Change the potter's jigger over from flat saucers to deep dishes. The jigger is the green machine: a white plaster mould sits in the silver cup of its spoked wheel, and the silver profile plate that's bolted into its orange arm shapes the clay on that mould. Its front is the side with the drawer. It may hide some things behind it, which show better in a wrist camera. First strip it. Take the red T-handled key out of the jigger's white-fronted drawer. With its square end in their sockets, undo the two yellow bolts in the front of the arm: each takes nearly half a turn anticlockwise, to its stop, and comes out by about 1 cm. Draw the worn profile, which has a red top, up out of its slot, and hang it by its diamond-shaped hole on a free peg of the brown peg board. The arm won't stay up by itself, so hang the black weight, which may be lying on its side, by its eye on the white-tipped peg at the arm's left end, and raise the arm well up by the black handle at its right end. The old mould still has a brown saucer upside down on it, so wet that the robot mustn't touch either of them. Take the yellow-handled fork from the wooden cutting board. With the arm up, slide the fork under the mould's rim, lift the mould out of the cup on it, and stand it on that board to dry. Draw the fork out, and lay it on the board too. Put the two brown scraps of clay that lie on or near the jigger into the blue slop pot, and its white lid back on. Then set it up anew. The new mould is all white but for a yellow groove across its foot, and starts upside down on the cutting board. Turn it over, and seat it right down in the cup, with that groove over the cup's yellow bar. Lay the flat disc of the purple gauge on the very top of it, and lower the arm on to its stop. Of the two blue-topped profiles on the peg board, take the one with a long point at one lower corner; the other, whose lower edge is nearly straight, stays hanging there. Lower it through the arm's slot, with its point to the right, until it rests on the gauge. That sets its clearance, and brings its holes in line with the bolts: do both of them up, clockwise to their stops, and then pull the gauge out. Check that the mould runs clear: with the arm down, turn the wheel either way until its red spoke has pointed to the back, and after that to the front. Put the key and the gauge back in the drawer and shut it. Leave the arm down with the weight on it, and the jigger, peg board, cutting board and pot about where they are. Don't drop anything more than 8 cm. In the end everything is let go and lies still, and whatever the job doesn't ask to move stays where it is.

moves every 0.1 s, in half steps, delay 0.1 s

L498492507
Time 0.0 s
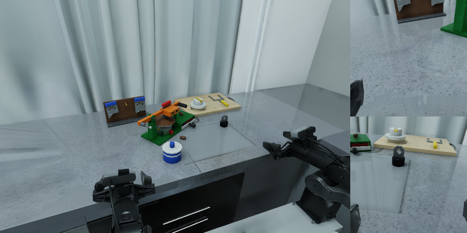C527 R592603407455516588588489547100 L461605361471520594596510528099

L497484511502500501500
L492470529
L488456547507500502500
L484440567511502501500
L483422580513502503500
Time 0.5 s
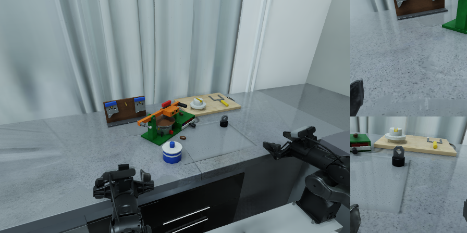C527 R592603407455516588588489547100 L460606365471524593595511528099

L498410590510510499500
L515402598508516498500
L555412591496528493460
L583420580485538490460
L612436560467544486460
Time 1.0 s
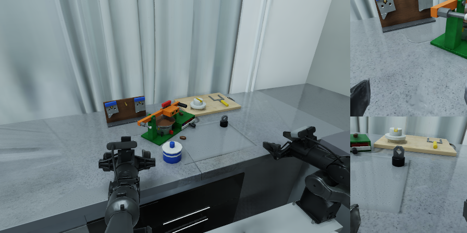C527 R592603407455516588588489547100 L464597380482529594598509516077

L630448542455548488473
L633466531445546490485
L628478526443540495495
L599500526452528499500
L573514529465518500500
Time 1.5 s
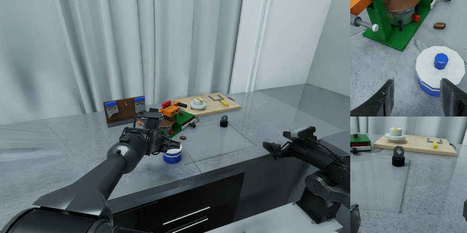C527 R592603407455516588588489547100 L488594388511562577598504482040

L539514526484508501500
L522502525
L511482518
L508470514507500496500
L509466510507500496500
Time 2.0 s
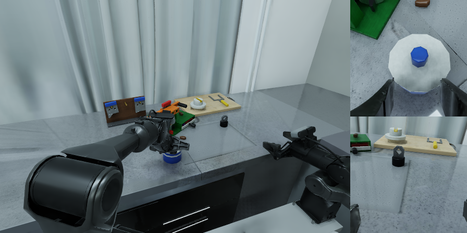C527 R592603407455516588588489547100 L494602391514574566597503477040

L507466509507502496500
L507464509510502497500
L507462509510500497500
L504468507507500496500
L503476503505500496500
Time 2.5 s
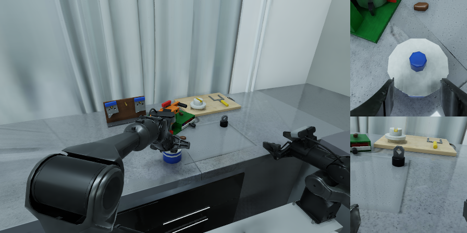C527 R592603407455516588588489547100 L495601392515573567597502476040

L501486498
L499492498
hold
hold
hold
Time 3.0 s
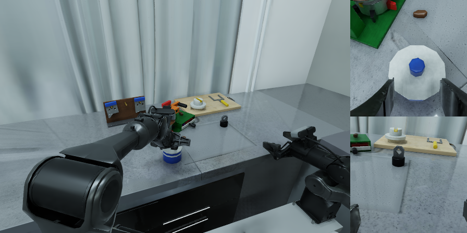C527 R592603407455516588588489547100 L495598392515572568597502476040

hold
L502502506
L503504512502500499500
L507514525
L511522538504498499500
L513530544
L513530540
L510524528
L509518518
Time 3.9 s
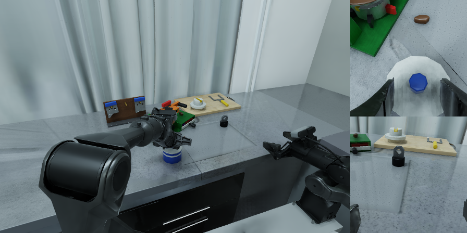C527 R592603407455516588588489547100 L496602398515571569597501477040

L507512510
L506510507
L503508503
L503508503
L503508503500502500467
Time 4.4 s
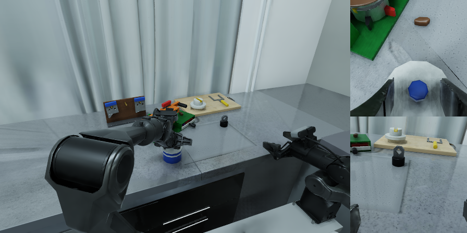C527 R592603407455516588588489547100 L497603400515571569597501478040

L502508501500502500467
L502506501500502500480
L500506500498500501490
L499506498498500501490
L499506498498500501490
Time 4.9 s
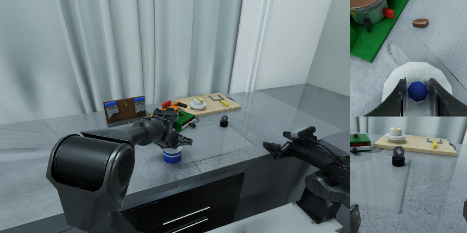C527 R592603407455516588588489547100 L497603400516570570597502477018

L499506498
L499506498
L499506498
L499504498
L499504498
L499504498
L499504498
L499504498
L499504498
hold
L499504498
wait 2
R497492505 L500492500
R495484512502500501500 L501480502502500499490
R485470529 L495466497
R477456544507500504500 L489454491502496499490
R467440561509500504500 L461446474512488499490
R462424571511500503500 L438438457522480498490
R441416579508494498500 L408420455540470495490
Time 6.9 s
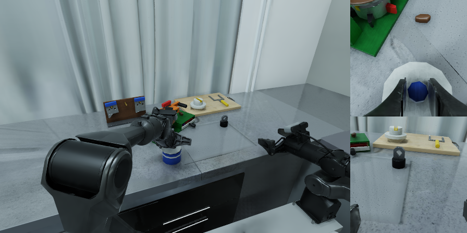C527 R589602413455518587588491547100 L495601397513571569598502479018

R424412584504488493500 L393410460552464494490
R400426574496480480460 L392396477560462493490
R383440562490472474460 L395388490563464495490
R364460542481462462460 L421400501553474495490
R356476526473456456469 L443414506543482498490
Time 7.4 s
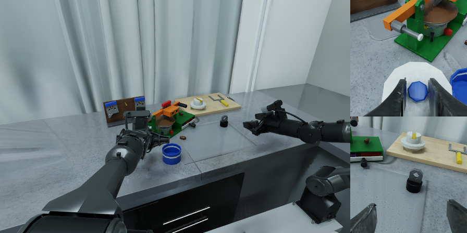C527 R571593426446531579578483560060 L473590390494549587600503505018

R349482516469448455482 L473436508529492500490
R347484512469444455494 L490450507523498500490
R341478505469434463500 L498458507516500499490
R338476500468428469500 L500458506516500499490
R351488494471424479500 L498458507516500499490
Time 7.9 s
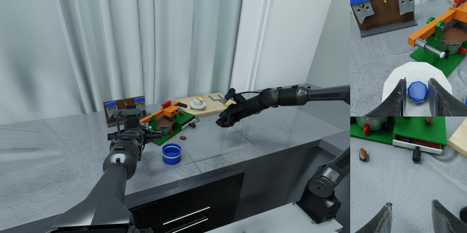C527 R541597431440567544544482588036 L468586390490541591599502511018

R359500486471422487500 L498458507516500499490
R384522479474436495500 L499464504512500499490
R406536475478450502500 L499472504510500499490
R438524472485468506500 L499480502506500500490
R459504472492480508500 L499488502
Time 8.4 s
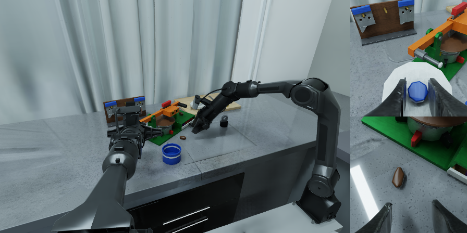C527 R517611432440580504505498600036 L468582391490536593599501511018

R476470474496488509500 L500494500
R484446480499492513500
R487436483499494513500
R489434482499494513500
R489434482499494513500
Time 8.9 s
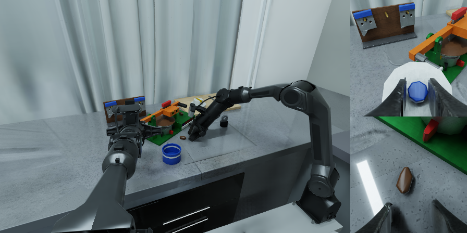C527 R515618431442581500500501600036 L468580391489535593599501511018

R489434482499494513500
R493442481499494511500
R496456485500496508500
R499476490
R500492494
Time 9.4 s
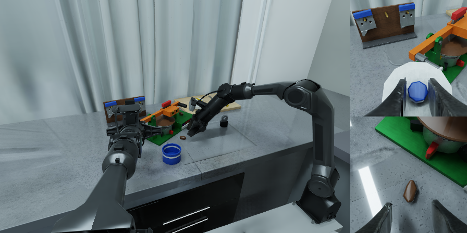C527 R513610430437578499499501600036 L468580391490535593599501511018

hold
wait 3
R496506501
R492510502500502500500
R482520503501506502500
R475530507501510502500
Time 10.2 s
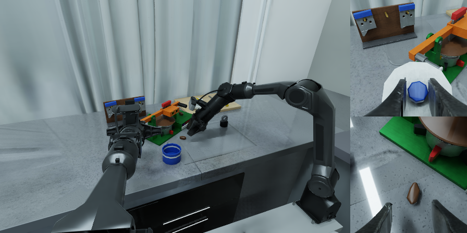C527 R513610429437577498498501600036 L468580391490535593599501511018

R469540509501512502500
R472548510498510501500
R477544508498508501500
R482538509500506500500
R490528509
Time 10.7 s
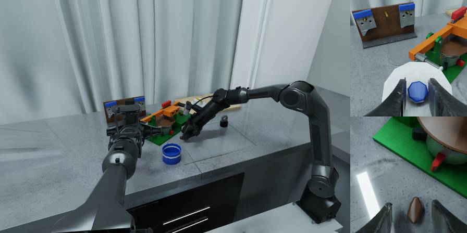C527 R507615429435576501502500600036 L468580391490535593599501511018

R494522508
R498518507
R500514506
R502514506
R502512506
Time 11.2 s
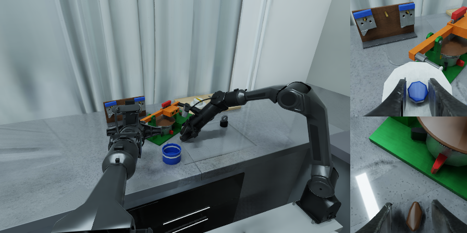C527 R506617429435576502502500600036 L468580391490535593599501511018

R502512506
R502510506
R501508504499502498464
R501504502499500498464
R502502501499500498478
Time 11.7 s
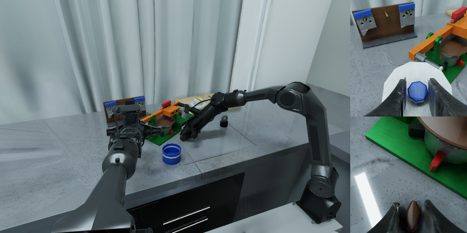C527 R506618429435576502503500600019 L468580391490535593599501511018

R501500502499500498485
R500500500499500498485
R500500500500500500485
hold
hold
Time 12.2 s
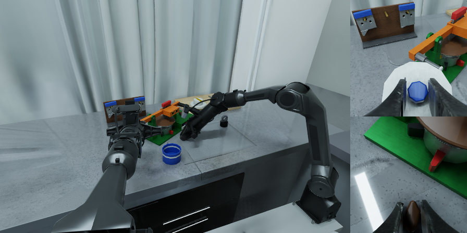C527 R506618430436577502504500600015 L468580391490535593599501511018

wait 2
R500490500
R500478500
R498448486499502498490
R496418472499506498490
R492402436498514499490
R488400406498520501490
R480422377499528502490
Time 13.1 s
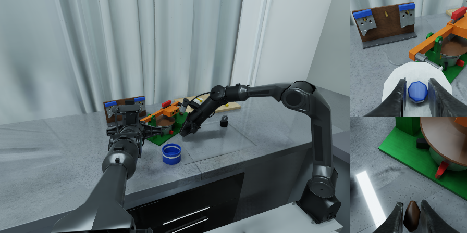C527 R505608424438578504508501600015 L468580391490535593599501511018

R476446363501532504490
R467472389502532506490
R457484423505528511490
R460492470507518510490
R466496499509510510490
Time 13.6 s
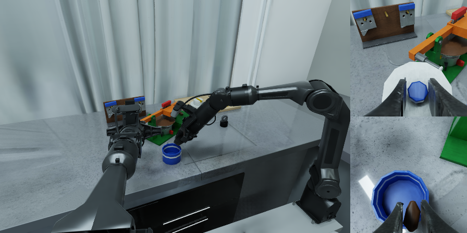C527 R500602398442580513525503597015 L468580391490535593599501511018

R475496513508504508490
R477492515509500510490
R481484514509498510490
R481480514512498511490
R483482513509498510490
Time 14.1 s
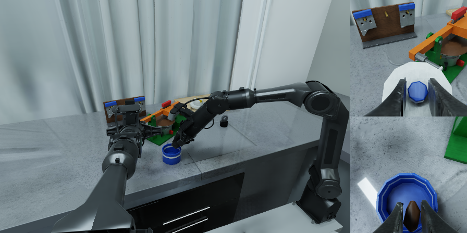C527 R499604397442580514529503596015 L468580391490535593599501511018

R483482513509498510490
R486484510508500508490
R492490508507500504490
R495494505
hold
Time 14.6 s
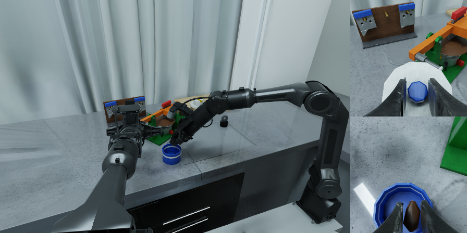C527 R497602399439578517528500596015 L468580391490535593599501511018

hold
hold
hold
hold
hold
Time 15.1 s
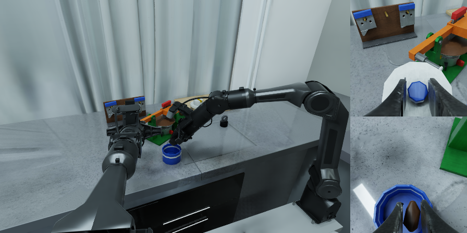C527 R496602399439577518528500596015 L468580391490535593599501511018

R499508496
R498516492
R496524493
R498534494
R501532496
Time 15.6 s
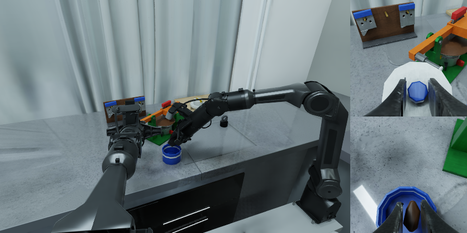C527 R495603398438577518528500596015 L468580391490535593599501511018

R501526498
R504516499
R504510499
R506510498
R506510498
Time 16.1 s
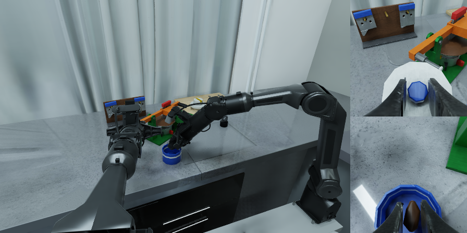C527 R495605398438577518528500596015 L468580391490535593599501511018

R506508498
R504506499
R502502499500500500514
R500500500500500500509
R500500500500500500507
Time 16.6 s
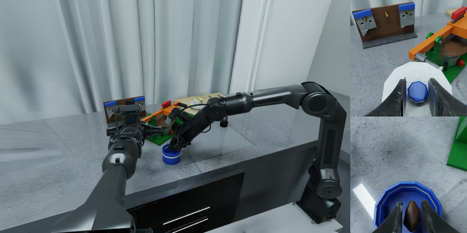C527 R495607398439577518528500596020 L468580391490535593599501511018

hold
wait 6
R502490499
R504480499
R513460503
R523442506
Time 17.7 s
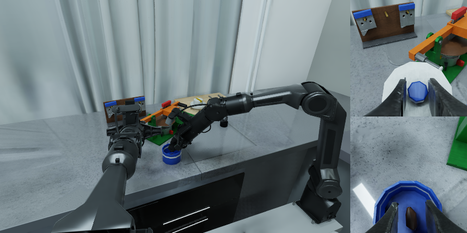C527 R496606398440578518528500596024 L468580391490535593599501511018

R540438539501500510512
R556446572503502518512
R568460608508502527507
R571466625509504533500
R567464633512504536500
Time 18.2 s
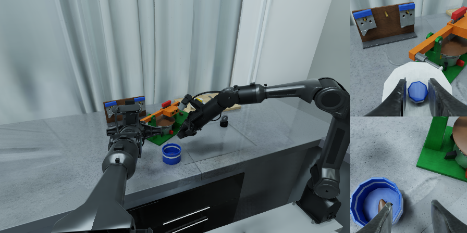C527 R505597410433572520528500596036 L468580391490535593599501511018

R562458632513506538500
R562456632513506540500
R565454633513506540500
R558458623513506532500
R545468608508506521500
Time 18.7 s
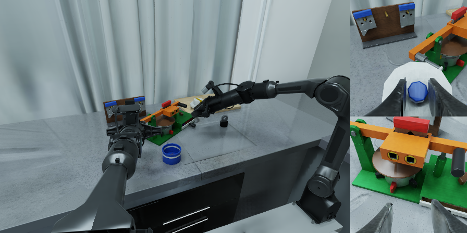C527 R520590440420551532535495594036 L468580391490535593599501511018

R525488580503510503500
R509498562500516492500
R495508543503526487500
R489518534508536483500
R483514528515534494500
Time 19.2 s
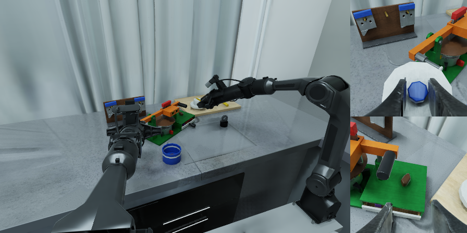C527 R526589457429551549549485586036 L468580391490535593599501511018

R481506528522532504500
R481498535525524514500
R489500528516516514500
R497498518508504512500
R495496520512496520500
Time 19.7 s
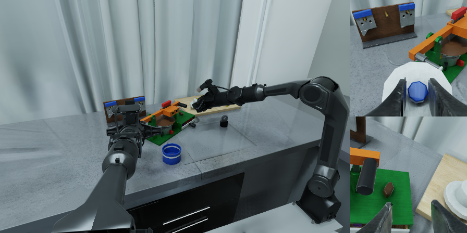C527 R522592462439543566562475574036 L468580391490535593599501511018

R490492530511484532500
R482490540513472544500
R476490540500452550500
R469492530485436550500
R465504510474438534500
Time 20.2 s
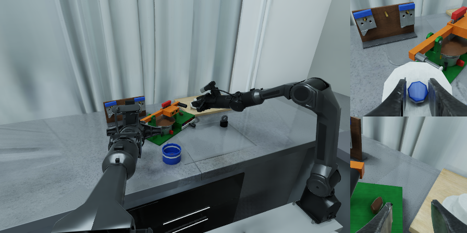C527 R521593469426528561558481579036 L468580391490535593599501511018

R468512497470446519500
R466522483480470510500
R465526479487488506500
R471516487493500506500
R477504494496506507500
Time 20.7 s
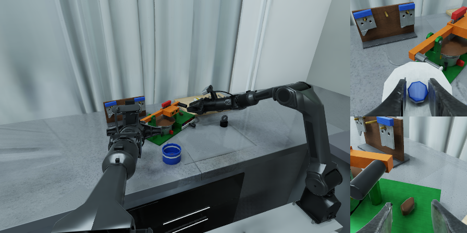C527 R513600466409527532532499595036 L468580391490535593599501511018

R488494503498508509500
R499488513498510507500
R505486517498512507500
R507486517498512507500
R507486517498510507500
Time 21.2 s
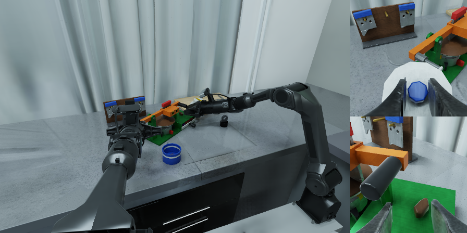C527 R510602464408527530531499595036 L468580391490535593599501511018

R507486517497510505500
R504486515497508505500
R505488511497506505500
R502488508
R501490504
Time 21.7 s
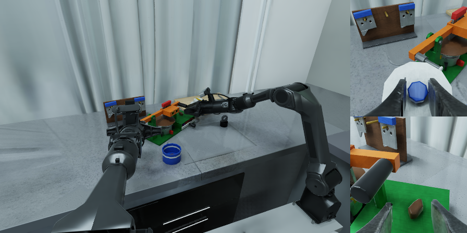C527 R511601465409526533535501594036 L468580391490535593599501511018

R502492501
R502494501
R501494502
R501496502
R500494500
R500496500
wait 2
R495496504
R489496505502500501500
R477506513
R466524518
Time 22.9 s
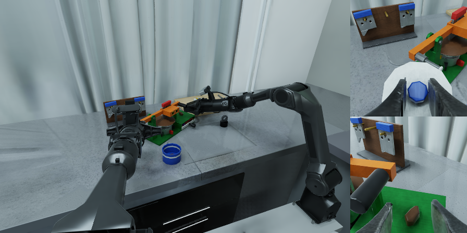C527 R510599467409523534535500594036 L468580391490535593599501511018

R459542518
R460552513
R467548509
R474542505
R484528501
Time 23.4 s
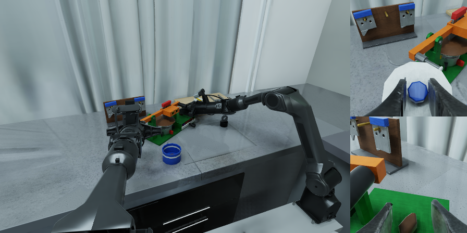C527 R505604470409523534536501593036 L468580391490535593599501511018

R489520497
R493514496
R493510496
R492510494
R492510494
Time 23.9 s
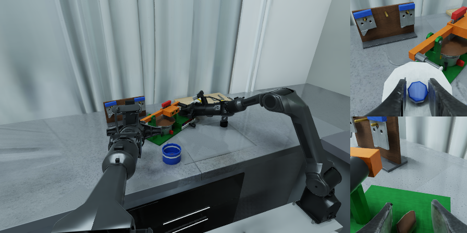C527 R504606471409523535536501593036 L468580391490535593599501511018

R495510495
R497506497
R499504498499500498464
R500502500499502498464
R500500500499500498478
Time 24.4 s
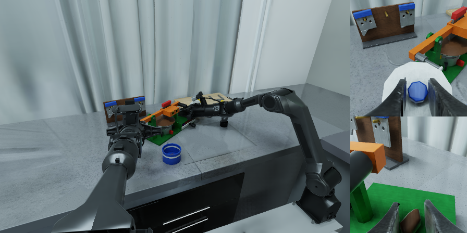C527 R503607470409524534536500593020 L468580391490535593599501511018

R500500500499500498483
R500500500500500500483
R500500500500500500483
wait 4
R502496499
R501492498498500499490
R526490489496500493490
R549490482493500490490
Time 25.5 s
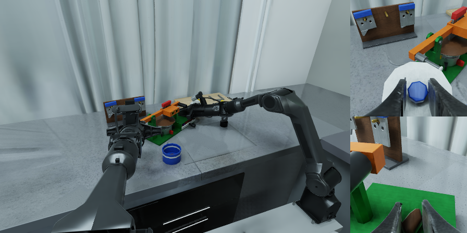C527 R503607470410525534536501593018 L468580391490535593599501511018

R575494462496506487490
R590500450498514486490
R571500428510524483490
R547492418517530481490
R520486407518530476490
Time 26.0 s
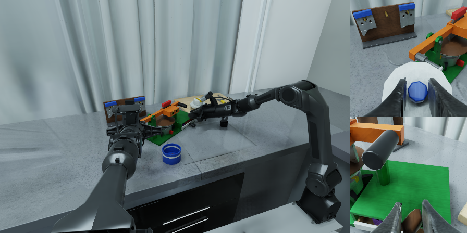C527 R517605460416534541543497590018 L468580391490535593599501511018

R502484396515524471490
R494488390503512468490
R493494386495502466490
R492500382482488472490
R489504379476476475490
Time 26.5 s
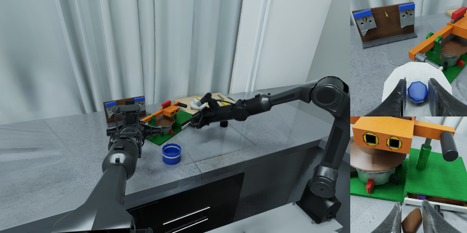C527 R517600437429548552550483585018 L468580391490535593599501511018

R481506387473470487490
R481504424484474494490
R470498423484472501490
R458494418485476500490
R447494407485476498490
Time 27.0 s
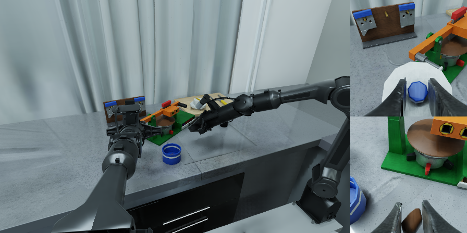C527 R514598416425559531535496593018 L468580391490535593599501511018

R434498406490484494490
R426504413495490491490
R426522436497498488490
R427540456501500487490
R445548482503500489490
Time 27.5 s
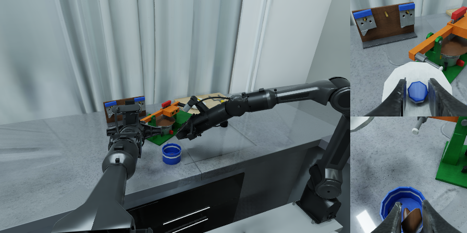C527 R501594397424562519527503596018 L468580391490535593599501511018

R460548499504500491490
R477536508507498494490
R486524510505498496490
R490514507508498498490
R490512507508498500490
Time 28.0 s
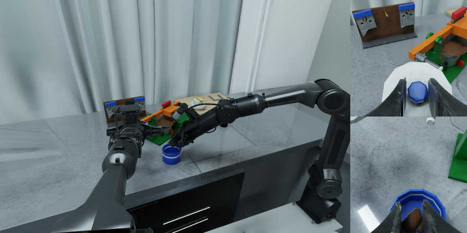C527 R496600395427565519528503596018 L468580391490535593599501511018

R490512507508498500490
R490512507508496498490
R491510505506496500490
R493504504
R497498503
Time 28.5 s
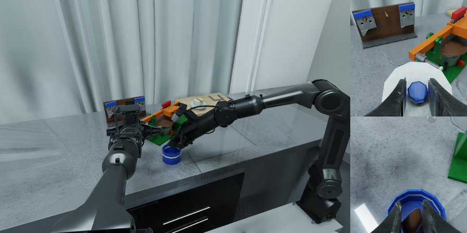C527 R495601396427565520527501596018 L468580391490535593599501511018

hold
hold
hold
R502510501
R504520501499502498490
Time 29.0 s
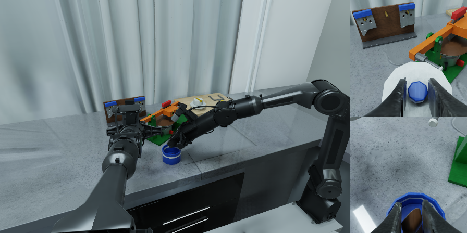C527 R494601396426564520526500596018 L468580391490535593599501511018

R504530501
R502536501
R500530500
R500522500
R500512500
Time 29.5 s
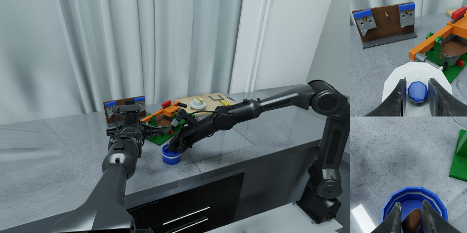C527 R495606396427565521527499596018 L468580391490535593599501511018

R502508499
R502506499
R502506499
R502506499
R502504499
R502504499499500498514
R502502499499500498509
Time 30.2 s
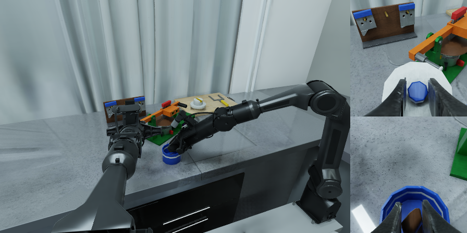C527 R494606396427565521527500596018 L468580391490535593599501511018

R502502499499500498507
hold
hold
hold
hold
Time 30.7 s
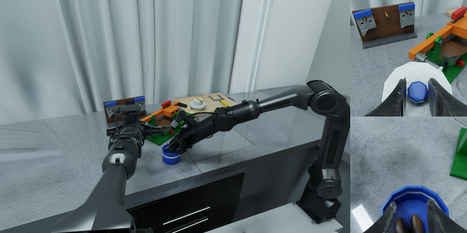C527 R494607396427565521527500596027 L468580391490535593599501511018

hold
hold
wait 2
R502492499
R504484499
R516468498
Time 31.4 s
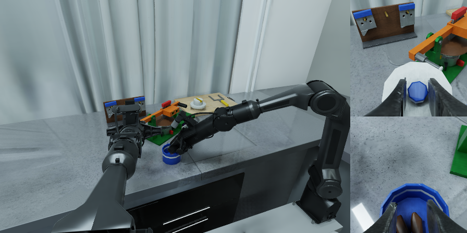C527 R495607396428566521527500596027 L468580391490535593599501511018

R526448497500500500500
R558440508501506502500
R586446519501510504500
R618456535500516508500
R637468542501520510500
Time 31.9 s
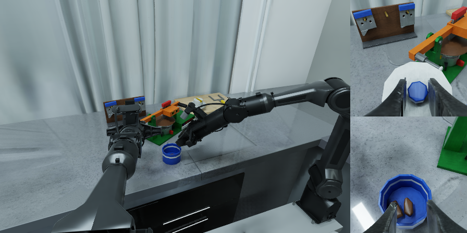C527 R505599397428566523530500595027 L468580391490535593599501511018

R644468547504524515500 L518500505494506500490
R640462548508528523500 L534498511490512501490
R639456550513532525500 L580512525471528502490
R637456553516534527500 L614532536455538504490
R631456552516538529500 L632564540441542506490
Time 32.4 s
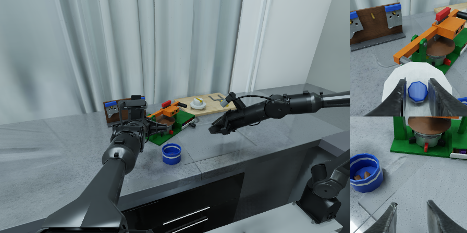C527 R535590406427556539547501588027 L476579393499540591600501501018

R625458552520538528500 L631584536436542508490
R592462540517532522500 L591596522448530508490
R565466532516524518500 L558596506464520506490
R529482521509514510500 L527572499480510504490
R509494516504506505500 L512550497490506501490
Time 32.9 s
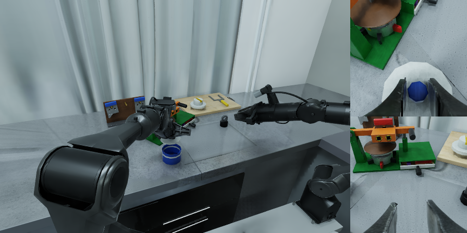C527 R557581413430537560565500576027 L496594399515568571597502478018

R497504513 L505530496
R495506512 L503520495
R493508510 L500514494
R493508510 L498514492
R494508510 L498514492
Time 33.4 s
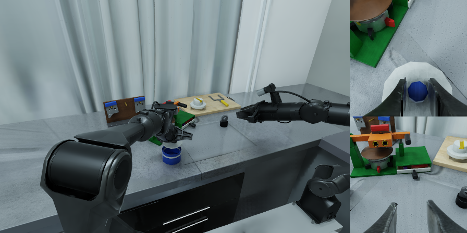C527 R558579414430535562566501575027 L497597400517569570597501475018

R496508507 L498514492
R497506505 L498512494
R499506502 L499508496
L499504496
hold
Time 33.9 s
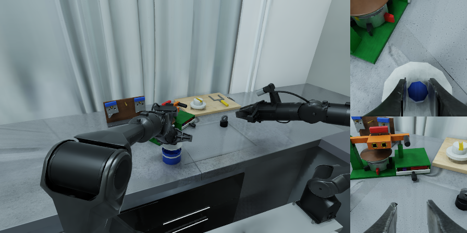C527 R558579414430534562567501575027 L497599399517571569597501475018

hold
hold
hold
L499502498
L499508498
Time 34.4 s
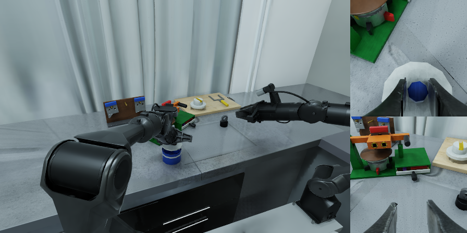C527 R558580415430534562566501575027 L497599399517571569597501475018

L499514498501498498490
L498518501
L501516502
L501514504
L502508506
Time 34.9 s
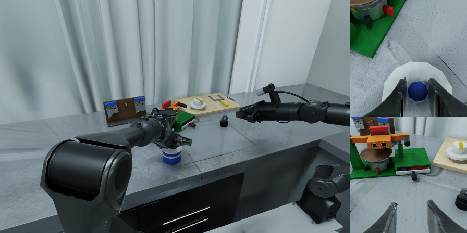C527 R558580415430534562566501575027 L497602398517571569597500476018

L501506504502498499490
L501504504502498499522
L501502504502500499522
L503500503502502501516
hold
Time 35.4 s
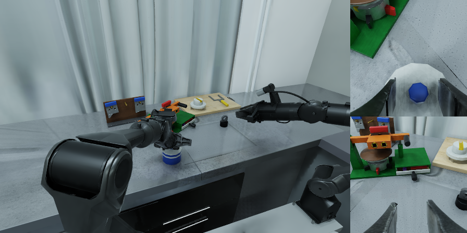C527 R558580415430534562566501575027 L497603398516569570598499478038

hold
L502504499
hold
hold
hold
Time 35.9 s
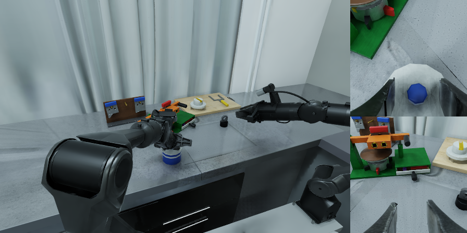C527 R558580415430534562566501575027 L497603399517569570597500477039

hold
hold
R489494512499500496513 L498492494
R477486523496500493513 L497482488498500501500
R449498556486500481508 L480460474502496501500
R425512581479498471500 L464438460508492500500
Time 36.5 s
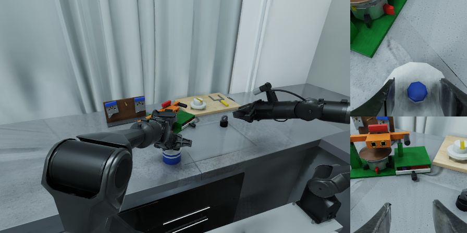C527 R555580417431538561566500575039 L497603398516570569597500477039

R408534603473496464500 L429420462525478499500
R400548609470494461500 L401420468536466496500
R401560607471492464500 L379424476547458497500
R405568599472490468500 L371424485555454495500
R424578578478490475500 L396430492551462496500
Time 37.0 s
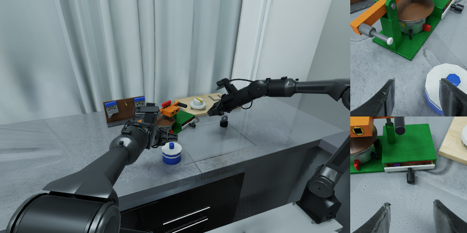C527 R535592440443566549564499577040 L481590391503554584600503495039

R441580554482492482500 L424438496541472499500
R466556526489494491500 L460458499527486499500
R481530507495498497500 L482474501514494498500
R493492498 L492484502508498498500
R496466495504500505500 L494488502
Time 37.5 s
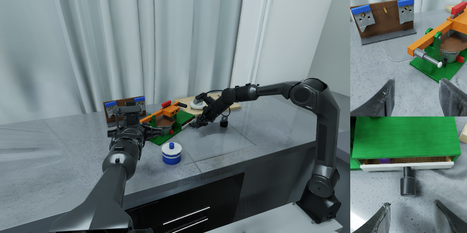C527 R525613450452579537561500579040 L469582391490537592599501511039

R498456492504498507500 L494488502
R499454490504498507500 L497488503
R499454490504498507500 L497490503
R500456492504498505500 L499492502
R502460491504498505500 L498494501
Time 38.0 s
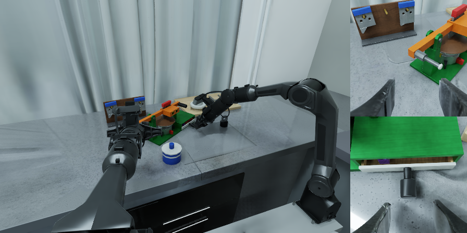C527 R525613450451579537561501579040 L468581391490536593599500511039

R502468491 L498496501
R502482493
R501496496
hold
hold
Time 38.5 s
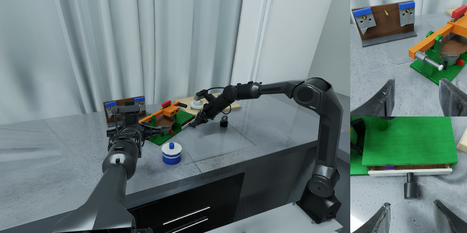C527 R525609449449577538561501579040 L468581391490535593599500511039

hold
hold
hold
hold
hold
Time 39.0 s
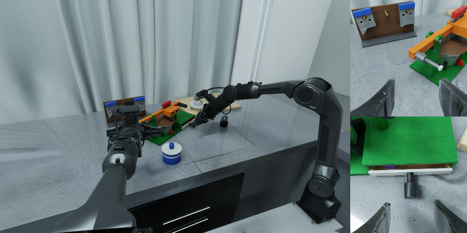C527 R525609449449577538561501579040 L468581391490535593599500511039

hold
hold
R495502505
R490506509502502499500
R482518516
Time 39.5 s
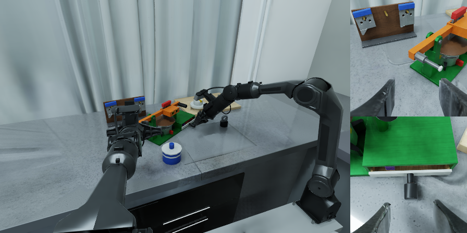C527 R525608450449577538561501579040 L468581391490535593599500511039

R474536520
R473542522
R476540519
R483526513
R488514508
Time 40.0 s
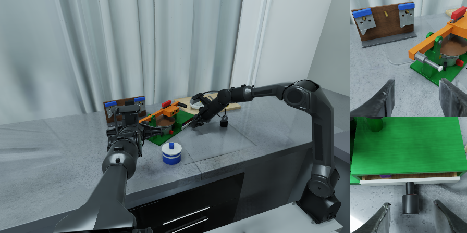C527 R521615452450578538561501579040 L468581391490535593599500511039

R491506505
R495502504
R495500504502500501472
R497500503502500501472
R497502503502500501484
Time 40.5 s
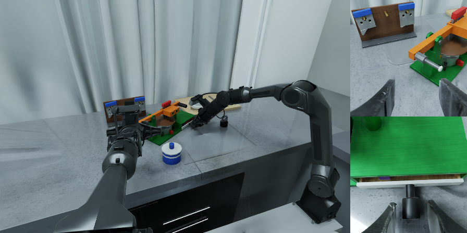C527 R520616453450578538561501579023 L468581391490535593599500511039

R497500503
R497500503
R497500503
R509510493499500498506
R520522484497500497500
R539526468
R556528455494500493500
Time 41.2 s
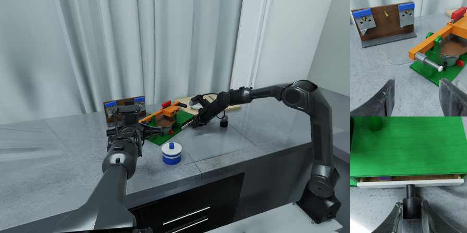C527 R521616453449576540561500579017 L468581391490535593599500511039

R570530445490502493500
R575528441490502493500
R575526441490500493500
R571524443490500494500
R557520453492500494500
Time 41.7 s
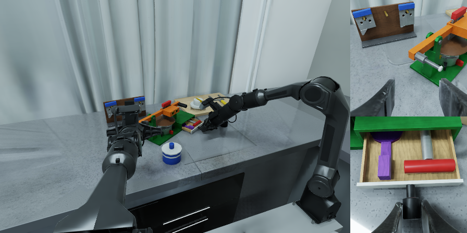C527 R532616444449576541562499579017 L468581391490535593599500511039

R547514462493500496500
R534512474493500496500
R524510481495500497500
R515508487
R510506491
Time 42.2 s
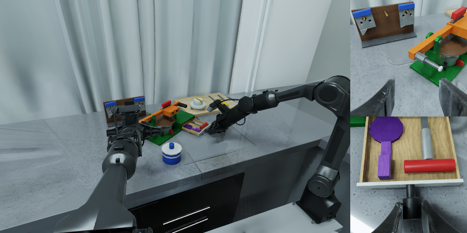C527 R538616439449576540562499579017 L468581391490535593599500511039

R509506493
R509506493
R509506493
R507506494
R509506493
R507506494
R507506494496500499523
R505506496498500499523
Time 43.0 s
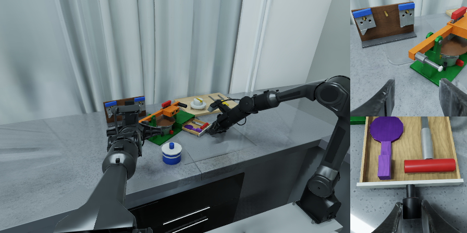C527 R539616439449576540562500579021 L468581391490535593599500511039

R503506497498500499514
R501506498
R499506498
R499504498
hold
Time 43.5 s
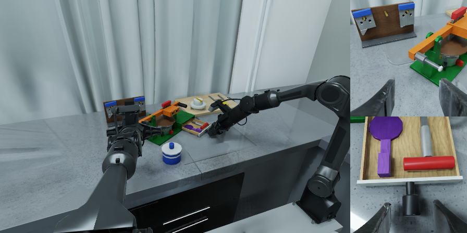C527 R539616438450577539562500579039 L468581391490535593599500511039

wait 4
R503496497
R509490493
R512464497502498501500
R512438505505498505500
R491426536509496510487
R468422565515496515487
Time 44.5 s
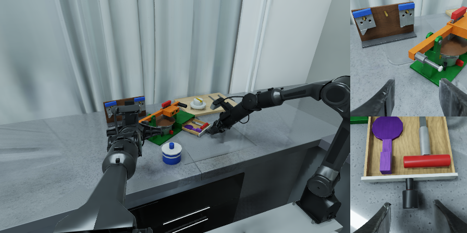C527 R541612438449577539561501579036 L468581391490535593599500511039

R457454570512494513492
R455490561507496510500
R465516539
R476518525501500504500
R485504519
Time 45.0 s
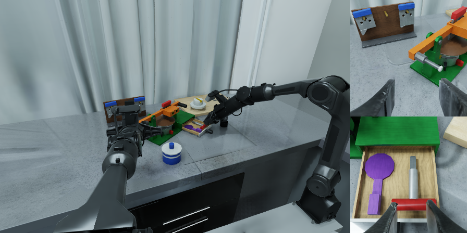C527 R534609448444573540559500581026 L468581391490535593599500511039

R489490513
R491484511504502505500
R492482508504502505500
R492482508
R493482506
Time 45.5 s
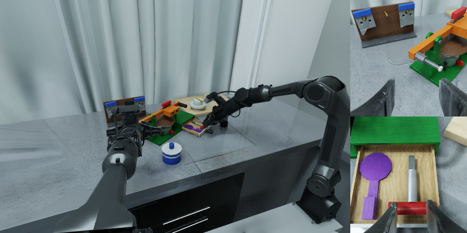C527 R533610449444573540559501581026 L468581391490535593599500511039

R493486506
R497490503
R496494501
hold
hold
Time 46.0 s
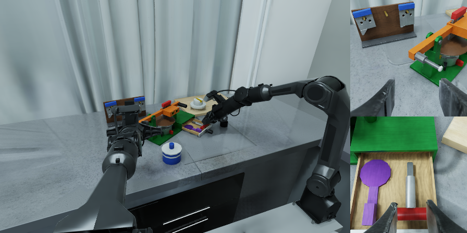C527 R533609450443571541559500581026 L468581391490535593599500511039

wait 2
R497500503
R493502506
R485512513502502501500
R478524519
R477532521
R477534521501502502500
R483528515
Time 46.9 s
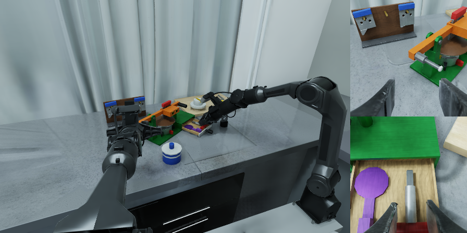C527 R529612453443570542560501580026 L468581391490535593599500511039

R486522510
R493512504
R498510501
R501508498
R501508498
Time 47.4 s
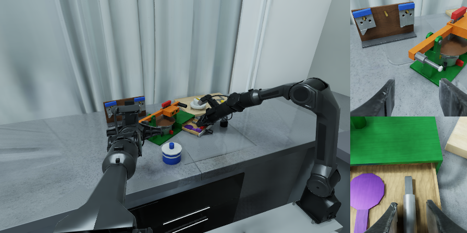C527 R527615455442569544561501579026 L468581391490535593599500511039

R503508497
R503508495
R503506497499498496474
R503506497499498496474
R503506497497500497487
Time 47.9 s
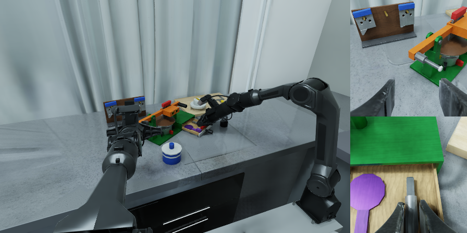C527 R526615455442569544561501579012 L468581391490535593599500511039

R503506497497498497489
R501506498499498496489
R501506498499498498489
R501504498
R501504498
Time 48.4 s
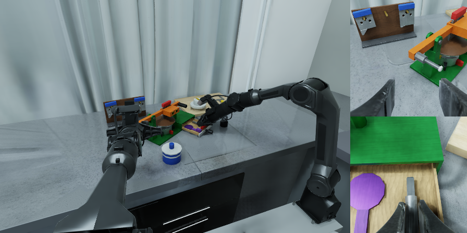C527 R527615455443569544561500579011 L468581391490535593599500511039

R501504498
R501504498
R501504498
R501504498
R501504498
R502504499
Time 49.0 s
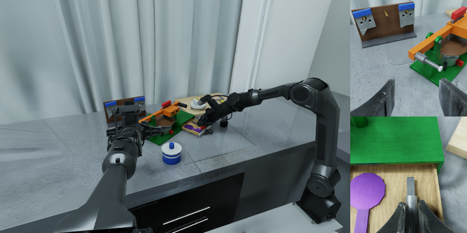C527 R526615455443569544560500580011 L468581391490535593599500511039

R502504499
R502504499
R502504499
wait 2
R505498496
R509490493
R516468489
R519446486
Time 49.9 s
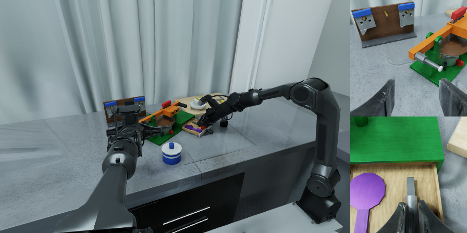C527 R527615455443570543560500580011 L468581391490535593599500511039

R509416495508498506490
R496388507516494514490
R483390519535498513490
R471402529548508509490
R462416536555512518490
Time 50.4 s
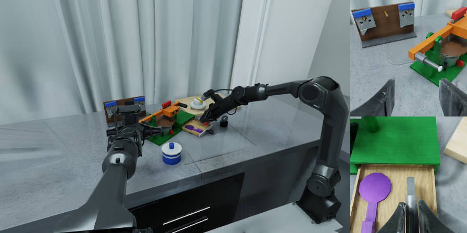C527 R529607453443569544558497581011 L468581391490535593599500511039

R456424535560508527490
R468424540554504528490
R473426537540500530490
R469436521525488530490
R455436517524474541490
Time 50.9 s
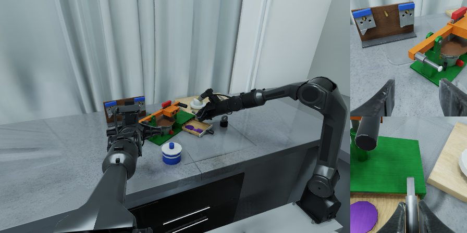C527 R526604458442553562563481575011 L468581391490535593599500511039

R445432518516454549490
R435428514507438554490
R435438504493434541490
R439446497487434529490
R443466491490454517490
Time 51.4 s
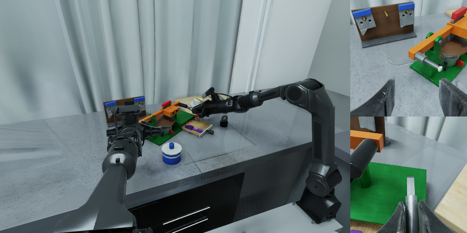C527 R519602465418537545545492589011 L468581391490535593599500511039

R447484490493472512490
R453486495499486511490
R454478500501494512490
R456474498501496512490
R460484497499496511490
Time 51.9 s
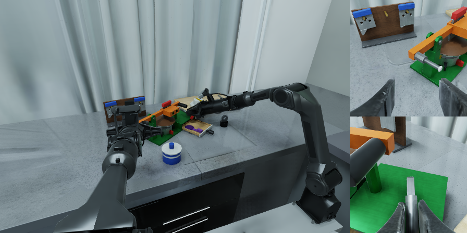C527 R512605466412536531532498595011 L468581391490535593599500511039

R466486497499498511490
R474490495498498509490
R479490493500498506517
R483490490499498504517
R483490490501496504514
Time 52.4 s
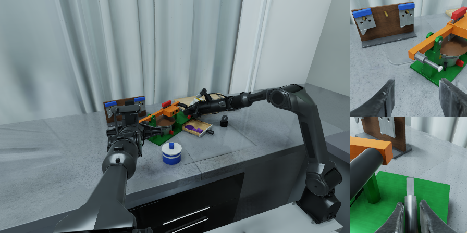C527 R510605467411534531532499595019 L468581391490535593599500511039

R485488490
R485488490
R485488490
R485490490
R487490491
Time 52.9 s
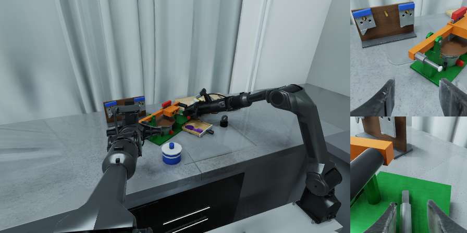C527 R509605467411534530532499595027 L468581391490535593599500511039

R492490494
R497492497
R500492500
R500492500
R500492500
R500494500
R501494502
R500494500
R501494502
R500494500
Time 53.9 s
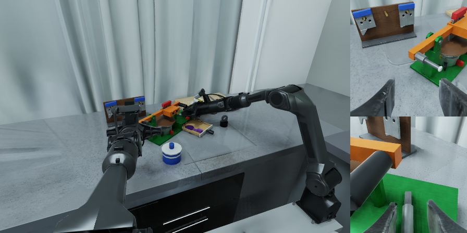C527 R507605466410533529530499595027 L468581391490535593599500511039

R500494500
R500496500
R501496502
R500496500
R500496500
hold
R501496502
R501496502
hold
R512500497498502499500
R520504490495502497500
R545494481496500499500
R568484477496500501500
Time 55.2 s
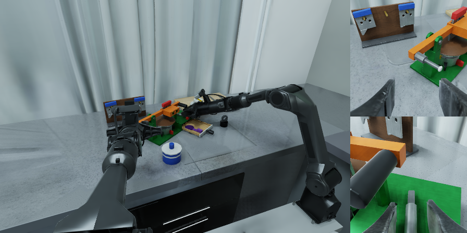C527 R508605464410534528530500595027 L468581391490535593599500511039

R585476476501500510540
R591468476507500519540
R555490489511500516530
R516510504510500512511
R494522508506500507500
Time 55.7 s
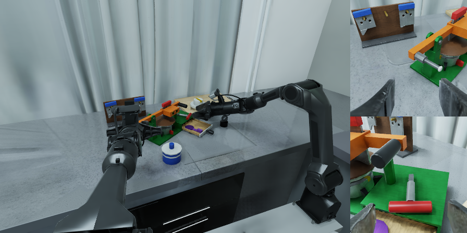C527 R521602461408527529530501595070 L468581391490535593599500511039

R489530505
R492522500
R493512498
R496506495
R496504495
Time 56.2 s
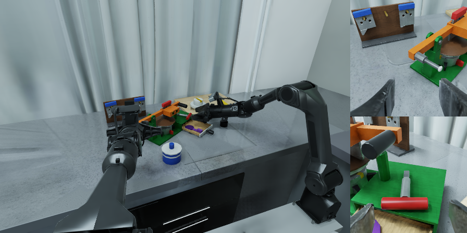C527 R520605462408526530531500595071 L468581391490535593599500511039

R496502495
R496504495
R496504495
R499502496
hold
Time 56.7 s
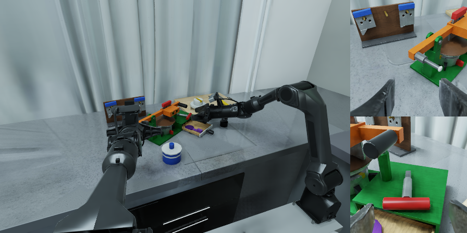C527 R520606462408525529530500595071 L468581391490535593599500511039

hold
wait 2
R496504501499504498500
R490504503
R477506507500508500500
R470510511499512498500
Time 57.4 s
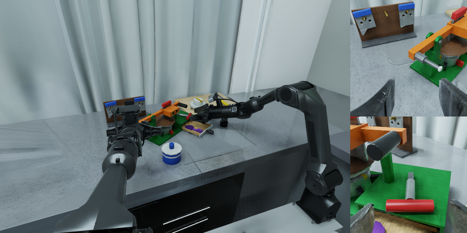C527 R519606461408524529531501595071 L468581391490535593599500511039

R469512515499510498500
R471508516501508498500
R482502516
R491500511
R496498509
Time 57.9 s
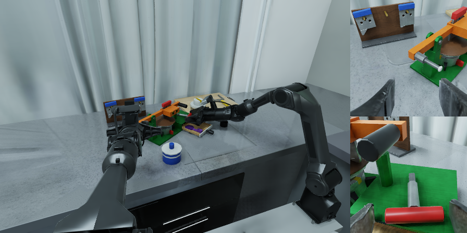C527 R513609462409525533535502594071 L468581391490535593599500511039

R500498506
R500498506
R500498506
R500498506501502498469
R500498506501502498469
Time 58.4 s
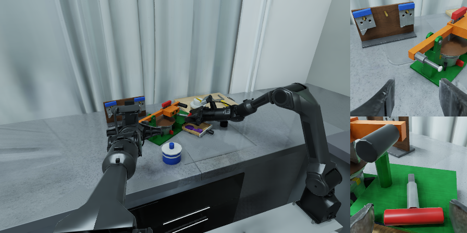C527 R513609462409525534535501594065 L468581391490535593599500511039

R499498504500500500481
R501498502500500500487
R501498502500500500487
R500498500500500500487
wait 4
R507500496499500498490 L504490507497504503500
R512500490497500497490 L510482514493508506500
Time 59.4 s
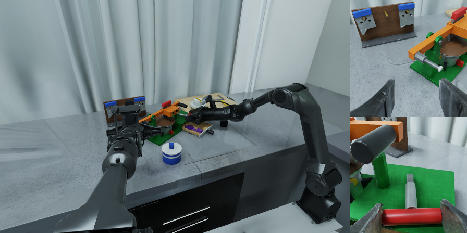C527 R513609463410525534536501593053 L468580391490535593599500511039

R531488485493500498490 L518486528480520510500
R530488487494500500490 L520496528479520508500
R544476487492500502490 L529506537472532510500
R570452482484502509490 L541516549473548506500
R599430474473504516490 L551520556473564506500
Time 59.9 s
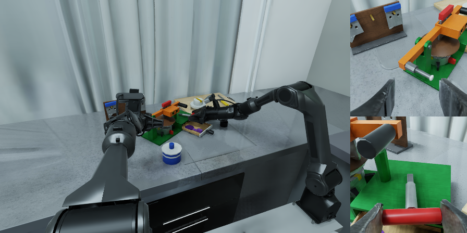C527 R518607461410528534536505593053 L471577397500544590600507497039

R604420464461506525490 L557520555491572496500
R598424456450506531490 L562520549502574485500
R559446438436508539490 L556516536511562480500
R528466423423510545490 L550508523514548477500
R480492408409514553490 L545496506511530480500
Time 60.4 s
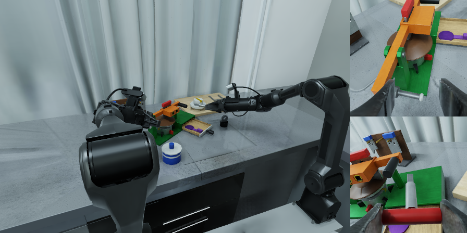C527 R535592453408521532538539584053 L475583408532549581591508460039

R447504401397518562490 L541486497507520481500
R422510393390520568490 L542482488503516482500
R415512397389522569490 L542484486501516481500
R421510420404520558490 L541484484501516481500
R427506442420518549490 L541484484501516481500
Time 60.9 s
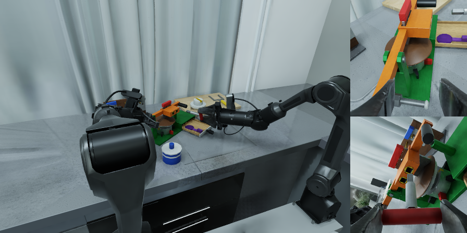C527 R522591430406506535518593531053 L476584410536547581589508456039

R442504477451512533490 L535486486502514485500
R451510502473506516490 L528490488501512489500
R464510512491500507490 L520494490500508494500
R472510510500498500490 L512498492499506496500
R482508501 L507500496
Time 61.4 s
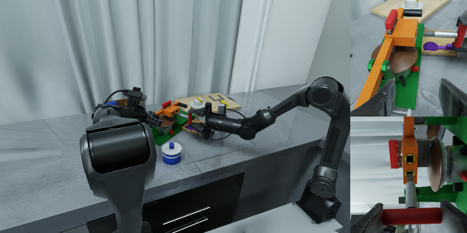C527 R512592427410502543502600500053 L480582409543543579587502451039

R487506497504496499490 L503500497
R490502494504496501490
R492502494506496500490
R492502494506496500490
R492502494506496500490
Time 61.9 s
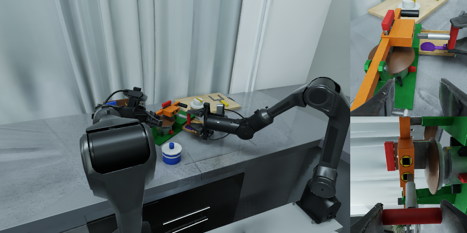C527 R511593428410504543503600498053 L481582408544543578587502450039

R494498493507496502490
R495494495507496502490
R496492495505496503490
R497496497
hold
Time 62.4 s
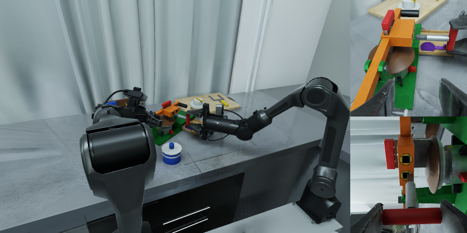C527 R510593427409502542502600500053 L481582408544543578587502450039

hold
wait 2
R501498502
R499496502
R497494503
R495494504
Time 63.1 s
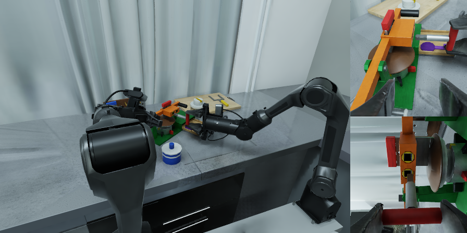C527 R510592427409501541502600501053 L481582408544543578587502450039

R495498504
R497502503
R498506501
R498508501
R498508501
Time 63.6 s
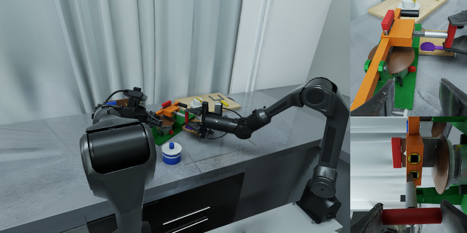C527 R509591428409500541501600502053 L481582408544543578587502450039

R498506501
R500506500
hold
hold
hold
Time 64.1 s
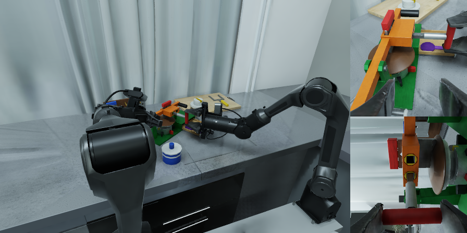C527 R509592428409502541502600501053 L481582408544543578587502450039

hold
hold
R498500499
hold
R496500499
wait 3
R497500503
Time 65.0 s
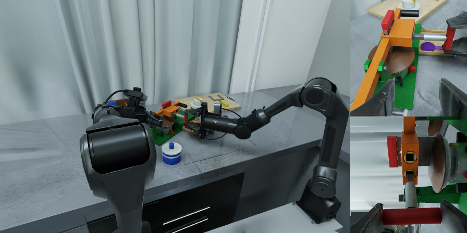C527 R508592428409502541502600501053 L481582408544543578587502450039

R497498503
R495498504
R495500504
R495500504
R496500501
R496500499
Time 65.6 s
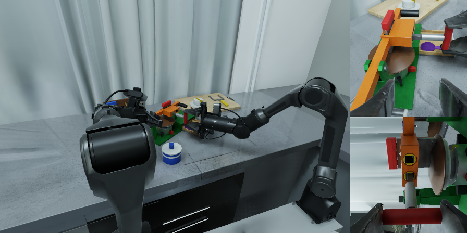C527 R508592428409502541502600501053 L481582408544543578587502450039

R498500499
hold
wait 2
R498498501504500499490
R495496504
R490496507514502492490
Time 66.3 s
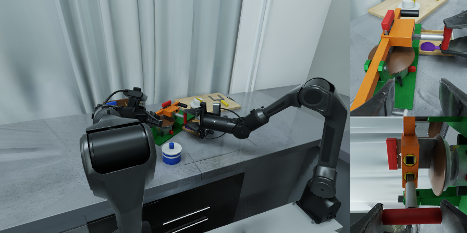C527 R507592429409502541503600502053 L481582408544543578587502450039

R486498510521504488490
R490498507547504468490
R495498504567506450490
R501498502583506435490
R502496499590506429490
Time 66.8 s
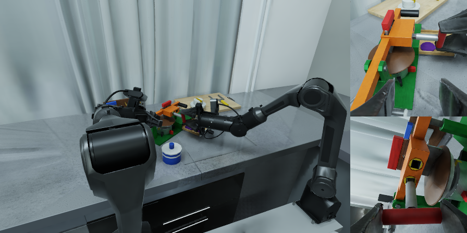C527 R506592430410507543521594528053 L481582408544543578587502450039

R502496499593506426490
R504496499593506426490
R504498499591506426490
R504496499590506427490
R506498498590506427490
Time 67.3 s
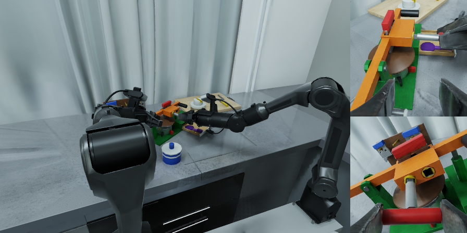C527 R506592430418520553557538573053 L481582408544543578587502450039

R506498498590504427490
R506498498591504426490
R506498498591504426490
R506500498593506426490
R506500498593506426490
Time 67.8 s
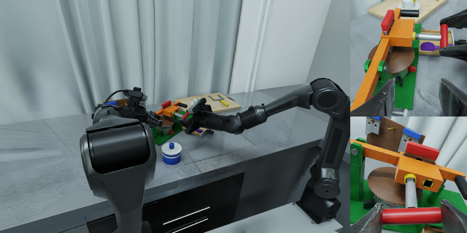C527 R507592430429521567556458572053 L481582408544543578587502450039

R505498496592504428490
R503498497588502429490
R503498497577502441490
R501498498567500450490
R501498498548500464490
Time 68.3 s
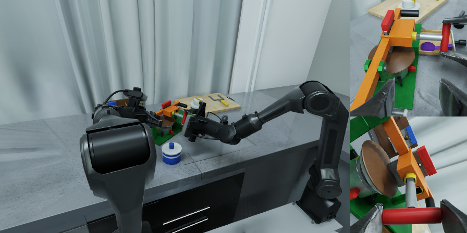C527 R507592429437510577522407530053 L481582408544543578587502450039

R501500498536498473490
R500498500516498489490
R500500500500496500490
R502504499485496513490
R502504499472496520490
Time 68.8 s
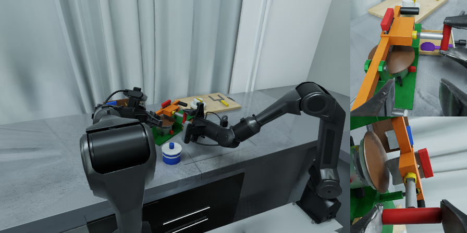C527 R507591429438505578512402516053 L481582408544543578587502450039

R509508495474496518490
R516508491482496511490
R525510485489496505490
R529510479494496502490
R524504483
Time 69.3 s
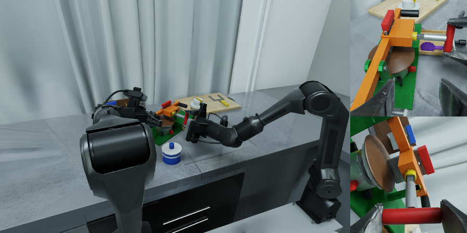C527 R509592428437509578519406526053 L481582408544543578587502450039

R515500487497498503490
R506492492500496506490
R502490493500496506490
R502490493500496506490
R500490494501496504490
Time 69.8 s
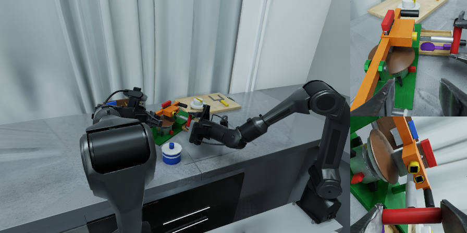C527 R512593427438510578519406528053 L481582408544543578587502450039

R500490494501496504490
R500490494501496504490
R500492494
R499494496
R498498499
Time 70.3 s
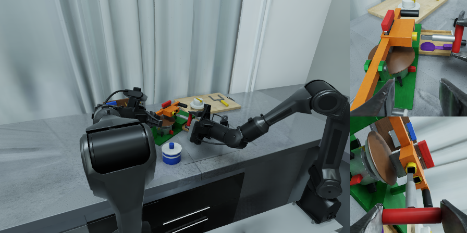C527 R512592426437509577521406528053 L481582408544543578587502450039

hold
hold
hold
hold
R502502501488500508490
R503504503476498517490
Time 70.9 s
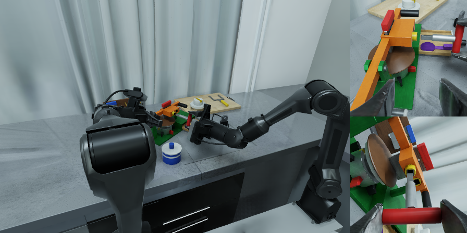C527 R512592426436509577521406528053 L481582408544543578587502450039

R505506505447496540490
R508510508421496560490
R508512506402494573490
R508512506394492580490
R507510504393492578490
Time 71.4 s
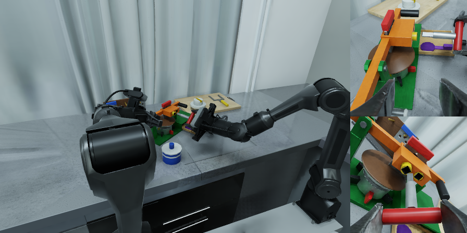C527 R513592427432517571549439562053 L481582408544543578587502450039

R507510502396492575490
R509508502402494571490
R509506504405496568490
R510504506404496571490
R511502509402496573490
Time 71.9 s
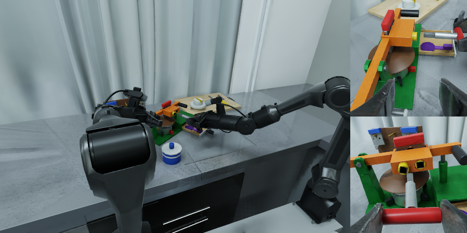C527 R515593427419522555559521578053 L481582408544543578587502450039

R511498509398496579490
R510492512395496584490
R508494514395496584490
R507496519394496582490
R499498525417500565490
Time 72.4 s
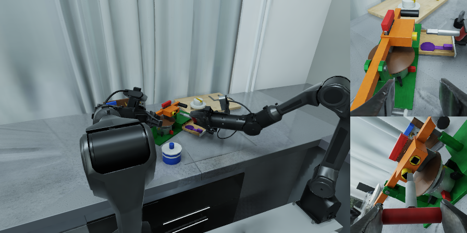C527 R516592427410510542526589537053 L481582408544543578587502450039

R490498532437502549490
R487502535464504527490
R487502535483506515490
R494498531494508508490
R499496525499508504490
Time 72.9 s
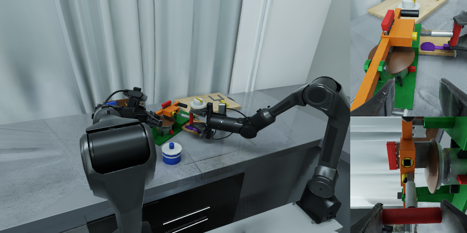C527 R514593429408502538503600502053 L481582408544543578587502450039

R502492522501508504490
R502492522501508504490
R504494522501508504490
R504494522501508504490
R503494518501508504490
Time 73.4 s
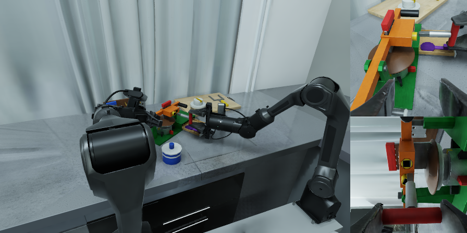C527 R513593430408502539503600501053 L481582408544543578587502450039

R504494513501506502490
R502496508
hold
hold
hold
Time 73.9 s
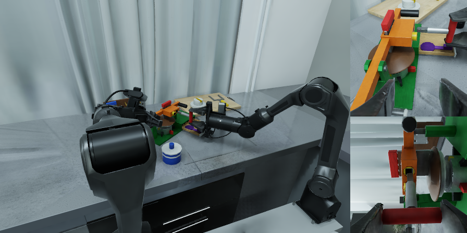C527 R514592432409501541501600502053 L481582408544543578587502450039

hold
R499500502
R497498505
R495498505
R495502505
R497506503
R498508501
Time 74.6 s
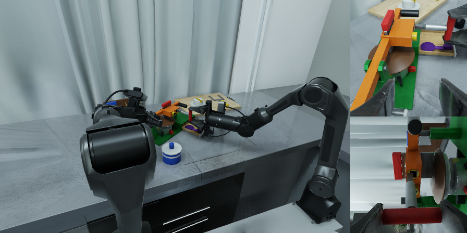C527 R513591433409499542500600503053 L481582408544543578587502450039

R500508500
R499508498
R499506498
R499504498
hold
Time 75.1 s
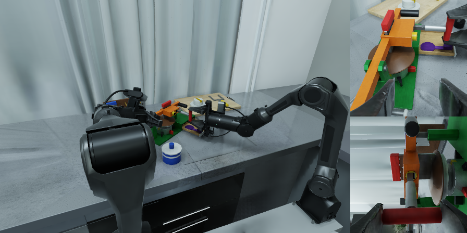C527 R513592433409500542501600502053 L481582408544543578587502450039

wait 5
R498500501
R496500501
hold
hold
R496496499
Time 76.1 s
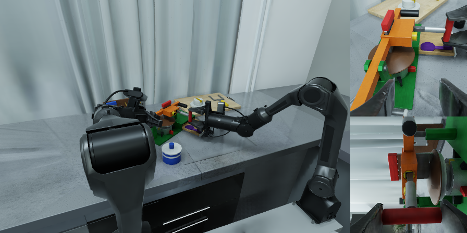C527 R513592433409501542502600501053 L481582408544543578587502450039

R496496499
R494496502
R494498502
R494500502
R496500501
hold
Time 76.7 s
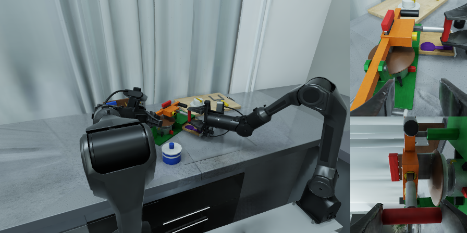C527 R512592433409501541502600502053 L481582408544543578587502450039

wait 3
R497498503502500499490
R495498505504502499490
R491498507516502489490
R490498509528502482490
R494498508553504460490
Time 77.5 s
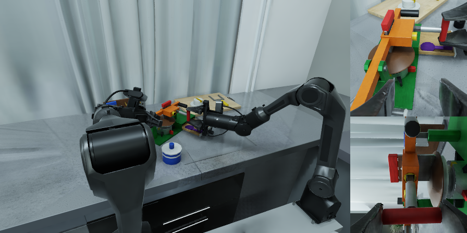C527 R511592434409502542504600506053 L481582408544543578587502450039

R497498505574506444490
R501498502589506431490
R502496499594506428490
R502496499593506426490
R503496497593506426490
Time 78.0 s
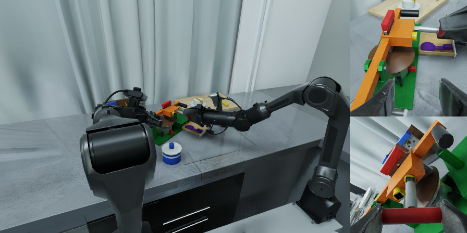C527 R510592435412514546540575553053 L481582408544543578587502450039

R503496497592506428490
R503496497592506428490
R503496497590506429490
R503498497590506429490
R503498495591504426490
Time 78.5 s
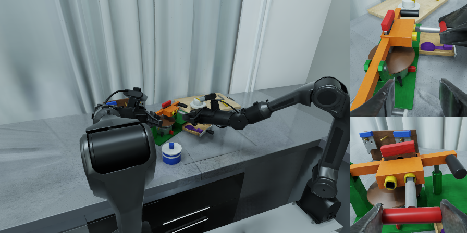C527 R511592435423523559561505579053 L481582408544543578587502450039

R505498495593504426490
R503500495595504425490
R503500495595504425490
R503500495594504428490
R502500493591504431490
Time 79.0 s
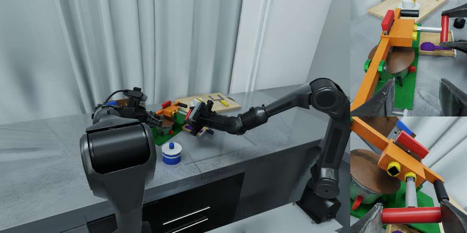C527 R512592434433517572544431557053 L481582408544543578587502450039

R500498494579502440490
R500498494567500450490
R499500496548500464490
R499500496536498473490
R499500496516498489490
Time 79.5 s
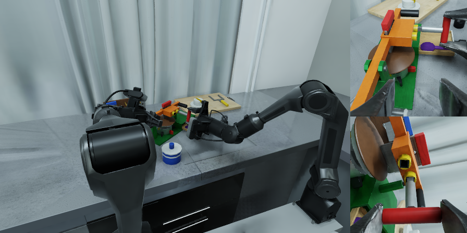C527 R512592434438506578514403519053 L481582408544543578587502450039

R499500496500496500490
R499502498487496512490
R499502498474496520490
R506504492478496517490
R513508488484496509490
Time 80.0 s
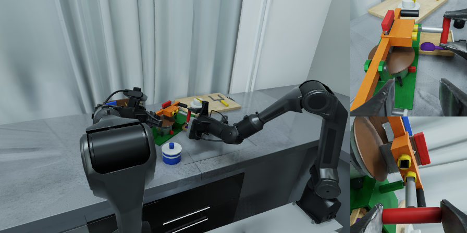C527 R512592434438507578518404523053 L481582408544543578587502450039

R522510481492496502490
R528510475496496501490
R523504479
R514498484499496502490
R505490488501496504490
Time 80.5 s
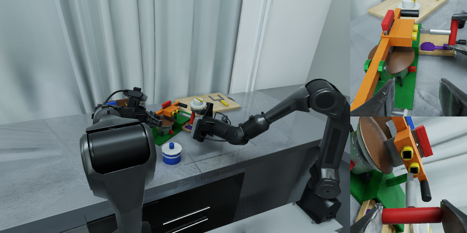C527 R516593432438510578520406528053 L481582408544543578587502450039

R501490489501496504490
R499492490
R499494490
R499494490502496501490
R499494490502494501490
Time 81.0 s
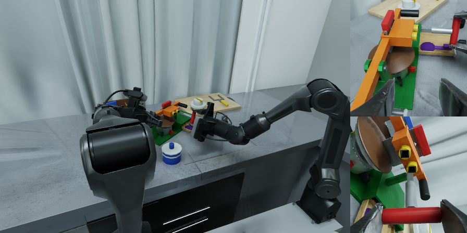C527 R516593431438510578521407529054 L481582408544543578587502450039

R498494492
R498496494
R498496499
R500498500
hold
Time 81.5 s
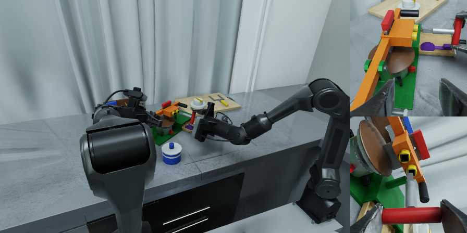C527 R516592430436509576521407529054 L481582408544543578587502450039

hold
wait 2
R510510506488500508490
R519520509477500515490
R540530518448498536490
R554538522423496553490
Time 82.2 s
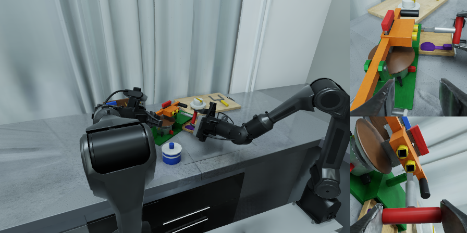C527 R518593431436511576527410535054 L481582408544543578587502450039

R558532529411496567490
R552524531409496569490
R526508547420496564490
R503498562431496559490
R466488586443496549490
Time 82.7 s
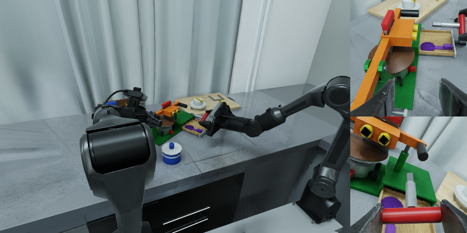C527 R528597438429521567556460573054 L481582408544543578587502450039

R441484606451496541490
R430504607460498528490
R431520601467500522490
R438532576477502515490
R456538550486504508490
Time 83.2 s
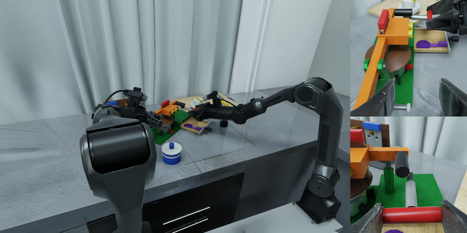C527 R517598456422523558559496581054 L481582408544543578587502450039

R472534533493506504490
R477524527497506503490
R479512522499506504490
R479506521500504506490
R486498516500504506490
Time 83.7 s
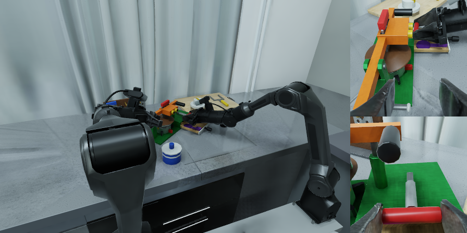C527 R511608462423527557559500580054 L481582408544543578587502450039

R489492512500504508490
R494492508500504506490
R496492507499506504490
R498492507497506505490
R498492507497506505490
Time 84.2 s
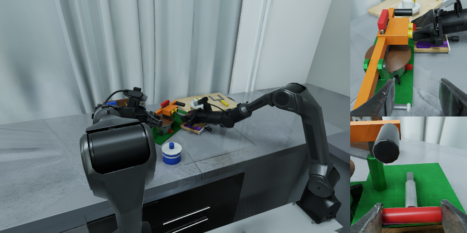C527 R510609463422526557559500581054 L481582408544543578587502450039

R498492507499506504490
R498492507499504504490
R499492504499504502517
R499492502499502502517
R499494502501502502513
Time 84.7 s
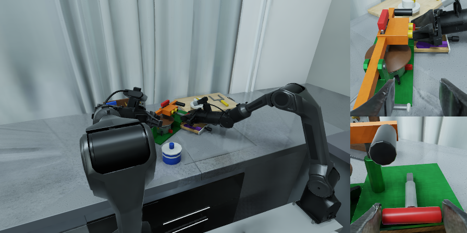C527 R510609463423525558561501580062 L481582408544543578587502450039

R500494500
R500496500
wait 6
R501494498
R503492497498500499500
R520488482499502496500
R536486467498504492500
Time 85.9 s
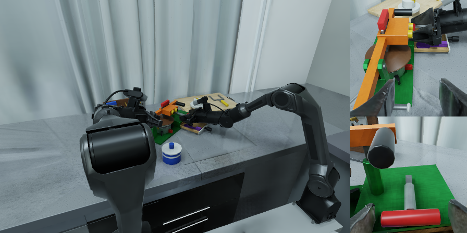C527 R510608464423525559561501579069 L481582408544543578587502450039

R539468454502510485500
R534450453503516482500
R524428454500516479500
R513416451494514479500
R506418448487500483500
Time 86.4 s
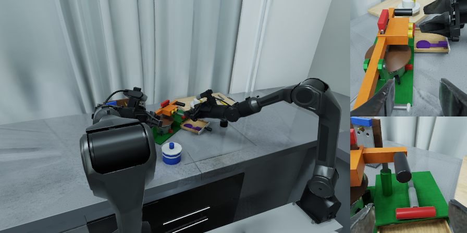C527 R515596455430530565567494574070 L481582408544543578587502450039

R499416444483488490500
R485426446481476497500
R472438452481470499500
R450460464482470497500
R437474474483472492500
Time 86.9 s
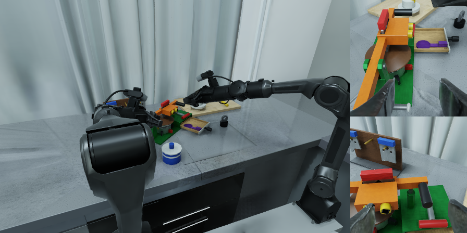C527 R512577446425536556560499580070 L481582408544543578587502450039

R426498488484486486500
R419526492483494478500
R426552502485502477500
R437562514490506480500
R457560518492506486500
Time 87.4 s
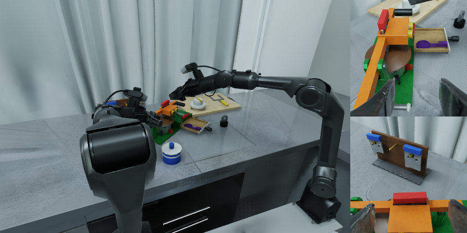C527 R497573443424544547553501585070 L481582408544543578587502450039

R474554520495504489500
R489536513495502491500
R496520507498502494500
R501510504
R503508503
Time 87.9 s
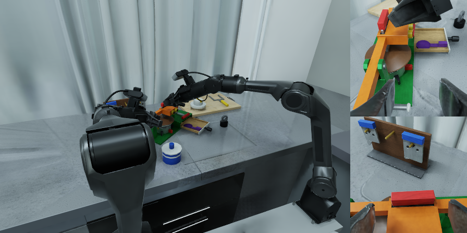C527 R492581446427549547555501584070 L481582408544543578587502450039

R503508503
R502508501
R502506501
R502506501
R500506500
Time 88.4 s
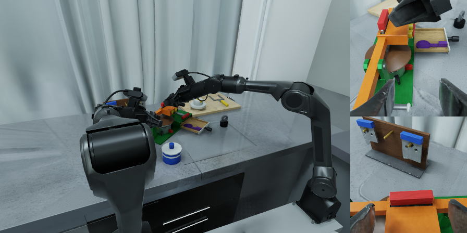C527 R493581446428550548555500583070 L481582408544543578587502450039

hold
hold
hold
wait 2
R495496504
R490492507501500502500
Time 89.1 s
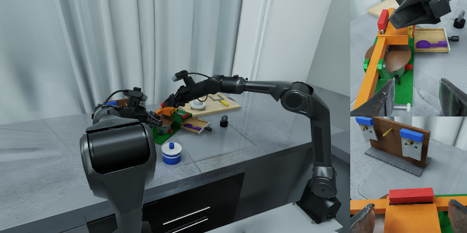C527 R493582446428550548555500583070 L481582408544543578587502450039

R479500514
R470510519
R470522519
R473526516
R484520511499498498500
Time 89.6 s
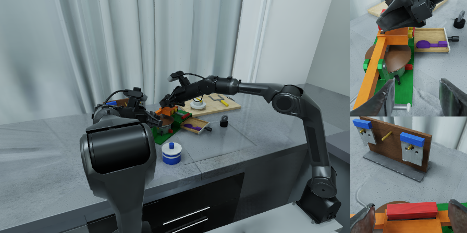C527 R488584449428550548555500583070 L481582408544543578587502450039

R491508507
hold
R500492500
R502490499499500502470
R502490499499500502470
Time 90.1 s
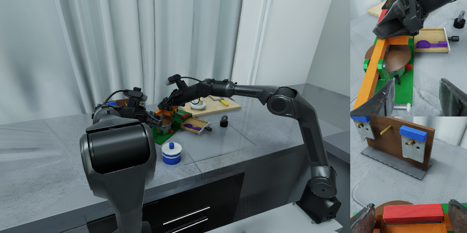C527 R486587450428551547555500584064 L481582408544543578587502450039

R502492501501500502482
R502494499501500502489
R502494499501500502489
R502494499501500502489
R501484502
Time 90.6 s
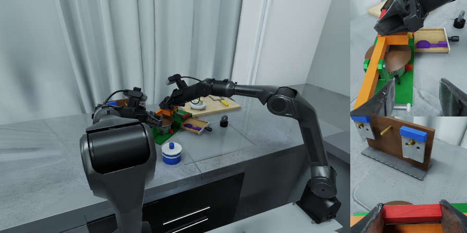C527 R486587450428551547555500584052 L481582408544543578587502450039

R499472502
R501460502
R501454502
R501454502
R501454502
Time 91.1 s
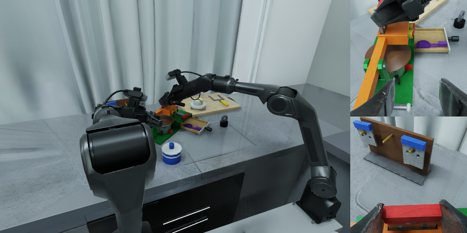C527 R486581450428551547554500584052 L481582408544543578587502450039

R501460502
R502464501
R501478502
R501490502
hold
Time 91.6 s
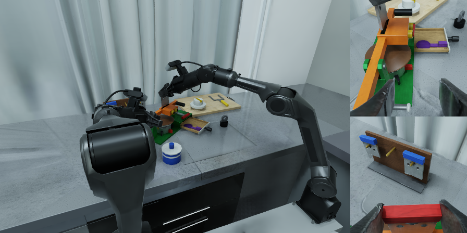C527 R486573450427550547554500584052 L481582408544543578587502450039

R499506504
R499506504
R499506504
R501504502
hold
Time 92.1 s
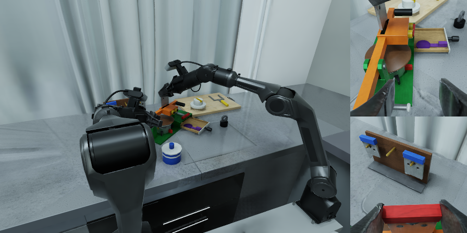C527 R486573450427551546554501584052 L481582408544543578587502450039

hold
hold
R501486502
R501472502502502501490
R503472497503500495490
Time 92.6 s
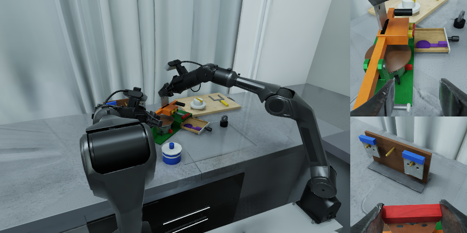C527 R486572450427551547554501584052 L481582408544543578587502450039

R508480492504498491490
R520510469513492480490 L505502496499500511531
R531536448523486471490 L509504495498500523531
R544540427541476468490 L523502485503500553518
R551522415554468472490 L534498480509500576500
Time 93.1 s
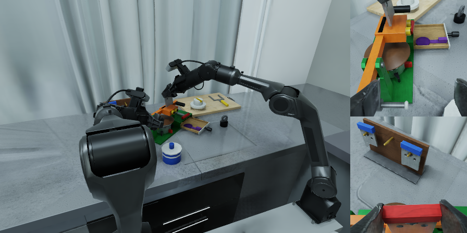C527 R491573446432556548551490585052 L482582407542547577585508449068

R558512403566458477490 L540482474527502590500
R562518397573452477490 L538470473545504593500
R565512390582444483490 L539458475566512585500
R566508382590440487490 L540444480584520576500
R569506375594436494490 L546436485594534561500
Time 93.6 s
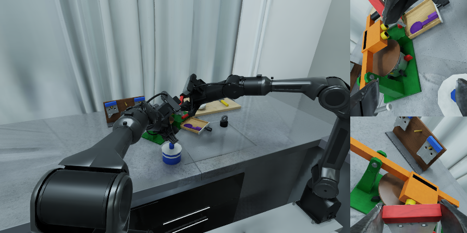C527 R505576426424545548519445581052 L494583398523551583558561446069

R567508369595432498490 L534430497588526546500
R539510410565452500490 L534434501575528531500
R513512449533472499490 L534440501554528516500
R522514446536472502490 L561444487555550518500
R546518419553460504490 L584448472560568522500
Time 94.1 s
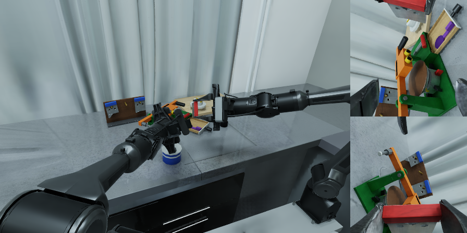C527 R516572407409522535497412548052 L497579396525524594531590469069

R545512417558458506490 L605456468551582525500
R532502431548466507490 L610466471534584526500
R512506463524482504490 L600484493515564517500
R501518489506492498490 L586492511507544509500
R493530506496500495490 L566500519502528499500
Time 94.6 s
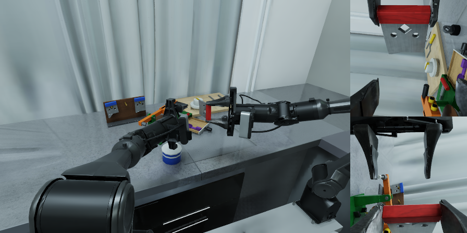C527 R524568393402506517496401514052 L509573395557509582505599485069

R491534513492502494490 L551502519501518496500
R491534513490502493490 L536496511500514494500
R491534513488504493490 L528490503502512493500
R491532513488504495490 L524486497502512493500
R493526510493502496490 L524486495505512495500
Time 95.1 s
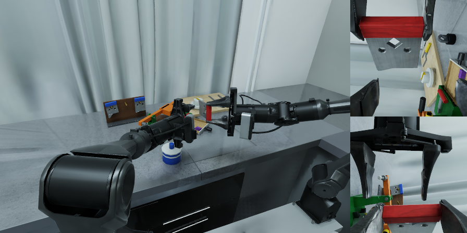C527 R524569393402507517495401513052 L514575398560511579503599483069

R495514505 L524486495505512495500
R496504501 L524486495504512493500
R500498500 L521484494502512493500
L517486493503510495500
L509490495501506498500
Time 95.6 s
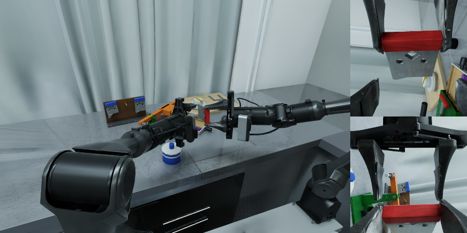C527 R524572394402509517494401516052 L516574398563509577505599484069

L505498496
hold
hold
hold
hold
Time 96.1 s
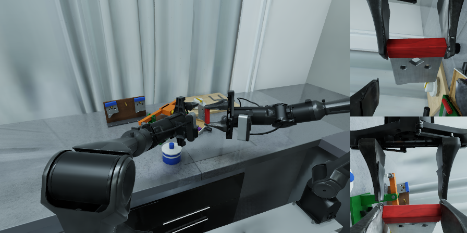C527 R524572394402509517494401516052 L517573398564509576505599485069

L503498503502500499500
L506496507
L516494518503500497500
L520492528505498496500
L522494533505498496500
L520498536
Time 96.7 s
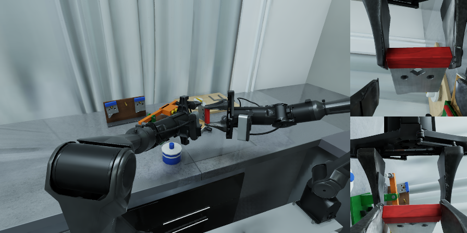C527 R524572394402509517494401516052 L521573400566507575506599486069

L514500529
L510502522
L503498512
L502496506
L498494501
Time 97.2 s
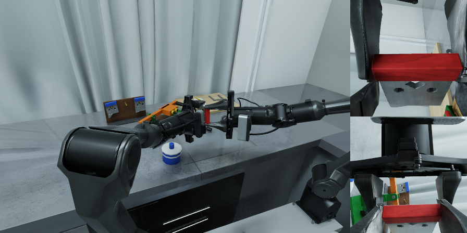C527 R524572394402509517494401516052 L524575405565507575507599485069

L498494499
L498492499502498501471
L498492499502498501471
L498494499502498499482
L498496499502498499489
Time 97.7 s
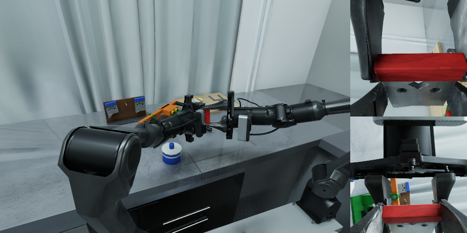C527 R524572394402509517494402516052 L524574405565506576507599486052

L498496499502500501489
L498498499500500500489
L498498499
hold
hold
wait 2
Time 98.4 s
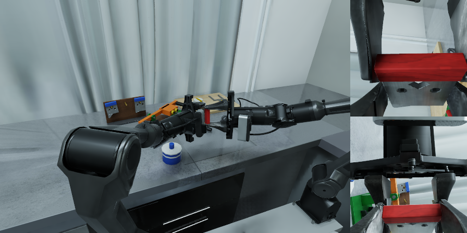C527 R524572394402509517494401516052 L524574405565506576507599486052

R498498501500500500516
R498498501500500500516
R500500500500500500511
hold
L503498497
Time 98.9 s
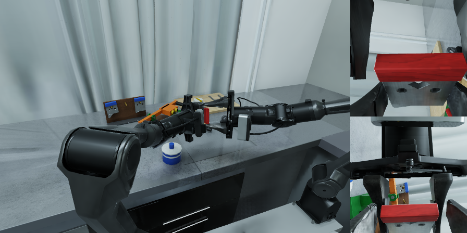C527 R524571394402508517494401516066 L523574405564507576507599486052

hold
R512508499497500497500
R522514496
R550516494495502495500
R575516493493504496500
R579512501478512502500
R570510511465518508500
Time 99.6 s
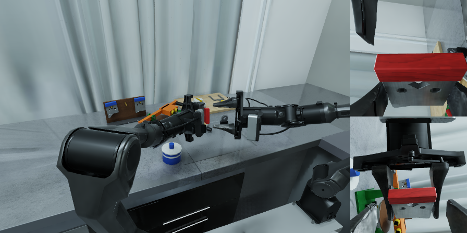C527 R532571393402509519495402519066 L524574405565506576507599486052

R554516528447528513500 L483498507496492493490
R544520544436534516500 L466494514493484483490
R540526553428540518500 L424480532483464463490
R540528559424542519500 L387470549476448444490
R539530558422542518500 L358458563468436430490
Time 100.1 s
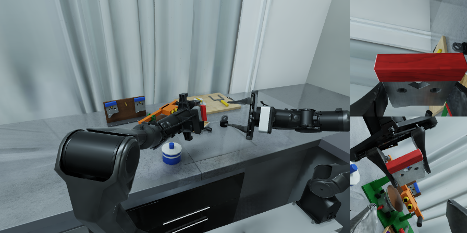C527 R542571398406505534513415550066 L518572407557503582519597483052

R536532552422540518500 L346452566466434422490
R534532548424538517500 L343448571463434421490
R534528547426536519500 L346444573461438422490
R533522545429536520500 L349452576459440422490
R533516543429536522500 L351464582455440423490
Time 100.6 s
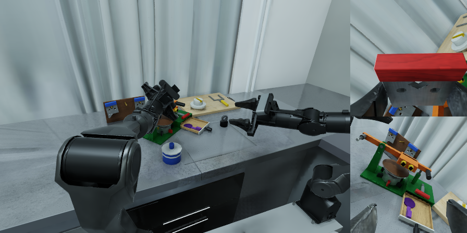C527 R550576407418517554542454578066 L488562421514508599573567485052

R531516543433536519500 L354482585458438425490
R530518541436534518500 L355490583460434426490
R524518533451526512500 L362506578468432432490
R516520527464518506500 L367518573472430439490
R507516519482510501500 L389550563479438456490
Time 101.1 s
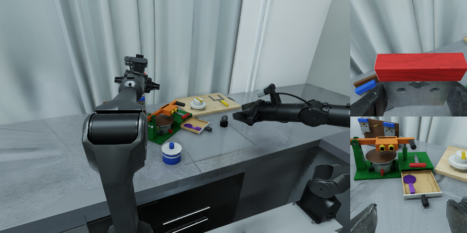C527 R557578413428531562565497576066 L460560438481537591598516514052

R502512514495504497500 L408576555485446469490
R499508511502500493500 L438608547492464488490
R499508511504500493500 L458626543496478499490
R497508511504500493500 L474608539500492508490
R497508511504500493500 L484586538504500513490
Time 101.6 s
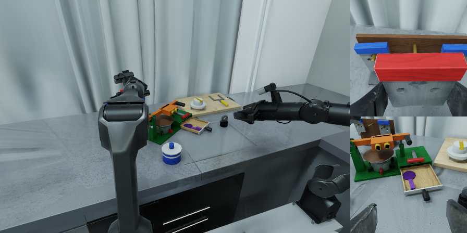C527 R558579414429534562567504574066 L447585450465554576590496544052

R498504507505500495500 L483548536506502515490
R498500507505500496500 L480522531506502515490
R499498504 L479504521504502515490
R499496502 L476492511502502516490
L476476503502500516490
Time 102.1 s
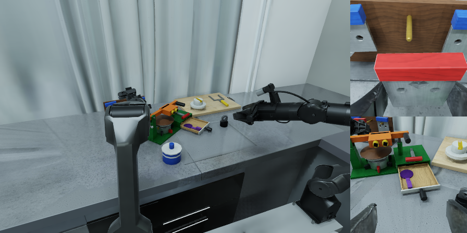C527 R558580415430535563567501574066 L447601457466554577590494543052

L475466499503498518490
L474460495503498518490
L476458494503498518490
L476458494503498518490
L475458493503498518490
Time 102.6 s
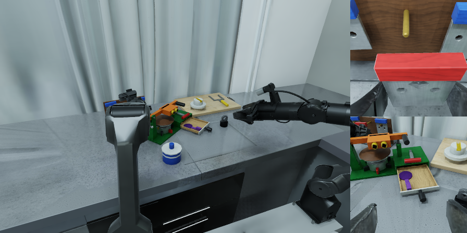C527 R558579415431534563568501574066 L447603458467553578590494542052

L477462494502498514490
L483468492501496510490
L488476493502498506490
L495488495
hold
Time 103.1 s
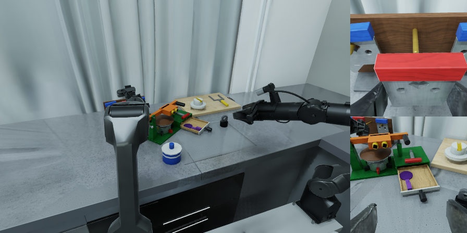C527 R558579415430534563567501574066 L444598457463550578590499543052

hold
L502504499
L502504499
L502504499
L502504499
L502504499
L502504499
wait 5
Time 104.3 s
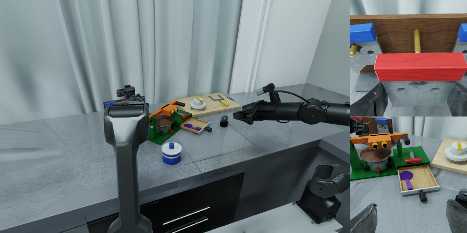C527 R558579415430534563567501574066 L444598457463550578590500543052

hold
L499498504
L498494507
L496496514
L491496521502498501490
L489502526
L487510527
L484514525
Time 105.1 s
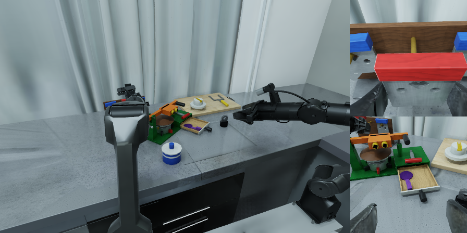C527 R558579415430534563567501574066 L443597460463549579591500542052

L484516525
L485516519
L487516514498498499490
L492508508
L495502505
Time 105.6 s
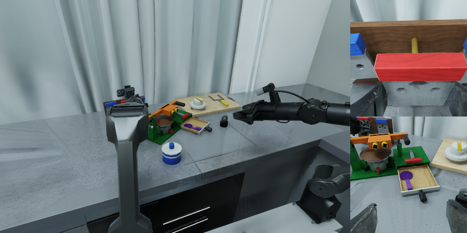C527 R558579415430534563567501574066 L442600463463550578590501543052

L495500504
L495498504
L495498504
L495498504
L497500503
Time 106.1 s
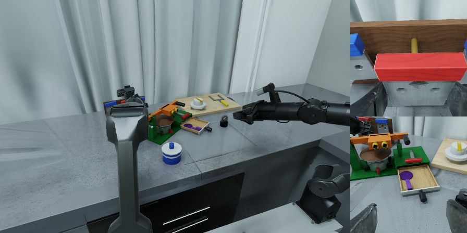C527 R558579415430534563567501574066 L441600463463550578590500543052

hold
hold
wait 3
L500498500
L499496502
L497498505
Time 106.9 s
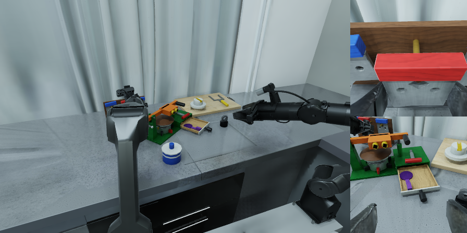C527 R558579415430534563567501574066 L441601464463550578590500543052

L498498507
L496500507
L495500505
L497500505
L497500505
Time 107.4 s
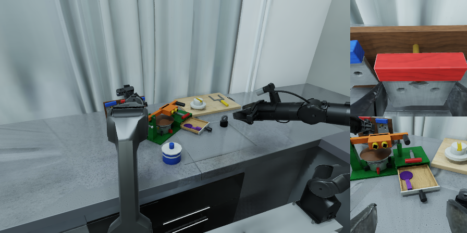C527 R558579415430534563567501574066 L440600465462551578590500544052

L498498507
L498498507
L498498507
L500496506
L499496504
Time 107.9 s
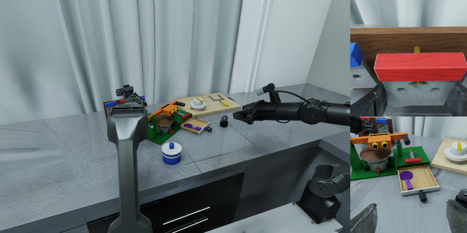C527 R558579415430534563567501574066 L440601466462551577590500544052

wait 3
L501496502
L502496501
hold
hold
L501494504
L500492506
L497490513504500501490
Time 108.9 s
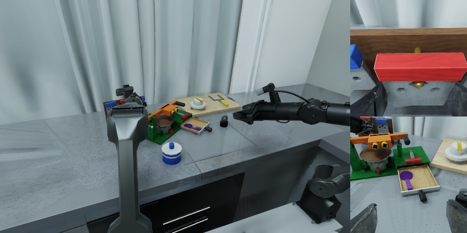C527 R558579415430534563567501574066 L439601467462551577590500544052

L496490516
L495494518
L495496518
L496500514
L498504509500502500490
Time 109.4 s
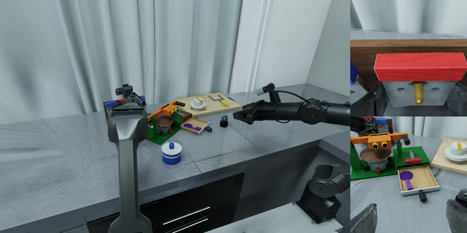C527 R558579415430534563567501574066 L438601470462550578590500544052

L501504504498502501514
L501502502498502501513
L501498502500500500509
hold
hold
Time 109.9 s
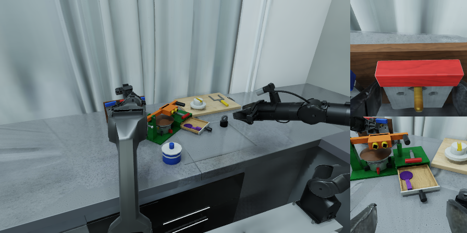C527 R558579415430534563567501574066 L438601471462550578590500543063

L502504499
L502504499
hold
hold
hold
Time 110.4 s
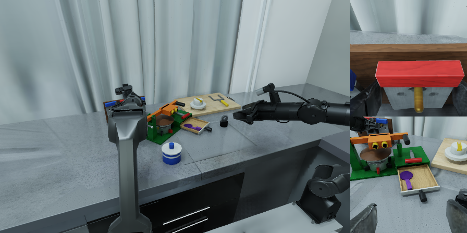C527 R558579415430534563567501574066 L438601471462550578590500543063

hold
hold
hold
hold
hold
R503510512496504501488 L504506493498500499500
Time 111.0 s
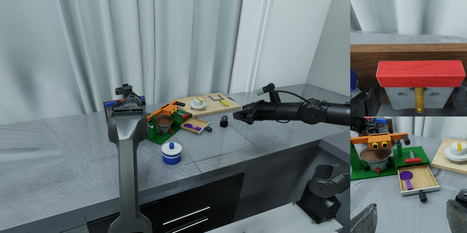C527 R558579415430534563567501574066 L438601471462550578590500544063

R507520523495508504488 L506512484496500499500
R509544556489520505493 L515508465494500500500
R515568583485532506500 L525494447494502500500
R517586603483538505500 L536462423498504501500
R515564577490532501500 L531458441
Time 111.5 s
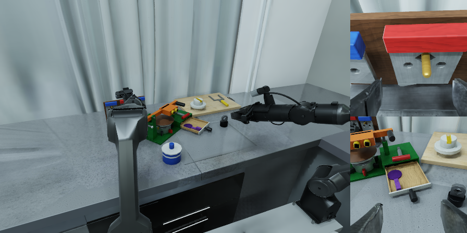C527 R558587424437537568575507566054 L439604464462554575590502544063

R517564582491538496500 L534450430504506499500
R518570593492546488500 L539442410504510499500
R518584607488552480500 L548434384504514499500
R512576594493540481500 L553436371502516499500
R505564576494526485500 L556450368500520500500
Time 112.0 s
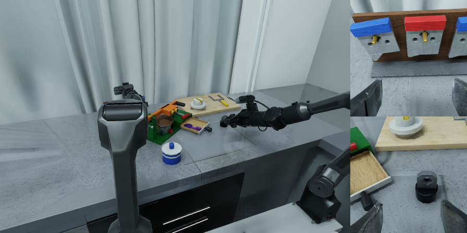C527 R560604444462546580591505541054 L445591445465553577591501541063

R496544545495510491500 L559478363499524498500
R494528524 L563498362499526498500
R496508509 L565512363504528499500
R498494501 L564516366508528500500
R499486498 L562512374517526501500
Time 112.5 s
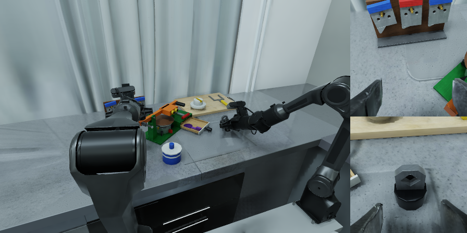C527 R560614452473552581595500532054 L457583413476551583596501527063

R499484496 L559504384523524502500
R499484496 L543492417525518501500
R499484496 L535484448523514502500
R499486496 L521490486515510500500
R499488496 L513502509508506498500
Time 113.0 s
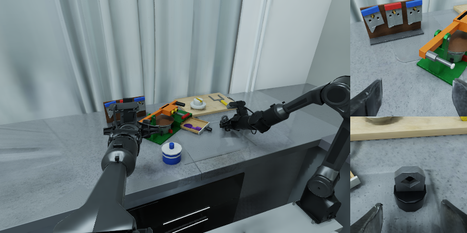C527 R560613453472551581595500532054 L466579389486537592599503514063

R499494496 L506512521
R499498496 L505516524
L503516524
L503516524
L502514520
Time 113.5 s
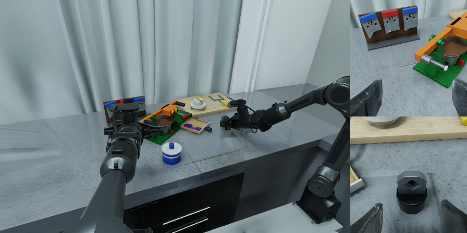C527 R559612452471550581594501534054 L467578389488533594599502512063

L500514515
L500510508
L499506504
hold
hold
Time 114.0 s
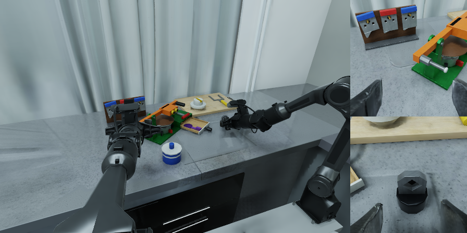C527 R559612452471550581594501534054 L467579391489534593599501512063

hold
hold
hold
hold
R498500507
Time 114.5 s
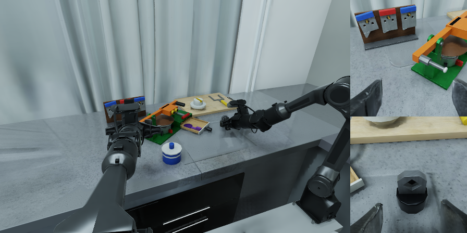C527 R559612452471550581594501534054 L468579391489534593599501512063

R496500514501502502500
R492506529501504502500
R485514544501506502500
R484520546
R487520543
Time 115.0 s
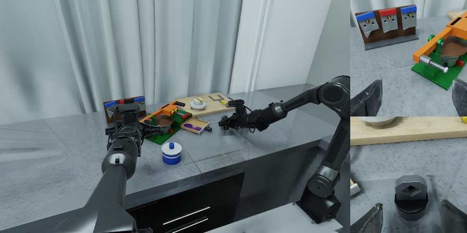C527 R558614456472551581595502532054 L467579391489534593599501512063

R493514533
R494506524
R497498518
R497492513
R499490513
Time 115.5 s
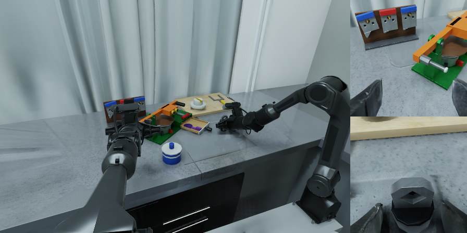C527 R557619459472553580595502532054 L467579391489534593599501512063

R499488513
R499488513506502498467
R499488511506502498467
R500490508504502499481
R502492506502502501486
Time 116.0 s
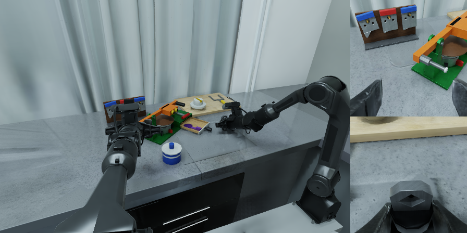C527 R557618460472552581595501531037 L467579391489534593599501512063

R501494504502502501486
R501494504502502501486
R499494504
R499494502
R498494501
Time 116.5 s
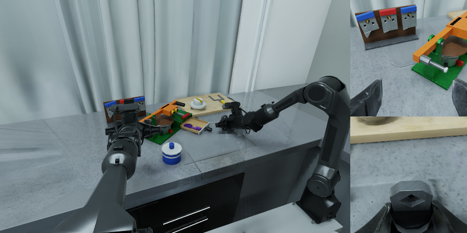C527 R557618461473552581595501531037 L467579391489534593599501512063

R500494500
R498496501
R498496501
R500496500
R498496501
R498496501
hold
R498488501 L498496494496500501500
R498480501 L498494486492500500500
R484458486499490504490 L495492466484502501500
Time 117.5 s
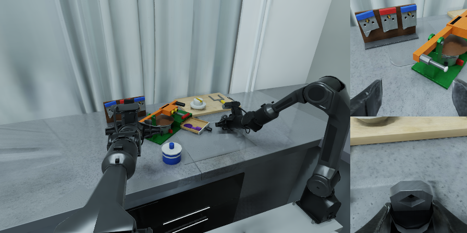C527 R557618461474551582595501530037 L467580391489535593599501512063

R467438470496482509490 L492492450477504498500
R427428442491462519490 L495488439481508497500
R396426417488448524490 L501490437486512496500
R374428399483440521490 L508492446497512497500
R365428389482440511490 L514492454503512497500
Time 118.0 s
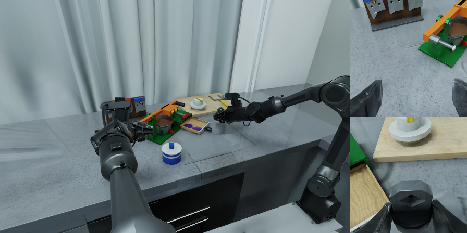C527 R546604454454549574588512547037 L463579381489547587599502512063

R368428388486442502490 L518490470507510496500
R414452423491468496490 L523498485504510493500
R421456425492474492490 L527500492504510493500
R451472452494490493490 L526506497503508489500
R430462437499490490490 L525506499503508489500
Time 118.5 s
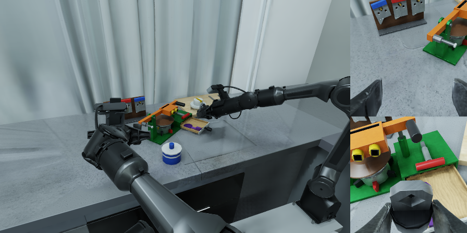C527 R524593436433553552568516571037 L462575375487543590599506512063

R409458420506490486490 L525508501501508487500
R393464408511492488490 L526508503501508487500
R387474403516496491490 L526508503501508487500
R393504410517496495490 L523508502501508487500
R398528419516496498490 L519508501499506490500
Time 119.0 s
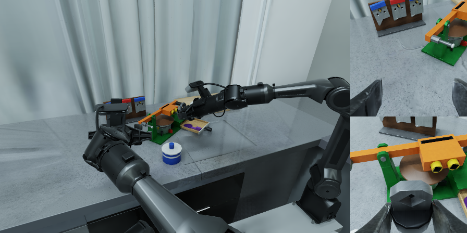C527 R503585417431553550562507578037 L463575375488542590599505510063

R407552437512492499490 L515504502500506492500
R416564453510492499490 L509502502
R435550489508496498490 L504502501
R448528515508502498490
R472508533508506498490
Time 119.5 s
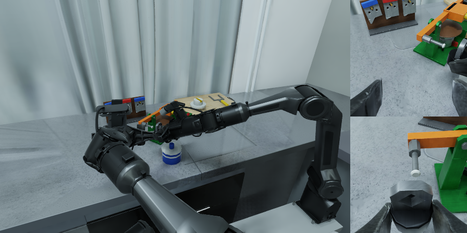C527 R482598403425551543552505585037 L465576375493542590600501508063

R492500538507510496490
R508494537507512496490
R516490535507514496490
R519486532506514498490
R519482530506514498490
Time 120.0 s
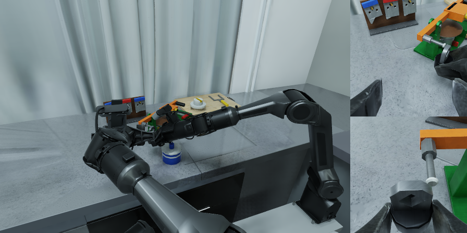C527 R477601404425551541550503586037 L465576375492542590600501508063

R521482529506514498490
R521482529508514498490
R520484528506512498490
R517484524506510498490
R511484516504506501490
R506488507
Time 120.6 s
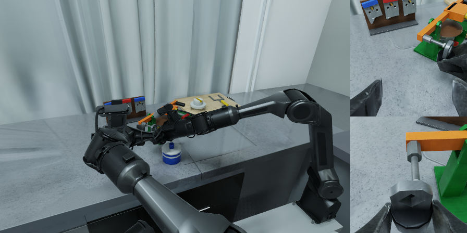C527 R479600407428551546554501584037 L465576375492542590600501508063

R500494500
hold
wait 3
R498504499
R496506501
R494508502
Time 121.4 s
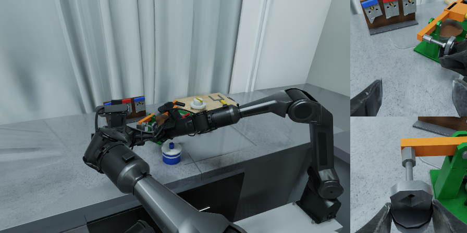C527 R479599408428550547555500584037 L465576375492542590600501508063

R494510502
R494514502
R494516502
R496514501
R496512501
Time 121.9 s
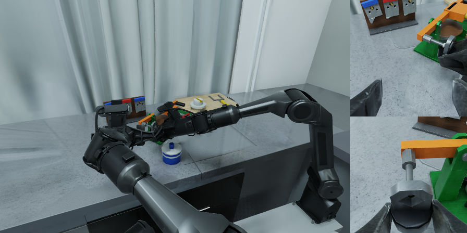C527 R479599408427550548555500583037 L465576375492542590600501508063

R496510501
R496512501
R498510501
R498508501
hold
hold
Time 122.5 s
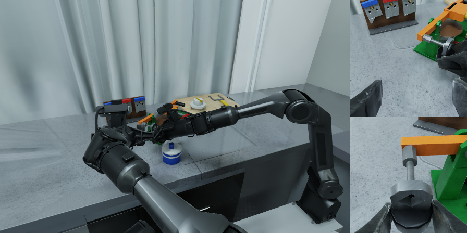C527 R478600408428550547555500584037 L465576375492542590600501508063

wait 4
R500500500
R498500501
R496500501
R492500502
R491498505
R491498505
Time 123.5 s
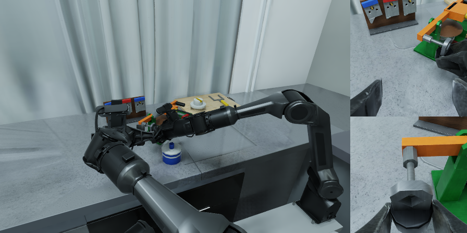C527 R478600408428550547555500584037 L465576375492542590600501508063

R491498505
R493500504
R494502502
hold
hold
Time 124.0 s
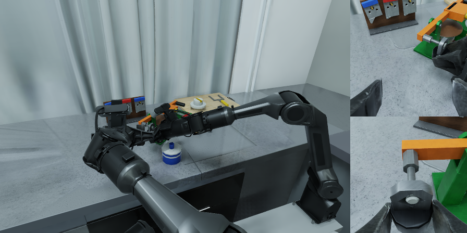C527 R476601409428550547555500584037 L465576375492542590600501508063

hold
R500496500
hold
hold
hold
R498494501
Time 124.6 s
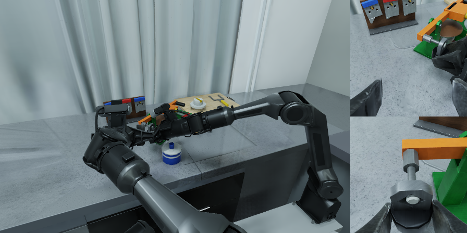C527 R476601409428551547555500584037 L465576375492542590600501508063

R497492503
R493492504
R491492507
R490498507
R488502508
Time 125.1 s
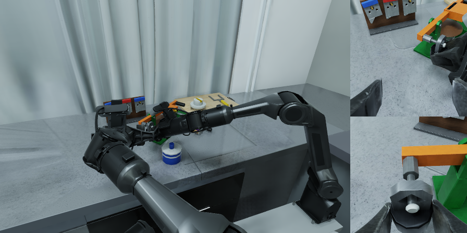C527 R475600410428550547555501584037 L465576375492542590600501508063

R491504505
R493506504
R496506501500500500520
R498504501500500500520
R500502500500500500514
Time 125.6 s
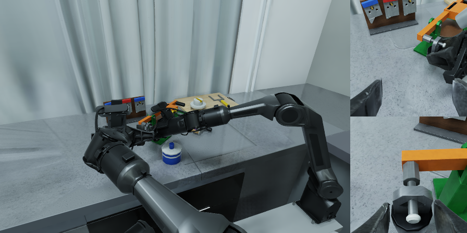C527 R473600411428550547555501584047 L465576375492542590600501508063

R502508499
R502510499
R502510499
R502510499
R502508499
R502508499
R502508499
R502508499
R502506499
R502504499
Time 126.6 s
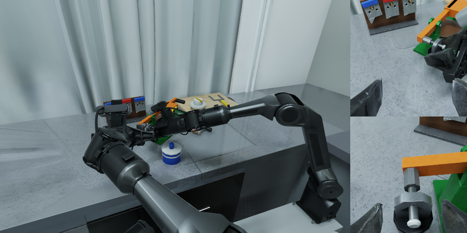C527 R473600411427550547555500584055 L465576375492542590600501508063

hold
hold
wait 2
R509504493499500498500
R520510488498500494500
R544498473495500497500
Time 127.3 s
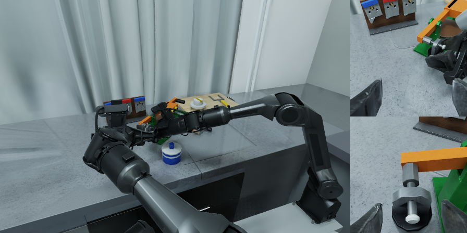C527 R474601411428551547555500584055 L465576375492542590600501508063

R565482457490500501500
R583460468480506510485
R588444488473510514485
R581446535467518509491
R574452579466524499500
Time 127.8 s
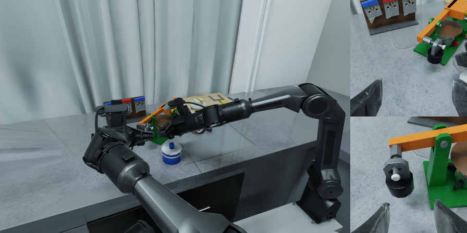C527 R489594408428553545558511581041 L465576375492542590600501508063

R569470603464520491500
R566478608460512491500
R561482605457500502500
R554480601456492514500
R548480603463484531500
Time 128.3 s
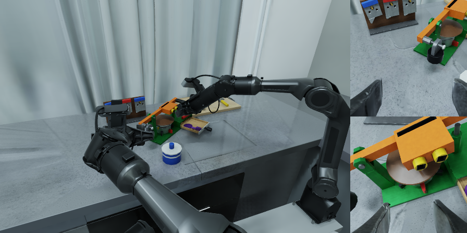C527 R506587430437568538570527566040 L465576375492542590600501508063

R542478605466482543500
R534480605476484557500
R527476604484486567500
R501482583490492561500
R478494560491496550500
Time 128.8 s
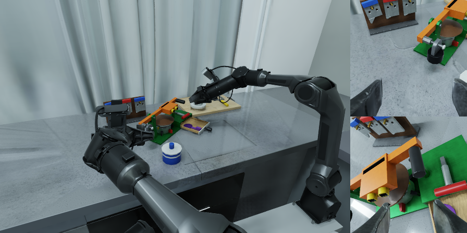C527 R518584452418553522553554566040 L465576375492542590600501508063

R463506529491498534500
R457508510490498524500
R468500503490498517500
R474492497490498515500
R475484493490498515500
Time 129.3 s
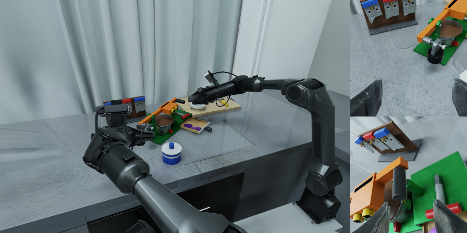C527 R516588459413543522546560565040 L465576375492542590600501508063

R477482492490498515500
R477482492490498515500
R479484491490498515500
R481484491492498515500
R486486494493498512500
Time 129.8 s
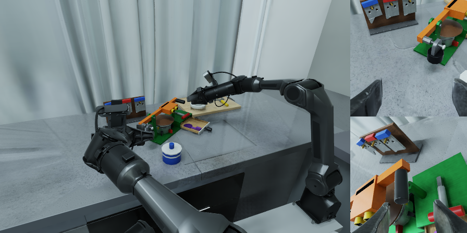C527 R514587459412542522545562564040 L465576375492542590600501508063

R491488496496498509500
R495492497
R498496494
R501498496
hold
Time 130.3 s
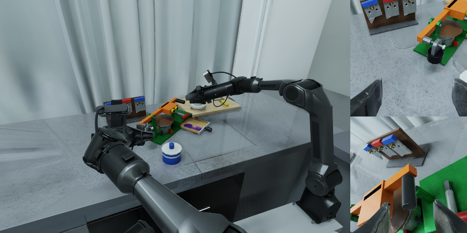C527 R513586459410538521542565563040 L465576375492542590600501508063

hold
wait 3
R496500501
R490498503
R476502505
R464506506502500499500
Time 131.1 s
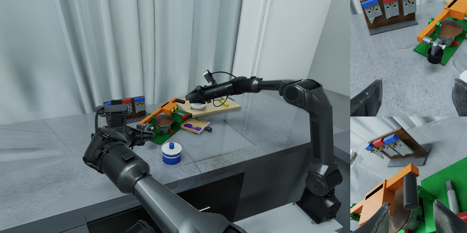C527 R512585459409537520541565564040 L465576375492542590600501508063

R458514508
R459520509
R470518513
R478516510499504498500
R486508510
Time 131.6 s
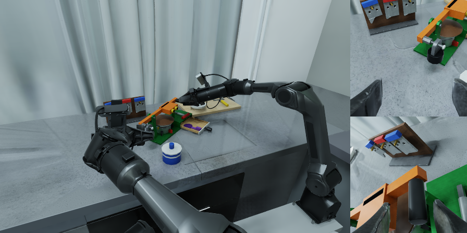C527 R505589459409538518540565564040 L465576375492542590600501508063

R492502508
R496498507
R498496507
R498496507501502498470
R497496505501502498470
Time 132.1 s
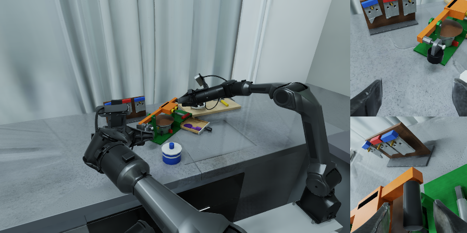C527 R504590460409538519541566563034 L465576375492542590600501508063

R499498504501502498482
R499500502502502499493
R500500500500500500493
R499500498500500500493
R498488499505500496490
R498478499513500494490
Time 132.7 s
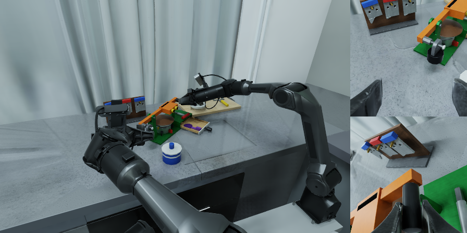C527 R504590460410539519541565564017 L465576375492542590600501508063

R497450497527502486490
R494422493538504479490
R491398484549504474490
R488384479554504472490
R484388471556506472490
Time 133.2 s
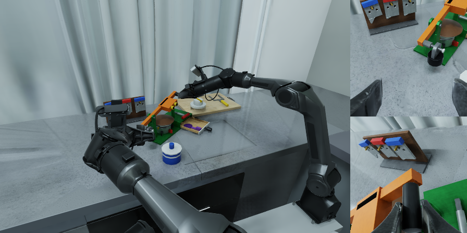C527 R503580459416547526549546574017 L465576375492542590600501508063

R481392468558506471490
R480404464562506470490
R477412463562504470490
R480430464558504471490
R480442464553504475490
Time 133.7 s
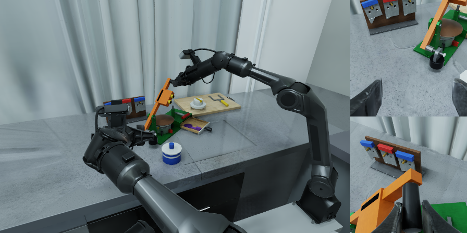C527 R498563450427552543554507584017 L465576375493542590600501508063

R485460475544504479490
R489472482534504482490
R494482493524502489490
R496488499519502493490
R499492502513502494490
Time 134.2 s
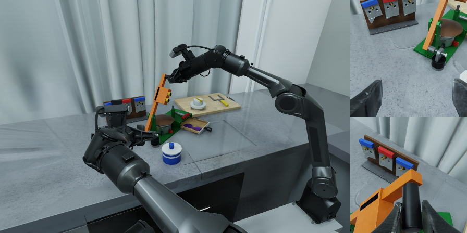C527 R494557445433551554554484583017 L465576375493542590600501508063

R499494504512502497490
R501494504510502497523
R501494504510502497523
R500492506510502499517
R500482515511502503500
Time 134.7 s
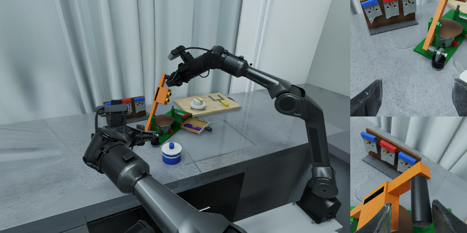C527 R494559443435554553552481583038 L465576375493542590600501508063

R503480518510502506500
R502482514508500506500
R501486510505500505500
R502490508
R503492503
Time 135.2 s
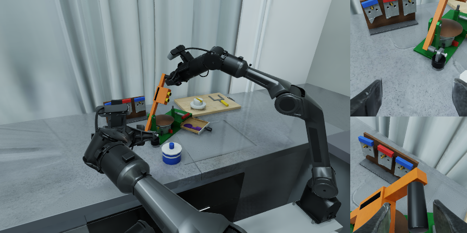C527 R493558444434551556553479582039 L465576375493542590600501508063

R502494501
R502494499
R502496499
R499496498
hold
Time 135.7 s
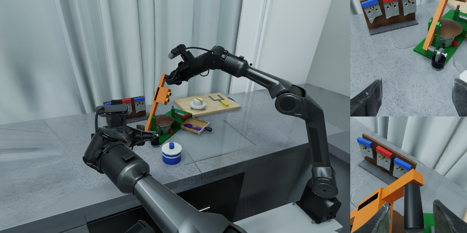C527 R494557445434550556553479582039 L465576375493542590600501508063

hold
hold
R505512495499500496500
R512522490496500495500
R532526483496502495500
R547522476496502495500
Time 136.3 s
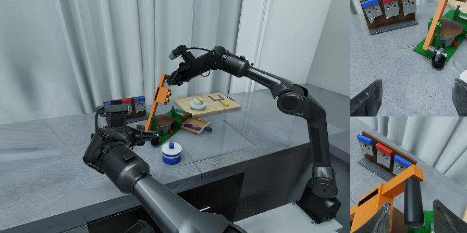C527 R495558444435551556553478582039 L465576375493542590600501508063

R570526499496510499500
R584534524495516504500
R598552562491524507500
R603566585490528507500
R604574595490530507500
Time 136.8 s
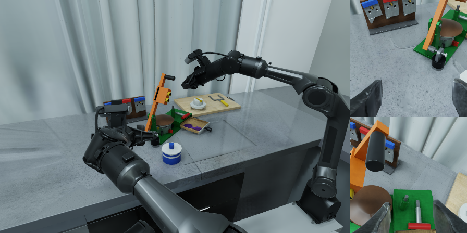C527 R512563447440552560560480577039 L465576375493542590600501508063

R602576596488530508500
R599578595486530510500
R599578595486530510500
R598580595488530510500
R598582595488530508500
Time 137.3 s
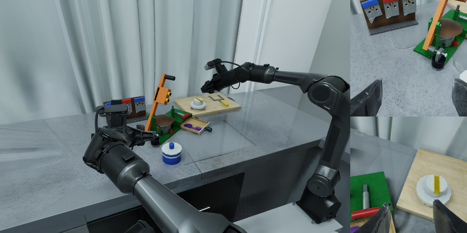C527 R535575467451552570577488563039 L465576375493542590600501508063

R596588598486528508500
R597596599485528506500
R599598599485530506500
R599596599486530508500
R594594598486528508500
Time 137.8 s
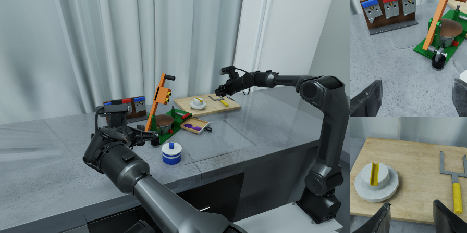C527 R557588486464554576589494546039 L465576375493542590600501508063

R588588598486528510500
R559576585490520507500
R535568573491514507500
R512556549493508504500
R498546530493504504500
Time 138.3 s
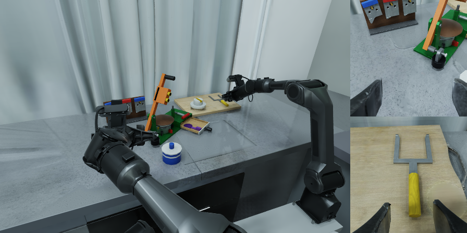C527 R571603504475558577595498532039 L465576375493542590600501508063

R496530514495502504500
R495516505497502505500
R497510503497502505500
R496508501497502505500
R498508501497502505500
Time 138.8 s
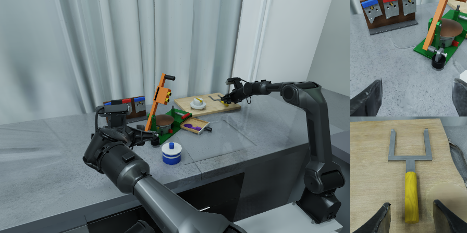C527 R571607506475559576595499532039 L465576375493542590600501508063

R498508501497502505500
R498508501
R498506501
hold
hold
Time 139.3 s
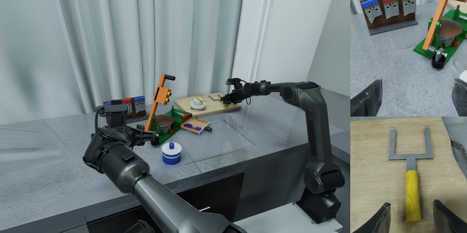C527 R571608506475560576595501531039 L465576375493542590600501508063

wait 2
R500494506
R497492513502500501500
R494498524
R493508533
R491522536
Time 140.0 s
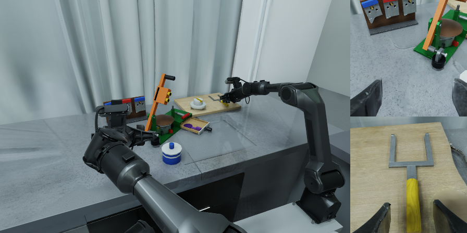C527 R570607509474558577595501531039 L465576375493542590600501508063

R492532531
R494534523495500497500
R496530516
R498520507
R499510502
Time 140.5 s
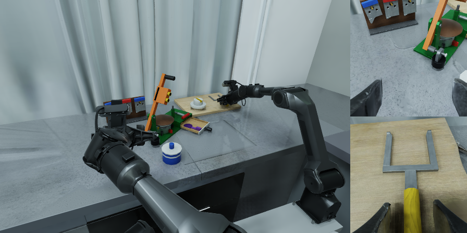C527 R568614515474559577595502531039 L465576375493542590600501508063

hold
R499496498
R501496498
R499496496
R499496496498500499460
R499498498498500499460
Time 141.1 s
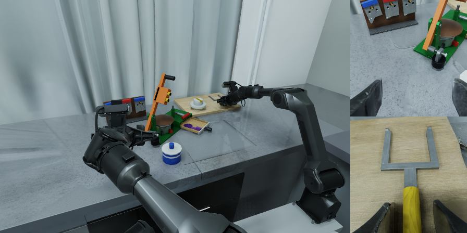C527 R568615516475559576595501531033 L465576375493542590600501508063

R499498496498500499474
R499498496500500500485
R499500496500500500485
R499500498500500500485
hold
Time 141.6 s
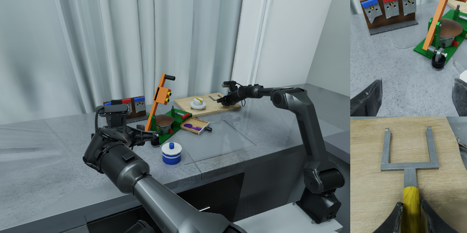C527 R568615516475560576595501530015 L465576375493542590600501508063

hold
hold
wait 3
R498492501 L501502504498500501500
R498486501498500501490 L503504510495502504500
R499476482496498499490 L502514522492502508500
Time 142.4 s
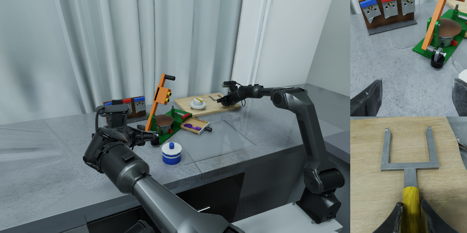C527 R568615515475560576595501530015 L466577375494543590600501507063

R500466463493496498490 L499520534491502513500
R496454418493494498490 L495522549498500521500
R490448384495490497490 L494524560504498530500
R482442362498488499490 L493524573520498534500
R476440355501486502490 L494516583534502538500
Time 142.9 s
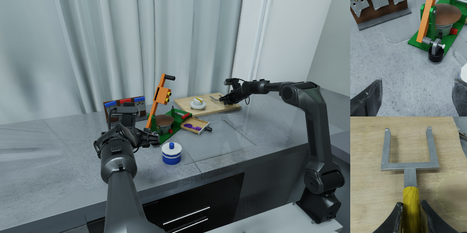C527 R568607501474565572594501533016 L468585383494549587600509502063

R464452356503484503490 L490508582540502532500
R472474408503490503490 L498494565537506521500
R481496462 L501478539530512510500
R475502449501494502490 L515486552533524505500
R456512411502488499490 L522502569533538491500
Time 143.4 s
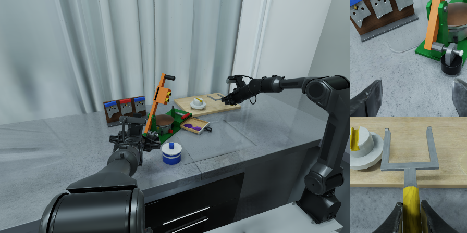C527 R563597478467563570591501541016 L466594396488539591598519505063

R434518375502482499490 L534516582532552474500
R419526367502480501490 L543518563520552467500
R415532370502480501490 L544506539515546471500
R415536370501482502490 L537480521514530484500
R414538371500482500490 L530464510517520493500
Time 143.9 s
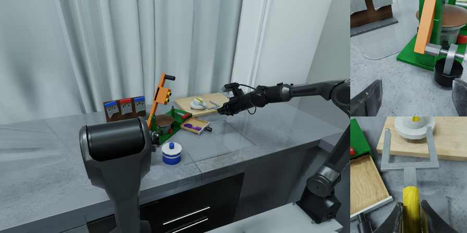C527 R550598451458561567585501552016 L466606407512534593599500487063

R415540370500482500490 L524454504517514501500
R420544371499482496490 L521452502518512503500
R427546375500486494490 L521454502516512504500
R430548378504488491490 L519454503516510504500
R439542409506494490490 L517458501513508503500
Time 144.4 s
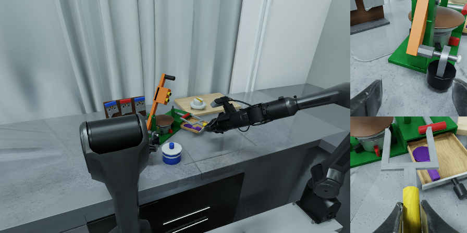C527 R530601419441557557572507569016 L468605408517532593598498483063

R443540437507500488490 L510470499511506503500
R457538494510506485490 L506482498507502502500
R464530533512510484490 L502492499
R480528554514512484490
R490530555514512484490
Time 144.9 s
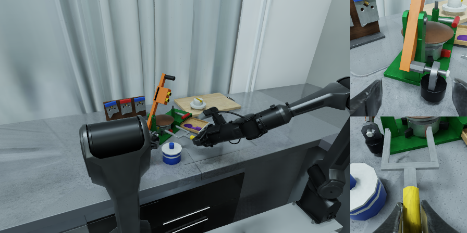C527 R517604405435558550567511574016 L470600409520527594598500479063

R501530548512512484490 L496502499
R506526542512512484490 L496502499
R506522538513512486490
R508520537513510486490
R510522537513512486490
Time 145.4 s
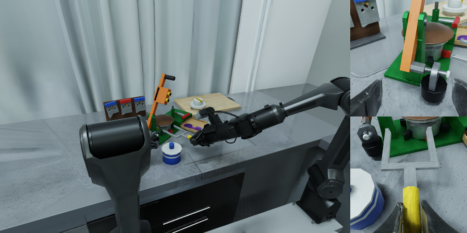C527 R516605407436558550567510574016 L470600409520526594598500479063

R510522537513512486490
R512518534511512487490
R512508528510510491490
R510500520507506494490
R507498510503504497490
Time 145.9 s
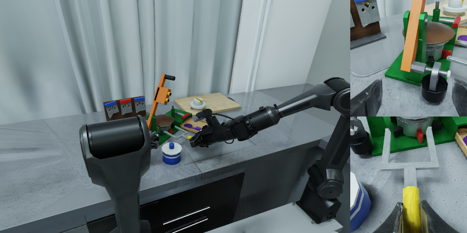C527 R516608410441560555570503572016 L470600409519526594598500480063

R504498505
hold
hold
hold
hold
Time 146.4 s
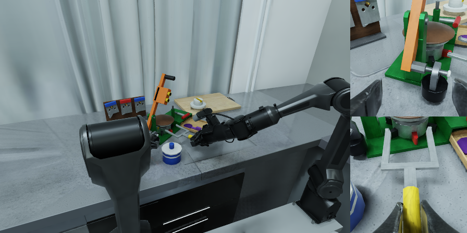C527 R517608411443560556570501571016 L470600409519527594598500480063

hold
hold
R498500501
R495498504
R491498511501500502490
R486498516
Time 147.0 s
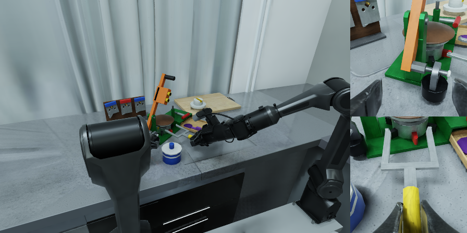C527 R516607412443560556571501571016 L470600409519527594598500480063

R485502519
R482502516
R484502511
R485502506
R490500501
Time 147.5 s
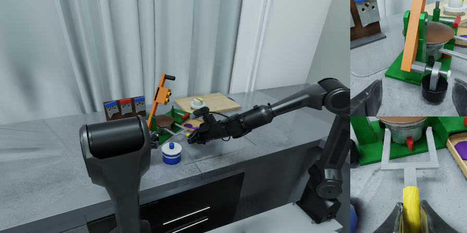C527 R515608416444560557572501569016 L470600409519527594598500480063

R491498498
R493498496
R493498496
R495496495
R495496495
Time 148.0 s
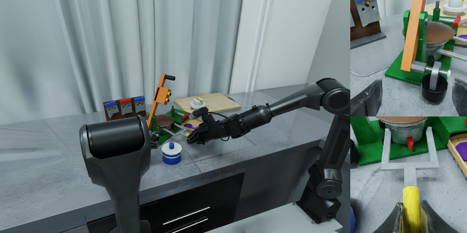C527 R514609416444560557572501570016 L470600409519527594598500480063

R495496497
R498498499
hold
hold
hold
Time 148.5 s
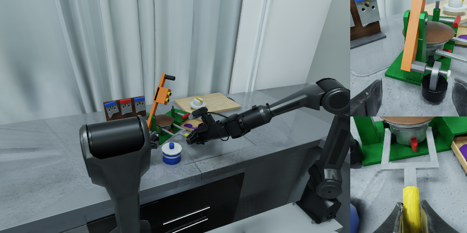C527 R513609416442559556570501571016 L470600409519527594598500480063

hold
R500498500
R499498502
R496498507
R493496510
R489498512
R487502512
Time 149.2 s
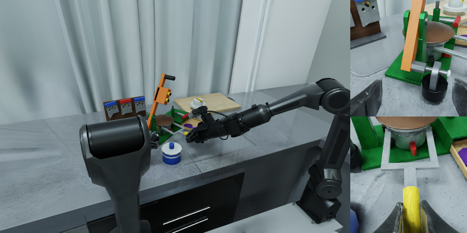C527 R513608417442559556570501571016 L470600409519527594598500480063

R487502512
R487502512
R490504509
R493504506
R496504501
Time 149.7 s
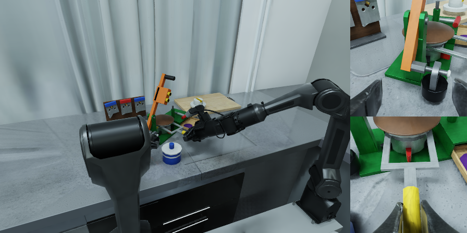C527 R510608419442559557571501571016 L470600409519527594598500480063

R498504499
R498502499
hold
hold
hold
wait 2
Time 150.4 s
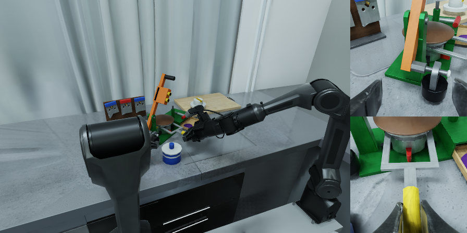C527 R510608419442559556571501571016 L470600409519527594598500480063

hold
R497498503
R493496504
R488494510
R483492515
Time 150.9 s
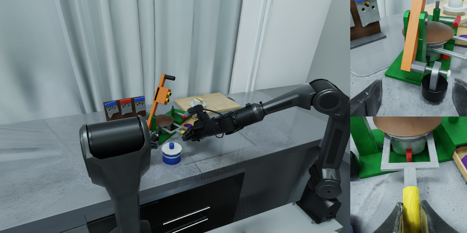C527 R509608420442559556571501571016 L470600409519527594598500480063

R480494518
R476494519
R476494519501500502490
R477494521
R477492523
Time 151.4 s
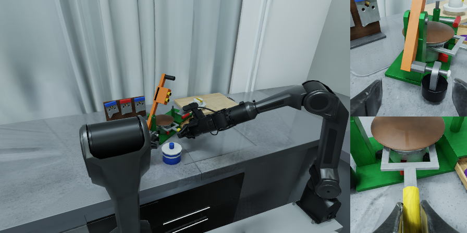C527 R505608424443559557571501570016 L470600409519527594598500480063

R477492523
R477494523
R479496521
R487494514
R494492508
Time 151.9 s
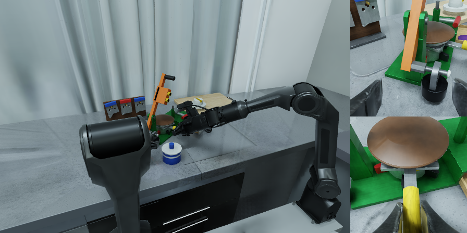C527 R500608429444559557571500570016 L470600409519527594598500480063

R499486502
R501480502
R501476502
R501472502
R500464500
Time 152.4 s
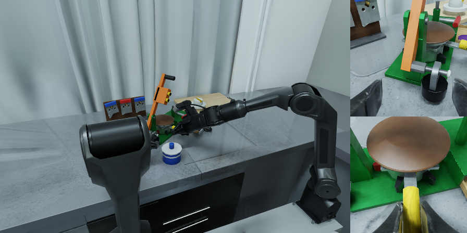C527 R500608429444560557571500570016 L470600409519527594598500480063

R500458500
R501452498
R501448498
R503450497502502506490
R503450497502502508490
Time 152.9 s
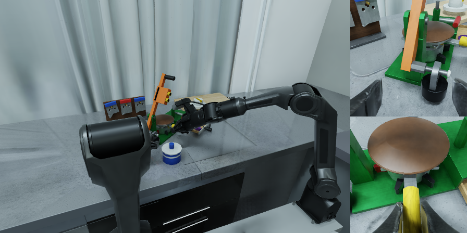C527 R500606429446562556571499570016 L470600409519527594598500480063

R503454497502500508490
R502456499505500509490
R502456499505500509490
R500458500505500509490
R500456500505500509490
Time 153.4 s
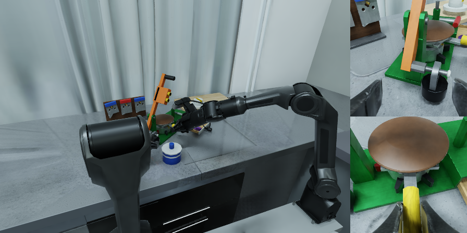C527 R500605429446563556572499570016 L470600409519527594598500480063

R500464500504500507490
R496476499502498506490
R493490498
R493498496
R493502496
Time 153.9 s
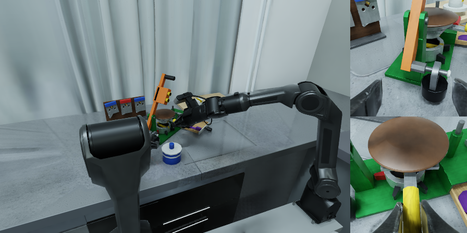C527 R501600430446560558573500568016 L470600409519527594598500480063

R492500494
R495502495
R497502497
hold
hold
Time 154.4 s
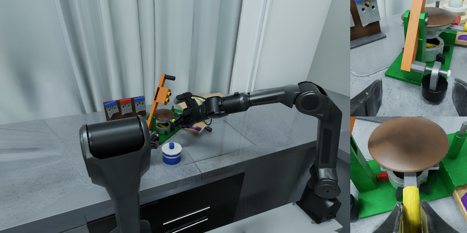C527 R500600429444560557572501569016 L470600409519527594598500480063

hold
R509510493
R515516487499500496490
R534518472
R548516457
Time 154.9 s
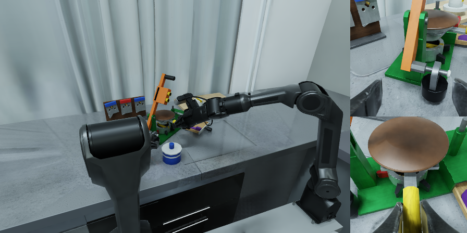C527 R502601428445561557572501569016 L470600409519527594598500480063

R558510448499500496490
R559506444
R560502448
R564504453
R568502477503504495490
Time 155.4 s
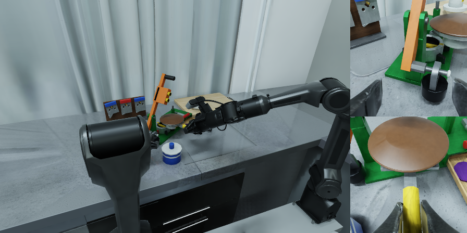C527 R512600418443561555571502571016 L470600409519527594598500480063

R570498499503508495490
R573492531503510495490
R576490557502510493490
R578488578502510491490
R576490585500508492490
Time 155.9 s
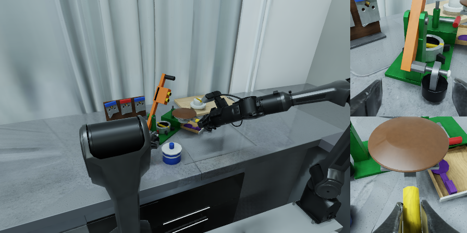C527 R525593421443558559573503568016 L470600409519527594598500480063

R572490586500506494490
R566486585499504496490
R559478585500504500490
R554470587
R550468588503502503490
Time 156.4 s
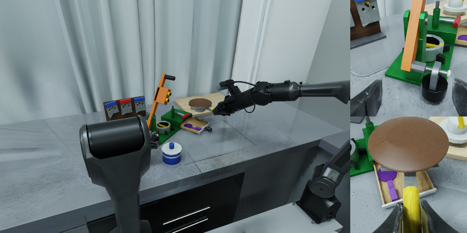C527 R542589439450561562577500563016 L470600409519527594598500480063

R548468590504502505490
R544482598502504506490
R540494605500506506490
R531508610500506506490
R528516615498506507490
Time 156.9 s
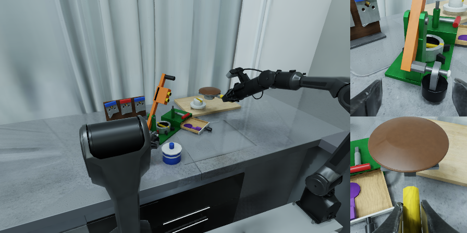C527 R554582457451559564578497563016 L470600409519527594598500480063

R525520618498508509490
R524522620498508509490
R522522621498508509490
R521520619498508509490
R523516618499508511490
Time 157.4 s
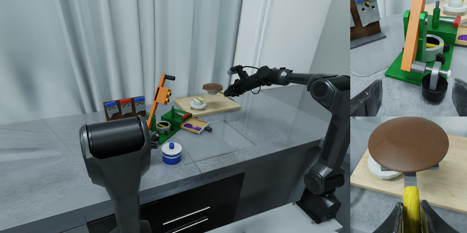C527 R561586480453559566579496561016 L470600409519527594598500480063

R522512616499508511490
R522510614499508513490
R523506612499510513490
R524518607497508513490
R523530604497508513490
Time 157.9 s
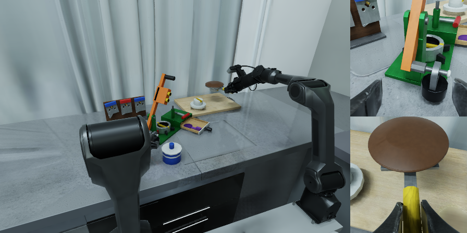C527 R567591504456559568581495558016 L470600409519527594598500480063

R519546582495508512490
R514556563493508512490
R503542534495506512490
R496522516497504513490
R491494505499504513490
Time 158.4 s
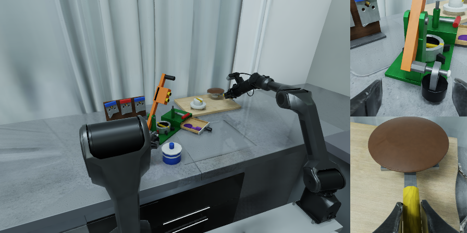C527 R572606517458563565583497556016 L470600409519527594598500480063

R490476503504504513490
R490470503504506515490
R490470503504504513490
R490470503504504515490
R490470503504504515490
R492472502504504513490
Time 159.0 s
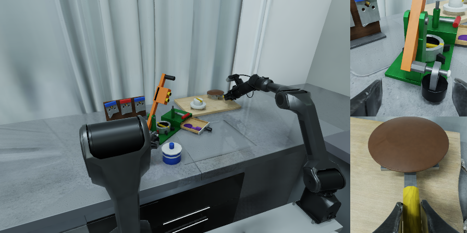C527 R571607517458563565583499556016 L470600409519527594598500480063

R496478501502504508490
R498484501
R500490500
R500494500
R500496500
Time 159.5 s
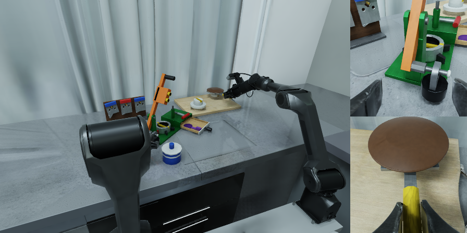C527 R571605518456561566584501554016 L470600409519527594598500480063

hold
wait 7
R498504499
R498508499
R498516499
R498522499
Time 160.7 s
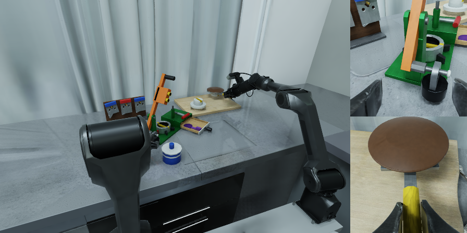C527 R571604518457560567584501554016 L470600409519527594598500480063

R498528499
R496530499
R496530501
R494528502
R494530500
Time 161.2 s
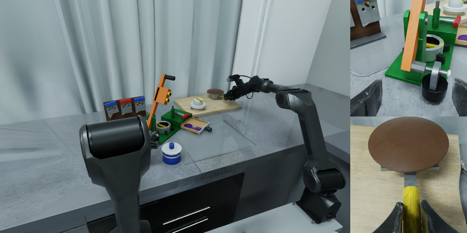C527 R571608518457560567584501554016 L470600409519527594598500480063

R494534500
R493538498
R493540498
R495542495
R495542491
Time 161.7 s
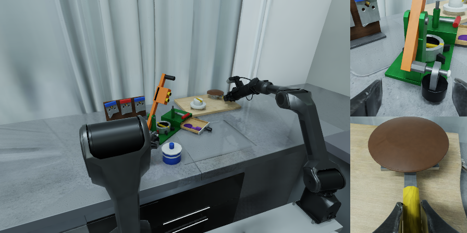C527 R571610518457559568585500553016 L470600409519527594598500480063

R501540483494498500490
R507540473492496500490
R513536465492496500490
R520534459492498500490
R526534451491498498490
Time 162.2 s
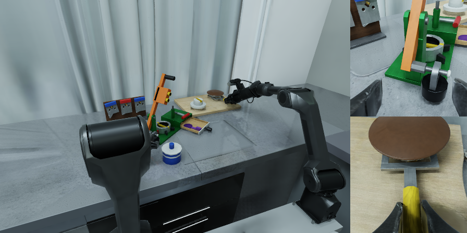C527 R573612515456559568584501554016 L470600409519527594598500480063

R530534444491498498490
R533534439492496500490
R533532434492496500490
R532530435492496502490
R527530434492496502490
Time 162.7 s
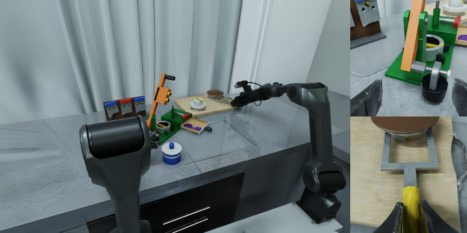C527 R580611505458559569585499552016 L470600409519527594598500480063

R517516437492494502490
R506504440490492503490
R490484443490492503490
R478472444489492505490
R471468442487490504490
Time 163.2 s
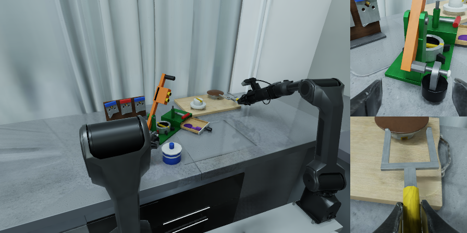C527 R585603497460556573586496550016 L470600409519527594598500480063

R464470439485488504490
R456474442482488503490
R456474448484488501490
R448482465485486500490
R445488480487486499490
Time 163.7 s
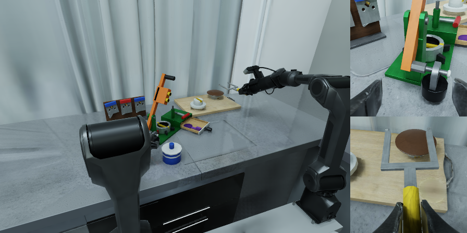C527 R581585489457554573585497552016 L470600409519527594598500480063

R432504501487484499490
R423518515487482499490
R414534528485482498490
R410550536485480498490
R409554540484482496490
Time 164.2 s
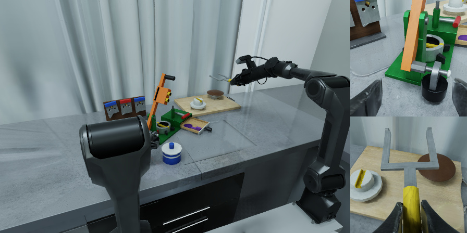C527 R568575490450552570580496560016 L470600409519527594598500480063

R412552541486482496490
R412550541487482497490
R413548539487482497490
R422560539486482496490
R429572537486484494490
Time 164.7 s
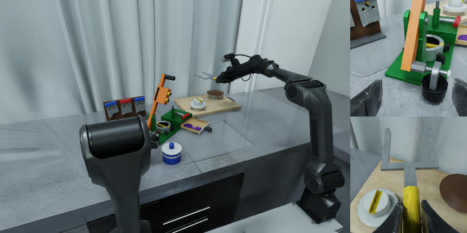C527 R551575499443552563572497569016 L470600409519527594598500480063

R449594539484488494490
R463606539484490494490
R485616542486494496490
R497620542488496495490
R508616543491498496490
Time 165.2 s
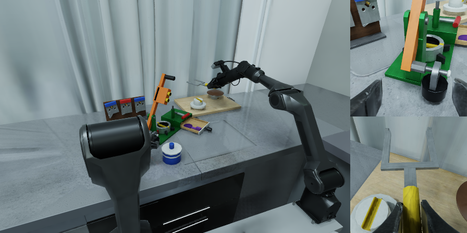C527 R543588506440557557568498573016 L470600409519527594598500480063

R514606548
R517600545
R514598542
R510586528
R504574515494498502490
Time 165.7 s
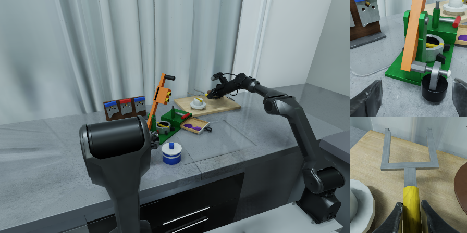C527 R546605514441558556568499574016 L470600409519527594598500480063

R502552506494498502490
R500540500494498502490
R499536498492498500525
R501536496492500500525
R501534496492500500520
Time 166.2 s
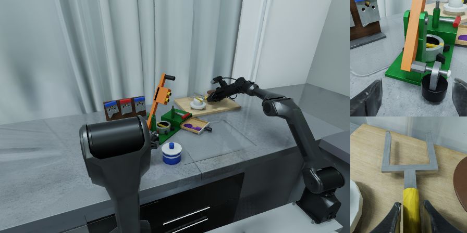C527 R546609516440557556567498574028 L470600409519527594598500480063

R501534496492498500500
R501526496492498500500
R501522496494498500500
R498516494
R496506495
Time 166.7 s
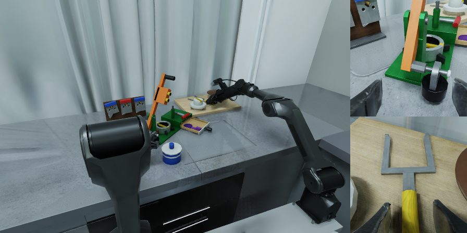C527 R547612516440559555568500574039 L470600409519527594598500480063

R497504497
R497504497
hold
hold
hold
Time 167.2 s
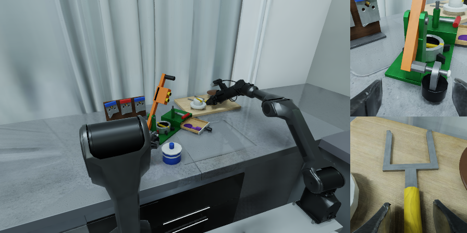C527 R546613516440559554567501574039 L470600409519527594598500480063

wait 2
R505498495
R511500488498500499500
R522478475496502499500
R533448468
R520424455498508499532
R505410443497514497532
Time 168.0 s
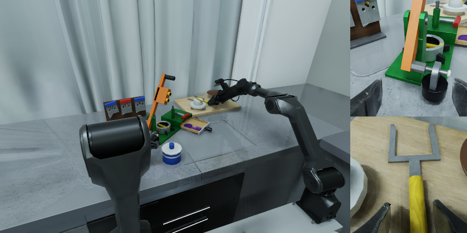C527 R549611511441561552568503574046 L470600409519527594598500480063

R472426423495524495519
R445446408494530493500
R426464409497532497500
R426474421501532498500
R444488462506526498500
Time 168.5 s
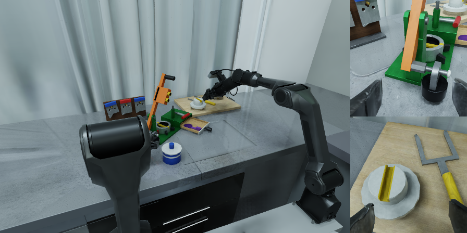C527 R540597494451566557578504562071 L470600409519527594598500480063

R462496496510520499500
R480508518510510497500
R489514528510504497500
R495512526511500495500
R498508521511500495500
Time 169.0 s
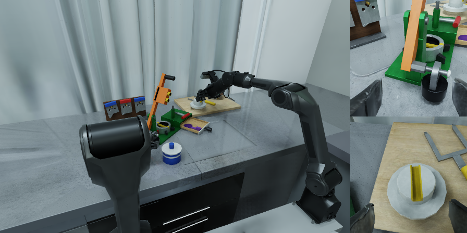C527 R533597490457567561585506553071 L470600409519527594598500480063

R499500519512500497500
R499496519512500497500
R499498517512500497500
R499498517512500497500
R497498513509498495500
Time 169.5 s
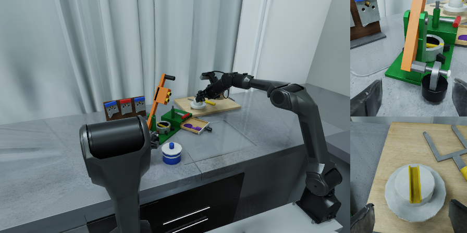C527 R533598491458566562585504553071 L470600409519527594598500480063

R498500507505498496500
hold
hold
hold
hold
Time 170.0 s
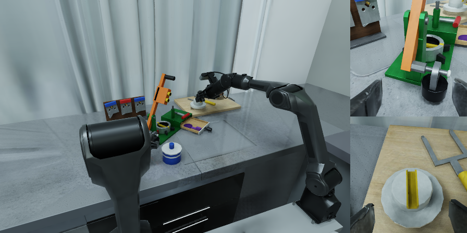C527 R533598492459565564585502553071 L470600409519527594598500480063

R497496505502500501500
R494492510
R488500522502504501500
R484510532502506501500
R482526532500506500500
R483536530498506499500
R488536524
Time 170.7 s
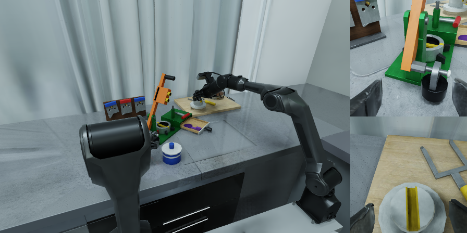C527 R530600498459562567585500552071 L470600409519527594598500480063

R490532517495502497500
R496520509
R501512504
R504504499
R503498497
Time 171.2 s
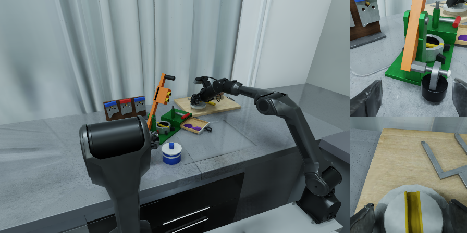C527 R528606501461564566586500551071 L470600409519527594598500480063

R503496497
R503496497
R503496497498502501465
R503496497498502501465
R503496497498500501478
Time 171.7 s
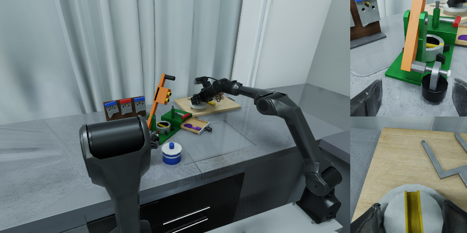C527 R528606501461564566586500551054 L470600409519527594598500480063

R503496497498500501486
R503498497498500499486
R503498497498500501486
R501498498
R502498499
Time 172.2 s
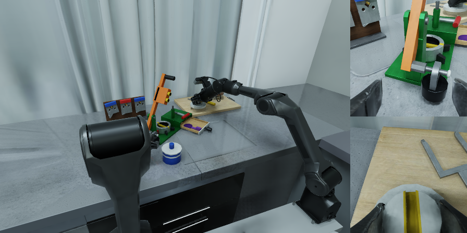C527 R528606501461564566586500551050 L470600409519527594598500480063

hold
hold
hold
hold
R501482502
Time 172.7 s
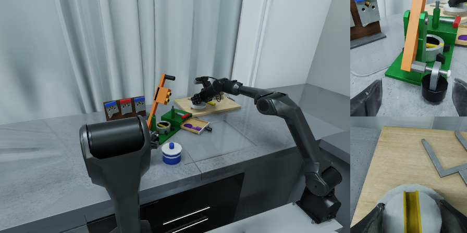C527 R528606501461565565586501551050 L470600409519527594598500480063

R501466502
R502456493499500498490
R503450487499500498490
R506476461497498497490
R505492436495496497490
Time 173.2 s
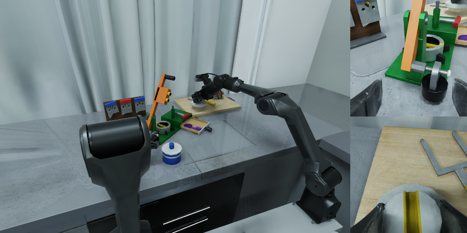C527 R529603499462568563586501551050 L470600409519527594598500480063

R504500403498494499490
R500504382502490499490
R499496363507490502490
R498488353509488504490
R494486348509488504490
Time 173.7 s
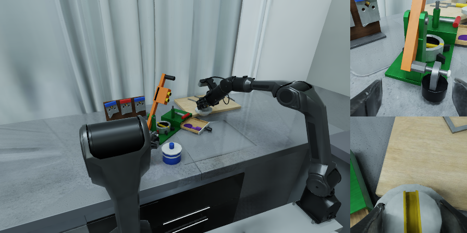C527 R533603475462572558584501554050 L470600409519527594598500480063

R492490346509486504490
R484500347507486504490
R479510346507484502490
R474518349504484501490
R473524352504484501490
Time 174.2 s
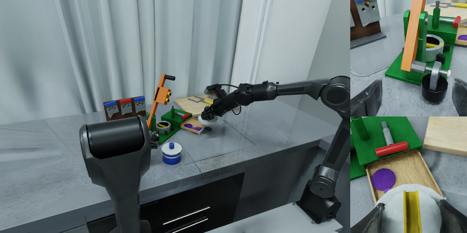C527 R533598441454567558579501561050 L470600409519527594598500480063

R474534378504486499490
R478544407503490497490
R486556450504496493490
R490564480504498491490
R494558500504500491490
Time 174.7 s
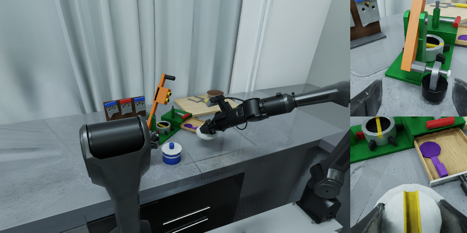C527 R529600419446563556574504567050 L470600409519527594598500480063

R491552507503498489490
R492548508503498487490
R496546509504500484490
R499544511503502482490
R501542510503502482490
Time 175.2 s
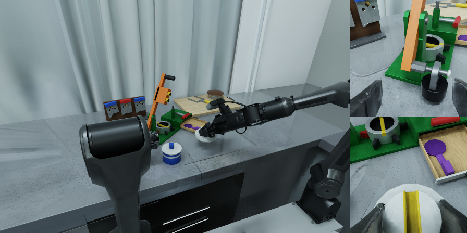C527 R528602418443561556573507568050 L470600409519527594598500480063

R501540510503502482490
R501540512503502482490
R503532512504502484490
R503518510504502491490
R502506506
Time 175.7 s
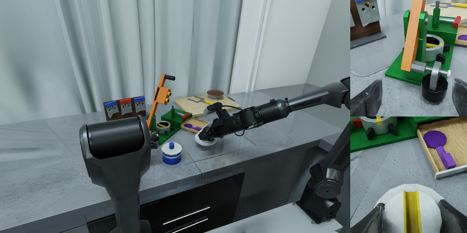C527 R528607419447564556574502568050 L470600409519527594598500480063

hold
hold
hold
hold
R501500502
R501504504
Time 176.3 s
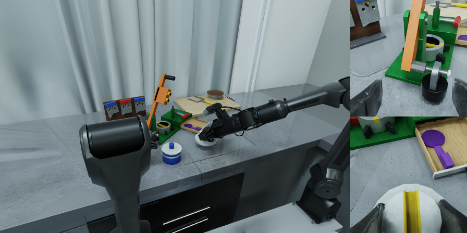C527 R528607419448564557574500567050 L470600409519527594598500480063

R500512506
R498520509
R500522506
R501522504
R504518501
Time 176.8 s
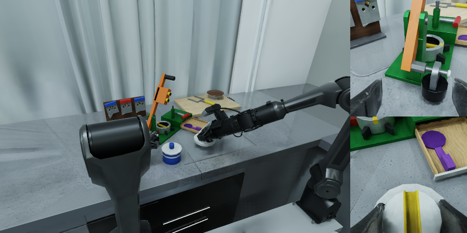C527 R527609420448563557574500567050 L470600409519527594598500480063

R507516502
R507512502498502499520
R509510502497502497520
R509510502499502496515
R509510502
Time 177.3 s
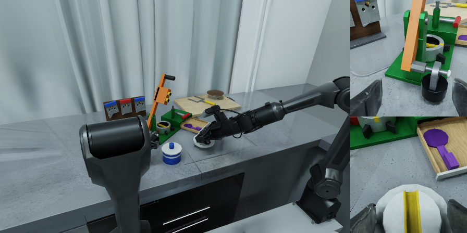C527 R527610420447563557574500568068 L470600409519527594598500480063

R507508502
R506508500
R504506499
R504506499
R502504499
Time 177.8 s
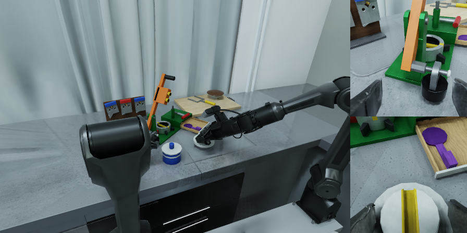C527 R527610420448564557574500568069 L470600409519527594598500480063

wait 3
R507498494 L516490504494504502509
R511494487499500498500 L531480506489510505509
R528474475498498499500 L563466509485512515505
R544452465498496499500 L588458510483514521500
R564428467497492505500 L603460512486510531500
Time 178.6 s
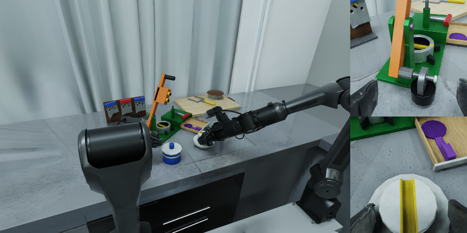C527 R530609418449565555573500568069 L476597409523533592597504474071

R576418474497486511500 L601464513489504536500
R585410484506484521500 L608466515482504540500
R582402489516482529500 L581464521483494536500
R543428492516484527500 L572470511477498527500
R534426497527488530500 L581486508458512522500
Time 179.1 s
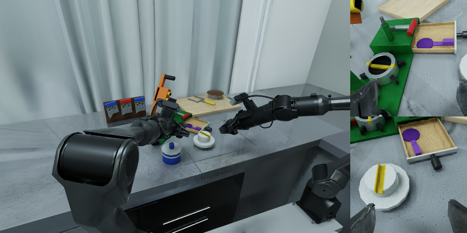C527 R550595415442562553570504571069 L498589412520544588592522468071

R538418502537494535500 L611502502436528522500
R535414507541498536500 L634522495423548514500
R523418508538500533500 L641536485422564503500
R505438511526500526500 L605552489443554497500
R493454512516500520500 L570562497462538496500
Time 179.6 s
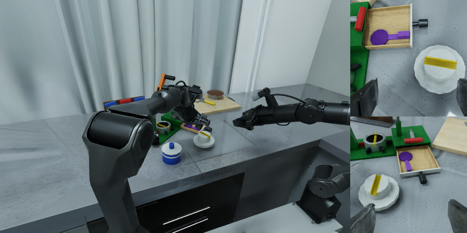C527 R559585414434544560567499574069 L519591413531575558582510443071

R487464512511500518500 L537552504479520500500
R487466512509500516500 L518538505488510501500
R487466512507500517500 L507516502495506504500
R487466514507502517500
R489468513508502514500 L501492496
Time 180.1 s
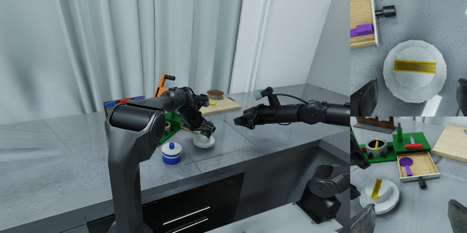C527 R559584414432541561566499575069 L525601414537582543575501434071

R491474513507502510500 L501490496
R494482508506502507500 L500490494
R495488505 L500492494
R499494502 L498496494
L499496496
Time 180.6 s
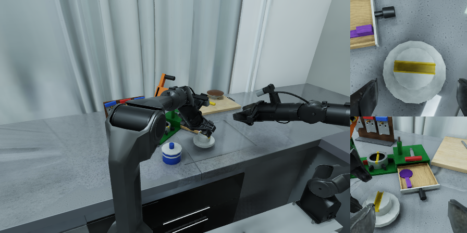C527 R558580415430534563567500574069 L525601414538582542574500433071

L499496498
L499496498
hold
hold
hold
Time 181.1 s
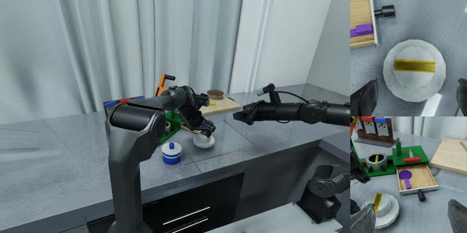C527 R558580415430534563567500574069 L525600414537583542574501433071

hold
hold
hold
hold
L503506503
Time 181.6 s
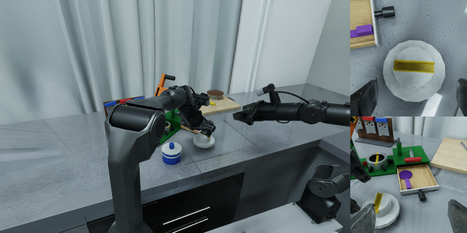C527 R558580415430534563567500574069 L525600414537582542574501433071

L504510505
L508522514501500498500
L512536521
L516546529
L520554528
L517550524
L516542520
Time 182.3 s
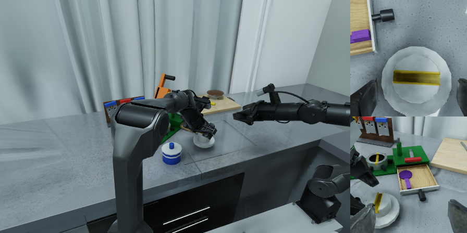C527 R558580415430534563567500574069 L528605417538582543573502432071

L511530516
L507520510
L504514507
L504510505
L503510503
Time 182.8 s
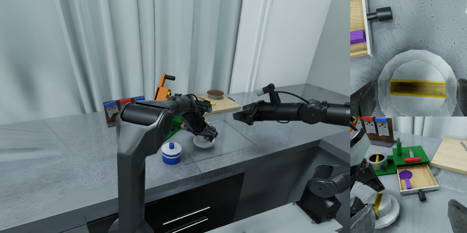C527 R558580415430534563567500574069 L529609419538582543573502432071

L503510503
L503510503499498498464
L502510501500498500464
L500506500500498500477
L500506500498498501486
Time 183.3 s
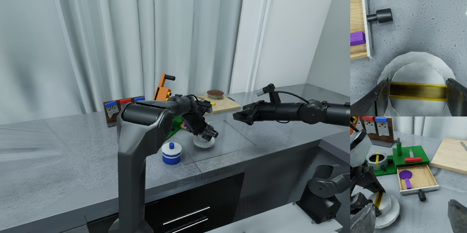C527 R558580415430534563567500574069 L530609420538581544574501432051

L500506500498500501486
L500504500498500501486
L499504498
L499504498
L500504500
L500504500
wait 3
L500488500
L501474502
L495450495499496496490
L491424490499492490490
L480404481504476470490
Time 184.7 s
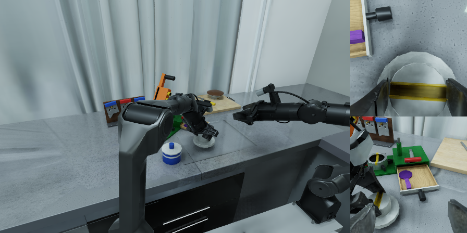C527 R558580415430534563567500574069 L530609419538583541575499433051

L468384476511462451490
L459372472517446429490
L455370473522436417490
R498496499491502507530 L456362477525432412490
R495490497485506513530 L455356480527432413490
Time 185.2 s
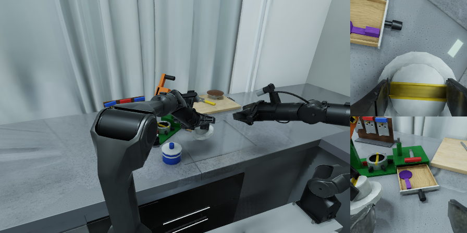C527 R558580415430534563567500574075 L524592413550566556586471458051

R490482493460512526517 L461370486526446430490
R485480485438518538500 L466390491523460448490
R484482482421524545500 L480426495517478470490
R484486480414526549500 L491454496511490487490
R484488480410526550500 L495472497507498496490
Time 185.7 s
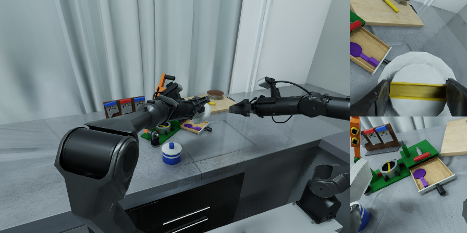C527 R555575413429538559570539560098 L519574411548538579579442480051

R481490478410526550500 L499478496506500498490
R481488476406526551500 L499480496506502498490
R481488478406526551500 L499480496506500498490
R483488478407526553500 L499482498
R480486474407524553500 L500488500
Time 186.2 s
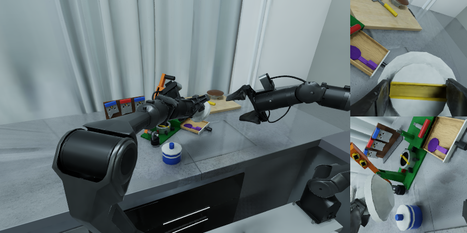C527 R551573409425546547555584507098 L519572411548536580578442479051

R480486474407524553500 L500492500
R478484473405524554500 L501494502
R477484471405524554500 L501494502
R477482469406522556500 L501496502
R475482470413520552500 L501496502
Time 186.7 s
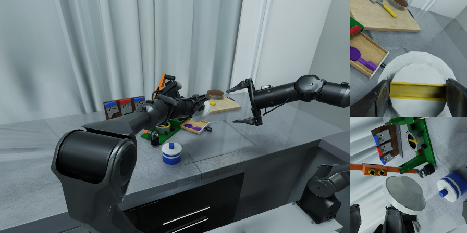C527 R546569407417541538516582446098 L519571411548535580578442479051

R471484471418516548500
R461498480439510536500
R453506488459504524500
R459512493477498513500
R467516493487496506500
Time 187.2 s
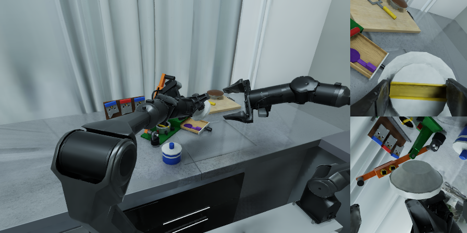C527 R540567406412533535488555417098 L519571411548535581578442479051

R480510489492494502500
R489506484494492502500
R495504481494492500500
R496502478494492502500
R496502478494492502500
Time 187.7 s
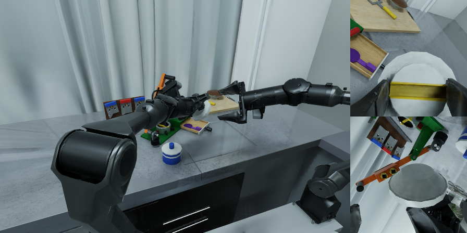C527 R537568407412533535486553416098 L519571411548535581578442479051

R496502480496492499500
R498502480496492499500
R498502484496492499500
R499500488
R500498494
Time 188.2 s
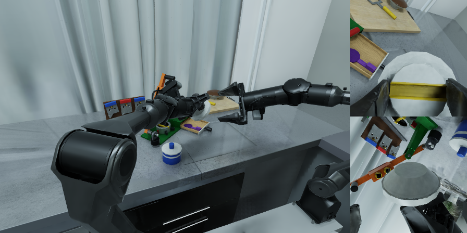C527 R536569405411534531489551415098 L519571411548535581578442479051

R502496499
R502496501
R502496501
R502496501
hold
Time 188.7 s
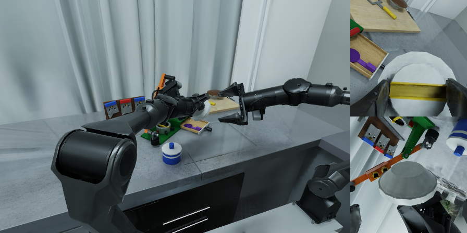C527 R536569405411534530490550414098 L519571411548535581578442479051

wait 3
R494500502
R487498506501500502500
R470504513
R456510521
R447518525
R444522528
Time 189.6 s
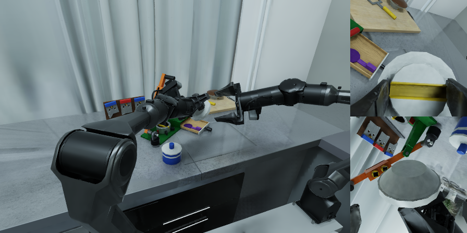C527 R533569406411533530490550414098 L519571411548535581578442479051

R446520523498502501500
R452518520
R460516513
R465516508
R476510503
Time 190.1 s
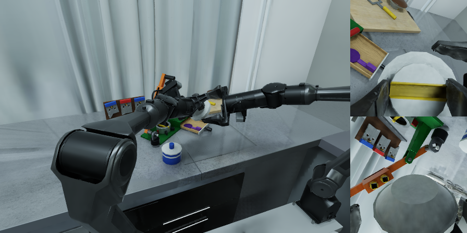C527 R523574411411534531488549414098 L519571411548535581578442479051

R483506499
R490502494
R492500492501496498500
R493500490501494498471
R495500489501494498471
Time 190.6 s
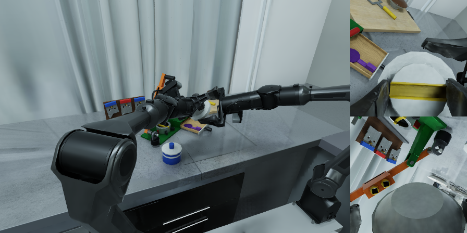C527 R521575412411534532487549414093 L519571411548535581578442479051

R496498495501496498483
R496498495501496498484 L501504498
R498498494502498499484 L501504498
R498498494 L501504498
R499500496 L501504498
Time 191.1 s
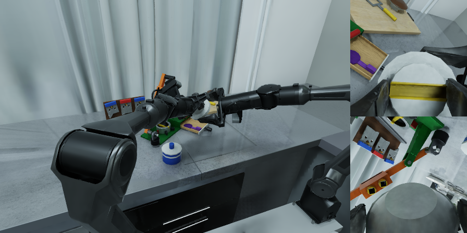C527 R521575412412534531488548413087 L518570411547534581578442479051

R499500496 L501504498
R499500496 L501504498
R499500496 L501504498
R499500496 L501504498
L501504498
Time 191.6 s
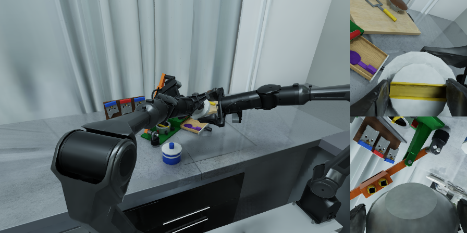C527 R521575412411534532488549414087 L518570411547534581579442479051

L501504498
L501504498
L501504498
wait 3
L502502499500502500514
L502502499500502500514
L495502491498500501511
L484502488
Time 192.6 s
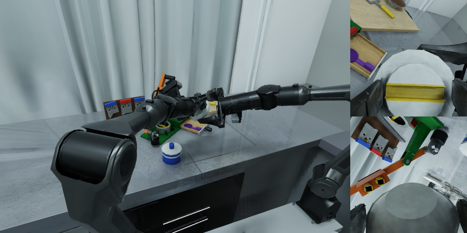C527 R520575411411534531490551415087 L519571410549535580578442477063

R503500503 L467492466498496501500
L454480448
L430480451502498508500
L414486462506498515500
R500500506509500495490 L393506489512498528500
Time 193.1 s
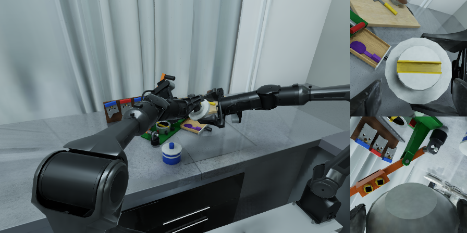C527 R520575411411534531490550414087 L512569402549537579579444477063

R496498509520498490490 L379520507514498535500
R489504520548492478490 L367528523515500539500
R480504526570488468490 L363530528516502541500
R474508532588484459490 L360536533516504541500
R473508537599482453490 L357536538516504541500
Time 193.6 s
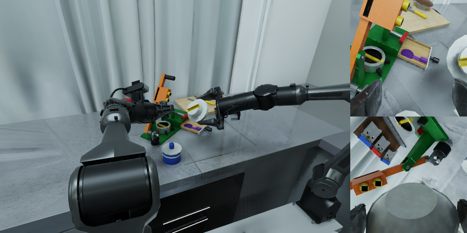C527 R519577413414538534502569427087 L485573402538541583592471473063

R474504541603482454490 L363536539515504539500
R473498543608480455490 L371538536516504535500
R471490546608480457490 L402532530513504523500
R470482548611480458490 L430524524510504512500
R470476548613480460490 L465508516506502500500
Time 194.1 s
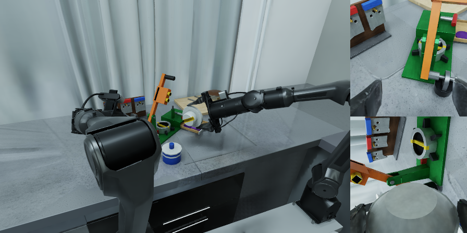C527 R515585418419543541540590484087 L458584407527546585595502469063

R470472550616480461490 L489496512507502494500
R473472551614480462490 L501488510506502490500
R472472549612476464490 L503486510505502488500
R467470547614472464490 L503488510505500488500
R466466547614470468490 L505488509505500488500
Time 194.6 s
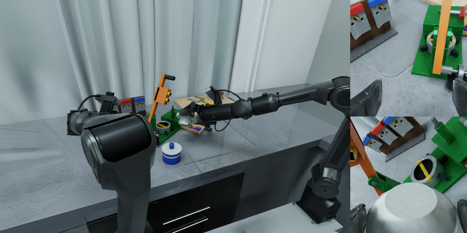C527 R510590425422538549561562549087 L455585407526546585595505468063

R460454549606470476490 L504490507506500490500
R453442548598472485490 L501492504504500493500
R442430545580476496490 L501496502
R435424543564480505490
R428426541543488513490
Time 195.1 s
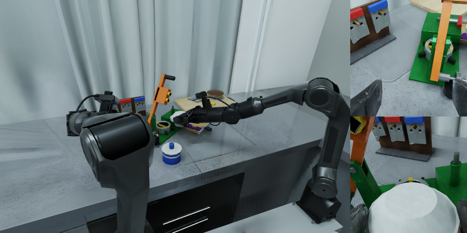C527 R503594435419532550555511583087 L456584409528543586595501468063

R426428540530492517490
R427436537522494519490
R433444534518496518490
R444450524515496517490
R455452517513496517490
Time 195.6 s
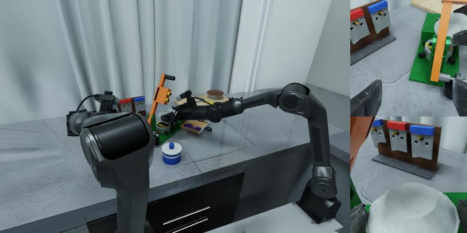C527 R489597444418530549552502585087 L456584409528543586595501468063

R467446507513496517490
R475440501514496519490
R484430496516496520490
R488426493516496520490
R490424493514496521490
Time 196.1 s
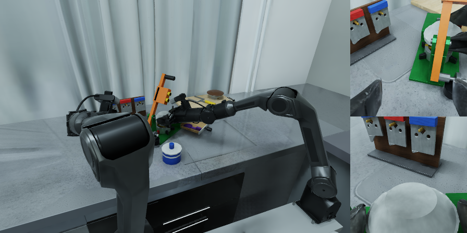C527 R485601446419532549552501585087 L456584409528543586595501468063

R490426493514496521490
R490424493514496521490
R490424494514496521490
R492428494514496521490
R492434494512496520490
R495448495508498514490
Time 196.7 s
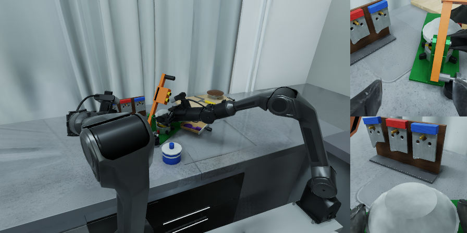C527 R484598446417527549551500586087 L456584409528543586595501468063

R497466497505498509490
R499486498
hold
hold
R502504501
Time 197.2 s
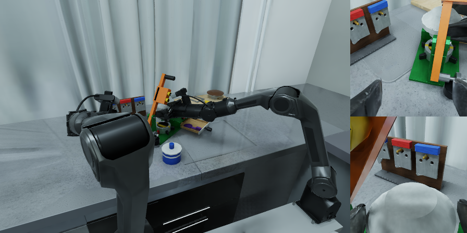C527 R483592446416521549550501586087 L456584409528543586595501468063

R502504501
R502504501
R502504501
R502504501
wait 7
R501504502
R500506500502498499490
R500512500502494501490
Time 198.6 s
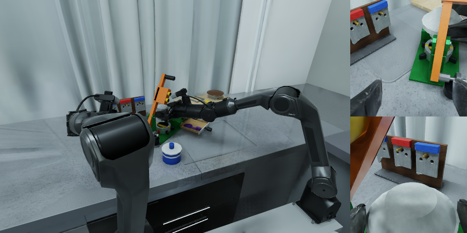C527 R484592446416522549550501586087 L456584409528543586595501468063

R500518500501492502490
R500524500501488504490
R500532500499486502490
R498538501496484501490
R498542501496486499490
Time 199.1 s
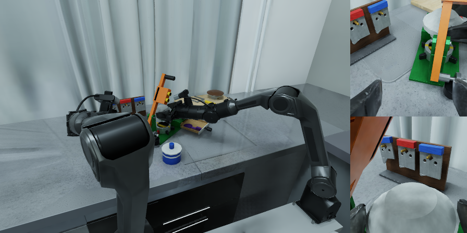C527 R484594446412518543544500590087 L456584409528543586595501468063

R498540501496490499490
R498538501496496499490
R499532502
R499526504
R502522506
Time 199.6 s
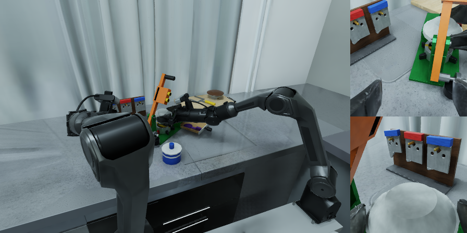C527 R484598445409518538538501592087 L456584409528543586595501468063

R502520506
R502520506
R500518506
R500516506
R500514506
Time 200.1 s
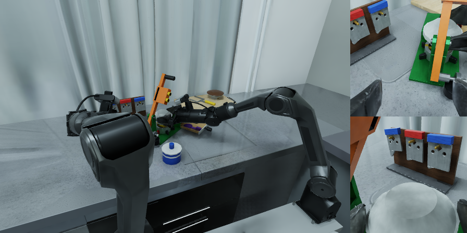C527 R484599445409518537538501592087 L456584409528543586595501468063

R501510504
R501506504
hold
hold
hold
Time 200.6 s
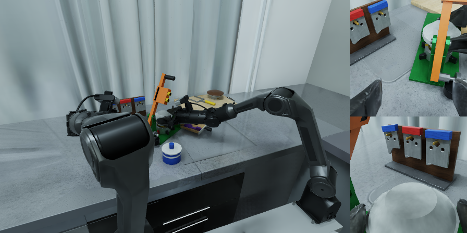C527 R484600445409519538539502592087 L456584409528543586595501468063

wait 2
R500502500
R498504499
R497504497
R497508497
R497510497
R496512495
R496512495
R498510492
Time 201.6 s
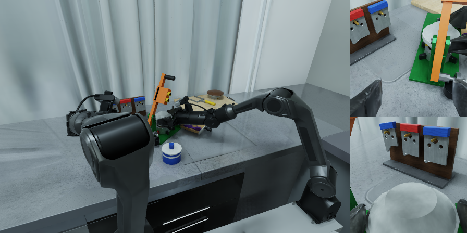C527 R484601446410519539540502592087 L456584409528543586595501468063

R498512492
R498514492
R500514492
R500516494
R500516494
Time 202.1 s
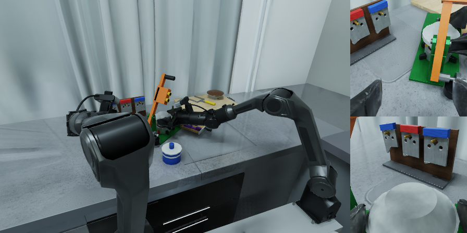C527 R484601446410518539540502592087 L456584409528543586595501468063

R498518494
R499520496
R497522497
R497524497
R497522497
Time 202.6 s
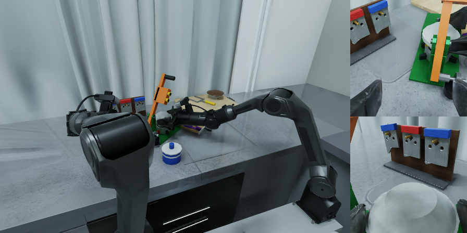C527 R484601446409517539539502592087 L456584409528543586595501468063

R499522496
R499522496
R499522496
R499522496
R499520496
R499520496
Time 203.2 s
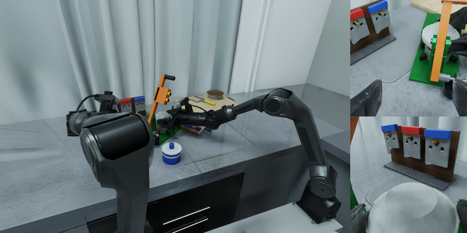C527 R484601446409516539539501592087 L456584409528543586595501468063

R499518498
R499518498
R499516498
R499516498
R499516498
R499514498
R499514498
R499512498
R501512498
R502512499
R502512499
R502510499
R502510499
R502510499
R502510499
R502508499
R500508500
R500508500
R502508499
R502508501
R502508501
R502508499
R500508500
R500508500
R502508499
R501510498
R501512498
R503512497
R504514499
R504516499
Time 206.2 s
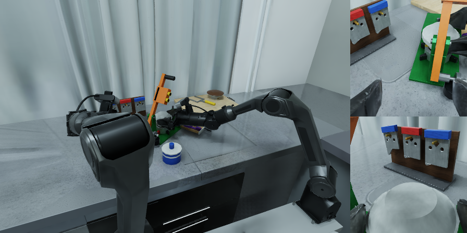C527 R484601446409515538539502592087 L456584409528543586595501468063

R504516499
R504518499
R504518499
R500512500
R500506500
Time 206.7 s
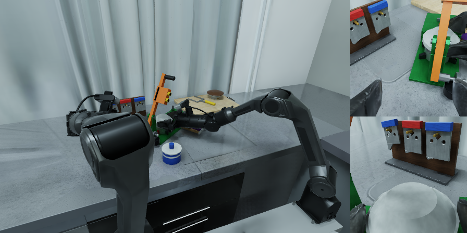C527 R484604445409517538539504592087 L456584409528543586595501468063

R500508500
R501508502
R500508500
R500508500
R500508500
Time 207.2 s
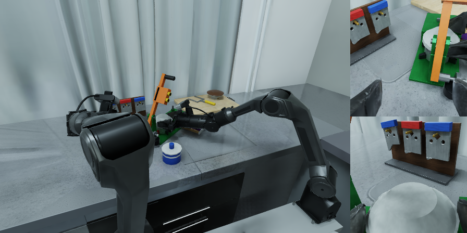C527 R484604445409516538539505592087 L456584409528543586595501468063

R501508502
R501508502
R501508502
R501508502
R501508502
R500508500
R500508500505498496490
R500508500505500496490
R500508500
R500508500505498496490
R501508502
R500506500
R500504500
R498498501
R498494501
R498492501
R498488501505500496490
R498490501505500496514
R499490502505500496511
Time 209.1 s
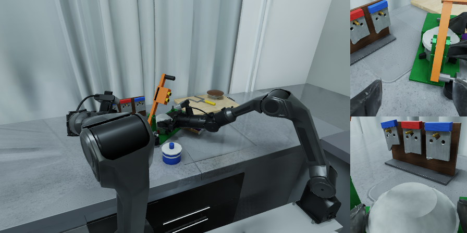C527 R484604445409517538539505592088 L456584409528543586595501468063

R499490502505500496508
R499474504505500505500
R500470506504500505500
R500470506504500505500
R500472506502500506500
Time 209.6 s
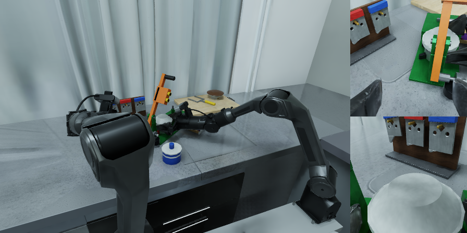C527 R484607444409520537538502592097 L456584409528543586595501468063

R500472506502502508500
R500474506502502508500
R499476504504500505500
R499478504504500505500
R499478504504500505500
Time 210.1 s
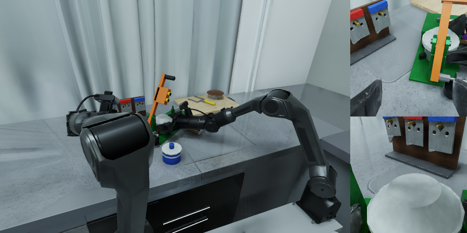C527 R484607444410521537539503592097 L456584409528543586595501468063

R499480502505500505500
R499482502505500503500
R499484502505500503500
R498484501
R498486499
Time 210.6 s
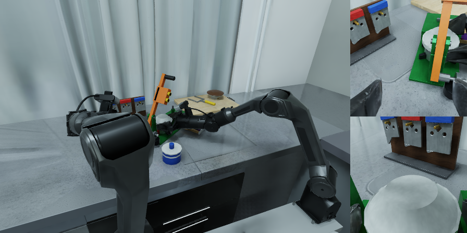C527 R484606445410520538540504592097 L456584409528543586595501468063

R499488498
R499490498
R499492498
R499492496
R499492498
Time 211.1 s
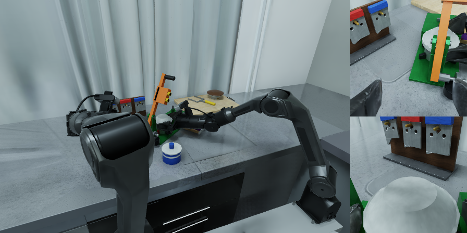C527 R484606445410520538540503592097 L456584409528543586595501468063

R499492498
R499494498
R499496498
hold
hold
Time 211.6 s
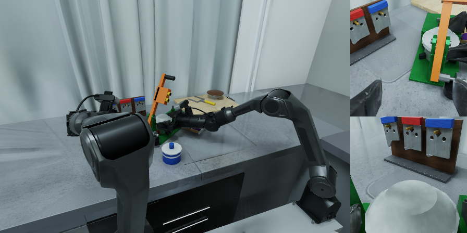C527 R484605445410519538539502592097 L456584409528543586595501468063

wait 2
R509512493498500499500
R516522489496500495500
R534522480496500495500
R549520476496500493500
R568510475498502494500
R579502480500504494500
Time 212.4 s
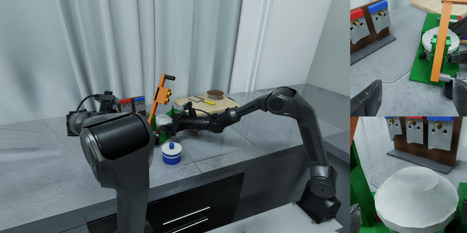C527 R489606441410521537539503592097 L456584409528543586595501468063

R587498490505516480460
R590496502508530469460
R602498515498536451460
R610508521486538437460
R616522515466528437471
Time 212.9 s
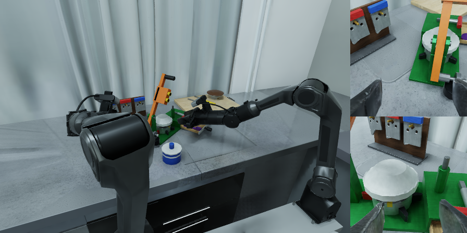C527 R508599441421532552552492585043 L456584409528543586595501468063

R579532507469510457487
R581534506459500466500
R558550508466492476500
R543564505466488483500
R514566498476488490500
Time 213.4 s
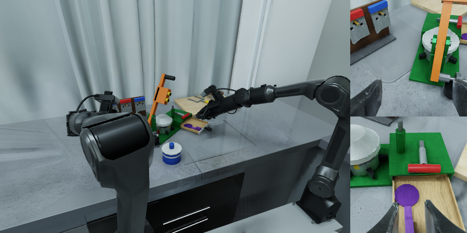C527 R525598444436558550559495581023 L456584409528543586595501468063

R499568496483490490500
R493562491487492489500
R495558489487494489500
R497552488487494491500
R497550488487494491500
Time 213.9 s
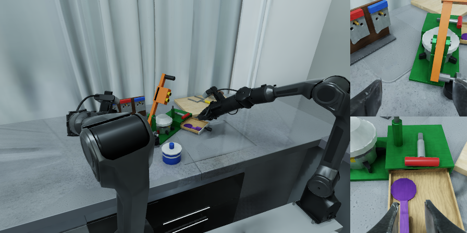C527 R526600446435560547557497582023 L456584409528543586595501468063

R497550488487494491500
R499550488487494491500
R499542488488494493500
R499528488490496494500
R500516492493498498500
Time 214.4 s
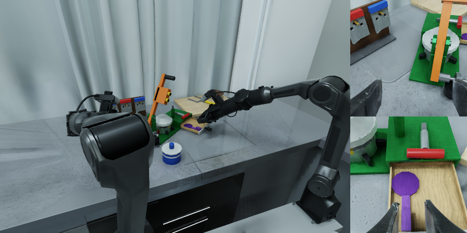C527 R526605445436563544555499583023 L456584409528543586595501468063

R500508494
R501504496
hold
hold
hold
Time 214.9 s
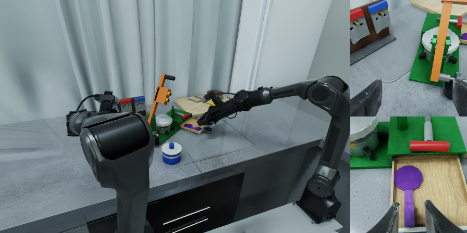C527 R526606444436565542555500584023 L456584409528543586595501468063

hold
R498504501
R496512501
R490526503
R488540508
R486542510
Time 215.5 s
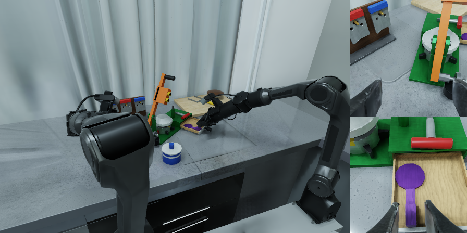C527 R526609444436565541555502584023 L456584409528543586595501468063

R484540509502502499500
R487526504
R489518499
R490508494
R492504492
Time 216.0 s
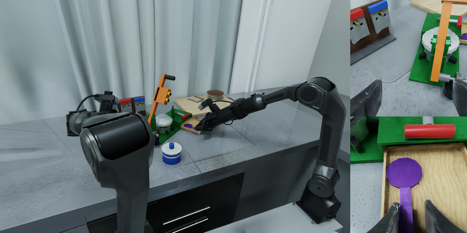C527 R524615447437564543557501582023 L456584409528543586595501468063

R493502491
R493500490
R493500490500496500477
R493500490500496500477
R496502493500496500489
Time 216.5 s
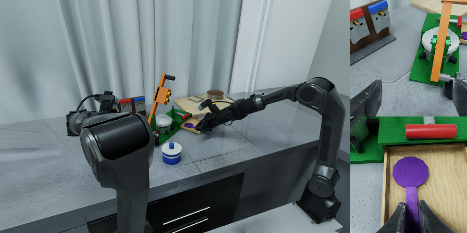C527 R524616446437564544557500582012 L456584409528543586595501468063

R496500493500496500489
R496500495500498500489
R496500495
R496500495
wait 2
R498486501
R497472503501498502490
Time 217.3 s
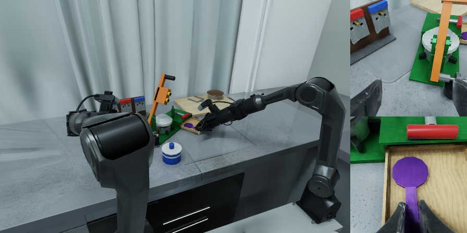C527 R524616446437564544557500582012 L456584409528543586595501468063

R506460498
R514446492
R522418490505500503490
R527390486508500506490
R518366482508498506490
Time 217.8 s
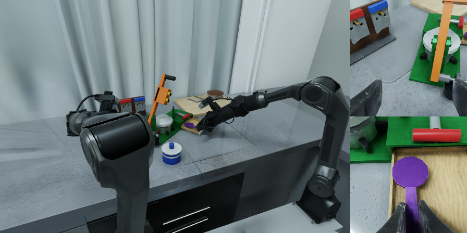C527 R525611442437566540554502584012 L456584409528543586595501468063

R504358491510498507490
R481370497510498507490
R460384497510494507490
R427410498508490508490
R404430500508488508490
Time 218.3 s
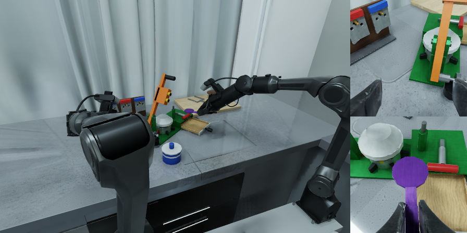C527 R522589437434566536548501588012 L456584409528543586595501468063

R394462509507488509490
R394484515507490509490
R409494524507494509490
R423496530507500510490
R439494536507504510490
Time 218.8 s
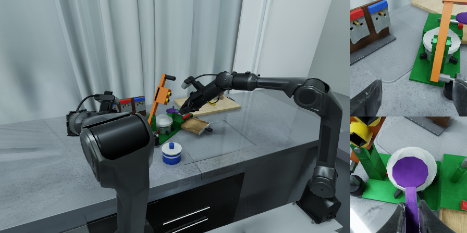C527 R504590435432568527538501593012 L456584409528543586595501468063

R448490537510506512490
R460486534510506512490
R469482530510504512490
R478468525510504514490
R486458523511506516490
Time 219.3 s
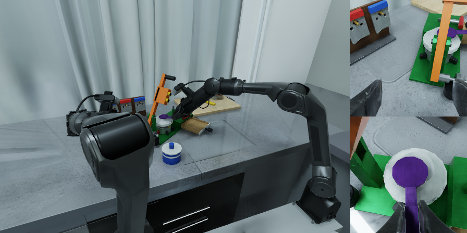C527 R496597438434570526538502593012 L456584409528543586595501468063

R489458520511506516490
R489458520510506514490
R489458520510506514490
R489458520511506516490
R491462519510504514490
R492468515510502512490
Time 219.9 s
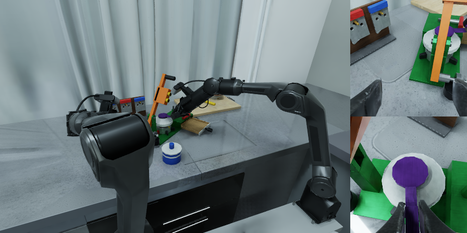C527 R495596439432568528539501592012 L456584409528543586595501468063

R496476509504502507490
R500482506
R501488504
R502494501
R502496501
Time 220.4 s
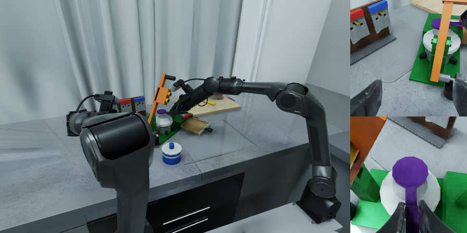C527 R494593440430565530539500592012 L456584409528543586595501468063

R502496501
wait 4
R502504499
R501510498
R501518498499502496490
R501528496500504494490
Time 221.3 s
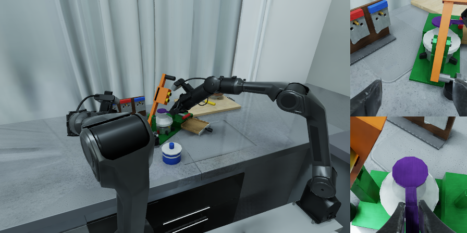C527 R494592441430565530540500592012 L456584409528543586595501468063

R501532496500502494490
R498534494
R496530495
R496524495
R495522495
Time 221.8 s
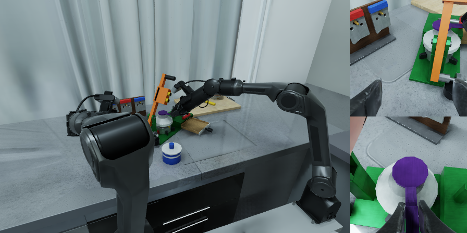C527 R495595441432566532542500591012 L456584409528543586595501468063

R494520493
R494518493
R494518493
R496520493
R496518495
R497516497499500498517
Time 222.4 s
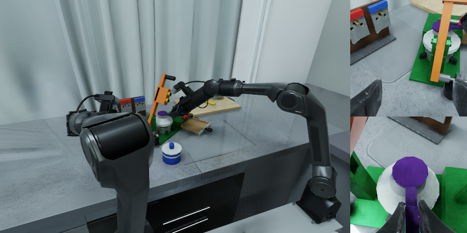C527 R495596441432566531541500591012 L456584409528543586595501468063

R498510499500500500517
R500504500500500500514
hold
hold
hold
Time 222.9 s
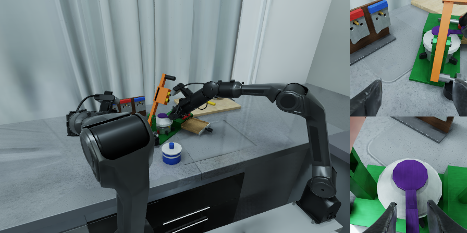C527 R494597440431566532541499591027 L456584409528543586595501468063

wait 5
R510502497
R517500493497500497500
R531476485499502498500
R545442481504504501500
R552390477514508506512
R553356475523512508512
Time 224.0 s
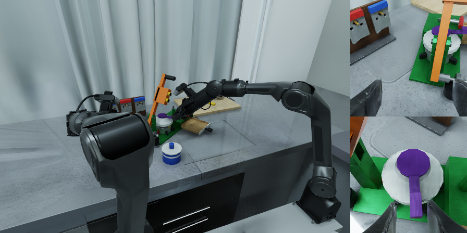C527 R499594437433567531541499591030 L456584409528543586595501468063

R543326477530516510507
R536312480534516511500
R518314491534518511500
R510324499534520511500
R494380516527518507500
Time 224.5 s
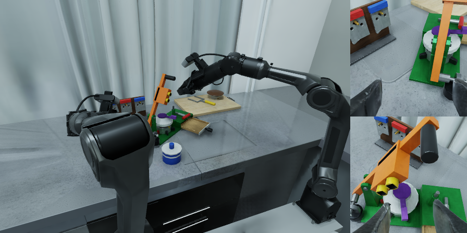C527 R505560433432555549550485586039 L456584409528543586595501468063

R481436528519514503500
R472494535510508497500
R472524533504504493500
R482518524505504495500
R493502519506504498500
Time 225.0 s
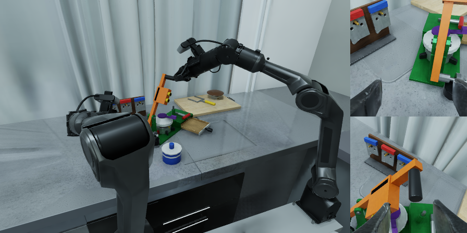C527 R501552436435551556554480581039 L456584409528543586595501468063

R499490513506502500500
R501486512509502502500
R501488512509502502500
R501488512509504502500
R501488512509502502500
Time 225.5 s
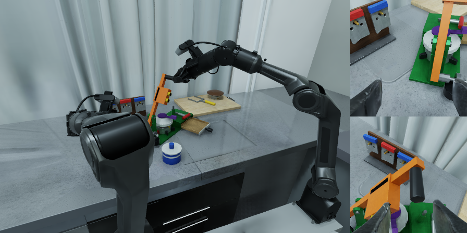C527 R500553437435551556554479581039 L456584409528543586595501468063

R500490508506502500500
R499494504
R499496504
hold
hold
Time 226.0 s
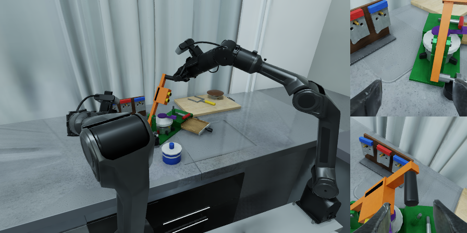C527 R501551438436549558555477580039 L456584409528543586595501468063

hold
hold
R499498502
R495498505501500502500
R487502514
R479508521
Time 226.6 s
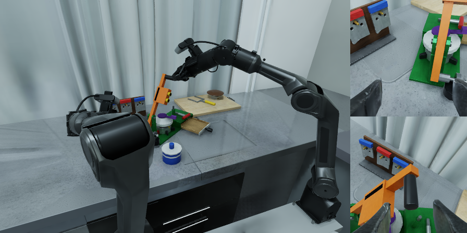C527 R500551439435548559555477580039 L456584409528543586595501468063

R472516527
R472522525
R478522519
R482518511
R491506505
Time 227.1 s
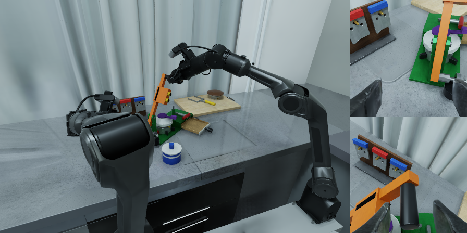C527 R495556444436549559556477579039 L456584409528543586595501468063

R496500499
R499496498
R499494496
R501496496498498501470
R501496498498498501470
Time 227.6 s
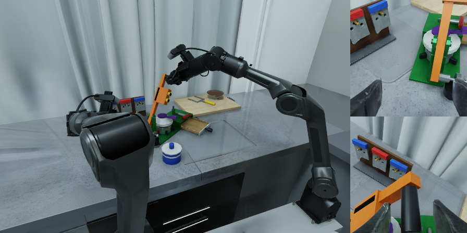C527 R494557445436548559556477580034 L456584409528543586595501468063

R503496495498498501482
R503496497498500501493
R503498497498500501493
R503498497498500501493
R507510504490500503490
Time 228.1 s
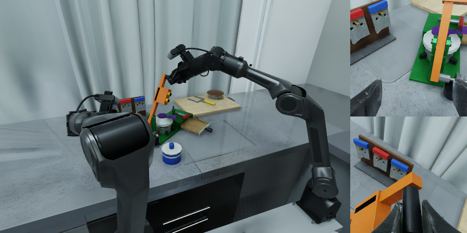C527 R494557445435549559555477580017 L456584409528543586595501468063

R510522512485500506490
R522542527473498514490
R530556541460498522490
R534568547452498528490
R533572543447498532490
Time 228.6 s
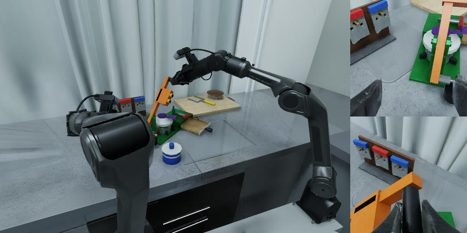C527 R497562450430550551556495582017 L456584409528543586595501468063

R531578537445498534490
R528580532445498534490
R524582525443496535490
R518582518442496537490
R513580511444496537490
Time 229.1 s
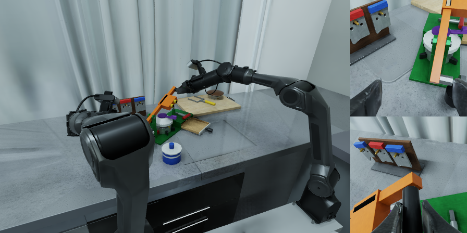C527 R503577458419548534553535577017 L456584409528543586595501468063

R510578507444494537490
R504564501452494534490
R501552498457494531490
R500542494465496524490
R500534494471496523490
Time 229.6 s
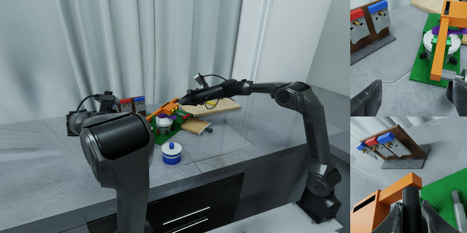C527 R504591460411539523544563564017 L456584409528543586595501468063

R500524492476496519490
R500512492478496517490
R500508492483496513490
R500508492486496510490
R500508492486496510490
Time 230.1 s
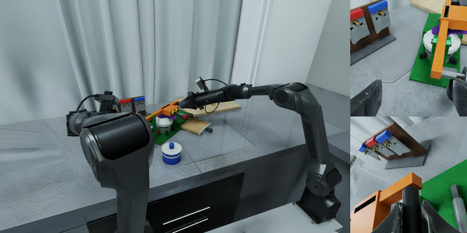C527 R504593460409536521541569560017 L456584409528543586595501468063

R500508492486496510490
R500508492486496510490
R500508494490496507490
R501508496493496504523
R501508496496496501523
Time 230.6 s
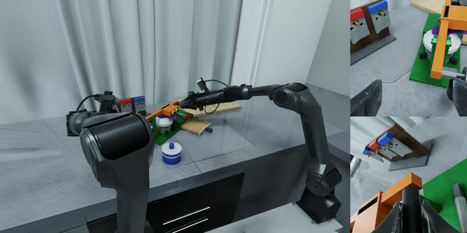C527 R504593460408533520539573556020 L456584409528542586595501468063

R498506494498496501517
R494494487
R494494487
R494494487
R494494487
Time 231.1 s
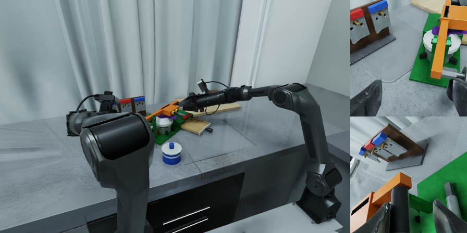C527 R505595461408534520539574555039 L456584409528542586595501468063

R493492491
R494492493
R496492495
R496492495
R497492497
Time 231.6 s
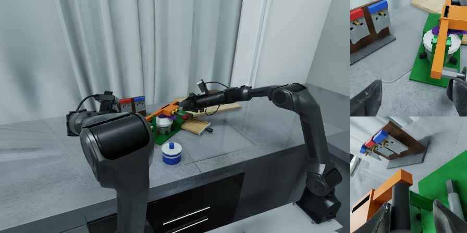C527 R505596460408534518538575555039 L456584409528542586595501468063

R497494497
R497494497
R497494497
R498494499
R498494499
R500494500
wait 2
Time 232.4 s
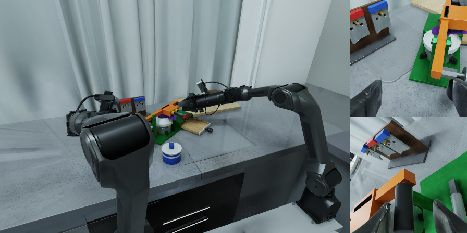C527 R505595460408534518538574555039 L456584409528542586595501468063

hold
R507504496499500498500 L493494512494496502500
R516510491497500497500 L484486525489494505500
R538514479496500495500 L462486556474476505500
R556520470496502493500 L444492580462460506500
R579516455502504479500 L426496600464440504500
R592508443510508468500 L413496610472426504500
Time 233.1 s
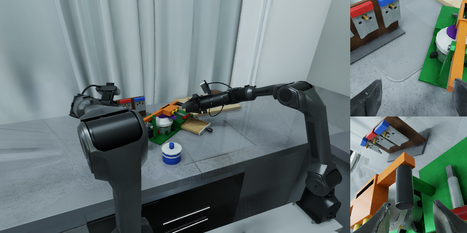C527 R510596455409537517540574555039 L452583417520556580597498477063

R606500426521512457500 L404486616493418504500
R615500420531518448500 L399472620510416507500
R618502417542520449500 L399478620529424508500
R618502419548522451500 L403482621544436510500
R616502424556520463500 L418490608547456512500
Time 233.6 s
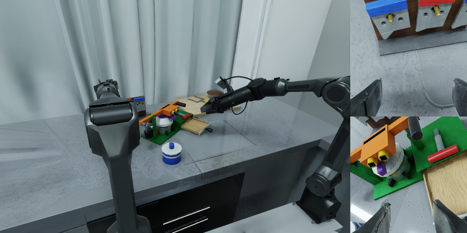C527 R531589435422555529558548566039 L437593438483569570595494529063

R616498434563518472500 L437488599546476514500
R607486445568514485500 L459474576538492518500
R596472456572512496500 L477458558533502520500
R567462479562510505500 L489432541529506523500
R541456497551508513500 L495412533529508523500
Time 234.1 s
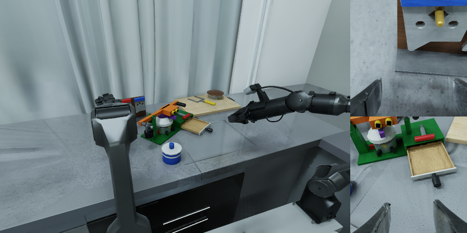C527 R554585414431549553565511575039 L427609450471566569587489547063

R513466515534506511500 L496402530529508523500
R496480524523504508500 L498400530529510523500
R487490529518504503500 L499400527529510523500
R484492532515504502500 L499404527529510523500
R484492532513504503500 L500412523527510522500
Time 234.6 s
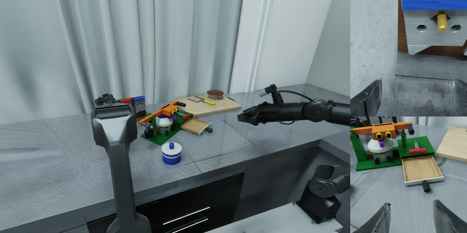C527 R559581411430540559566504575039 L426608451470564571587489547063

R482492530514504504500 L501426518521508517500
R483490528514502504500 L501448512516506512500
R485486521512502505500 L500474508508502506500
R490484515510500506500 L499492504
R492482508508500508500
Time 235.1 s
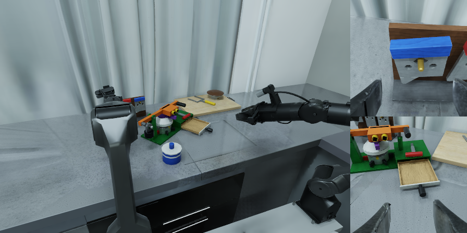C527 R559581414431538562567500574039 L426598454468553578590492543063

R495484505506500507500
R499490502
hold
hold
hold
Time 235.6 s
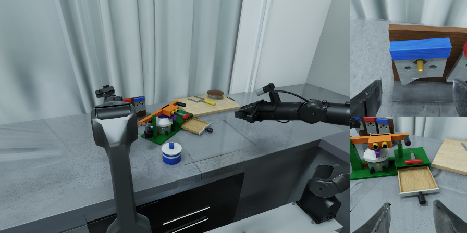C527 R558579415430534563567500574039 L426598454467553578590492543063

hold
hold
hold
L499502502
L499500504502500499500
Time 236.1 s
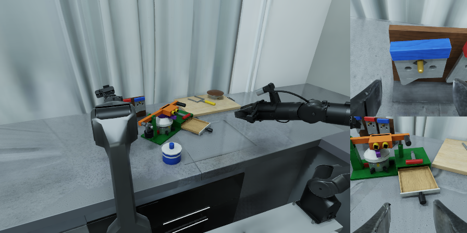C527 R558579415430534563567500575039 L426597454467553578590492543063

L498502509
L496508514503500497500
L495514518503500495500
L495516518503500495500
L494516514
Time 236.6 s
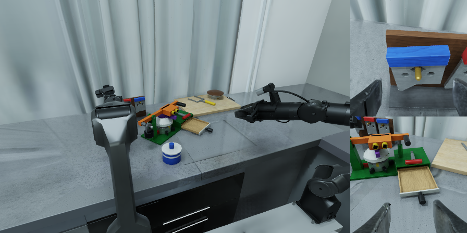C527 R558579415430534563567500574039 L426598457468552579590490543063

L494512510501500498500
L495508505
L496502501
hold
hold
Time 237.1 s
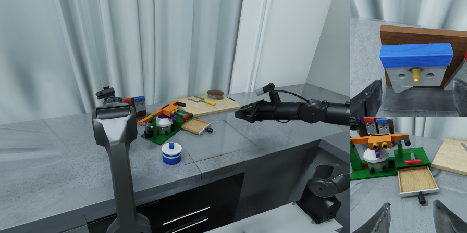C527 R558579415430534563567500574039 L426600458469552580590488542063

hold
hold
hold
hold
L496500499
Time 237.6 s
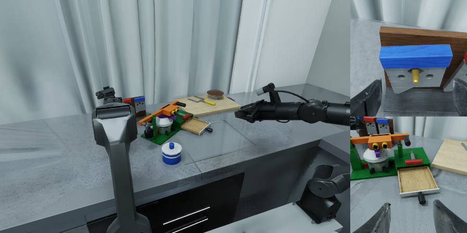C527 R558579415430534563567500574039 L426600459469552580590488542063

hold
L496502501499500498500
L495502504
L494504508
L493506510
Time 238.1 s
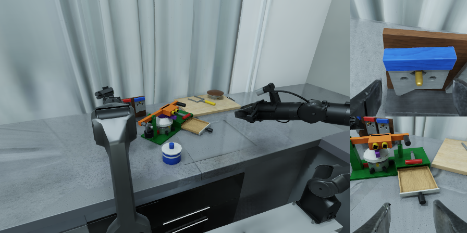C527 R558579415430534563567500574039 L425600459470551580590487542063

L494512514
L494516516
L497516513
L498516509
L499512504497498497500
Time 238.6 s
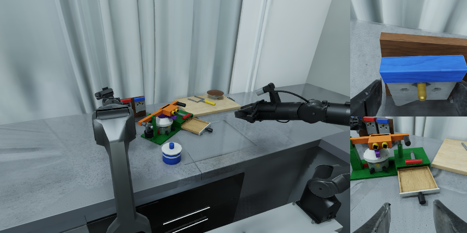C527 R558579415430534563567500574039 L423602462470551580590487542063

L501506502
L502502499498500499476
L504500499498500499476
L504500499498500501486
L504500499498500499487
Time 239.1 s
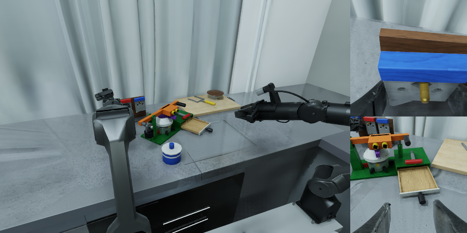C527 R558579415430534563567500574039 L423603463470552580589486543053

L501500498498500501487
hold
L503504495
L502506491498500499490
L503508487
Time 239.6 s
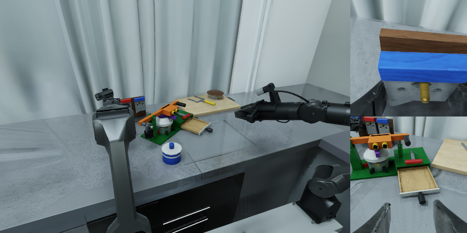C527 R558579415430534563567500574039 L423603462469552580589487543053

L501508483
L506508477496500499490
L509508473
L512506468
L512504468
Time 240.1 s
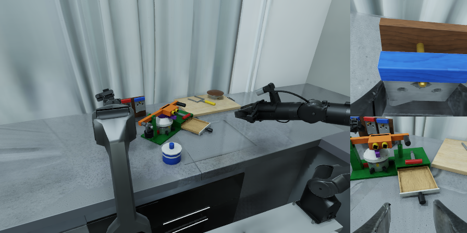C527 R558579415430534563567500574039 L425603460470554579590487543053

L507496475502500499490
L506480486506500500490
L503474495509500502490
L502478499507500502490
L502488499
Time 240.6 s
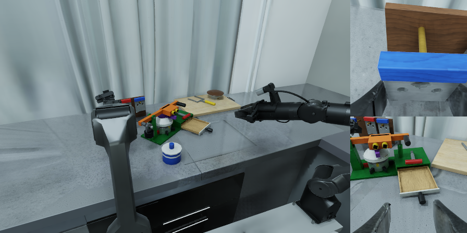C527 R558579415430534563567500574039 L426603456470554578589487543053

L502492499
L499490498
L499492498
L500492500
L502494499
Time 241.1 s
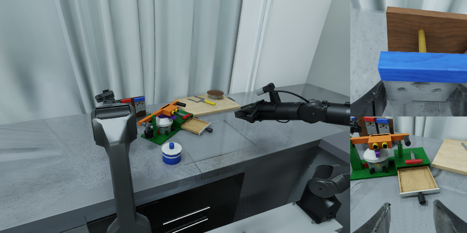C527 R558579415430534563567500574039 L426602456470553579589487543053

hold
hold
hold
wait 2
L504506491
L507510481496500499490
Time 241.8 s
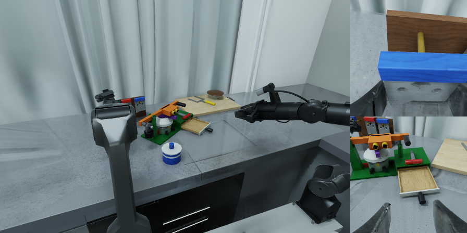C527 R558579415430534563567500574039 L426602455470553579589487543053

L525492464497506503490
L538468452500510506490
L563430451507522523490
L586400457514532534490
L608398461514540548490
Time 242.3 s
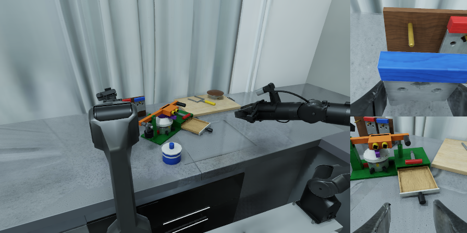C527 R558579415430534563567500574039 L433595447472550582593493536053

L618408461514544558490
L629438457511546570490
L639464456510548578490
R495500497507496496528 L652486455512554586490
R492500494516492491528 L657500453517558589490
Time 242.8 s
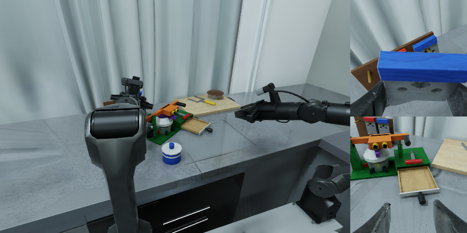C527 R558579415430534563567500574045 L459576437485531594594534504053

R482494486539482483516 L662504454523564583490
R470486482562472476500 L666504455527570582490
R460476476579464471500 L670500456532574576490
R454470471589460471500 L674502453533578572490
R451466468591458470500 L670506454533580564490
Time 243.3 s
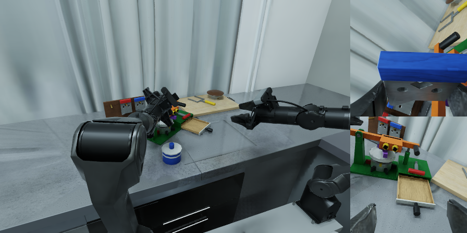C527 R554578413425525561553467578067 L491572425520511597553583480053

R450464464594456471500 L664514454531580560490
R449464458592454472500 L628524466520564542490
R449466458590452473500 L592532480510546526490
R449466460586452472500 L547534505497522511490
R451464460584450472500 L518534520490506501490
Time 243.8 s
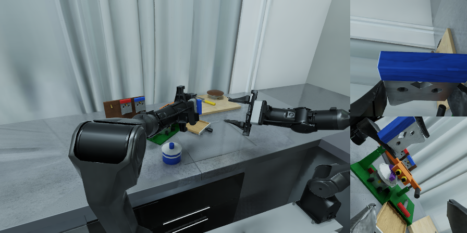C527 R544574408411509545518416551067 L518570414562505579508599487053

R450468469571456478500 L501532527486498494490
R448476477557462482500 L498532530485494492490
R449488496533478491500 L496532530485494492490
R449494510513492496500 L495532533485492492490
R459498516 L493526527485494492490
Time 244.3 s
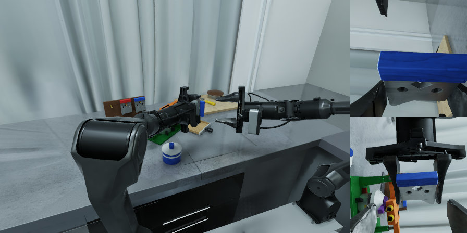C527 R533571402402509519493401513067 L520571414565506576506599487053

R469496517497508503500 L495516518490494494490
R486492518495510504500 L494506510495496497490
R497488518495512504500 L497502503
R501486516495510504500
R502484514495510504500
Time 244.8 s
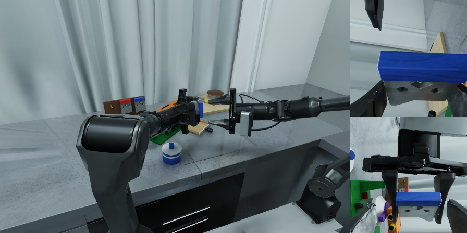C527 R528573402402510517491401511067 L519574417562508578510598482053

R502484514495508505500
R502484514495508505500
R503486510495508504500
R502490506497506503500
R502494501
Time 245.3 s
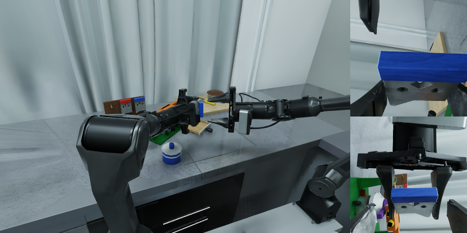C527 R527572404403510520493401513067 L520574417562508578510598482053

R501492498
R503494495
R501498496
hold
hold
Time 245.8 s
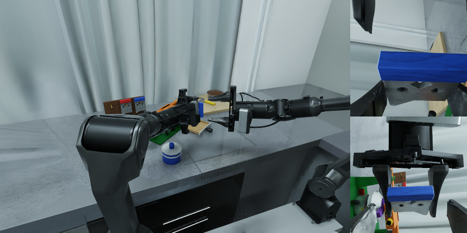C527 R528571404403509521494401514067 L520574417562508578509598482053

hold
R494498500502498501500
R487496499
R472494504503498503500
R458496506504500505500
R457504510
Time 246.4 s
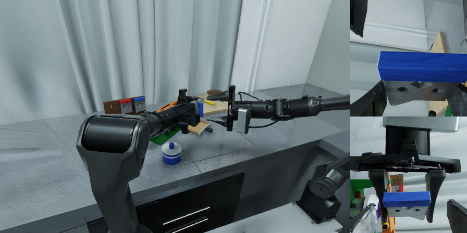C527 R525570404402507520495401512067 L520574417562508578509598482053

R462508513
R476508511
R485506506
R492502502
R494500500
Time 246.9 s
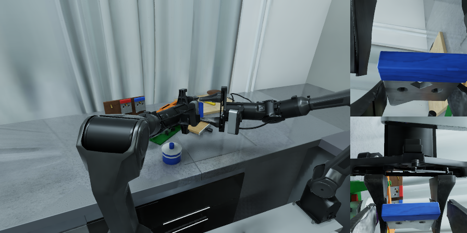C527 R520571405403506522496401512067 L520574417562508578509598482053

R494498500502498499472
R496498499502498499472
R496500499502498499484
R498500499502498499489
R498498499502498499489
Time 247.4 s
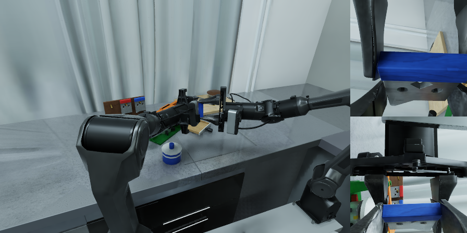C527 R520571406403507522496401512052 L519574417562508578509598482053

R499498498500498500489
hold
hold
hold
hold
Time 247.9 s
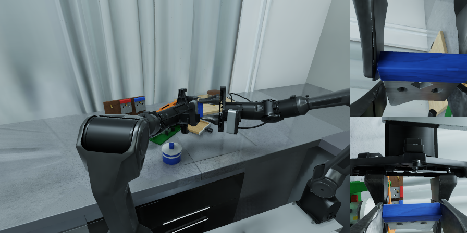C527 R519571406403507521496401512052 L519574417562508578510598482053

L502500499500502500516
L502500499500502500516
L502500499500500500512
hold
L497500503
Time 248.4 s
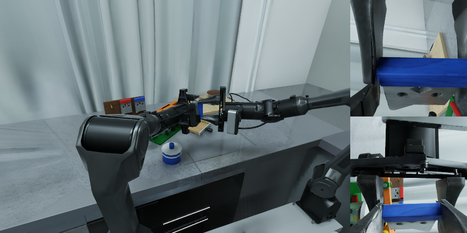C527 R519571405402507521495401511052 L520574417563508577509598482067

L495500504
L495500504
L486506494
L477514484496498499500
L459514458493498498500
L445510437492498494500
L441510440487492475500
L443512452482484459500
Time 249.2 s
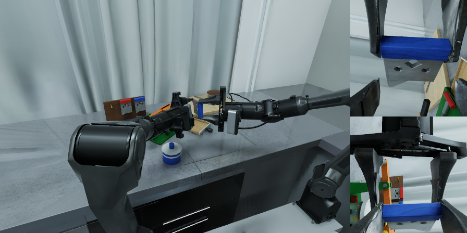C527 R519571405402507520495401511052 L513575410561508579512597480068

L446518470475476443500
L444518485470470432500
R493488512492506500490 L442520492468466424500
R484476523486512502490 L442520494468466422500
R464460550461528503490 L444522493468466422500
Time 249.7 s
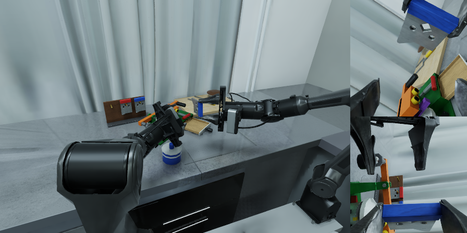C527 R519570406403507522496401513052 L502576404546500589553580472068

R450454572440540502490 L446524494466468424500
R444452589422548503490 L446528494466468424500
R444454595412552506490 L448528494466470424500
R445456592409552509490 L452528491469470428500
R447454586410550511490 L454528492470472430500
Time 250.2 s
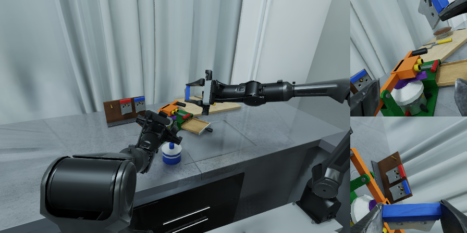C527 R508561422412518545511417554052 L490579402521502598592533480068

R451458578412544512490 L467524493477480448500
R455458569417540515490 L480520495483486463500
R462464565426536519490 L495512497491496484500
R470468564433534521490 L504508501
R477480565441530521490 L509506502
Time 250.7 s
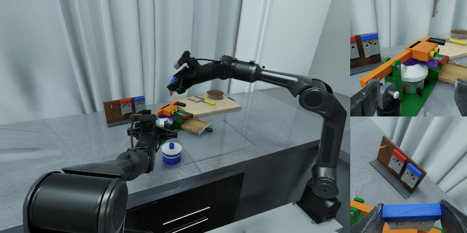C527 R494558437426542551540466585052 L483582400507510599600498493068

R481486559447528519490 L509504504500504508500
R487508551462522513490 L509504504500504508500
R493526541473516506490 L509504504501506510500
R505508526488510503490 L509504504500504508500
R514480513501506504490 L507504502502504506500
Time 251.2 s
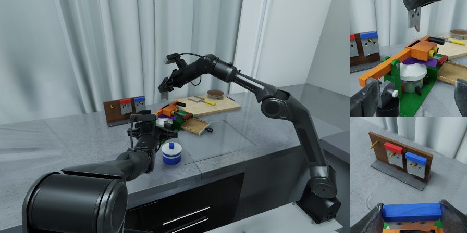C527 R486569448431556545555501583052 L484582400508510599600498492068

R522452504509504504490 L503504503
R525438501514502504490 L501502504
R525438501514502504490
R525440501514502504490
R521444502512502505490
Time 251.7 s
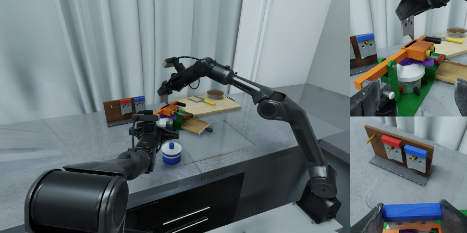C527 R486571448431557544556504582052 L485582401510510599600500490068

R518460503509502504490
R509480504506502500490
R505496503
hold
R498504501
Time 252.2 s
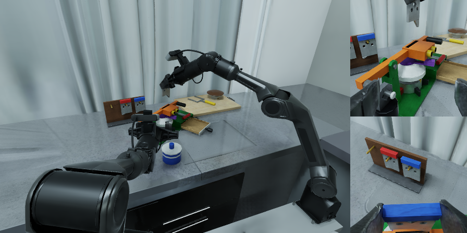C527 R488564449430553548557502582052 L485582401509510599600500491068

R498504499
R498504499
R498504499
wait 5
R498514499
R498528501497500497490
R498536501
R499532502502498501490
R499518502504498505490
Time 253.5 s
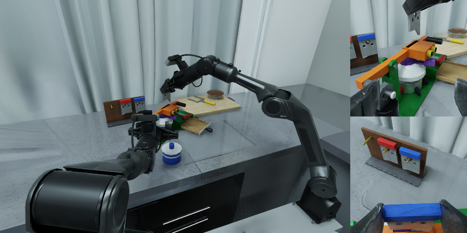C527 R488570449432557547557501582052 L484582401509510599600499491068

R497504503506500507490
R497492503504500507490
R499486502504500507490
R501488502504500505490
R500488500
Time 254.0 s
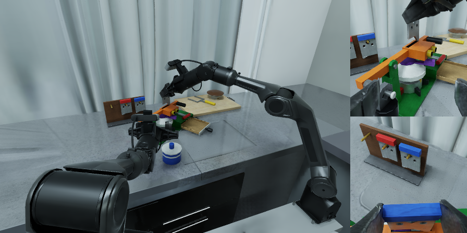C527 R488573449431555547557501582052 L484582401509510599600499491068

R500488500
R500488500
R500490500
R500494500
hold
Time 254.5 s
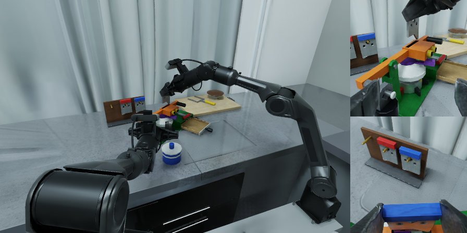C527 R488572449430554548557501582052 L484582401509510599600500491068

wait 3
R500502500
R500504500
R500506500
R500508500
R500508500
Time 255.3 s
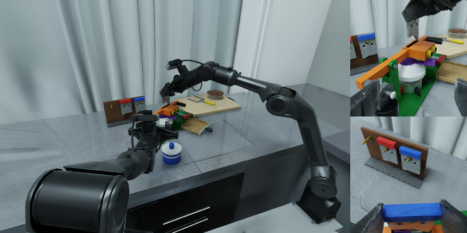C527 R488573449430554548557501582052 L484582401509510599600500491068

R500508500
R500506500
R500506500
R500508500
R498510501
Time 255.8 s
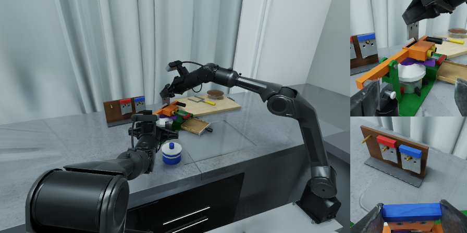C527 R488574449430553548557501582052 L484582401509510599600500491068

R499512502
R497514503
R497514503
R497514503
R497512503
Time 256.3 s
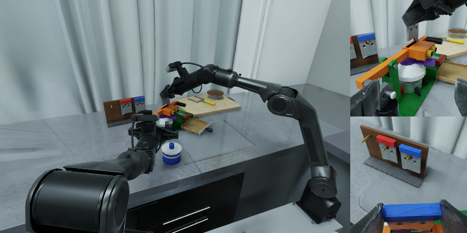C527 R488575449430553548557500582052 L484582401509510599600500491068

R497512503
R497510503
R497510503
R497510503
R497510503
R498508501
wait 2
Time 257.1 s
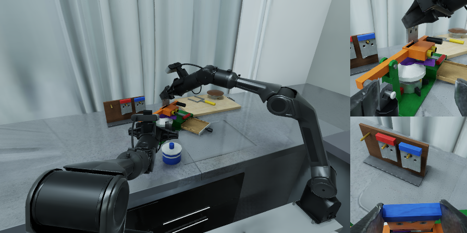C527 R487576450430553548557501582052 L484582401509510599600500491068

hold
R498504501
R498506501
R500510500
R500514500
R498514501
R500510500
R500512500
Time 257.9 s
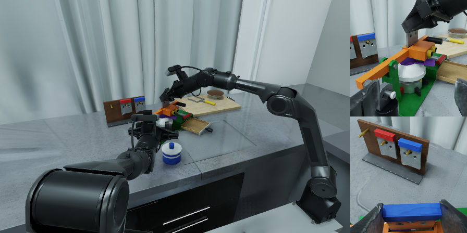C527 R487579450430554548557501582052 L484582401509510599600500491068

R500516500
R499518498
R499518498
R499516498
R499516498
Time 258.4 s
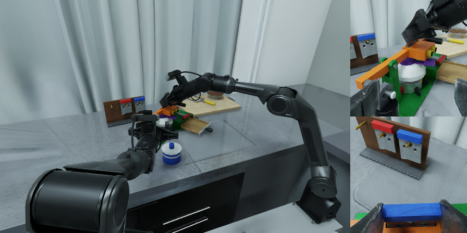C527 R487584450431554548557501582052 L484582401509510599600500491068

R499510498
R499506498
R499504498
R500504500
R500502500
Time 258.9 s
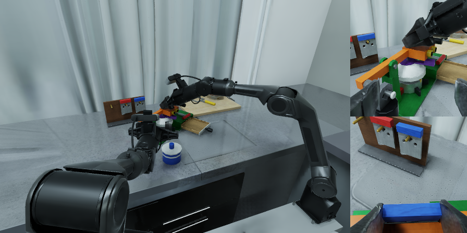C527 R487587450431554548557501582052 L484582401509510599600500491068

R499504498
hold
hold
R500504500500500500515
R500504500500500500515
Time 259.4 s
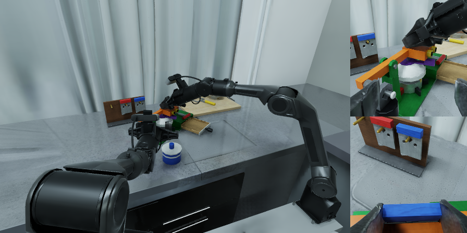C527 R487587450430553548557501582053 L484582401509510599600500491068

R499504498500500500511
hold
hold
hold
hold
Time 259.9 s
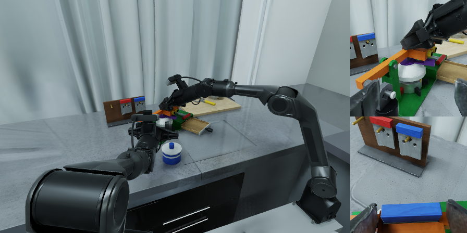C527 R487588450430553548557501582065 L484582401509510599600500491068

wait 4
R509502495497500497500
R516506491
R536500481496498495500
R554488472495496497500
R576484476499494504506
R591484485499494513506
R599490503509504516500
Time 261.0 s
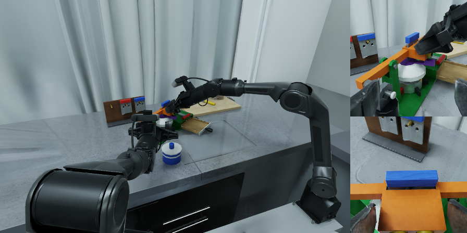C527 R496588444430556544555502584069 L484582401509510599600500491068

R596496515518512518500
R583512522525524516500
R577526528530528510500
R562546536529526513500
R550560538527518513500
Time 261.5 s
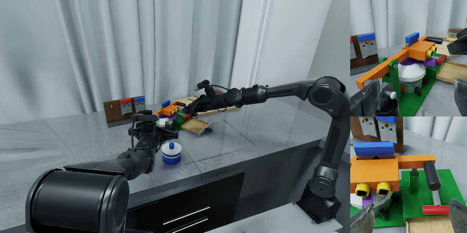C527 R514590446430542558563496578071 L484582401509510599600500491068

R530564539517502522500
R519568545510490526500
R498560546501486525500
R483548542497486519500
R478536533497492511500
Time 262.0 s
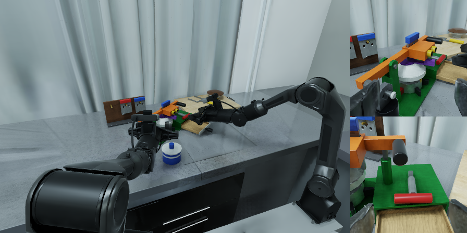C527 R520602453426527562563497577071 L484582401509510599600500491068

R481524528498496507500
R489512522
R497504518
R500500515
R502500514
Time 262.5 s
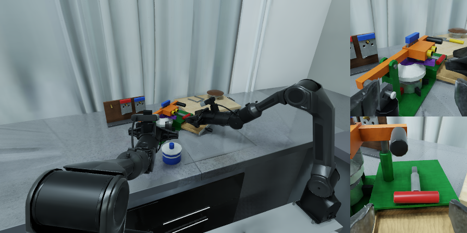C527 R517606456423526558560500580071 L484582401509510599600500491068

R502502514
R501502512
R502500508
R501498504
hold
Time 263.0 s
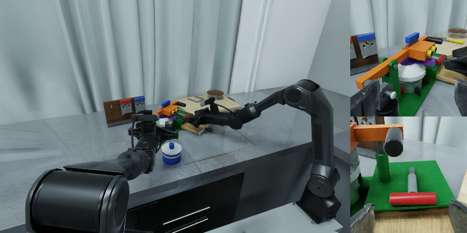C527 R516606457423525559561500579071 L484582401509510599600500491068

hold
hold
R495494505
R489492512501502502500
R478496519
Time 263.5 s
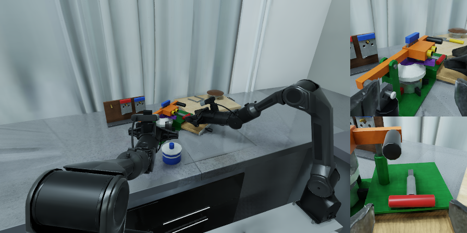C527 R516605458423524559561500579071 L484582401509510599600500491068

R470504525
R469514521
R469520515
R478520504
R487516499
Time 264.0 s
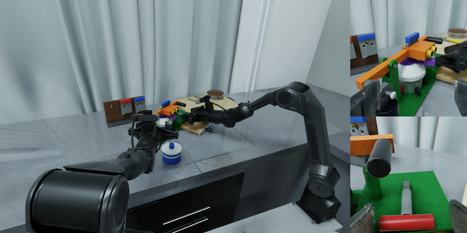C527 R511606463424523561562501578071 L484582401509510599600500491068

R492510494
R494504493499500496500
R494500493
R494498493
R496498493501498496469
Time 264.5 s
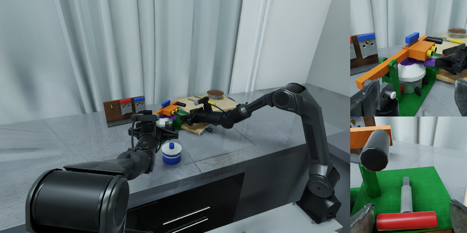C527 R511608464424524561563502578071 L484582401509510599600500491068

R496498493501498496469
R496498493501498498481
R498498494501498498487
R498498494499498498487
R499498496500500500487
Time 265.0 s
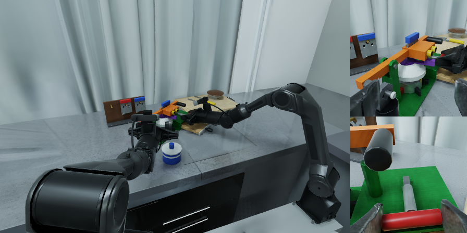C527 R510608464424525561563501578054 L484582401509510599600500491068

hold
hold
hold
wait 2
R509502495498500499490 L499494504495498505500
R516506489 L498488509493496510500
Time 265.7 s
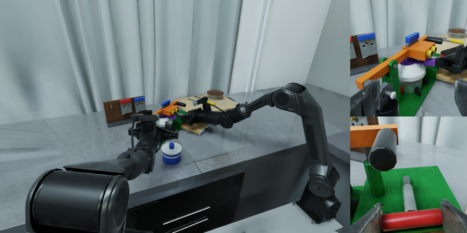C527 R510608463424525560562501578054 L484582401509510599600500491068

R528502475496500495490 L495482518479496521500
R540496464500500492490 L492476523467496524500
R553492437514500482490 L492480523457506525500
R560490417526498476490 L491486521450516520500
R555482401547498466490 L488504516453522511500
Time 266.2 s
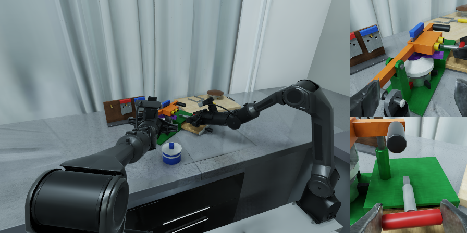C527 R517607455426529561562495578054 L483580405505529596599512491068

R533484433537498477490 L501504512468532505500
R527478434546498472490 L512502513474544497500
R521470426559498465490 L519496515487554485500
R519462405578498451490 L521498515493562477500
R499454407590498443490 L529498506503554474500
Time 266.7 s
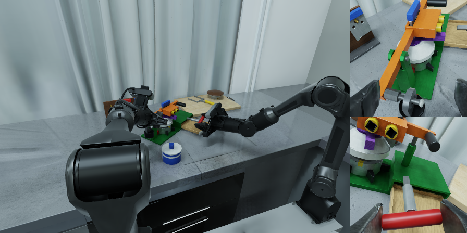C527 R525601437429524566553457573054 L477582409520549585595512470068

R487448418595500440490 L536490502509546473500
R459458459582502446490 L542480494510532476500
R438468493568504454490 L543470492509524479500
R432488517541502470490 L547464489507520481500
R436508524522500481490 L544464487507518481500
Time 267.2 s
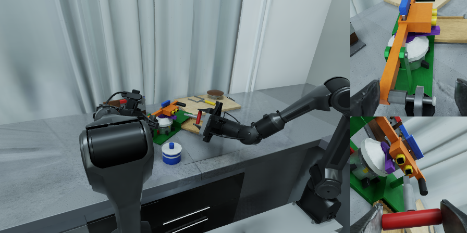C527 R519589425433508573528411536054 L475586412534549580590508457068

R454522519509498487490 L544464487507518481500
R467528516504496491490 L546466487507518481500
R478526510502496493490 L542470488506516484500
R483522507502496493490 L534478488503514489500
R484518502503496495490 L526484489502512491500
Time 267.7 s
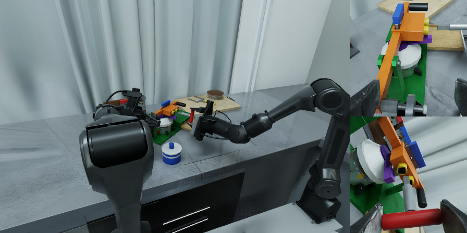C527 R514590428434508575524408531054 L478583412540545580589503454068

R484514502503496495490 L518488491501508496500
R484516502503496495490 L510494493
R484514501503494495490 L505496496
R488512501503496495490
R494506500
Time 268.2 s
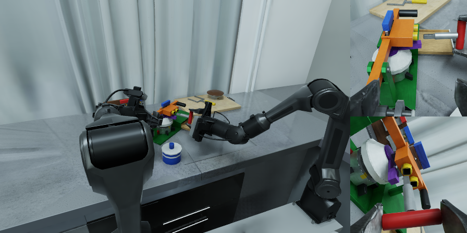C527 R512591429433509574522407531054 L480582410544543579587502451068

R496502499
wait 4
R500498500
R499496502
R497492505
R496490507
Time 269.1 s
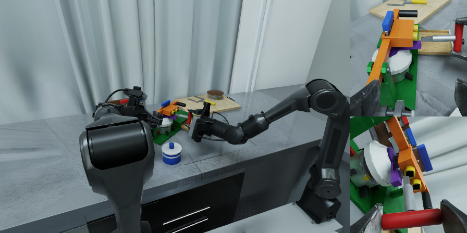C527 R511592429432509573521407531054 L480582410544543579587501451068

R496492507
R498494507
R499498504
hold
hold
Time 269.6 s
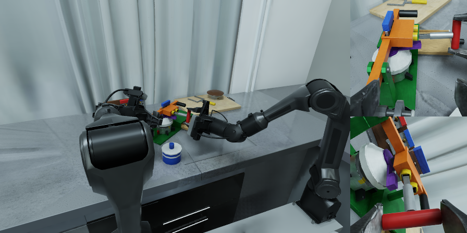C527 R510590430432509573521407531054 L480582410544543579587501451068

hold
hold
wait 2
R499500502
R497500503
R497500503
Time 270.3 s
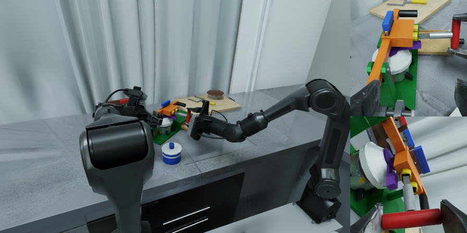C527 R510590430433509573521407530054 L480582410544543579587501451068

R497500503
R497500503
R497500503
R496500501
hold
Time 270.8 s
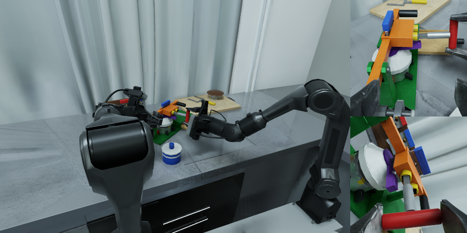C527 R509590430433509573521407530054 L480582410544543579587501451068

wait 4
R497498503497500503490
R495496504493500506490
R491498507481502514490
R488498510469502523490
R490502509444504545490
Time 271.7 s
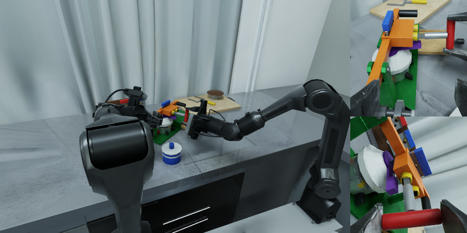C527 R508590431433510573524409535054 L480582410544543579587501451068

R493504506426504562490
R495504504410502573490
R497504503405500577490
R499502502403498575490
R501502502402496573490
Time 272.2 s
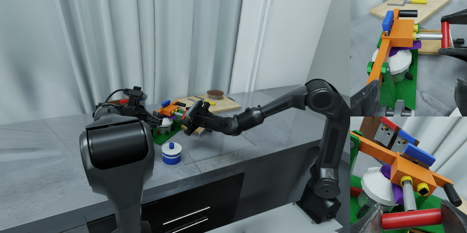C527 R507591432430518569556455569054 L480582410544543579587501451068

R500500500401496569490
R500498500401496568490
R499496498401496563490
R499496498403498561490
R499496496403500561490
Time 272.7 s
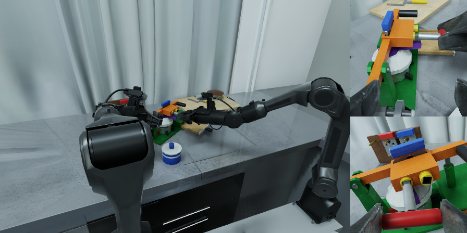C527 R506592433420524555560535572054 L480582410544543579587501451068

R498496494401504561490
R498496494397506562490
R498496492395508563490
R498498494401506563490
R498498494410506563490
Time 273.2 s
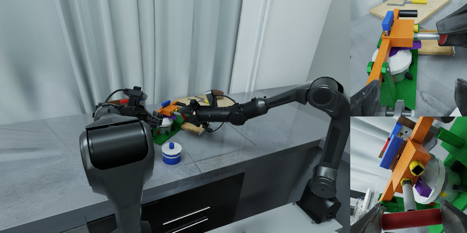C527 R505591432413523544536590523054 L480582410544543579587501451068

R499498496426504556490
R499498496441504548490
R499498496461502532490
R499496496479502521490
R501496496495500505490
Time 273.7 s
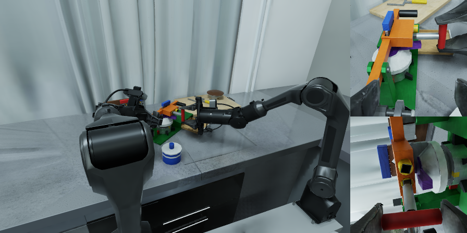C527 R505591432410514540509598485054 L480582410544543579587501451068

R500496494509500493490
R506500490508500492490
R511502487506502492490
R522506481
R531508477
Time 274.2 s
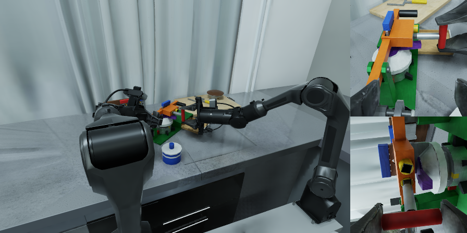C527 R505591432410515540511599488054 L480582410544543579587501451068

R527502478
R518498484
R510494491
R507490494
R505492495
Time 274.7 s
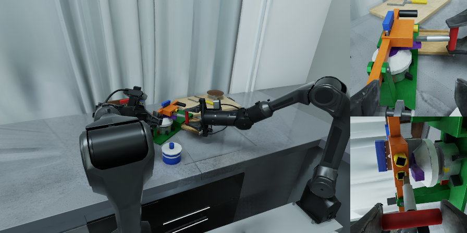C527 R509592429410517540513598488054 L480582410544543579587501451068

R503494495
R503494497
R503494497
R503494497
R502496499
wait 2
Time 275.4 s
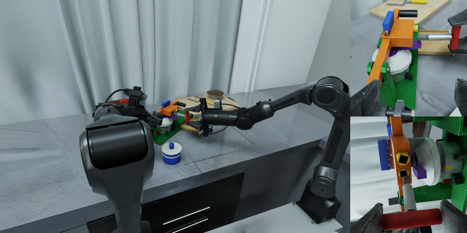C527 R509591429410516541512598488054 L480582410544543579587501451068

hold
hold
R502500499511498495490
R502500499521498488490
R506502500549496467490
R509502504571496449490
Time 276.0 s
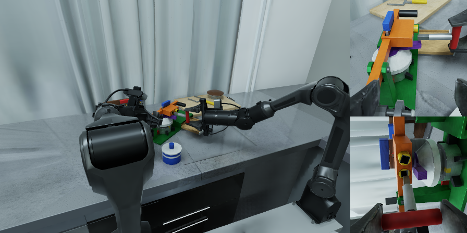C527 R510591429410517541517598495054 L480582410544543579587501451068

R512502505588496436490
R512500507595494432490
R512494507594494434490
R510494507590494437490
R510492506585494441490
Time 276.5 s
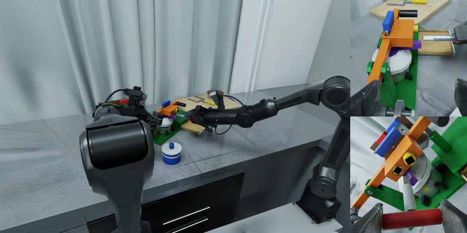C527 R513593429417529549553569549054 L480582410544543579587501451068

R508494506583494441490
R510494506585494441490
R510496506586494438490
R512494507594492434490
R514494506601492430490
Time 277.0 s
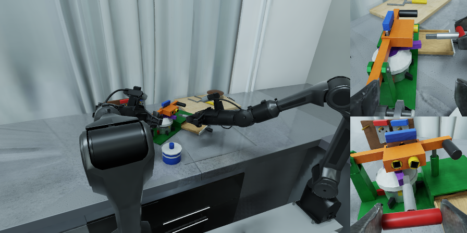C527 R515593430426530560564505577054 L480582410544543579587501451068

R514492506604492427490
R514492506606494426490
R508492508601494430490
R503494510596494434490
R489498512573494448490
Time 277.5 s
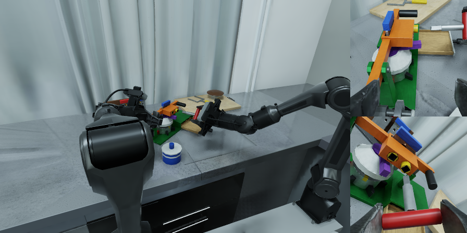C527 R519590432433518572540428556054 L480582410544543579587501451068

R477500513554494462490
R472504510529492479490
R472504510516494489490
R479500506508494498490
R485498506504496501490
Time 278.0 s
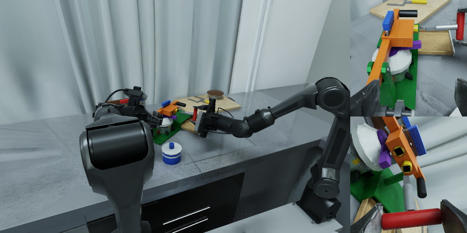C527 R517591434434513574521408535054 L480582410544543579587501451068

R488498503
R488496503
R489496505
R491496505
R492496502
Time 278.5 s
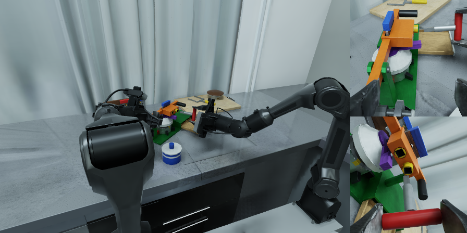C527 R516591434433513573520408534054 L480582410544543579587501451068

R496496501
R498496501
hold
hold
hold
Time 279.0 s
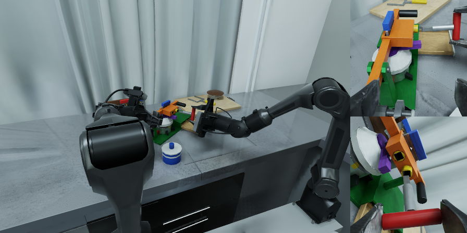C527 R516590434432511573521408533054 L480582410544543579587501451068

hold
R499500502
R497498503
R495498504
R493498504
R494502502
R496504501
R498504501
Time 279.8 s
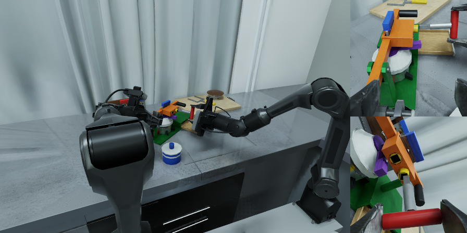C527 R515590435433510573522408533054 L480582410544543579587501451068

R498504501
hold
R500504500
R499504498
hold
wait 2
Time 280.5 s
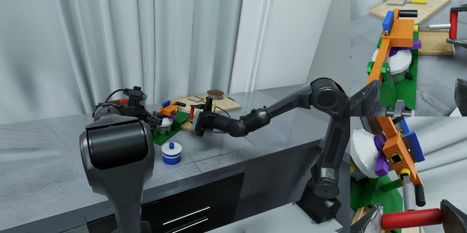C527 R514590435433511573521408533054 L480582410544543579587501451068

R498502499
R496502501
hold
hold
R498500501
R496500501
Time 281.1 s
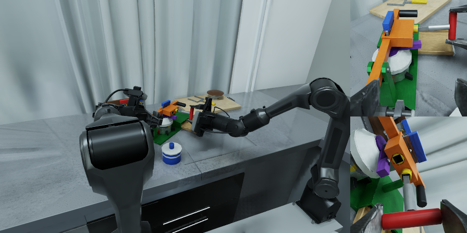C527 R514590435432511573521408533054 L480582410544543579587501451068

R496500501
R496500501
R496500501
hold
hold
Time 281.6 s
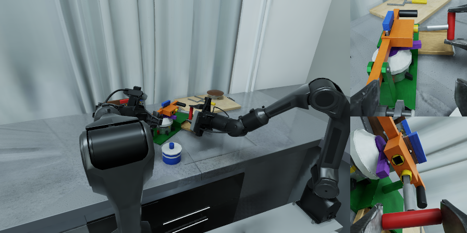C527 R513590436432511573521408533054 L480582410544543579587501451068

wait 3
R497498503
R495496504497500503490
R490496507487500512490
R488498510477502521490
R490500509452502545490
R491500507432504561490
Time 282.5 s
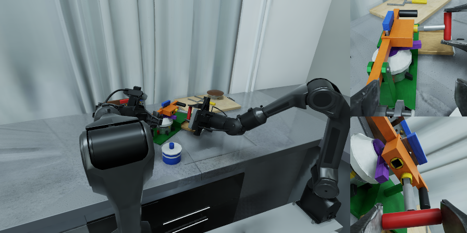C527 R512590437432513573527413540054 L480582410544543579587501451068

R495502505416502571490
R497500505411500575490
R499500504409498574490
R501498502406496572490
R501496502405496568490
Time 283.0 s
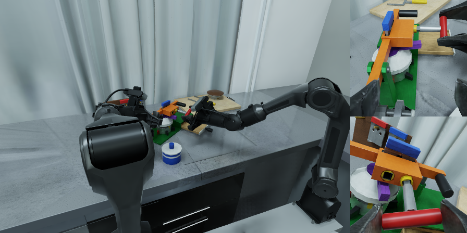C527 R510592438428519567560468574054 L480582410544543579587501451068

R501496502406496566490
R500494500408496563490
R500494500407498562490
R499494498405500560490
R499494498403502561490
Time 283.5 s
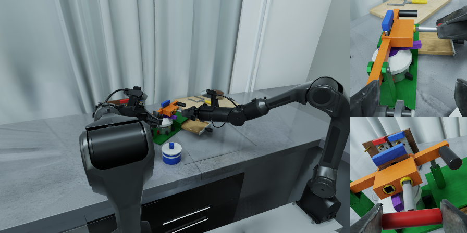C527 R510592438419524553558545568054 L480582410544543579587501451068

R499494496401504561490
R499496496399508562490
R501496496408508557490
R501496498418506554490
R501498498438504545490
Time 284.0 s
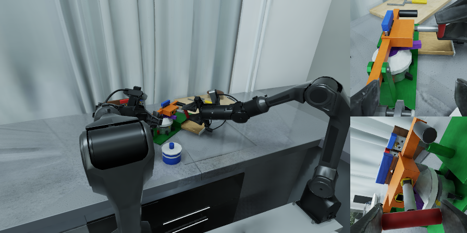C527 R509591438413522544532593517054 L480582410544543579587501451068

R501498498451504539490
R501500498469502523490
R501498498483502513490
R503498497504500499490
R503500497519500486490
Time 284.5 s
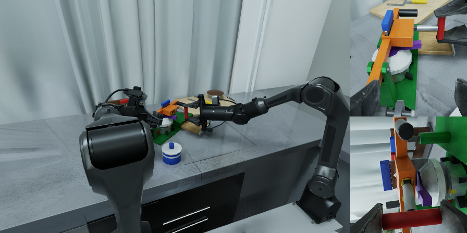C527 R509591438411517541514599491054 L480582410544543579587501451068

R510504491521500486490
R517508487515500487490
R526510482506502492490
R535512476
R533506476
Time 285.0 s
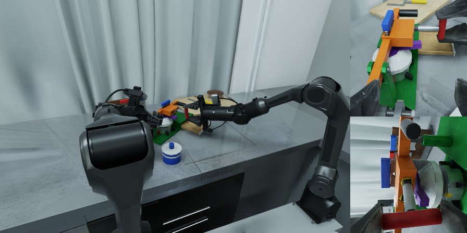C527 R510591437411518542520598501054 L480582410544543579587501451068

R521498486500502500490
R511494495
R508490498
R508492498
R506492498
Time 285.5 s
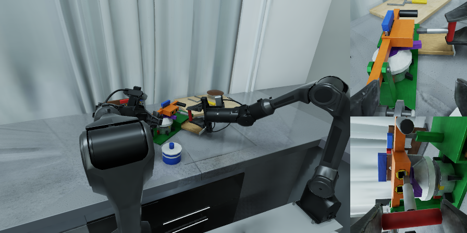C527 R513592434411519542522598500054 L480582410544543579587501451068

R506492498
R506492498
R506494500
R504496501
hold
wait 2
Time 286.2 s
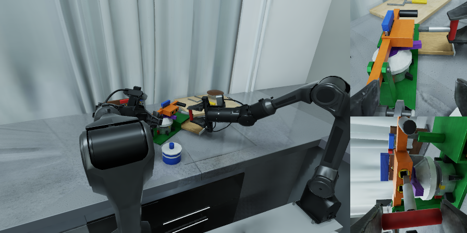C527 R513591434411519542521598501054 L480582410544543579587501451068

hold
hold
R500502500512500492490
R502502499523498485490
R505504496552498464490
R507508494575498448490
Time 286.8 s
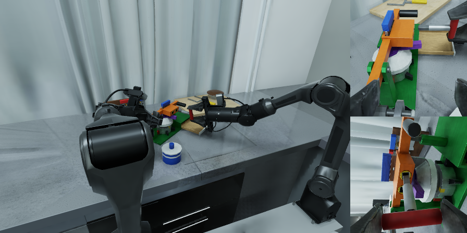C527 R514591435412519544525596509054 L480582410544543579587501451068

R509510493590498435490
R510510493595498432490
R510510493595498432490
R508508492595496432490
R507506494593496432490
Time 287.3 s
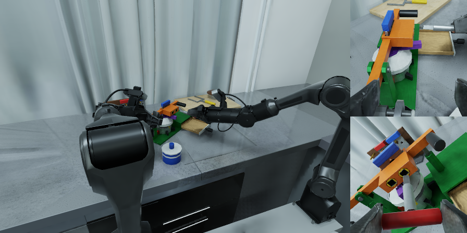C527 R516592434419524554557556560054 L480582410544543579587501451068

R503500495594496434490
R492496502575498448490
R484492509558498463490
R478498510532498481490
R474504510516498489490
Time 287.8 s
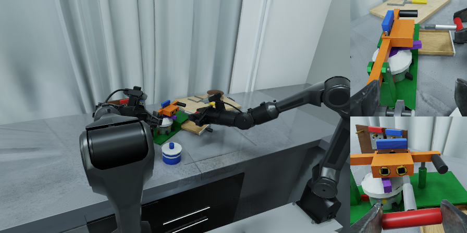C527 R517591435426522564564495576054 L480582410544543579587501451068

R478504504505496496490
R484502501
R485502498
R487502497
R487500497
R487500497
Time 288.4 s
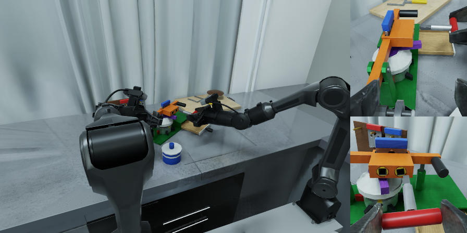C527 R516592436427522564564490576054 L480582410544543579587501451068

R489500497
R493500498
R496500499
hold
hold
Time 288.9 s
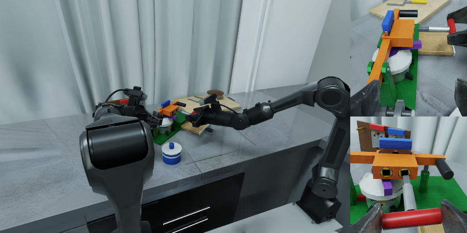C527 R514592436426522563563490577054 L480582410544543579587501451068

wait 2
R498498501
R498496501
R494496502
R492498502
R492502502
R494504502
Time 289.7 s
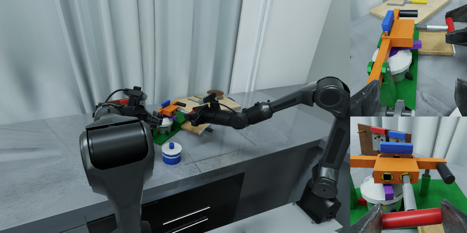C527 R513591436425521563563490577054 L480582410544543579587501451068

R498506501
R500504500
R502504499
hold
R502504501
hold
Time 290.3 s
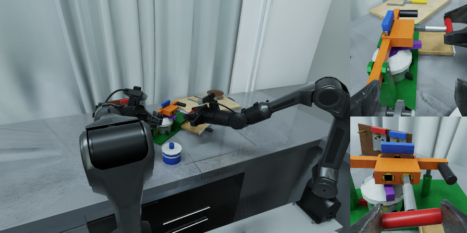C527 R512591436425521563563490577054 L480582410544543579587501451068

hold
hold
hold
R500502500
R499502502
R499500504
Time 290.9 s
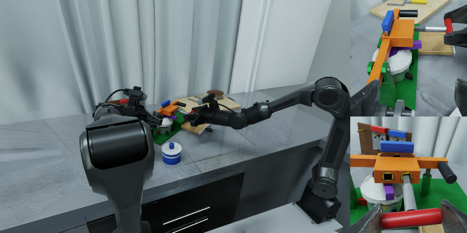C527 R512592436426522563563490577054 L480582410544543579587501451068

R499500504
R499500504
R499500504
R499500504
R497498505
R498498507
R497500505
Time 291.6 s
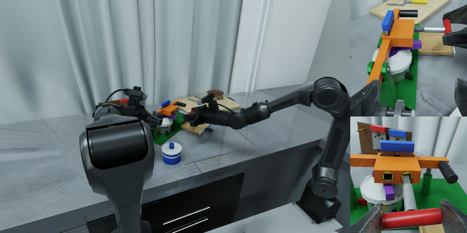C527 R512592436426522563563490577054 L480582410544543579587501451068

R497500505
hold
hold
hold
hold
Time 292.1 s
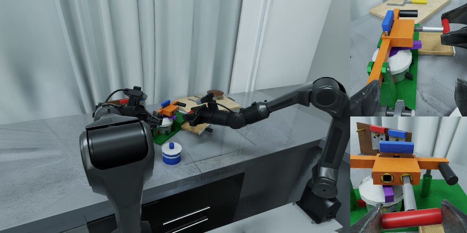C527 R511592437426522563563490577054 L480582410544543579587501451068

R499498502501500502490
R495496504499500502490
R491494505488500510490
R488494508481500514490
R489496505467500524490
R493496504459498530490
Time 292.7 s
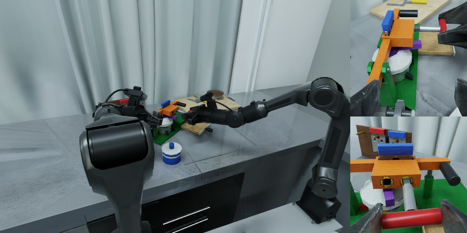C527 R510592438425523562563498577054 L480582410544543579587501451068

R496496501462498527490
R498496501469498521490
R499496498491500507490
R499498498504502499490
R499500496518504489490
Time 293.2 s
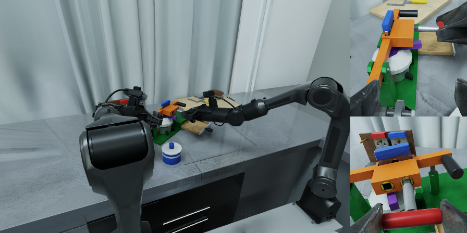C527 R510592438422524558562516577054 L480582410544543579587501451068

R501502496526504482490
R508506492521504486490
R515508487512502490490
R522510481
R529510477
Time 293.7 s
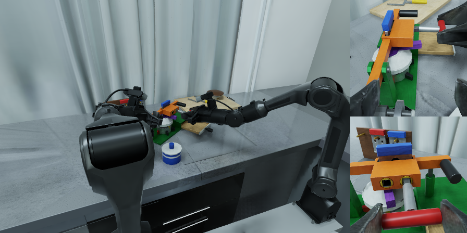C527 R510592438424523561563502578054 L480582410544543579587501451068

R524502481
R517496485501500502490
R507492490
R506490492
R504490493
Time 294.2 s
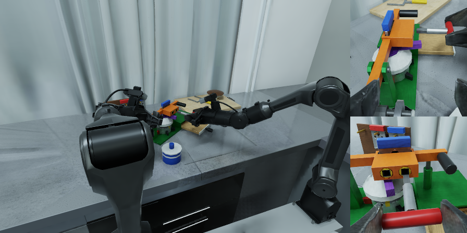C527 R513593436425524561563501577054 L480582410544543579587501451068

R504490493
R502490493
R503490495
R503490495
R501494496
hold
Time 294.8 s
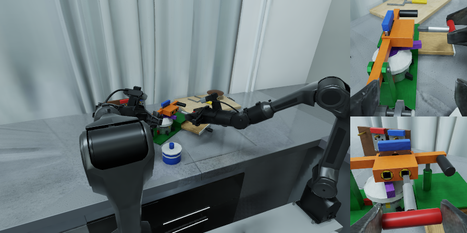C527 R514592435424523561563501577054 L480582410544543579587501451068

hold
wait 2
R512510507495500495490
R522520512492498492490
R552540529484498482490
R574558541480498472490
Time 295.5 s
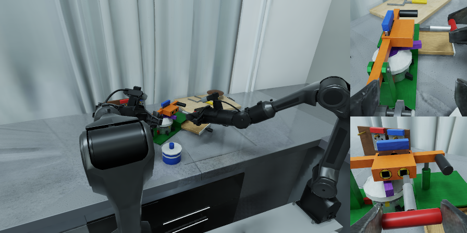C527 R516592436424525561563502578054 L480582410544543579587501451068

R573566546481500468490
R560566543483502469490
R531558535490504480490
R507552531492504488490
R495546526496504493490
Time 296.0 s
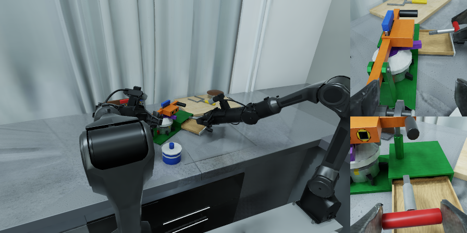C527 R527602443429541557562500578054 L480582410544543579587501451068

R492536523497504497490
R497520519
R500510515
R501506512
R501504512
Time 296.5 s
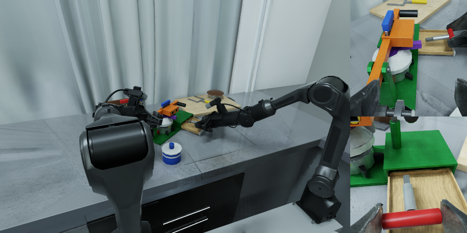C527 R526607444430543557562499578054 L480582410544543579587501451068

R501506512
R501506512
R503506510
R504504507
R503502503
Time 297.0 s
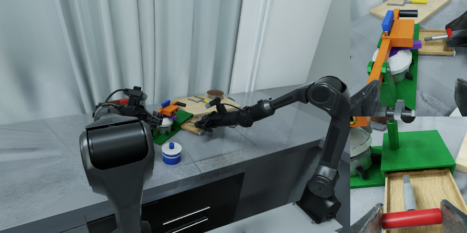C527 R526607445430544557563499577054 L480582410544543579587501451068

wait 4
R501502502
R499502502
R495506505
R491510507
R490514507
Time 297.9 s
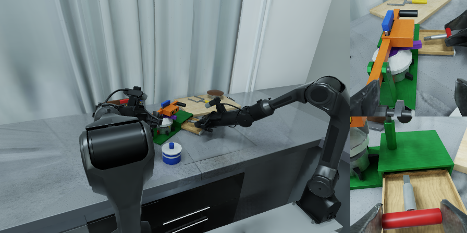C527 R525608446431544557564499577054 L480582410544543579587502451068

R490514509
R491512507
R491508505
R492502502
R494496502
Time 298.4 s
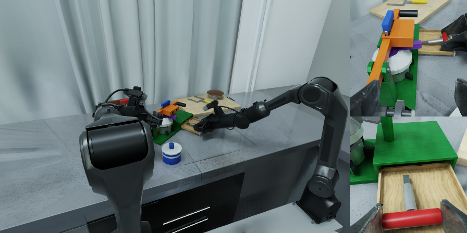C527 R524612448432546557564499577054 L480582410544543579587502451068

R496494499501498502514
R496494499501498502510
R496496499501498502506
hold
hold
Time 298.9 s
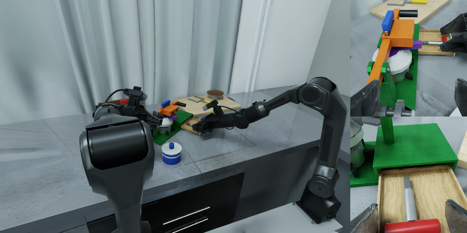C527 R524612448431545557564500577063 L480582410544543579587502451068

hold
hold
hold
hold
hold
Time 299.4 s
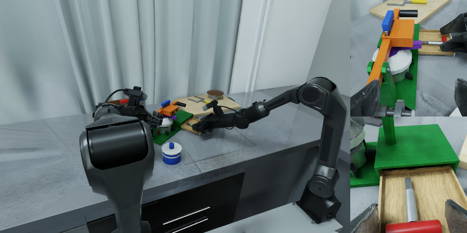C527 R523611448431544557563500577063 L480582410544543579587502451068

R507498494
R512496490498502499500
R504462484501500496500
R494428479504500493500
R462398463499492484467
R432382451495486476467
R419398440484474473480
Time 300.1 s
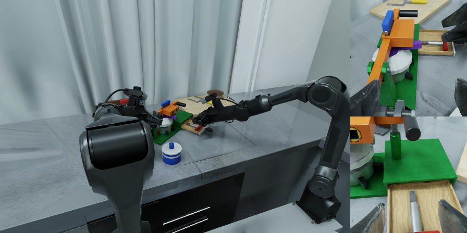C527 R520600446432547557562496578042 L480582410544543579587502451068

R416422432475464472500
R428472443473464477500
R438516457476470480500
R459542474483480484500
R474546480487488489500
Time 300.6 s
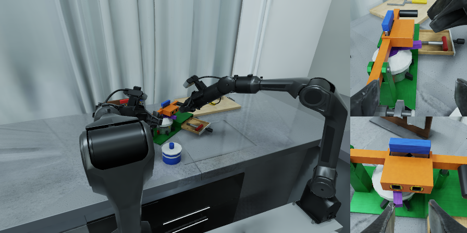C527 R505589439431562539547498588030 L480582410544543579587502451068

R486528481492492494500
R493510481495494497500
R495498481496496499500
R495496481
R495496481496496499500
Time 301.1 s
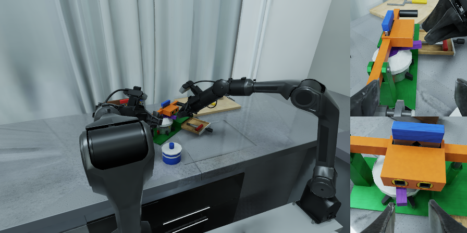C527 R503594439433565535545499589030 L480582410544543579587502451068

R496496480
R498498484
R499498490
R500496494
R501496496
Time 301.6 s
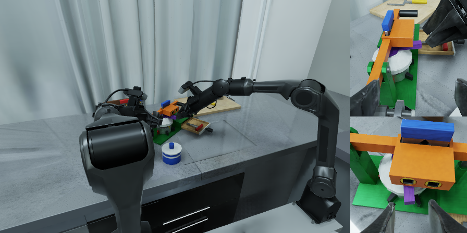C527 R503594437433566533544500590030 L480582410544543579587502451068

R501496498
R502496499
hold
hold
hold
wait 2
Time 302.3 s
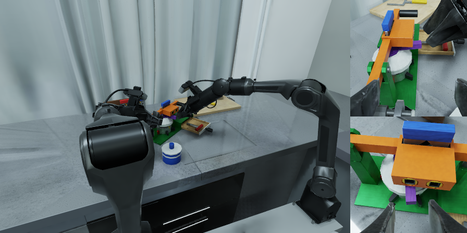C527 R503593437432566533543500590030 L480582410544543579587502451068

R495502504501498502500
R491502505
R480510512502496501500
R472518520
R472528520
R476532517500498500500
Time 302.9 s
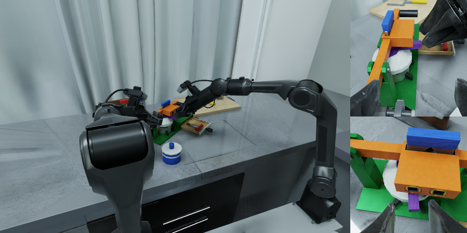C527 R500594437431565531542500591030 L480582410544543579587502451068

R483524513
R488514510
R493508510
R493508510
R493508510502500501470
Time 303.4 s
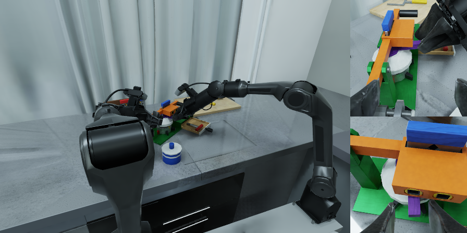C527 R499597438431566530540501591030 L480582410544543579587502451068

R493508510502500501470
R492506508502502499483
R494504508502502499489
R493504506502502499489
R494504508502500501489
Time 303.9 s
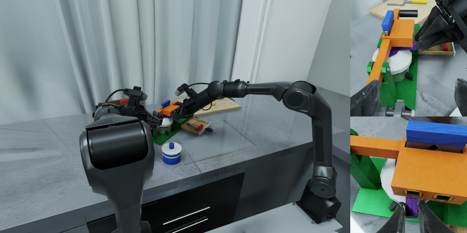C527 R498597438431566530540501591011 L480582410544543579587502451068

R499510504502500499490
R504516501
R512518499499502498490
R519520495
R532522489
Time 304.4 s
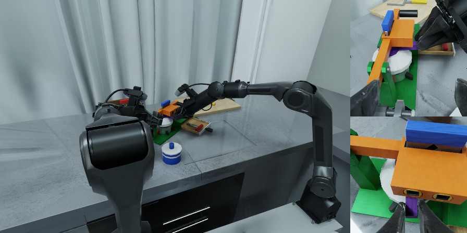C527 R498597438430565531541500591011 L480582410544543579587502451068

R543526482496500493490
R552524477496498493490
R557522475496498493490
R548512480498498494490
R535500486499500496490
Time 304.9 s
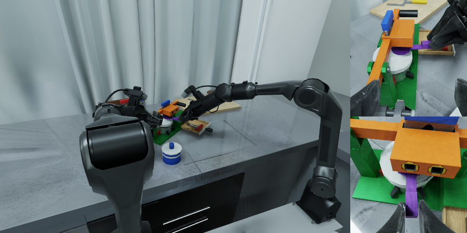C527 R505598435430564531541500591011 L480582410544543579587502451068

R523500492
R515502496
R512502499
R510502499
R510502499
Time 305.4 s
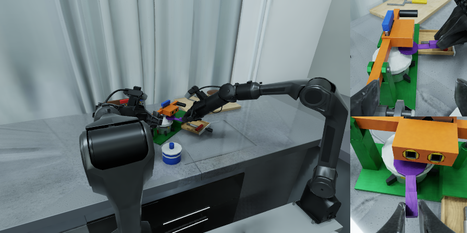C527 R508597434431565531541500591011 L480582410544543579587502451068

R510502499
R508502500
R506504498
R502504499
R502502499
hold
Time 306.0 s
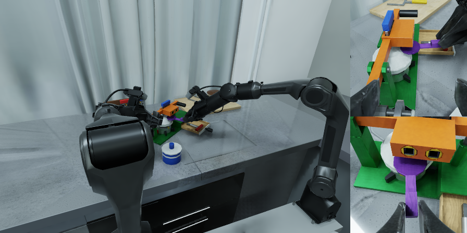C527 R509598434431566531541500591011 L480582410544543579587502451068

hold
R507506496
R516512491498500499490
R538514495
R554514501499500498490
R573506531499500498490
R585504557499502496490
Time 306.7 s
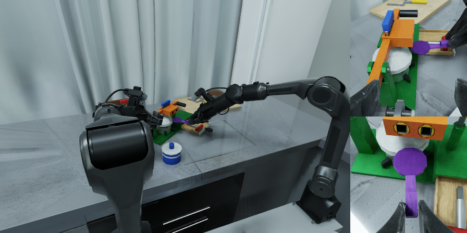C527 R516600434433567531541500591011 L480582410544543579587502451068

R593512580498502494490
R597520585496500493490
R575530572494498493490
R548538561492496494490
R510546537491496498490
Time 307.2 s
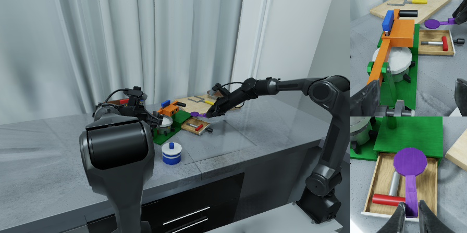C527 R536601451437569534545497589011 L480582410544543579587502451068

R485548521492496500490
R474540505492496502490
R474530503493498504490
R477518498495496504490
R480510495495496504490
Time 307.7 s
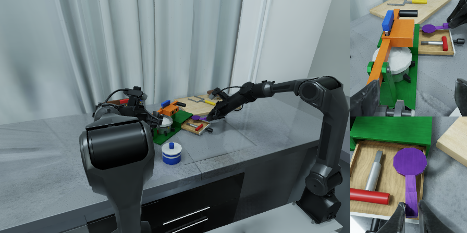C527 R537608456438571533544498590011 L480582410544543579587502451068

R481506493495496504490
R481504493495496504490
R483504490495496504490
R483506490495496504490
R487506491495498504490
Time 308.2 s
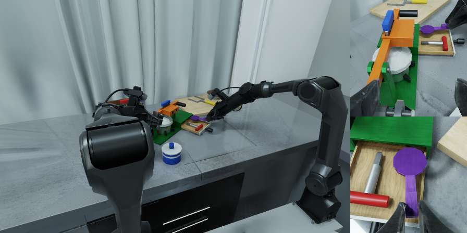C527 R536609456438571532544498590011 L480582410544543579587502451068

R492504492
R495500495
R497500497
hold
hold
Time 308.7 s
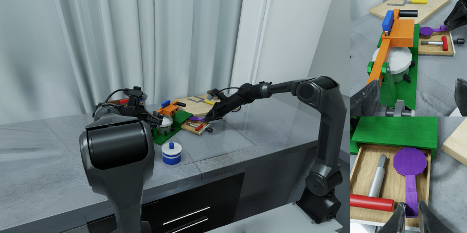C527 R535609455437571531544500590011 L480582410544543579587502451068

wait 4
R498502501
R497506503
R493510506
R493512506
R494512508
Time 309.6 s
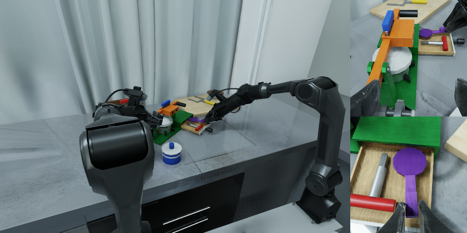C527 R534610455436571530543501590011 L480582410544543579587502451068

R494510508
R494510510
R496506509
R500502508
R502498506504500499514
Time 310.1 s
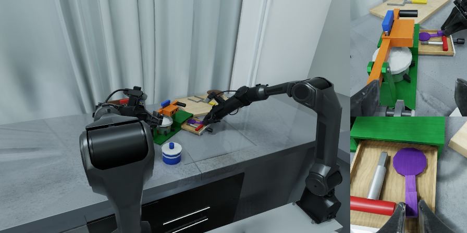C527 R533613455436571529543502590011 L480582410544543579587502451068

R502498506504500499510
R502498506502500499508
R502498506
R503500503
R503502503
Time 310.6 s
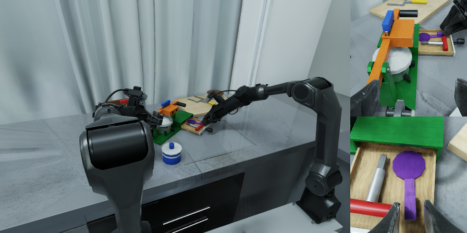C527 R532612456436571529543501590021 L480582410544543579587502451068

R502502501
R502502501
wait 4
R508498498 L495504495494494502500
R513494494 L490508488488488503500
R512474490 L479512471480466510500
R508454483502502501500 L469516455475450515500
R480440474501506504479 L456514440485434513500
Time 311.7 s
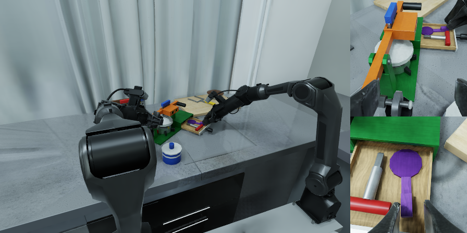C527 R534611456437571530543500590021 L480582407536550579591501458068

R451434466502508506479 L442510435498424509500
R422444460500510506491 L437500439519430501500
R409452459502512506500 L435486446537436498500
R407470464505516509500 L445472466544452500500
R406486468505516509500 L456460483546468500500
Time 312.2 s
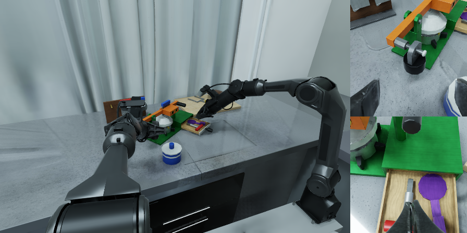C527 R522602449438571533547501588000 L473585392500551586600500500068

R407512474505516509500 L471460502535484505500
R411526477507516509500 L482464511526492509500
R430524487508512508500 L486470516518496514500
R446514492509508510500 L488472518516498514500
R465494502511504509500 L488474518515498515500
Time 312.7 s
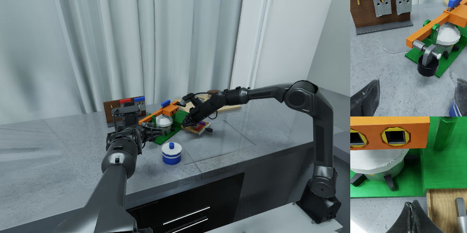C527 R507610441441572538556502583000 L469583389492542590599495511068

R477480507511500509500 L488474518515500515500
R483472507513498509500 L492476517513500511500
R486470508513498509500 L494482514510500507500
R488472508511498509500 L497486511507500504500
R487472506510498507500 L498492507505500503500
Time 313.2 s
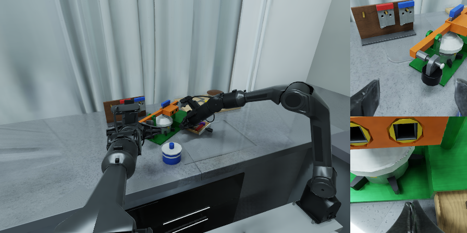C527 R505612441442571539558503581000 L468580391490536593599499511068

R489476505510498506500 L499496504
R492482502507498504500
R496486501
R498490501
R500494500
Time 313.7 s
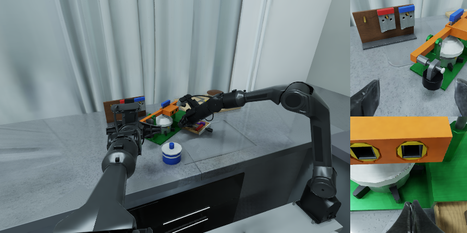C527 R503610442439568542557501582000 L468579391490534593599500511068

R502496499
R500496500
hold
hold
hold
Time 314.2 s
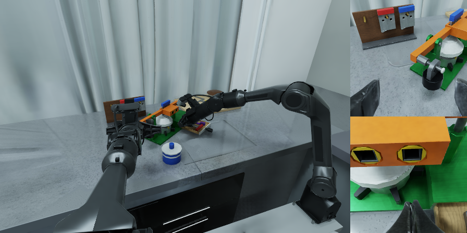C527 R503609442439567542557501582000 L468579391490534593599500511068

R497500503
R491498505501500502500
R480504512
R472516518
R470530519
R472540518
R480540512
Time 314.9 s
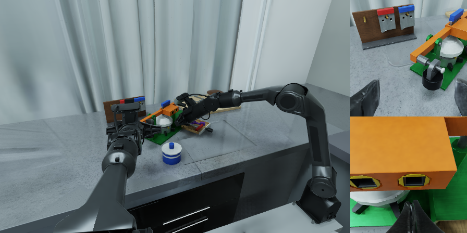C527 R499609445438566542557501582000 L468579391490534593599500511068

R486534508497500497500
R491524482
R494516456
R477504440
R458492431499500502500
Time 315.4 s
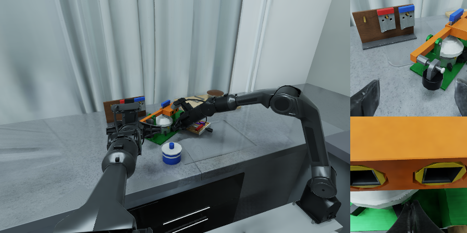C527 R497614443439567542557500582000 L468579391490534593599500511068

R444488441
R439490453
R475498461499500496500
R520514467497502488500
R554512477496504487500
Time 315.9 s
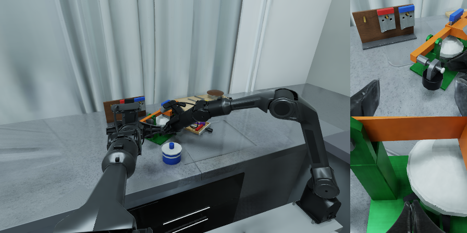C527 R487612430437566541556502583000 L468579391490534593599500511068

R569498480497504488500
R582490504498502494500
R594492525
R582492554502502499500
R563488567502504501500
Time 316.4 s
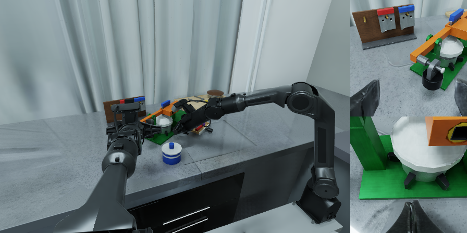C527 R500609429439568541556501583000 L468579391490534593599500511068

R526488576505502503500
R501492579
R485506565
R484528548495500495500
R493536525492500492500
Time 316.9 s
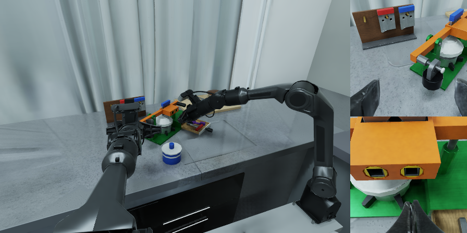C527 R503604443437564544556500583000 L468579391490534593599500511068

R501532512494502493500
R504522505495502495500
R505516505
R505516505
R505516505
R505514505
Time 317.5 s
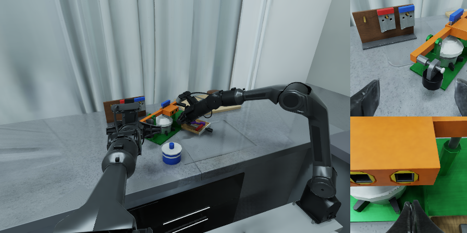C527 R502607445438566542556500583000 L468579391490534593599500511068

R503508503
R501504502
hold
hold
hold
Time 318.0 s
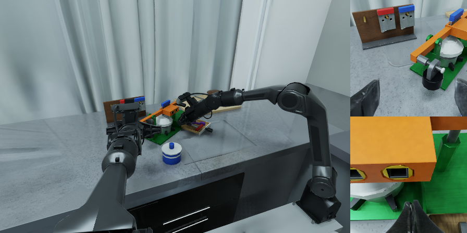C527 R502608445439567542557500582000 L468579391490534593599500511068

R496502499
R491504498
R484512501
R475518501501500502500
R471526500
R471528500
R475518476504498499500
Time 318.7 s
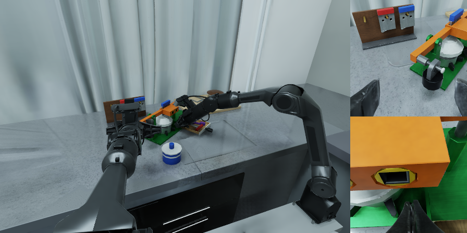C527 R500613446440568541558502581000 L468579391490534593599500511068

R480510450
R464492433503498503500
R448480425504496505500
R436474435505496505500
R435476448505496503500
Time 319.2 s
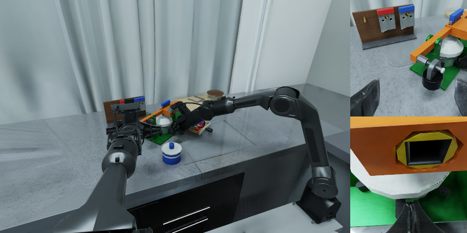C527 R494616437441569541559502581000 L468579391490534593599500511068

R469480457504496501500
R510488462503498495500
R545488467502498491500
R560478471502498493500
R576472495
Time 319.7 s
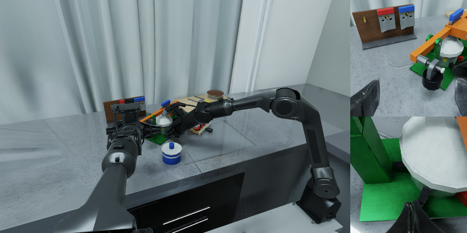C527 R491614429441570541558502581000 L468579391490534593599500511068

R586476519506498500500
R576474547507498504500
R555470561508498506500
R519472567508496506500
R495476570507496504500
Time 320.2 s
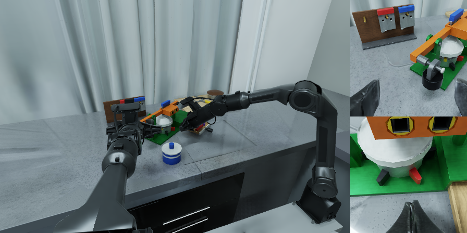C527 R505609436440569542559502581000 L468579391490534593599500511068

R478490556505496503500
R478514541501498496500
R486522518498498494500
R493514506
R500504500
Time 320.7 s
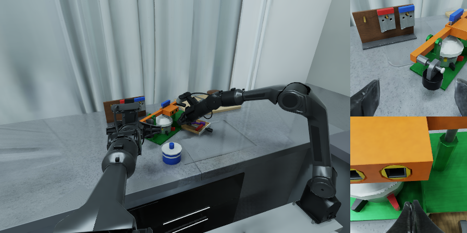C527 R502609445439567542558502582000 L468579391490534593599500511068

hold
hold
R496500501
R492500502502498501500
R483508505
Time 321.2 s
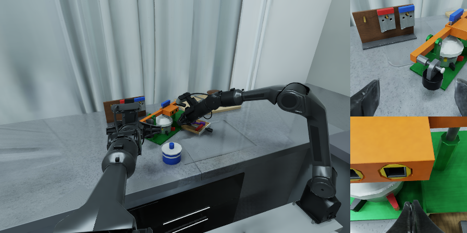C527 R502609445439568542558501582000 L468579391490534593599500511068

R474516505
R469522509
R469526509
R479522491502498499500
R488518472
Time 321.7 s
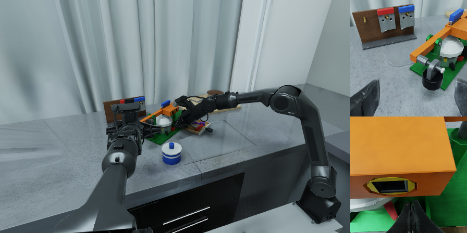C527 R499614447440569541558502582000 L468579391490534593599500511068

R491506459
R490500451
R487490456
R487492462
R497490466502498501500
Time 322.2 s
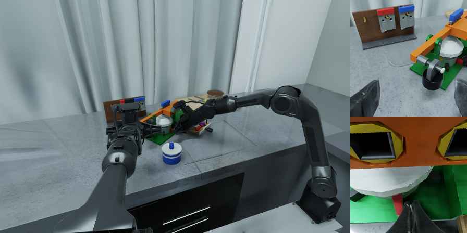C527 R497617441441569541558501582000 L468579391490534593599500511068

R507490467500498500500
R524476466
R536462465
R531452470503498503500
R525450476505498503500
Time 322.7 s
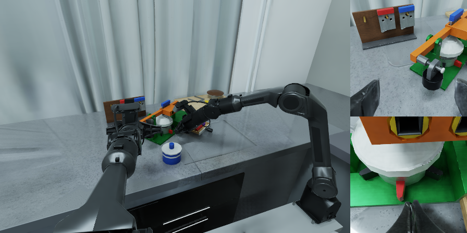C527 R501613436440569541558502581000 L468579391490534593599500511068

R512470484
R507488488
R503502489
R503504489
R501504489
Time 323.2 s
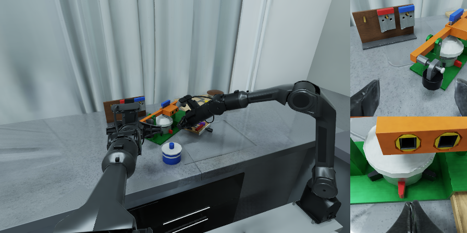C527 R502607435439567542558502581000 L468579391490534593599500511068

R501502489
R500502492
R501500496
hold
hold
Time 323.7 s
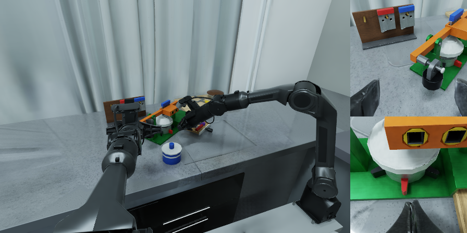C527 R503608434439568542557500582000 L468579391490534593599500511068

hold
R523508500498500499540
R544516500496500495540
R588514504496500495530
R622506511497500497510
R644500516
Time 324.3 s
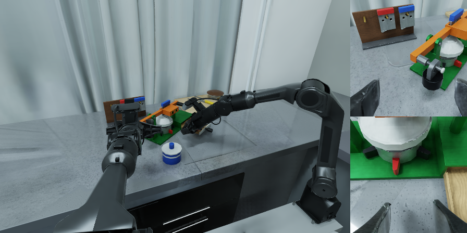C527 R512610432442571540556500583039 L468579391490534593599500511068

R650496518
R638494519502502506500
R626496520502502506500
R581508521501502504500
R539520520499500504500
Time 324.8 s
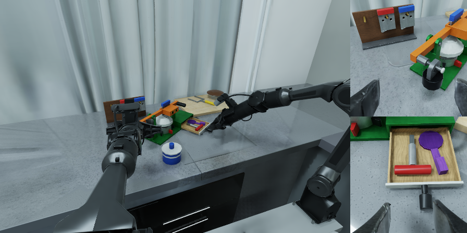C527 R541606436440568543557499582039 L468579391490534593599500511068

R504530515495500504500
R491534513492500502500
R490534509490500501500
R493534504487500499500
R494528502487500499500
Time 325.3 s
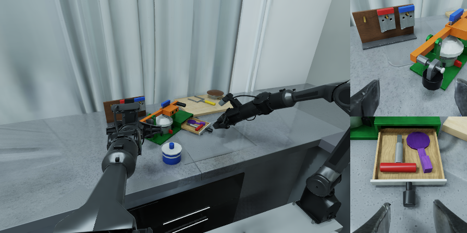C527 R544606439439565545556496583039 L468579391490534593599500511068

R494526502488502501500
R494524500488500501500
R494524500488500501500
R496518499490500501500
R495510497492500502500
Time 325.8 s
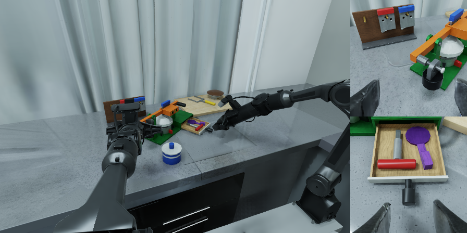C527 R544609439439567543557498582039 L468579391490534593599500511068

R495504497
R497500497
hold
hold
hold
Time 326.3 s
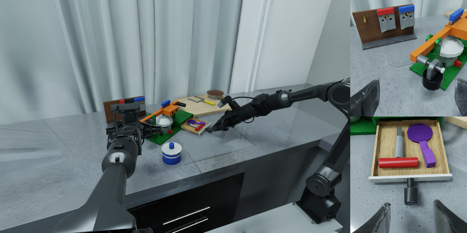C527 R543610439439567542557501582039 L468579391490534593599500511068

hold
R497500503
R491502507
R483510513
R476520517502498499500
R470524519
R470526519
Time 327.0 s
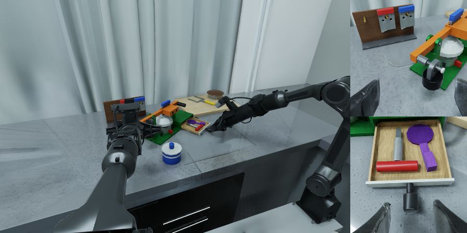C527 R541612441438567541557502582039 L468579391490534593599500511068

R475522515
R480518510
R487508504
R491502498
R493498496
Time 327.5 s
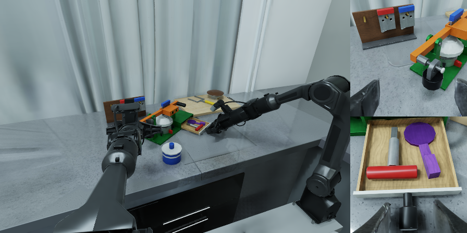C527 R537616444439567542557501582039 L468579391490534593599500511068

R494498493
R494498493500498500472
R494498493500498500472
R494498493500498500484
hold
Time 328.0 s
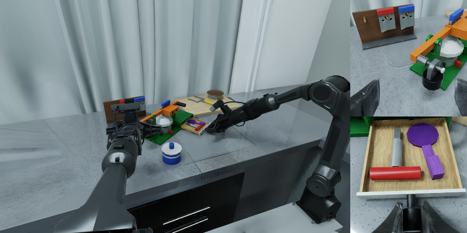C527 R537616444438567541557501582017 L468579391490534593599500511068

R499498498502500499495
R499498498502500499495
R491490507502498499506
R481482514502498501500
R462476527
R448472537505500503500
R438470545505500505500
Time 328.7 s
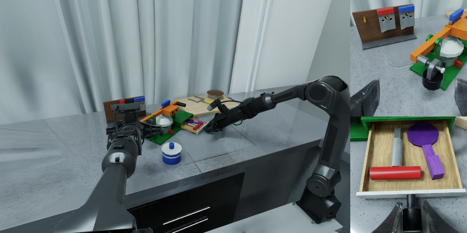C527 R533616446439568541557501582017 L468579391490534593599500511068

R434470546505500505500
R438474545504500505500
R443478541
R455482531
R465486524502502501500
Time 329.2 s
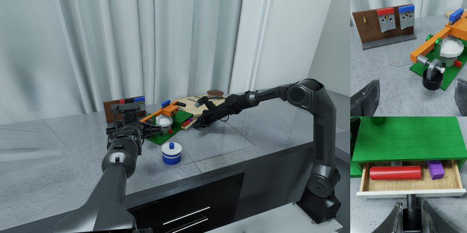C527 R521616454439568541556501583017 L468579391490534593599500511068

R478490517
R482492511
R491494507
R495494504
R498494501502500501523
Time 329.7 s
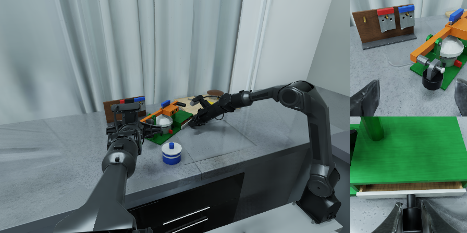C527 R517616457439568541557501582017 L468579391490534593599500511068

R498494501502500501523
R498492501502500501514
R499484502
R501484502
R501486502
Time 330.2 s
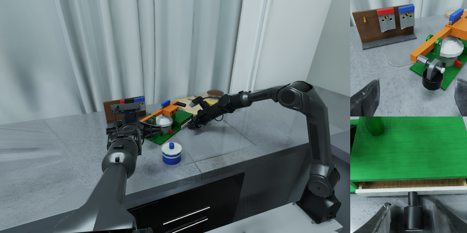C527 R517618457439569540556502583039 L468579391490534593599500511068

R501486504
R501488504
R501492504
R501496502
R501498502
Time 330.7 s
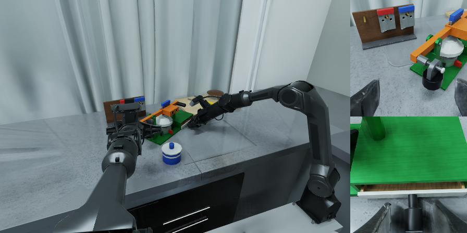C527 R517617457439568541556501583039 L468579391490534593599500511068

hold
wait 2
R509502493499500498500
R517502487497500497500
R539490468496502495500
R560478454495504495500
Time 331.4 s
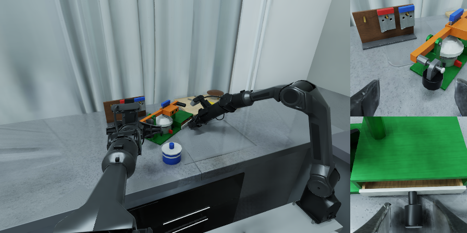C527 R518616456439568541557501582039 L468579391490534593599500511068

R580462430497508497521
R592452414500510500521
R598444406505512505511
R595440402511512509500
R592434405517512516500
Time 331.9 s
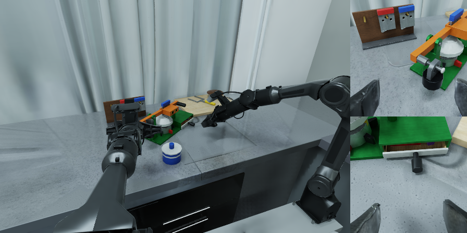C527 R535603439440566546561501579059 L468579391490534593599500511068

R590434408521510521500
R586430413524508526500
R579428419525508530500
R558438442522506527500
R540448464519504524500
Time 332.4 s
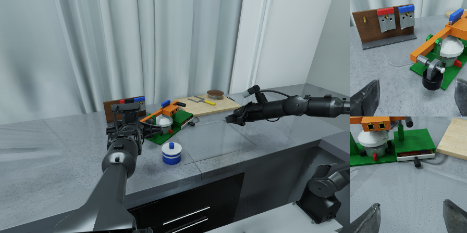C527 R554585418432544558565501576059 L468579391490534593599500511068

R516476489512504511500
R500496506505502503500
R492512515
R488516518
R488518518
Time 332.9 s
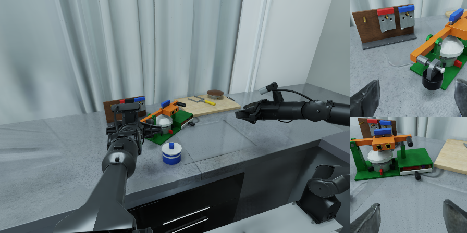C527 R559578413429533562566502575059 L468579391490535593599500511068

R489518520500502494500
R490516517
R493512512
R496508507
R497504503
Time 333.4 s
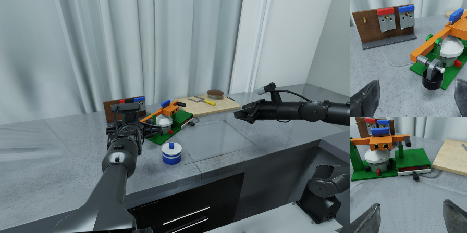C527 R558579415429534562566501575059 L468579391490535593599500511068

hold
hold
hold
hold
hold
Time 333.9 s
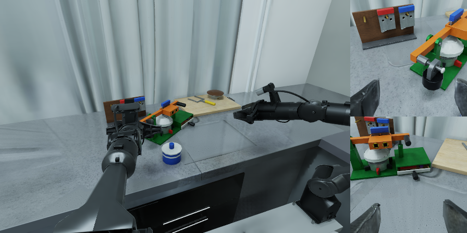C527 R558579415430534562567500575059 L468579391490535593599500511068

hold
hold
hold
hold
hold
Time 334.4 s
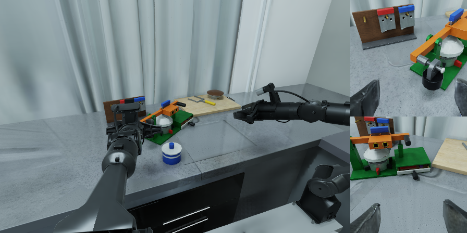C527 R558579415430534562567500575059 L468579391490535593599500511068

hold
hold
hold
hold
hold
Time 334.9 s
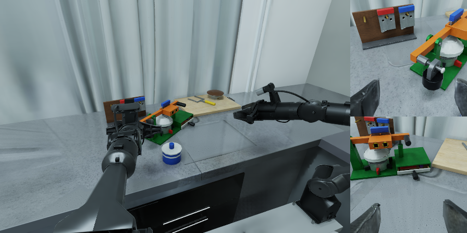C527 R558579415430534562567500575059 L468579391490535593599500511068

hold
hold
hold
hold
hold
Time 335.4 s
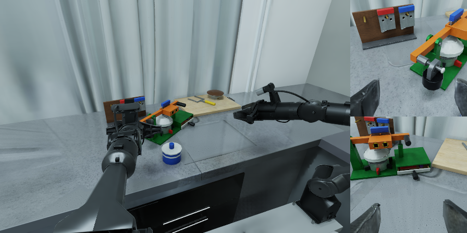C527 R558579415430534562567500575059 L468579391490535593599500511068

done
